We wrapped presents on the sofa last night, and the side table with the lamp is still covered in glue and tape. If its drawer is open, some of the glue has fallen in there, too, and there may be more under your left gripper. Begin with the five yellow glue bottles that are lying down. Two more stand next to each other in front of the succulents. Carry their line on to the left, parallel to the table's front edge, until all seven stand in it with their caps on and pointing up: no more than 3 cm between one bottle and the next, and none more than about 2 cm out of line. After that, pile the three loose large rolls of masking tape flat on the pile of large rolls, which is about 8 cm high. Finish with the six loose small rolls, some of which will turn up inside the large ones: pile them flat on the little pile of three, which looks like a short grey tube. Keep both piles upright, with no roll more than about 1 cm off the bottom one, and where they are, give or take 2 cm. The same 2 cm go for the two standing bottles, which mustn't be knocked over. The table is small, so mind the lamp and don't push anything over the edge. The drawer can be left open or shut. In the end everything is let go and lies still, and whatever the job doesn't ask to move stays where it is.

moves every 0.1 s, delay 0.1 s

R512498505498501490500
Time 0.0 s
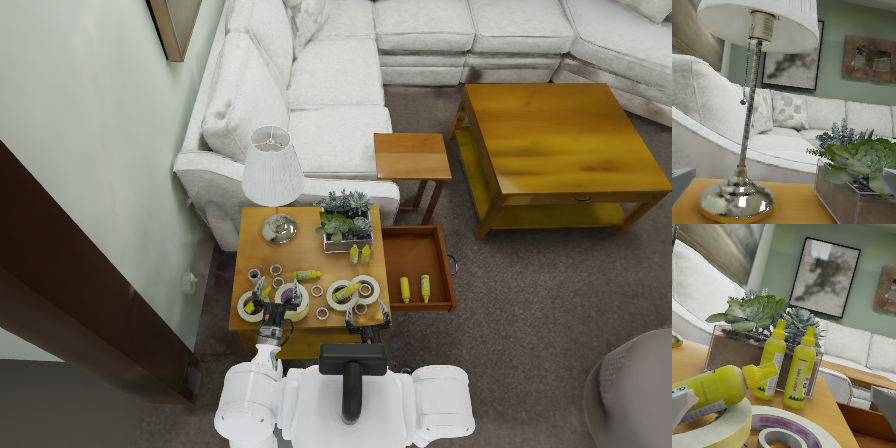C556 R540849402485485598596474511105e569789296 L464822413510484598599489488105e460789274

R523497510495503479500
R529496507494503473500
R525497503494502470500
R522497503494500469500
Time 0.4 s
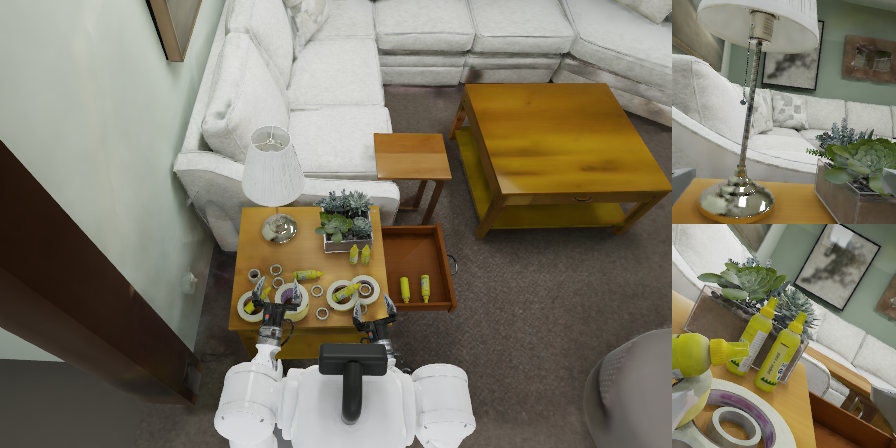C556 R547848407486498599583446511105e580787289 L464822413510484598599489488105e460789274

R521497505493499469500
R522497505493497469500
R521496506493496469500
R522497506493495469500
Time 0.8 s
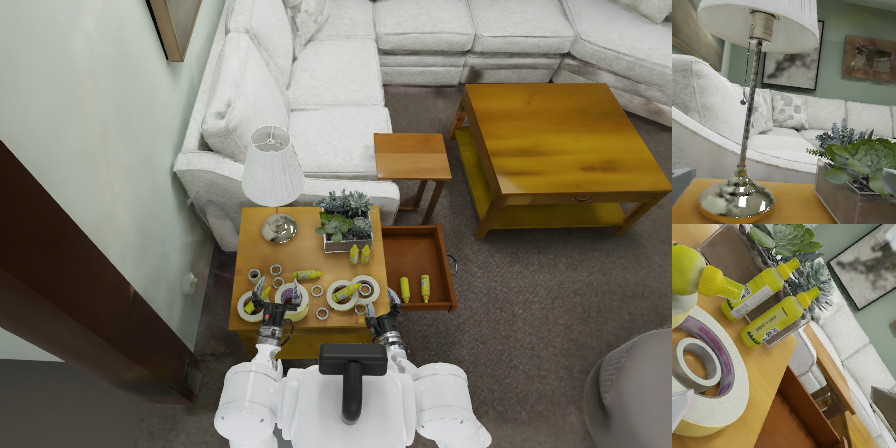C556 R556848409488517598550416521105e592782284 L464822413510484598599489488105e460789274

R519497507493493469500
R520498508493491469500
R520497510493490470500
R521501511493489470500
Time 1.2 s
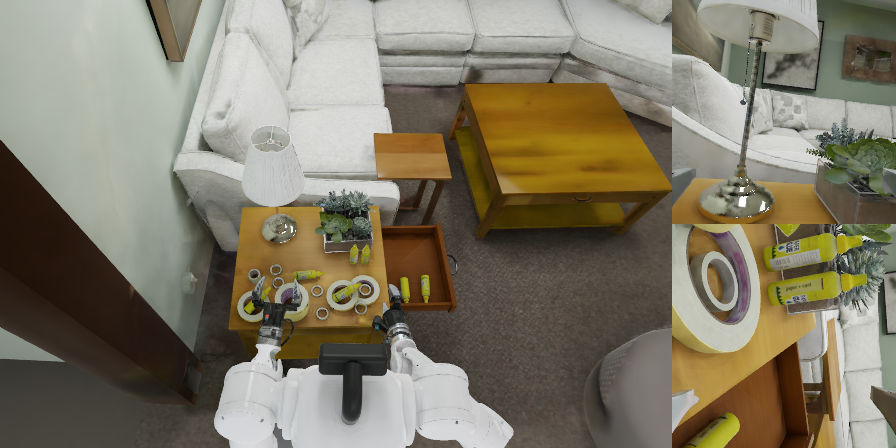C556 R563850410490536593506407536105e603776287 L464822413510484598599489488105e460789274

R520503512493488471500
R520505512493487471500
R519506513494486471500
R518507513493485472500
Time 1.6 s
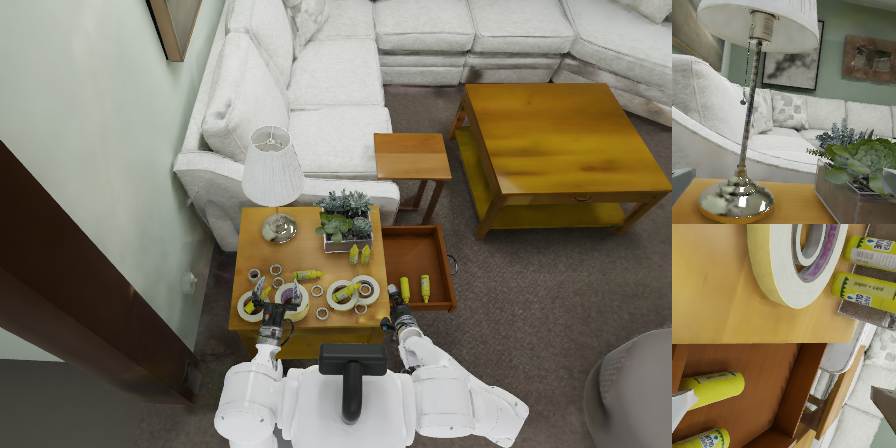C556 R569854412491551586466418545105e612770295 L464822413510484598599489488105e460789274

R516508512492484473500
R516507513493482474500
R516509513492481475500
R517510513492481476500
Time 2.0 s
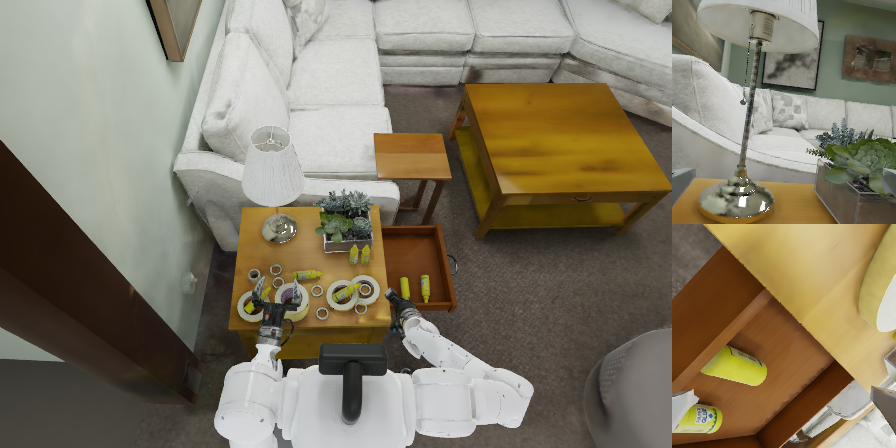C556 R576861414494568573423450540105e616764306 L464822413510484598599489488105e460789274

R515509513492480477500
R514511512491479478500
R513511513491479479500
R513514514493481483500
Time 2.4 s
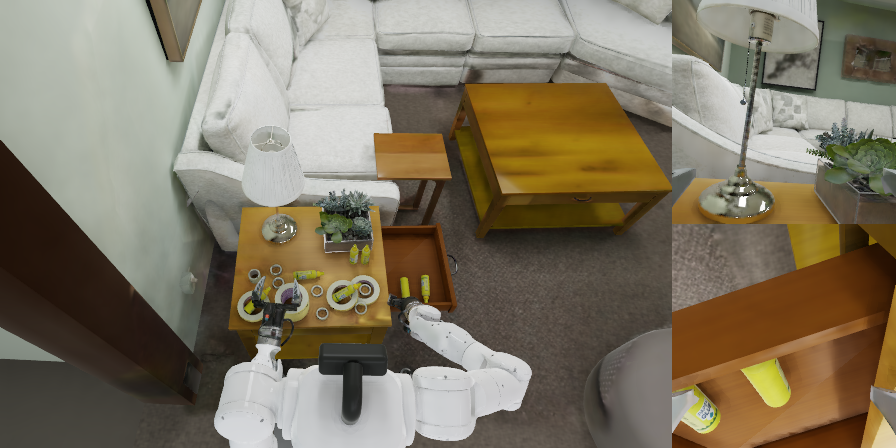C556 R582868415497580560403484517105e615761315 L464822413510484598599489488105e460789274

R512516515494483487500
R508510509497491493500
R501500508
R498499502
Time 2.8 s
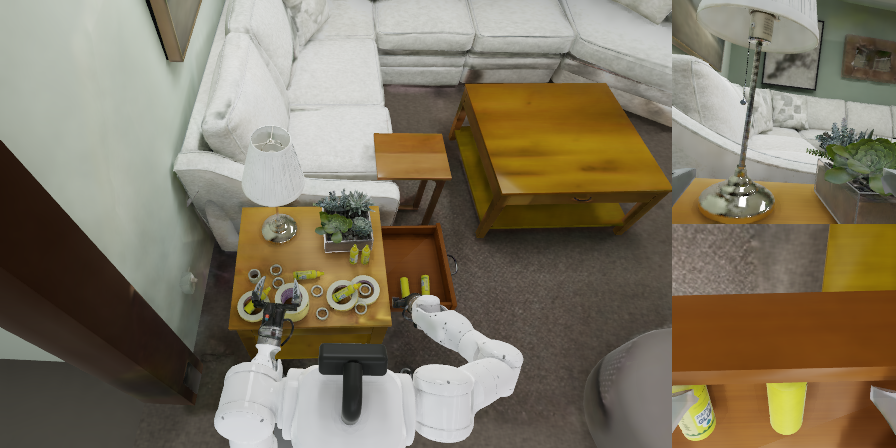C556 R586873418499585553400500499105e613761322 L464822413510484598599489488105e460789274

hold
hold
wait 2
R501506514500500504460
R502512527501500508460
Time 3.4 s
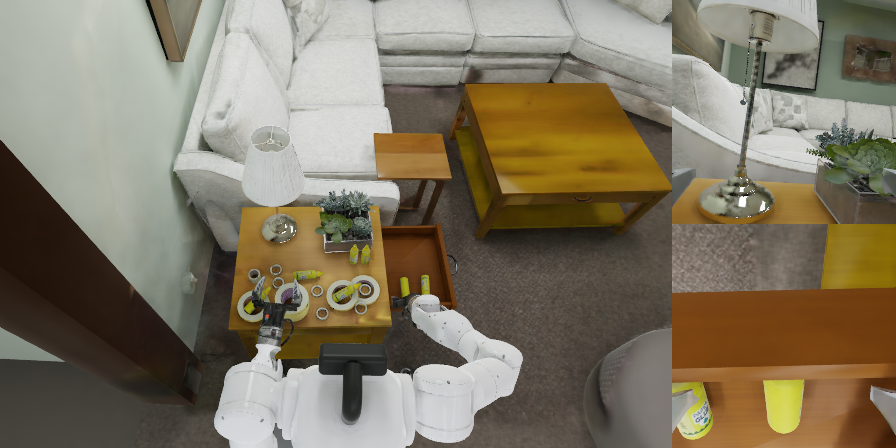C556 R586874419498585553400498498098e611761323 L464822413510484598599489488105e460789274

R501520531502500508472
R495526529501500507491
R492524520500500504500
R490517515
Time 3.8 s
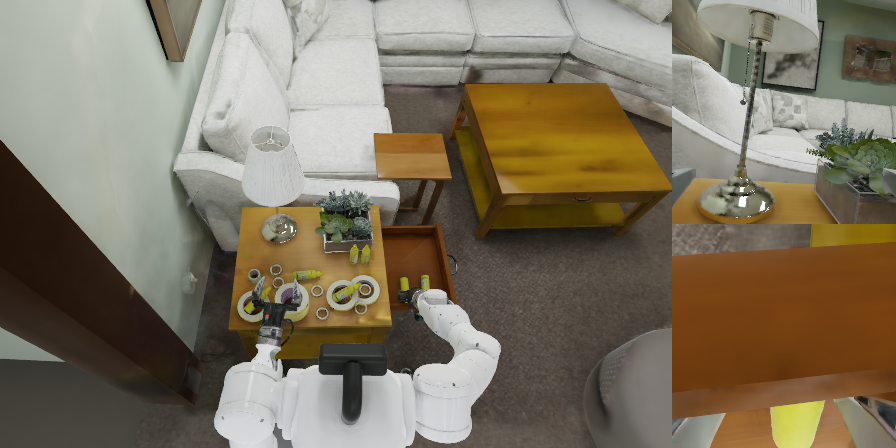C556 R587882429489583554401489498064e601766330 L464822413510484598599489488105e460789274

R492509508
R494503503
R497500501
hold
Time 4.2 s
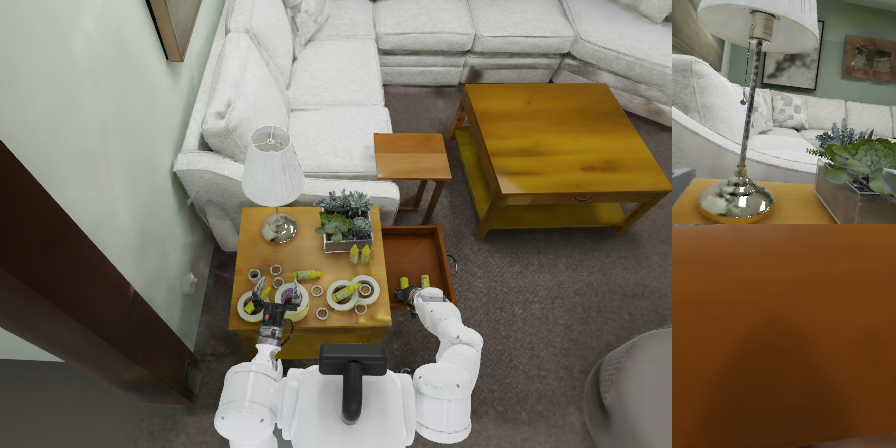C556 R585886432488583555401488498064e592768335 L464822413510484598599489488105e460789274

hold
R500500500500500500460
R500500500500500500460
R500500500500500500468
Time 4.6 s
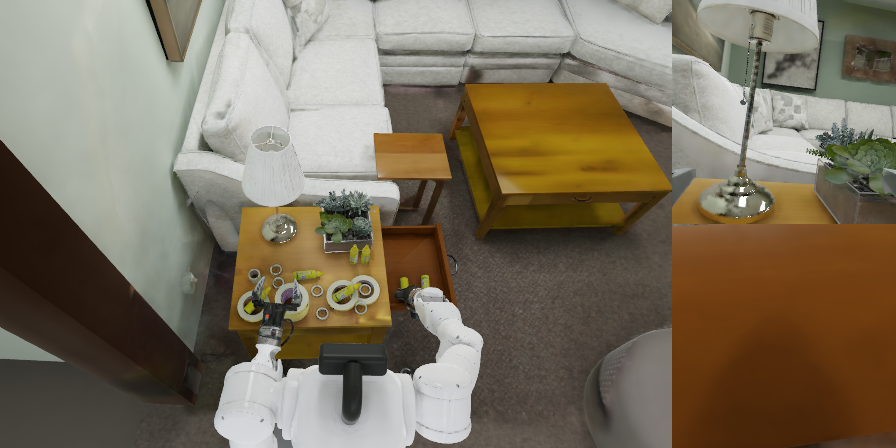C556 R585886432488583555401488498040e592768335 L464822413510484598599489488105e460789274

R500500500500500500486
R500500500500500500488
R500500500500500500489
R500500500500500500489
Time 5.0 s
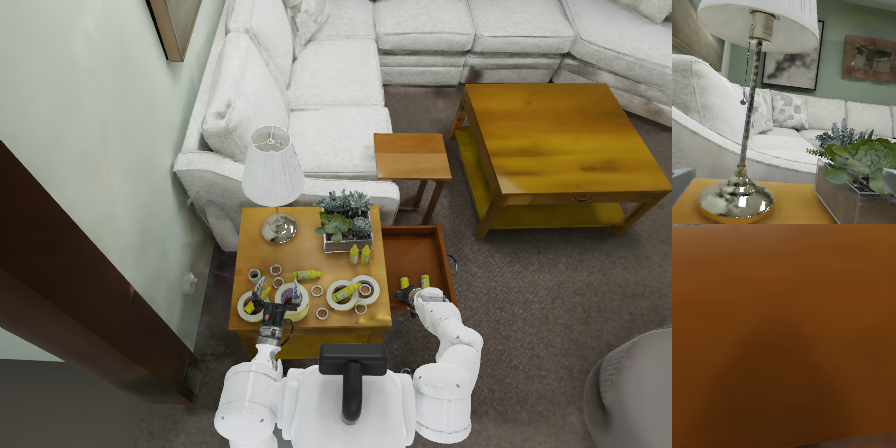C556 R585886432488583555401488498029e594768334 L464822413510484598599489488105e460789274

hold
R495479500500504502490
R489458500500508505490
R485446494500514512490
R487447485499520516490
R483454479498523519490
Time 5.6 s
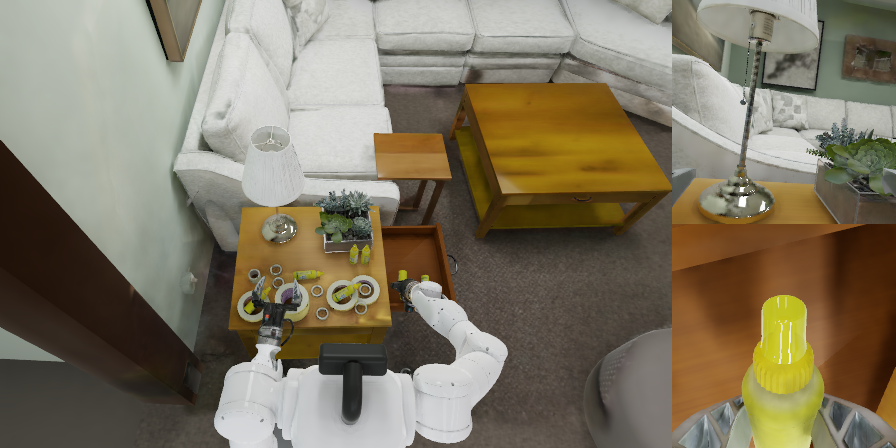C556 R579868433488581557404475515028e606764327 L464822413510484598599489488105e460789274

R482458479498525520490
R481461478497525521490
R479461478497525522490
R476462479497525522490
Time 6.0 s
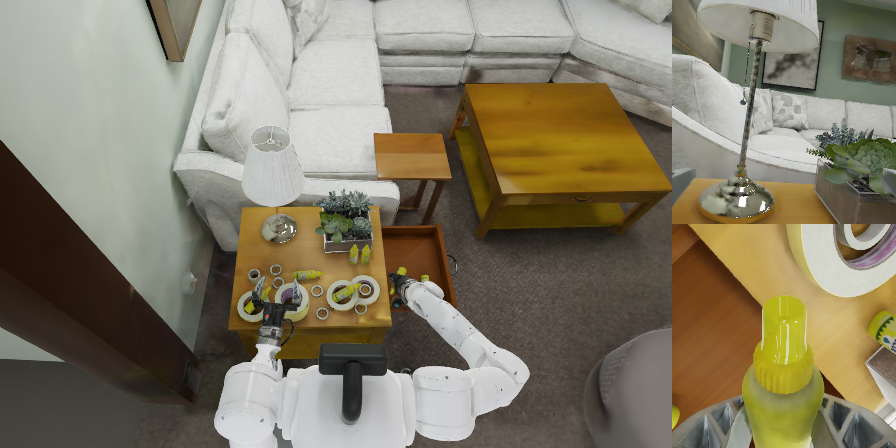C556 R571849427486578561428449548028e614762315 L464822413510484598599489488105e460789274

R472463479497523523490
R467465482497523523490
R464467485497523523490
R453474491497522525490
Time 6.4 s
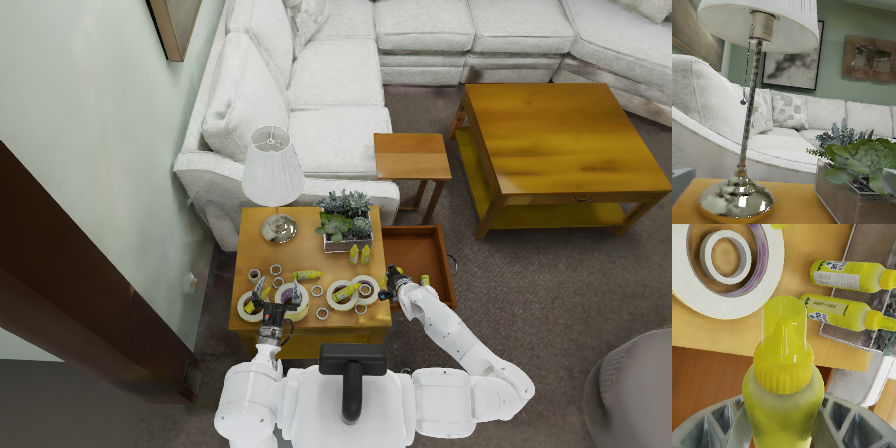C556 R561833421485574565471434569028e614765308 L464822413510484598599489488105e460789274

R448481496497522525490
R444492503496522526490
R441498510496522527490
R445505517496523527490
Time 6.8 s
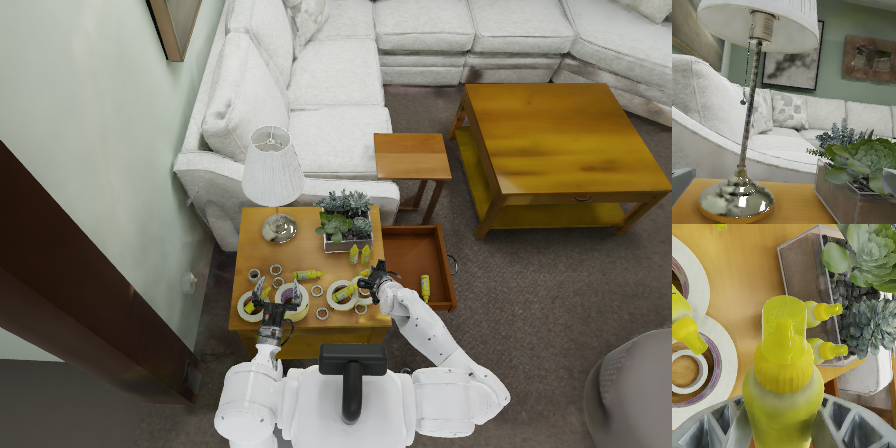C556 R543827422483571569520434573028e601776308 L464822413510484598599489488105e460789274

R445508521496522528490
R450512525495521528490
R453514529495521528490
R456516532495521529490e420504505
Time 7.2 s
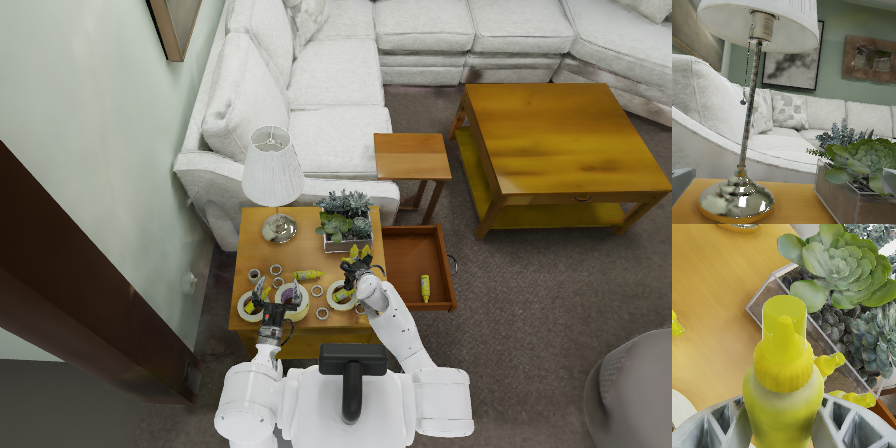C556 R526831433480566572564453561028e574786310 L464822413510484598599489488105e460789274

R456516534495521529490e425495512
R456519536494519527490
R455520540495516525490
R466519541498511518490
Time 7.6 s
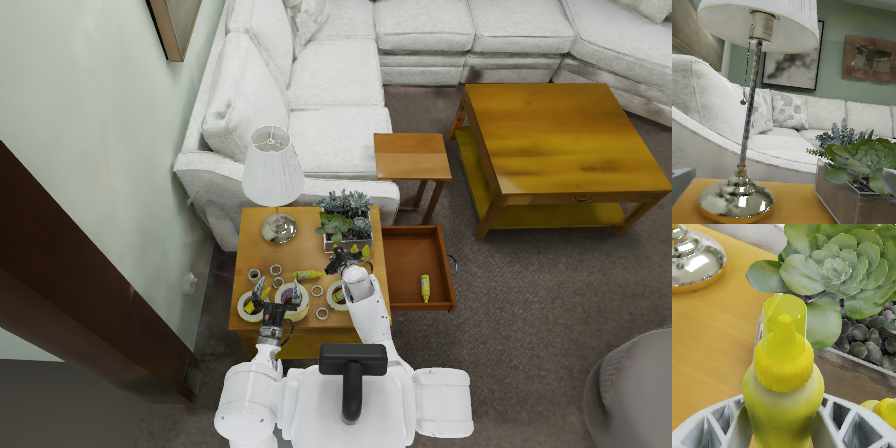C556 R513840448478562575591486539028e549784317 L464822413510484598599489488105e460789274

R473518538499506511490
R488507524499503505490
R495495511
R498493506
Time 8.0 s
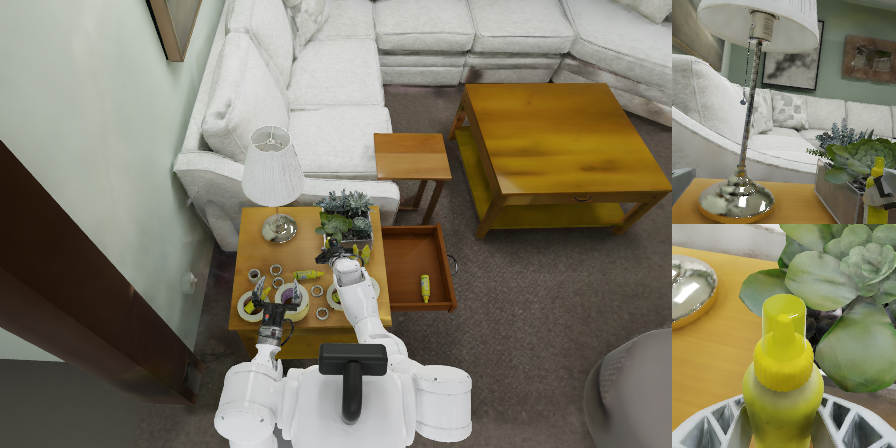C556 R505847459476561576595500531028e542775331 L464822413510484598599489488105e460789274

hold
Re505501501
Re505501500
R503500501
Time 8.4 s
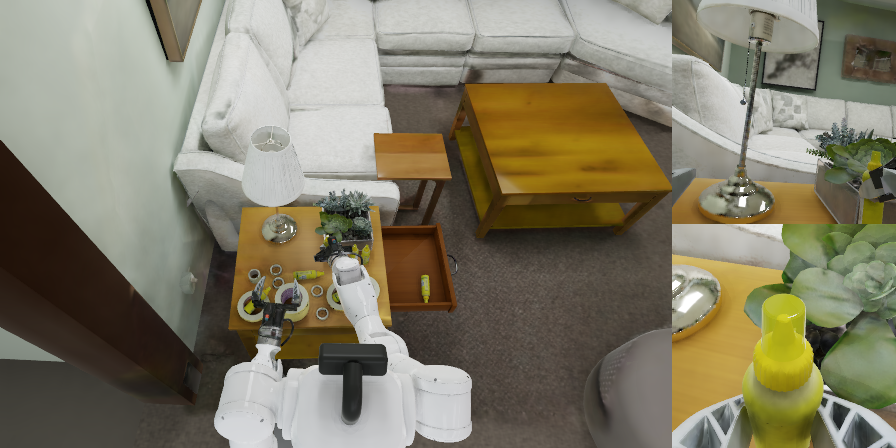C556 R504846460475560576595501531028e543775332 L464822413510484598599489488105e460789274

hold
hold
hold
hold
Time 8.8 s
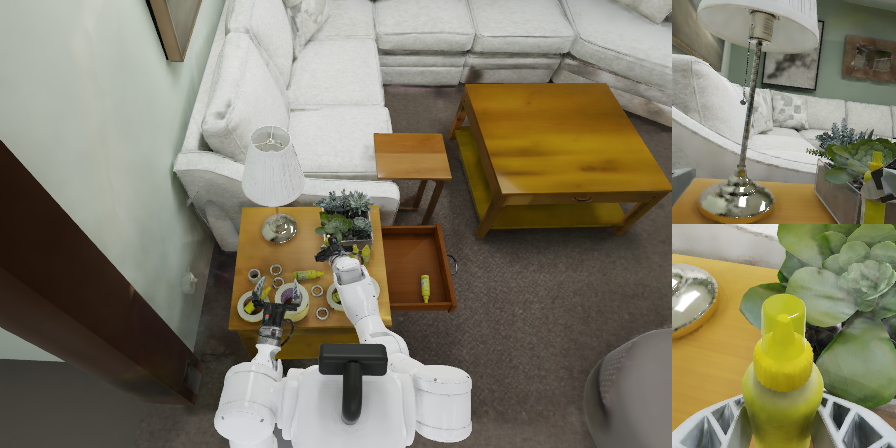C556 R505846460476561576595500531028e543775332 L464822413510484598599489488105e460789274

hold
hold
R499507494501500500490
R497514488502500501490
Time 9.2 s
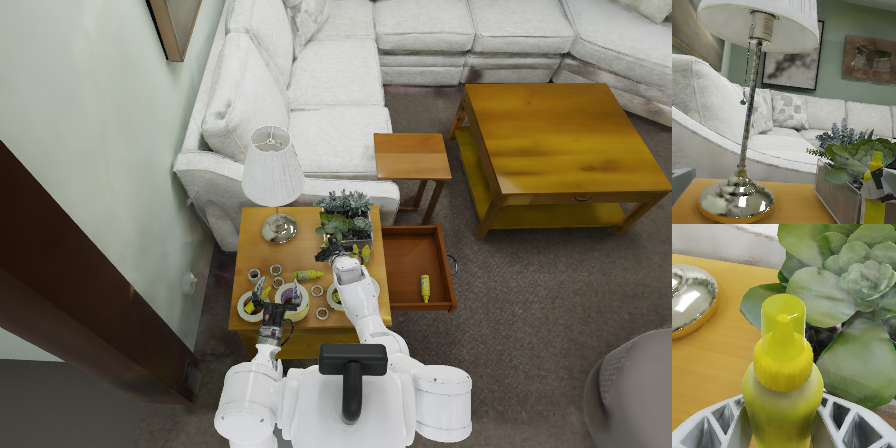C556 R505846460476560576595500530028e543775332 L464822413510484598599489488105e460789274

R496523485502500501490
R497526487
R497522491
R498514497
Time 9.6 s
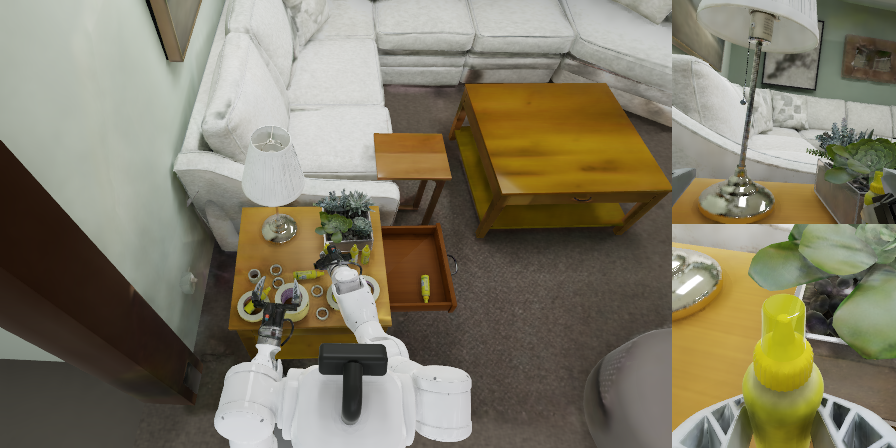C556 R504853457475558578595500530028e543776330 L464822413510484598599489488105e460789274

R499505501e505498506
R500504498e505500502
R503504498
R503504498
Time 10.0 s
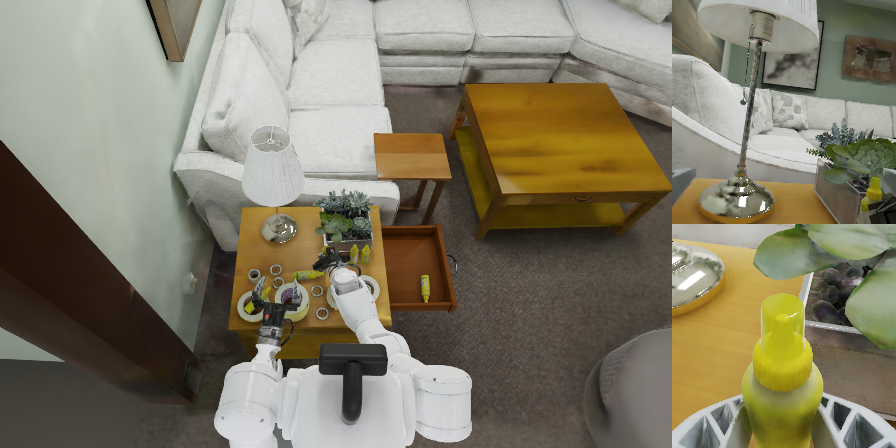C556 R503855457475557578595500530029e544775332 L464822413510484598599489488105e460789274

R501504497
R501504497
R501504497
R501504497
R501504498
R501503498500500500516
R501503498500500500516
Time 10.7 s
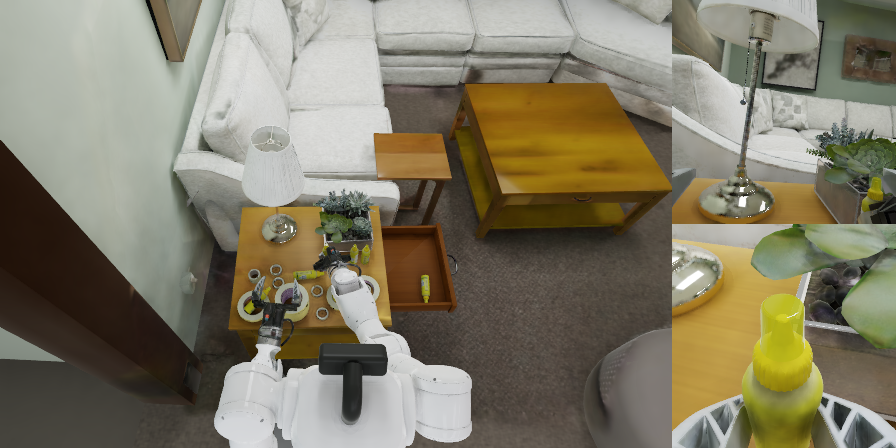C556 R503855457475557578595500530031e544775332 L464822413510484598599489488105e460789274

R502499494500500500510
R501490494
R504486487
R506485480
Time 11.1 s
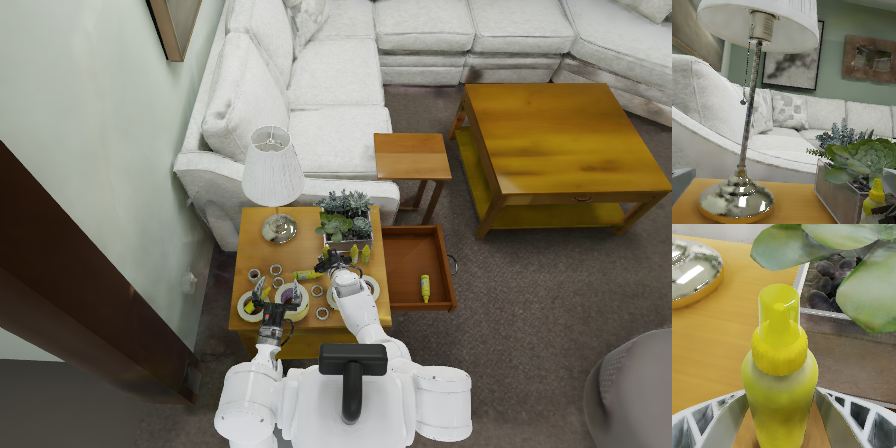C556 R504854454475558578595500530043e546778327 L464822413510484598599489488105e460789274

R517484476502497495500e523520465
R526485474502493489500e533519468
R541489481504488480500
R546493487505485475500
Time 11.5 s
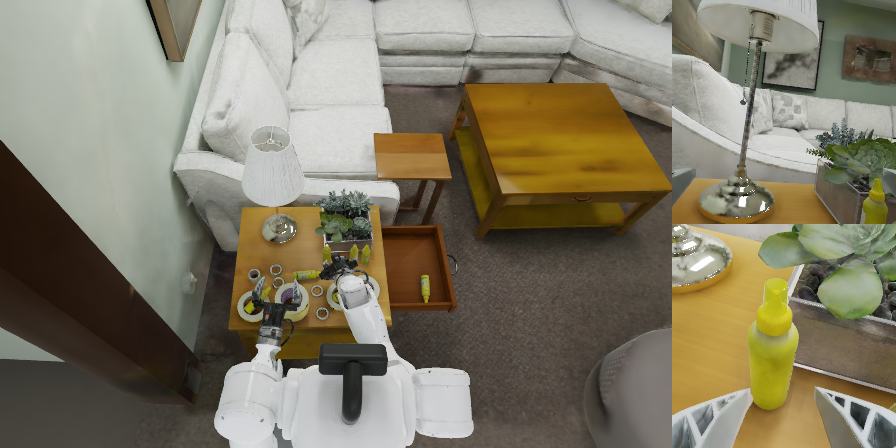C556 R511848444476560576592489538043e554785315 L464822413510484598599489488105e460789274

R548495491505483474500
R547495494505482473500
R547495495504481472500
R546493497504481473500
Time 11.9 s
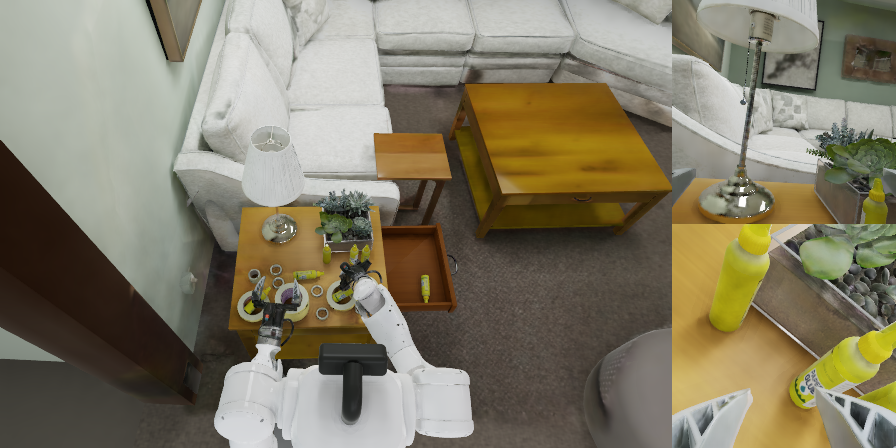C556 R527848438480566573568456558043e573785313 L464822413510484598599489488105e460789274

R547491498505480473500
R546492497504480474500
R545493497503480474500
R545493498503479474500
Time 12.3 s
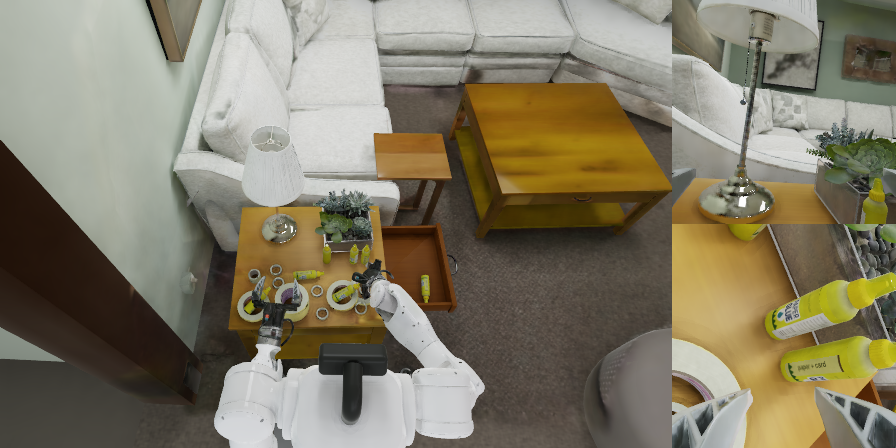C556 R544847433485571569528436571043e593779315 L464822413510484598599489488105e460789274

R544494498502478475500
R545495498502478475500
R544498497502478475500
R543502496501478475500
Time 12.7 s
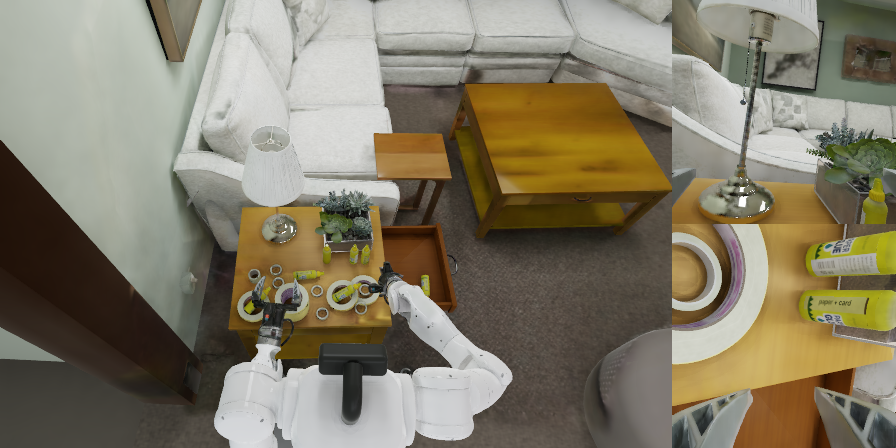C556 R561848430490575566480434572043e607769317 L464822413510484598599489488105e460789274

R541506496500478476500
R541508497499477477500
R540511497499477477500
R539513497499477477500
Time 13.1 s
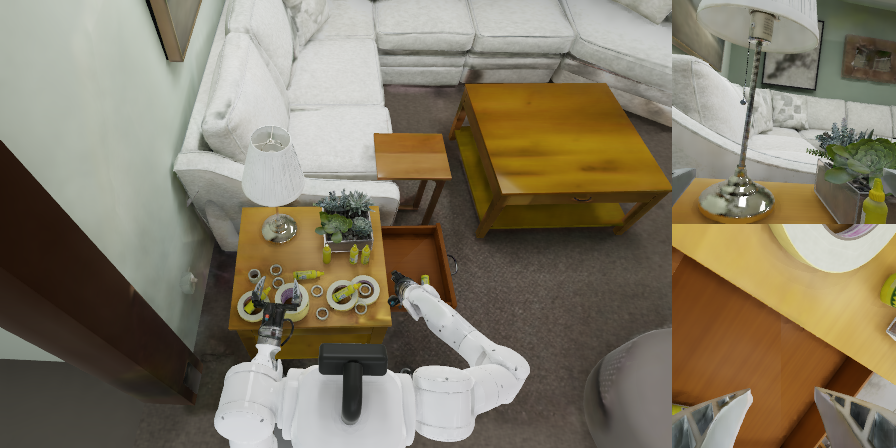C556 R577853426495579561436450559043e615760318 L464822413510484598599489488105e460789274

R536516496498477478500
R536516497498477479500
R536518497497476479500
R537521496496476479500
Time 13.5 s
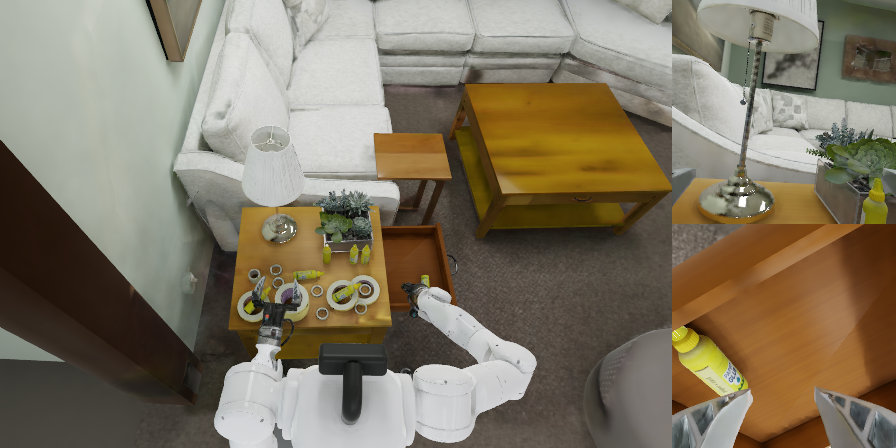C556 R591861422500582557408478532043e617756319 L464822413510484598599489488105e460789274

R536521497497481484500
R534522497498486488500
R518513498499492494500
R502504500
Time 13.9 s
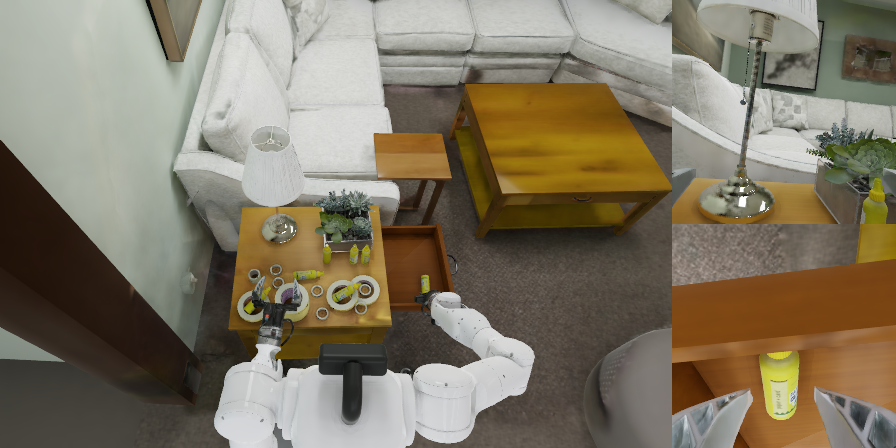C556 R606870419504584554400500508043e617755321 L464822413510484598599489488105e460789274

R495499502
R497499501
R497499501
R497499501
R497500501
R498500500
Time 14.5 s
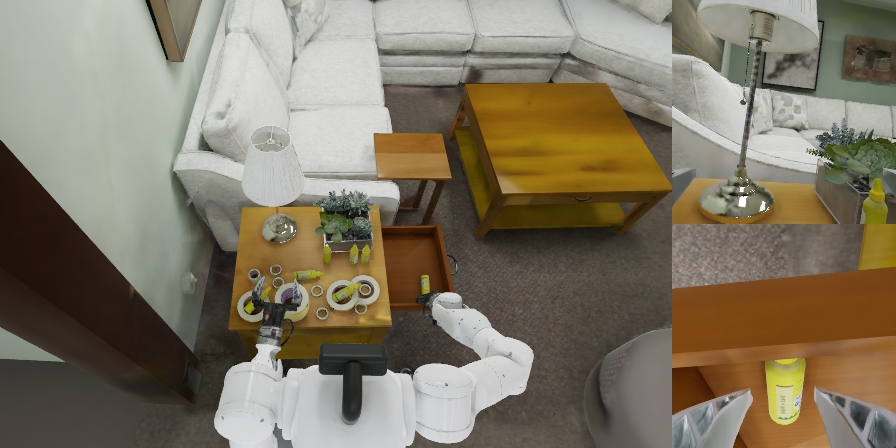C556 R606870420504584553400500507043e617755322 L464822413510484598599489488105e460789274

hold
hold
hold
hold
R501512506499500500520
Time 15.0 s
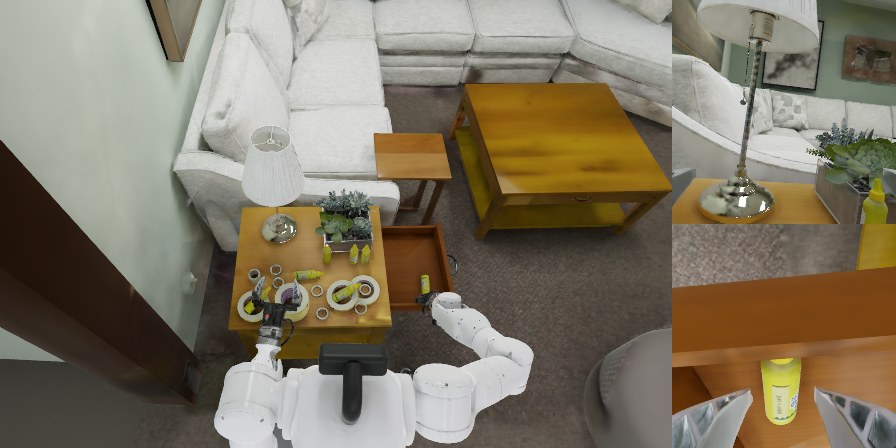C556 R605871420503584553400500507043e616756322 L464822413510484598599489488105e460789274

R502524511499500500520
R499531517500500500510
R495532520
R493525517
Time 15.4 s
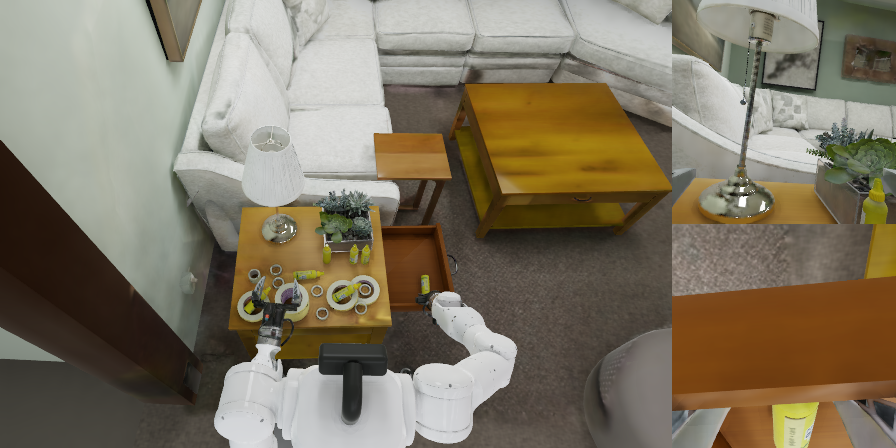C556 R608878423504585552400500507062e610760327 L464822413510484598599489488105e460789274

R492518514
R494508509
R495502504
R497500502
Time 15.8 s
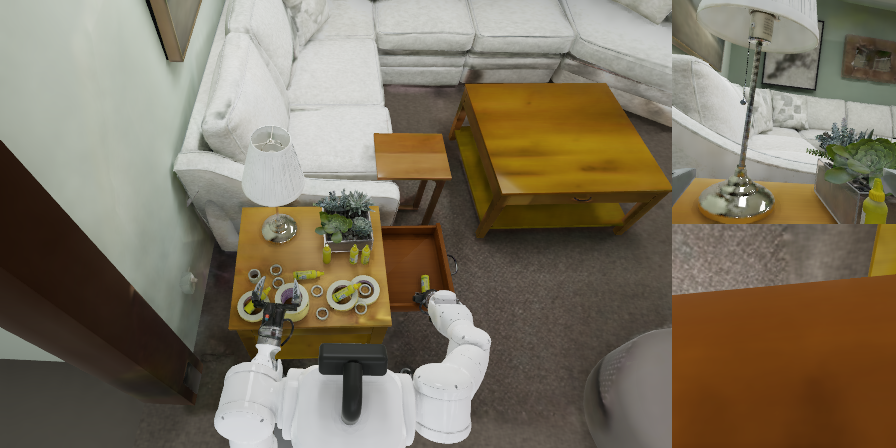C556 R607886428504585552400500507062e597766333 L464822413510484598599489488105e460789274

hold
hold
hold
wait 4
R500500500500500500460
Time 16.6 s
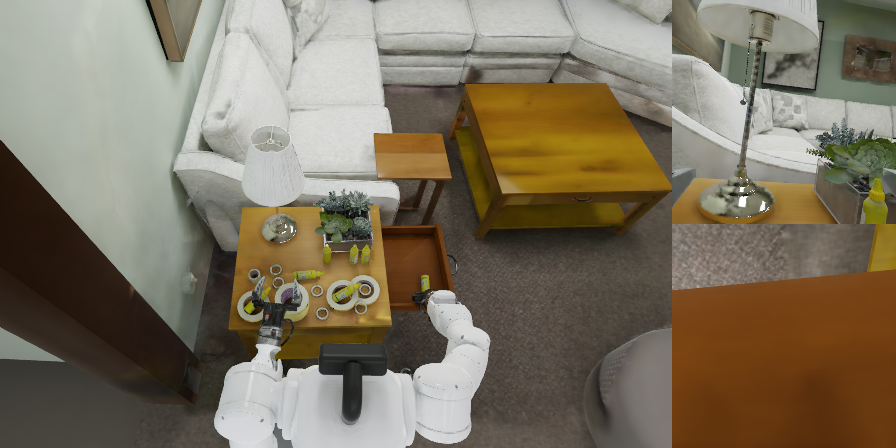C556 R607886428504585553400500507062e597766334 L464822413510484598599489488105e460789274

R500500500500500500460
R500500500500500500469
R500500500500500500485
R500500500500500500485
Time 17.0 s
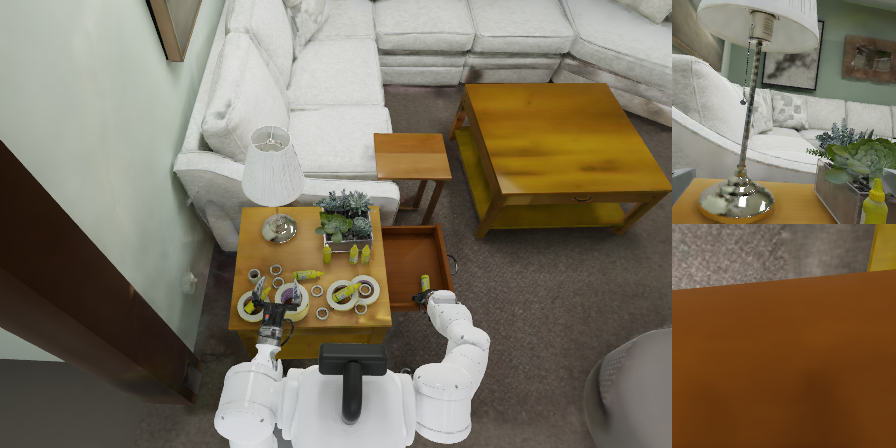C556 R607886428504585553400500507033e598766333 L464822413510484598599489488105e460789274

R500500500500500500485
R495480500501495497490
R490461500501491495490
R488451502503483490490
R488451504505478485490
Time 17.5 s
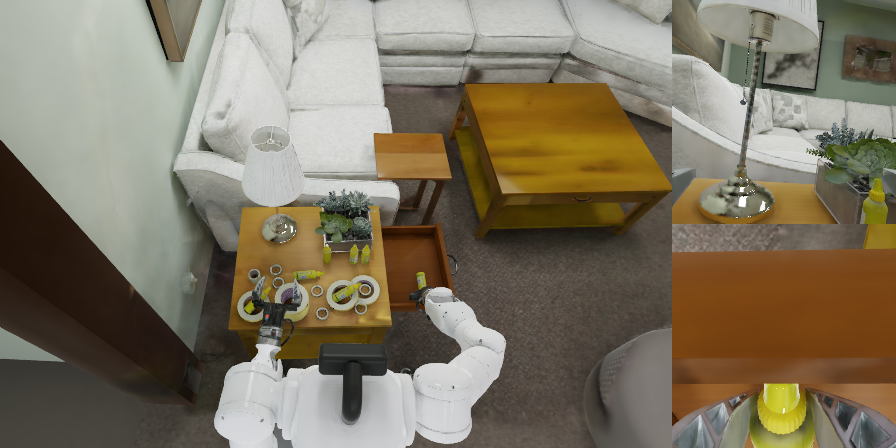C556 R602877428503584554400506496033e606760331 L464822413510484598599489488105e460789274

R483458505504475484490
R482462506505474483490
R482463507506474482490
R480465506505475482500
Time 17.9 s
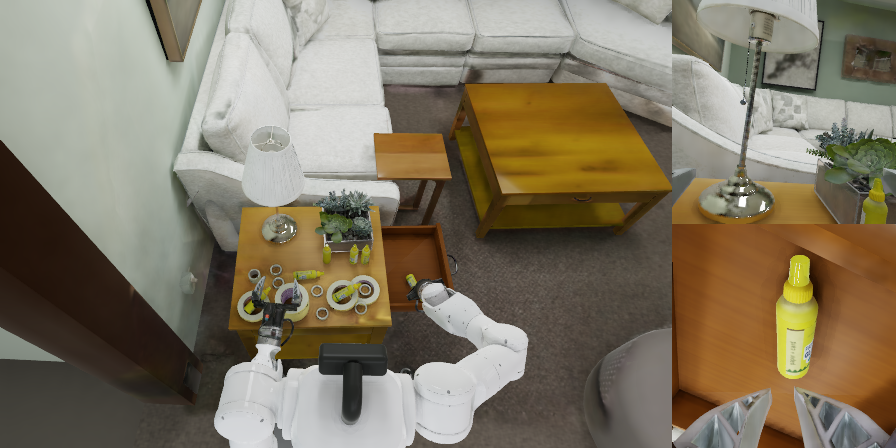C556 R594862430502580559413531461019e615750329 L464822413510484598599489488105e460789274

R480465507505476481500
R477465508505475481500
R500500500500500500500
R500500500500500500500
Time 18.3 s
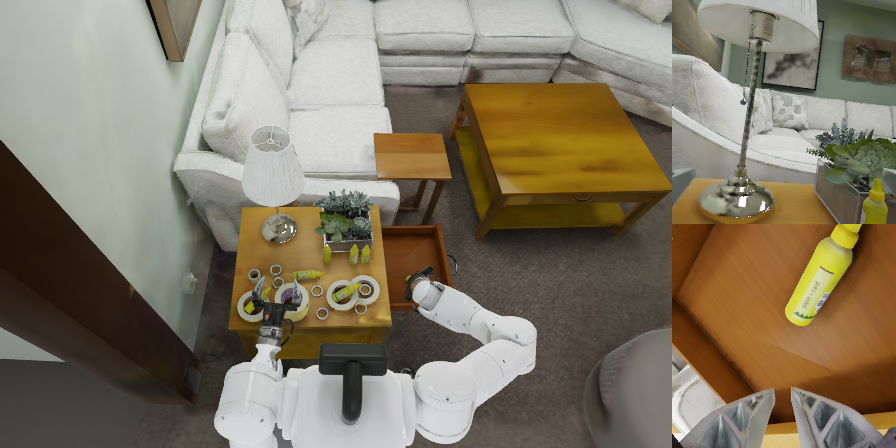C556 R586851432501577564438550440017e618744331 L464822413510484598599489488105e460789274

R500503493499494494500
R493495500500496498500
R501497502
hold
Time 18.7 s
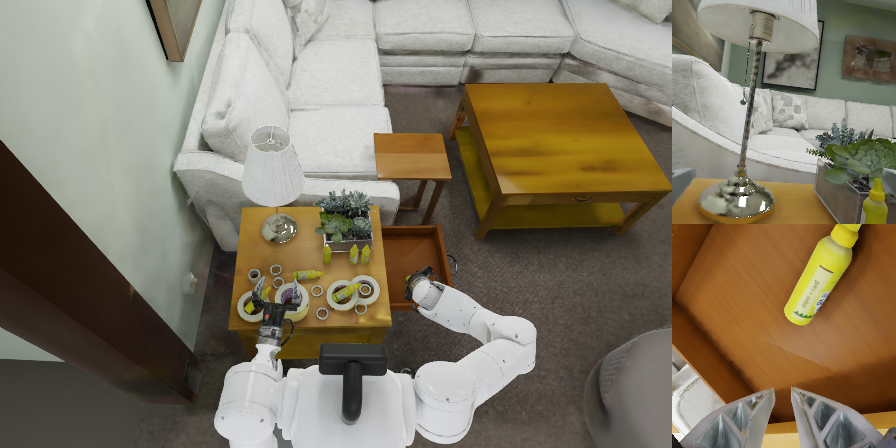C556 R586851431501577563441552438017e618743331 L464822413510484598599489488105e460789274

hold
hold
R509511494497507505540
R516522489494514510540
R523531484492520512531
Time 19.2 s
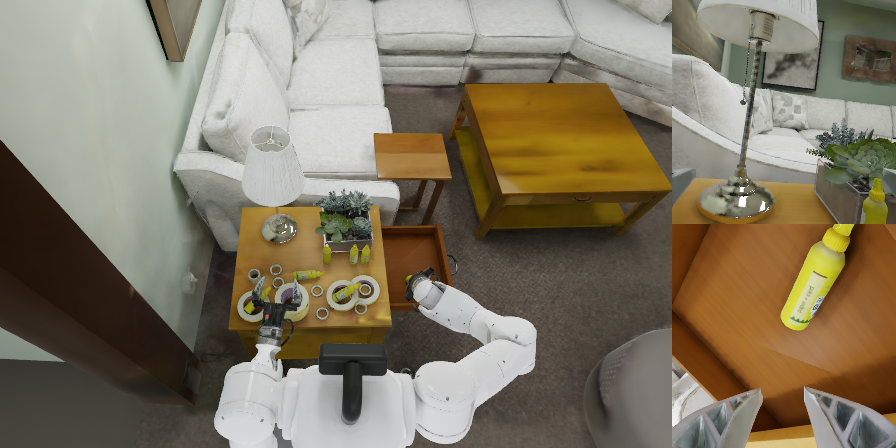C556 R588853430501579561435547441041e618744330 L464822413510484598599489488105e460789274

R523535481490523514512
R520532482492520511500
R517527485494516508500
R507516491496508505500
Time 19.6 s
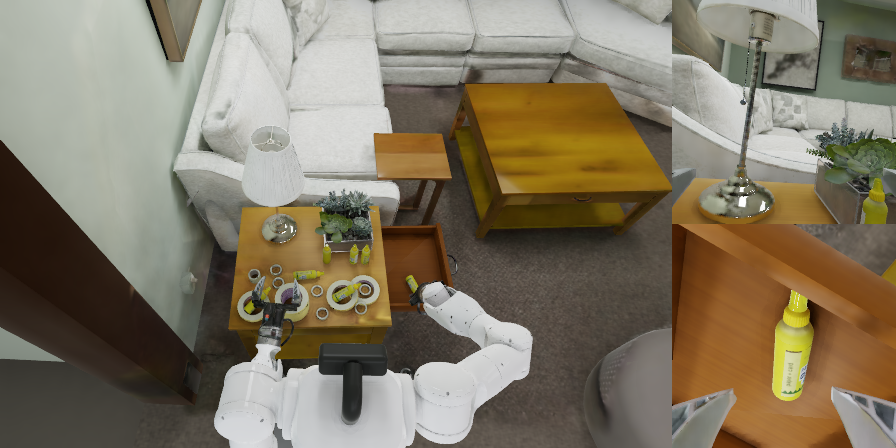C556 R597865423504586551413528459062e617749329 L464822413510484598599489488105e460789274

R502506497
hold
hold
hold
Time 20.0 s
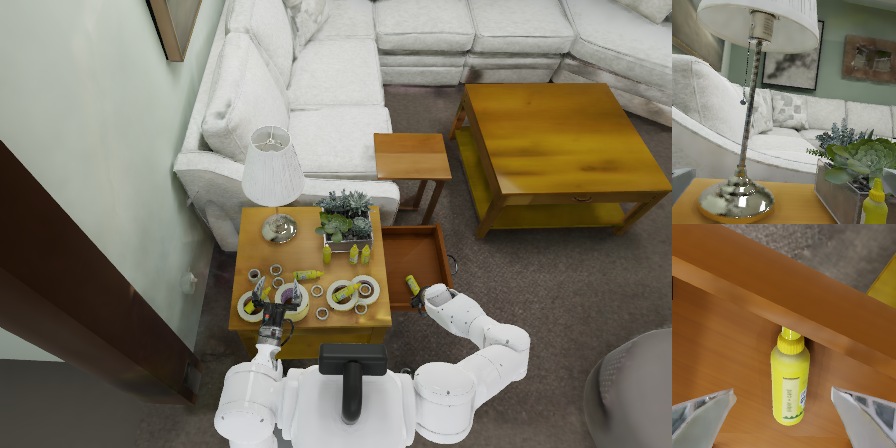C556 R598868422503587549411525462062e615751329 L464822413510484598599489488105e460789274

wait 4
R499512505
R499524511
R497532514
R496535515500498499500
R495528512
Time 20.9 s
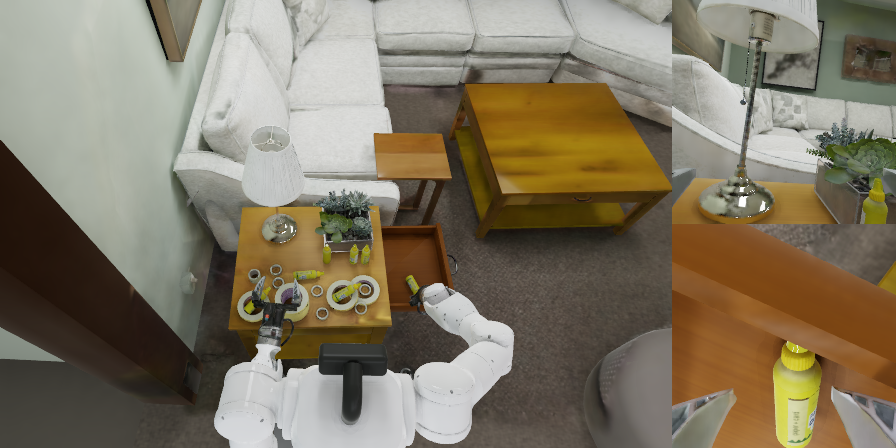C556 R599877427503587550411525463062e608756333 L464822413510484598599489488105e460789274

R494521508
R495510504
R497504501
hold
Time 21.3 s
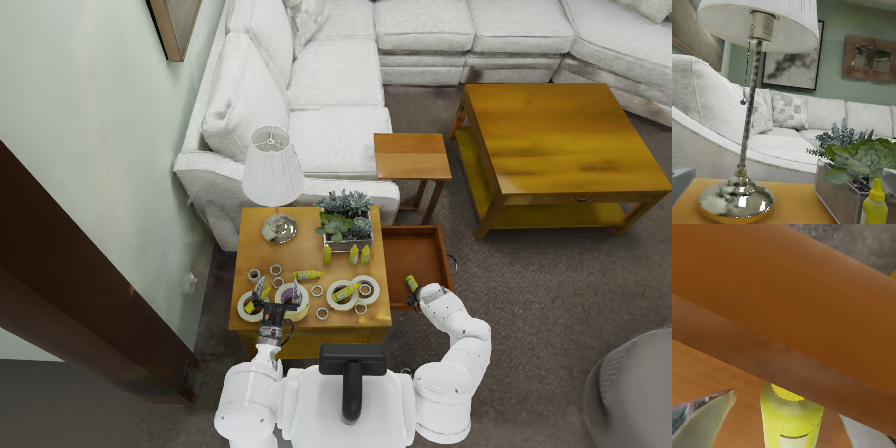C556 R598884430503587550411525462062e598762337 L464822413510484598599489488105e460789274

hold
hold
hold
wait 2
R500500499500500500460
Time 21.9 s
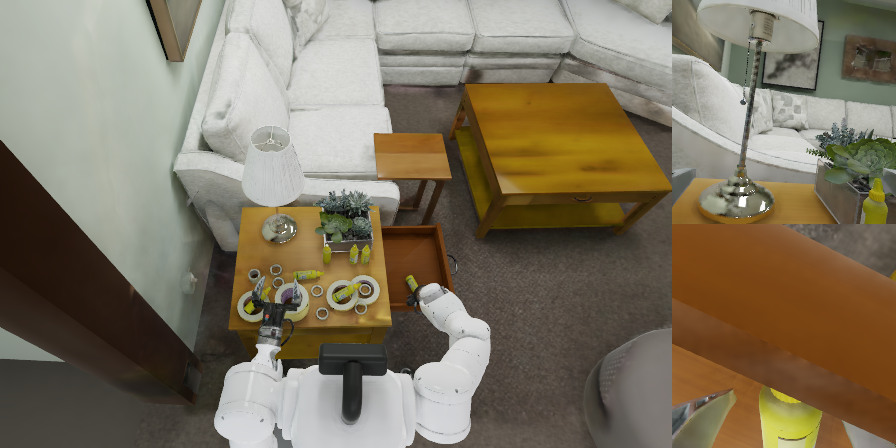C556 R598884430503587550411525462062e598762337 L464822413510484598599489488105e460789274

R500500500500500500460
R501500500500500500469
R501500500500500500486
R500500500500500500486
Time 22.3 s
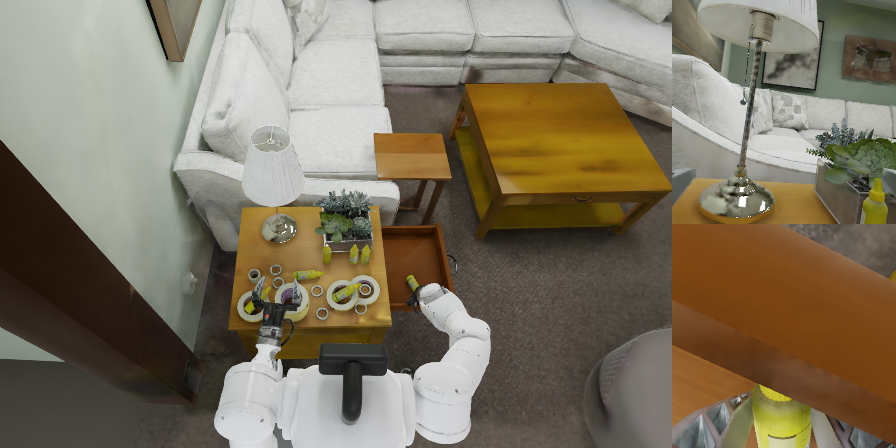C556 R598884430503587550411525462032e599761337 L464822413510484598599489488105e460789274

R500500500500500500486
R495481500501497498490
R490461500502493496490
R486450505505484491490
R486449508507478486490
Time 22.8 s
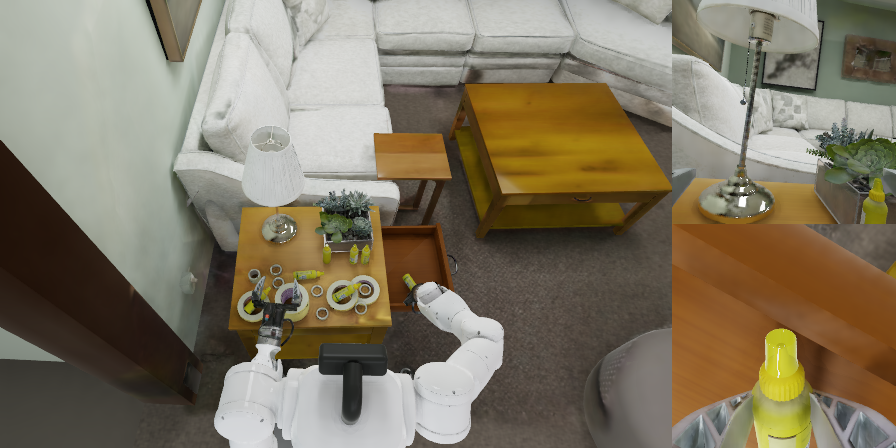C556 R593875429503586551417530454032e606756336 L464822413510484598599489488105e460789274

R480454507507476485490
R479457509508476484490
R478459509508476482490
R476460509508476482490
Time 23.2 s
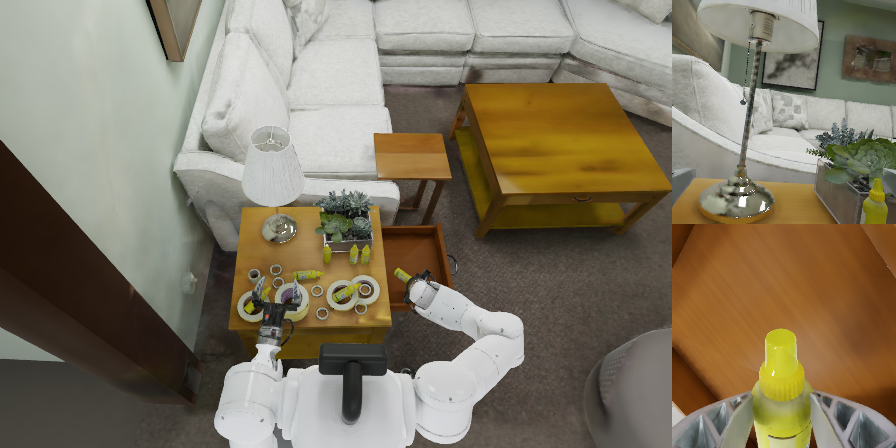C556 R585859430504581559447552432032e613746335 L464822413510484598599489488105e460789274

R472461510508476482490
R471463510507476481490
R466466511508477480490
R462468512509477480490
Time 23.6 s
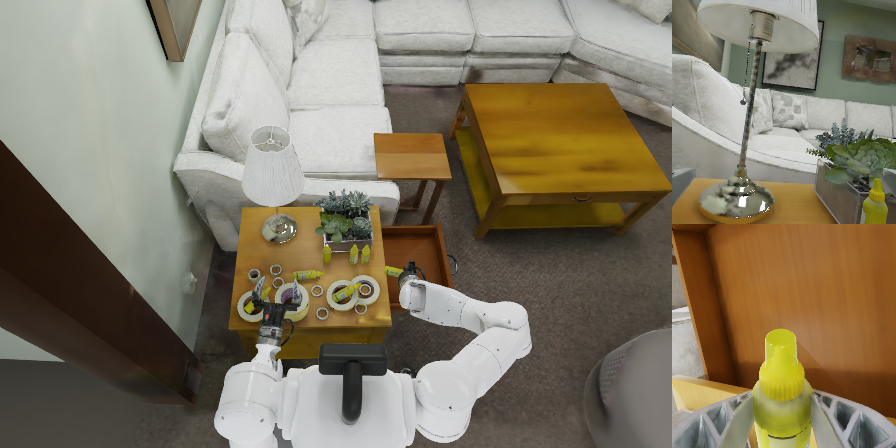C556 R575847432504574567491567426032e613738340 L464822413510484598599489488105e460789274

R456476510507477479490
R455480511508478478490
R450485512508478479490e455480537
R449491509507478478490e444479537
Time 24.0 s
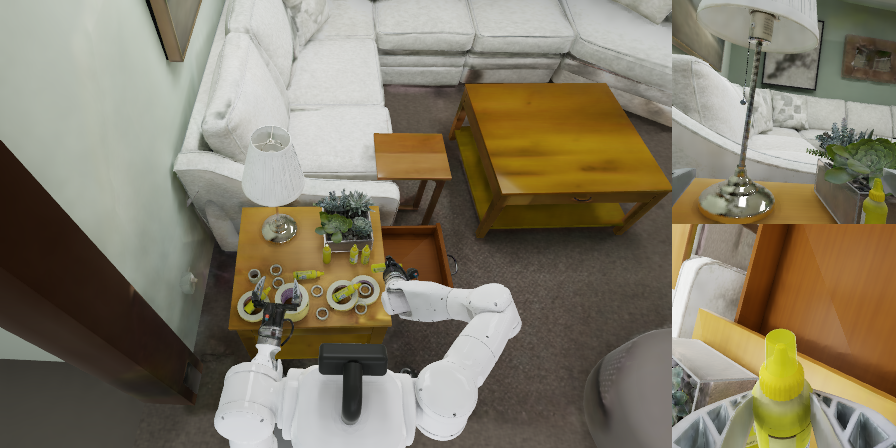C556 R561840434505567574536568436032e604733349 L464822413510484598599489488105e460789274

R447487514509478476490
R445488513509478476490
R446493509507479476490
R447493509508480475490e415486513
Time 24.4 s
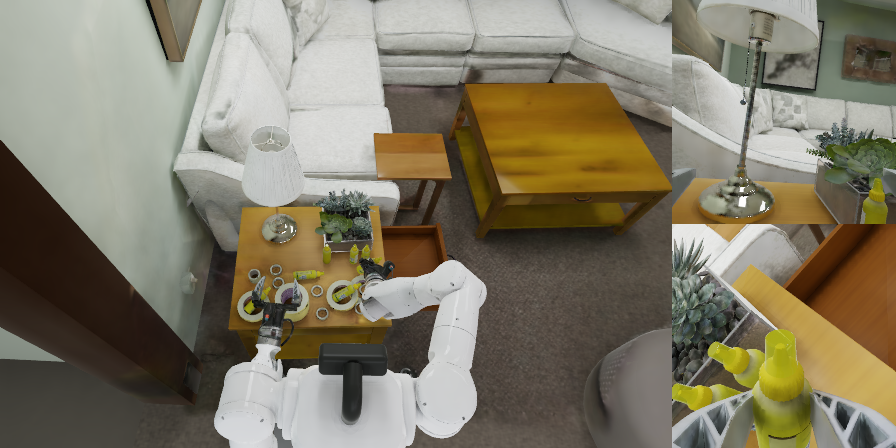C556 R545839438505559580574552457032e581727361 L464822413510484598599489488105e460789274

R445491509508480475490e407488504
R439489509508479474490
R440496515508481475490
R443505519507483476490
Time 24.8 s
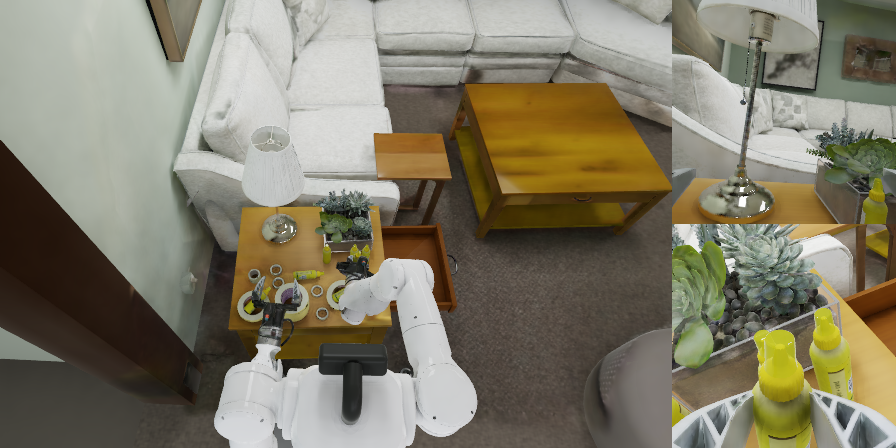C556 R529838443506550586596521481032e550726363 L464822413510484598599489488105e460789274

R460515523505488484490e452535474
R476522526503492491490e476543478
R488516513502496496490
R493508499
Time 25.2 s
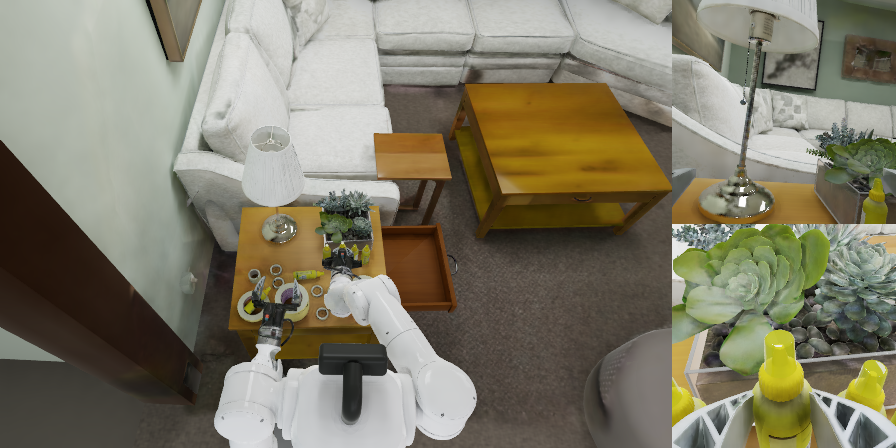C556 R518842454504544590600500496032e533737356 L464822413510484598599489488105e460789274

R498503497
R499498501
R499498501
R499498501
hold
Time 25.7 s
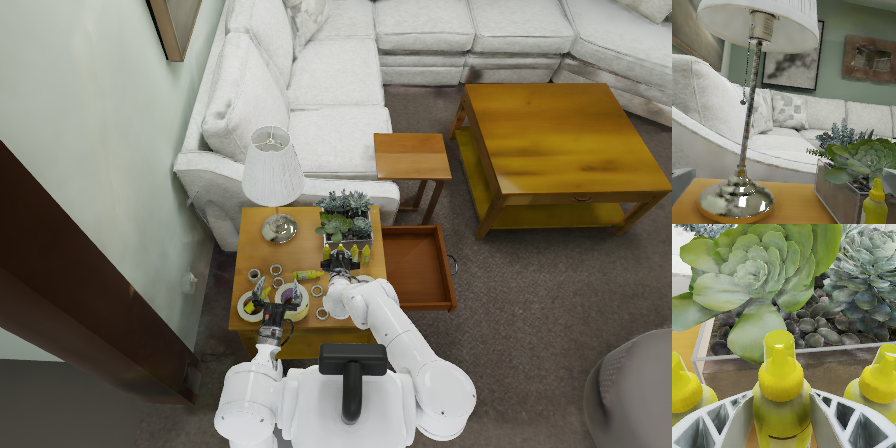C556 R517844453503545589600500497032e533739355 L464822413510484598599489488105e460789274

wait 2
R501505505
R502510508
R503514503
R503516498
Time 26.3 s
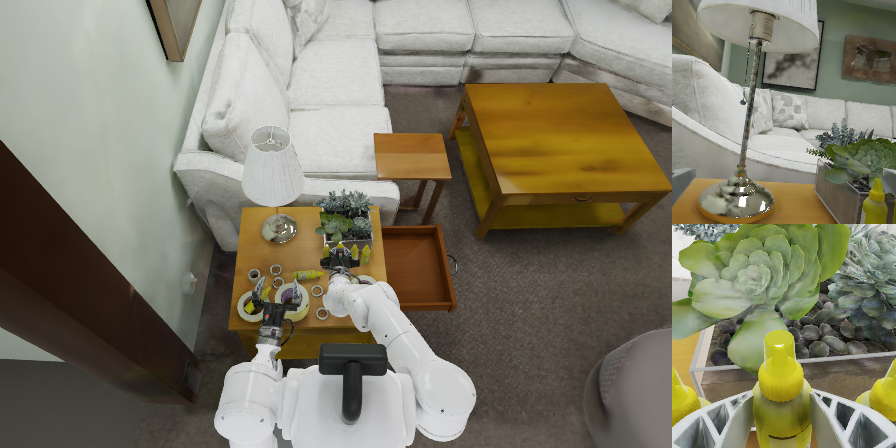C556 R517845456503543590600500497032e533742354 L464822413510484598599489488105e460789274

R502511497e496509494
R502506498e495503496
R496502498
R497502498
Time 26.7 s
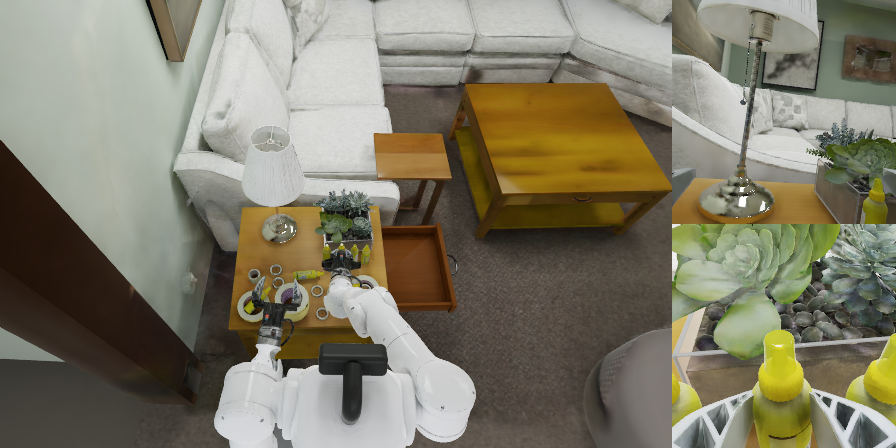C556 R518848456503544590600500496032e533746352 L464822413510484598599489488105e460789274

R500502498
R500502499
hold
hold
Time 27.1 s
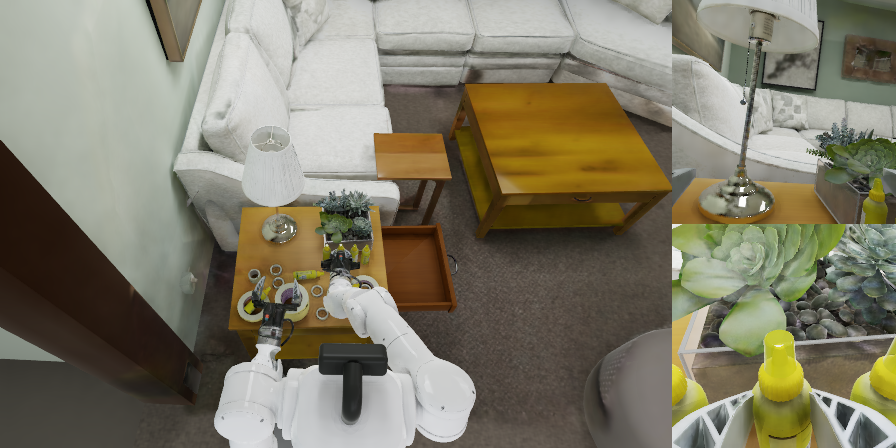C556 R518848455503544590600500497032e533746352 L464822413510484598599489488105e460789273

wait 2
R500500499499500500514 L483499498491499502500
R500500499499500500513 L466498495482498504500
R500497495500500500509 L454491491476498506500
R499495491 L453492490472498506500
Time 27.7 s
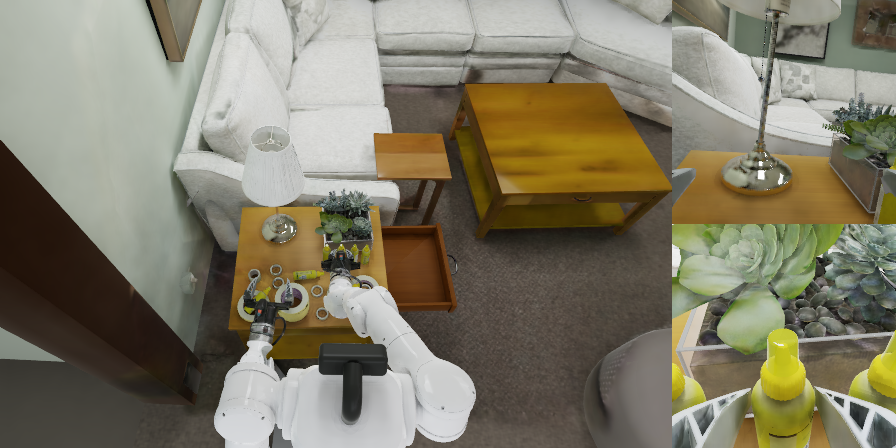C556 R518849455503544590600500497043e532745353 L455824412509504599599490491105e455786268

R498489480499500501500 L452487490471499507500
R498483472499500502500 L453487491471500507500
R501484475490503511500 L456485495477500507500
R505487481482506520500 L460485499483500506500
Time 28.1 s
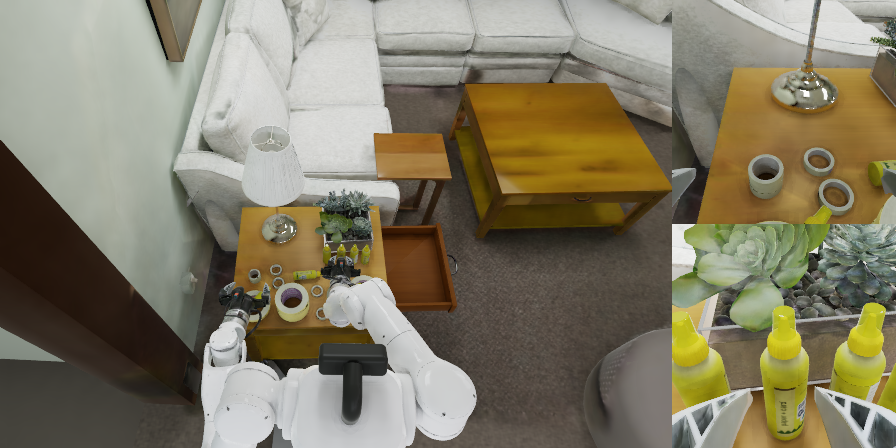C556 R517846446503546589600502496043e530738354 L438824408506545589600495496105e443781263

R514481493481510521500 L478489501492500503500
R519483496481512521500 L493491504
R516485495480513520500 L501498501
R517488493479515518500
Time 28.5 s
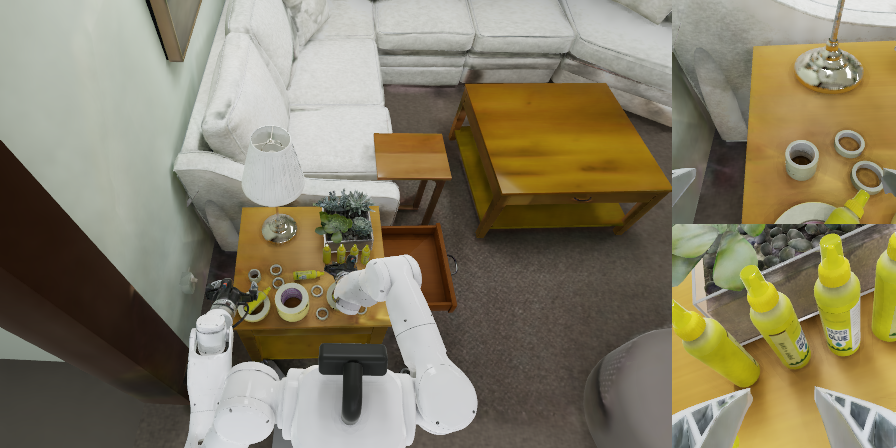C556 R518845436492572569592532478043e545717363 L428821408503558582600500496105e435780269

R515488493479516517500e546478506
R515490492478516516500e544485503
R516491492478518514500
R514491493478518513500
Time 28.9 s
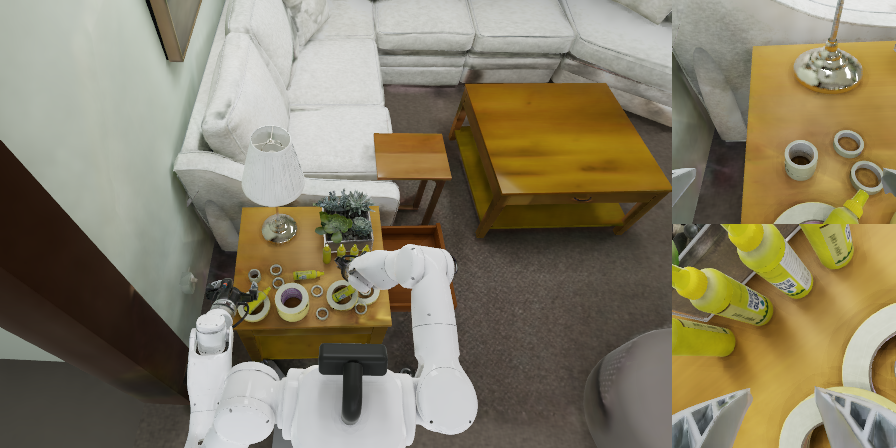C556 R522843429484588544575540447043e562710365 L428821408503558582600500496105e435780269

R511492491477518511500 Le495497499
R513493491476519509500 Le494496499
R510495488475518508500
R511496488475518506500
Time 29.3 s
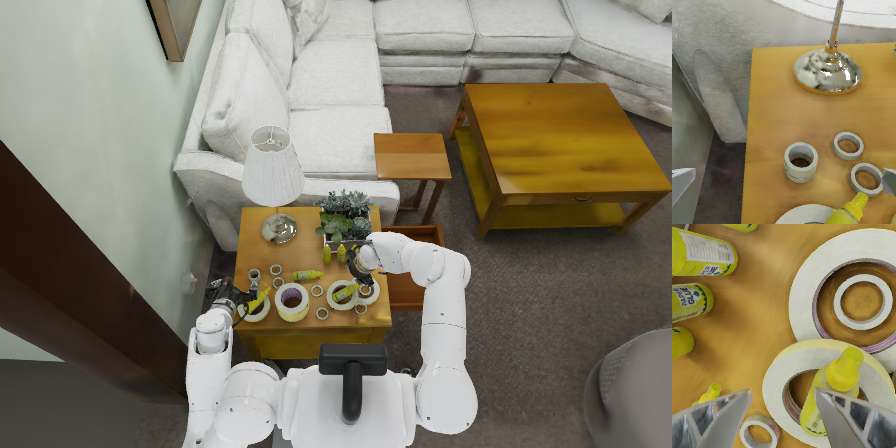C556 R527840423477596515551525418043e570711365 L428820408503557582600500496105e434779269

R510498487479516503500
R510499485482513502500
R505500490490507501500
R501501499498503501500
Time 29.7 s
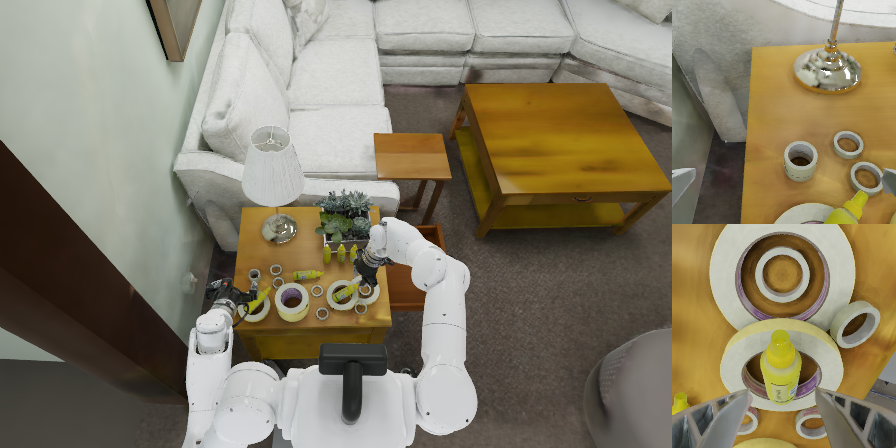C556 R531838418473596493532501405043e572718365 L428820408503557582600500496105e434779269

R498500499
hold
R498499499
R498499499
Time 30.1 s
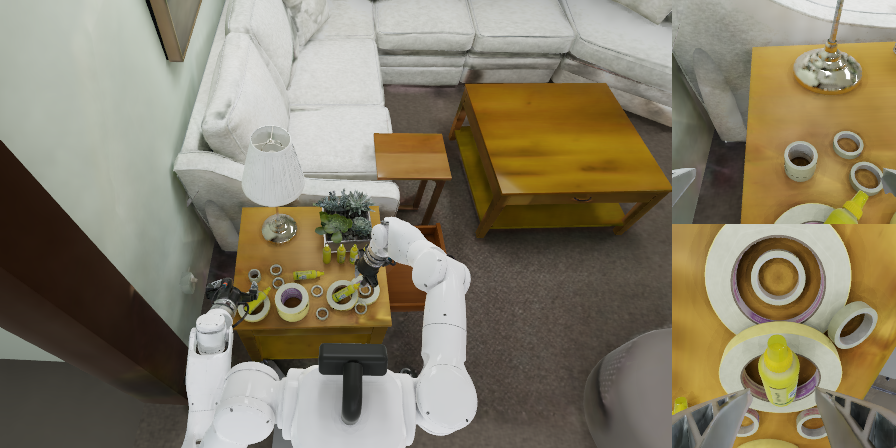C556 R531839418473596492530501405043e573719365 L428820408503557582600500496105e433779269

hold
hold
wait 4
R495512499502499493519
R489524499505498486519
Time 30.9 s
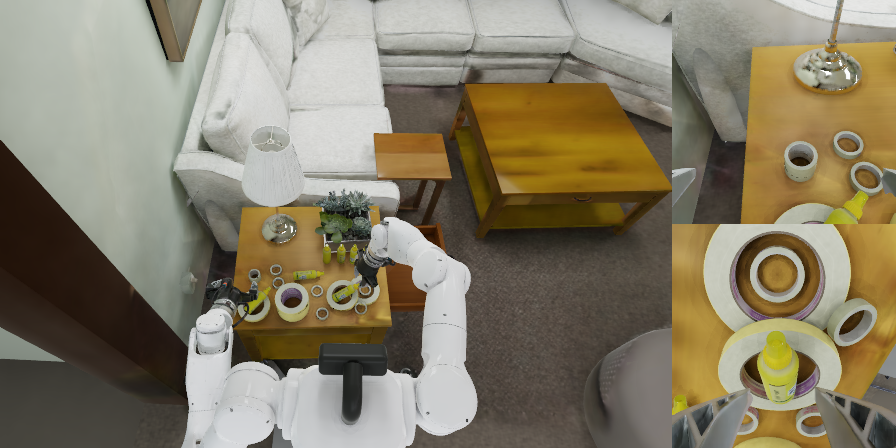C556 R531839418474596493530501404048e571720365 L428820408503557582600500496105e433779269

R486532494504496487510
R489536493503496489500
R496532495501498494500
R494525494
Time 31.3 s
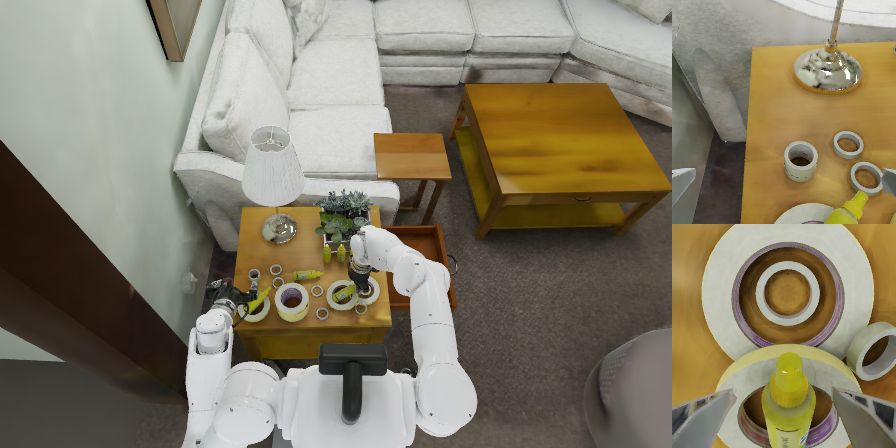C556 R528850418491600498532501405062e562725365 L428820408503557582600500496105e433779269

R500514496
R500506496
R500502498
R500502498
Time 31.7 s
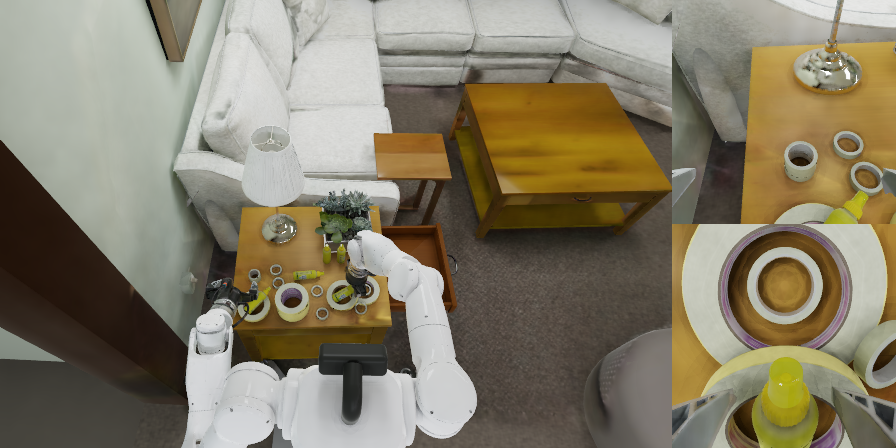C556 R527855417491600498533500405062e559730364 L428820408503557582600500496105e433779269

R501502498
R501501499
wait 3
R500500499500500500460
R500500500500500500460
R500500501500500499470
R500500501501500499485
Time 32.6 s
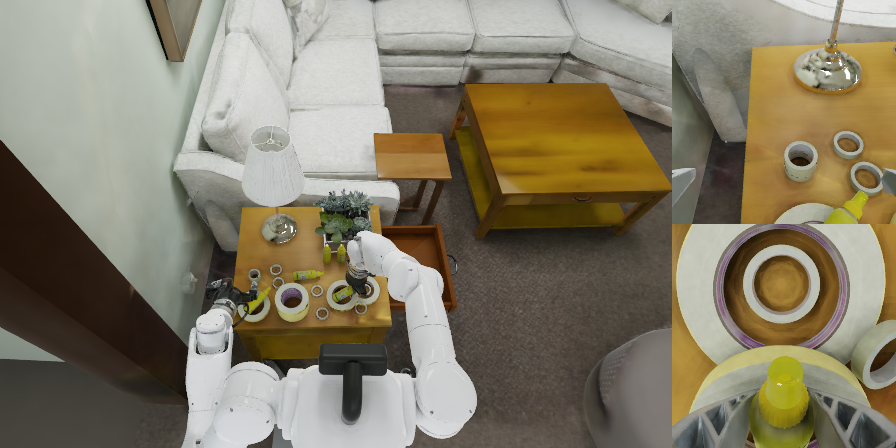C556 R527855417492600497533500406033e559730364 L428820408503557582600500496105e433779269

R500500499500500500485
R501500499500500500485
R497481505504496501490
R493462508507491502490
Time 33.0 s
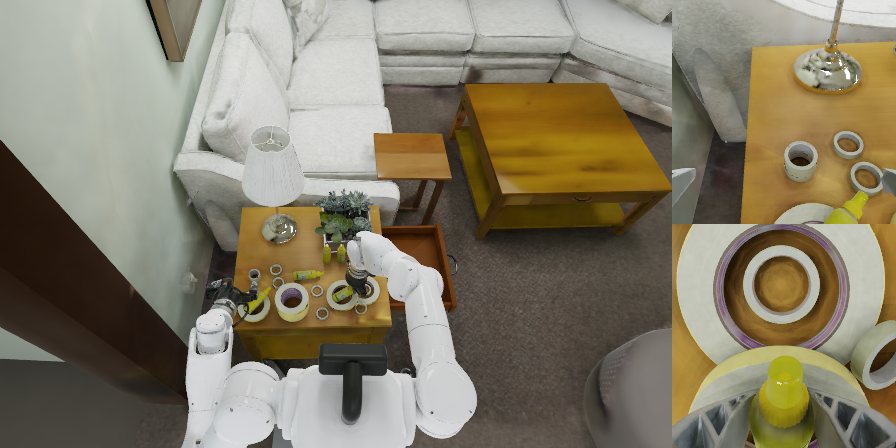C556 R526855416492600498534501406033e559728364 L428820408503557582600500496105e433779269

R488460517513482502490
R482468521518476502490
R478479516518475501490
R474484517519474500490
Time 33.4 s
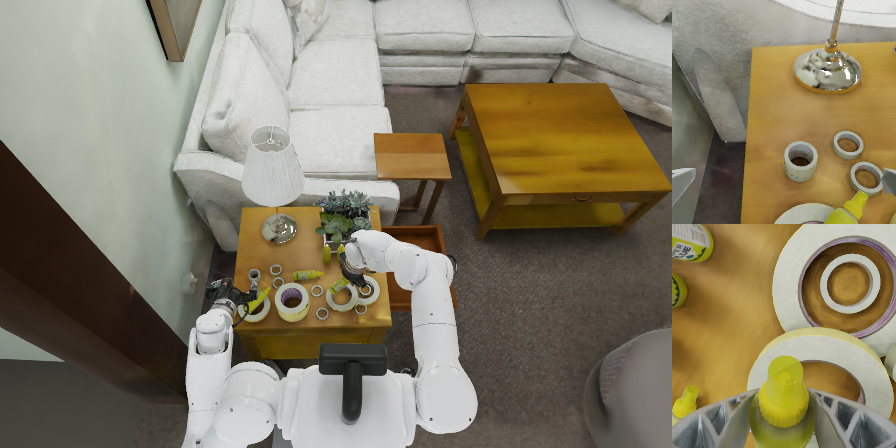C556 R521843423488598515558519421033e561714365 L428820408503557582600500496105e433779269

R473488517519474498490
R472490515519475496490
R471491516520476494490
R470492515520476493490
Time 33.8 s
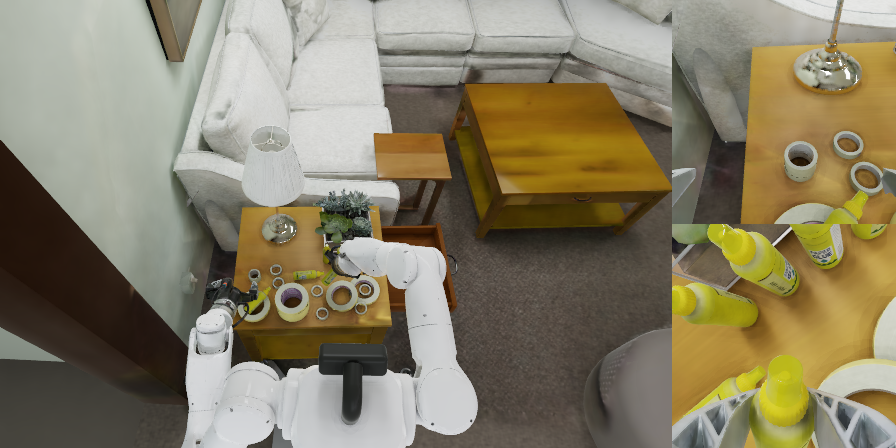C556 R511838431483591537583534455033e554709364 L428820408503557582600500496105e433779269

R470493515520477492490
R471495515521477491490
R470497515521478489490
R470501514521479488490
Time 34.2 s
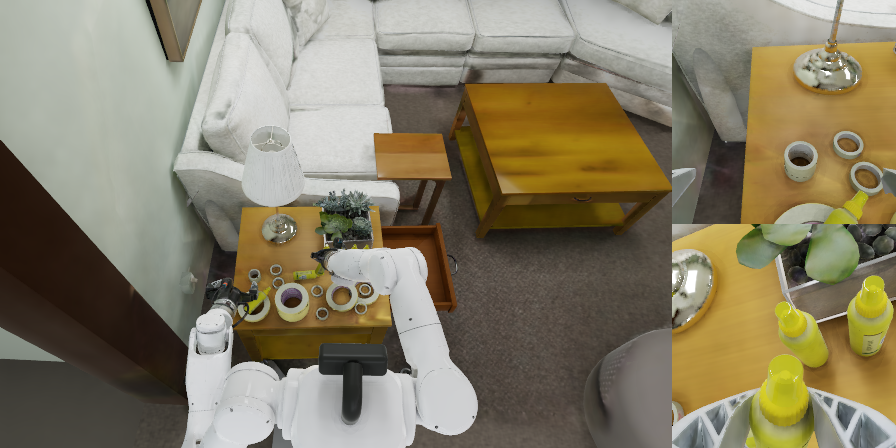C556 R501835440479579558596529495033e543710362 L428820408503557582600500496105e433779269

R471508516521480487490
R476516517521482486490
R481528513514487489490
R484539508508492493490e488559484
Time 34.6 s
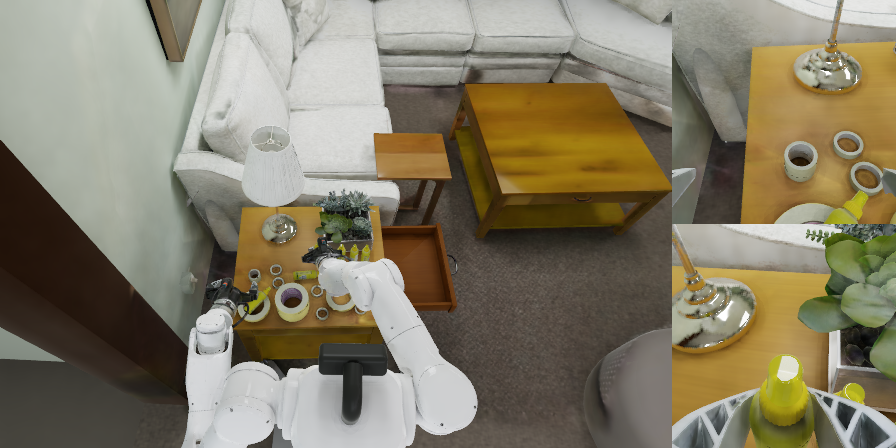C556 R493837451477563574597505525033e532722358 L428820408503557582600500496105e433779269

R491528501503496498490e493539488
R491517491
R496505495
hold
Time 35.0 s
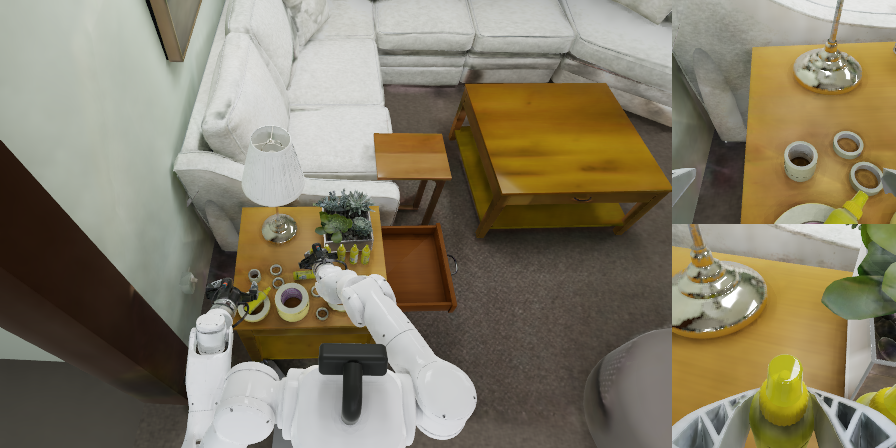C556 R490845452475560576595500531033e530735355 L428820408503557582600500496105e433779269

hold
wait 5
R498504504
R496510508500500499490
R499514504
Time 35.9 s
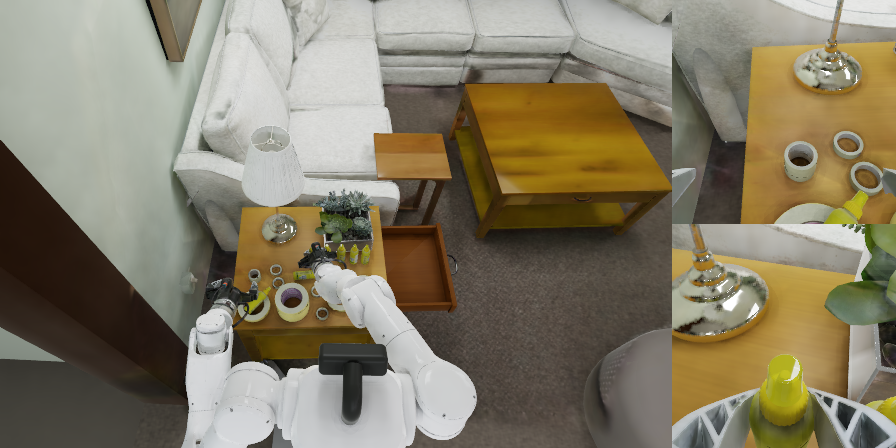C556 R489845454475560576595500531033e530737354 L428820408503557582600500496105e433779269

R501516498
R502512496
R502506497
R502503499
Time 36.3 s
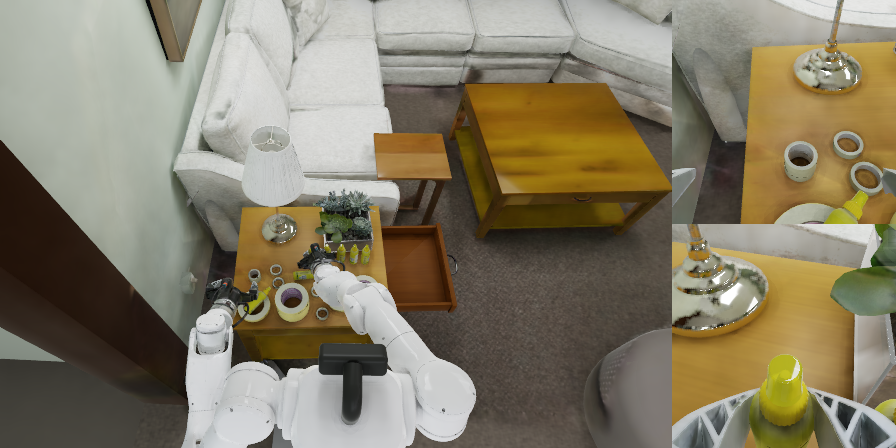C556 R489849455475560576595500531033e531743353 L428820408503557582600500496105e433779269

R502503499
R502503498
R502503498
R502503498
R502503499
R502502499
R502502498
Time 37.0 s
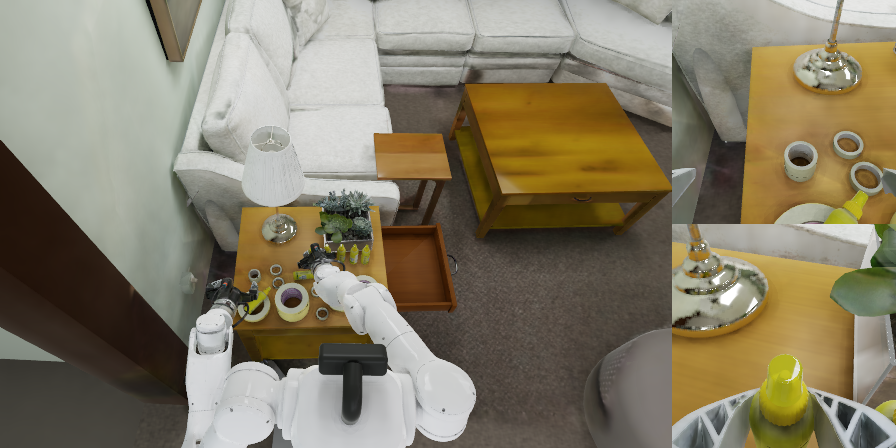C556 R489849455475560576595500531033e531743353 L428820408503557582600500496105e433779269

R501502498
R501502499
R500502499
R500502498499500500514 L506508501491504507500
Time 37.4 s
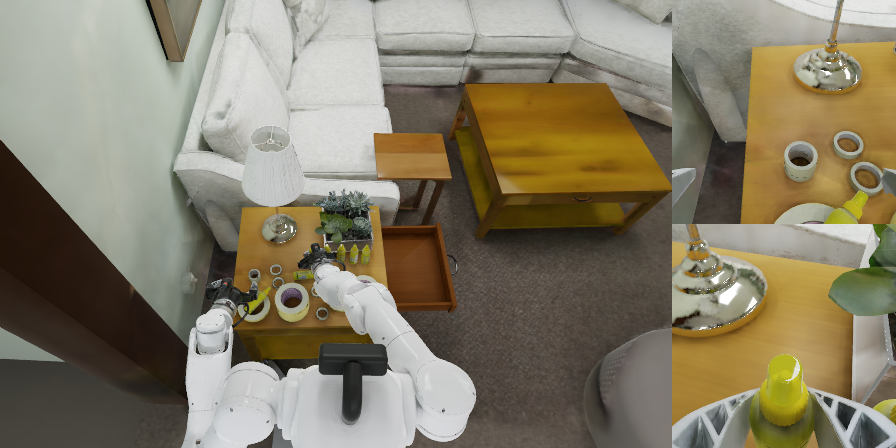C556 R489849455476560576595500531033e531743353 L428820408503557582600500496105e432779270

R500502498499500500512 L511516502482507513500
R501497495500500500508 L515511508478511516500
R501490494 L514510509476513517500
R502483488 L509510509474516517500
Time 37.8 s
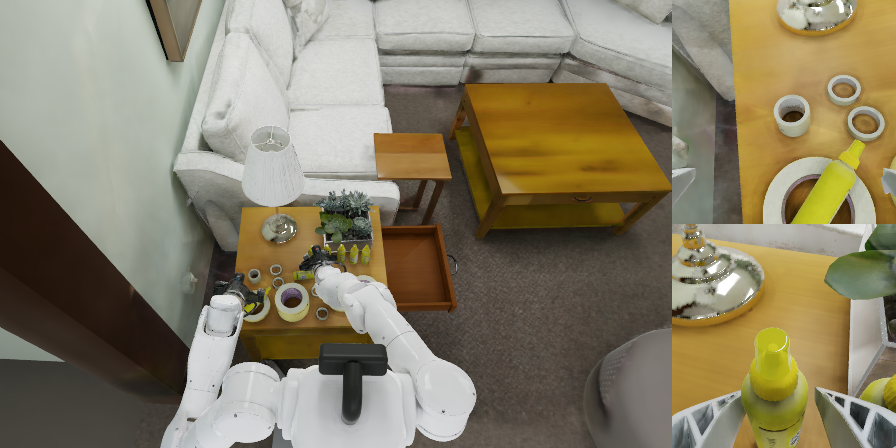C556 R491850452476561575595500530043e531740354 L434827408500577564598513484105e421774284

R503477485 L502518502468517520500e435387616
R517476482501500500500 L487519498463518523500e467376629
R531476482501502500500 L473520496459519525500e500366639
R548480481501504499500 L456520495454521527500e534358647
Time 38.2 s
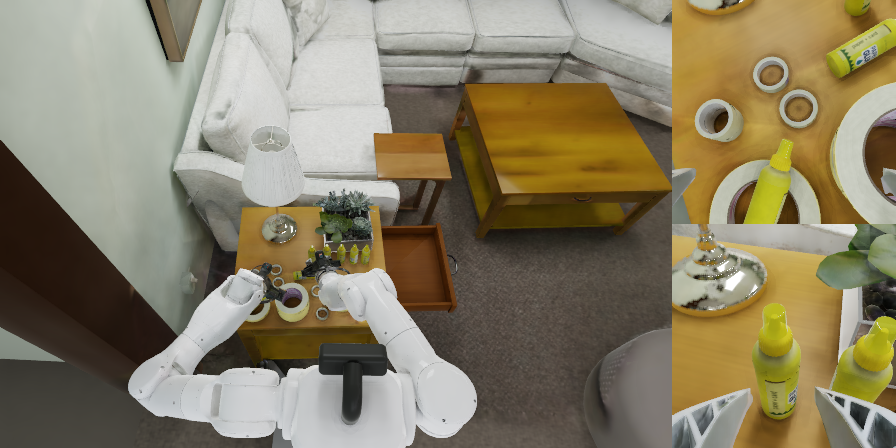C556 R495845443476561575595501530043e530727357 L454833410508589544589514457105e406756312

R556482481502505499500 L437516497449523531500e566362650
R562487481501506499500e505476503 L418509506450523533500e591373644
R562488480501507500500e507481503 L397496520454523536500e614390632
R500500500500500500500 L500500500500500500500
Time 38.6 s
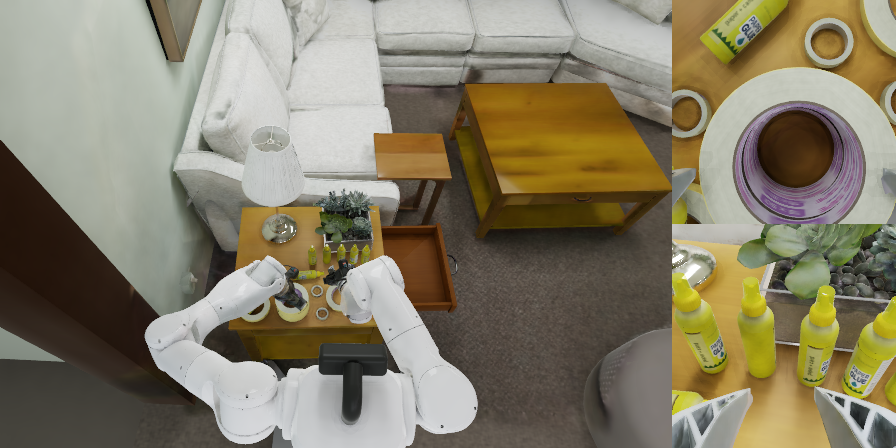C556 R518840433482561577597500522043e532717359 L472843404516597520578501437105e411747332

R500500500500500500500 L500500500500500500500
R502492499503499501500 L505506490495502498500
R512499496 L497498499
R499496504 L497497502
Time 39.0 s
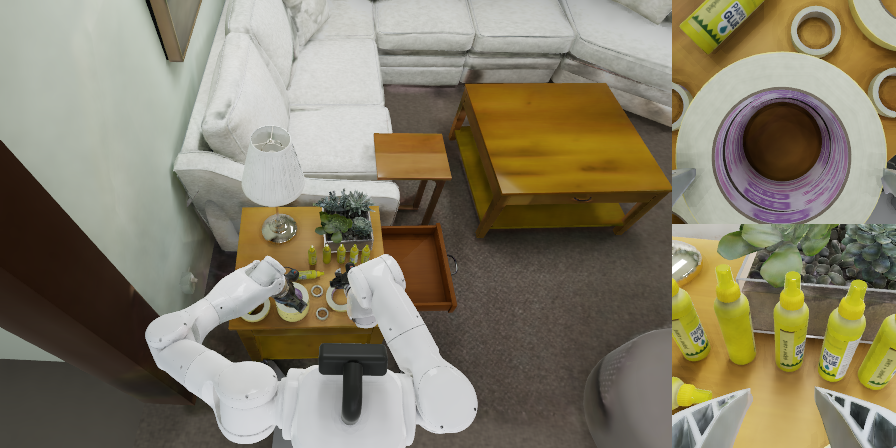C556 R521840431483561577598500521043e533716359 L472844403517597518578499437105e411747332

R499496503
R499496503
R499497503
R499498502
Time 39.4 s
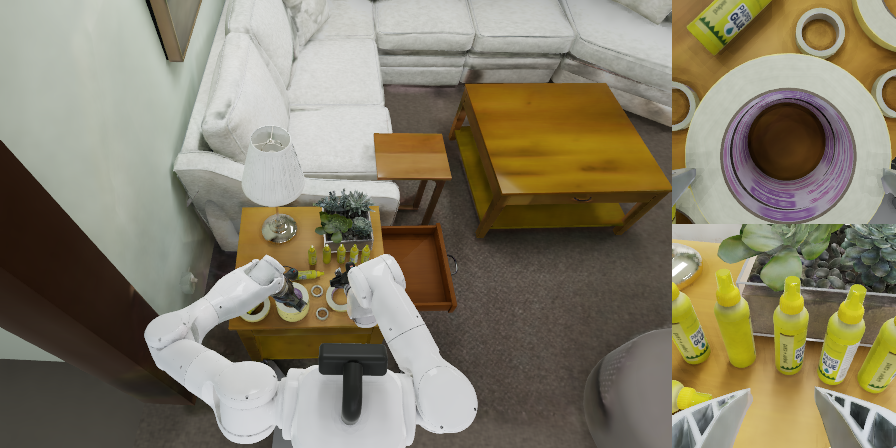C556 R521840431483561578598500521043e533715359 L471843403516597519578499437105e411746333

R499498501
R500499501
hold
hold
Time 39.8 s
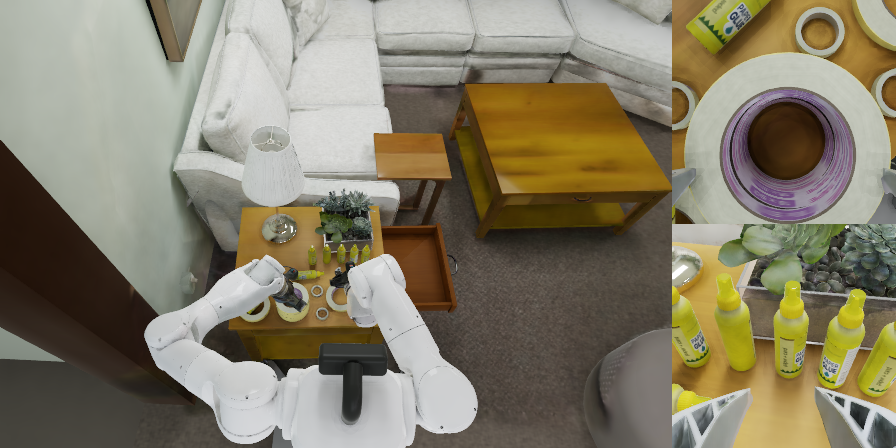C556 R521839431483560578598500521043e533715359 L471843403516597518578499437105e410746333

hold
L499492499
L497484498
L495474498500501502500
L493468497499502504500
L485472504497504506500e502450521
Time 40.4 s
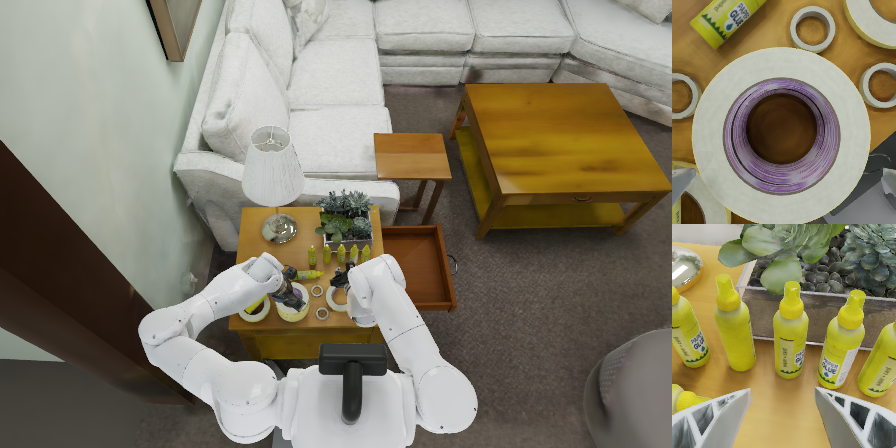C556 R521839432483560578598500521043e533715359 L470837400516597516578498437105e409738334

L477480510495504508500
L464489519493504512500
L458495521491506513500
L454505523490506515500
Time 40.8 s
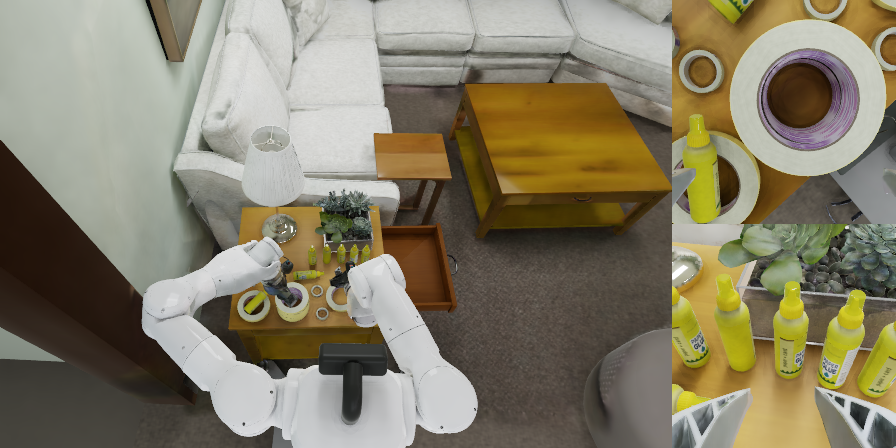C556 R521839432483560578598500522043e533715359 L463832401508600506574498433105e413722343

L456514521488506515500e553487542
L464522516489505512500e555501537
L466523517492504511500
L480516508495502507500
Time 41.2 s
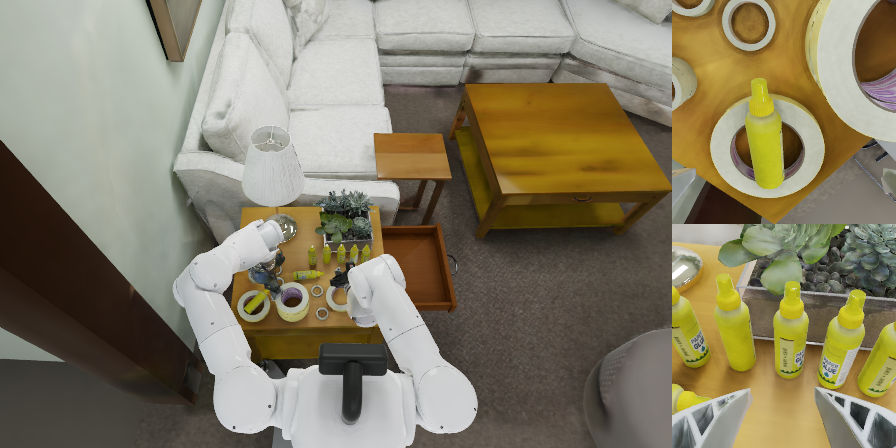C556 R521839432483560578598500522043e533715359 L446838409488599489567500426105e433717358

L493507502499501503500
L499502500
hold
hold
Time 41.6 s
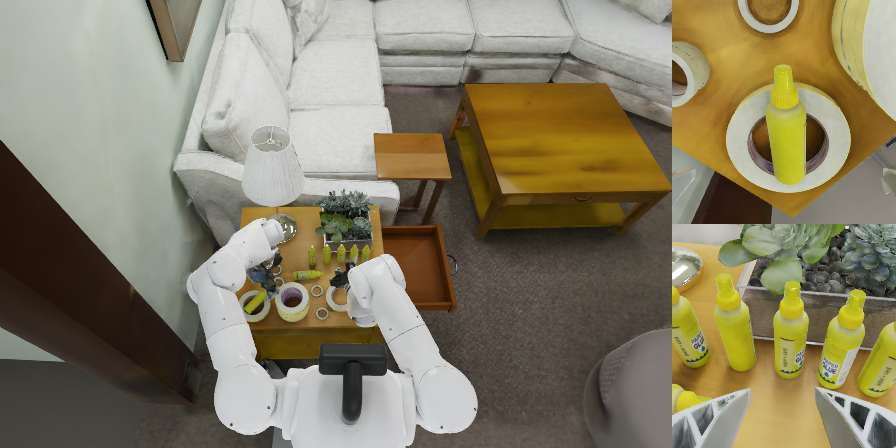C556 R521839432483560578598500522043e533715359 L443841411483598486566501425105e439720361

hold
L501514503500498500460
L502529506499497500460
L499539501499496500460
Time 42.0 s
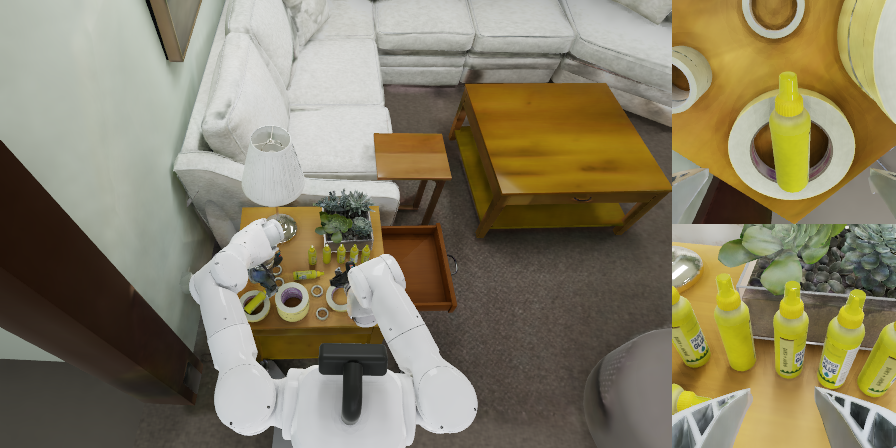C556 R521839432483560578598500522043e533715359 L443844412484598486567501426081e441723361

L495543496499497501474
L495535493499498501487
L496526493
L497512497
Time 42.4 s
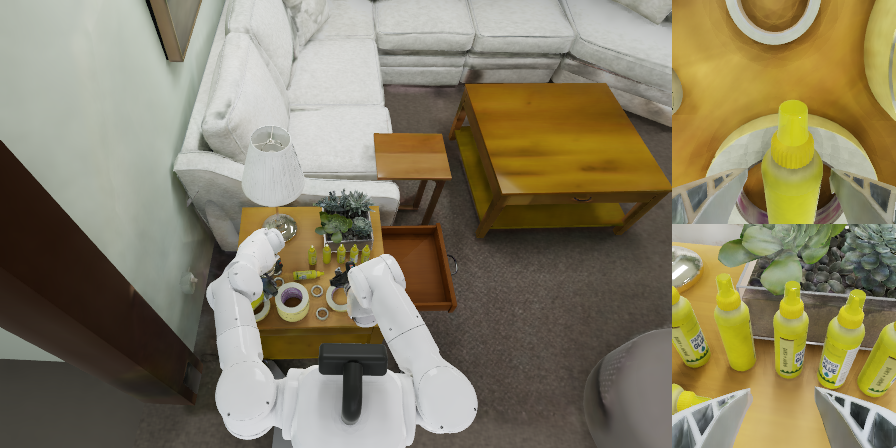C556 R521839432483560578598500522043e533715359 L443857411484598485570500428047e447736362

L499504499
hold
hold
hold
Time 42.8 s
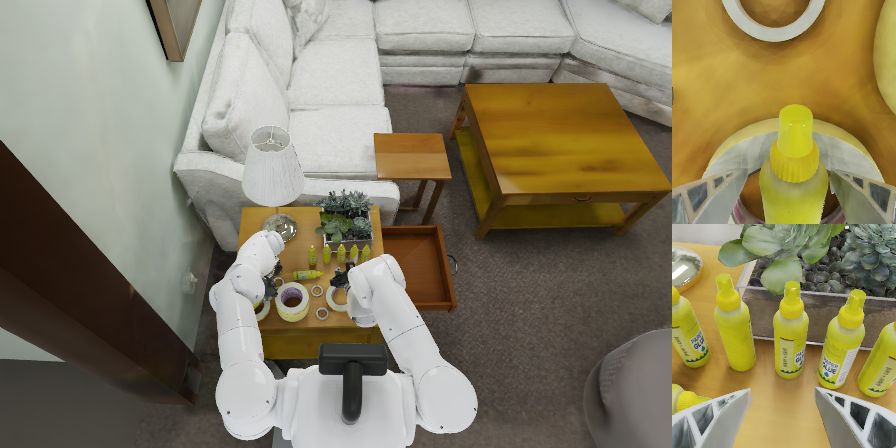C556 R521839432483560578598500522043e533715359 L442860411484598485570500429047e448738361

hold
L500500500500500500471
L500500500500500500471
L500500500500500500484
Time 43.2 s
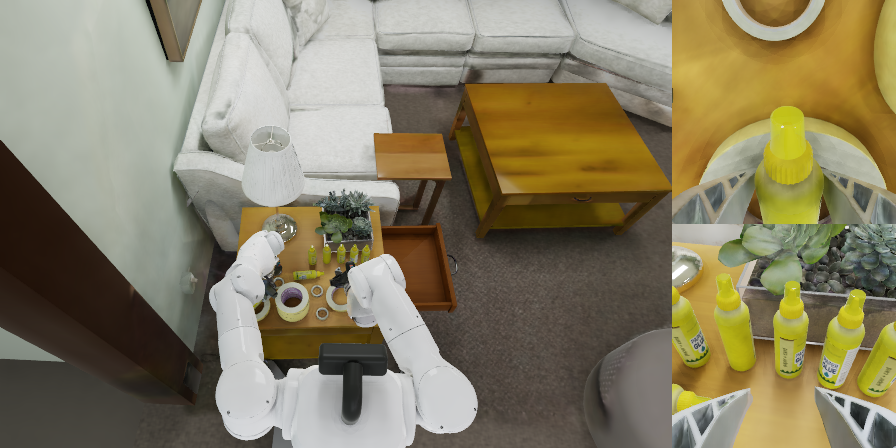C556 R521839432483560578598500522043e533715359 L442860411484598485570500429033e448738361

L500500500500500500486
L500500500500500500486
L500500500500500500486
L503485502503499499490
L505470505505498499490
L510465512511497496490
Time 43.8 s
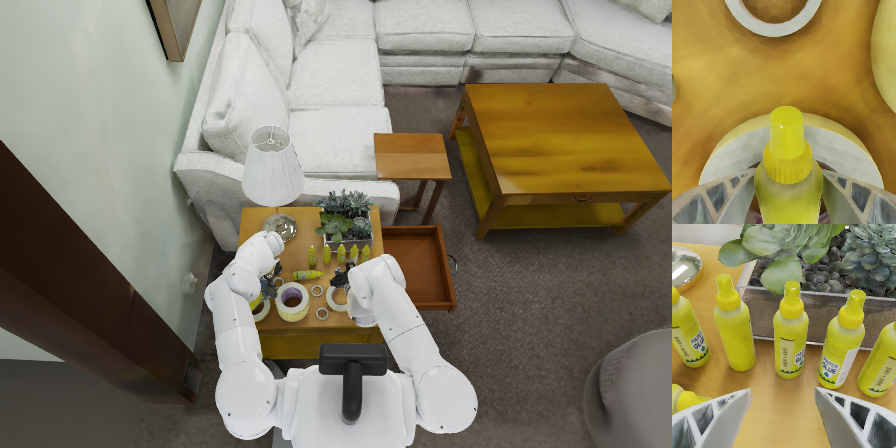C556 R521839432483560578598500522043e533715359 L442857411484598487571502429032e444735361

L514470516516496494490
L518477516517494493490
L522482520519493492490e471485483
L527485525523492489490e472491481
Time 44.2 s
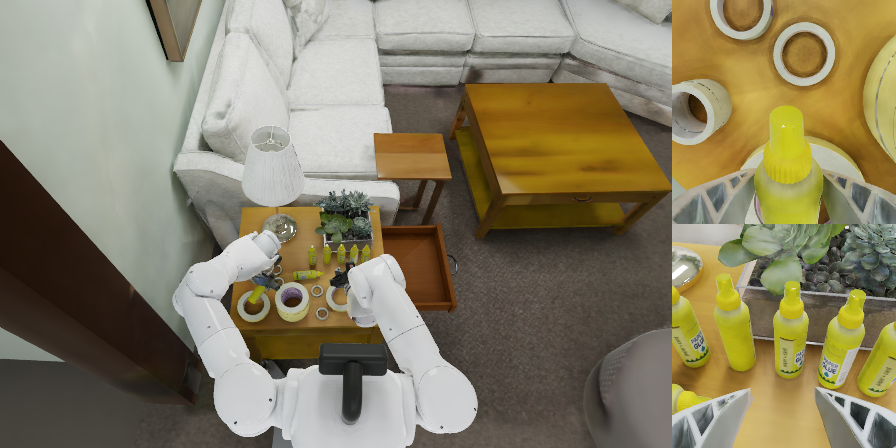C556 R521839432483560578598500522043e533715359 L447847418492599509577512437032e428725355

L526484529526492489490
L529485530527491486490
L533488529526491484490
L531492529526492482490
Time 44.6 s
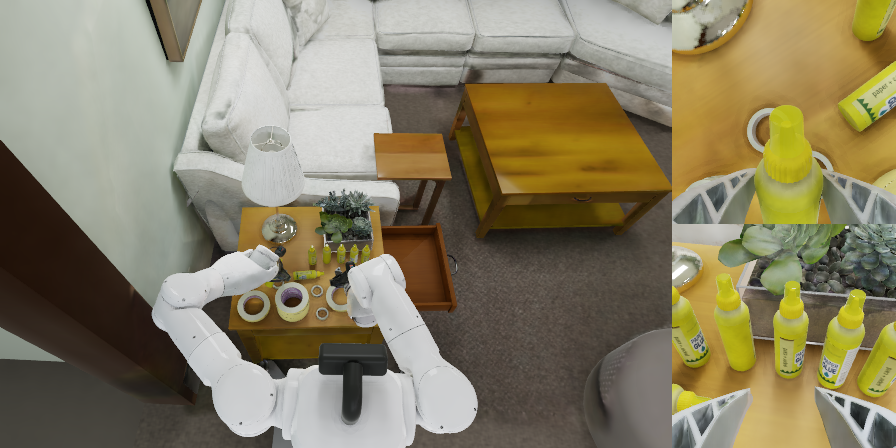C556 R521839432483560578598500522043e533715359 L459840432507588547587518453032e418726348

L531494529526493481490
L525501528523493482490
L523506530522494482490
L516518530515497488490e523545504
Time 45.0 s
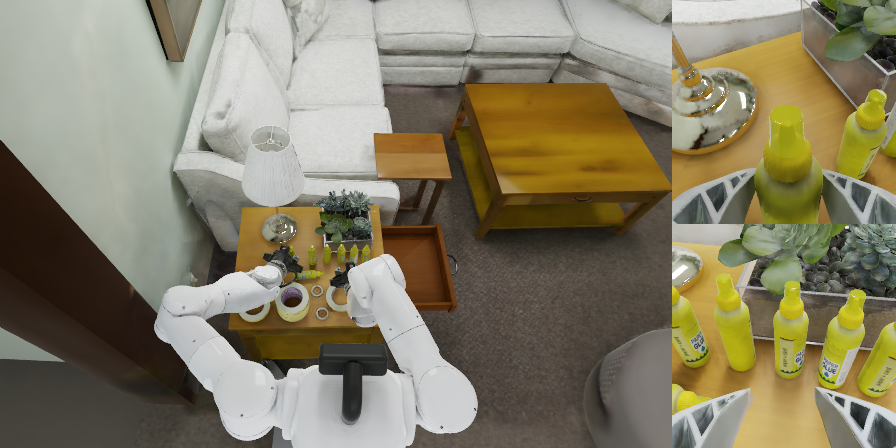C556 R521839432483560578598500522043e533715359 L472836447522559577594506468032e418736345

L510530527508498493490e531543506
L502519517504498496490
L500509504
L498500501
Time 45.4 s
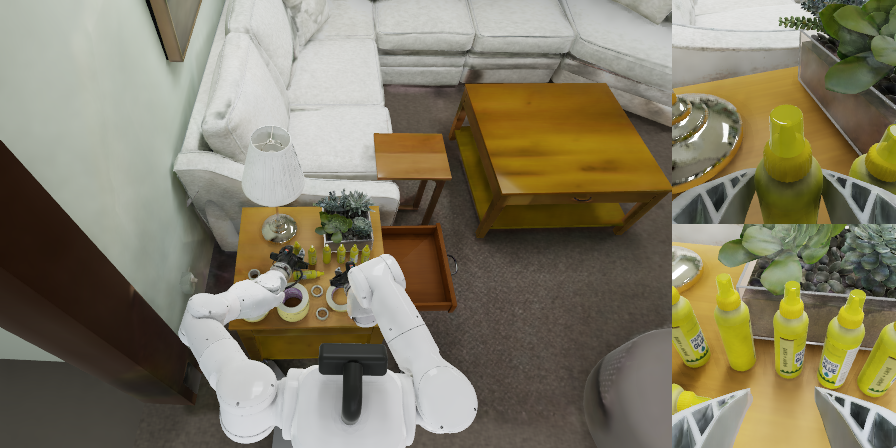C556 R521839432483560578598500522043e533715359 L476843455526548584595501470032e427749347

L500498501
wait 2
L504507504499500500490
L507516508
L505518505
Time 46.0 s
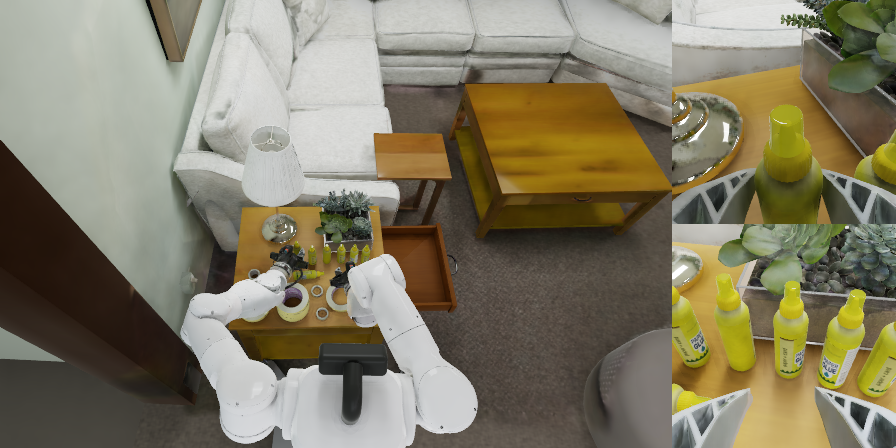C556 R521839432483560578598500522043e533715359 L477845457526548584595500470032e428751347

L500516501499499501490
L498509500
L500503500
hold
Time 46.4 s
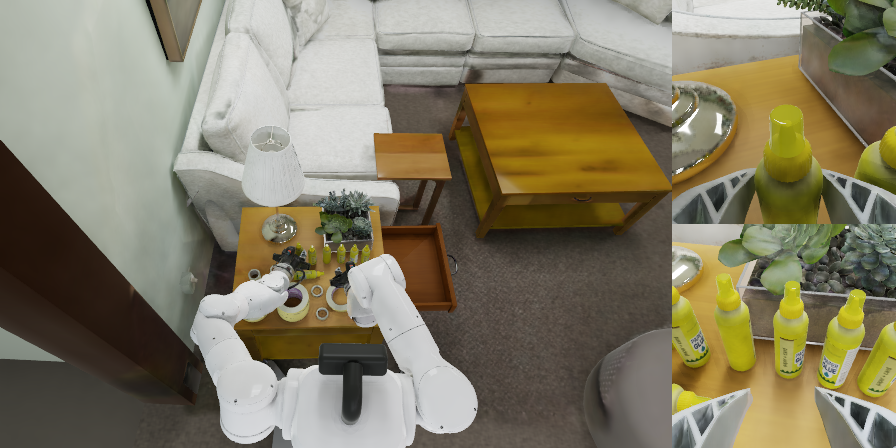C556 R521839432483560578598500522043e533715359 L478849458525549583596501471032e433754348

L499502499
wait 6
R518498493498503500500 L499501499500500500514
R536495487497506501500 L499501499500500500510
R552492484495511501500 L498498495500500500506
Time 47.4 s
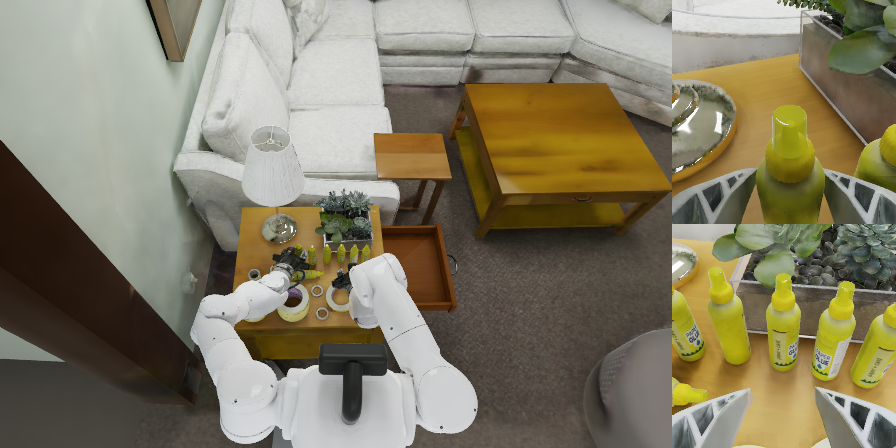C556 R525839429484562577598500520043e535714359 L478850457525549583596501471038e432754348

R558491483494515501500 L497492493
R559489483494517501500e519477504 L498487486
R558490482494517501500e519478502 L498484482
R558490482495516500500 L498483479500503510500
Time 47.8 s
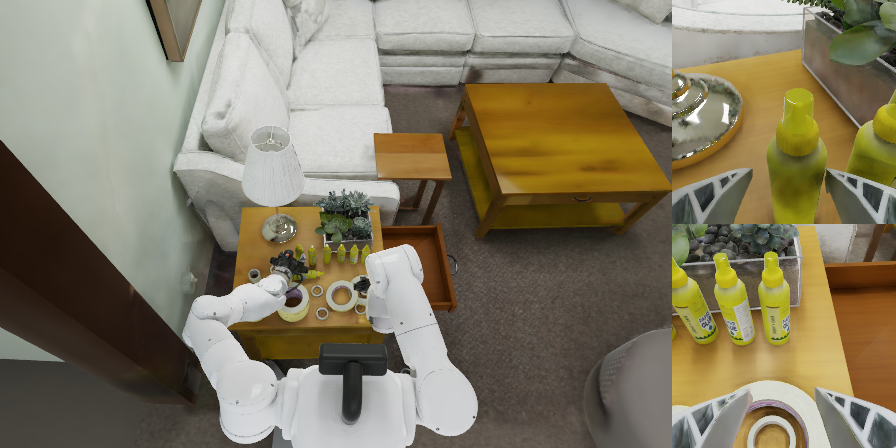C556 R548837420499568573600503499043e543706362 L475848452524550583596501471041e428751347

R560490482495517500500 L499482478499505519500
R560490481495517500500 L510481483497508524500
R559489481496517500500 L516484489495509528500
R559490480497518500500 L523485494494511529500
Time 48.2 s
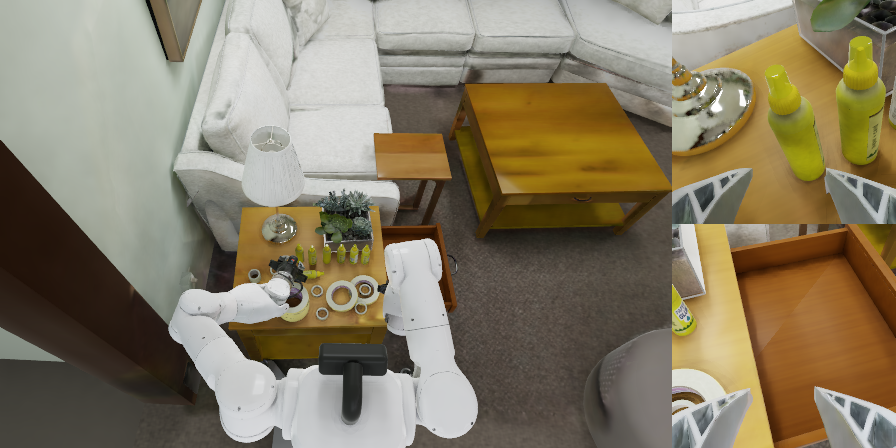C556 R571833411515574566597502475043e553699362 L473845443512560579589529464041e424743348

R559491480497518500500 L525488494494512529500e521490519
R551492483498513500500 L524491495493512528500e525493518
R542492487499508500500e514493498 L525495493490512526500
R523496492499504500500e504497499 L524495495489513526500
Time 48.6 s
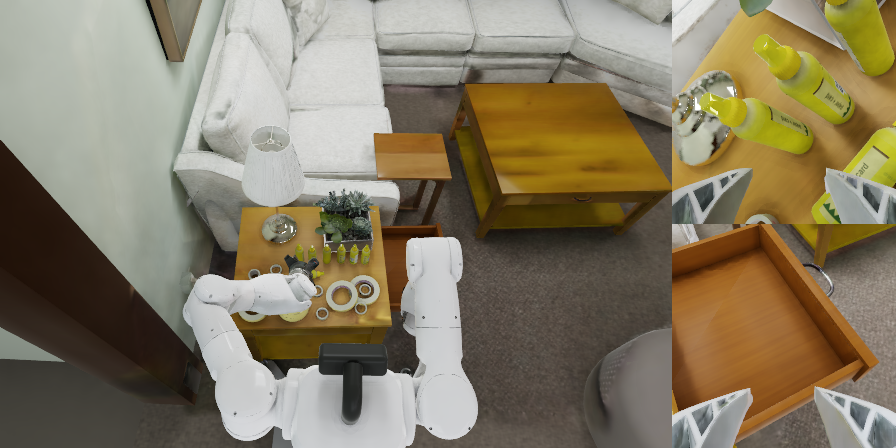C556 R593830403528576559590501456043e562694362 L480843438495570571562558447041e434738356

R507498498 L521496496489514526500
L521499496487514524500
L519501496486514524500
L516500499488513521500
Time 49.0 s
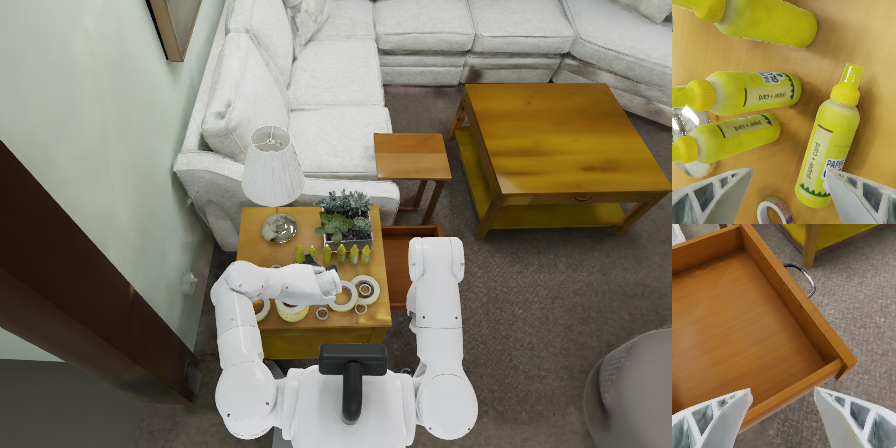C556 R597830402530576558589500454043e563694361 L487845433479579558525562425041e451733363

L515500499489512518500
L511500501490510514500e555481504
L509499502492508511500e552483500
L508497505494508512500
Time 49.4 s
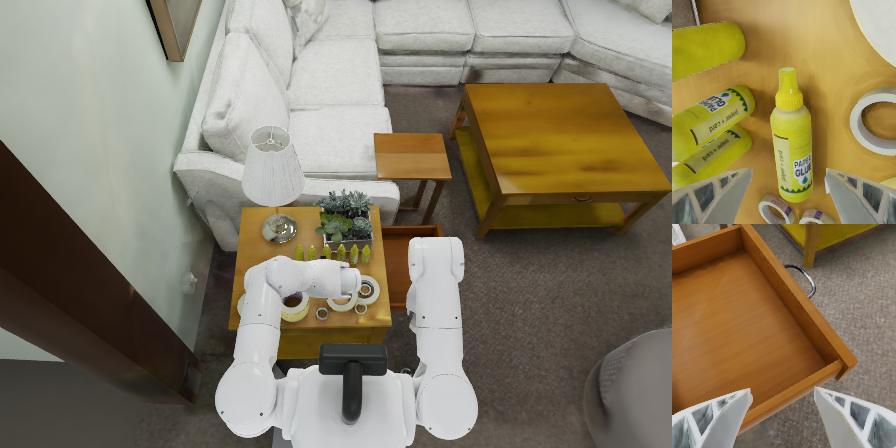C556 R597830402530576558589500454043e563694361 L493847430468582547499550413041e472729365

Re493501500 L512501501493508511500
Re493501500 L510502500496505505500
L504500502
hold
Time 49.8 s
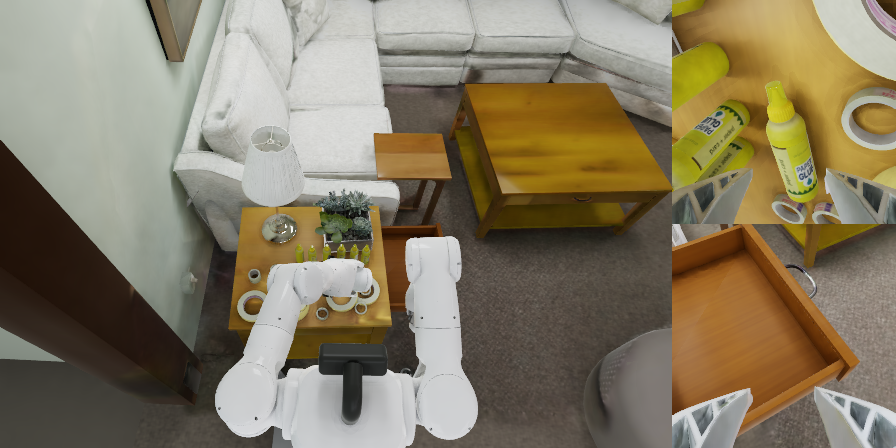C556 R596829402529576558589500454043e562694361 L496848430462581544486543411041e485728363

hold
hold
hold
hold
hold
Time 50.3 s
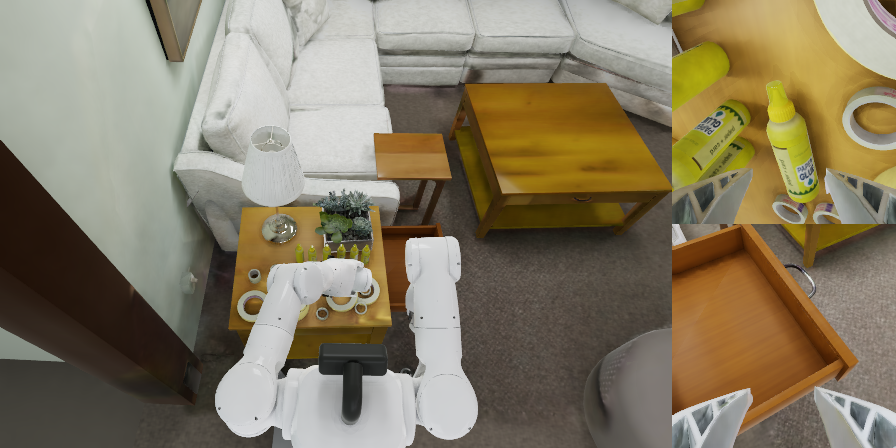C556 R596830402530576558589500454043e561694361 L496848430463581545486543411041e485729363

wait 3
L497511505500501500506
L494522510500502500506
L490530511
L488532511
L490526509
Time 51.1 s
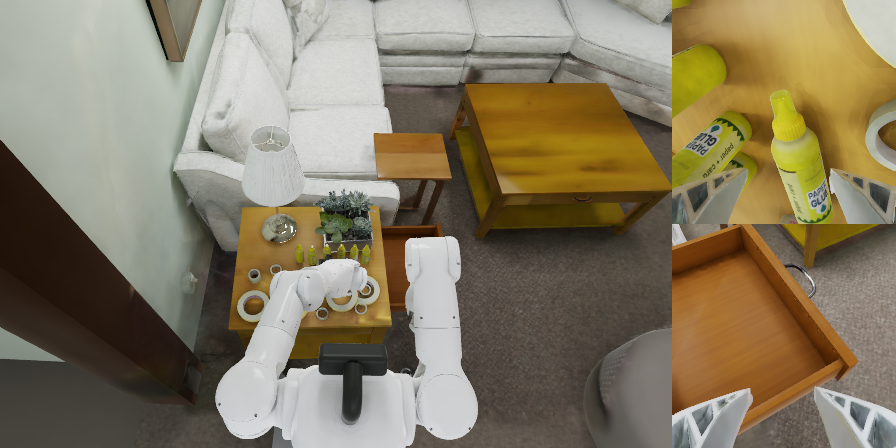C556 R596830402530576558589500454043e561694361 L493855435464581546485543411047e486736361

L493520504
L497511501
L499505498
L501502498
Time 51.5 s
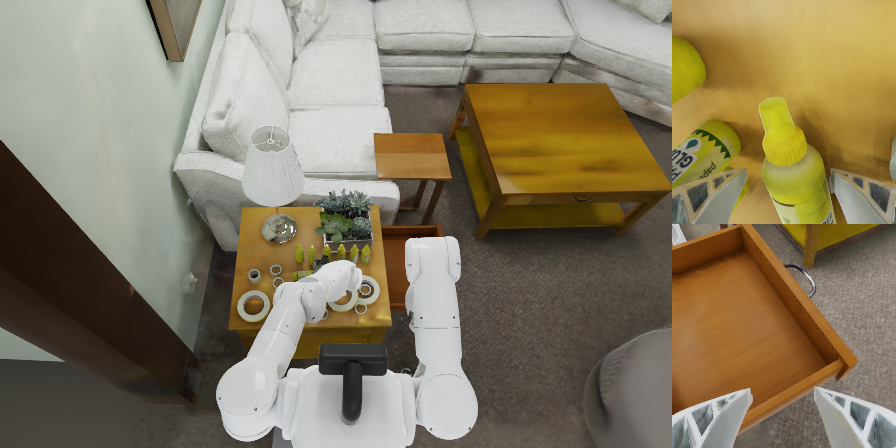C556 R596830402530576558589500454043e561694361 L490861438463581545485543411047e487745358

L501502499
L501502499
L502502498
L501501498
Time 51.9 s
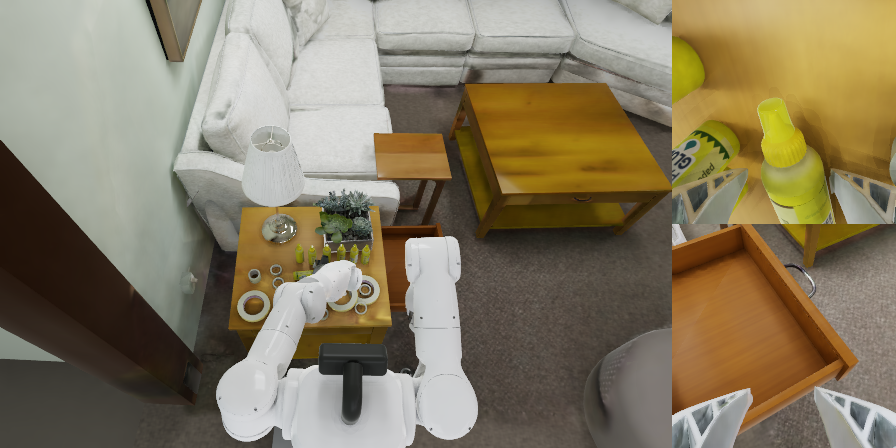C556 R596830402530576558589500454043e561694361 L490862438463581545485543411047e487745358

hold
hold
hold
hold
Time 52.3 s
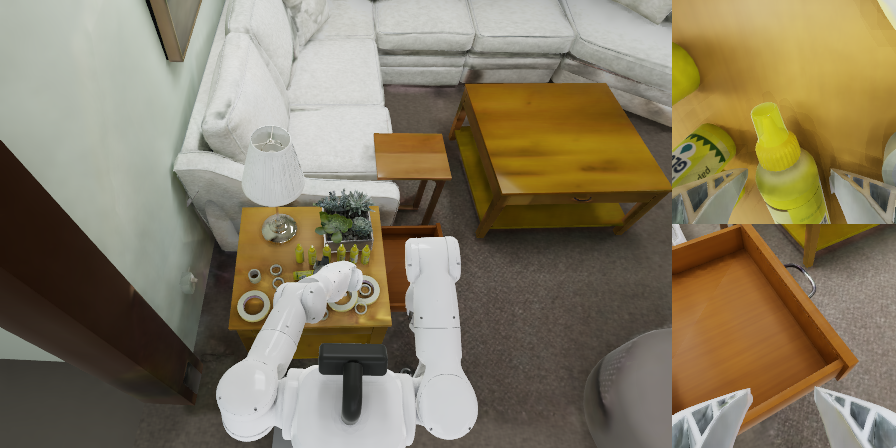C556 R596830402530576558589500454043e561694361 L491862437464581545484543411047e487745358

L500499501500500499471
L500500500500500500471
L500500500500501500484
L501500500500501500487
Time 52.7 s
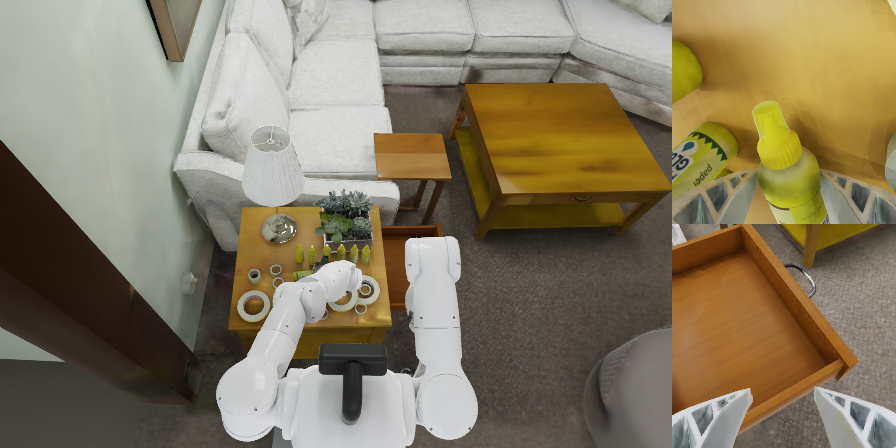C556 R596830402530576558589500454043e561694361 L490862438464581545485543411032e487745358

L500500500500500500487
L500500500500500500487
L498486503502499497490
L496471505504498495490
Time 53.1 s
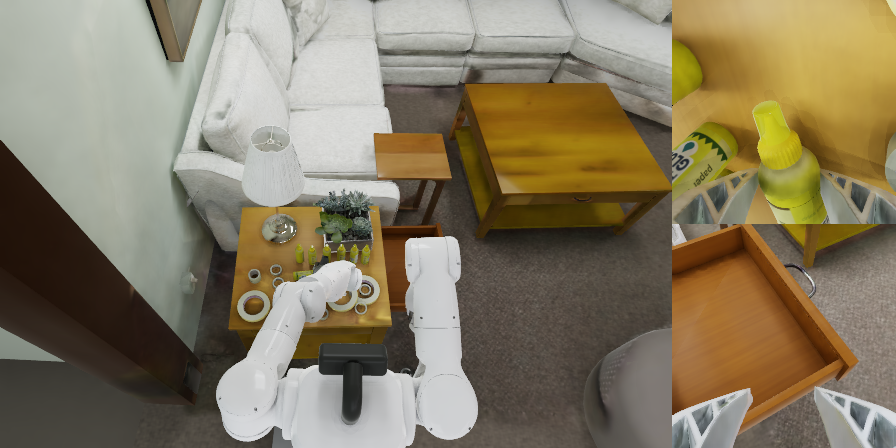C556 R596830402530576558589500454043e561694361 L491861437465582546485543411032e486743359

L493464509509495491490
L494467508512493487490
L492474502511492483490
L491476502512491481490
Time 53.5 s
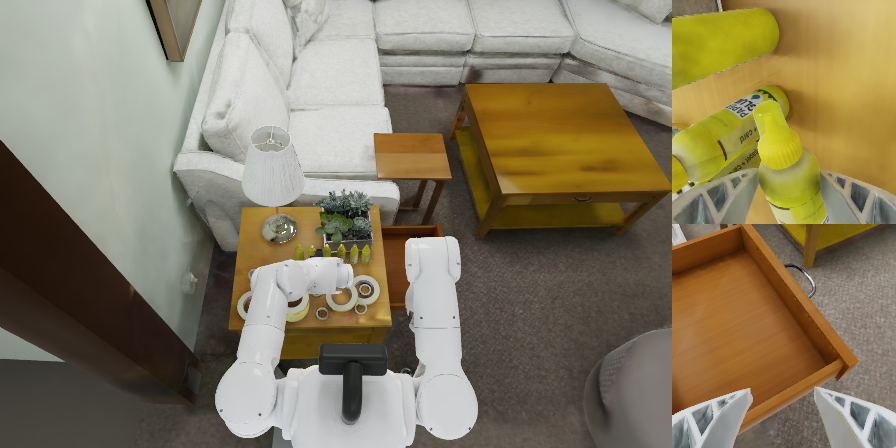C556 R596830402530576558589500454043e561694361 L488849440473580554499556417031e472730364

L487474501513490478490
L486472500513490475490
L480473501512490473490
L478475502511490472490
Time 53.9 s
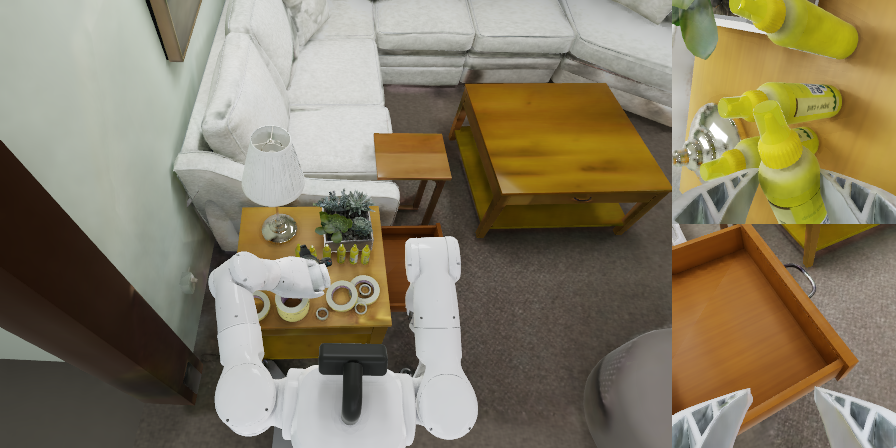C556 R596830402530576558589500454043e561694361 L484839442492574566531565431031e447724363

L471482503510490472490
L468489503509491471490
L464497501507492470490
L463501501506492470490
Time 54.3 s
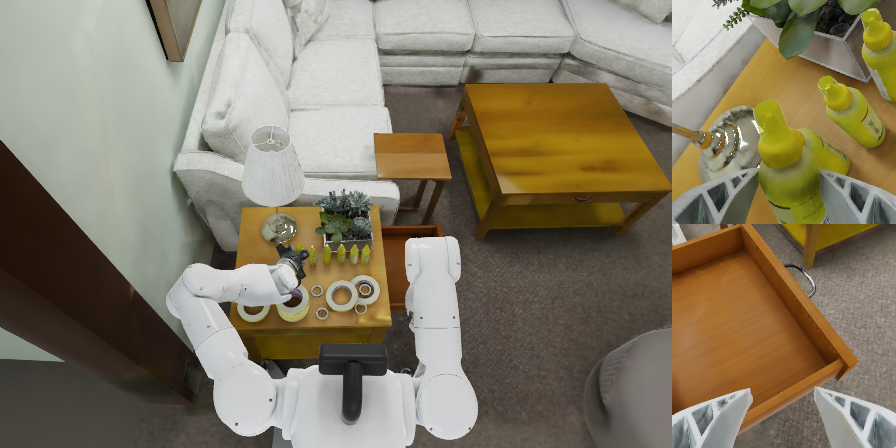C556 R596830402530576558589500454043e561694361 L474831444515563576565552445031e425725353

L462503506504493471490
L465505509503494470490
L479512515502495474490e498535488
L493521517501496478490e512542498
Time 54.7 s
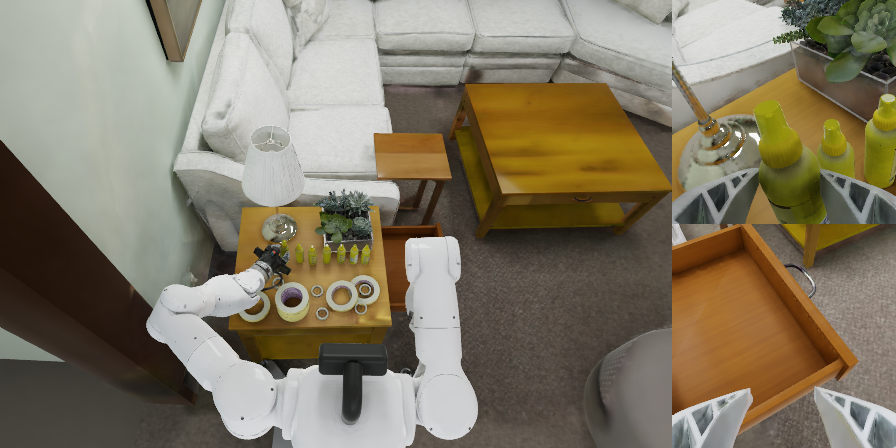C556 R596830402530576558589500454043e561694361 L463831448534548581586519452031e416733344

L504529515500498484490
L504535513500499491490
L503523507500499496490
L500510501
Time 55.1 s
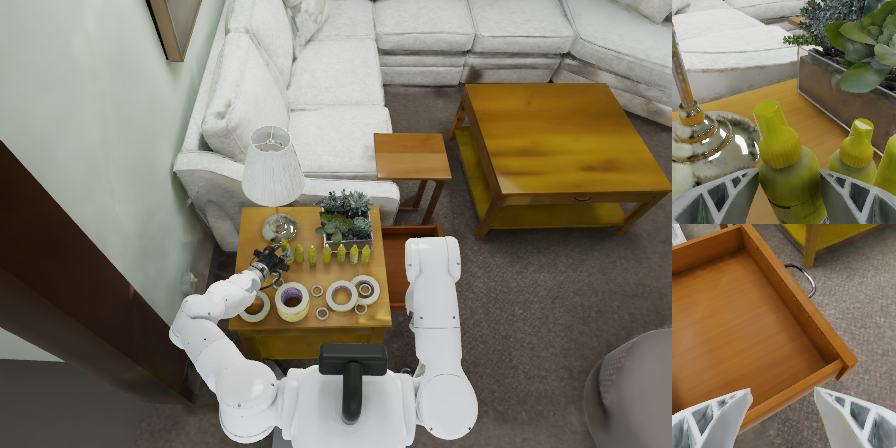C556 R596830402530576558589500454043e561694361 L464841454542541581589501454031e423748345

hold
hold
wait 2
L500500502502502502490
L499501503503504505490
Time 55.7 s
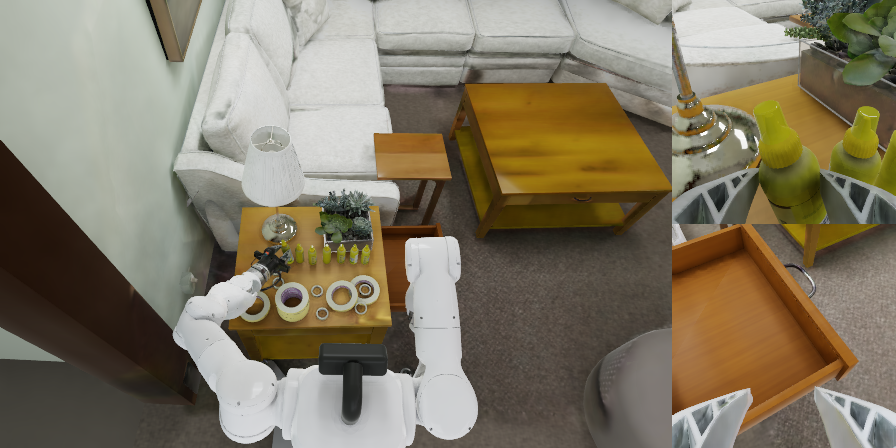C556 R596830402530576558589500454043e561694361 L464842455542540582589501454031e425750345

L499503503504505507490
L499503504506506508490
L500506503506507508490
L500508501506506509490
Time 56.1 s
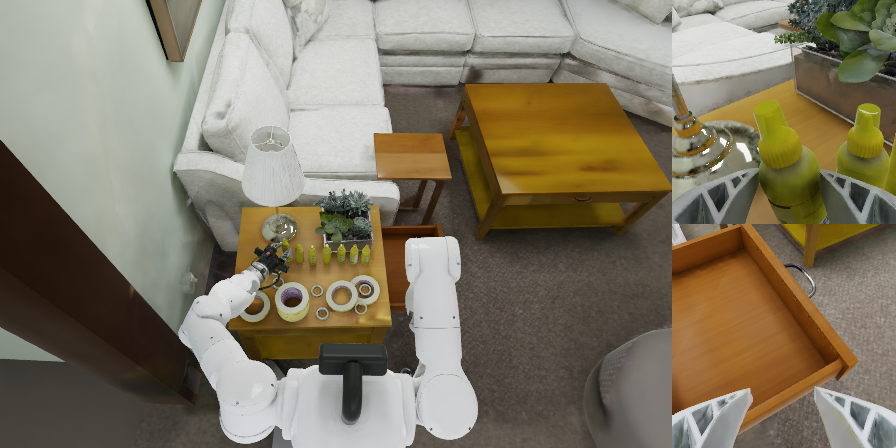C556 R596830402530576558589500454043e561694361 L464843457544538581584513448031e428752346

L499509499505505508490
L500510499504504506490
L499511499502502503490
L500511498
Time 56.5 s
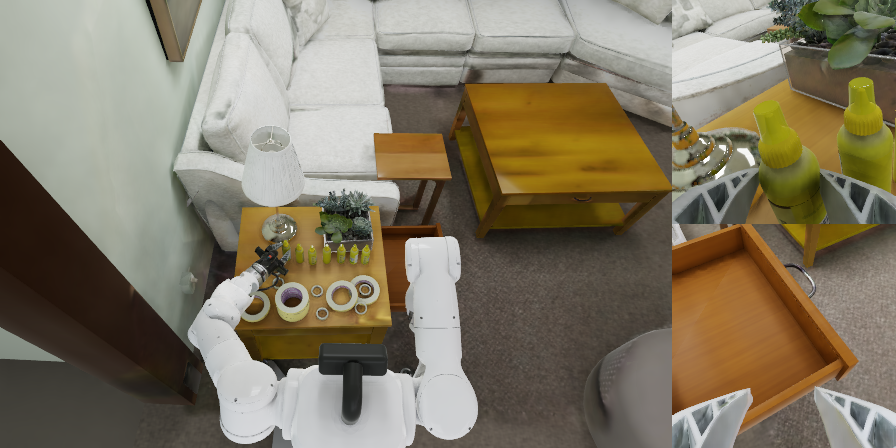C556 R596830402530576558589500454043e561694361 L464846457547536581579525444031e433756347

L499506499
L499502500
hold
hold
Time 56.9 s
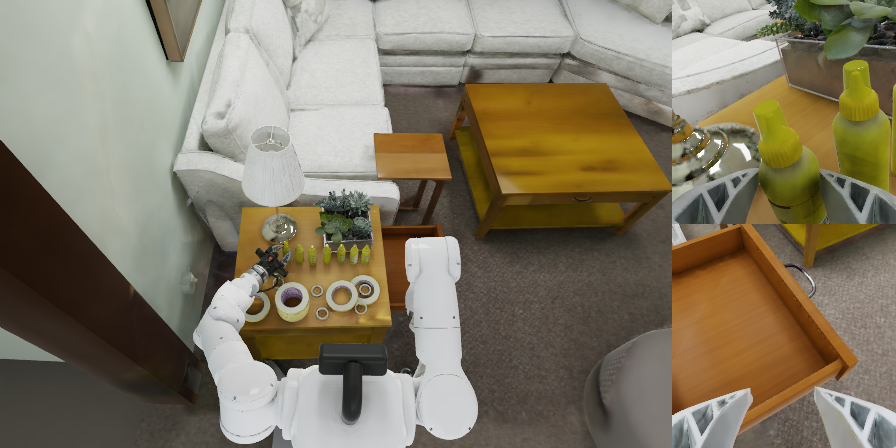C556 R596830402530576558589500454043e561694361 L464847457547536581579525444031e435759346

hold
L499503499
L499505498501500499490
L499505498
L500505498
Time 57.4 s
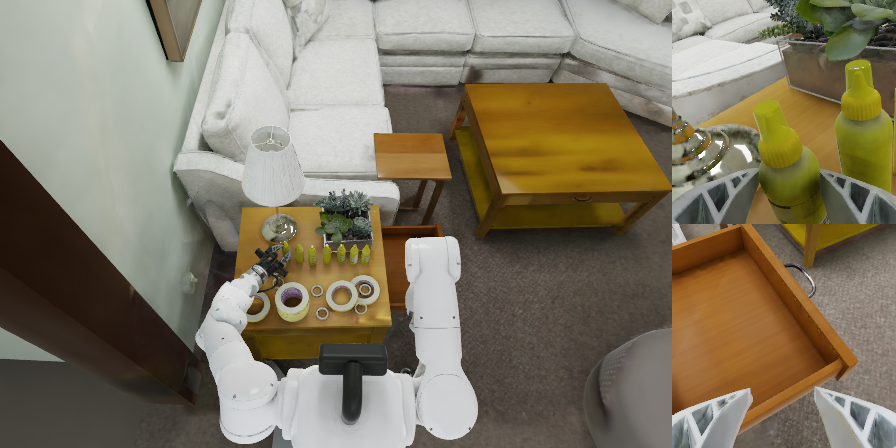C556 R596830402530576558589500454043e561694361 L464847457547534581579525444031e436761346

L500504498
L500504497
L500504497
L500504497
L500504497
L500504497
L500504497499500501518
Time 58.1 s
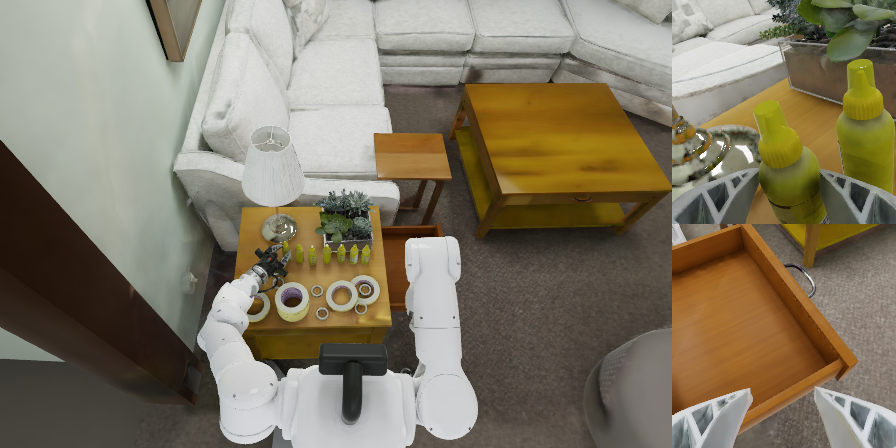C556 R596830402530576558589500454043e561694361 L464848457547534582579525444031e437761345

L500504497499500501518
L499496496500501500512
L496489495
L493486492
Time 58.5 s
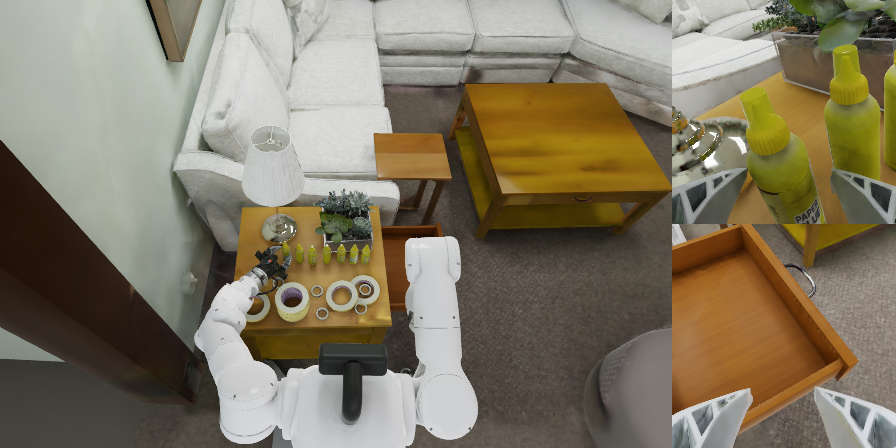C556 R596830402530576558589500454043e561694361 L464849455547535581579525443048e434759345

L494484491
L489480483499500500500
L484477476497500501500
L470487466486502507500
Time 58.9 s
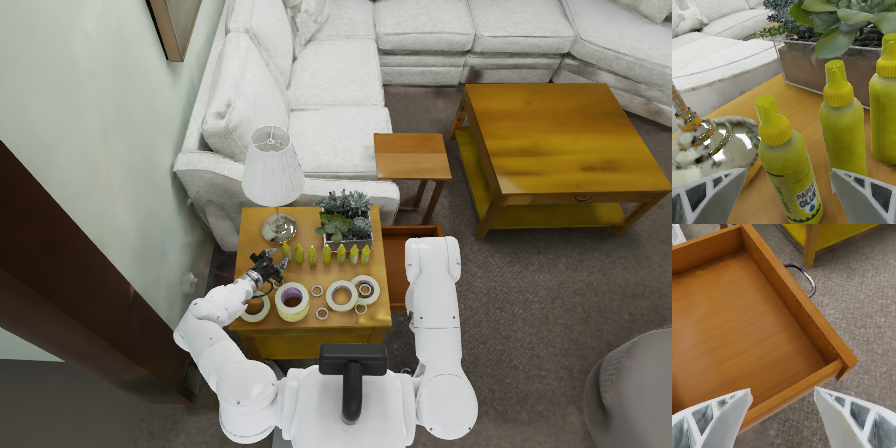C556 R596830402530576558589500454043e561694361 L459844448547537580578524442048e423749344

L462496458477505511500
L456495458476506513500e467457475
L455498459475506513500e477467478
L456499461475505512500
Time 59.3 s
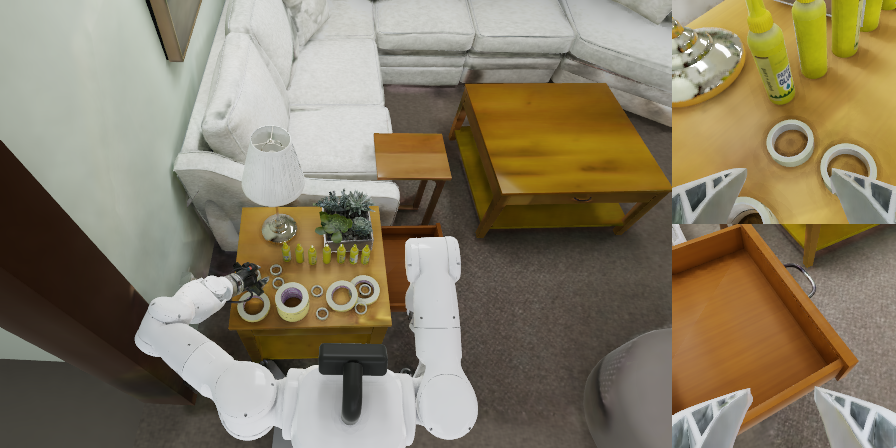C556 R596830402530576558589500454043e561694361 L443847428543571557569515429048e409732337

L456501461475505513500
L460502467481504511500
L465501474487504508500
L481501487494502505500
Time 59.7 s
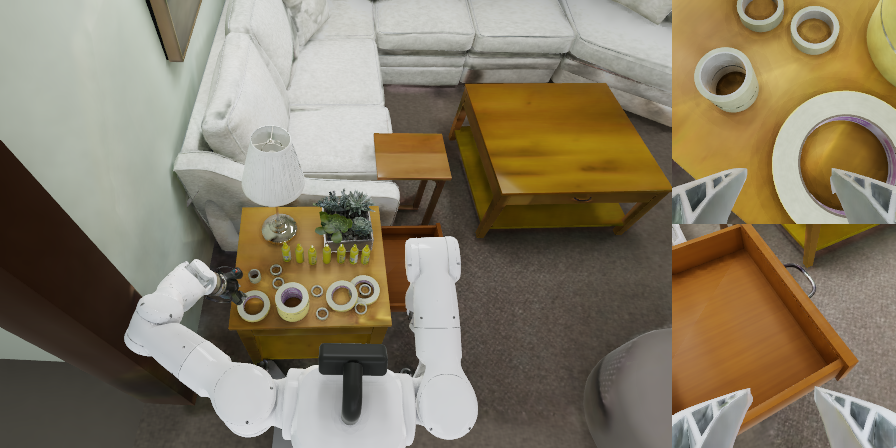C556 R596830402530576558589500454043e561694361 L426849411532591526562501421048e407725336

L493499501
L501498503
L501498502
L500498502
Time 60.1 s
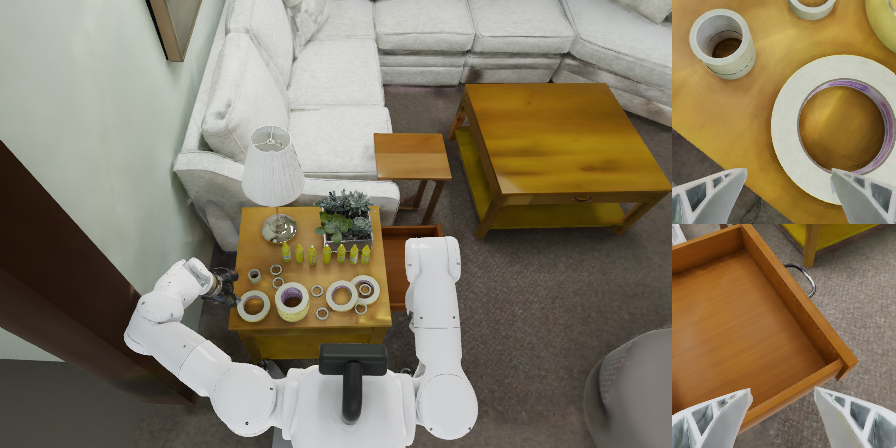C556 R596830402530576558589500454043e561694361 L422850409529593523561500421048e407724336

hold
hold
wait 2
L506511506
L513521511
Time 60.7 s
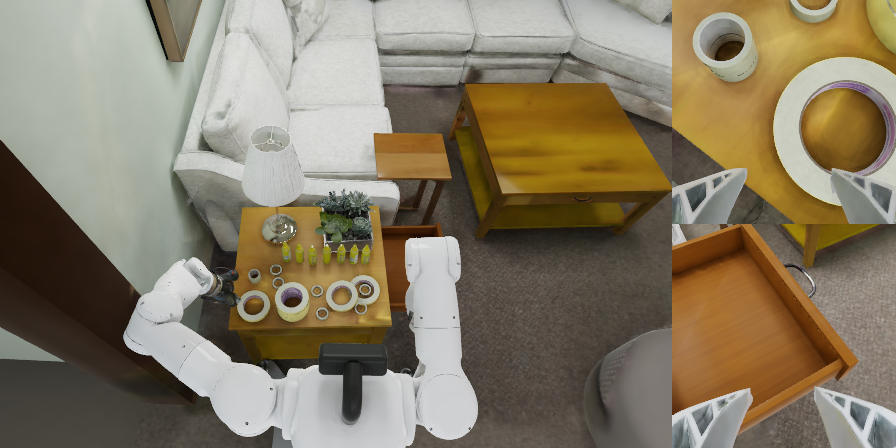C556 R596830402530576558589500454043e561694361 L423850410529593524561501421048e408725337

L515531510
L512535508
L508530505
L506523503
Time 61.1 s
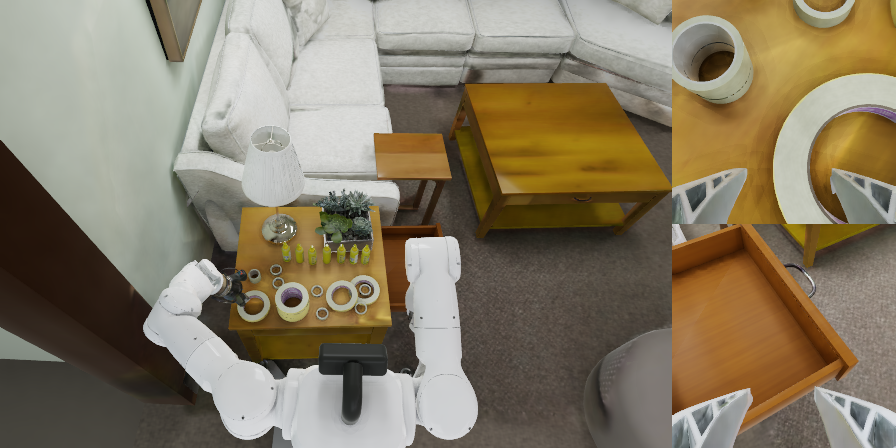C556 R596830402530576558589500454043e561694361 L428860414529593524561501421048e414732343

L502512501
L501505499
hold
hold
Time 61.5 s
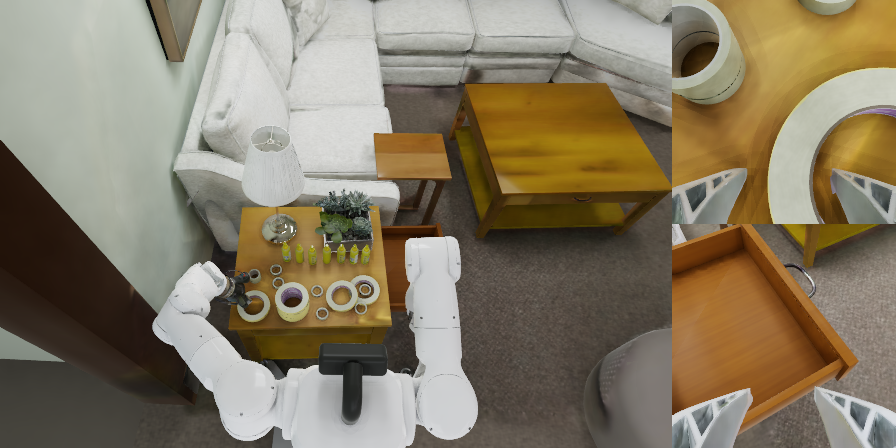C556 R596830402530576558589500454043e561694361 L429865415529593524561501421048e417737345

hold
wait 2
L500500500500500500461
L500500500500500500461
L500500500500500500475
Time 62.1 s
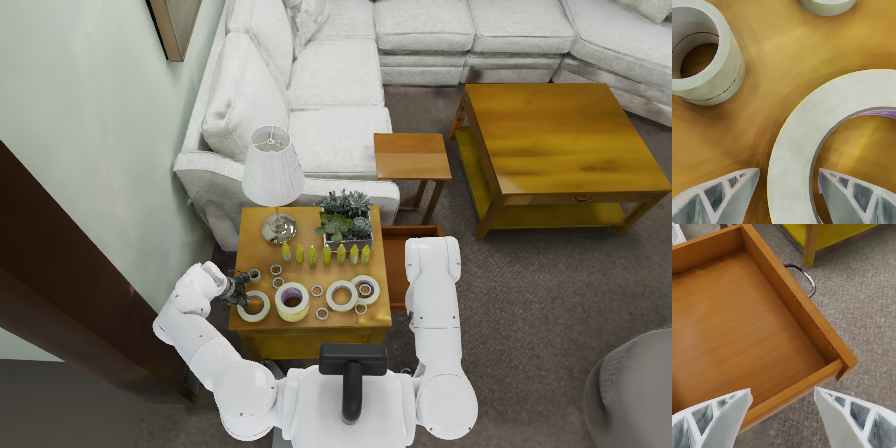C556 R596830402530576558589500454043e561694361 L429865415529593523561501421029e417737345

L500500500500500500486
L500500500500500500486
L500500500500500500486
L501482500
L502464500
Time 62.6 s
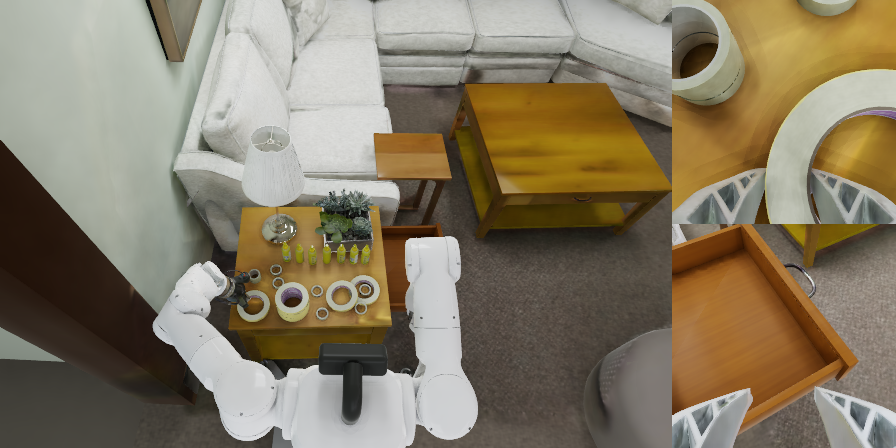C556 R596830402530576558589500454043e561694361 L429864414529593523561501421023e417736344

L481456505
L462457507
L459458503
L470456501
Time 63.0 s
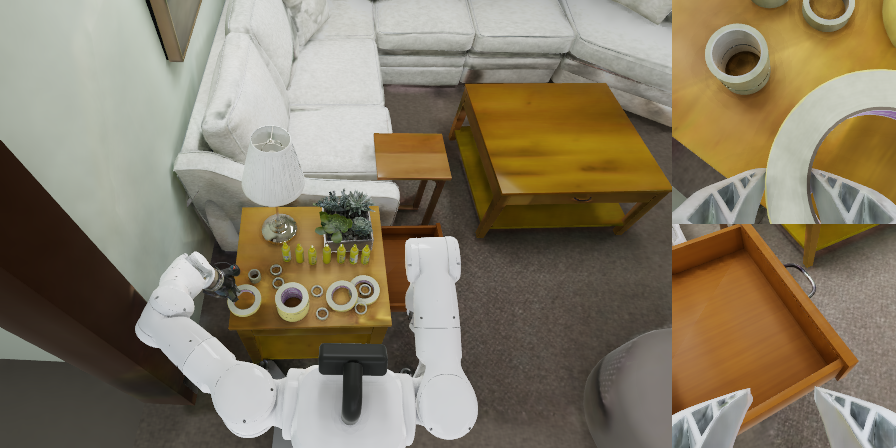C556 R596830402530576558589500454043e561694361 L421849414529593522561500420023e410726340

L512465497
L545476494e485486478
L566483492e489494483
L565486494
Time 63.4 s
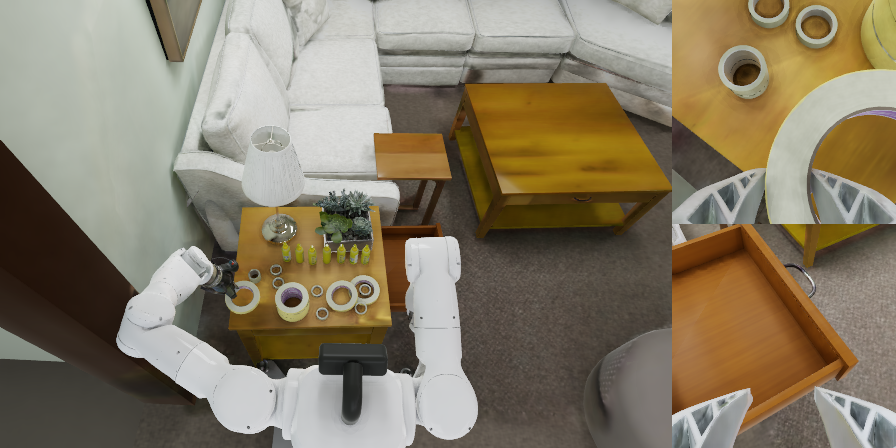C556 R596830402530576558589500454043e561694361 L426838411527593523562501421023e405719333

L565492498
L563495503
L554504503
L545513499
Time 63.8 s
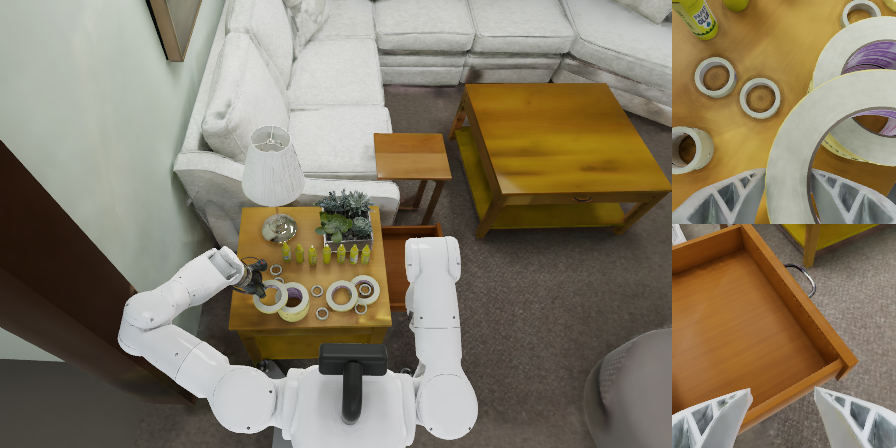C556 R596830402530576558589500454043e561694361 L451835411529593524562501421023e406719334

L524511496e505511508
L509504496e500508500
hold
hold
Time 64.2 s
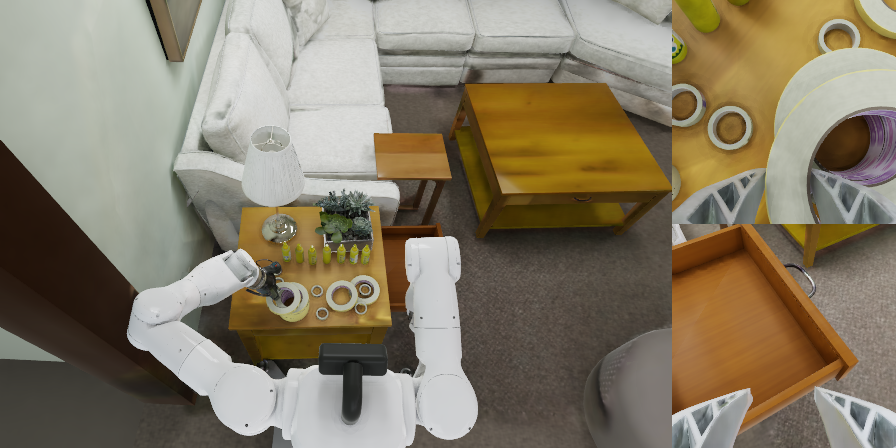C556 R596830402530576558589500454043e561694361 L459838410529593524561501421023e408721337

hold
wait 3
L507503506
L514505511
L516509513
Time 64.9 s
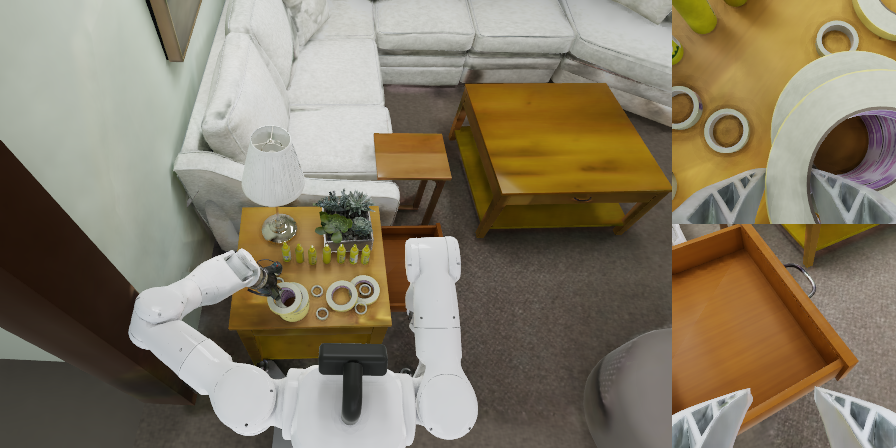C556 R596830402530576558589500454043e561694361 L461839411529593523561501421023e409722339

L514512512
L507513507
L502512503
L498508502
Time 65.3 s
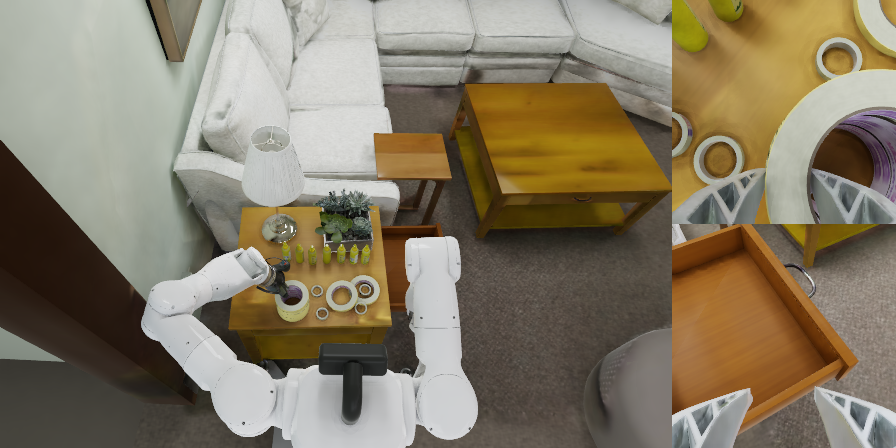C556 R596830402530576558589500454043e561694361 L466843415529593523561501420023e413724343

L499503501
hold
hold
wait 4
L499501500499500500524
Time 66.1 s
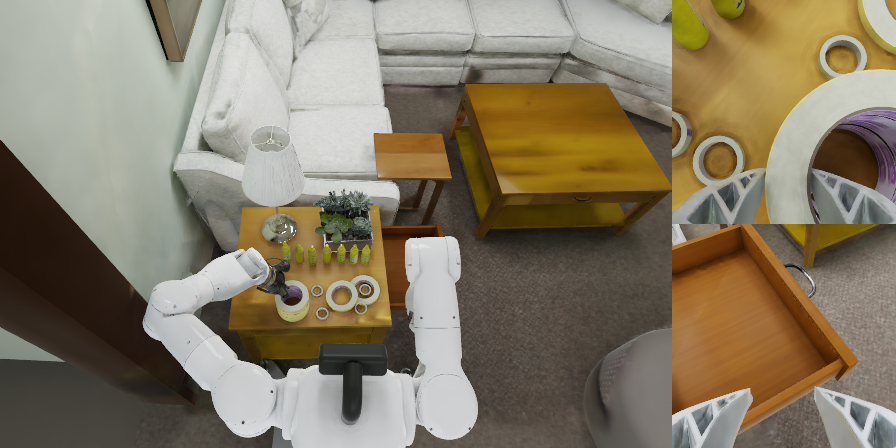C556 R596830402530576558589500454043e561694361 L466844415529593523561501421023e414725344

L499501500499500500524
L498494499500500500517
L498487498
L501475500
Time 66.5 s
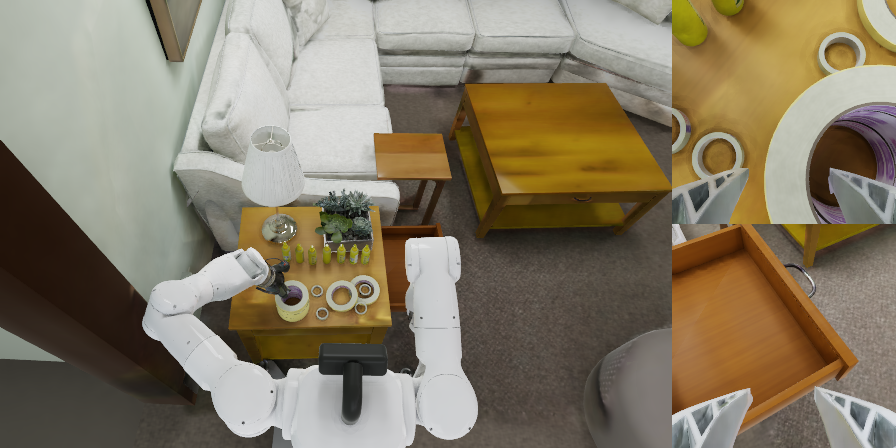C556 R596830402530576558589500454043e561694361 L465843414529593523561500421046e413725343

L505467500501502498500
L530471507503504495500
L550480514504506494500
L561494513503508493500
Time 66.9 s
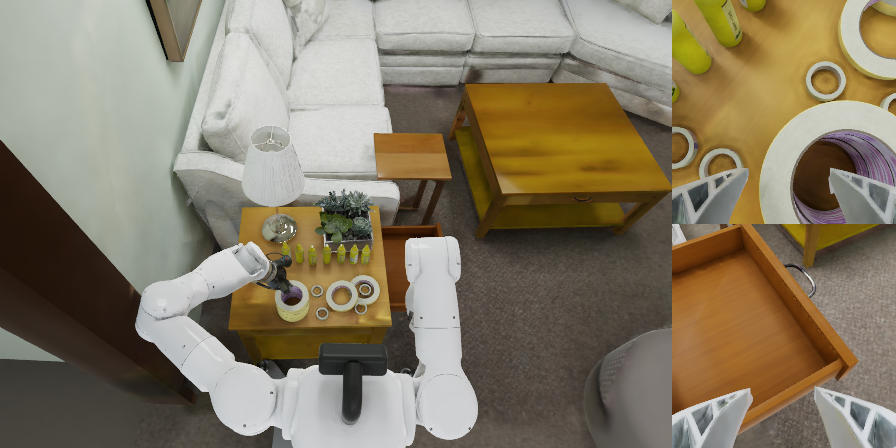C556 R596830402530576558589500454043e561694361 L472833415533591524559500419046e412722342

L559506512503507494500e521520520
L550525510503506494500e523530518
L546538507503506493500
L533542504502505496500
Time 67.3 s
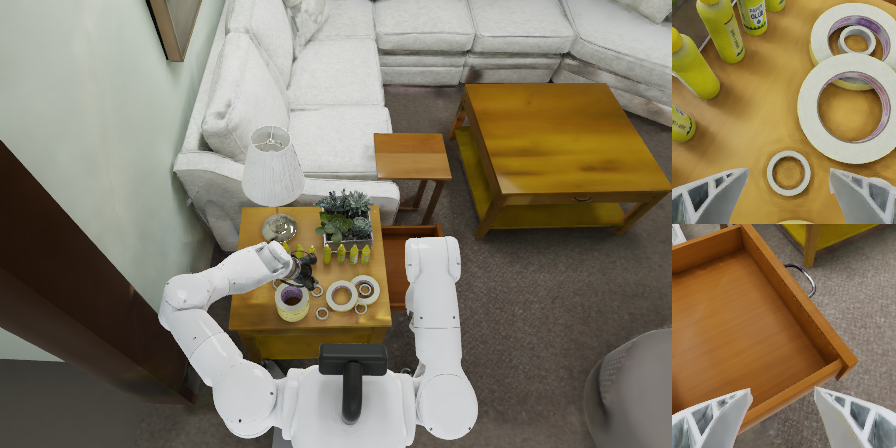C556 R596830402530576558589500454043e561694361 L495837420545586525550499413046e421729350

L526537503501504497500
L513520501
L503507499
hold
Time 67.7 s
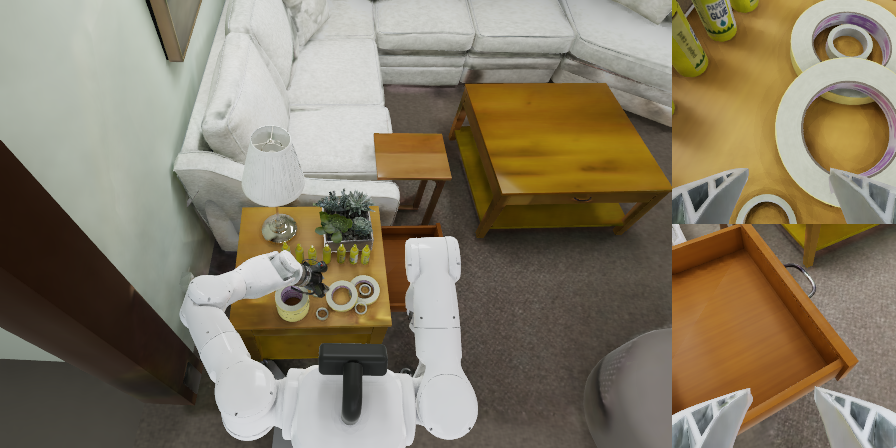C556 R596830402530576558589500454043e561694361 L504849421549584524546498411046e429737354

L500499502
hold
hold
hold
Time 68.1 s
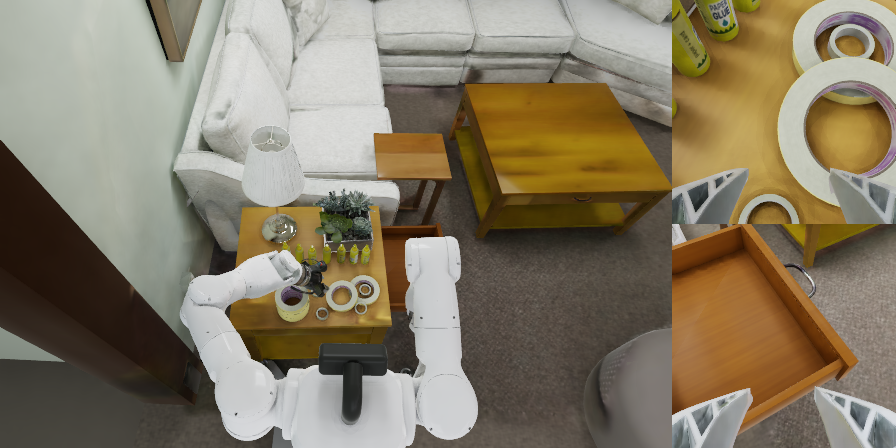C556 R596830402530576558589500454043e561694361 L504849421549584524546498411046e430738354

hold
L510508504
L519516507
L522525507
L519530508
L513526505
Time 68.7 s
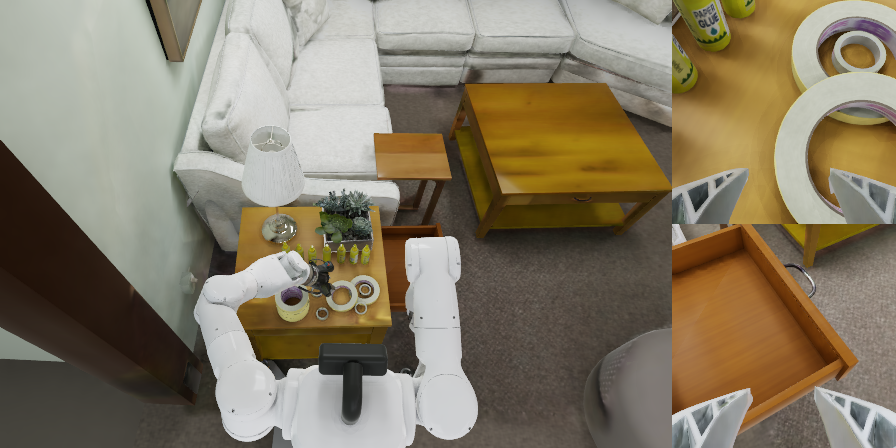C556 R596830402530576558589500454043e561694361 L511856424549584524546499411046e438743356

L510520503
L504510502
L502504499
hold
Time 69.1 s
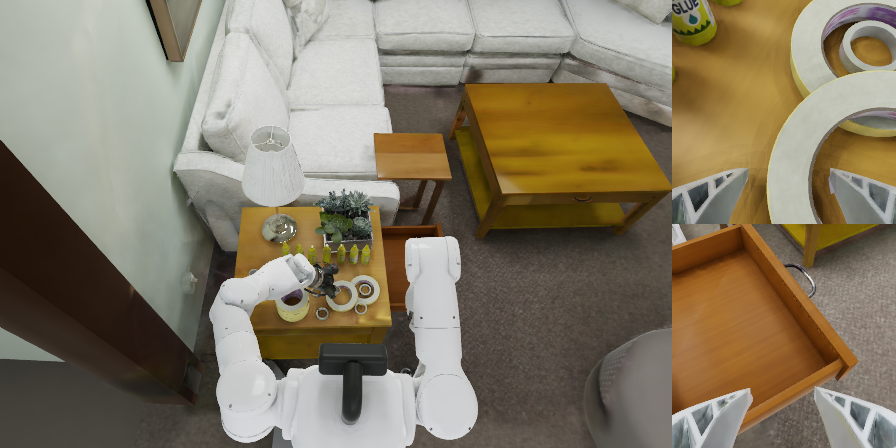C556 R596830402530576558589500454043e561694361 L514862425549584524546499411046e445748357

hold
L500500500500499501462
L500500500500499501462
L501499499500500500477
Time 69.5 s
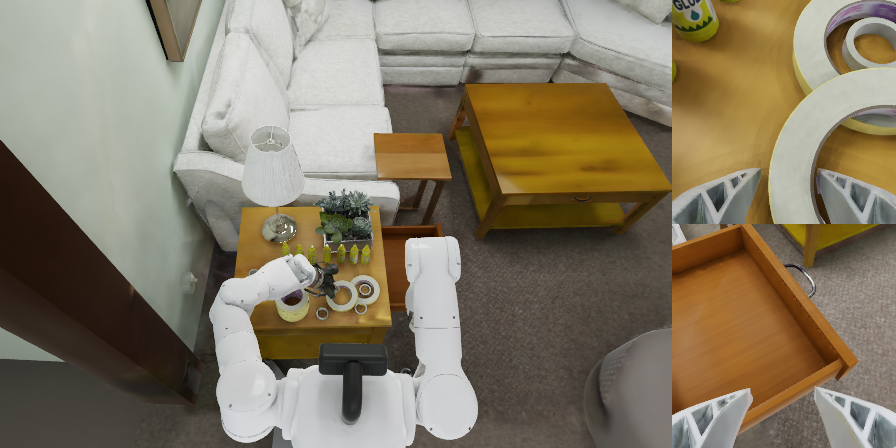C556 R596830402530576558589500454043e561694361 L514862425548584524546499411028e445748357

L499499501500500500486
L500499501500500500486
L500499501500500500486
L494479501
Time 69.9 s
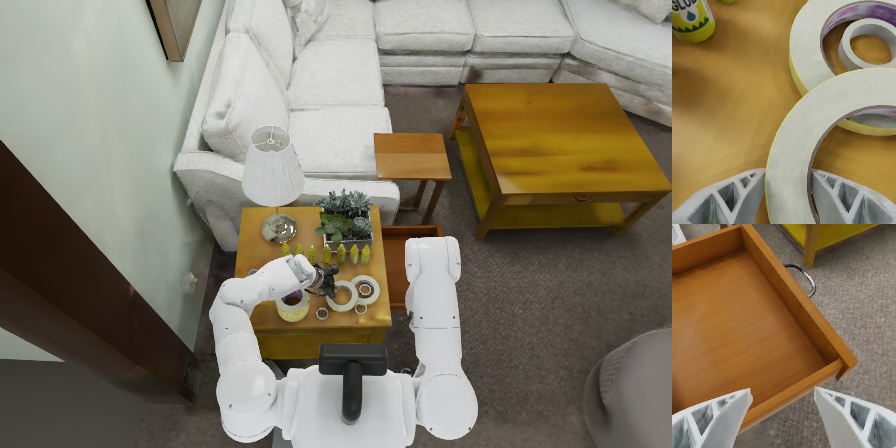C556 R596830402530576558589500454043e561694361 L514862425549584524546499411023e444747357

L489458501499500501490
L480443501500500503490
L475437497500500504490
L466440493499500504490
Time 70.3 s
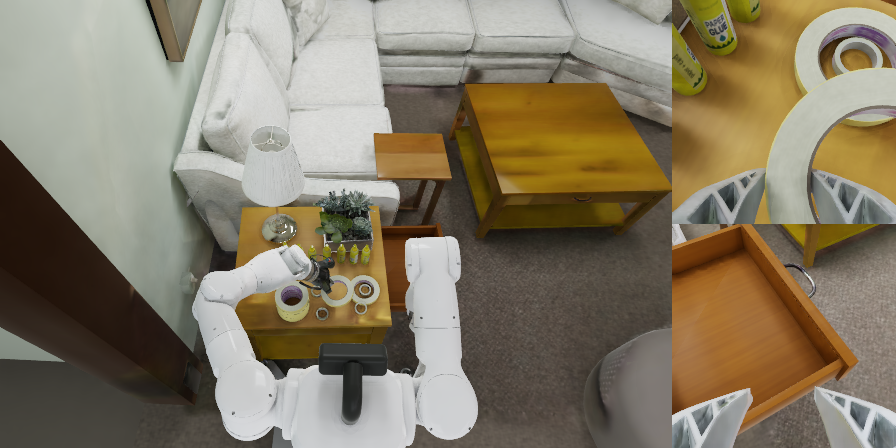C556 R596830402530576558589500454043e561694361 L508846424545586522546499411023e434737356

L461445492499501503490e461469479
L449465488499501504490e463480474
L442482485499499504490
L437499481498499504490
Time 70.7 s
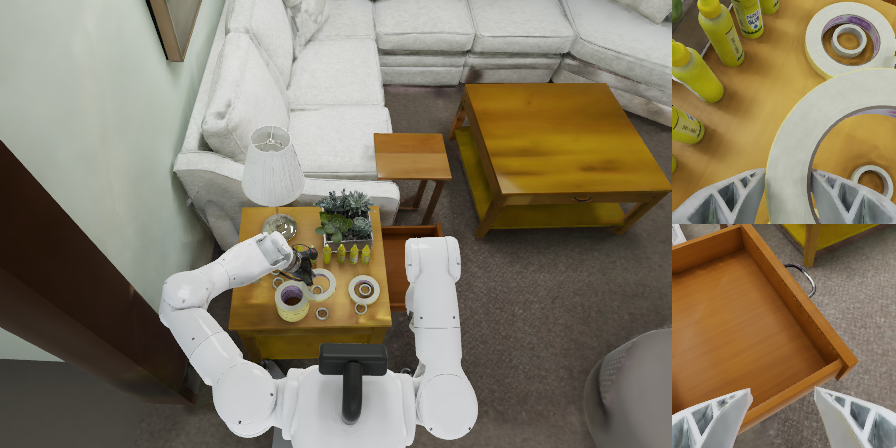C556 R596830402530576558589500454043e561694361 L489829420540589521546500411023e419725349

L436507481498500504490
L444514484498499504490
L454516486498499503490
L475510492e493506490
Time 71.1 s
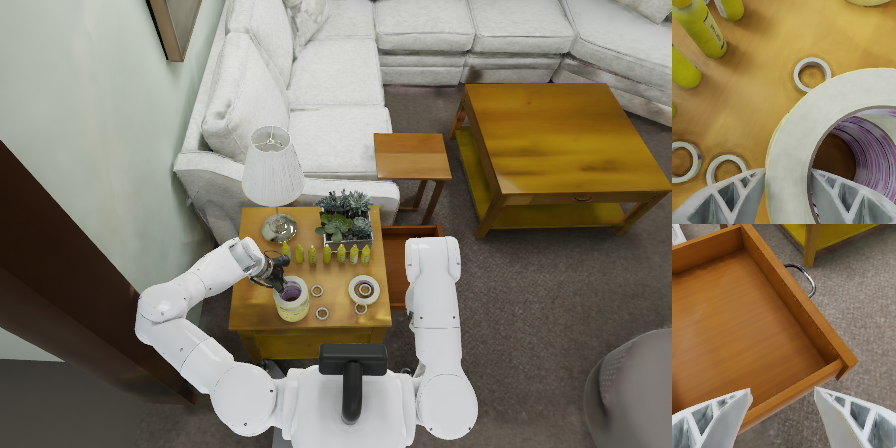C556 R596830402530576558589500454043e561694361 L466832414535592519546501411023e410723340

L490505497e496506495
hold
L499502499
L498501499
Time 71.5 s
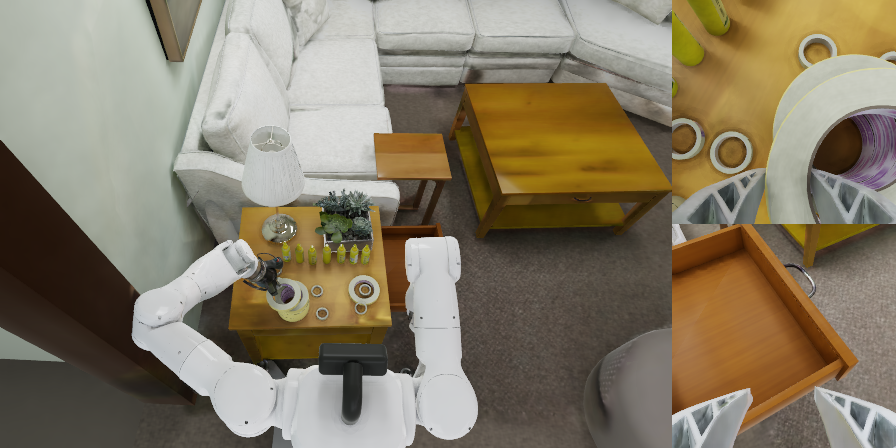C556 R596830402530576558589500454043e561694361 L461833413534592518546500411023e409724338

hold
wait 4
L507503504
L515505508501500501490
L518509508
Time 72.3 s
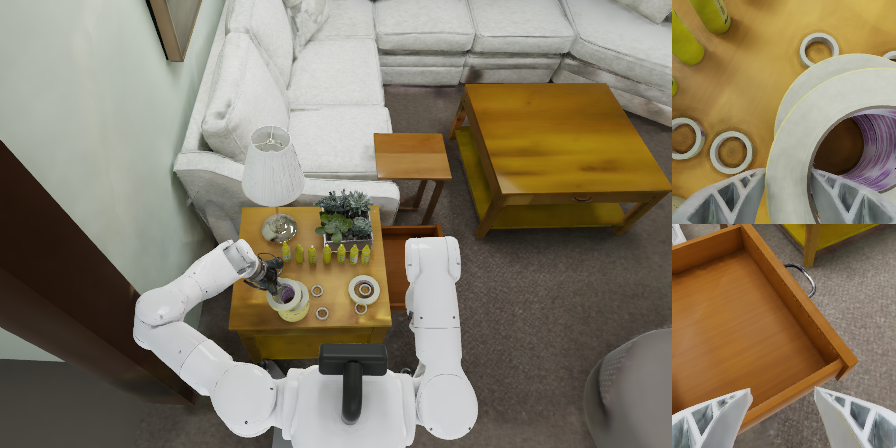C556 R596830402530576558589500454043e561694361 L462834414534592518547501412023e409725339

L516512506
L508513503
L503511501
L500506500
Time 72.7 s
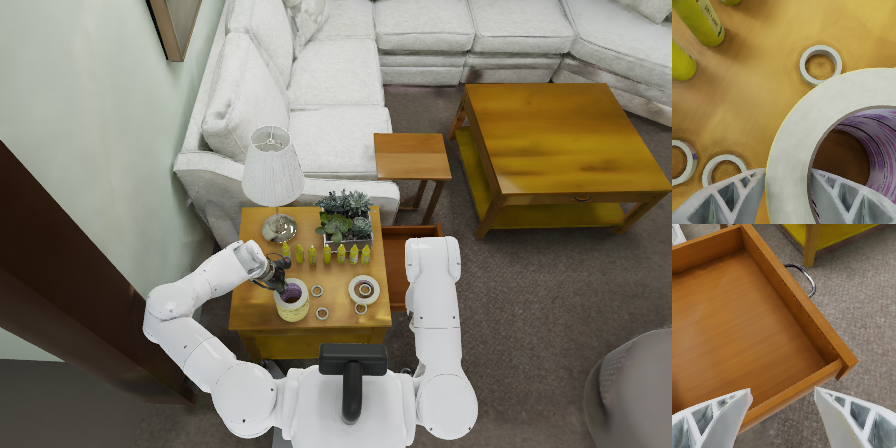C556 R596830402530576558589500454043e561694361 L467839416533592519546501411023e413727342

L501502500
hold
hold
L501501500501500501524
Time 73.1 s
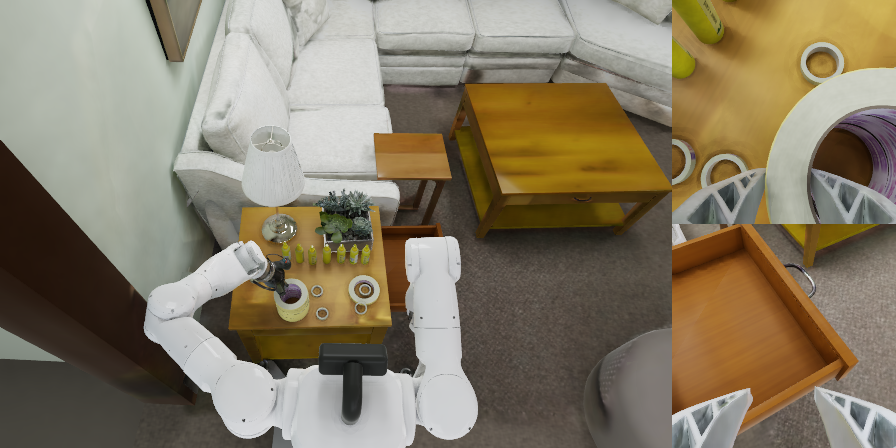C556 R596830402530576558589500454043e561694361 L467839416533592519546501411023e413727343

L501501500501500501524
L501494497500501500517
L498488498
L504476500500498500500
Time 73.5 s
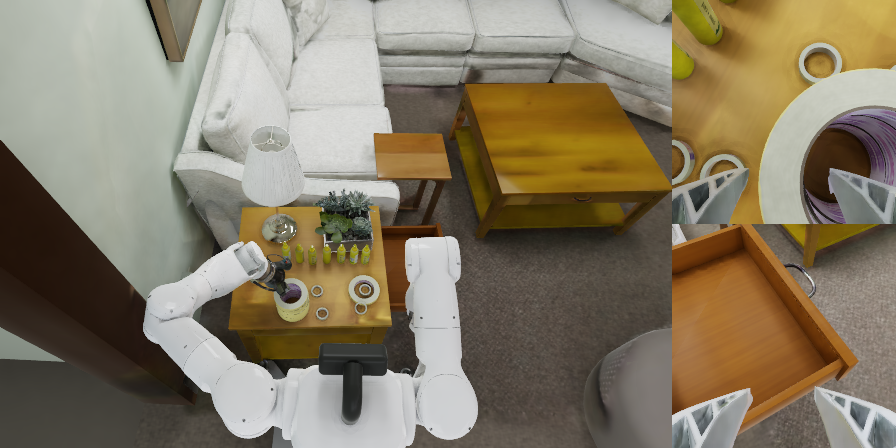C556 R596830402530576558589500454043e561694361 L467838415533592519546502411046e413727342

L512467501500496500500
L539472507501492500500
L559483511501487501500
L572493507500488500500
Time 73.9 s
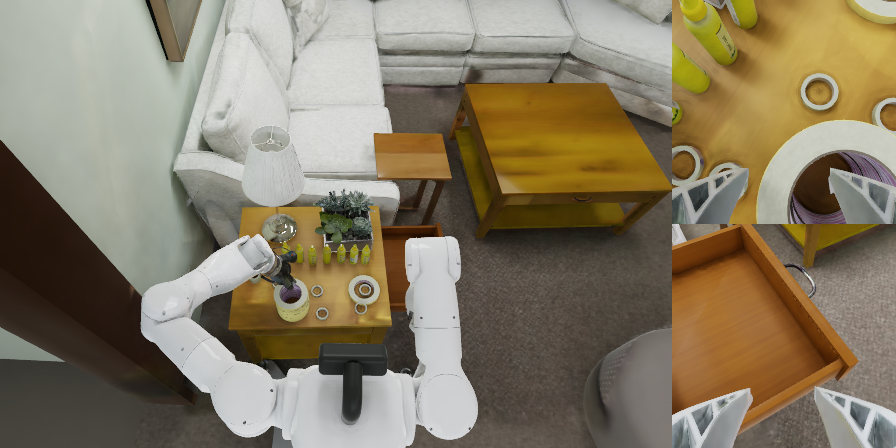C556 R596830402530576558589500454043e561694361 L476829417530593522557502418046e413725343

L569498506499488500500
L565511505499488499500
L563521506500487499500
L556536504500486500500
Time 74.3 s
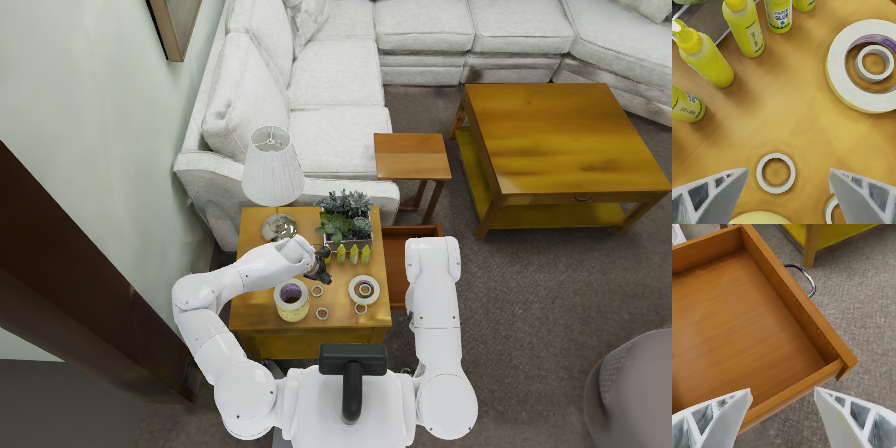C556 R596830402530576558589500454043e561694361 L503830420525593528572501431046e427734353

L554543503500487499500
L543544501499490500500
L535539501499492500500
L518522501500496500500
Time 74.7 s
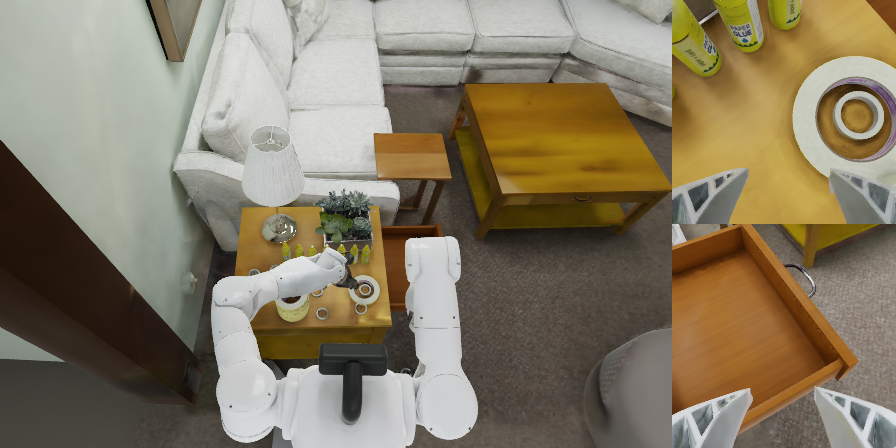C556 R596830402530576558589500454043e561694361 L523845422521593532583500444046e445747358

L504508498
L497501501
L498500501
hold
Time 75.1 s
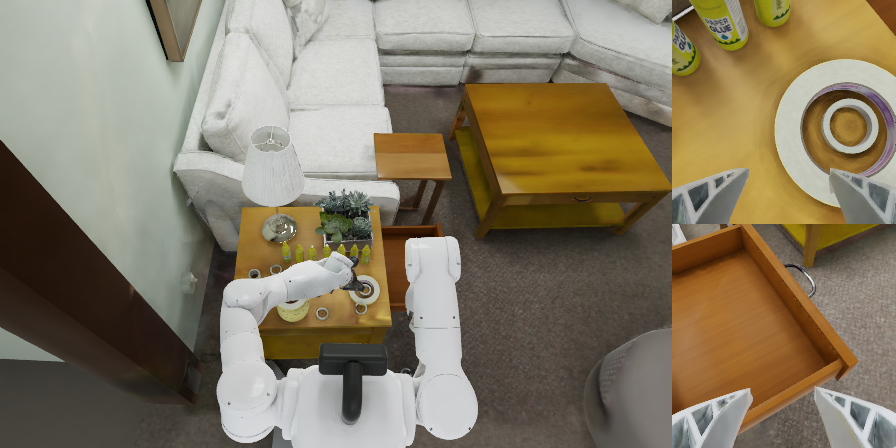C556 R596830402530576558589500454043e561694361 L526849421520593532584500446046e451750358

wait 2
L504511507500500501492
L509521513500500501492
L511530513
L508534512
L504528508
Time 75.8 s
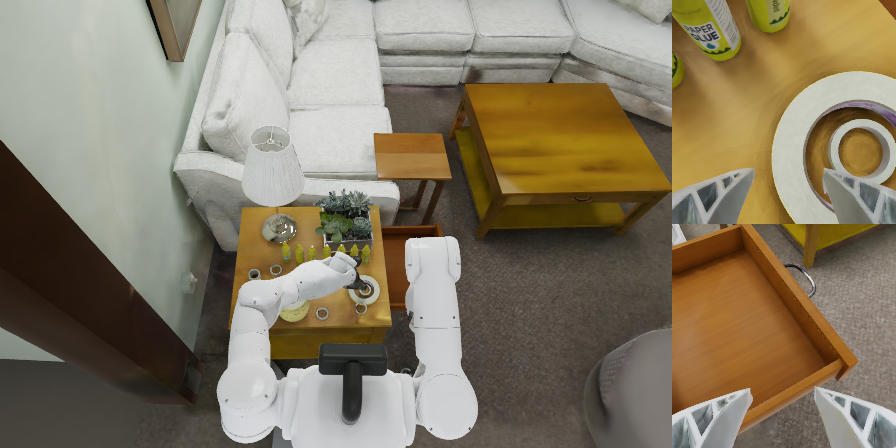C556 R596830402530576558589500454043e561694361 L530858427520592532584501446039e460753358

L503521505
L502510503
L501504500
hold
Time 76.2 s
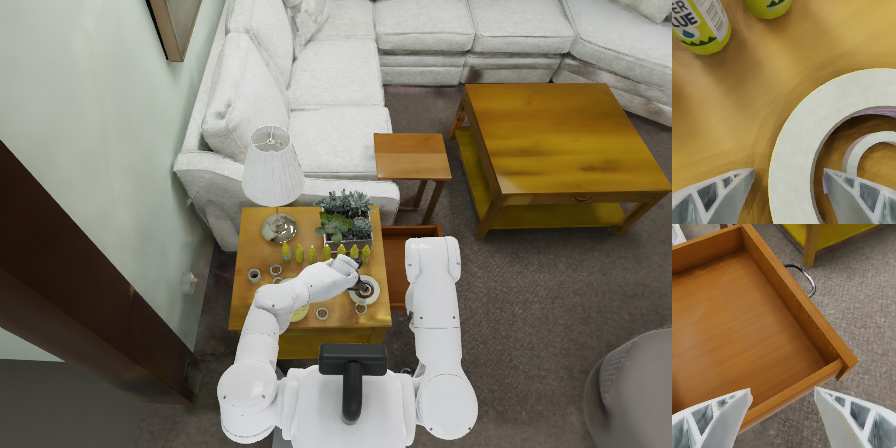C556 R596830402530576558589500454043e561694361 L530865429519593532584501446039e468755357

hold
hold
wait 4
L500500500500500500470
L500500500500500500470
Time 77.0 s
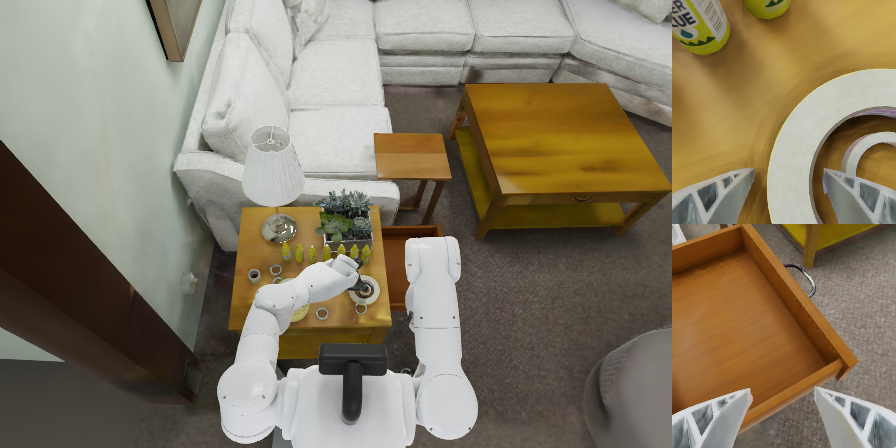C556 R596830402530576558589500454043e561694361 L531865428519593532584501446032e468755357

L500500500500500500484
L500500500500500500486
L500500500500500500486
L500500500500500500486
L500479505
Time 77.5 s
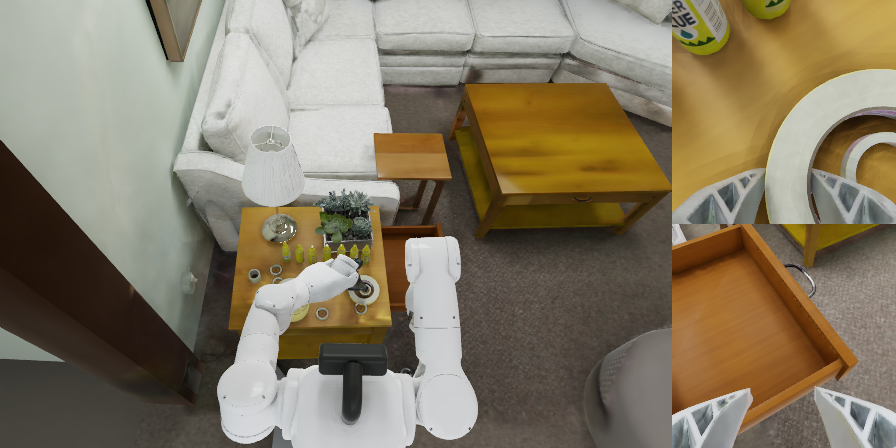C556 R596830402530576558589500454043e561694361 L531865429519593532584501446024e468755357

L500459510
L489443509
L476440500
L465444492
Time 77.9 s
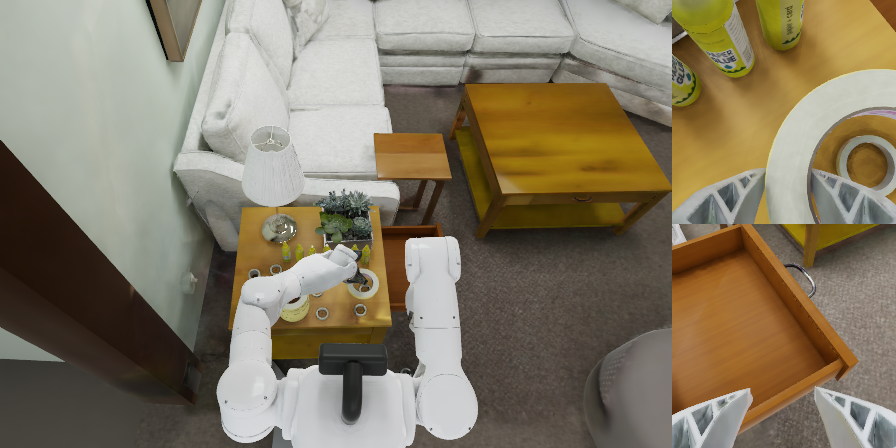C556 R596830402530576558589500454043e561694361 L527850429519593531584501446024e458749359

L463446488
L456456484
L450464482
L444478479
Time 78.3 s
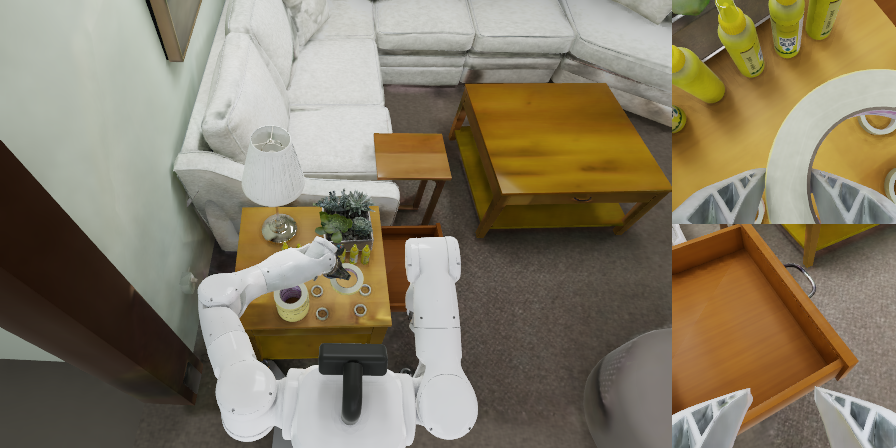C556 R596830402530576558589500454043e561694361 L510832423519593531584501446024e435740355

L442488478e450478469
L440495475e454478465
L438495476
L439496476
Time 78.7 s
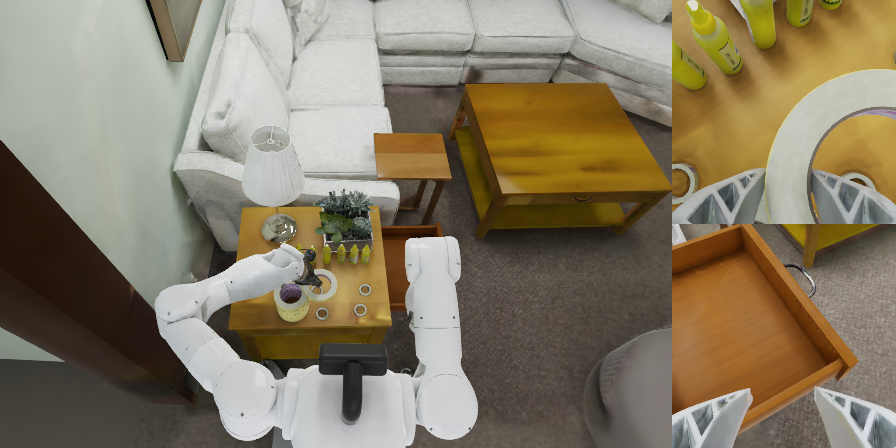C556 R596830402530576558589500454043e561694361 L486828415520593532584501446024e415733343

L439498476
L447504479
L456508483
L477505490
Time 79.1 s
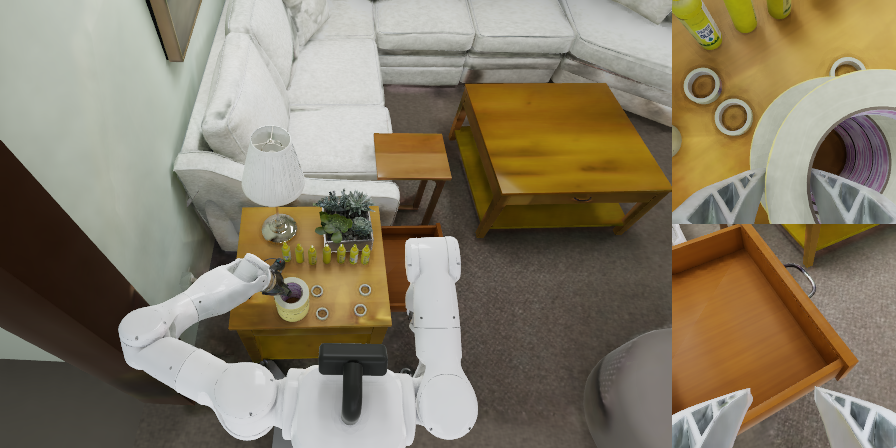C556 R596830402530576558589500454043e561694361 L462828407519593532584501446024e403728328

L493502496
L502499500
L502499500
hold
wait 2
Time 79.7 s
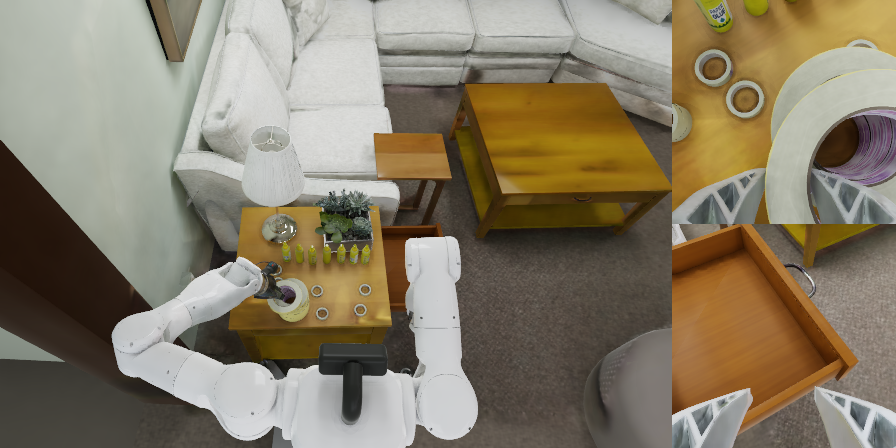C556 R596830402530576558589500454043e561694361 L458830405519593532584501446024e401728325

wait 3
L504502508
L509505515
L510509517
L508513515
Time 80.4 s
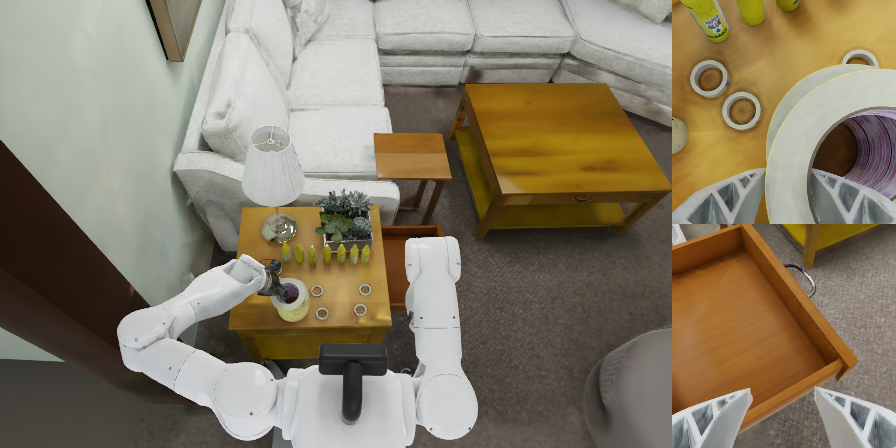C556 R596830402530576558589500454043e561694361 L461831409520593532584501446024e403729328

L503514508
L500513502
L498508499
L499503499
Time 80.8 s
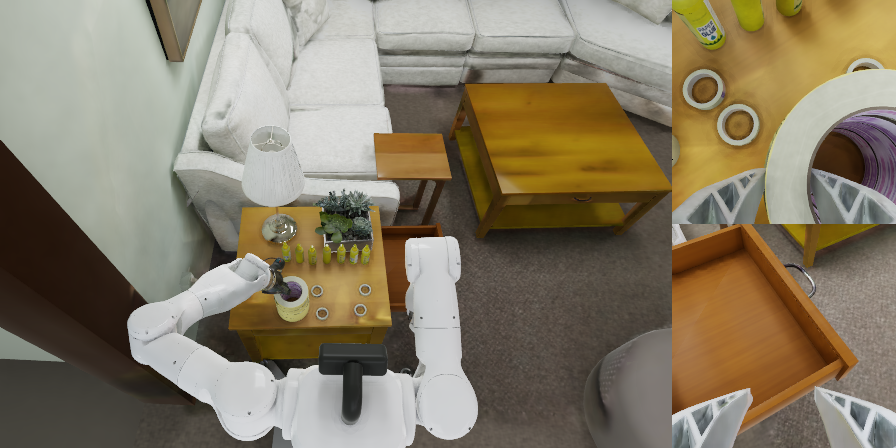C556 R596830402530576558589500454043e561694361 L463835412520593532584501446024e405731332

L499502499
L499502499
L499501499
L499501499
L499501500
L499501500
L499501499499500499524
L499501499499500499524
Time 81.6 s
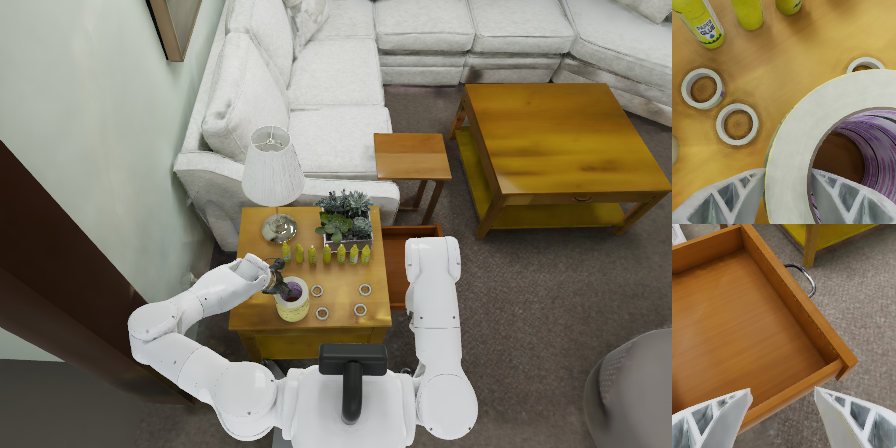C556 R596830402530576558589500454043e561694361 L463835412520593532584500446027e405731332

L498494499500499500516
L498487498
L498474502500497500500
L496465507500493500500
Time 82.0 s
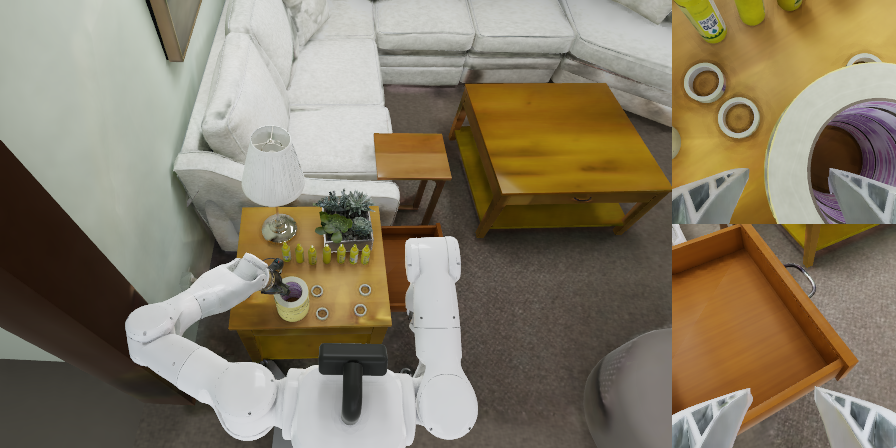C556 R596830402530576558589500454043e561694361 L462833410519593531585500448045e405730332

L494471529500484500500
L491482546499475500500
L490507549500471500500
L491528545501469500500e531515536
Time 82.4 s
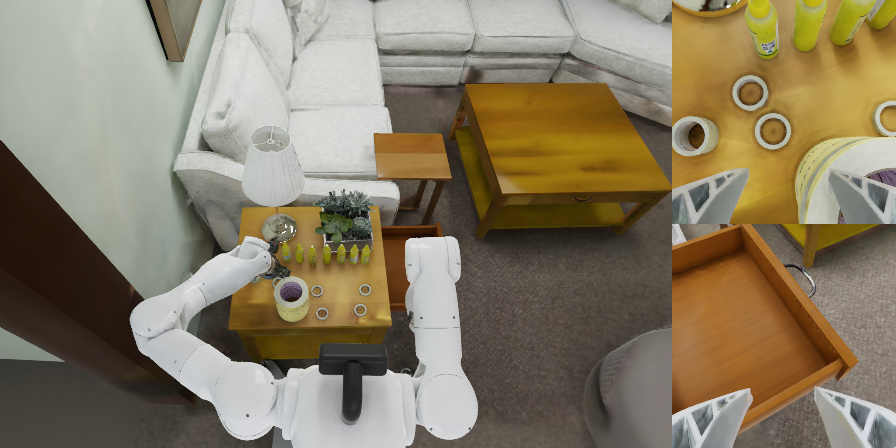C556 R596830402530576558589500454043e561694361 L459825422509594534597500474045e409730337

L493548529500469500500e534524531
L494554522501469501500
L497552513501476500500
L499545511501483500500
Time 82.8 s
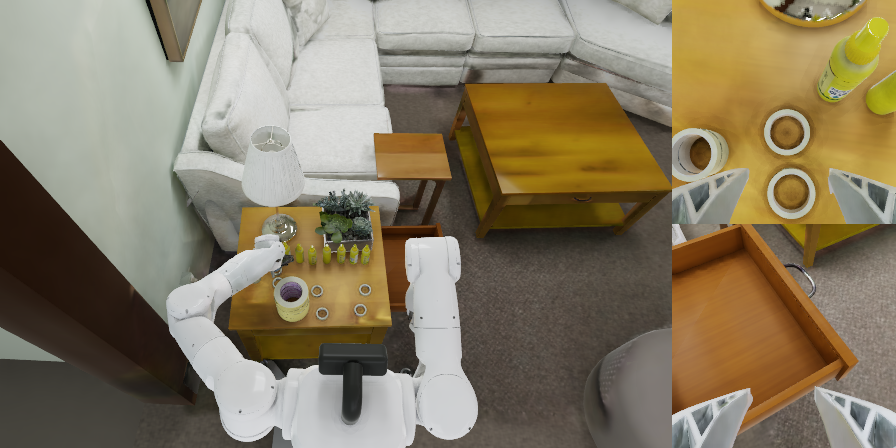C556 R596830402530576558589500454043e561694361 L456842435493593536598500519045e422739348

L499525506501491500500
L501508501
hold
L500499502
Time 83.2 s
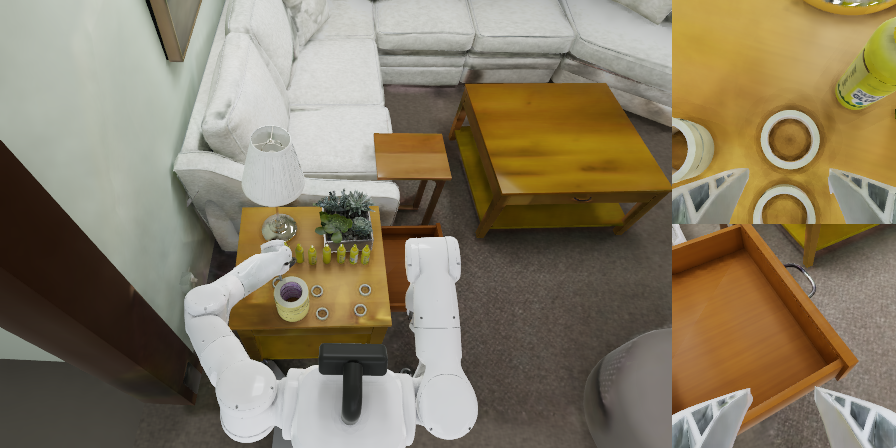C556 R596830402530576558589500454043e561694361 L456851437488593536595500530045e429745351

L500499502
L500499502
L500499502
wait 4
L499510505500500500525
L498520510499500500525
L497528509498500500513
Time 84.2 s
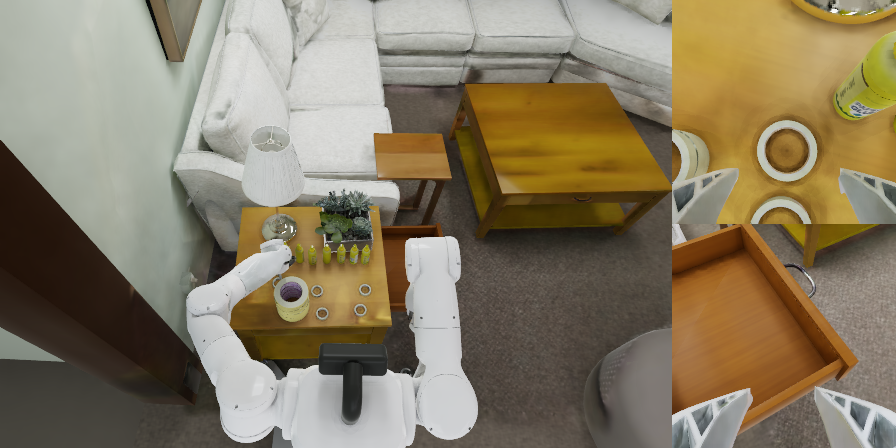C556 R596830402530576558589500454043e561694361 L455853439489592537595500530063e431746351

L496529509
L496524505
L497519502
L499510501
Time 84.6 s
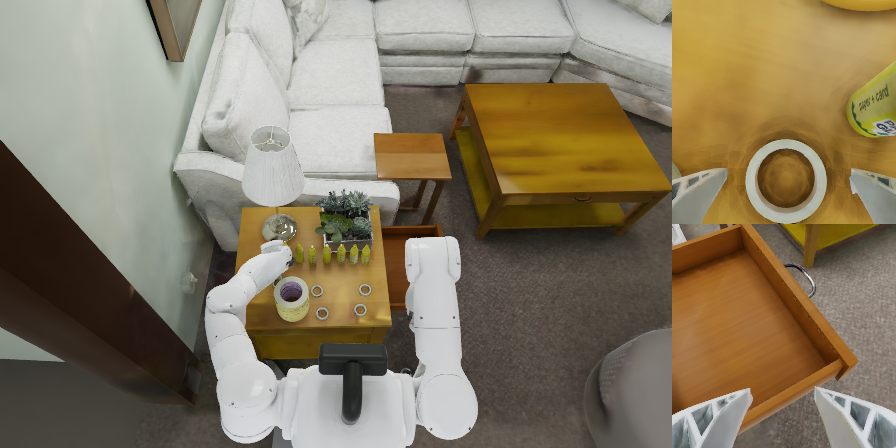C556 R596830402530576558589500454043e561694361 L454863443489593536595500530070e440751354

L500504499
L501501499
L501501498
L501501498
L501501499
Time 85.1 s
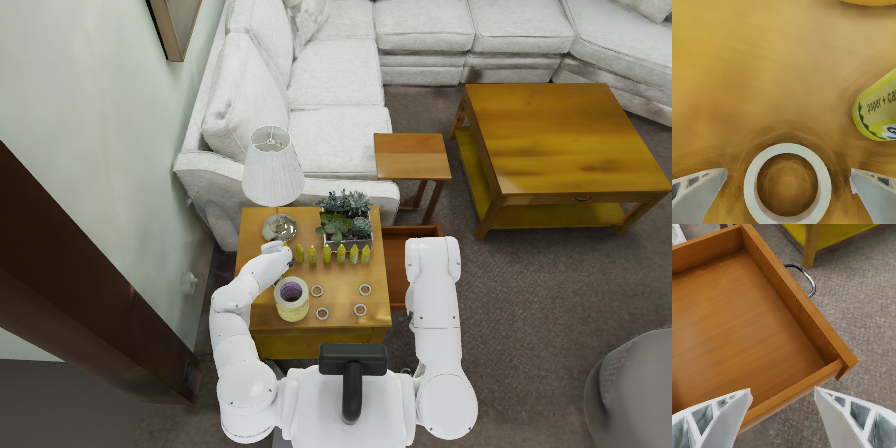C556 R596830402530576558589500454043e561694361 L454864444489593536595500530070e442752354

L500501499
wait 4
L500500500500500500462
L500500500500500500462
L500500500500500500476
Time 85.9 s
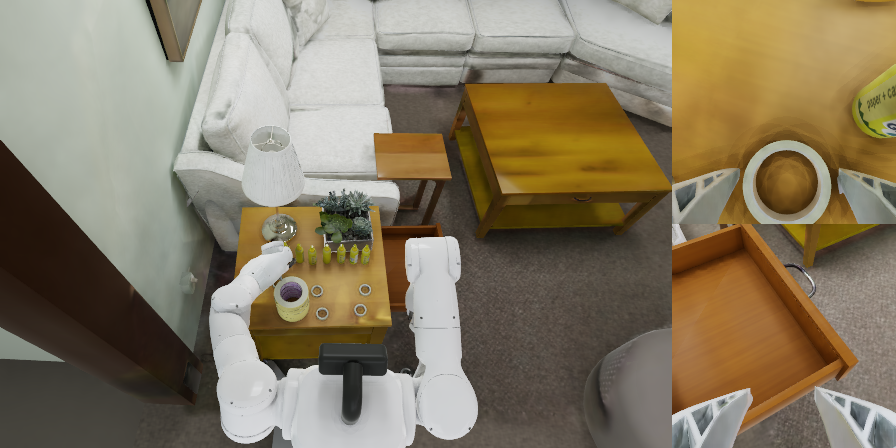C556 R596830402530576558589500454043e561694361 L454865443489593535595500530050e442752354

L500500500500500500487
L500500500500500500487
L500500500500500500487
L496480496
L492459493
L478453486
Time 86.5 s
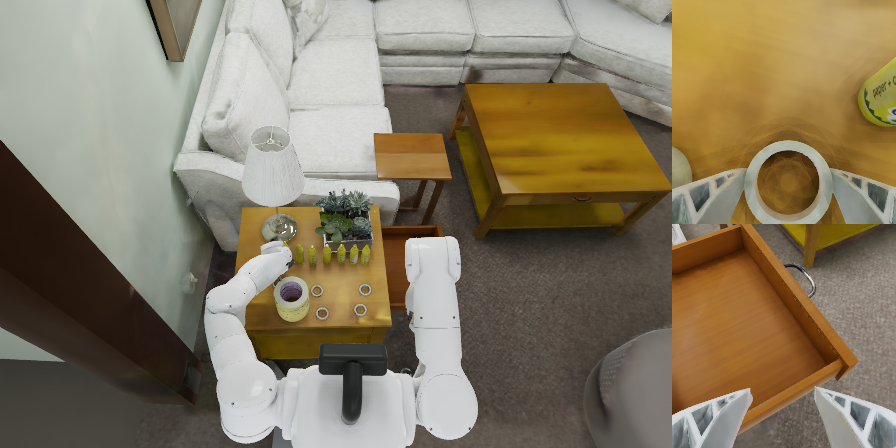C556 R596830402530576558589500454043e561694361 L453861441488593534595501530045e437750352

L467459476
L460482471
L465499474
L482505483e485503483
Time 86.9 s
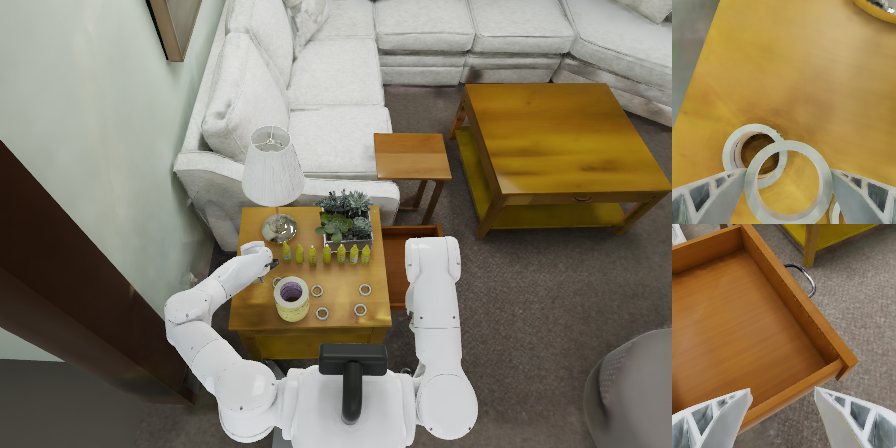C556 R596830402530576558589500454043e561694361 L439849432489593536595500530045e419741344

L494503493e495505492
L504500500
hold
hold
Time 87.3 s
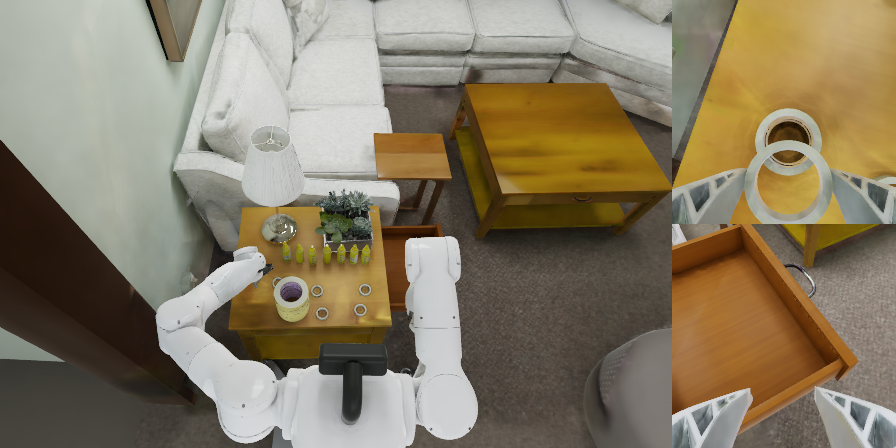C556 R596830402530576558589500454043e561694361 L436850429489593535595500530045e416742341

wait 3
L498502507
L495505514
L493509515
L494512512
L496512505
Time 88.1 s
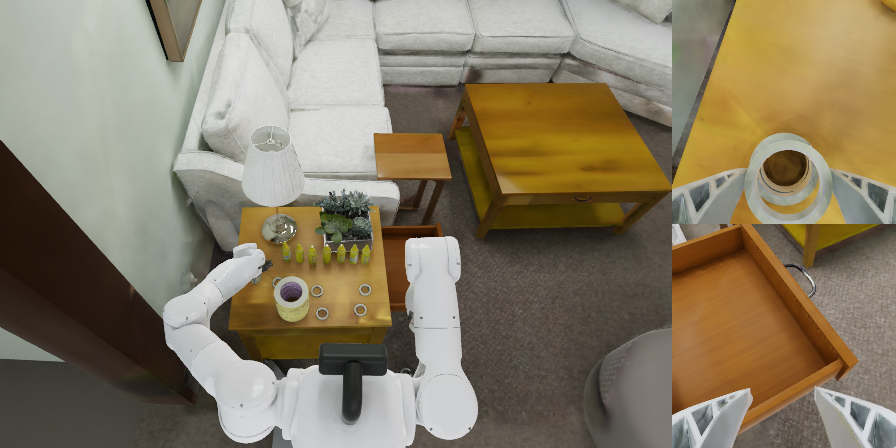C556 R596830402530576558589500454043e561694361 L435852434489593536596500529045e419744343

L498511501
L499506500
L499503500
hold
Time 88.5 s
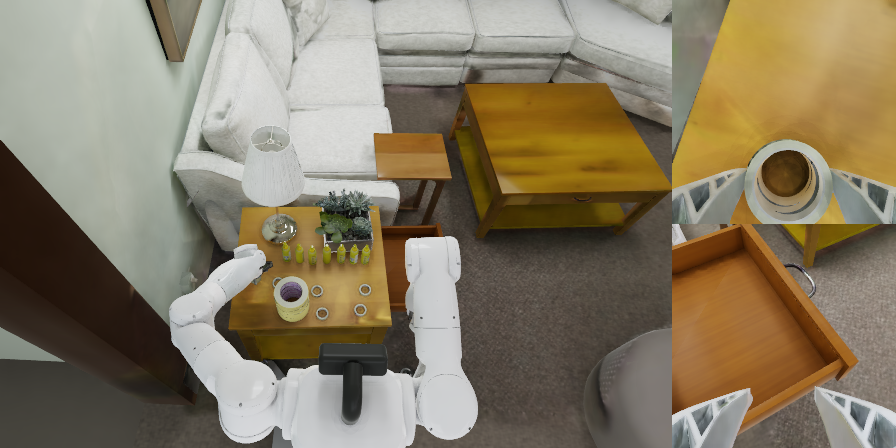C556 R596830402530576558589500454043e561694361 L435856435489593535596500530045e421745345

hold
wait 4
L499500499500499500524
L499500499500499500524
L500495498500500500516
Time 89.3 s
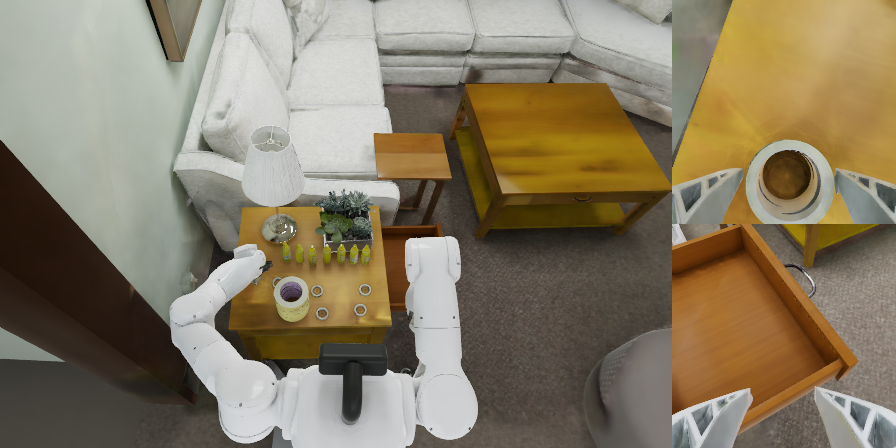C556 R596830402530576558589500454043e561694361 L434856435489593535595500530059e421745344

L501490498
L505478496
L509469493
L520458485
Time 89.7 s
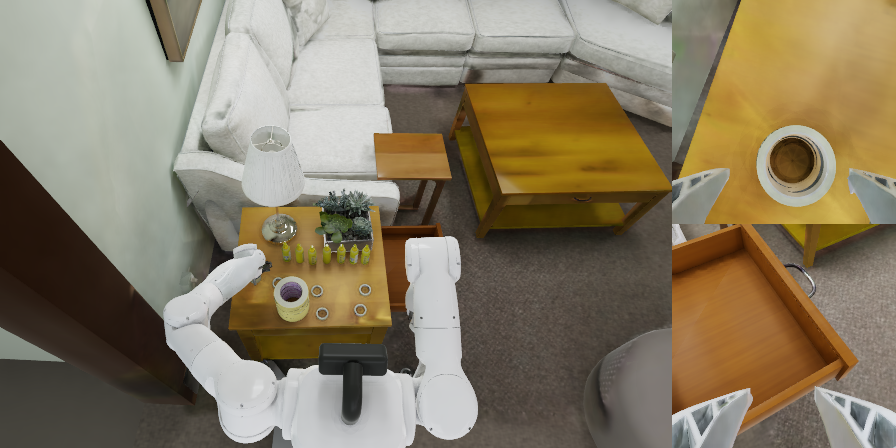C556 R596830402530576558589500454043e561694361 L435851432488593535595501530067e417743342

L527451477
L533448474501499499500
L533448474501496499500
L537452473501495499500e492494491
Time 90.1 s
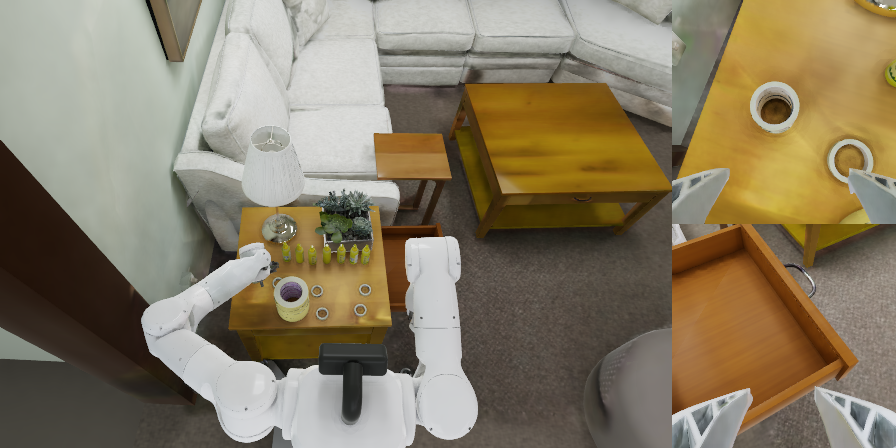C556 R596830402530576558589500454043e561694361 L444833421487593534594501534067e410736337

L539456471501495499500e496497496
L547468467501494498500
L551476467501494499500
L557489468501495499500
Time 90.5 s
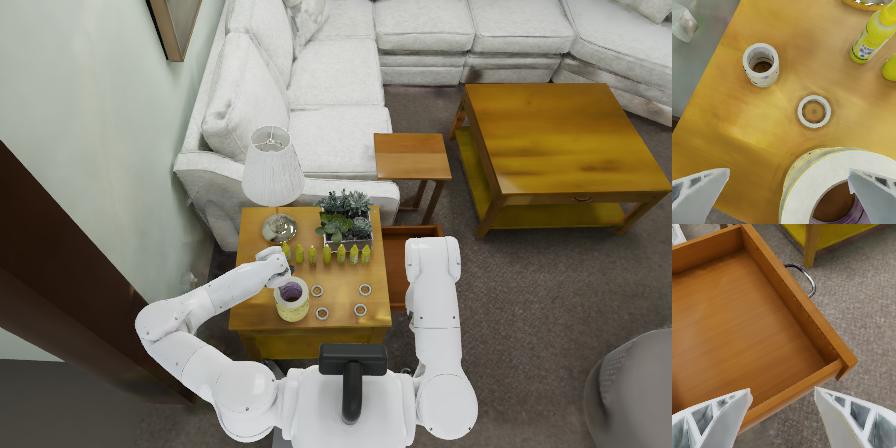C556 R596830402530576558589500454043e561694361 L456819409484593533590501543067e409735336

L558500469501495499500
L557514469500495500500e533507533
L557523472499495500500e540499538
L551530482500495501500
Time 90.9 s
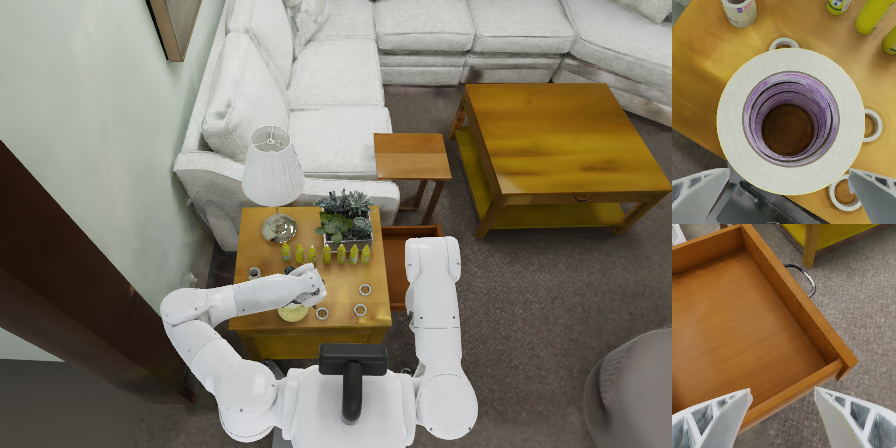C556 R596830402530576558589500454043e561694361 L481821394481593531585500553067e421739347

L546537489501495501500
L539548494499495500500
L533554499499495500500e546521513
L522549507500496501500e538514509
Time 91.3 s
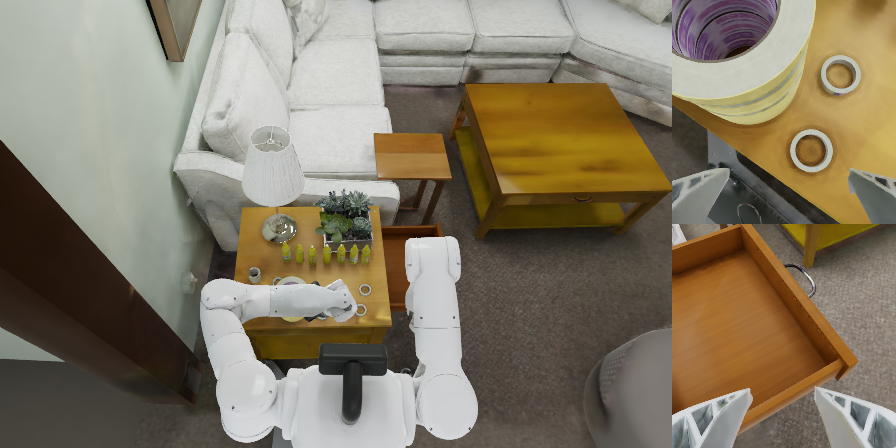C556 R596830402530576558589500454043e561694361 L499837390479593531580499559067e439746355

L514542511
L506524507
L501508499
hold
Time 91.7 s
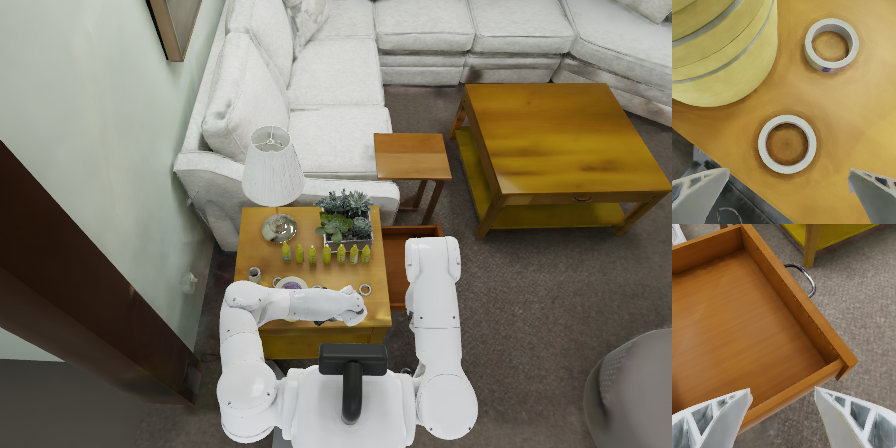C556 R596830402530576558589500454043e561694361 L504851393477592530579500561067e450751357

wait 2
L498510503499500500506
L495520507499500500506
L492527507
L492529507
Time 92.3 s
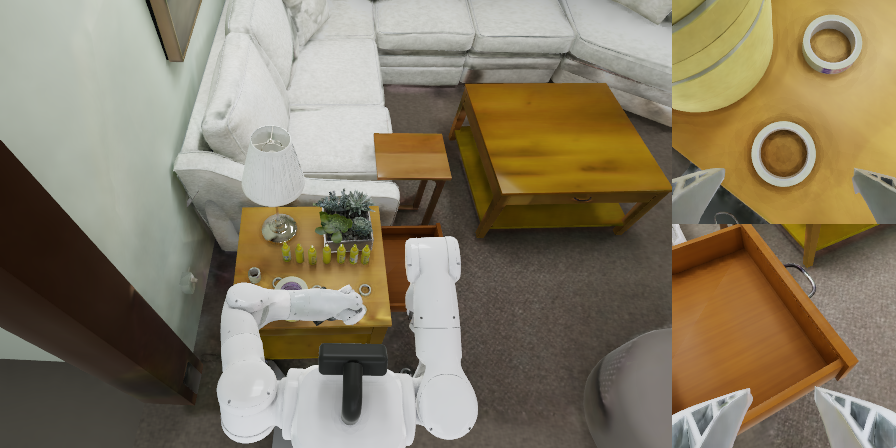C556 R596830402530576558589500454043e561694361 L503856396477593530579500561073e450753356

L493524504
L494517503
L497509501e502499501
L499503499e501497502
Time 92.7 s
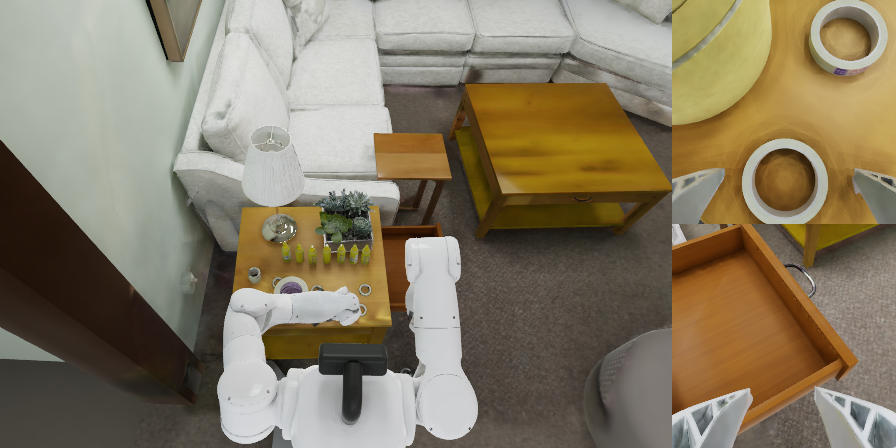C556 R596830402530576558589500454043e561694361 L501865397477593529579500561073e452757354

L500499502
L500499502
L499499502
L499499502
L500499502
hold
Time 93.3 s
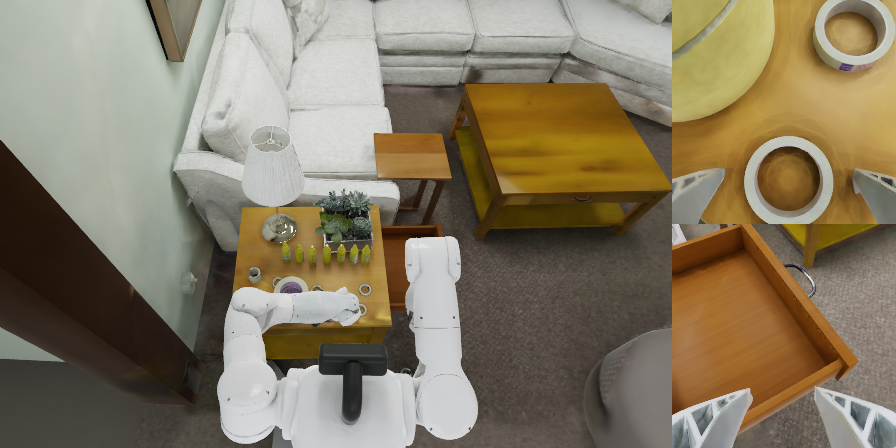C556 R596830402530576558589500454043e561694361 L501865397477593529579501561073e453756355

hold
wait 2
L500500500500500500460
L500500500500500500460
L500500500500500500473
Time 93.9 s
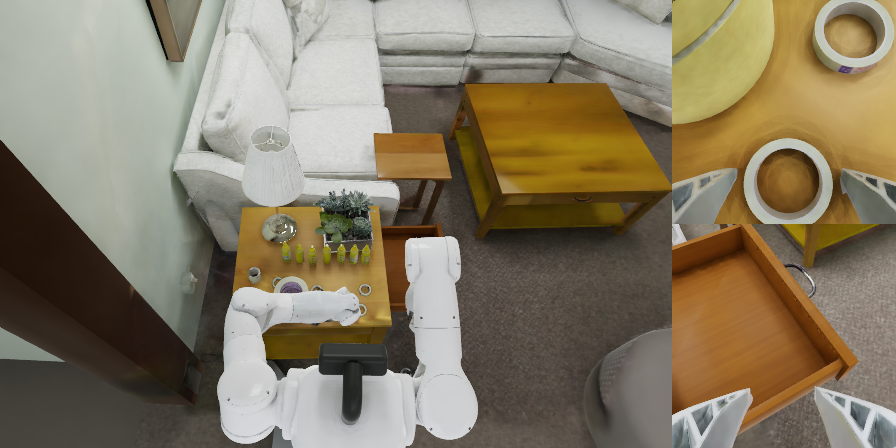C556 R596830402530576558589500454043e561694361 L501865398477593529579501561052e453756355

L500500500500500500487
L500500500500500500488
L500500500500500500488
L497479500
L495459500
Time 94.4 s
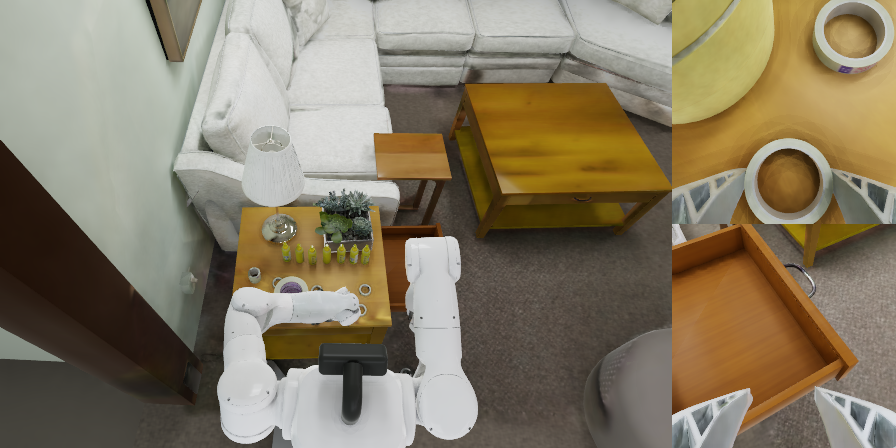C556 R596830402530576558589500454043e561694361 L500864397476593529579501561045e452755355

L499445490
L502440478
L504440471
L504440470
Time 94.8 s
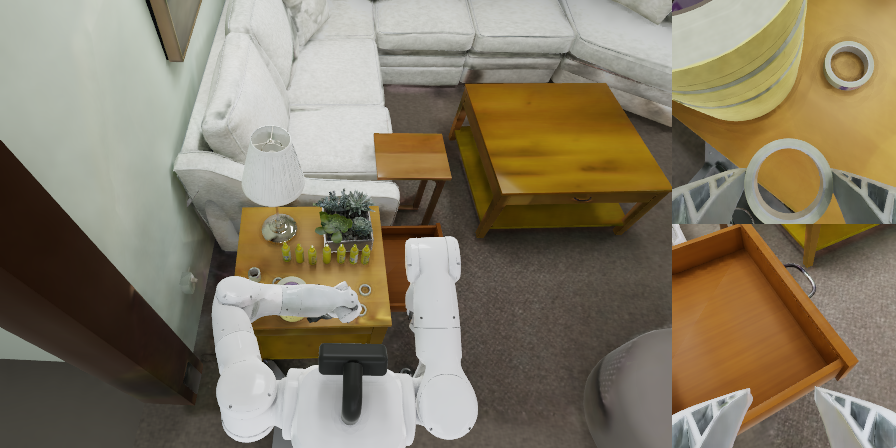C556 R596830402530576558589500454043e561694361 L499843391476593529579501562045e444744358

L502440472e490453509
L500439474e494437510
L484439492
L472441506
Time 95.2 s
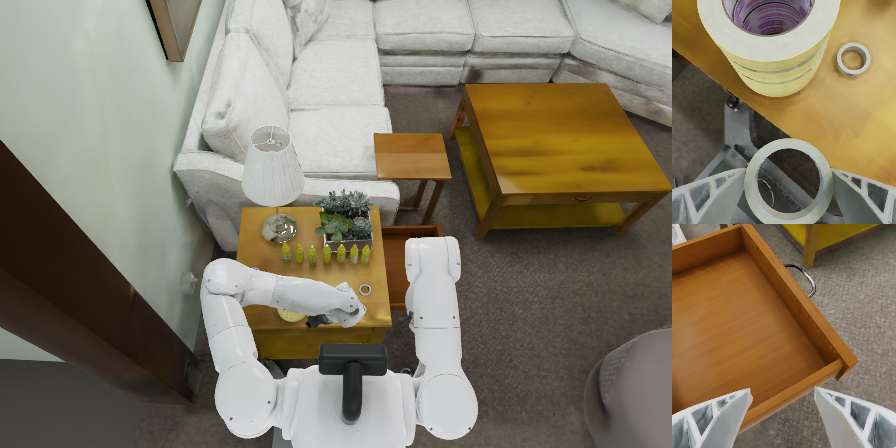C556 R596830402530576558589500454043e561694361 L498819379477593528579501562045e439727360

L461460524
L456477539
L452495544e467488477
L452503546e475492480
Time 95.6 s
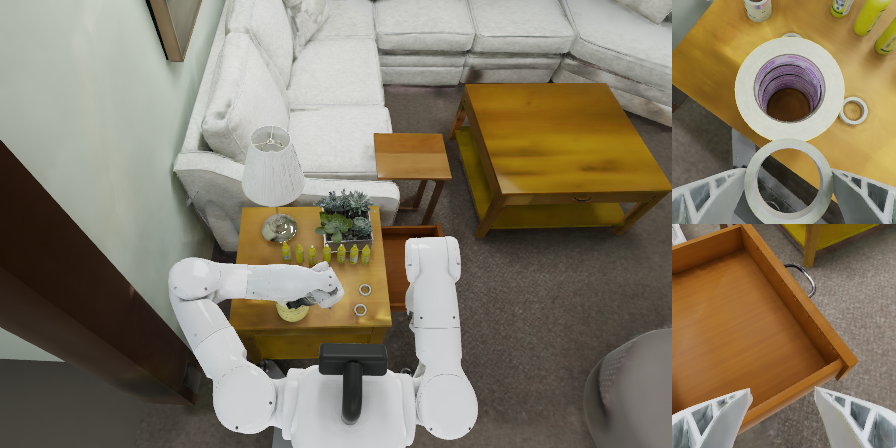C556 R596830402530576558589500454043e561694361 L484806390477593530580501560045e426715354

L450513544
L452522541
L456534534
L458542530
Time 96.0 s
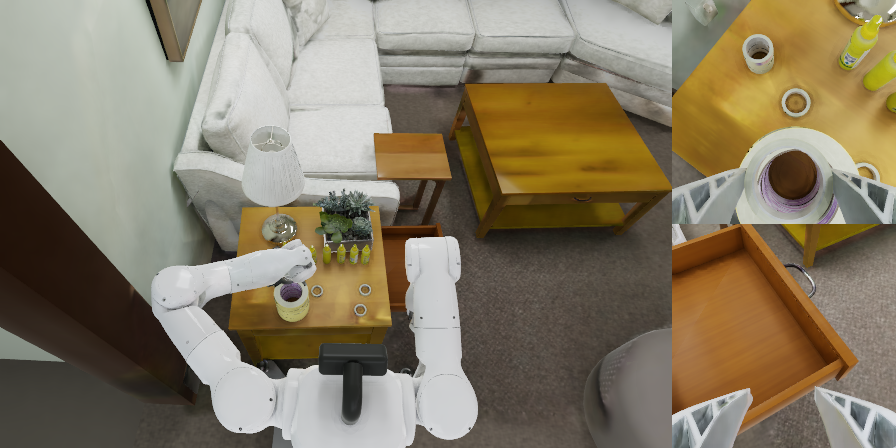C556 R596830402530576558589500454043e561694361 L466811410478592531580499560045e419716349

L462551523
L464555520
L465556517e505532502
L464555517e507534502
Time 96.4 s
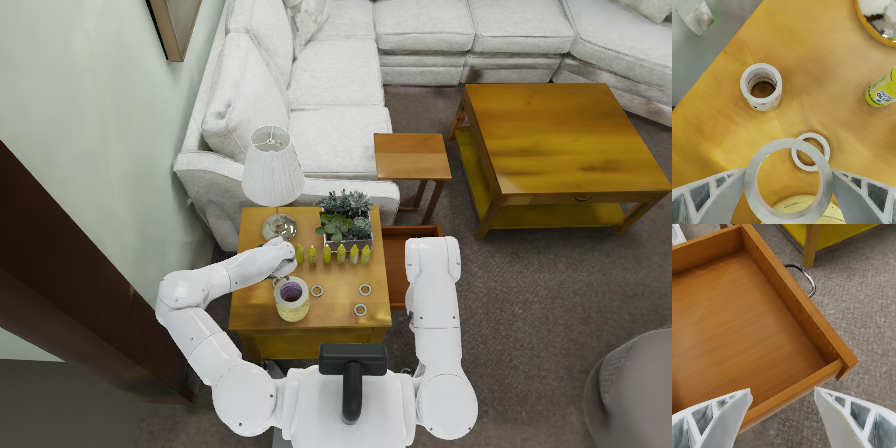C556 R596830402530576558589500454043e561694361 L452830422477592531580499560045e420724349

L466548513
L467538512
L479520507
L492508499
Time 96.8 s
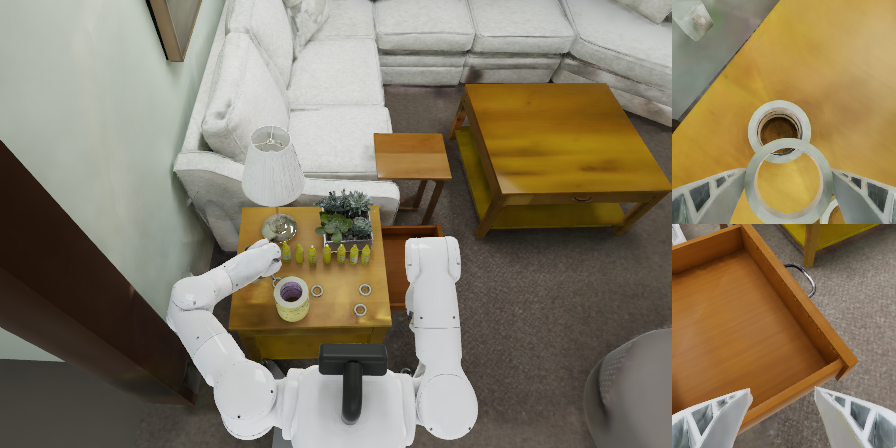C556 R596830402530576558589500454043e561694361 L439846430477592530579500561045e423733350

L501503498
L501502498
L501502498
L501502498
L500501499
hold
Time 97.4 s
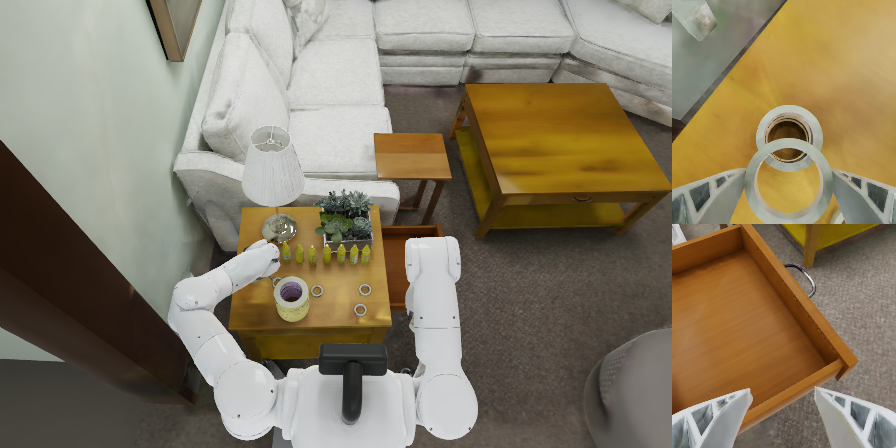C556 R596830402530576558589500454043e561694361 L438848430477593530579500561045e423734350

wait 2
L495502506
L490505512
L489508512
L491511510
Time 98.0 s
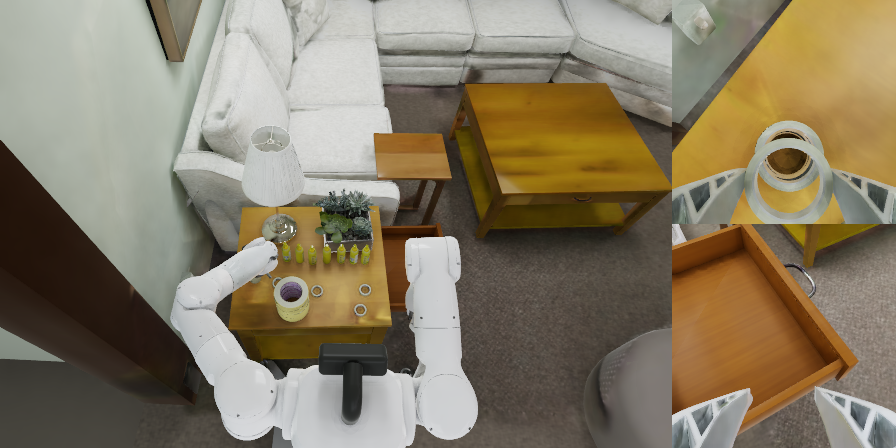C556 R596830402530576558589500454043e561694361 L436849433477593530579500561045e425735351

L495512505
L498511501
L500506499
L500502499
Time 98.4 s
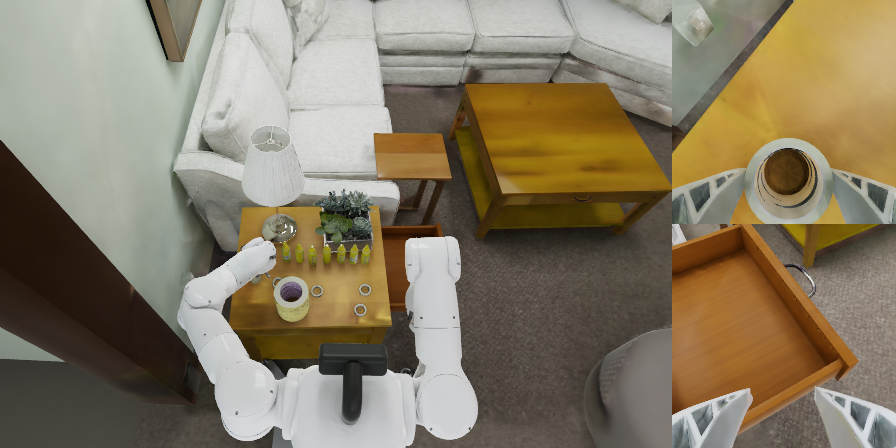C556 R596830402530576558589500454043e561694361 L434853435477593530579500561045e428738353

hold
hold
L499501499500500500525
L500501499500500500525
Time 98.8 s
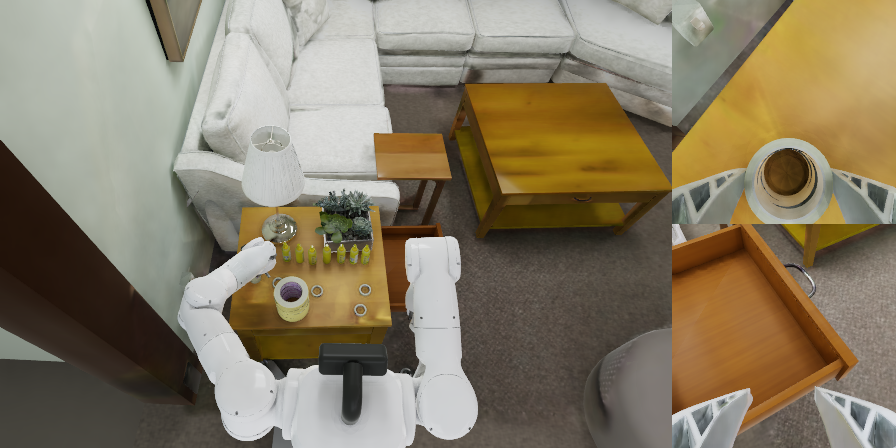C556 R596830402530576558589500454043e561694361 L434853435477593530579500561049e428738352

L500495499500500500516
L501490499
L507478498500501499500
L514470496
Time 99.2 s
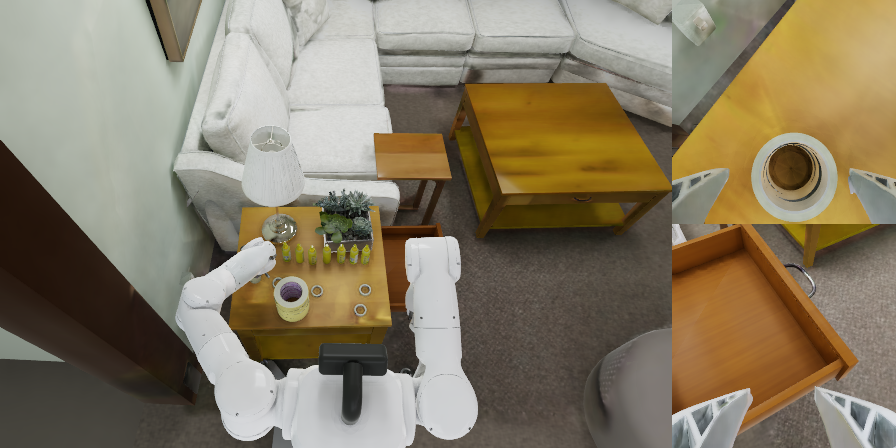C556 R596830402530576558589500454043e561694361 L435851433477593529579501561068e426736352

L532460493501505499500
L546455489500508499500
L555455488500511499500
L555456488501512499500e494489497
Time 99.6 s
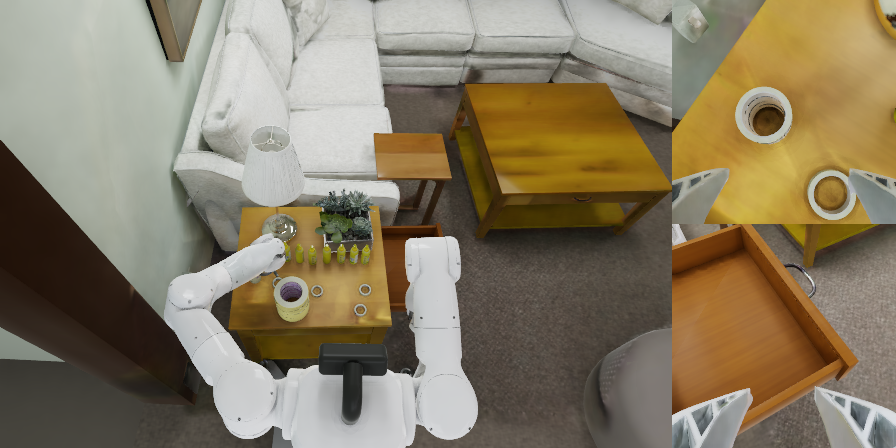C556 R596830402530576558589500454043e561694361 L447837428479593529584502555068e422729350

L558463485500512499500e499495500
L562471483500512498500
L566481481500513498500
L566487480500513499500
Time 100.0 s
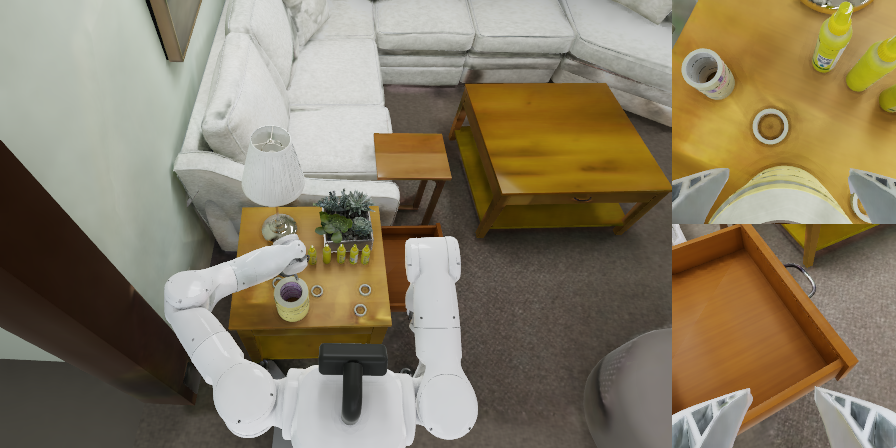C556 R596830402530576558589500454043e561694361 L470824420485594532592501540068e423726352

L566498479500512499500
L567505480500512499500
L564516479500513500500
L562524478501513500500
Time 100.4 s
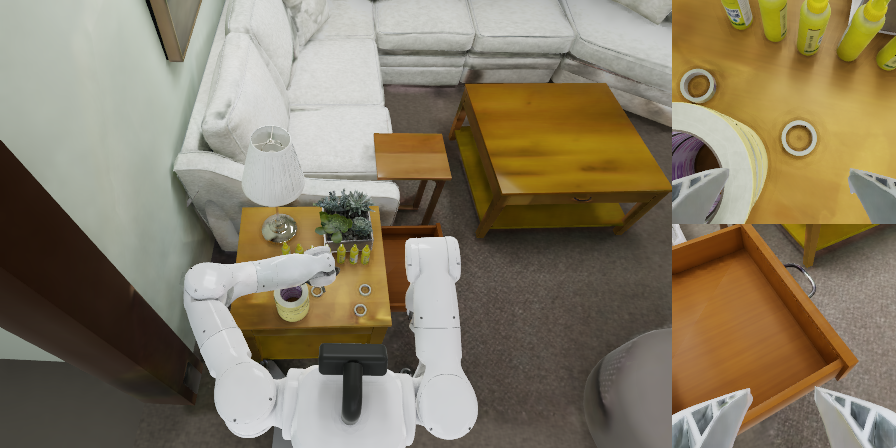C556 R596830402530576558589500454043e561694361 L497824412492593535597500523068e434728358

L557532478500512500500e537526511
L555536479500512500500e539529508
L554540479500511500500
L553542480500510500500
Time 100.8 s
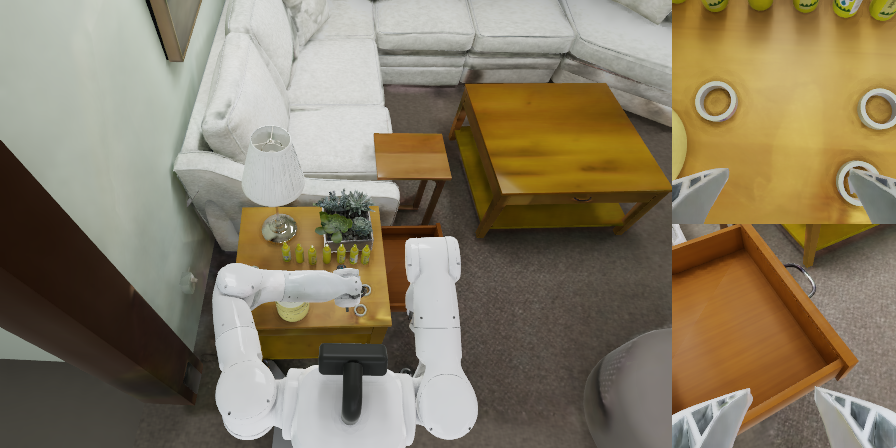C556 R596830402530576558589500454043e561694361 L520836403498593537600500506068e449737362

L544539483500508501500
L537535485500505501500
L520520492
L506507496e504509497
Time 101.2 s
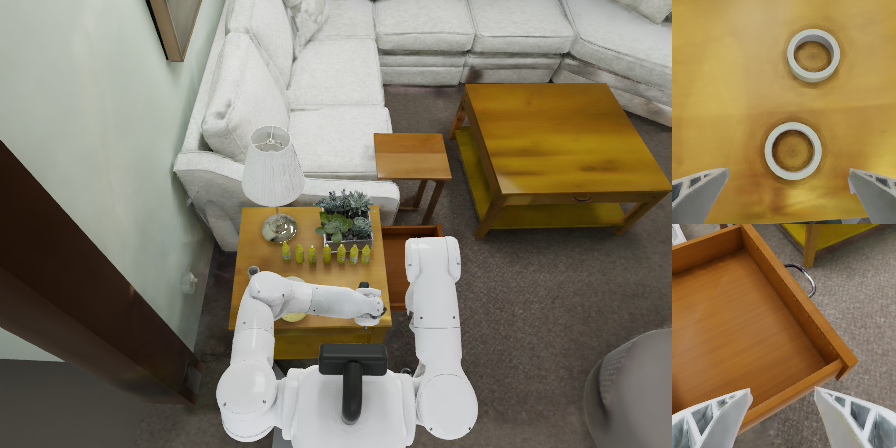C556 R596830402530576558589500454043e561694361 L536850397501593538600500496068e464746361

Le497504498
hold
hold
L499499502
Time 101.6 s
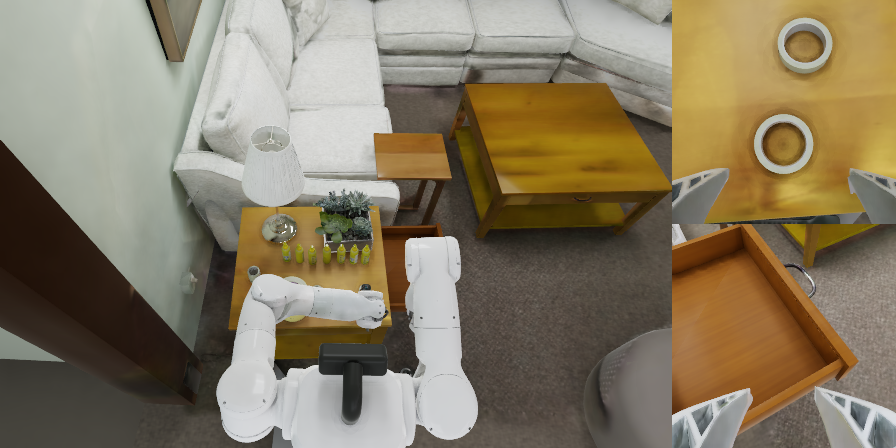C556 R596830402530576558589500454043e561694361 L537851396501593537600500496068e465748360

L499499502
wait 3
L499510504500500500506
L498520507500500500506
L498528507
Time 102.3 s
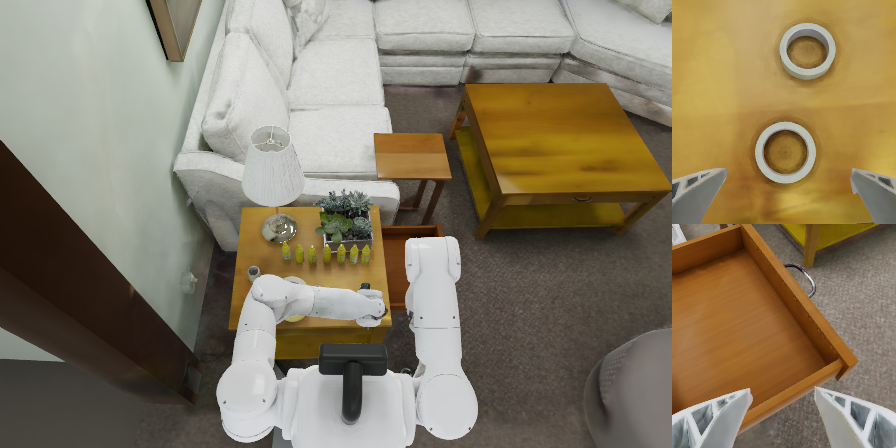C556 R596830402530576558589500454043e561694361 L537853398501593538600500496072e466749360

L500529508
L500524506
L500518504
L501510501
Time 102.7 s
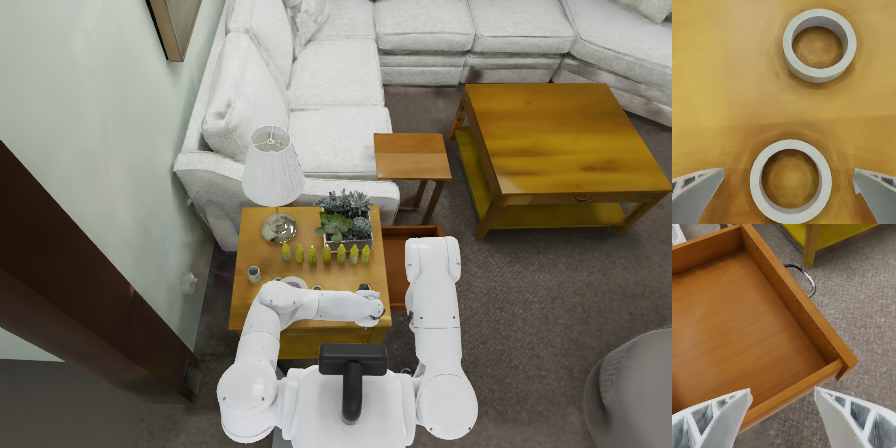C556 R596830402530576558589500454043e561694361 L537863402501593538600500496073e469753358

L501504499
L502501498
L502501498
L502501498
L502501499
hold
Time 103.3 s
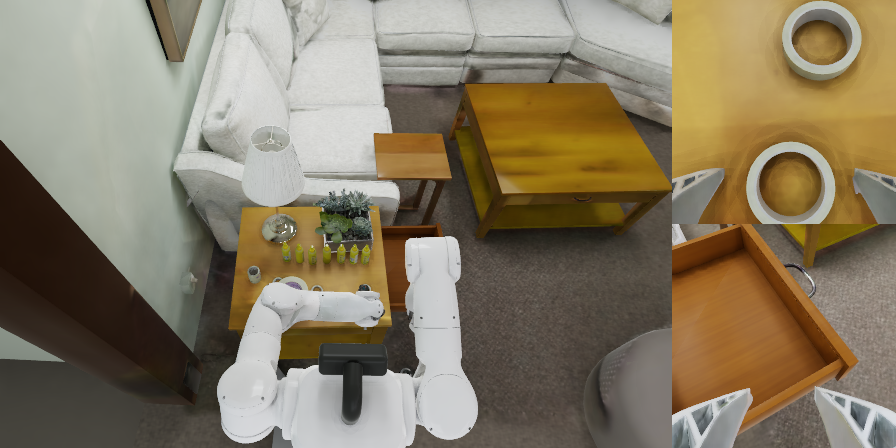C556 R596830402530576558589500454043e561694361 L537865402501593538600500496073e471754357

hold
hold
hold
L500500500500500500460
L500500500500500500460
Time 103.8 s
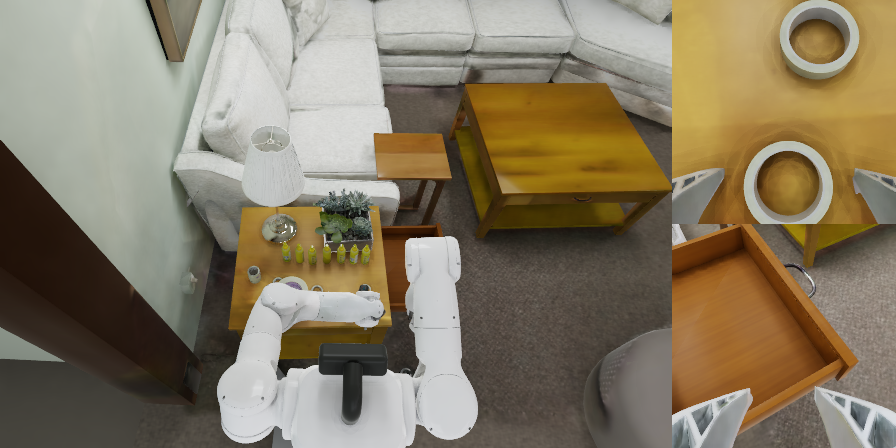C556 R596830402530576558589500454043e561694361 L537865402501593537600500496066e471754357

L500500500500500500473
L500500500500500500487
L500500500500500500487
L500500500500500500487
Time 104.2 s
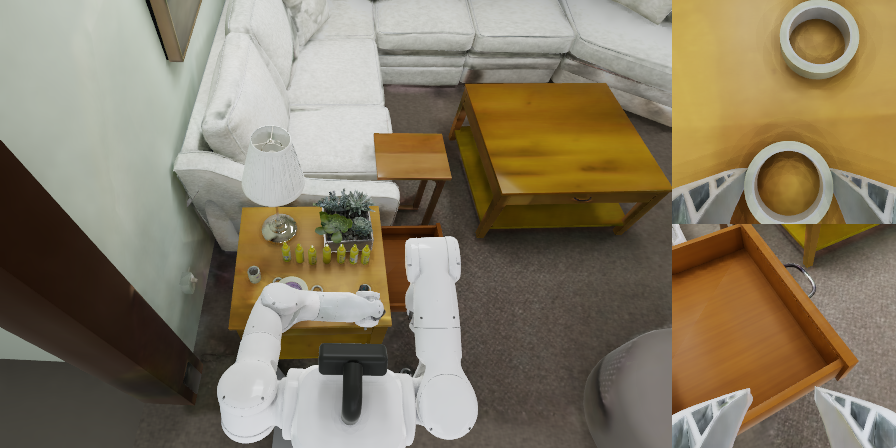C556 R596830402530576558589500454043e561694361 L537865402501593537600500496045e470753357

L494480499
L487461499
L479446502
L473442501
L469440501e452474501
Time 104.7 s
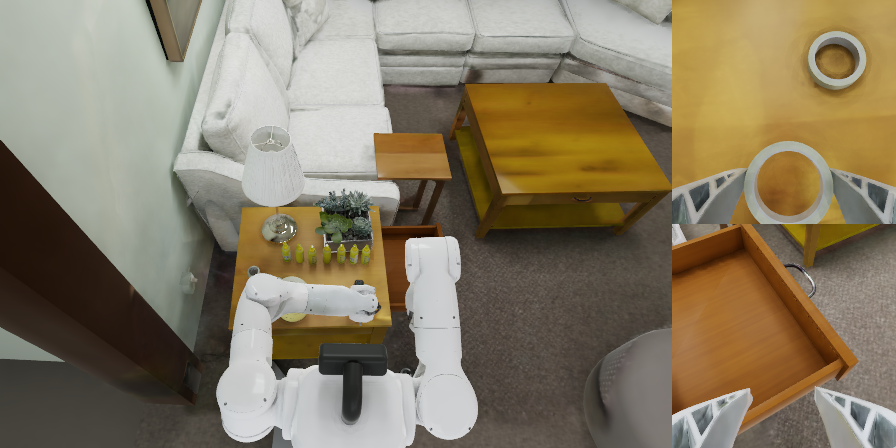C556 R596830402530576558589500454043e561694361 L530850400501593537600501496045e459746360

L469440500e453475497
L468443499
L466444500
L459448503
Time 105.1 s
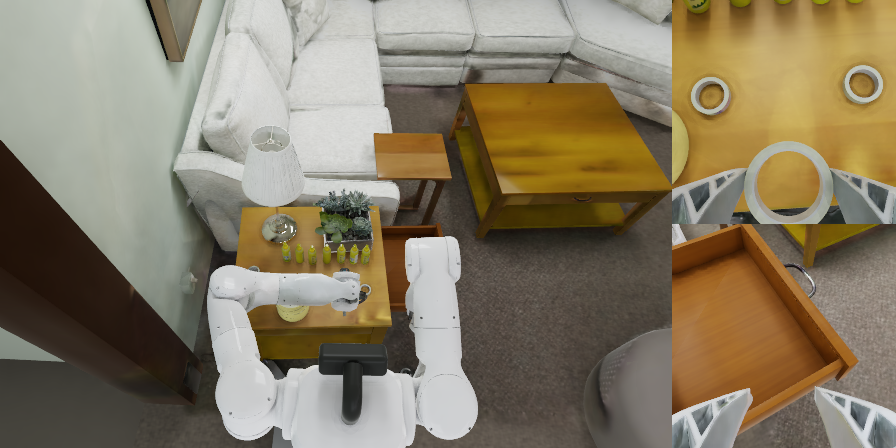C556 R596830402530576558589500454043e561694361 L516828400501593536600501496045e441735359

L454452505
L447462509
L443470512
L439485514
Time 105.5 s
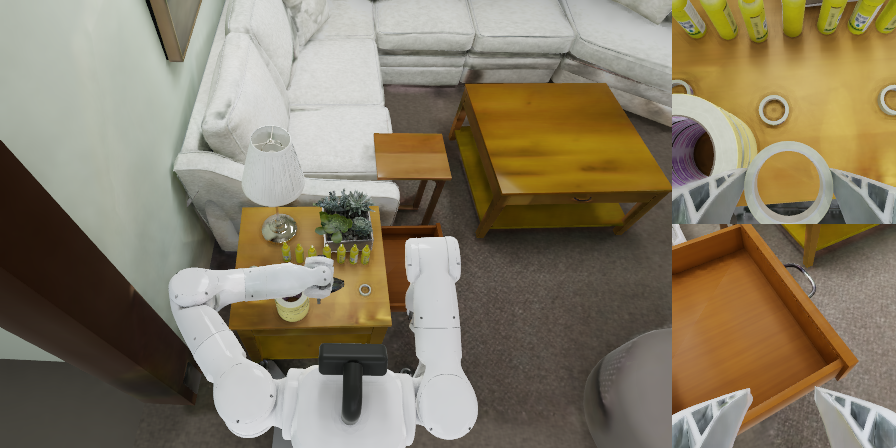C556 R596830402530576558589500454043e561694361 L497812402501593537600501495045e423725351

L438496516
L439510517
L440518520
L444529519
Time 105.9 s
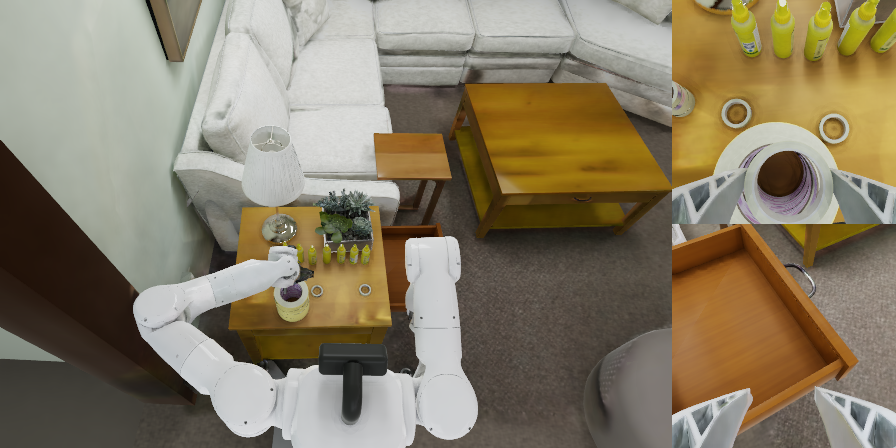C556 R596830402530576558589500454043e561694361 L473812410502592538600500494045e410723339

L448536520
L453543519
L455545520
L456546518e505520503
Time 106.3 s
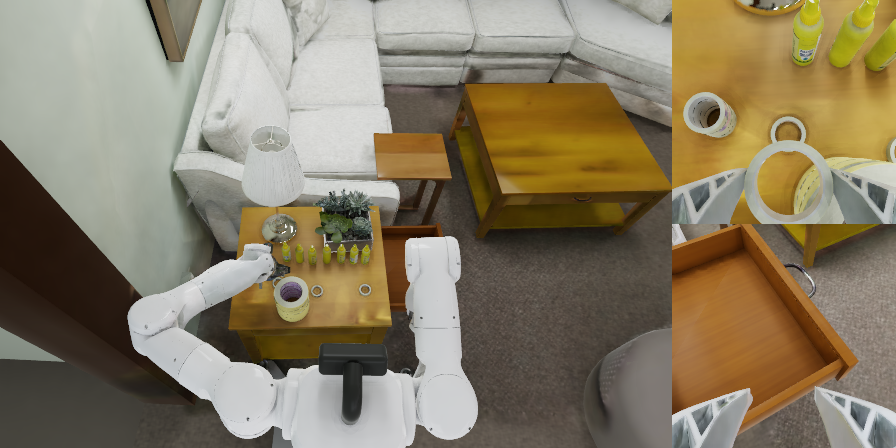C556 R596830402530576558589500454043e561694361 L454826420502592538600500495045e407727335

L455545518e507521505
L459539514
L461530511
L477516506
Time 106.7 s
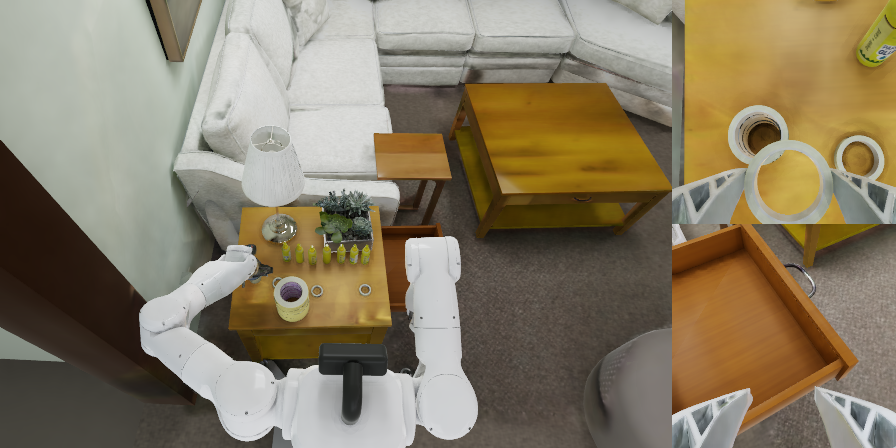C556 R596830402530576558589500454043e561694361 L440841428502592538600500495045e409733337

L491505501
hold
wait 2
L501502508
L501504515
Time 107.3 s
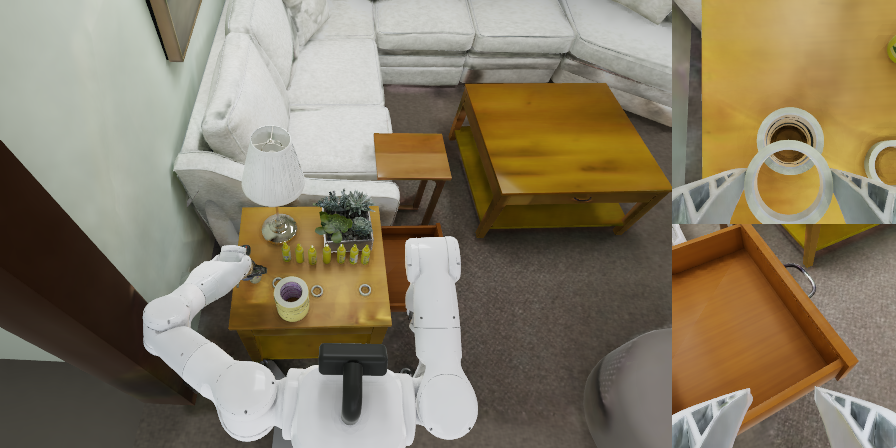C556 R596830402530576558589500454043e561694361 L434845430501593537600500496045e411735339

L500508515
L499512512
L499512506
L498510501
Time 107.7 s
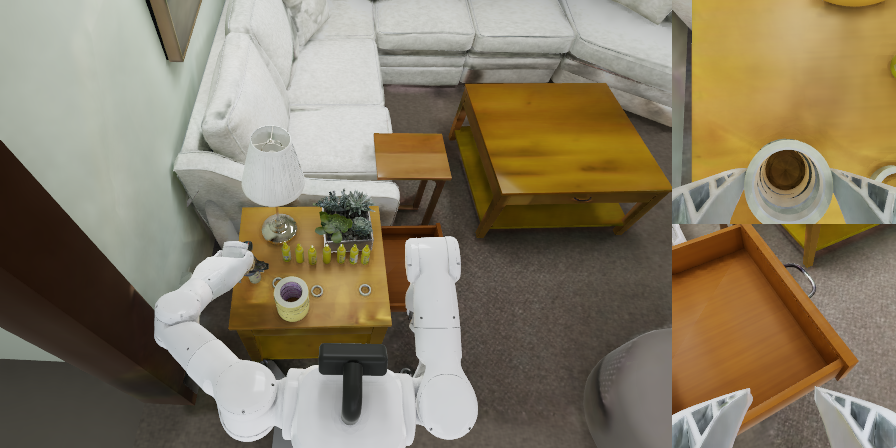C556 R596830402530576558589500454043e561694361 L435848435502593538600500496045e415737342

L499506499
L499502500
hold
hold
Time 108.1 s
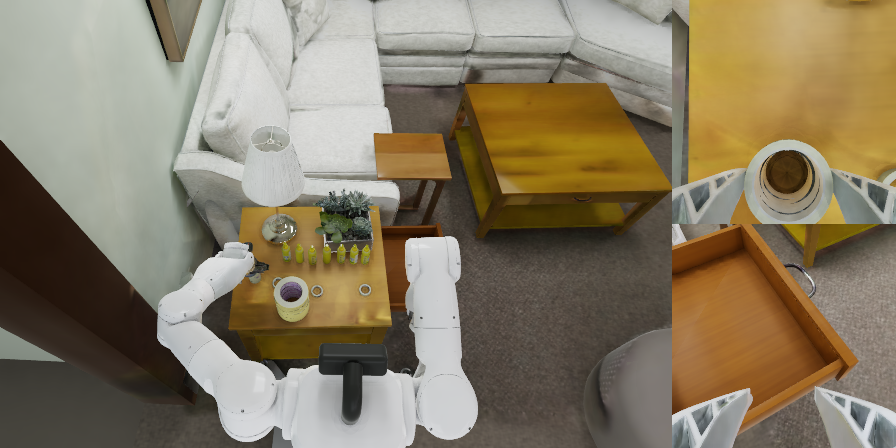C556 R596830402530576558589500454043e561694361 L434850435501593538600500496045e416738343

hold
L500501499500500500524
L500500499500500500524
L500495499500500500516
L500490498
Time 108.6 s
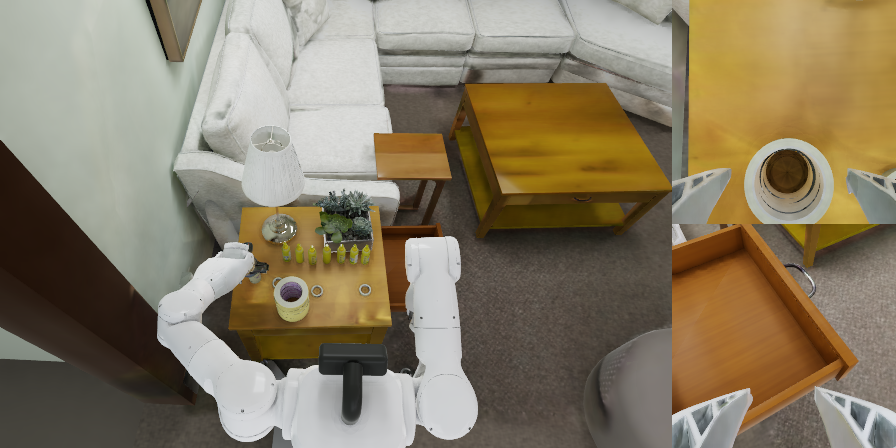C556 R596830402530576558589500454043e561694361 L434850435501593537600500496066e416738343

L506480498
L513473497500501499500
L533469497501504499500
L548467497501506500500
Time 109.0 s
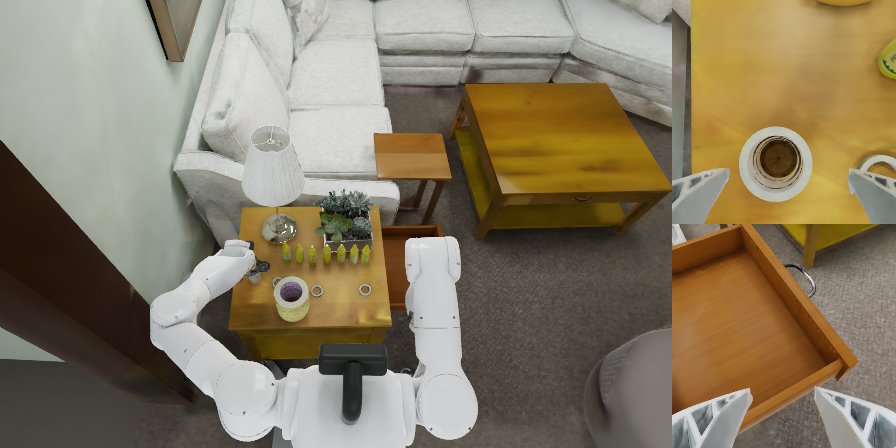C556 R596830402530576558589500454043e561694361 L438843432501593537600501495067e413734341

L561469495500509499500
L561470496500510499500
L562477495500510499500
L564482496501509500500e514505513
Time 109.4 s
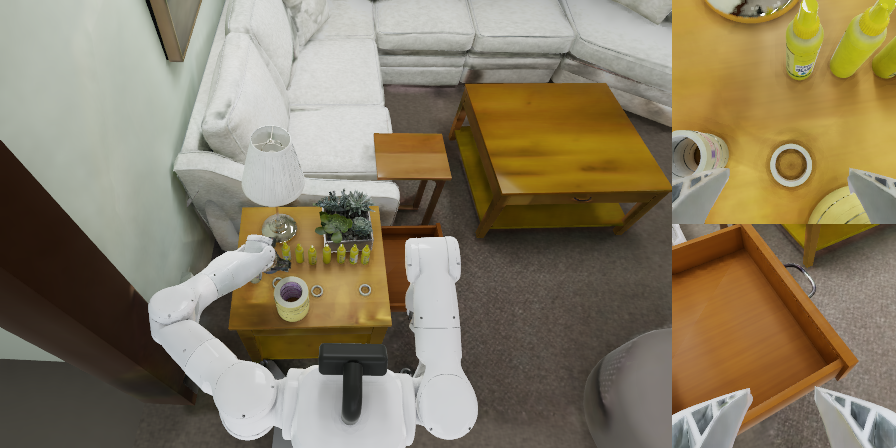C556 R596830402530576558589500454043e561694361 L460832429505593536599500484067e415732343

L565489494501509500500e518509516
L568496491500510499500
L565503491499510499500
L565507492500510499500
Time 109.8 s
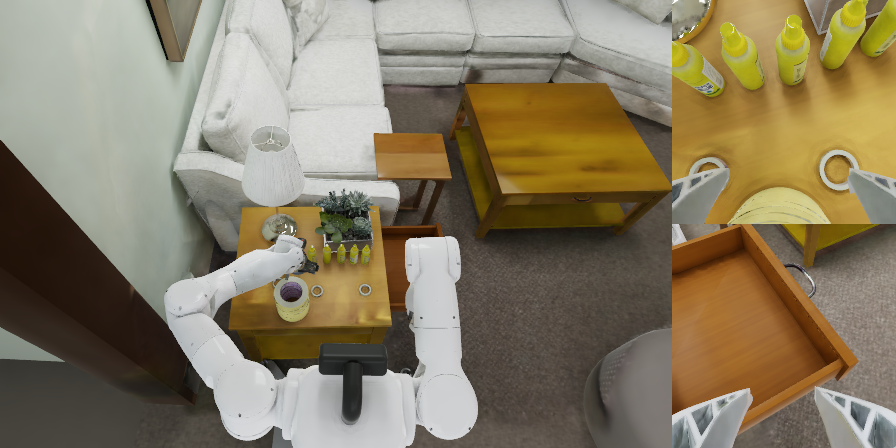C556 R596830402530576558589500454043e561694361 L485829426510593535596501471067e423734350

L561514493500509500500
L559519492500509500500
L558524492500509500500
L557527491500509500500
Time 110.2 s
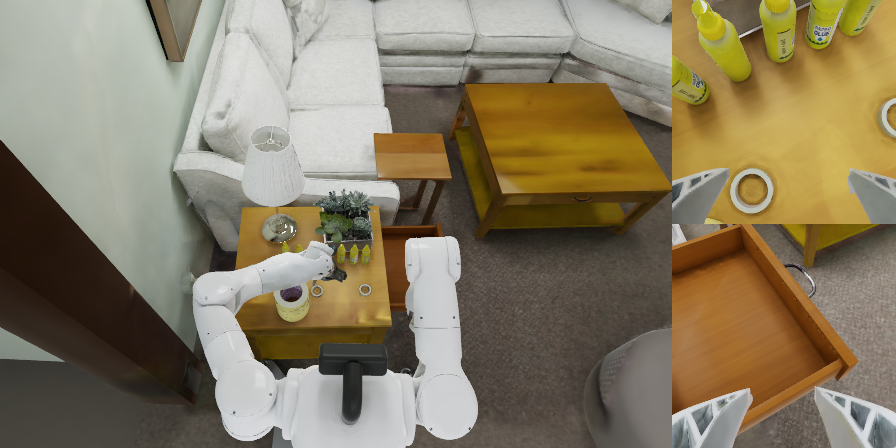C556 R596830402530576558589500454043e561694361 L510834423515593534591500458067e437739357

L556530491500508500500e543524507
L554532492500508500500e545525504
L547531491499505499500
L539527492499503500500
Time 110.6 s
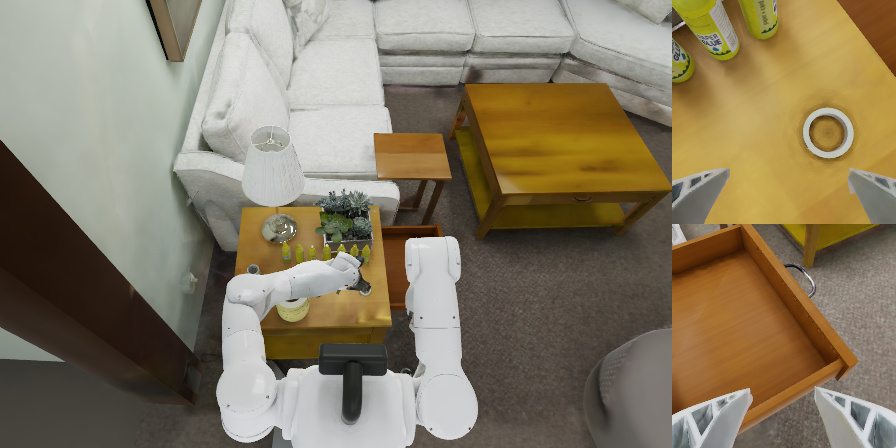C556 R596830402530576558589500454043e561694361 L532846419519593533585501448067e453747359

L520515496
L507505498
L498500502
hold
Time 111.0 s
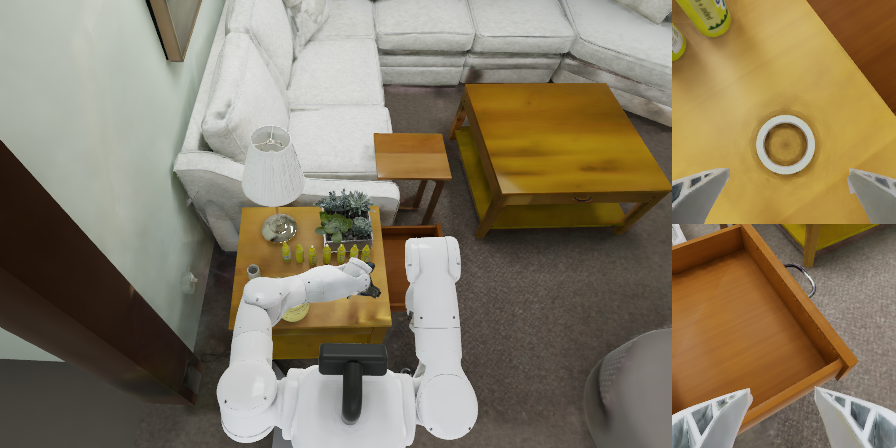C556 R596830402530576558589500454043e561694361 L540851418520593532584500446067e462751359

hold
L502510504500500500506
L503521507500500500506
L503528508
L504529508
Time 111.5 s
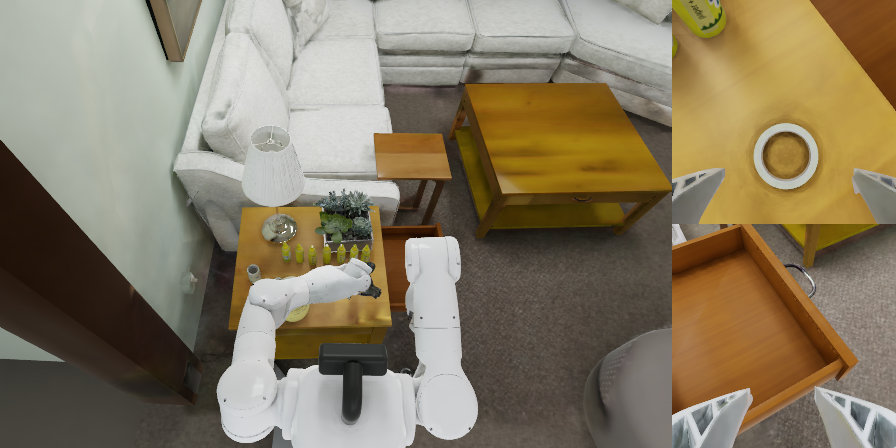C556 R596830402530576558589500454043e561694361 L541856420520593532584500446072e466752358

L503523507
L502517505
L500509503
L500503500
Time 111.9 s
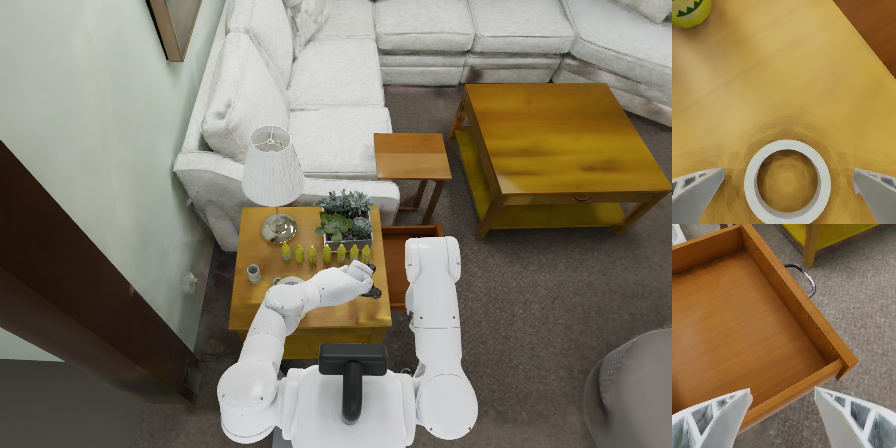C556 R596830402530576558589500454043e561694361 L542864422520593532584500446073e475755356

hold
hold
hold
L500500500500500500460
L500500500500500500460
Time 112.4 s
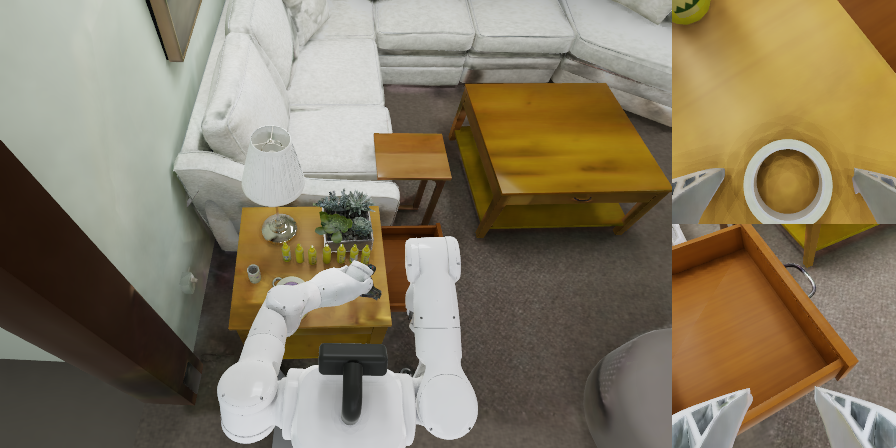C556 R596830402530576558589500454043e561694361 L542865422520593532584500446073e475755356

L500500500500500500473
L500500500500500500488
L500500500500500500488
L500500500500500500488
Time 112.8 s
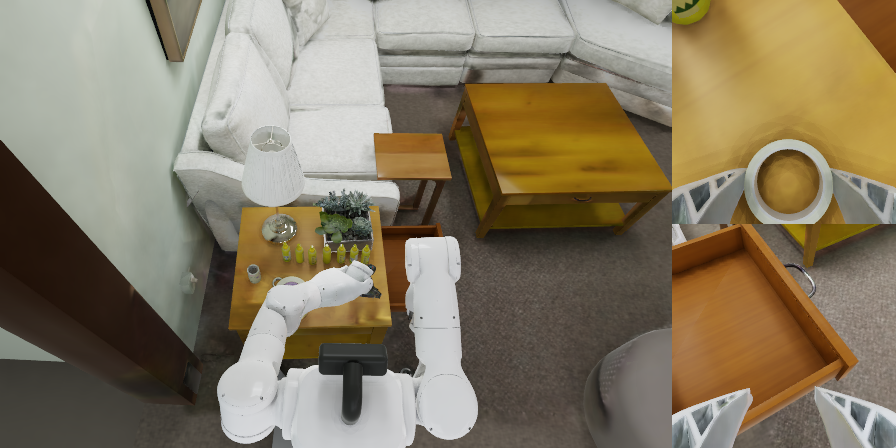C556 R596830402530576558589500454043e561694361 L542865422520593532584500446045e474755356

L493480500
L486460500
L475446505
L468443505
L462443506
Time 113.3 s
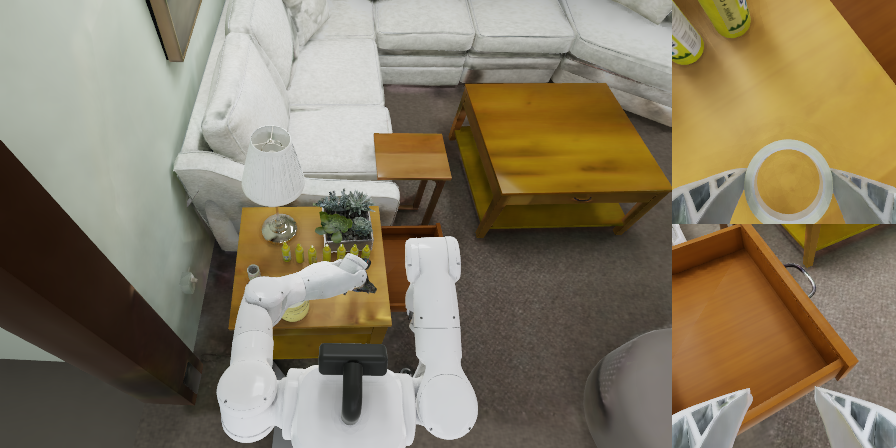C556 R596830402530576558589500454043e561694361 L535850422519593531584500447045e460749359

L461443505
L457446505
L455449505
L448456506
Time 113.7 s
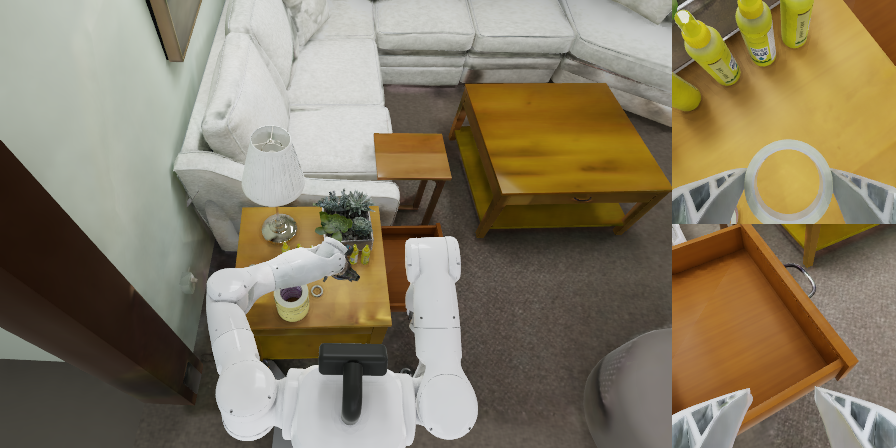C556 R596830402530576558589500454043e561694361 L518829423519593531584500446045e440738359

L444463506
L438475505
L436484504e463477476
L434496503e468480476
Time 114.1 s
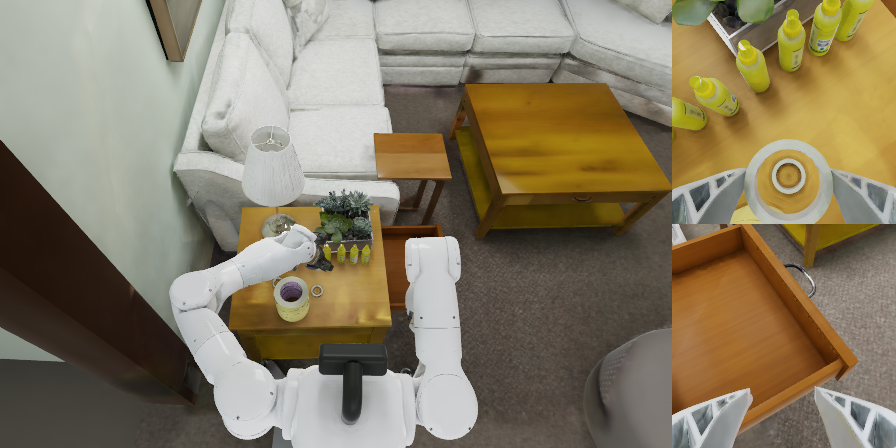C556 R596830402530576558589500454043e561694361 L495817425520593531584500446045e423730351

L432502505
L434512503
L435519503
L438528502
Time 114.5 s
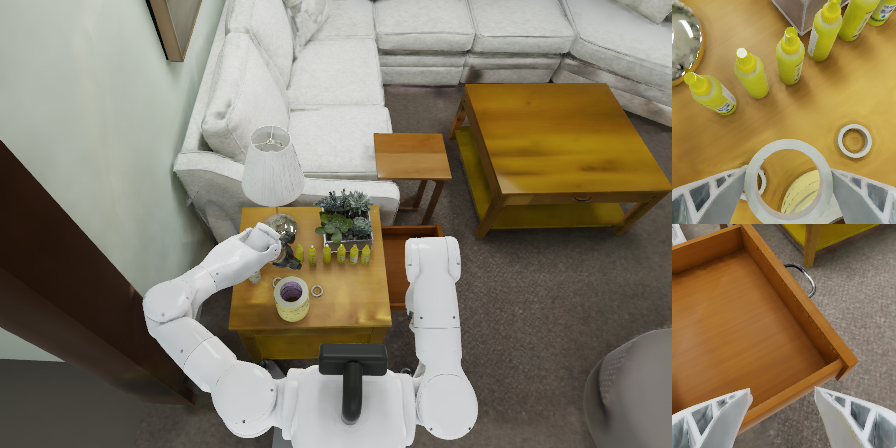C556 R596830402530576558589500454043e561694361 L469820428520593532584500445045e413725343

L439534501
L441538499
L441539499
L447534499
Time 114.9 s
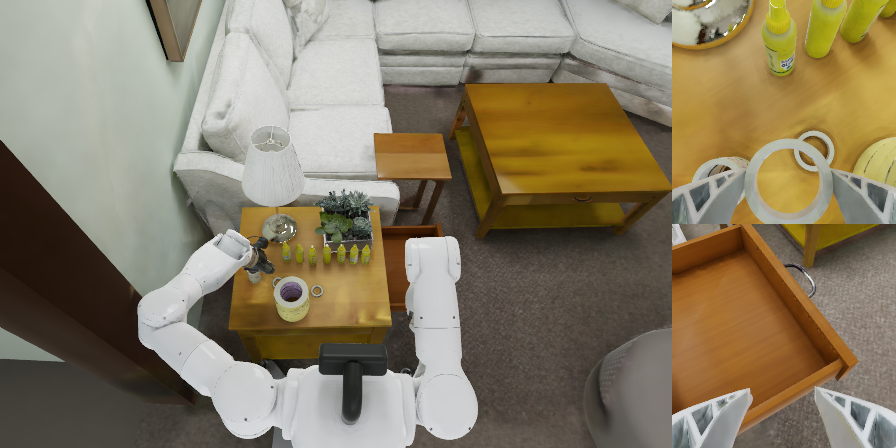C556 R596830402530576558589500454043e561694361 L446833430521592532584500445045e410727339

L453528499
L474515499
L490506498
hold
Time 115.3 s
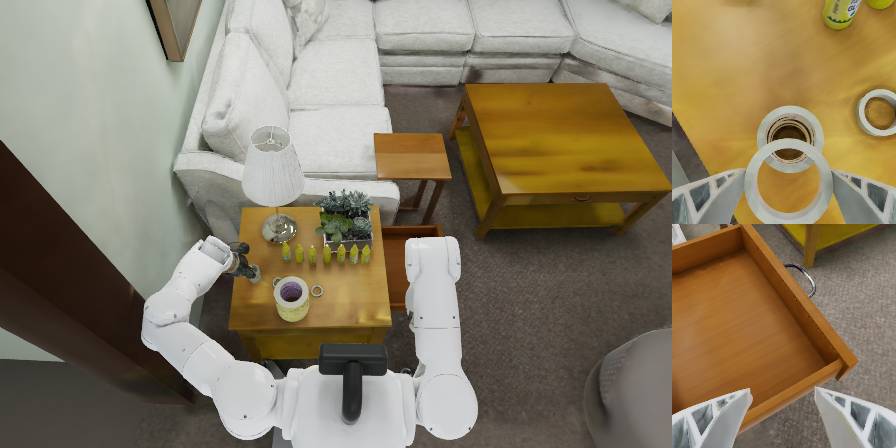C556 R596830402530576558589500454043e561694361 L431842430519593532584501446045e411731340

hold
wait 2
L504502507
L507504513
L509508513
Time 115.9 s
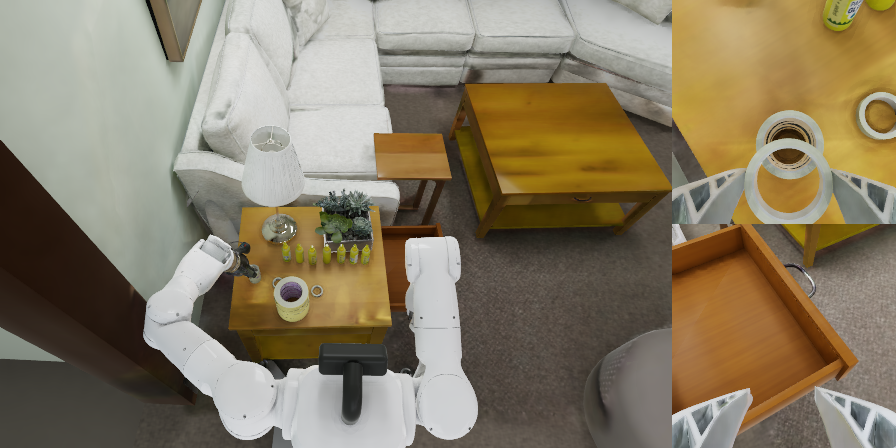C556 R596830402530576558589500454043e561694361 L432842431520593532584501446045e412731341

L506512510
L503512504
L501510501
L499506500
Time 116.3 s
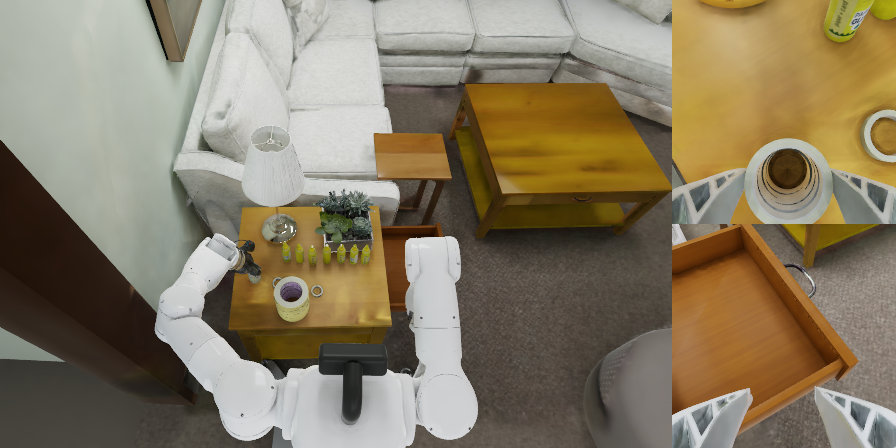C556 R596830402530576558589500454043e561694361 L435846435520593532584501446045e417734345

L500502500
hold
hold
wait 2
L500501499500500500525
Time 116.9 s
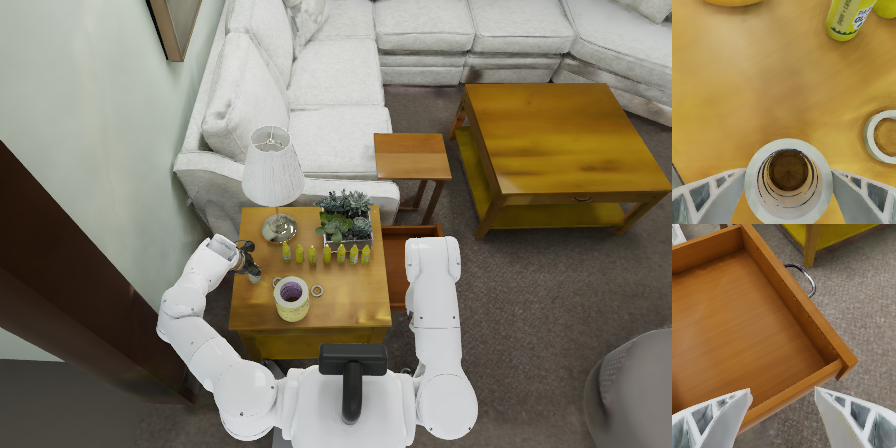C556 R596830402530576558589500454043e561694361 L434847435520593532584501446045e417735345

L500501499500500500525
L500495499500500500516
L499489499
L502477498498494499500
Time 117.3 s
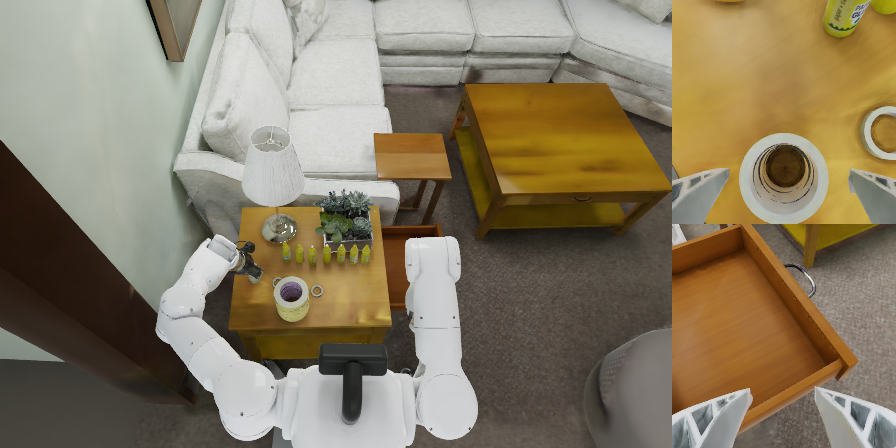C556 R596830402530576558589500454043e561694361 L435847434520593531584500446068e417734345

L506468497495489498500
L516467500494484497500
L520473501493480497500
L524483499493481497500
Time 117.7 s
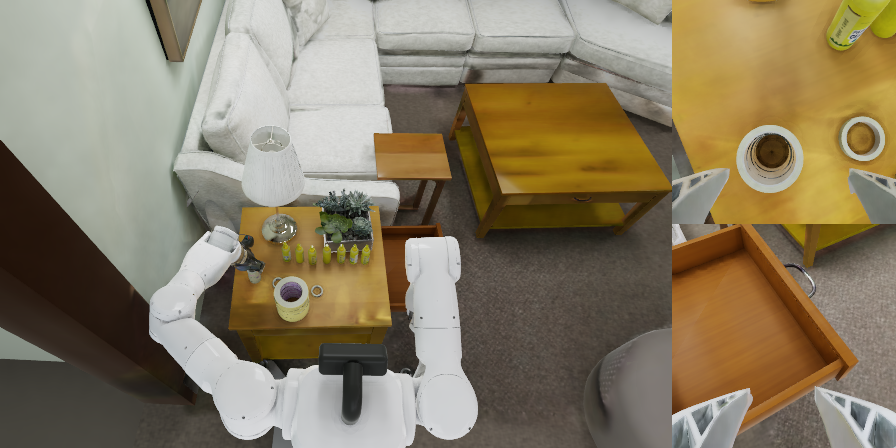C556 R596830402530576558589500454043e561694361 L437837432516595526594494465068e414731343

L523490499494483498500
L523499496494484498500
L522504496494484499500
L520513496493482500500e516502514
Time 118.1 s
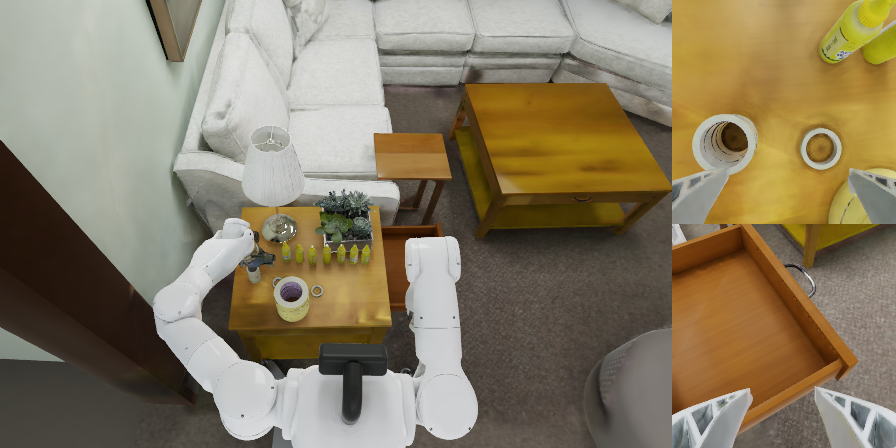C556 R596830402530576558589500454043e561694361 L446834430512597520599490493068e417732346

L519517498493479500500e520504517
L512522499493476502500
L515527498492472501500
L515530496493476501500
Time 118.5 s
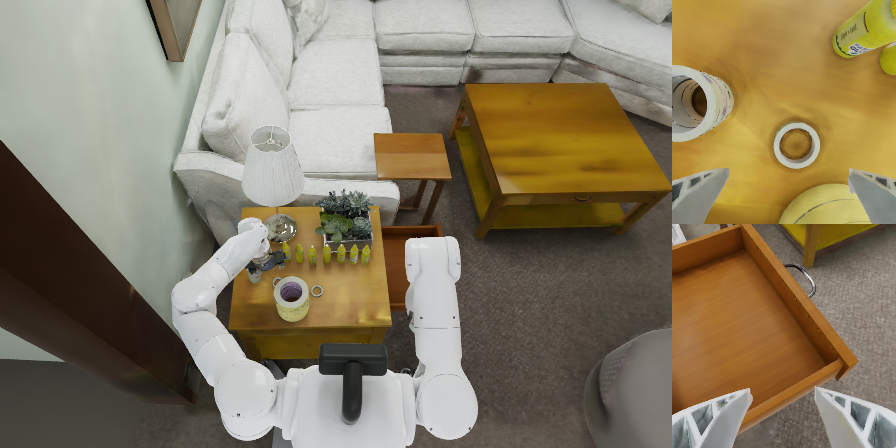C556 R596830402530576558589500454043e561694361 L453842428506599512595491528068e425736351

L513529498494481502500
L507517498497490501500
L502505500
L498500501
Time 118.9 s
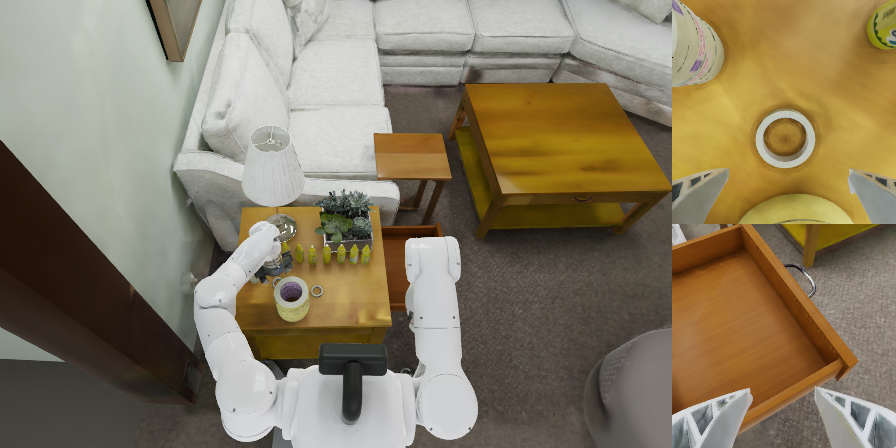C556 R596830402530576558589500454043e561694361 L458851427502600506587495549068e435742355

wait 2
L500499502
hold
L499510503
L498521504
L498529500
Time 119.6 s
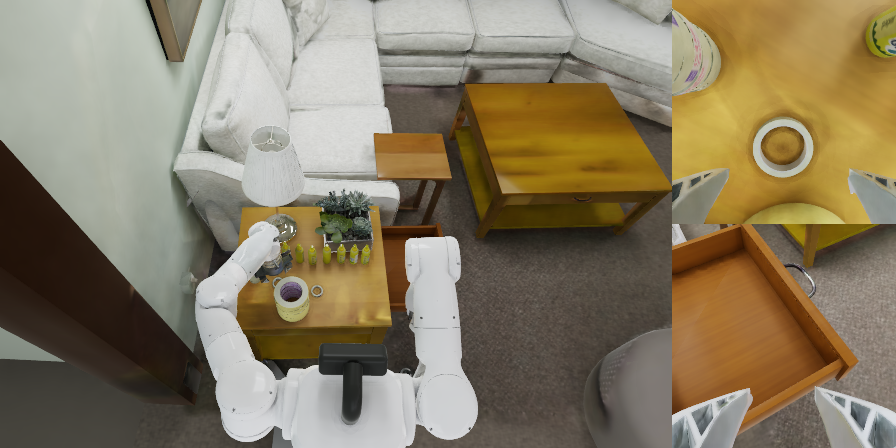C556 R596830402530576558589500454043e561694361 L458853428503600508587494549068e436743356

L499531499
L499525499
L499519498
L499509499
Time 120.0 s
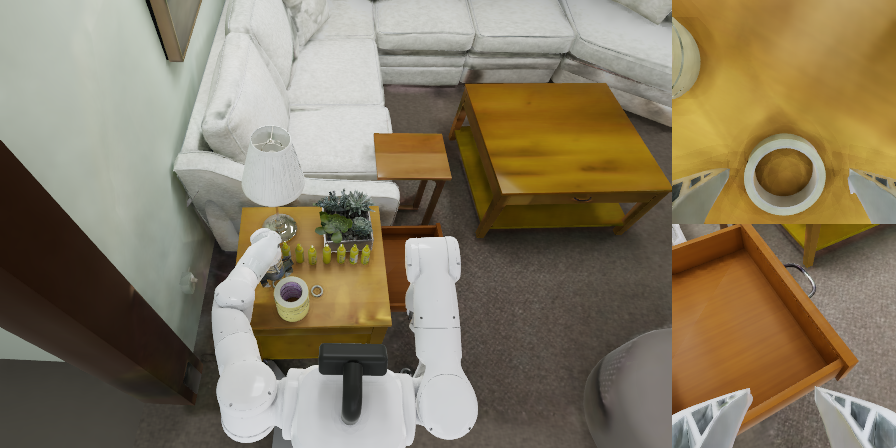C556 R596830402530576558589500454043e561694361 L458863429503600507587494549068e445749357

L499504499
L499501500
hold
hold
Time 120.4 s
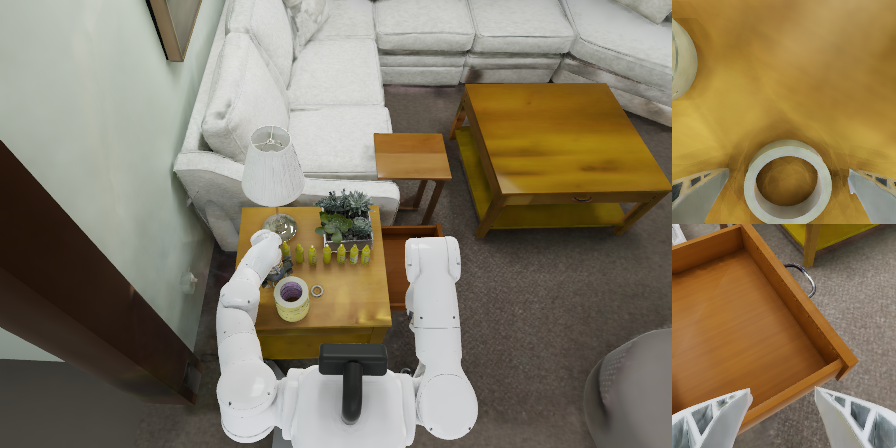C556 R596830402530576558589500454043e561694361 L457865429503600507587494549068e447750357

hold
L500500499499500500464
L500500499500500500464
L500500500500499500478
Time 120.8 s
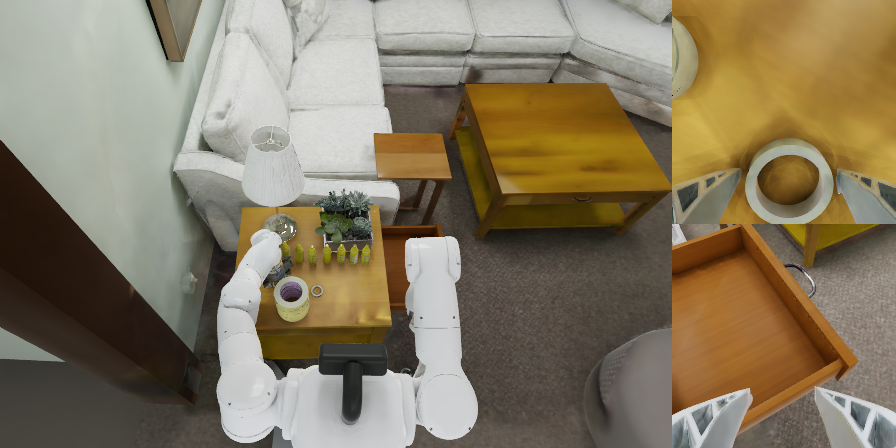C556 R596830402530576558589500454043e561694361 L457865429502600507587495549050e448750357

L500500500500500500487
L500500500500500500487
L501500500500500500487
L498488500
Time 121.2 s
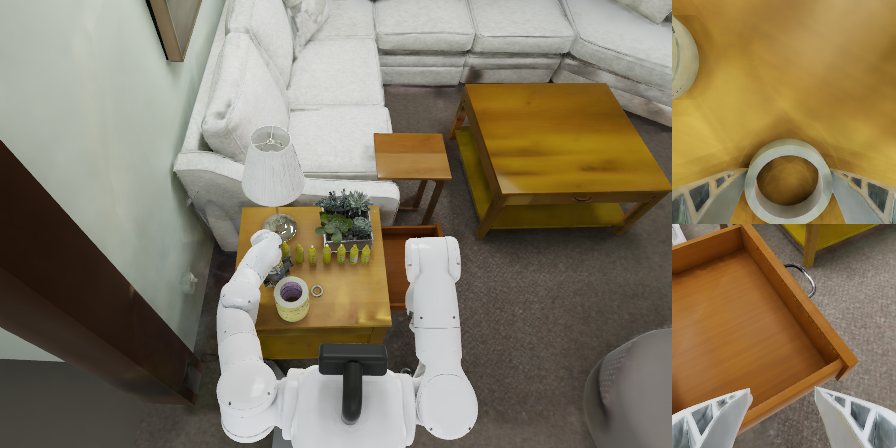C556 R596830402530576558589500454043e561694361 L457865429502600507587495549045e447750357

L494475500500499500490
L493465503501498500490
L494462504501497500490
L496460504501497500490
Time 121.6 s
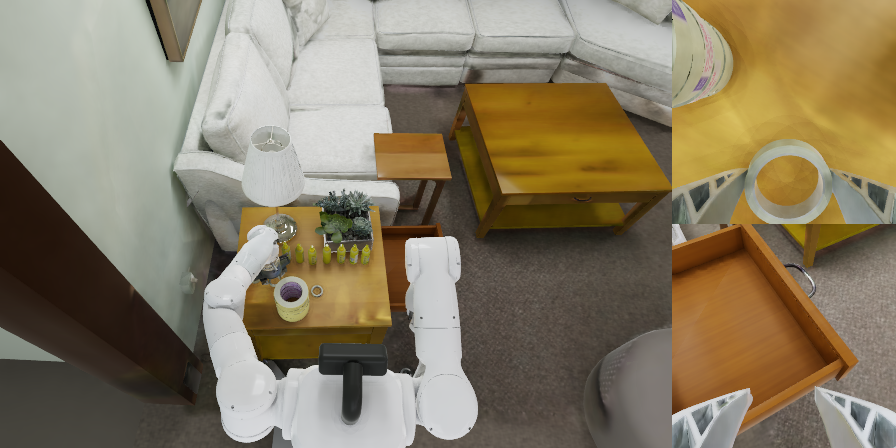C556 R596830402530576558589500454043e561694361 L455856428501600506586496551045e438745356

L495458504501496500490
L488463504501496500490
L479469505501496500490e483495491
L475480503501496500490e486501491
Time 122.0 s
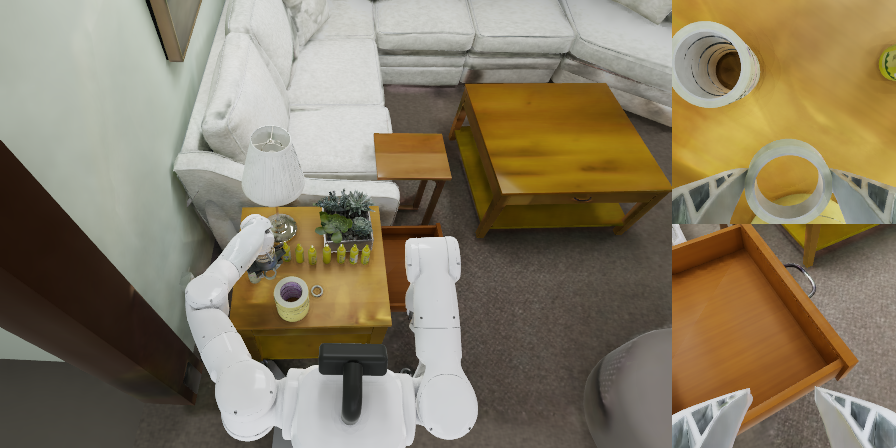C556 R596830402530576558589500454043e561694361 L452843428501600506583496555045e431738354

L478489501501496499490
L476500499500497500490
L475506501500497500490
L484505501
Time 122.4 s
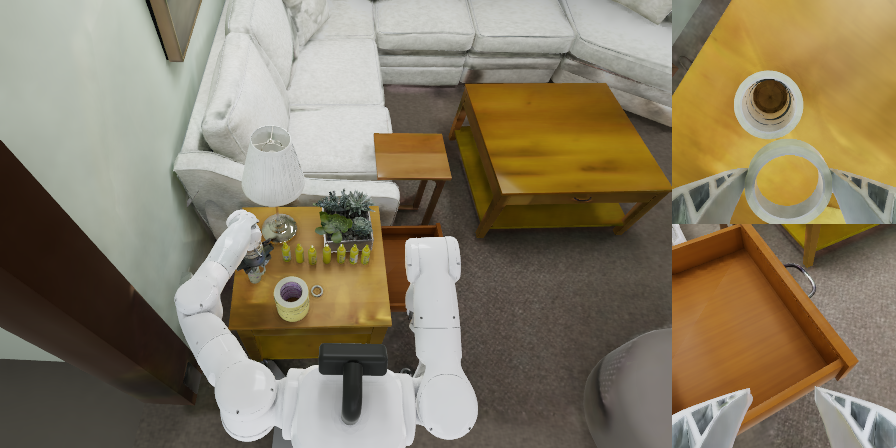C556 R596830402530576558589500454043e561694361 L441838429500600507580496560045e426738351

L494502500
hold
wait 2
L495502506
L490504512
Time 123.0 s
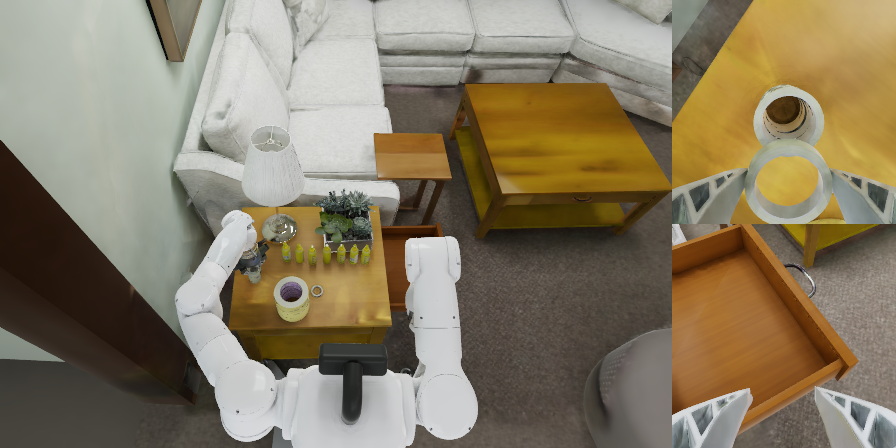C556 R596830402530576558589500454043e561694361 L438839430500600507579496561045e427739352

L489508512
L491511511499499500490
L495512505e527508512
L497510501
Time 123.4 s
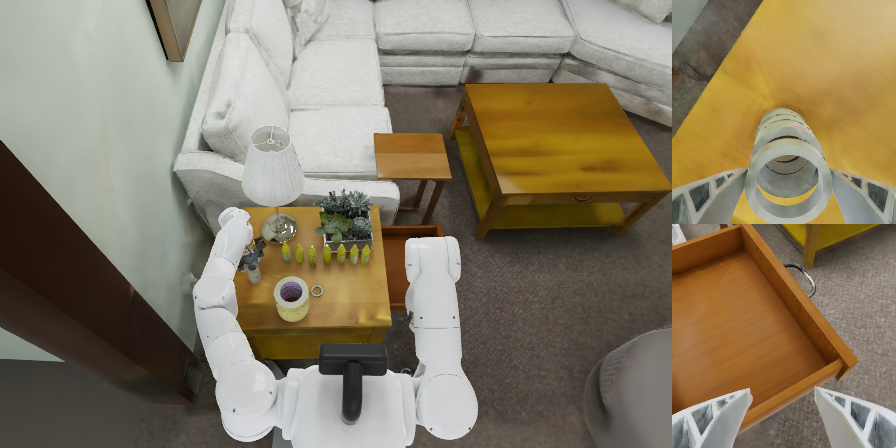C556 R596830402530576558589500454043e561694361 L435842434501600506579496561045e436741356

L498506499
L499502500
hold
hold
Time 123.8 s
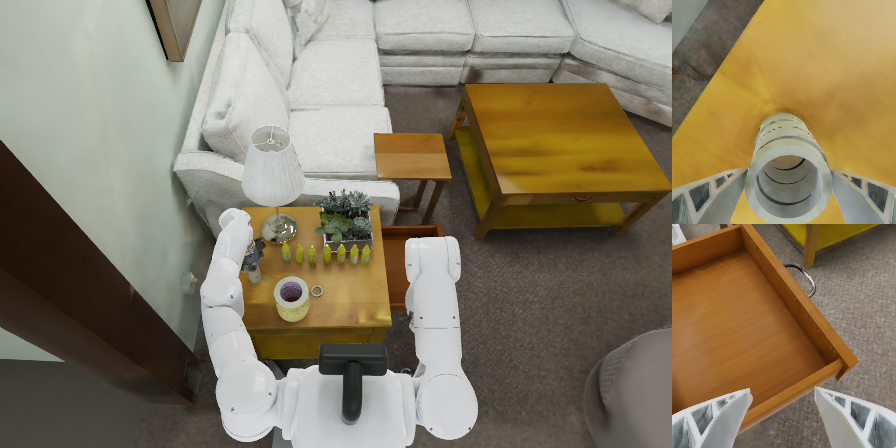C556 R596830402530576558589500454043e561694361 L434844435501600506579496561045e439742357

hold
hold
L499501499500500500524
L499500499500500500524
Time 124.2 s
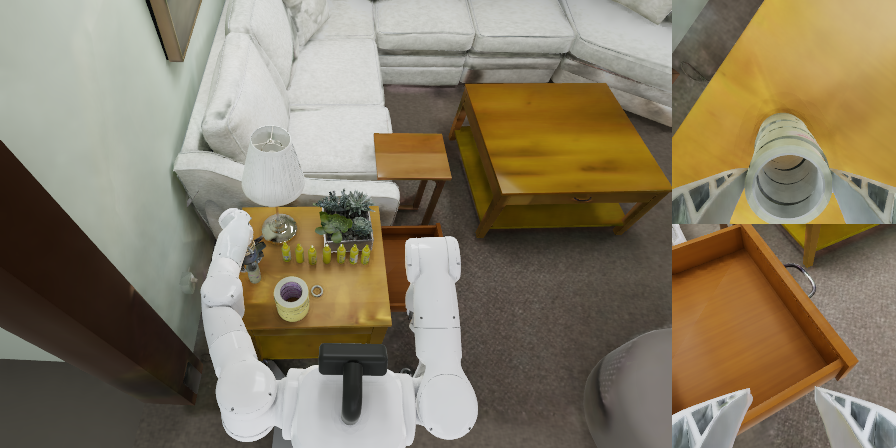C556 R596830402530576558589500454043e561694361 L434844435501600506579496561045e439742357

L500495500500500500516
L501490500
L512477502501499501500
L521468502
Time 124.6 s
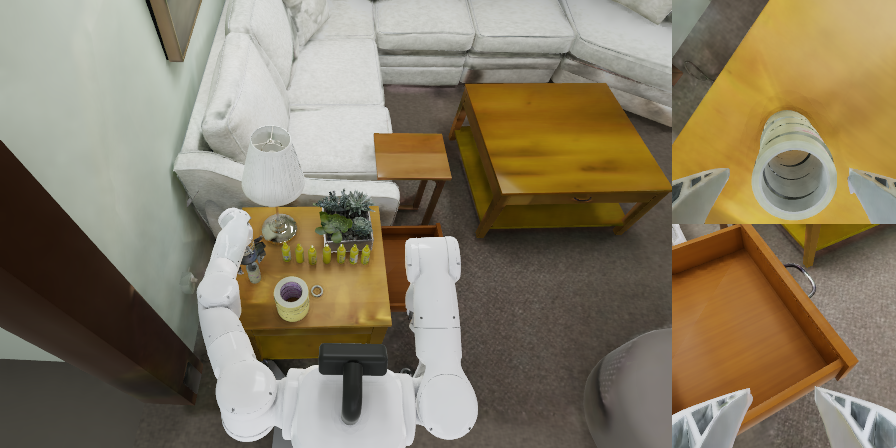C556 R596830402530576558589500454043e561694361 L434842434499600505579498562067e436741356

L540466504503498503500
L549469504505496506500
L560473502505497506500
L559476501505495506500e513501507
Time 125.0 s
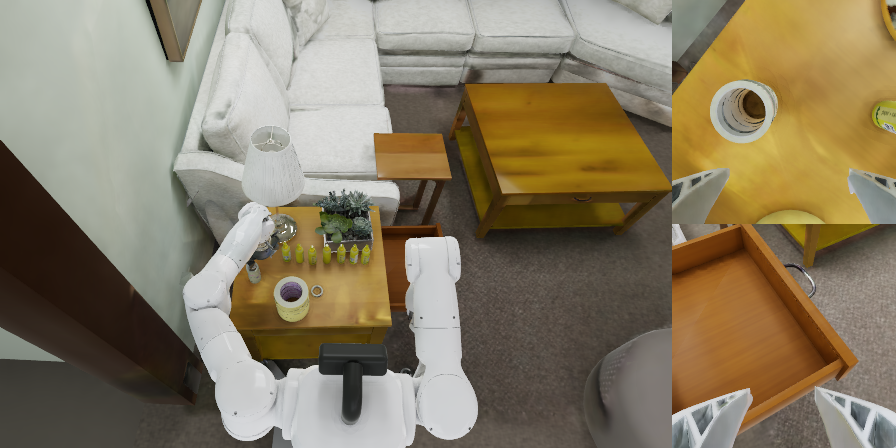C556 R596830402530576558589500454043e561694361 L449831434491599509574500567067e432737355

L561481501505495506500e522504511
L564488500505496506500
L563497498505496507500
L562502498505495507500
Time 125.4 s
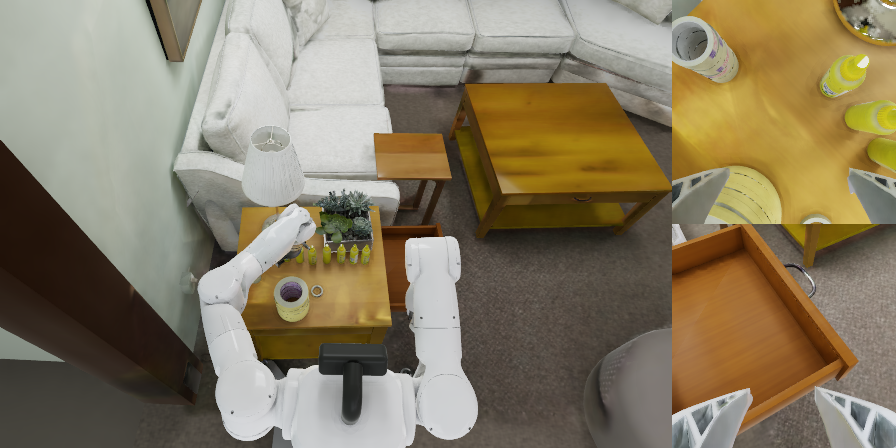C556 R596830402530576558589500454043e561694361 L472824433480597516567502574067e442737359

L558512496505495506500
L555521495505495507500
L548531488505495507500
L546535483505495507500e556515496
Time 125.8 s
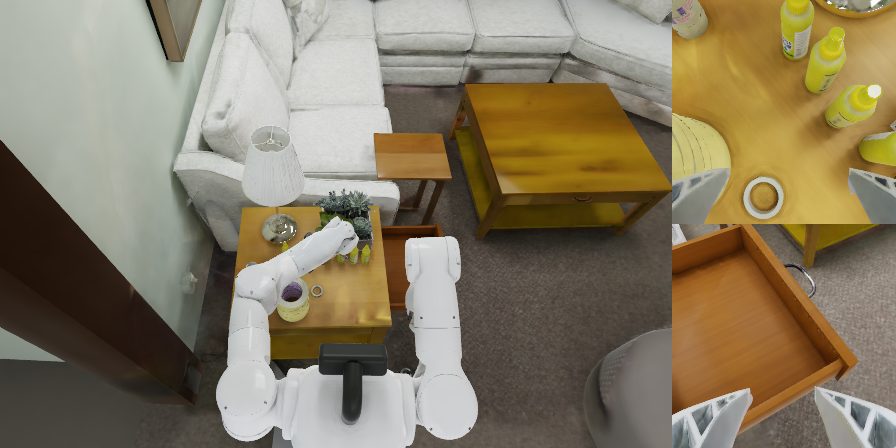C556 R596830402530576558589500454043e561694361 L495830432469592522561502579067e462741362

L527539471505495507500e534516493
L513537462505495507500
L498538468503497504500
L493537478
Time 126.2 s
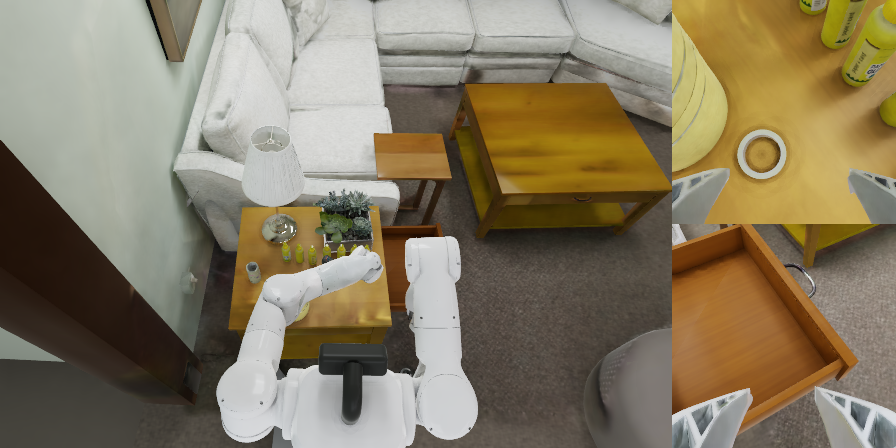C556 R596830402530576558589500454043e561694361 L504845421459587527554500584067e474748360

L491522490
L496507495
hold
hold
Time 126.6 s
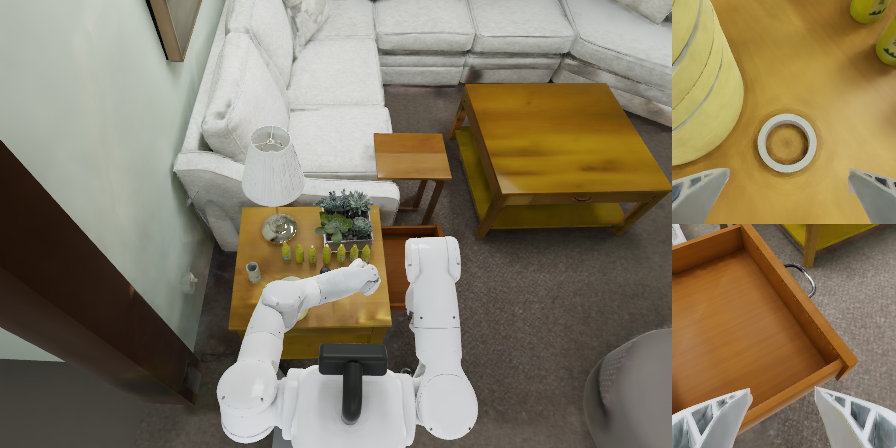C556 R596830402530576558589500454043e561694361 L502852417458587527554500584067e473753358

L495509503
L490518505
L486525504
L487527505
L489522503
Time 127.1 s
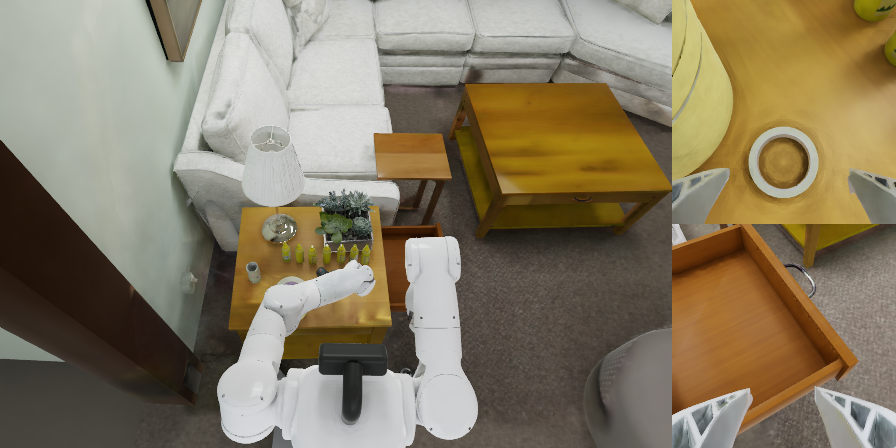C556 R596830402530576558589500454043e561694361 L498859420458587528555499584067e475756356

L492516501
L497508500
L499503498
hold
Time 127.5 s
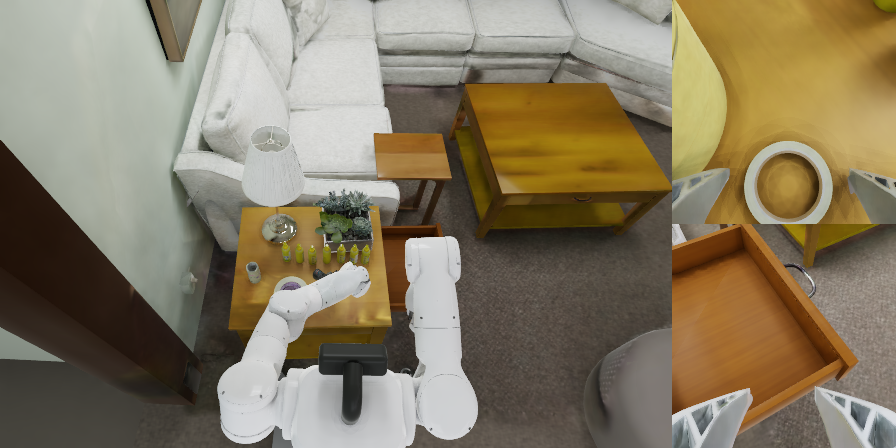C556 R596830402530576558589500454043e561694361 L495864421458587527554500584067e477758354

hold
L501500499500499500464
L501500499500499500464
L500500499500500500478
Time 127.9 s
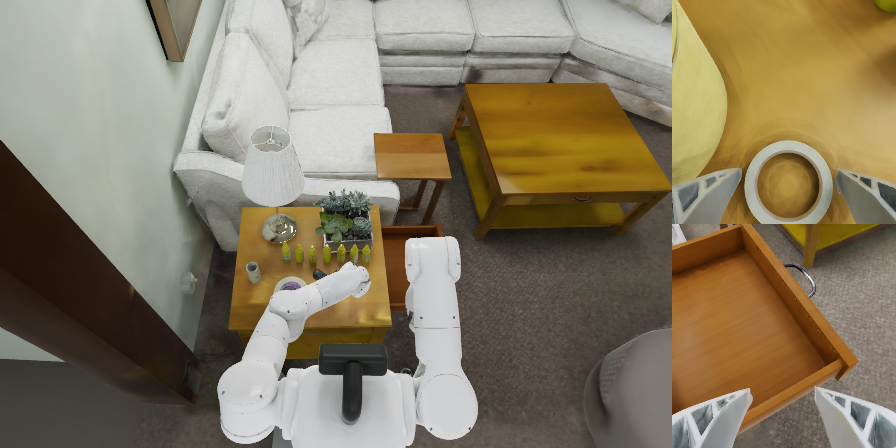C556 R596830402530576558589500454043e561694361 L495864421458587527554500584049e478758354

L499500500500500501488
L500500500499500501488
L500500500500500500488
L503481506500501500490
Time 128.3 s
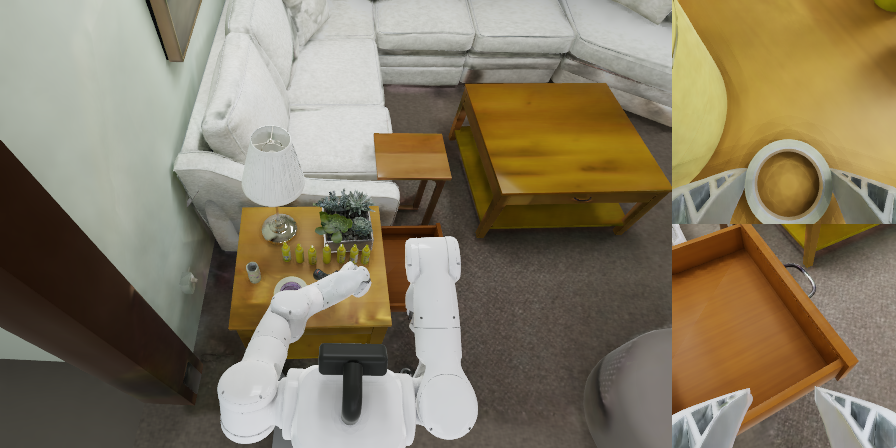C556 R596830402530576558589500454043e561694361 L495864420457586527554500584045e478758354

L507462512499503500490
L507446526501508499490
L503442532501512498490
L486443529500514498490
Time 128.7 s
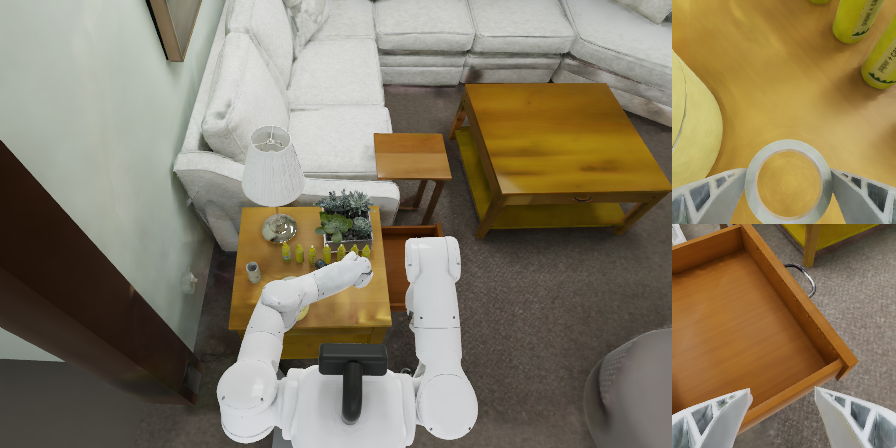C556 R596830402530576558589500454043e561694361 L497850425460587528560501580045e470751358

L474444523500514499490
L458453514501514500490
L451460509501515499490
L442474505501515499490
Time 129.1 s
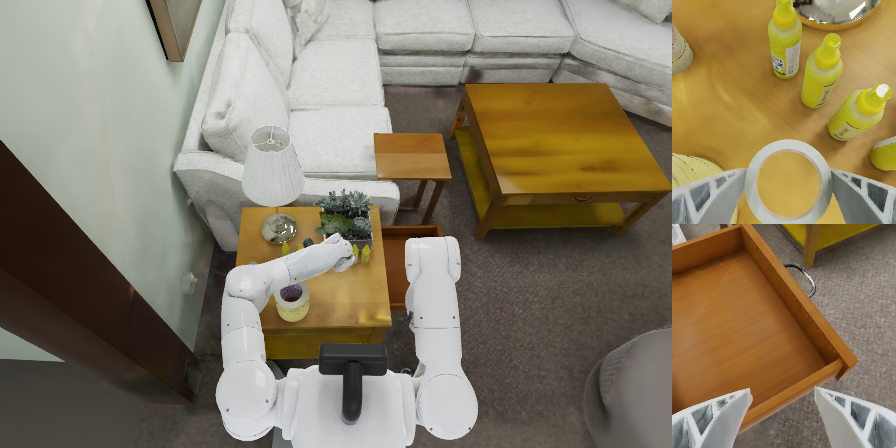C556 R596830402530576558589500454043e561694361 L485831432469588535576501565045e449738361

L439483505501514500490
L437496499501514501490
L437502497502514501490
L438512489501513501490
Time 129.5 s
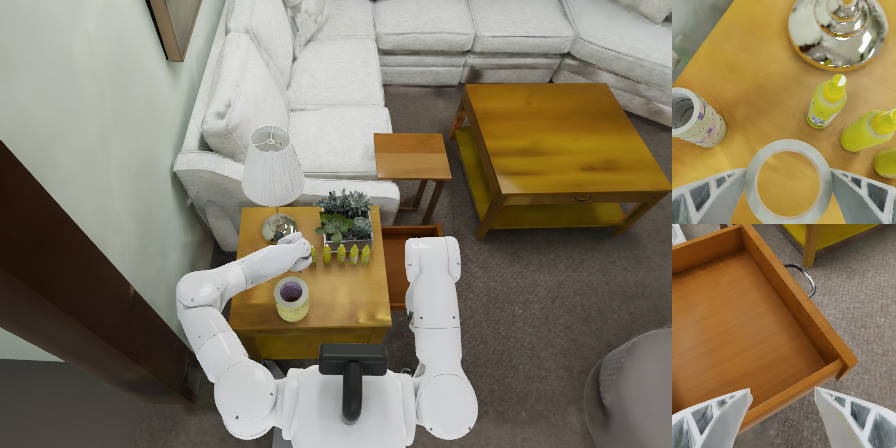C556 R596830402530576558589500454043e561694361 L461826434478588542588500547045e425732352

L440517485501513501490
L450523486500509501490e473506468
L458527489499505501490e484510477
L479518494
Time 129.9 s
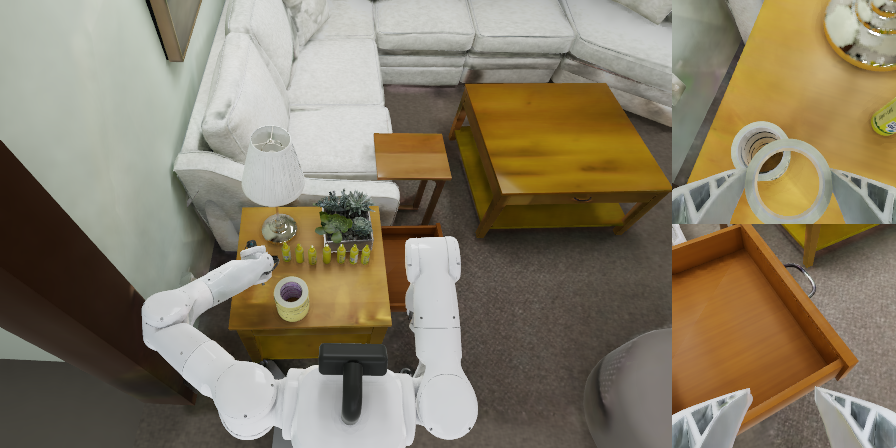C556 R596830402530576558589500454043e561694361 L440833430485587547595500531045e411731339

L490507497
hold
L500500502
L500500502
L500500502
hold
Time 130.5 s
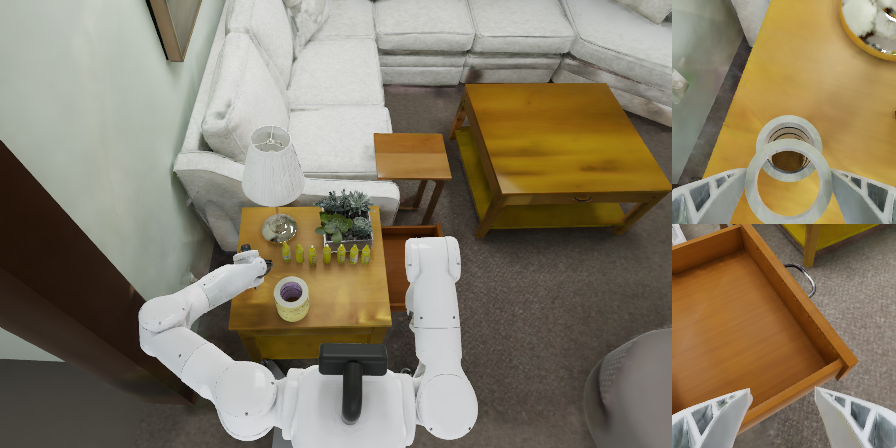C556 R596830402530576558589500454043e561694361 L436836429485587547595500530045e409732337

hold
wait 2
L497502507
L495504514
L494507513
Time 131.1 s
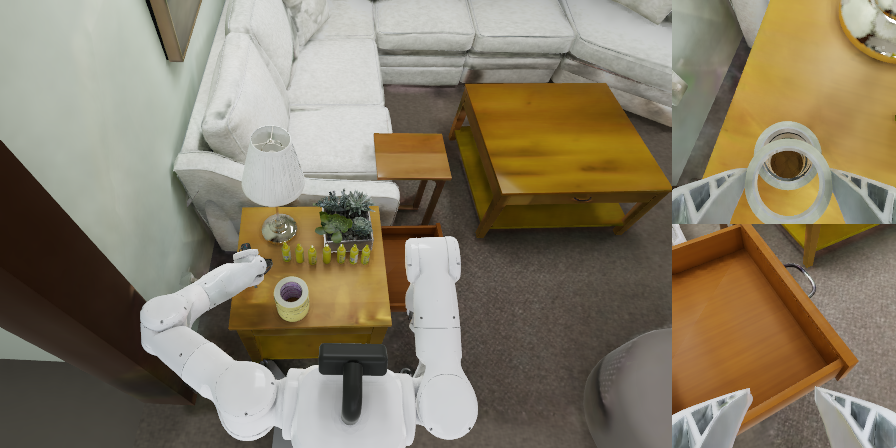C556 R596830402530576558589500454043e561694361 L435837431485587547595500530045e410733338

L495511510
L497512504
L499510500
L500506499
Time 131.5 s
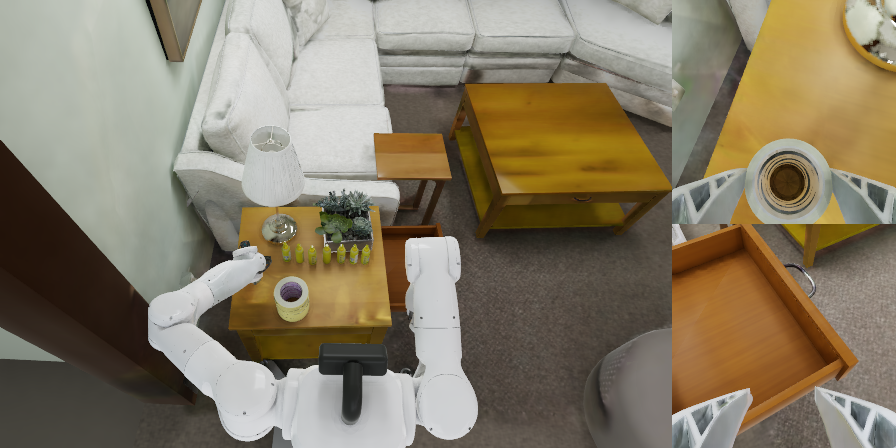C556 R596830402530576558589500454043e561694361 L434840435485587547595500530045e413734341

L499502499
L499501499
hold
L499501499
L499501499
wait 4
L500501499500500500525
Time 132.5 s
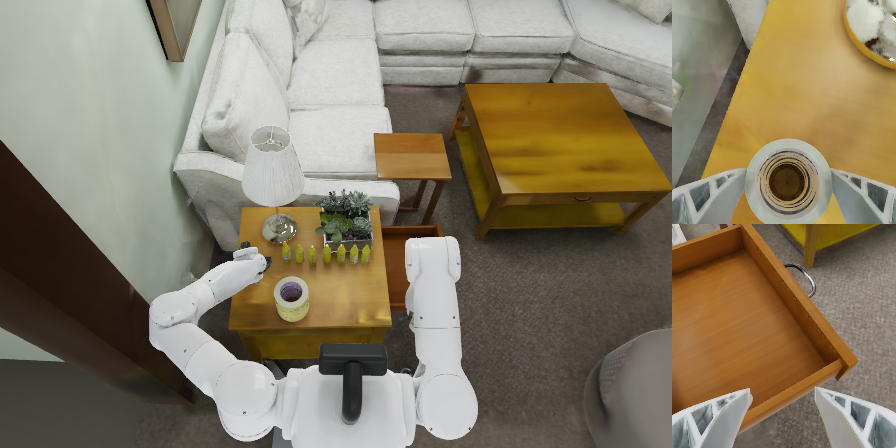C556 R596830402530576558589500454043e561694361 L434841435485587547595500530045e413735341

L500501499500500500525
L500495499500500500516
L502489499
L502478491502500500500
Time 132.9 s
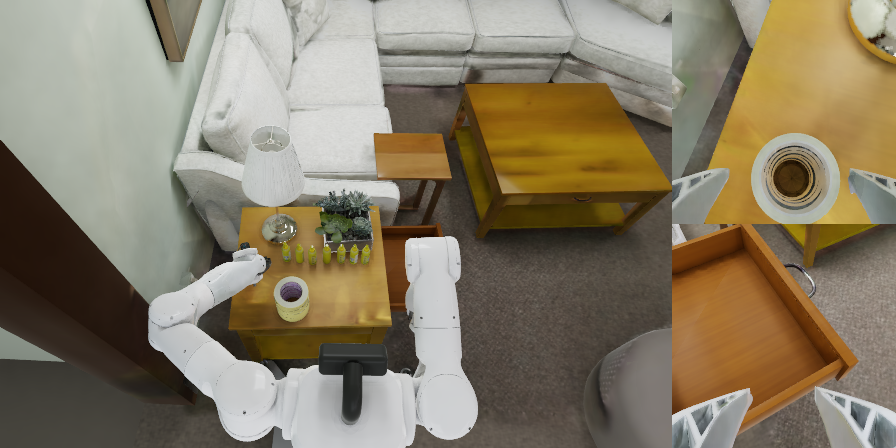C556 R596830402530576558589500454043e561694361 L433841434484587546595501530068e412734339

L501471483504500500500
L497468468508501502500
L495467456511501504500
L495471446511500503500
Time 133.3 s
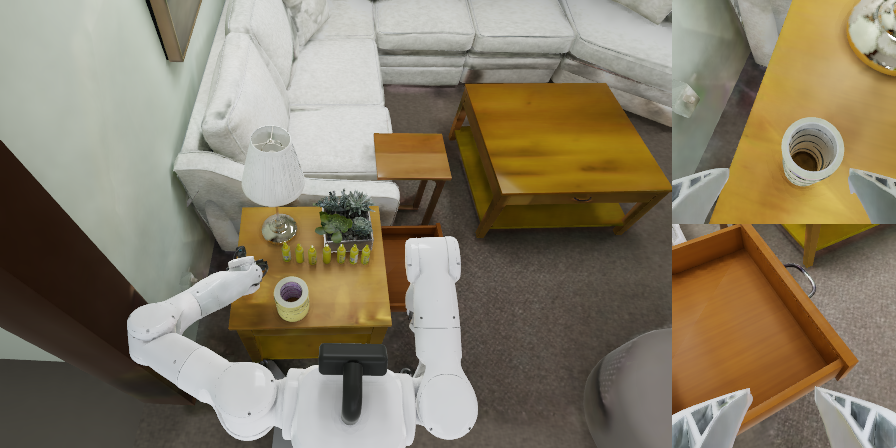C556 R596830402530576558589500454043e561694361 L431830424482582554595501531068e404730329

L495471446512500503500
L496478452509501502500
L498483458506501501500
L499490477
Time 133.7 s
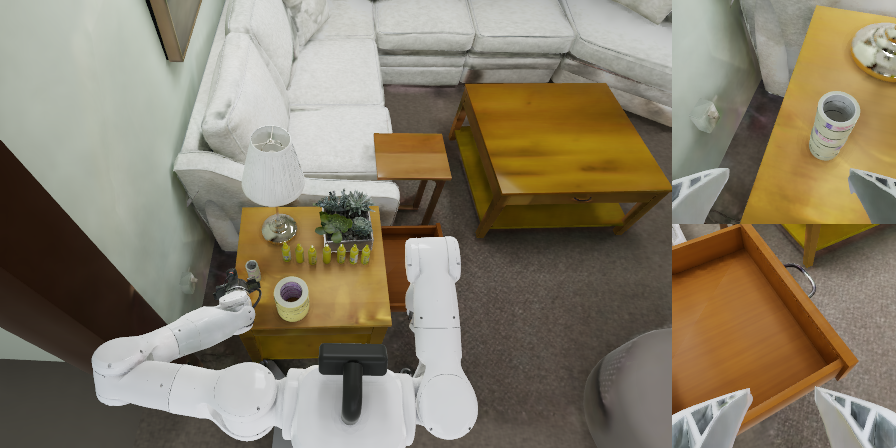C556 R596830402530576558589500454043e561694361 L428820407479573566595500530068e395725310

L501498491
hold
hold
hold
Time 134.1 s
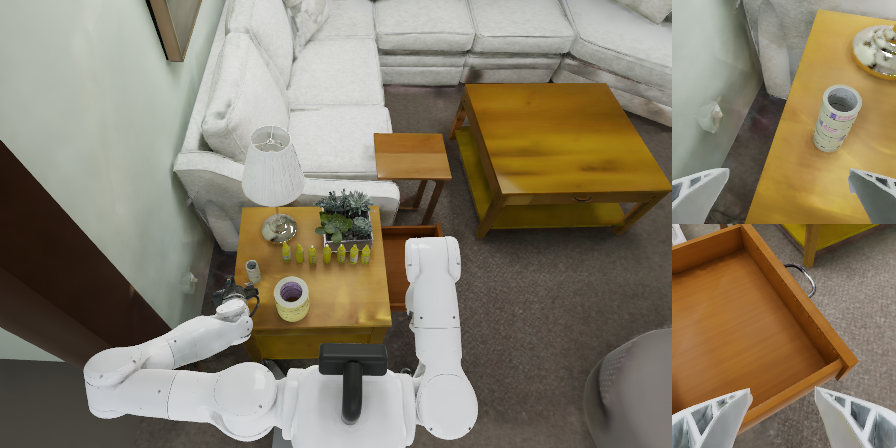C556 R596830402530576558589500454043e561694361 L427817401479571567595500530068e394723304

hold
hold
hold
hold
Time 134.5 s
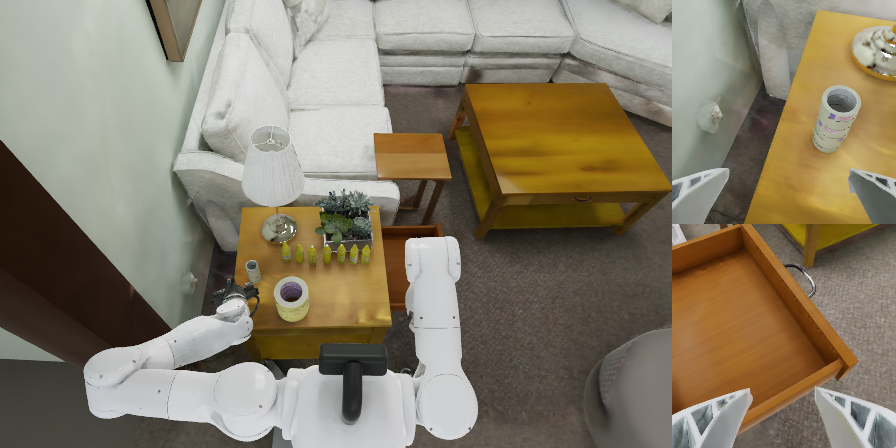C556 R596830402530576558589500454043e561694361 L428817401479571568595500530068e394723304

hold
hold
hold
hold
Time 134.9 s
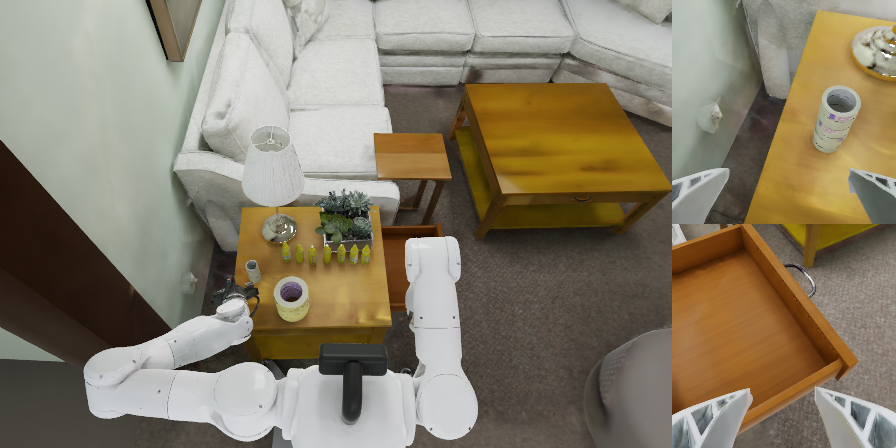C556 R596830402530576558589500454043e561694361 L428817401479571568595500530068e394723304

hold
hold
hold
hold
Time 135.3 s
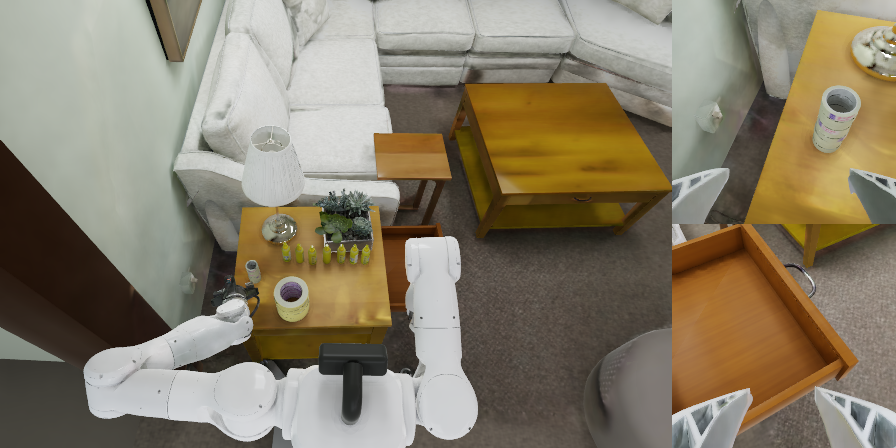C556 R596830402530576558589500454043e561694361 L428817401479571568595500530068e394723304

done
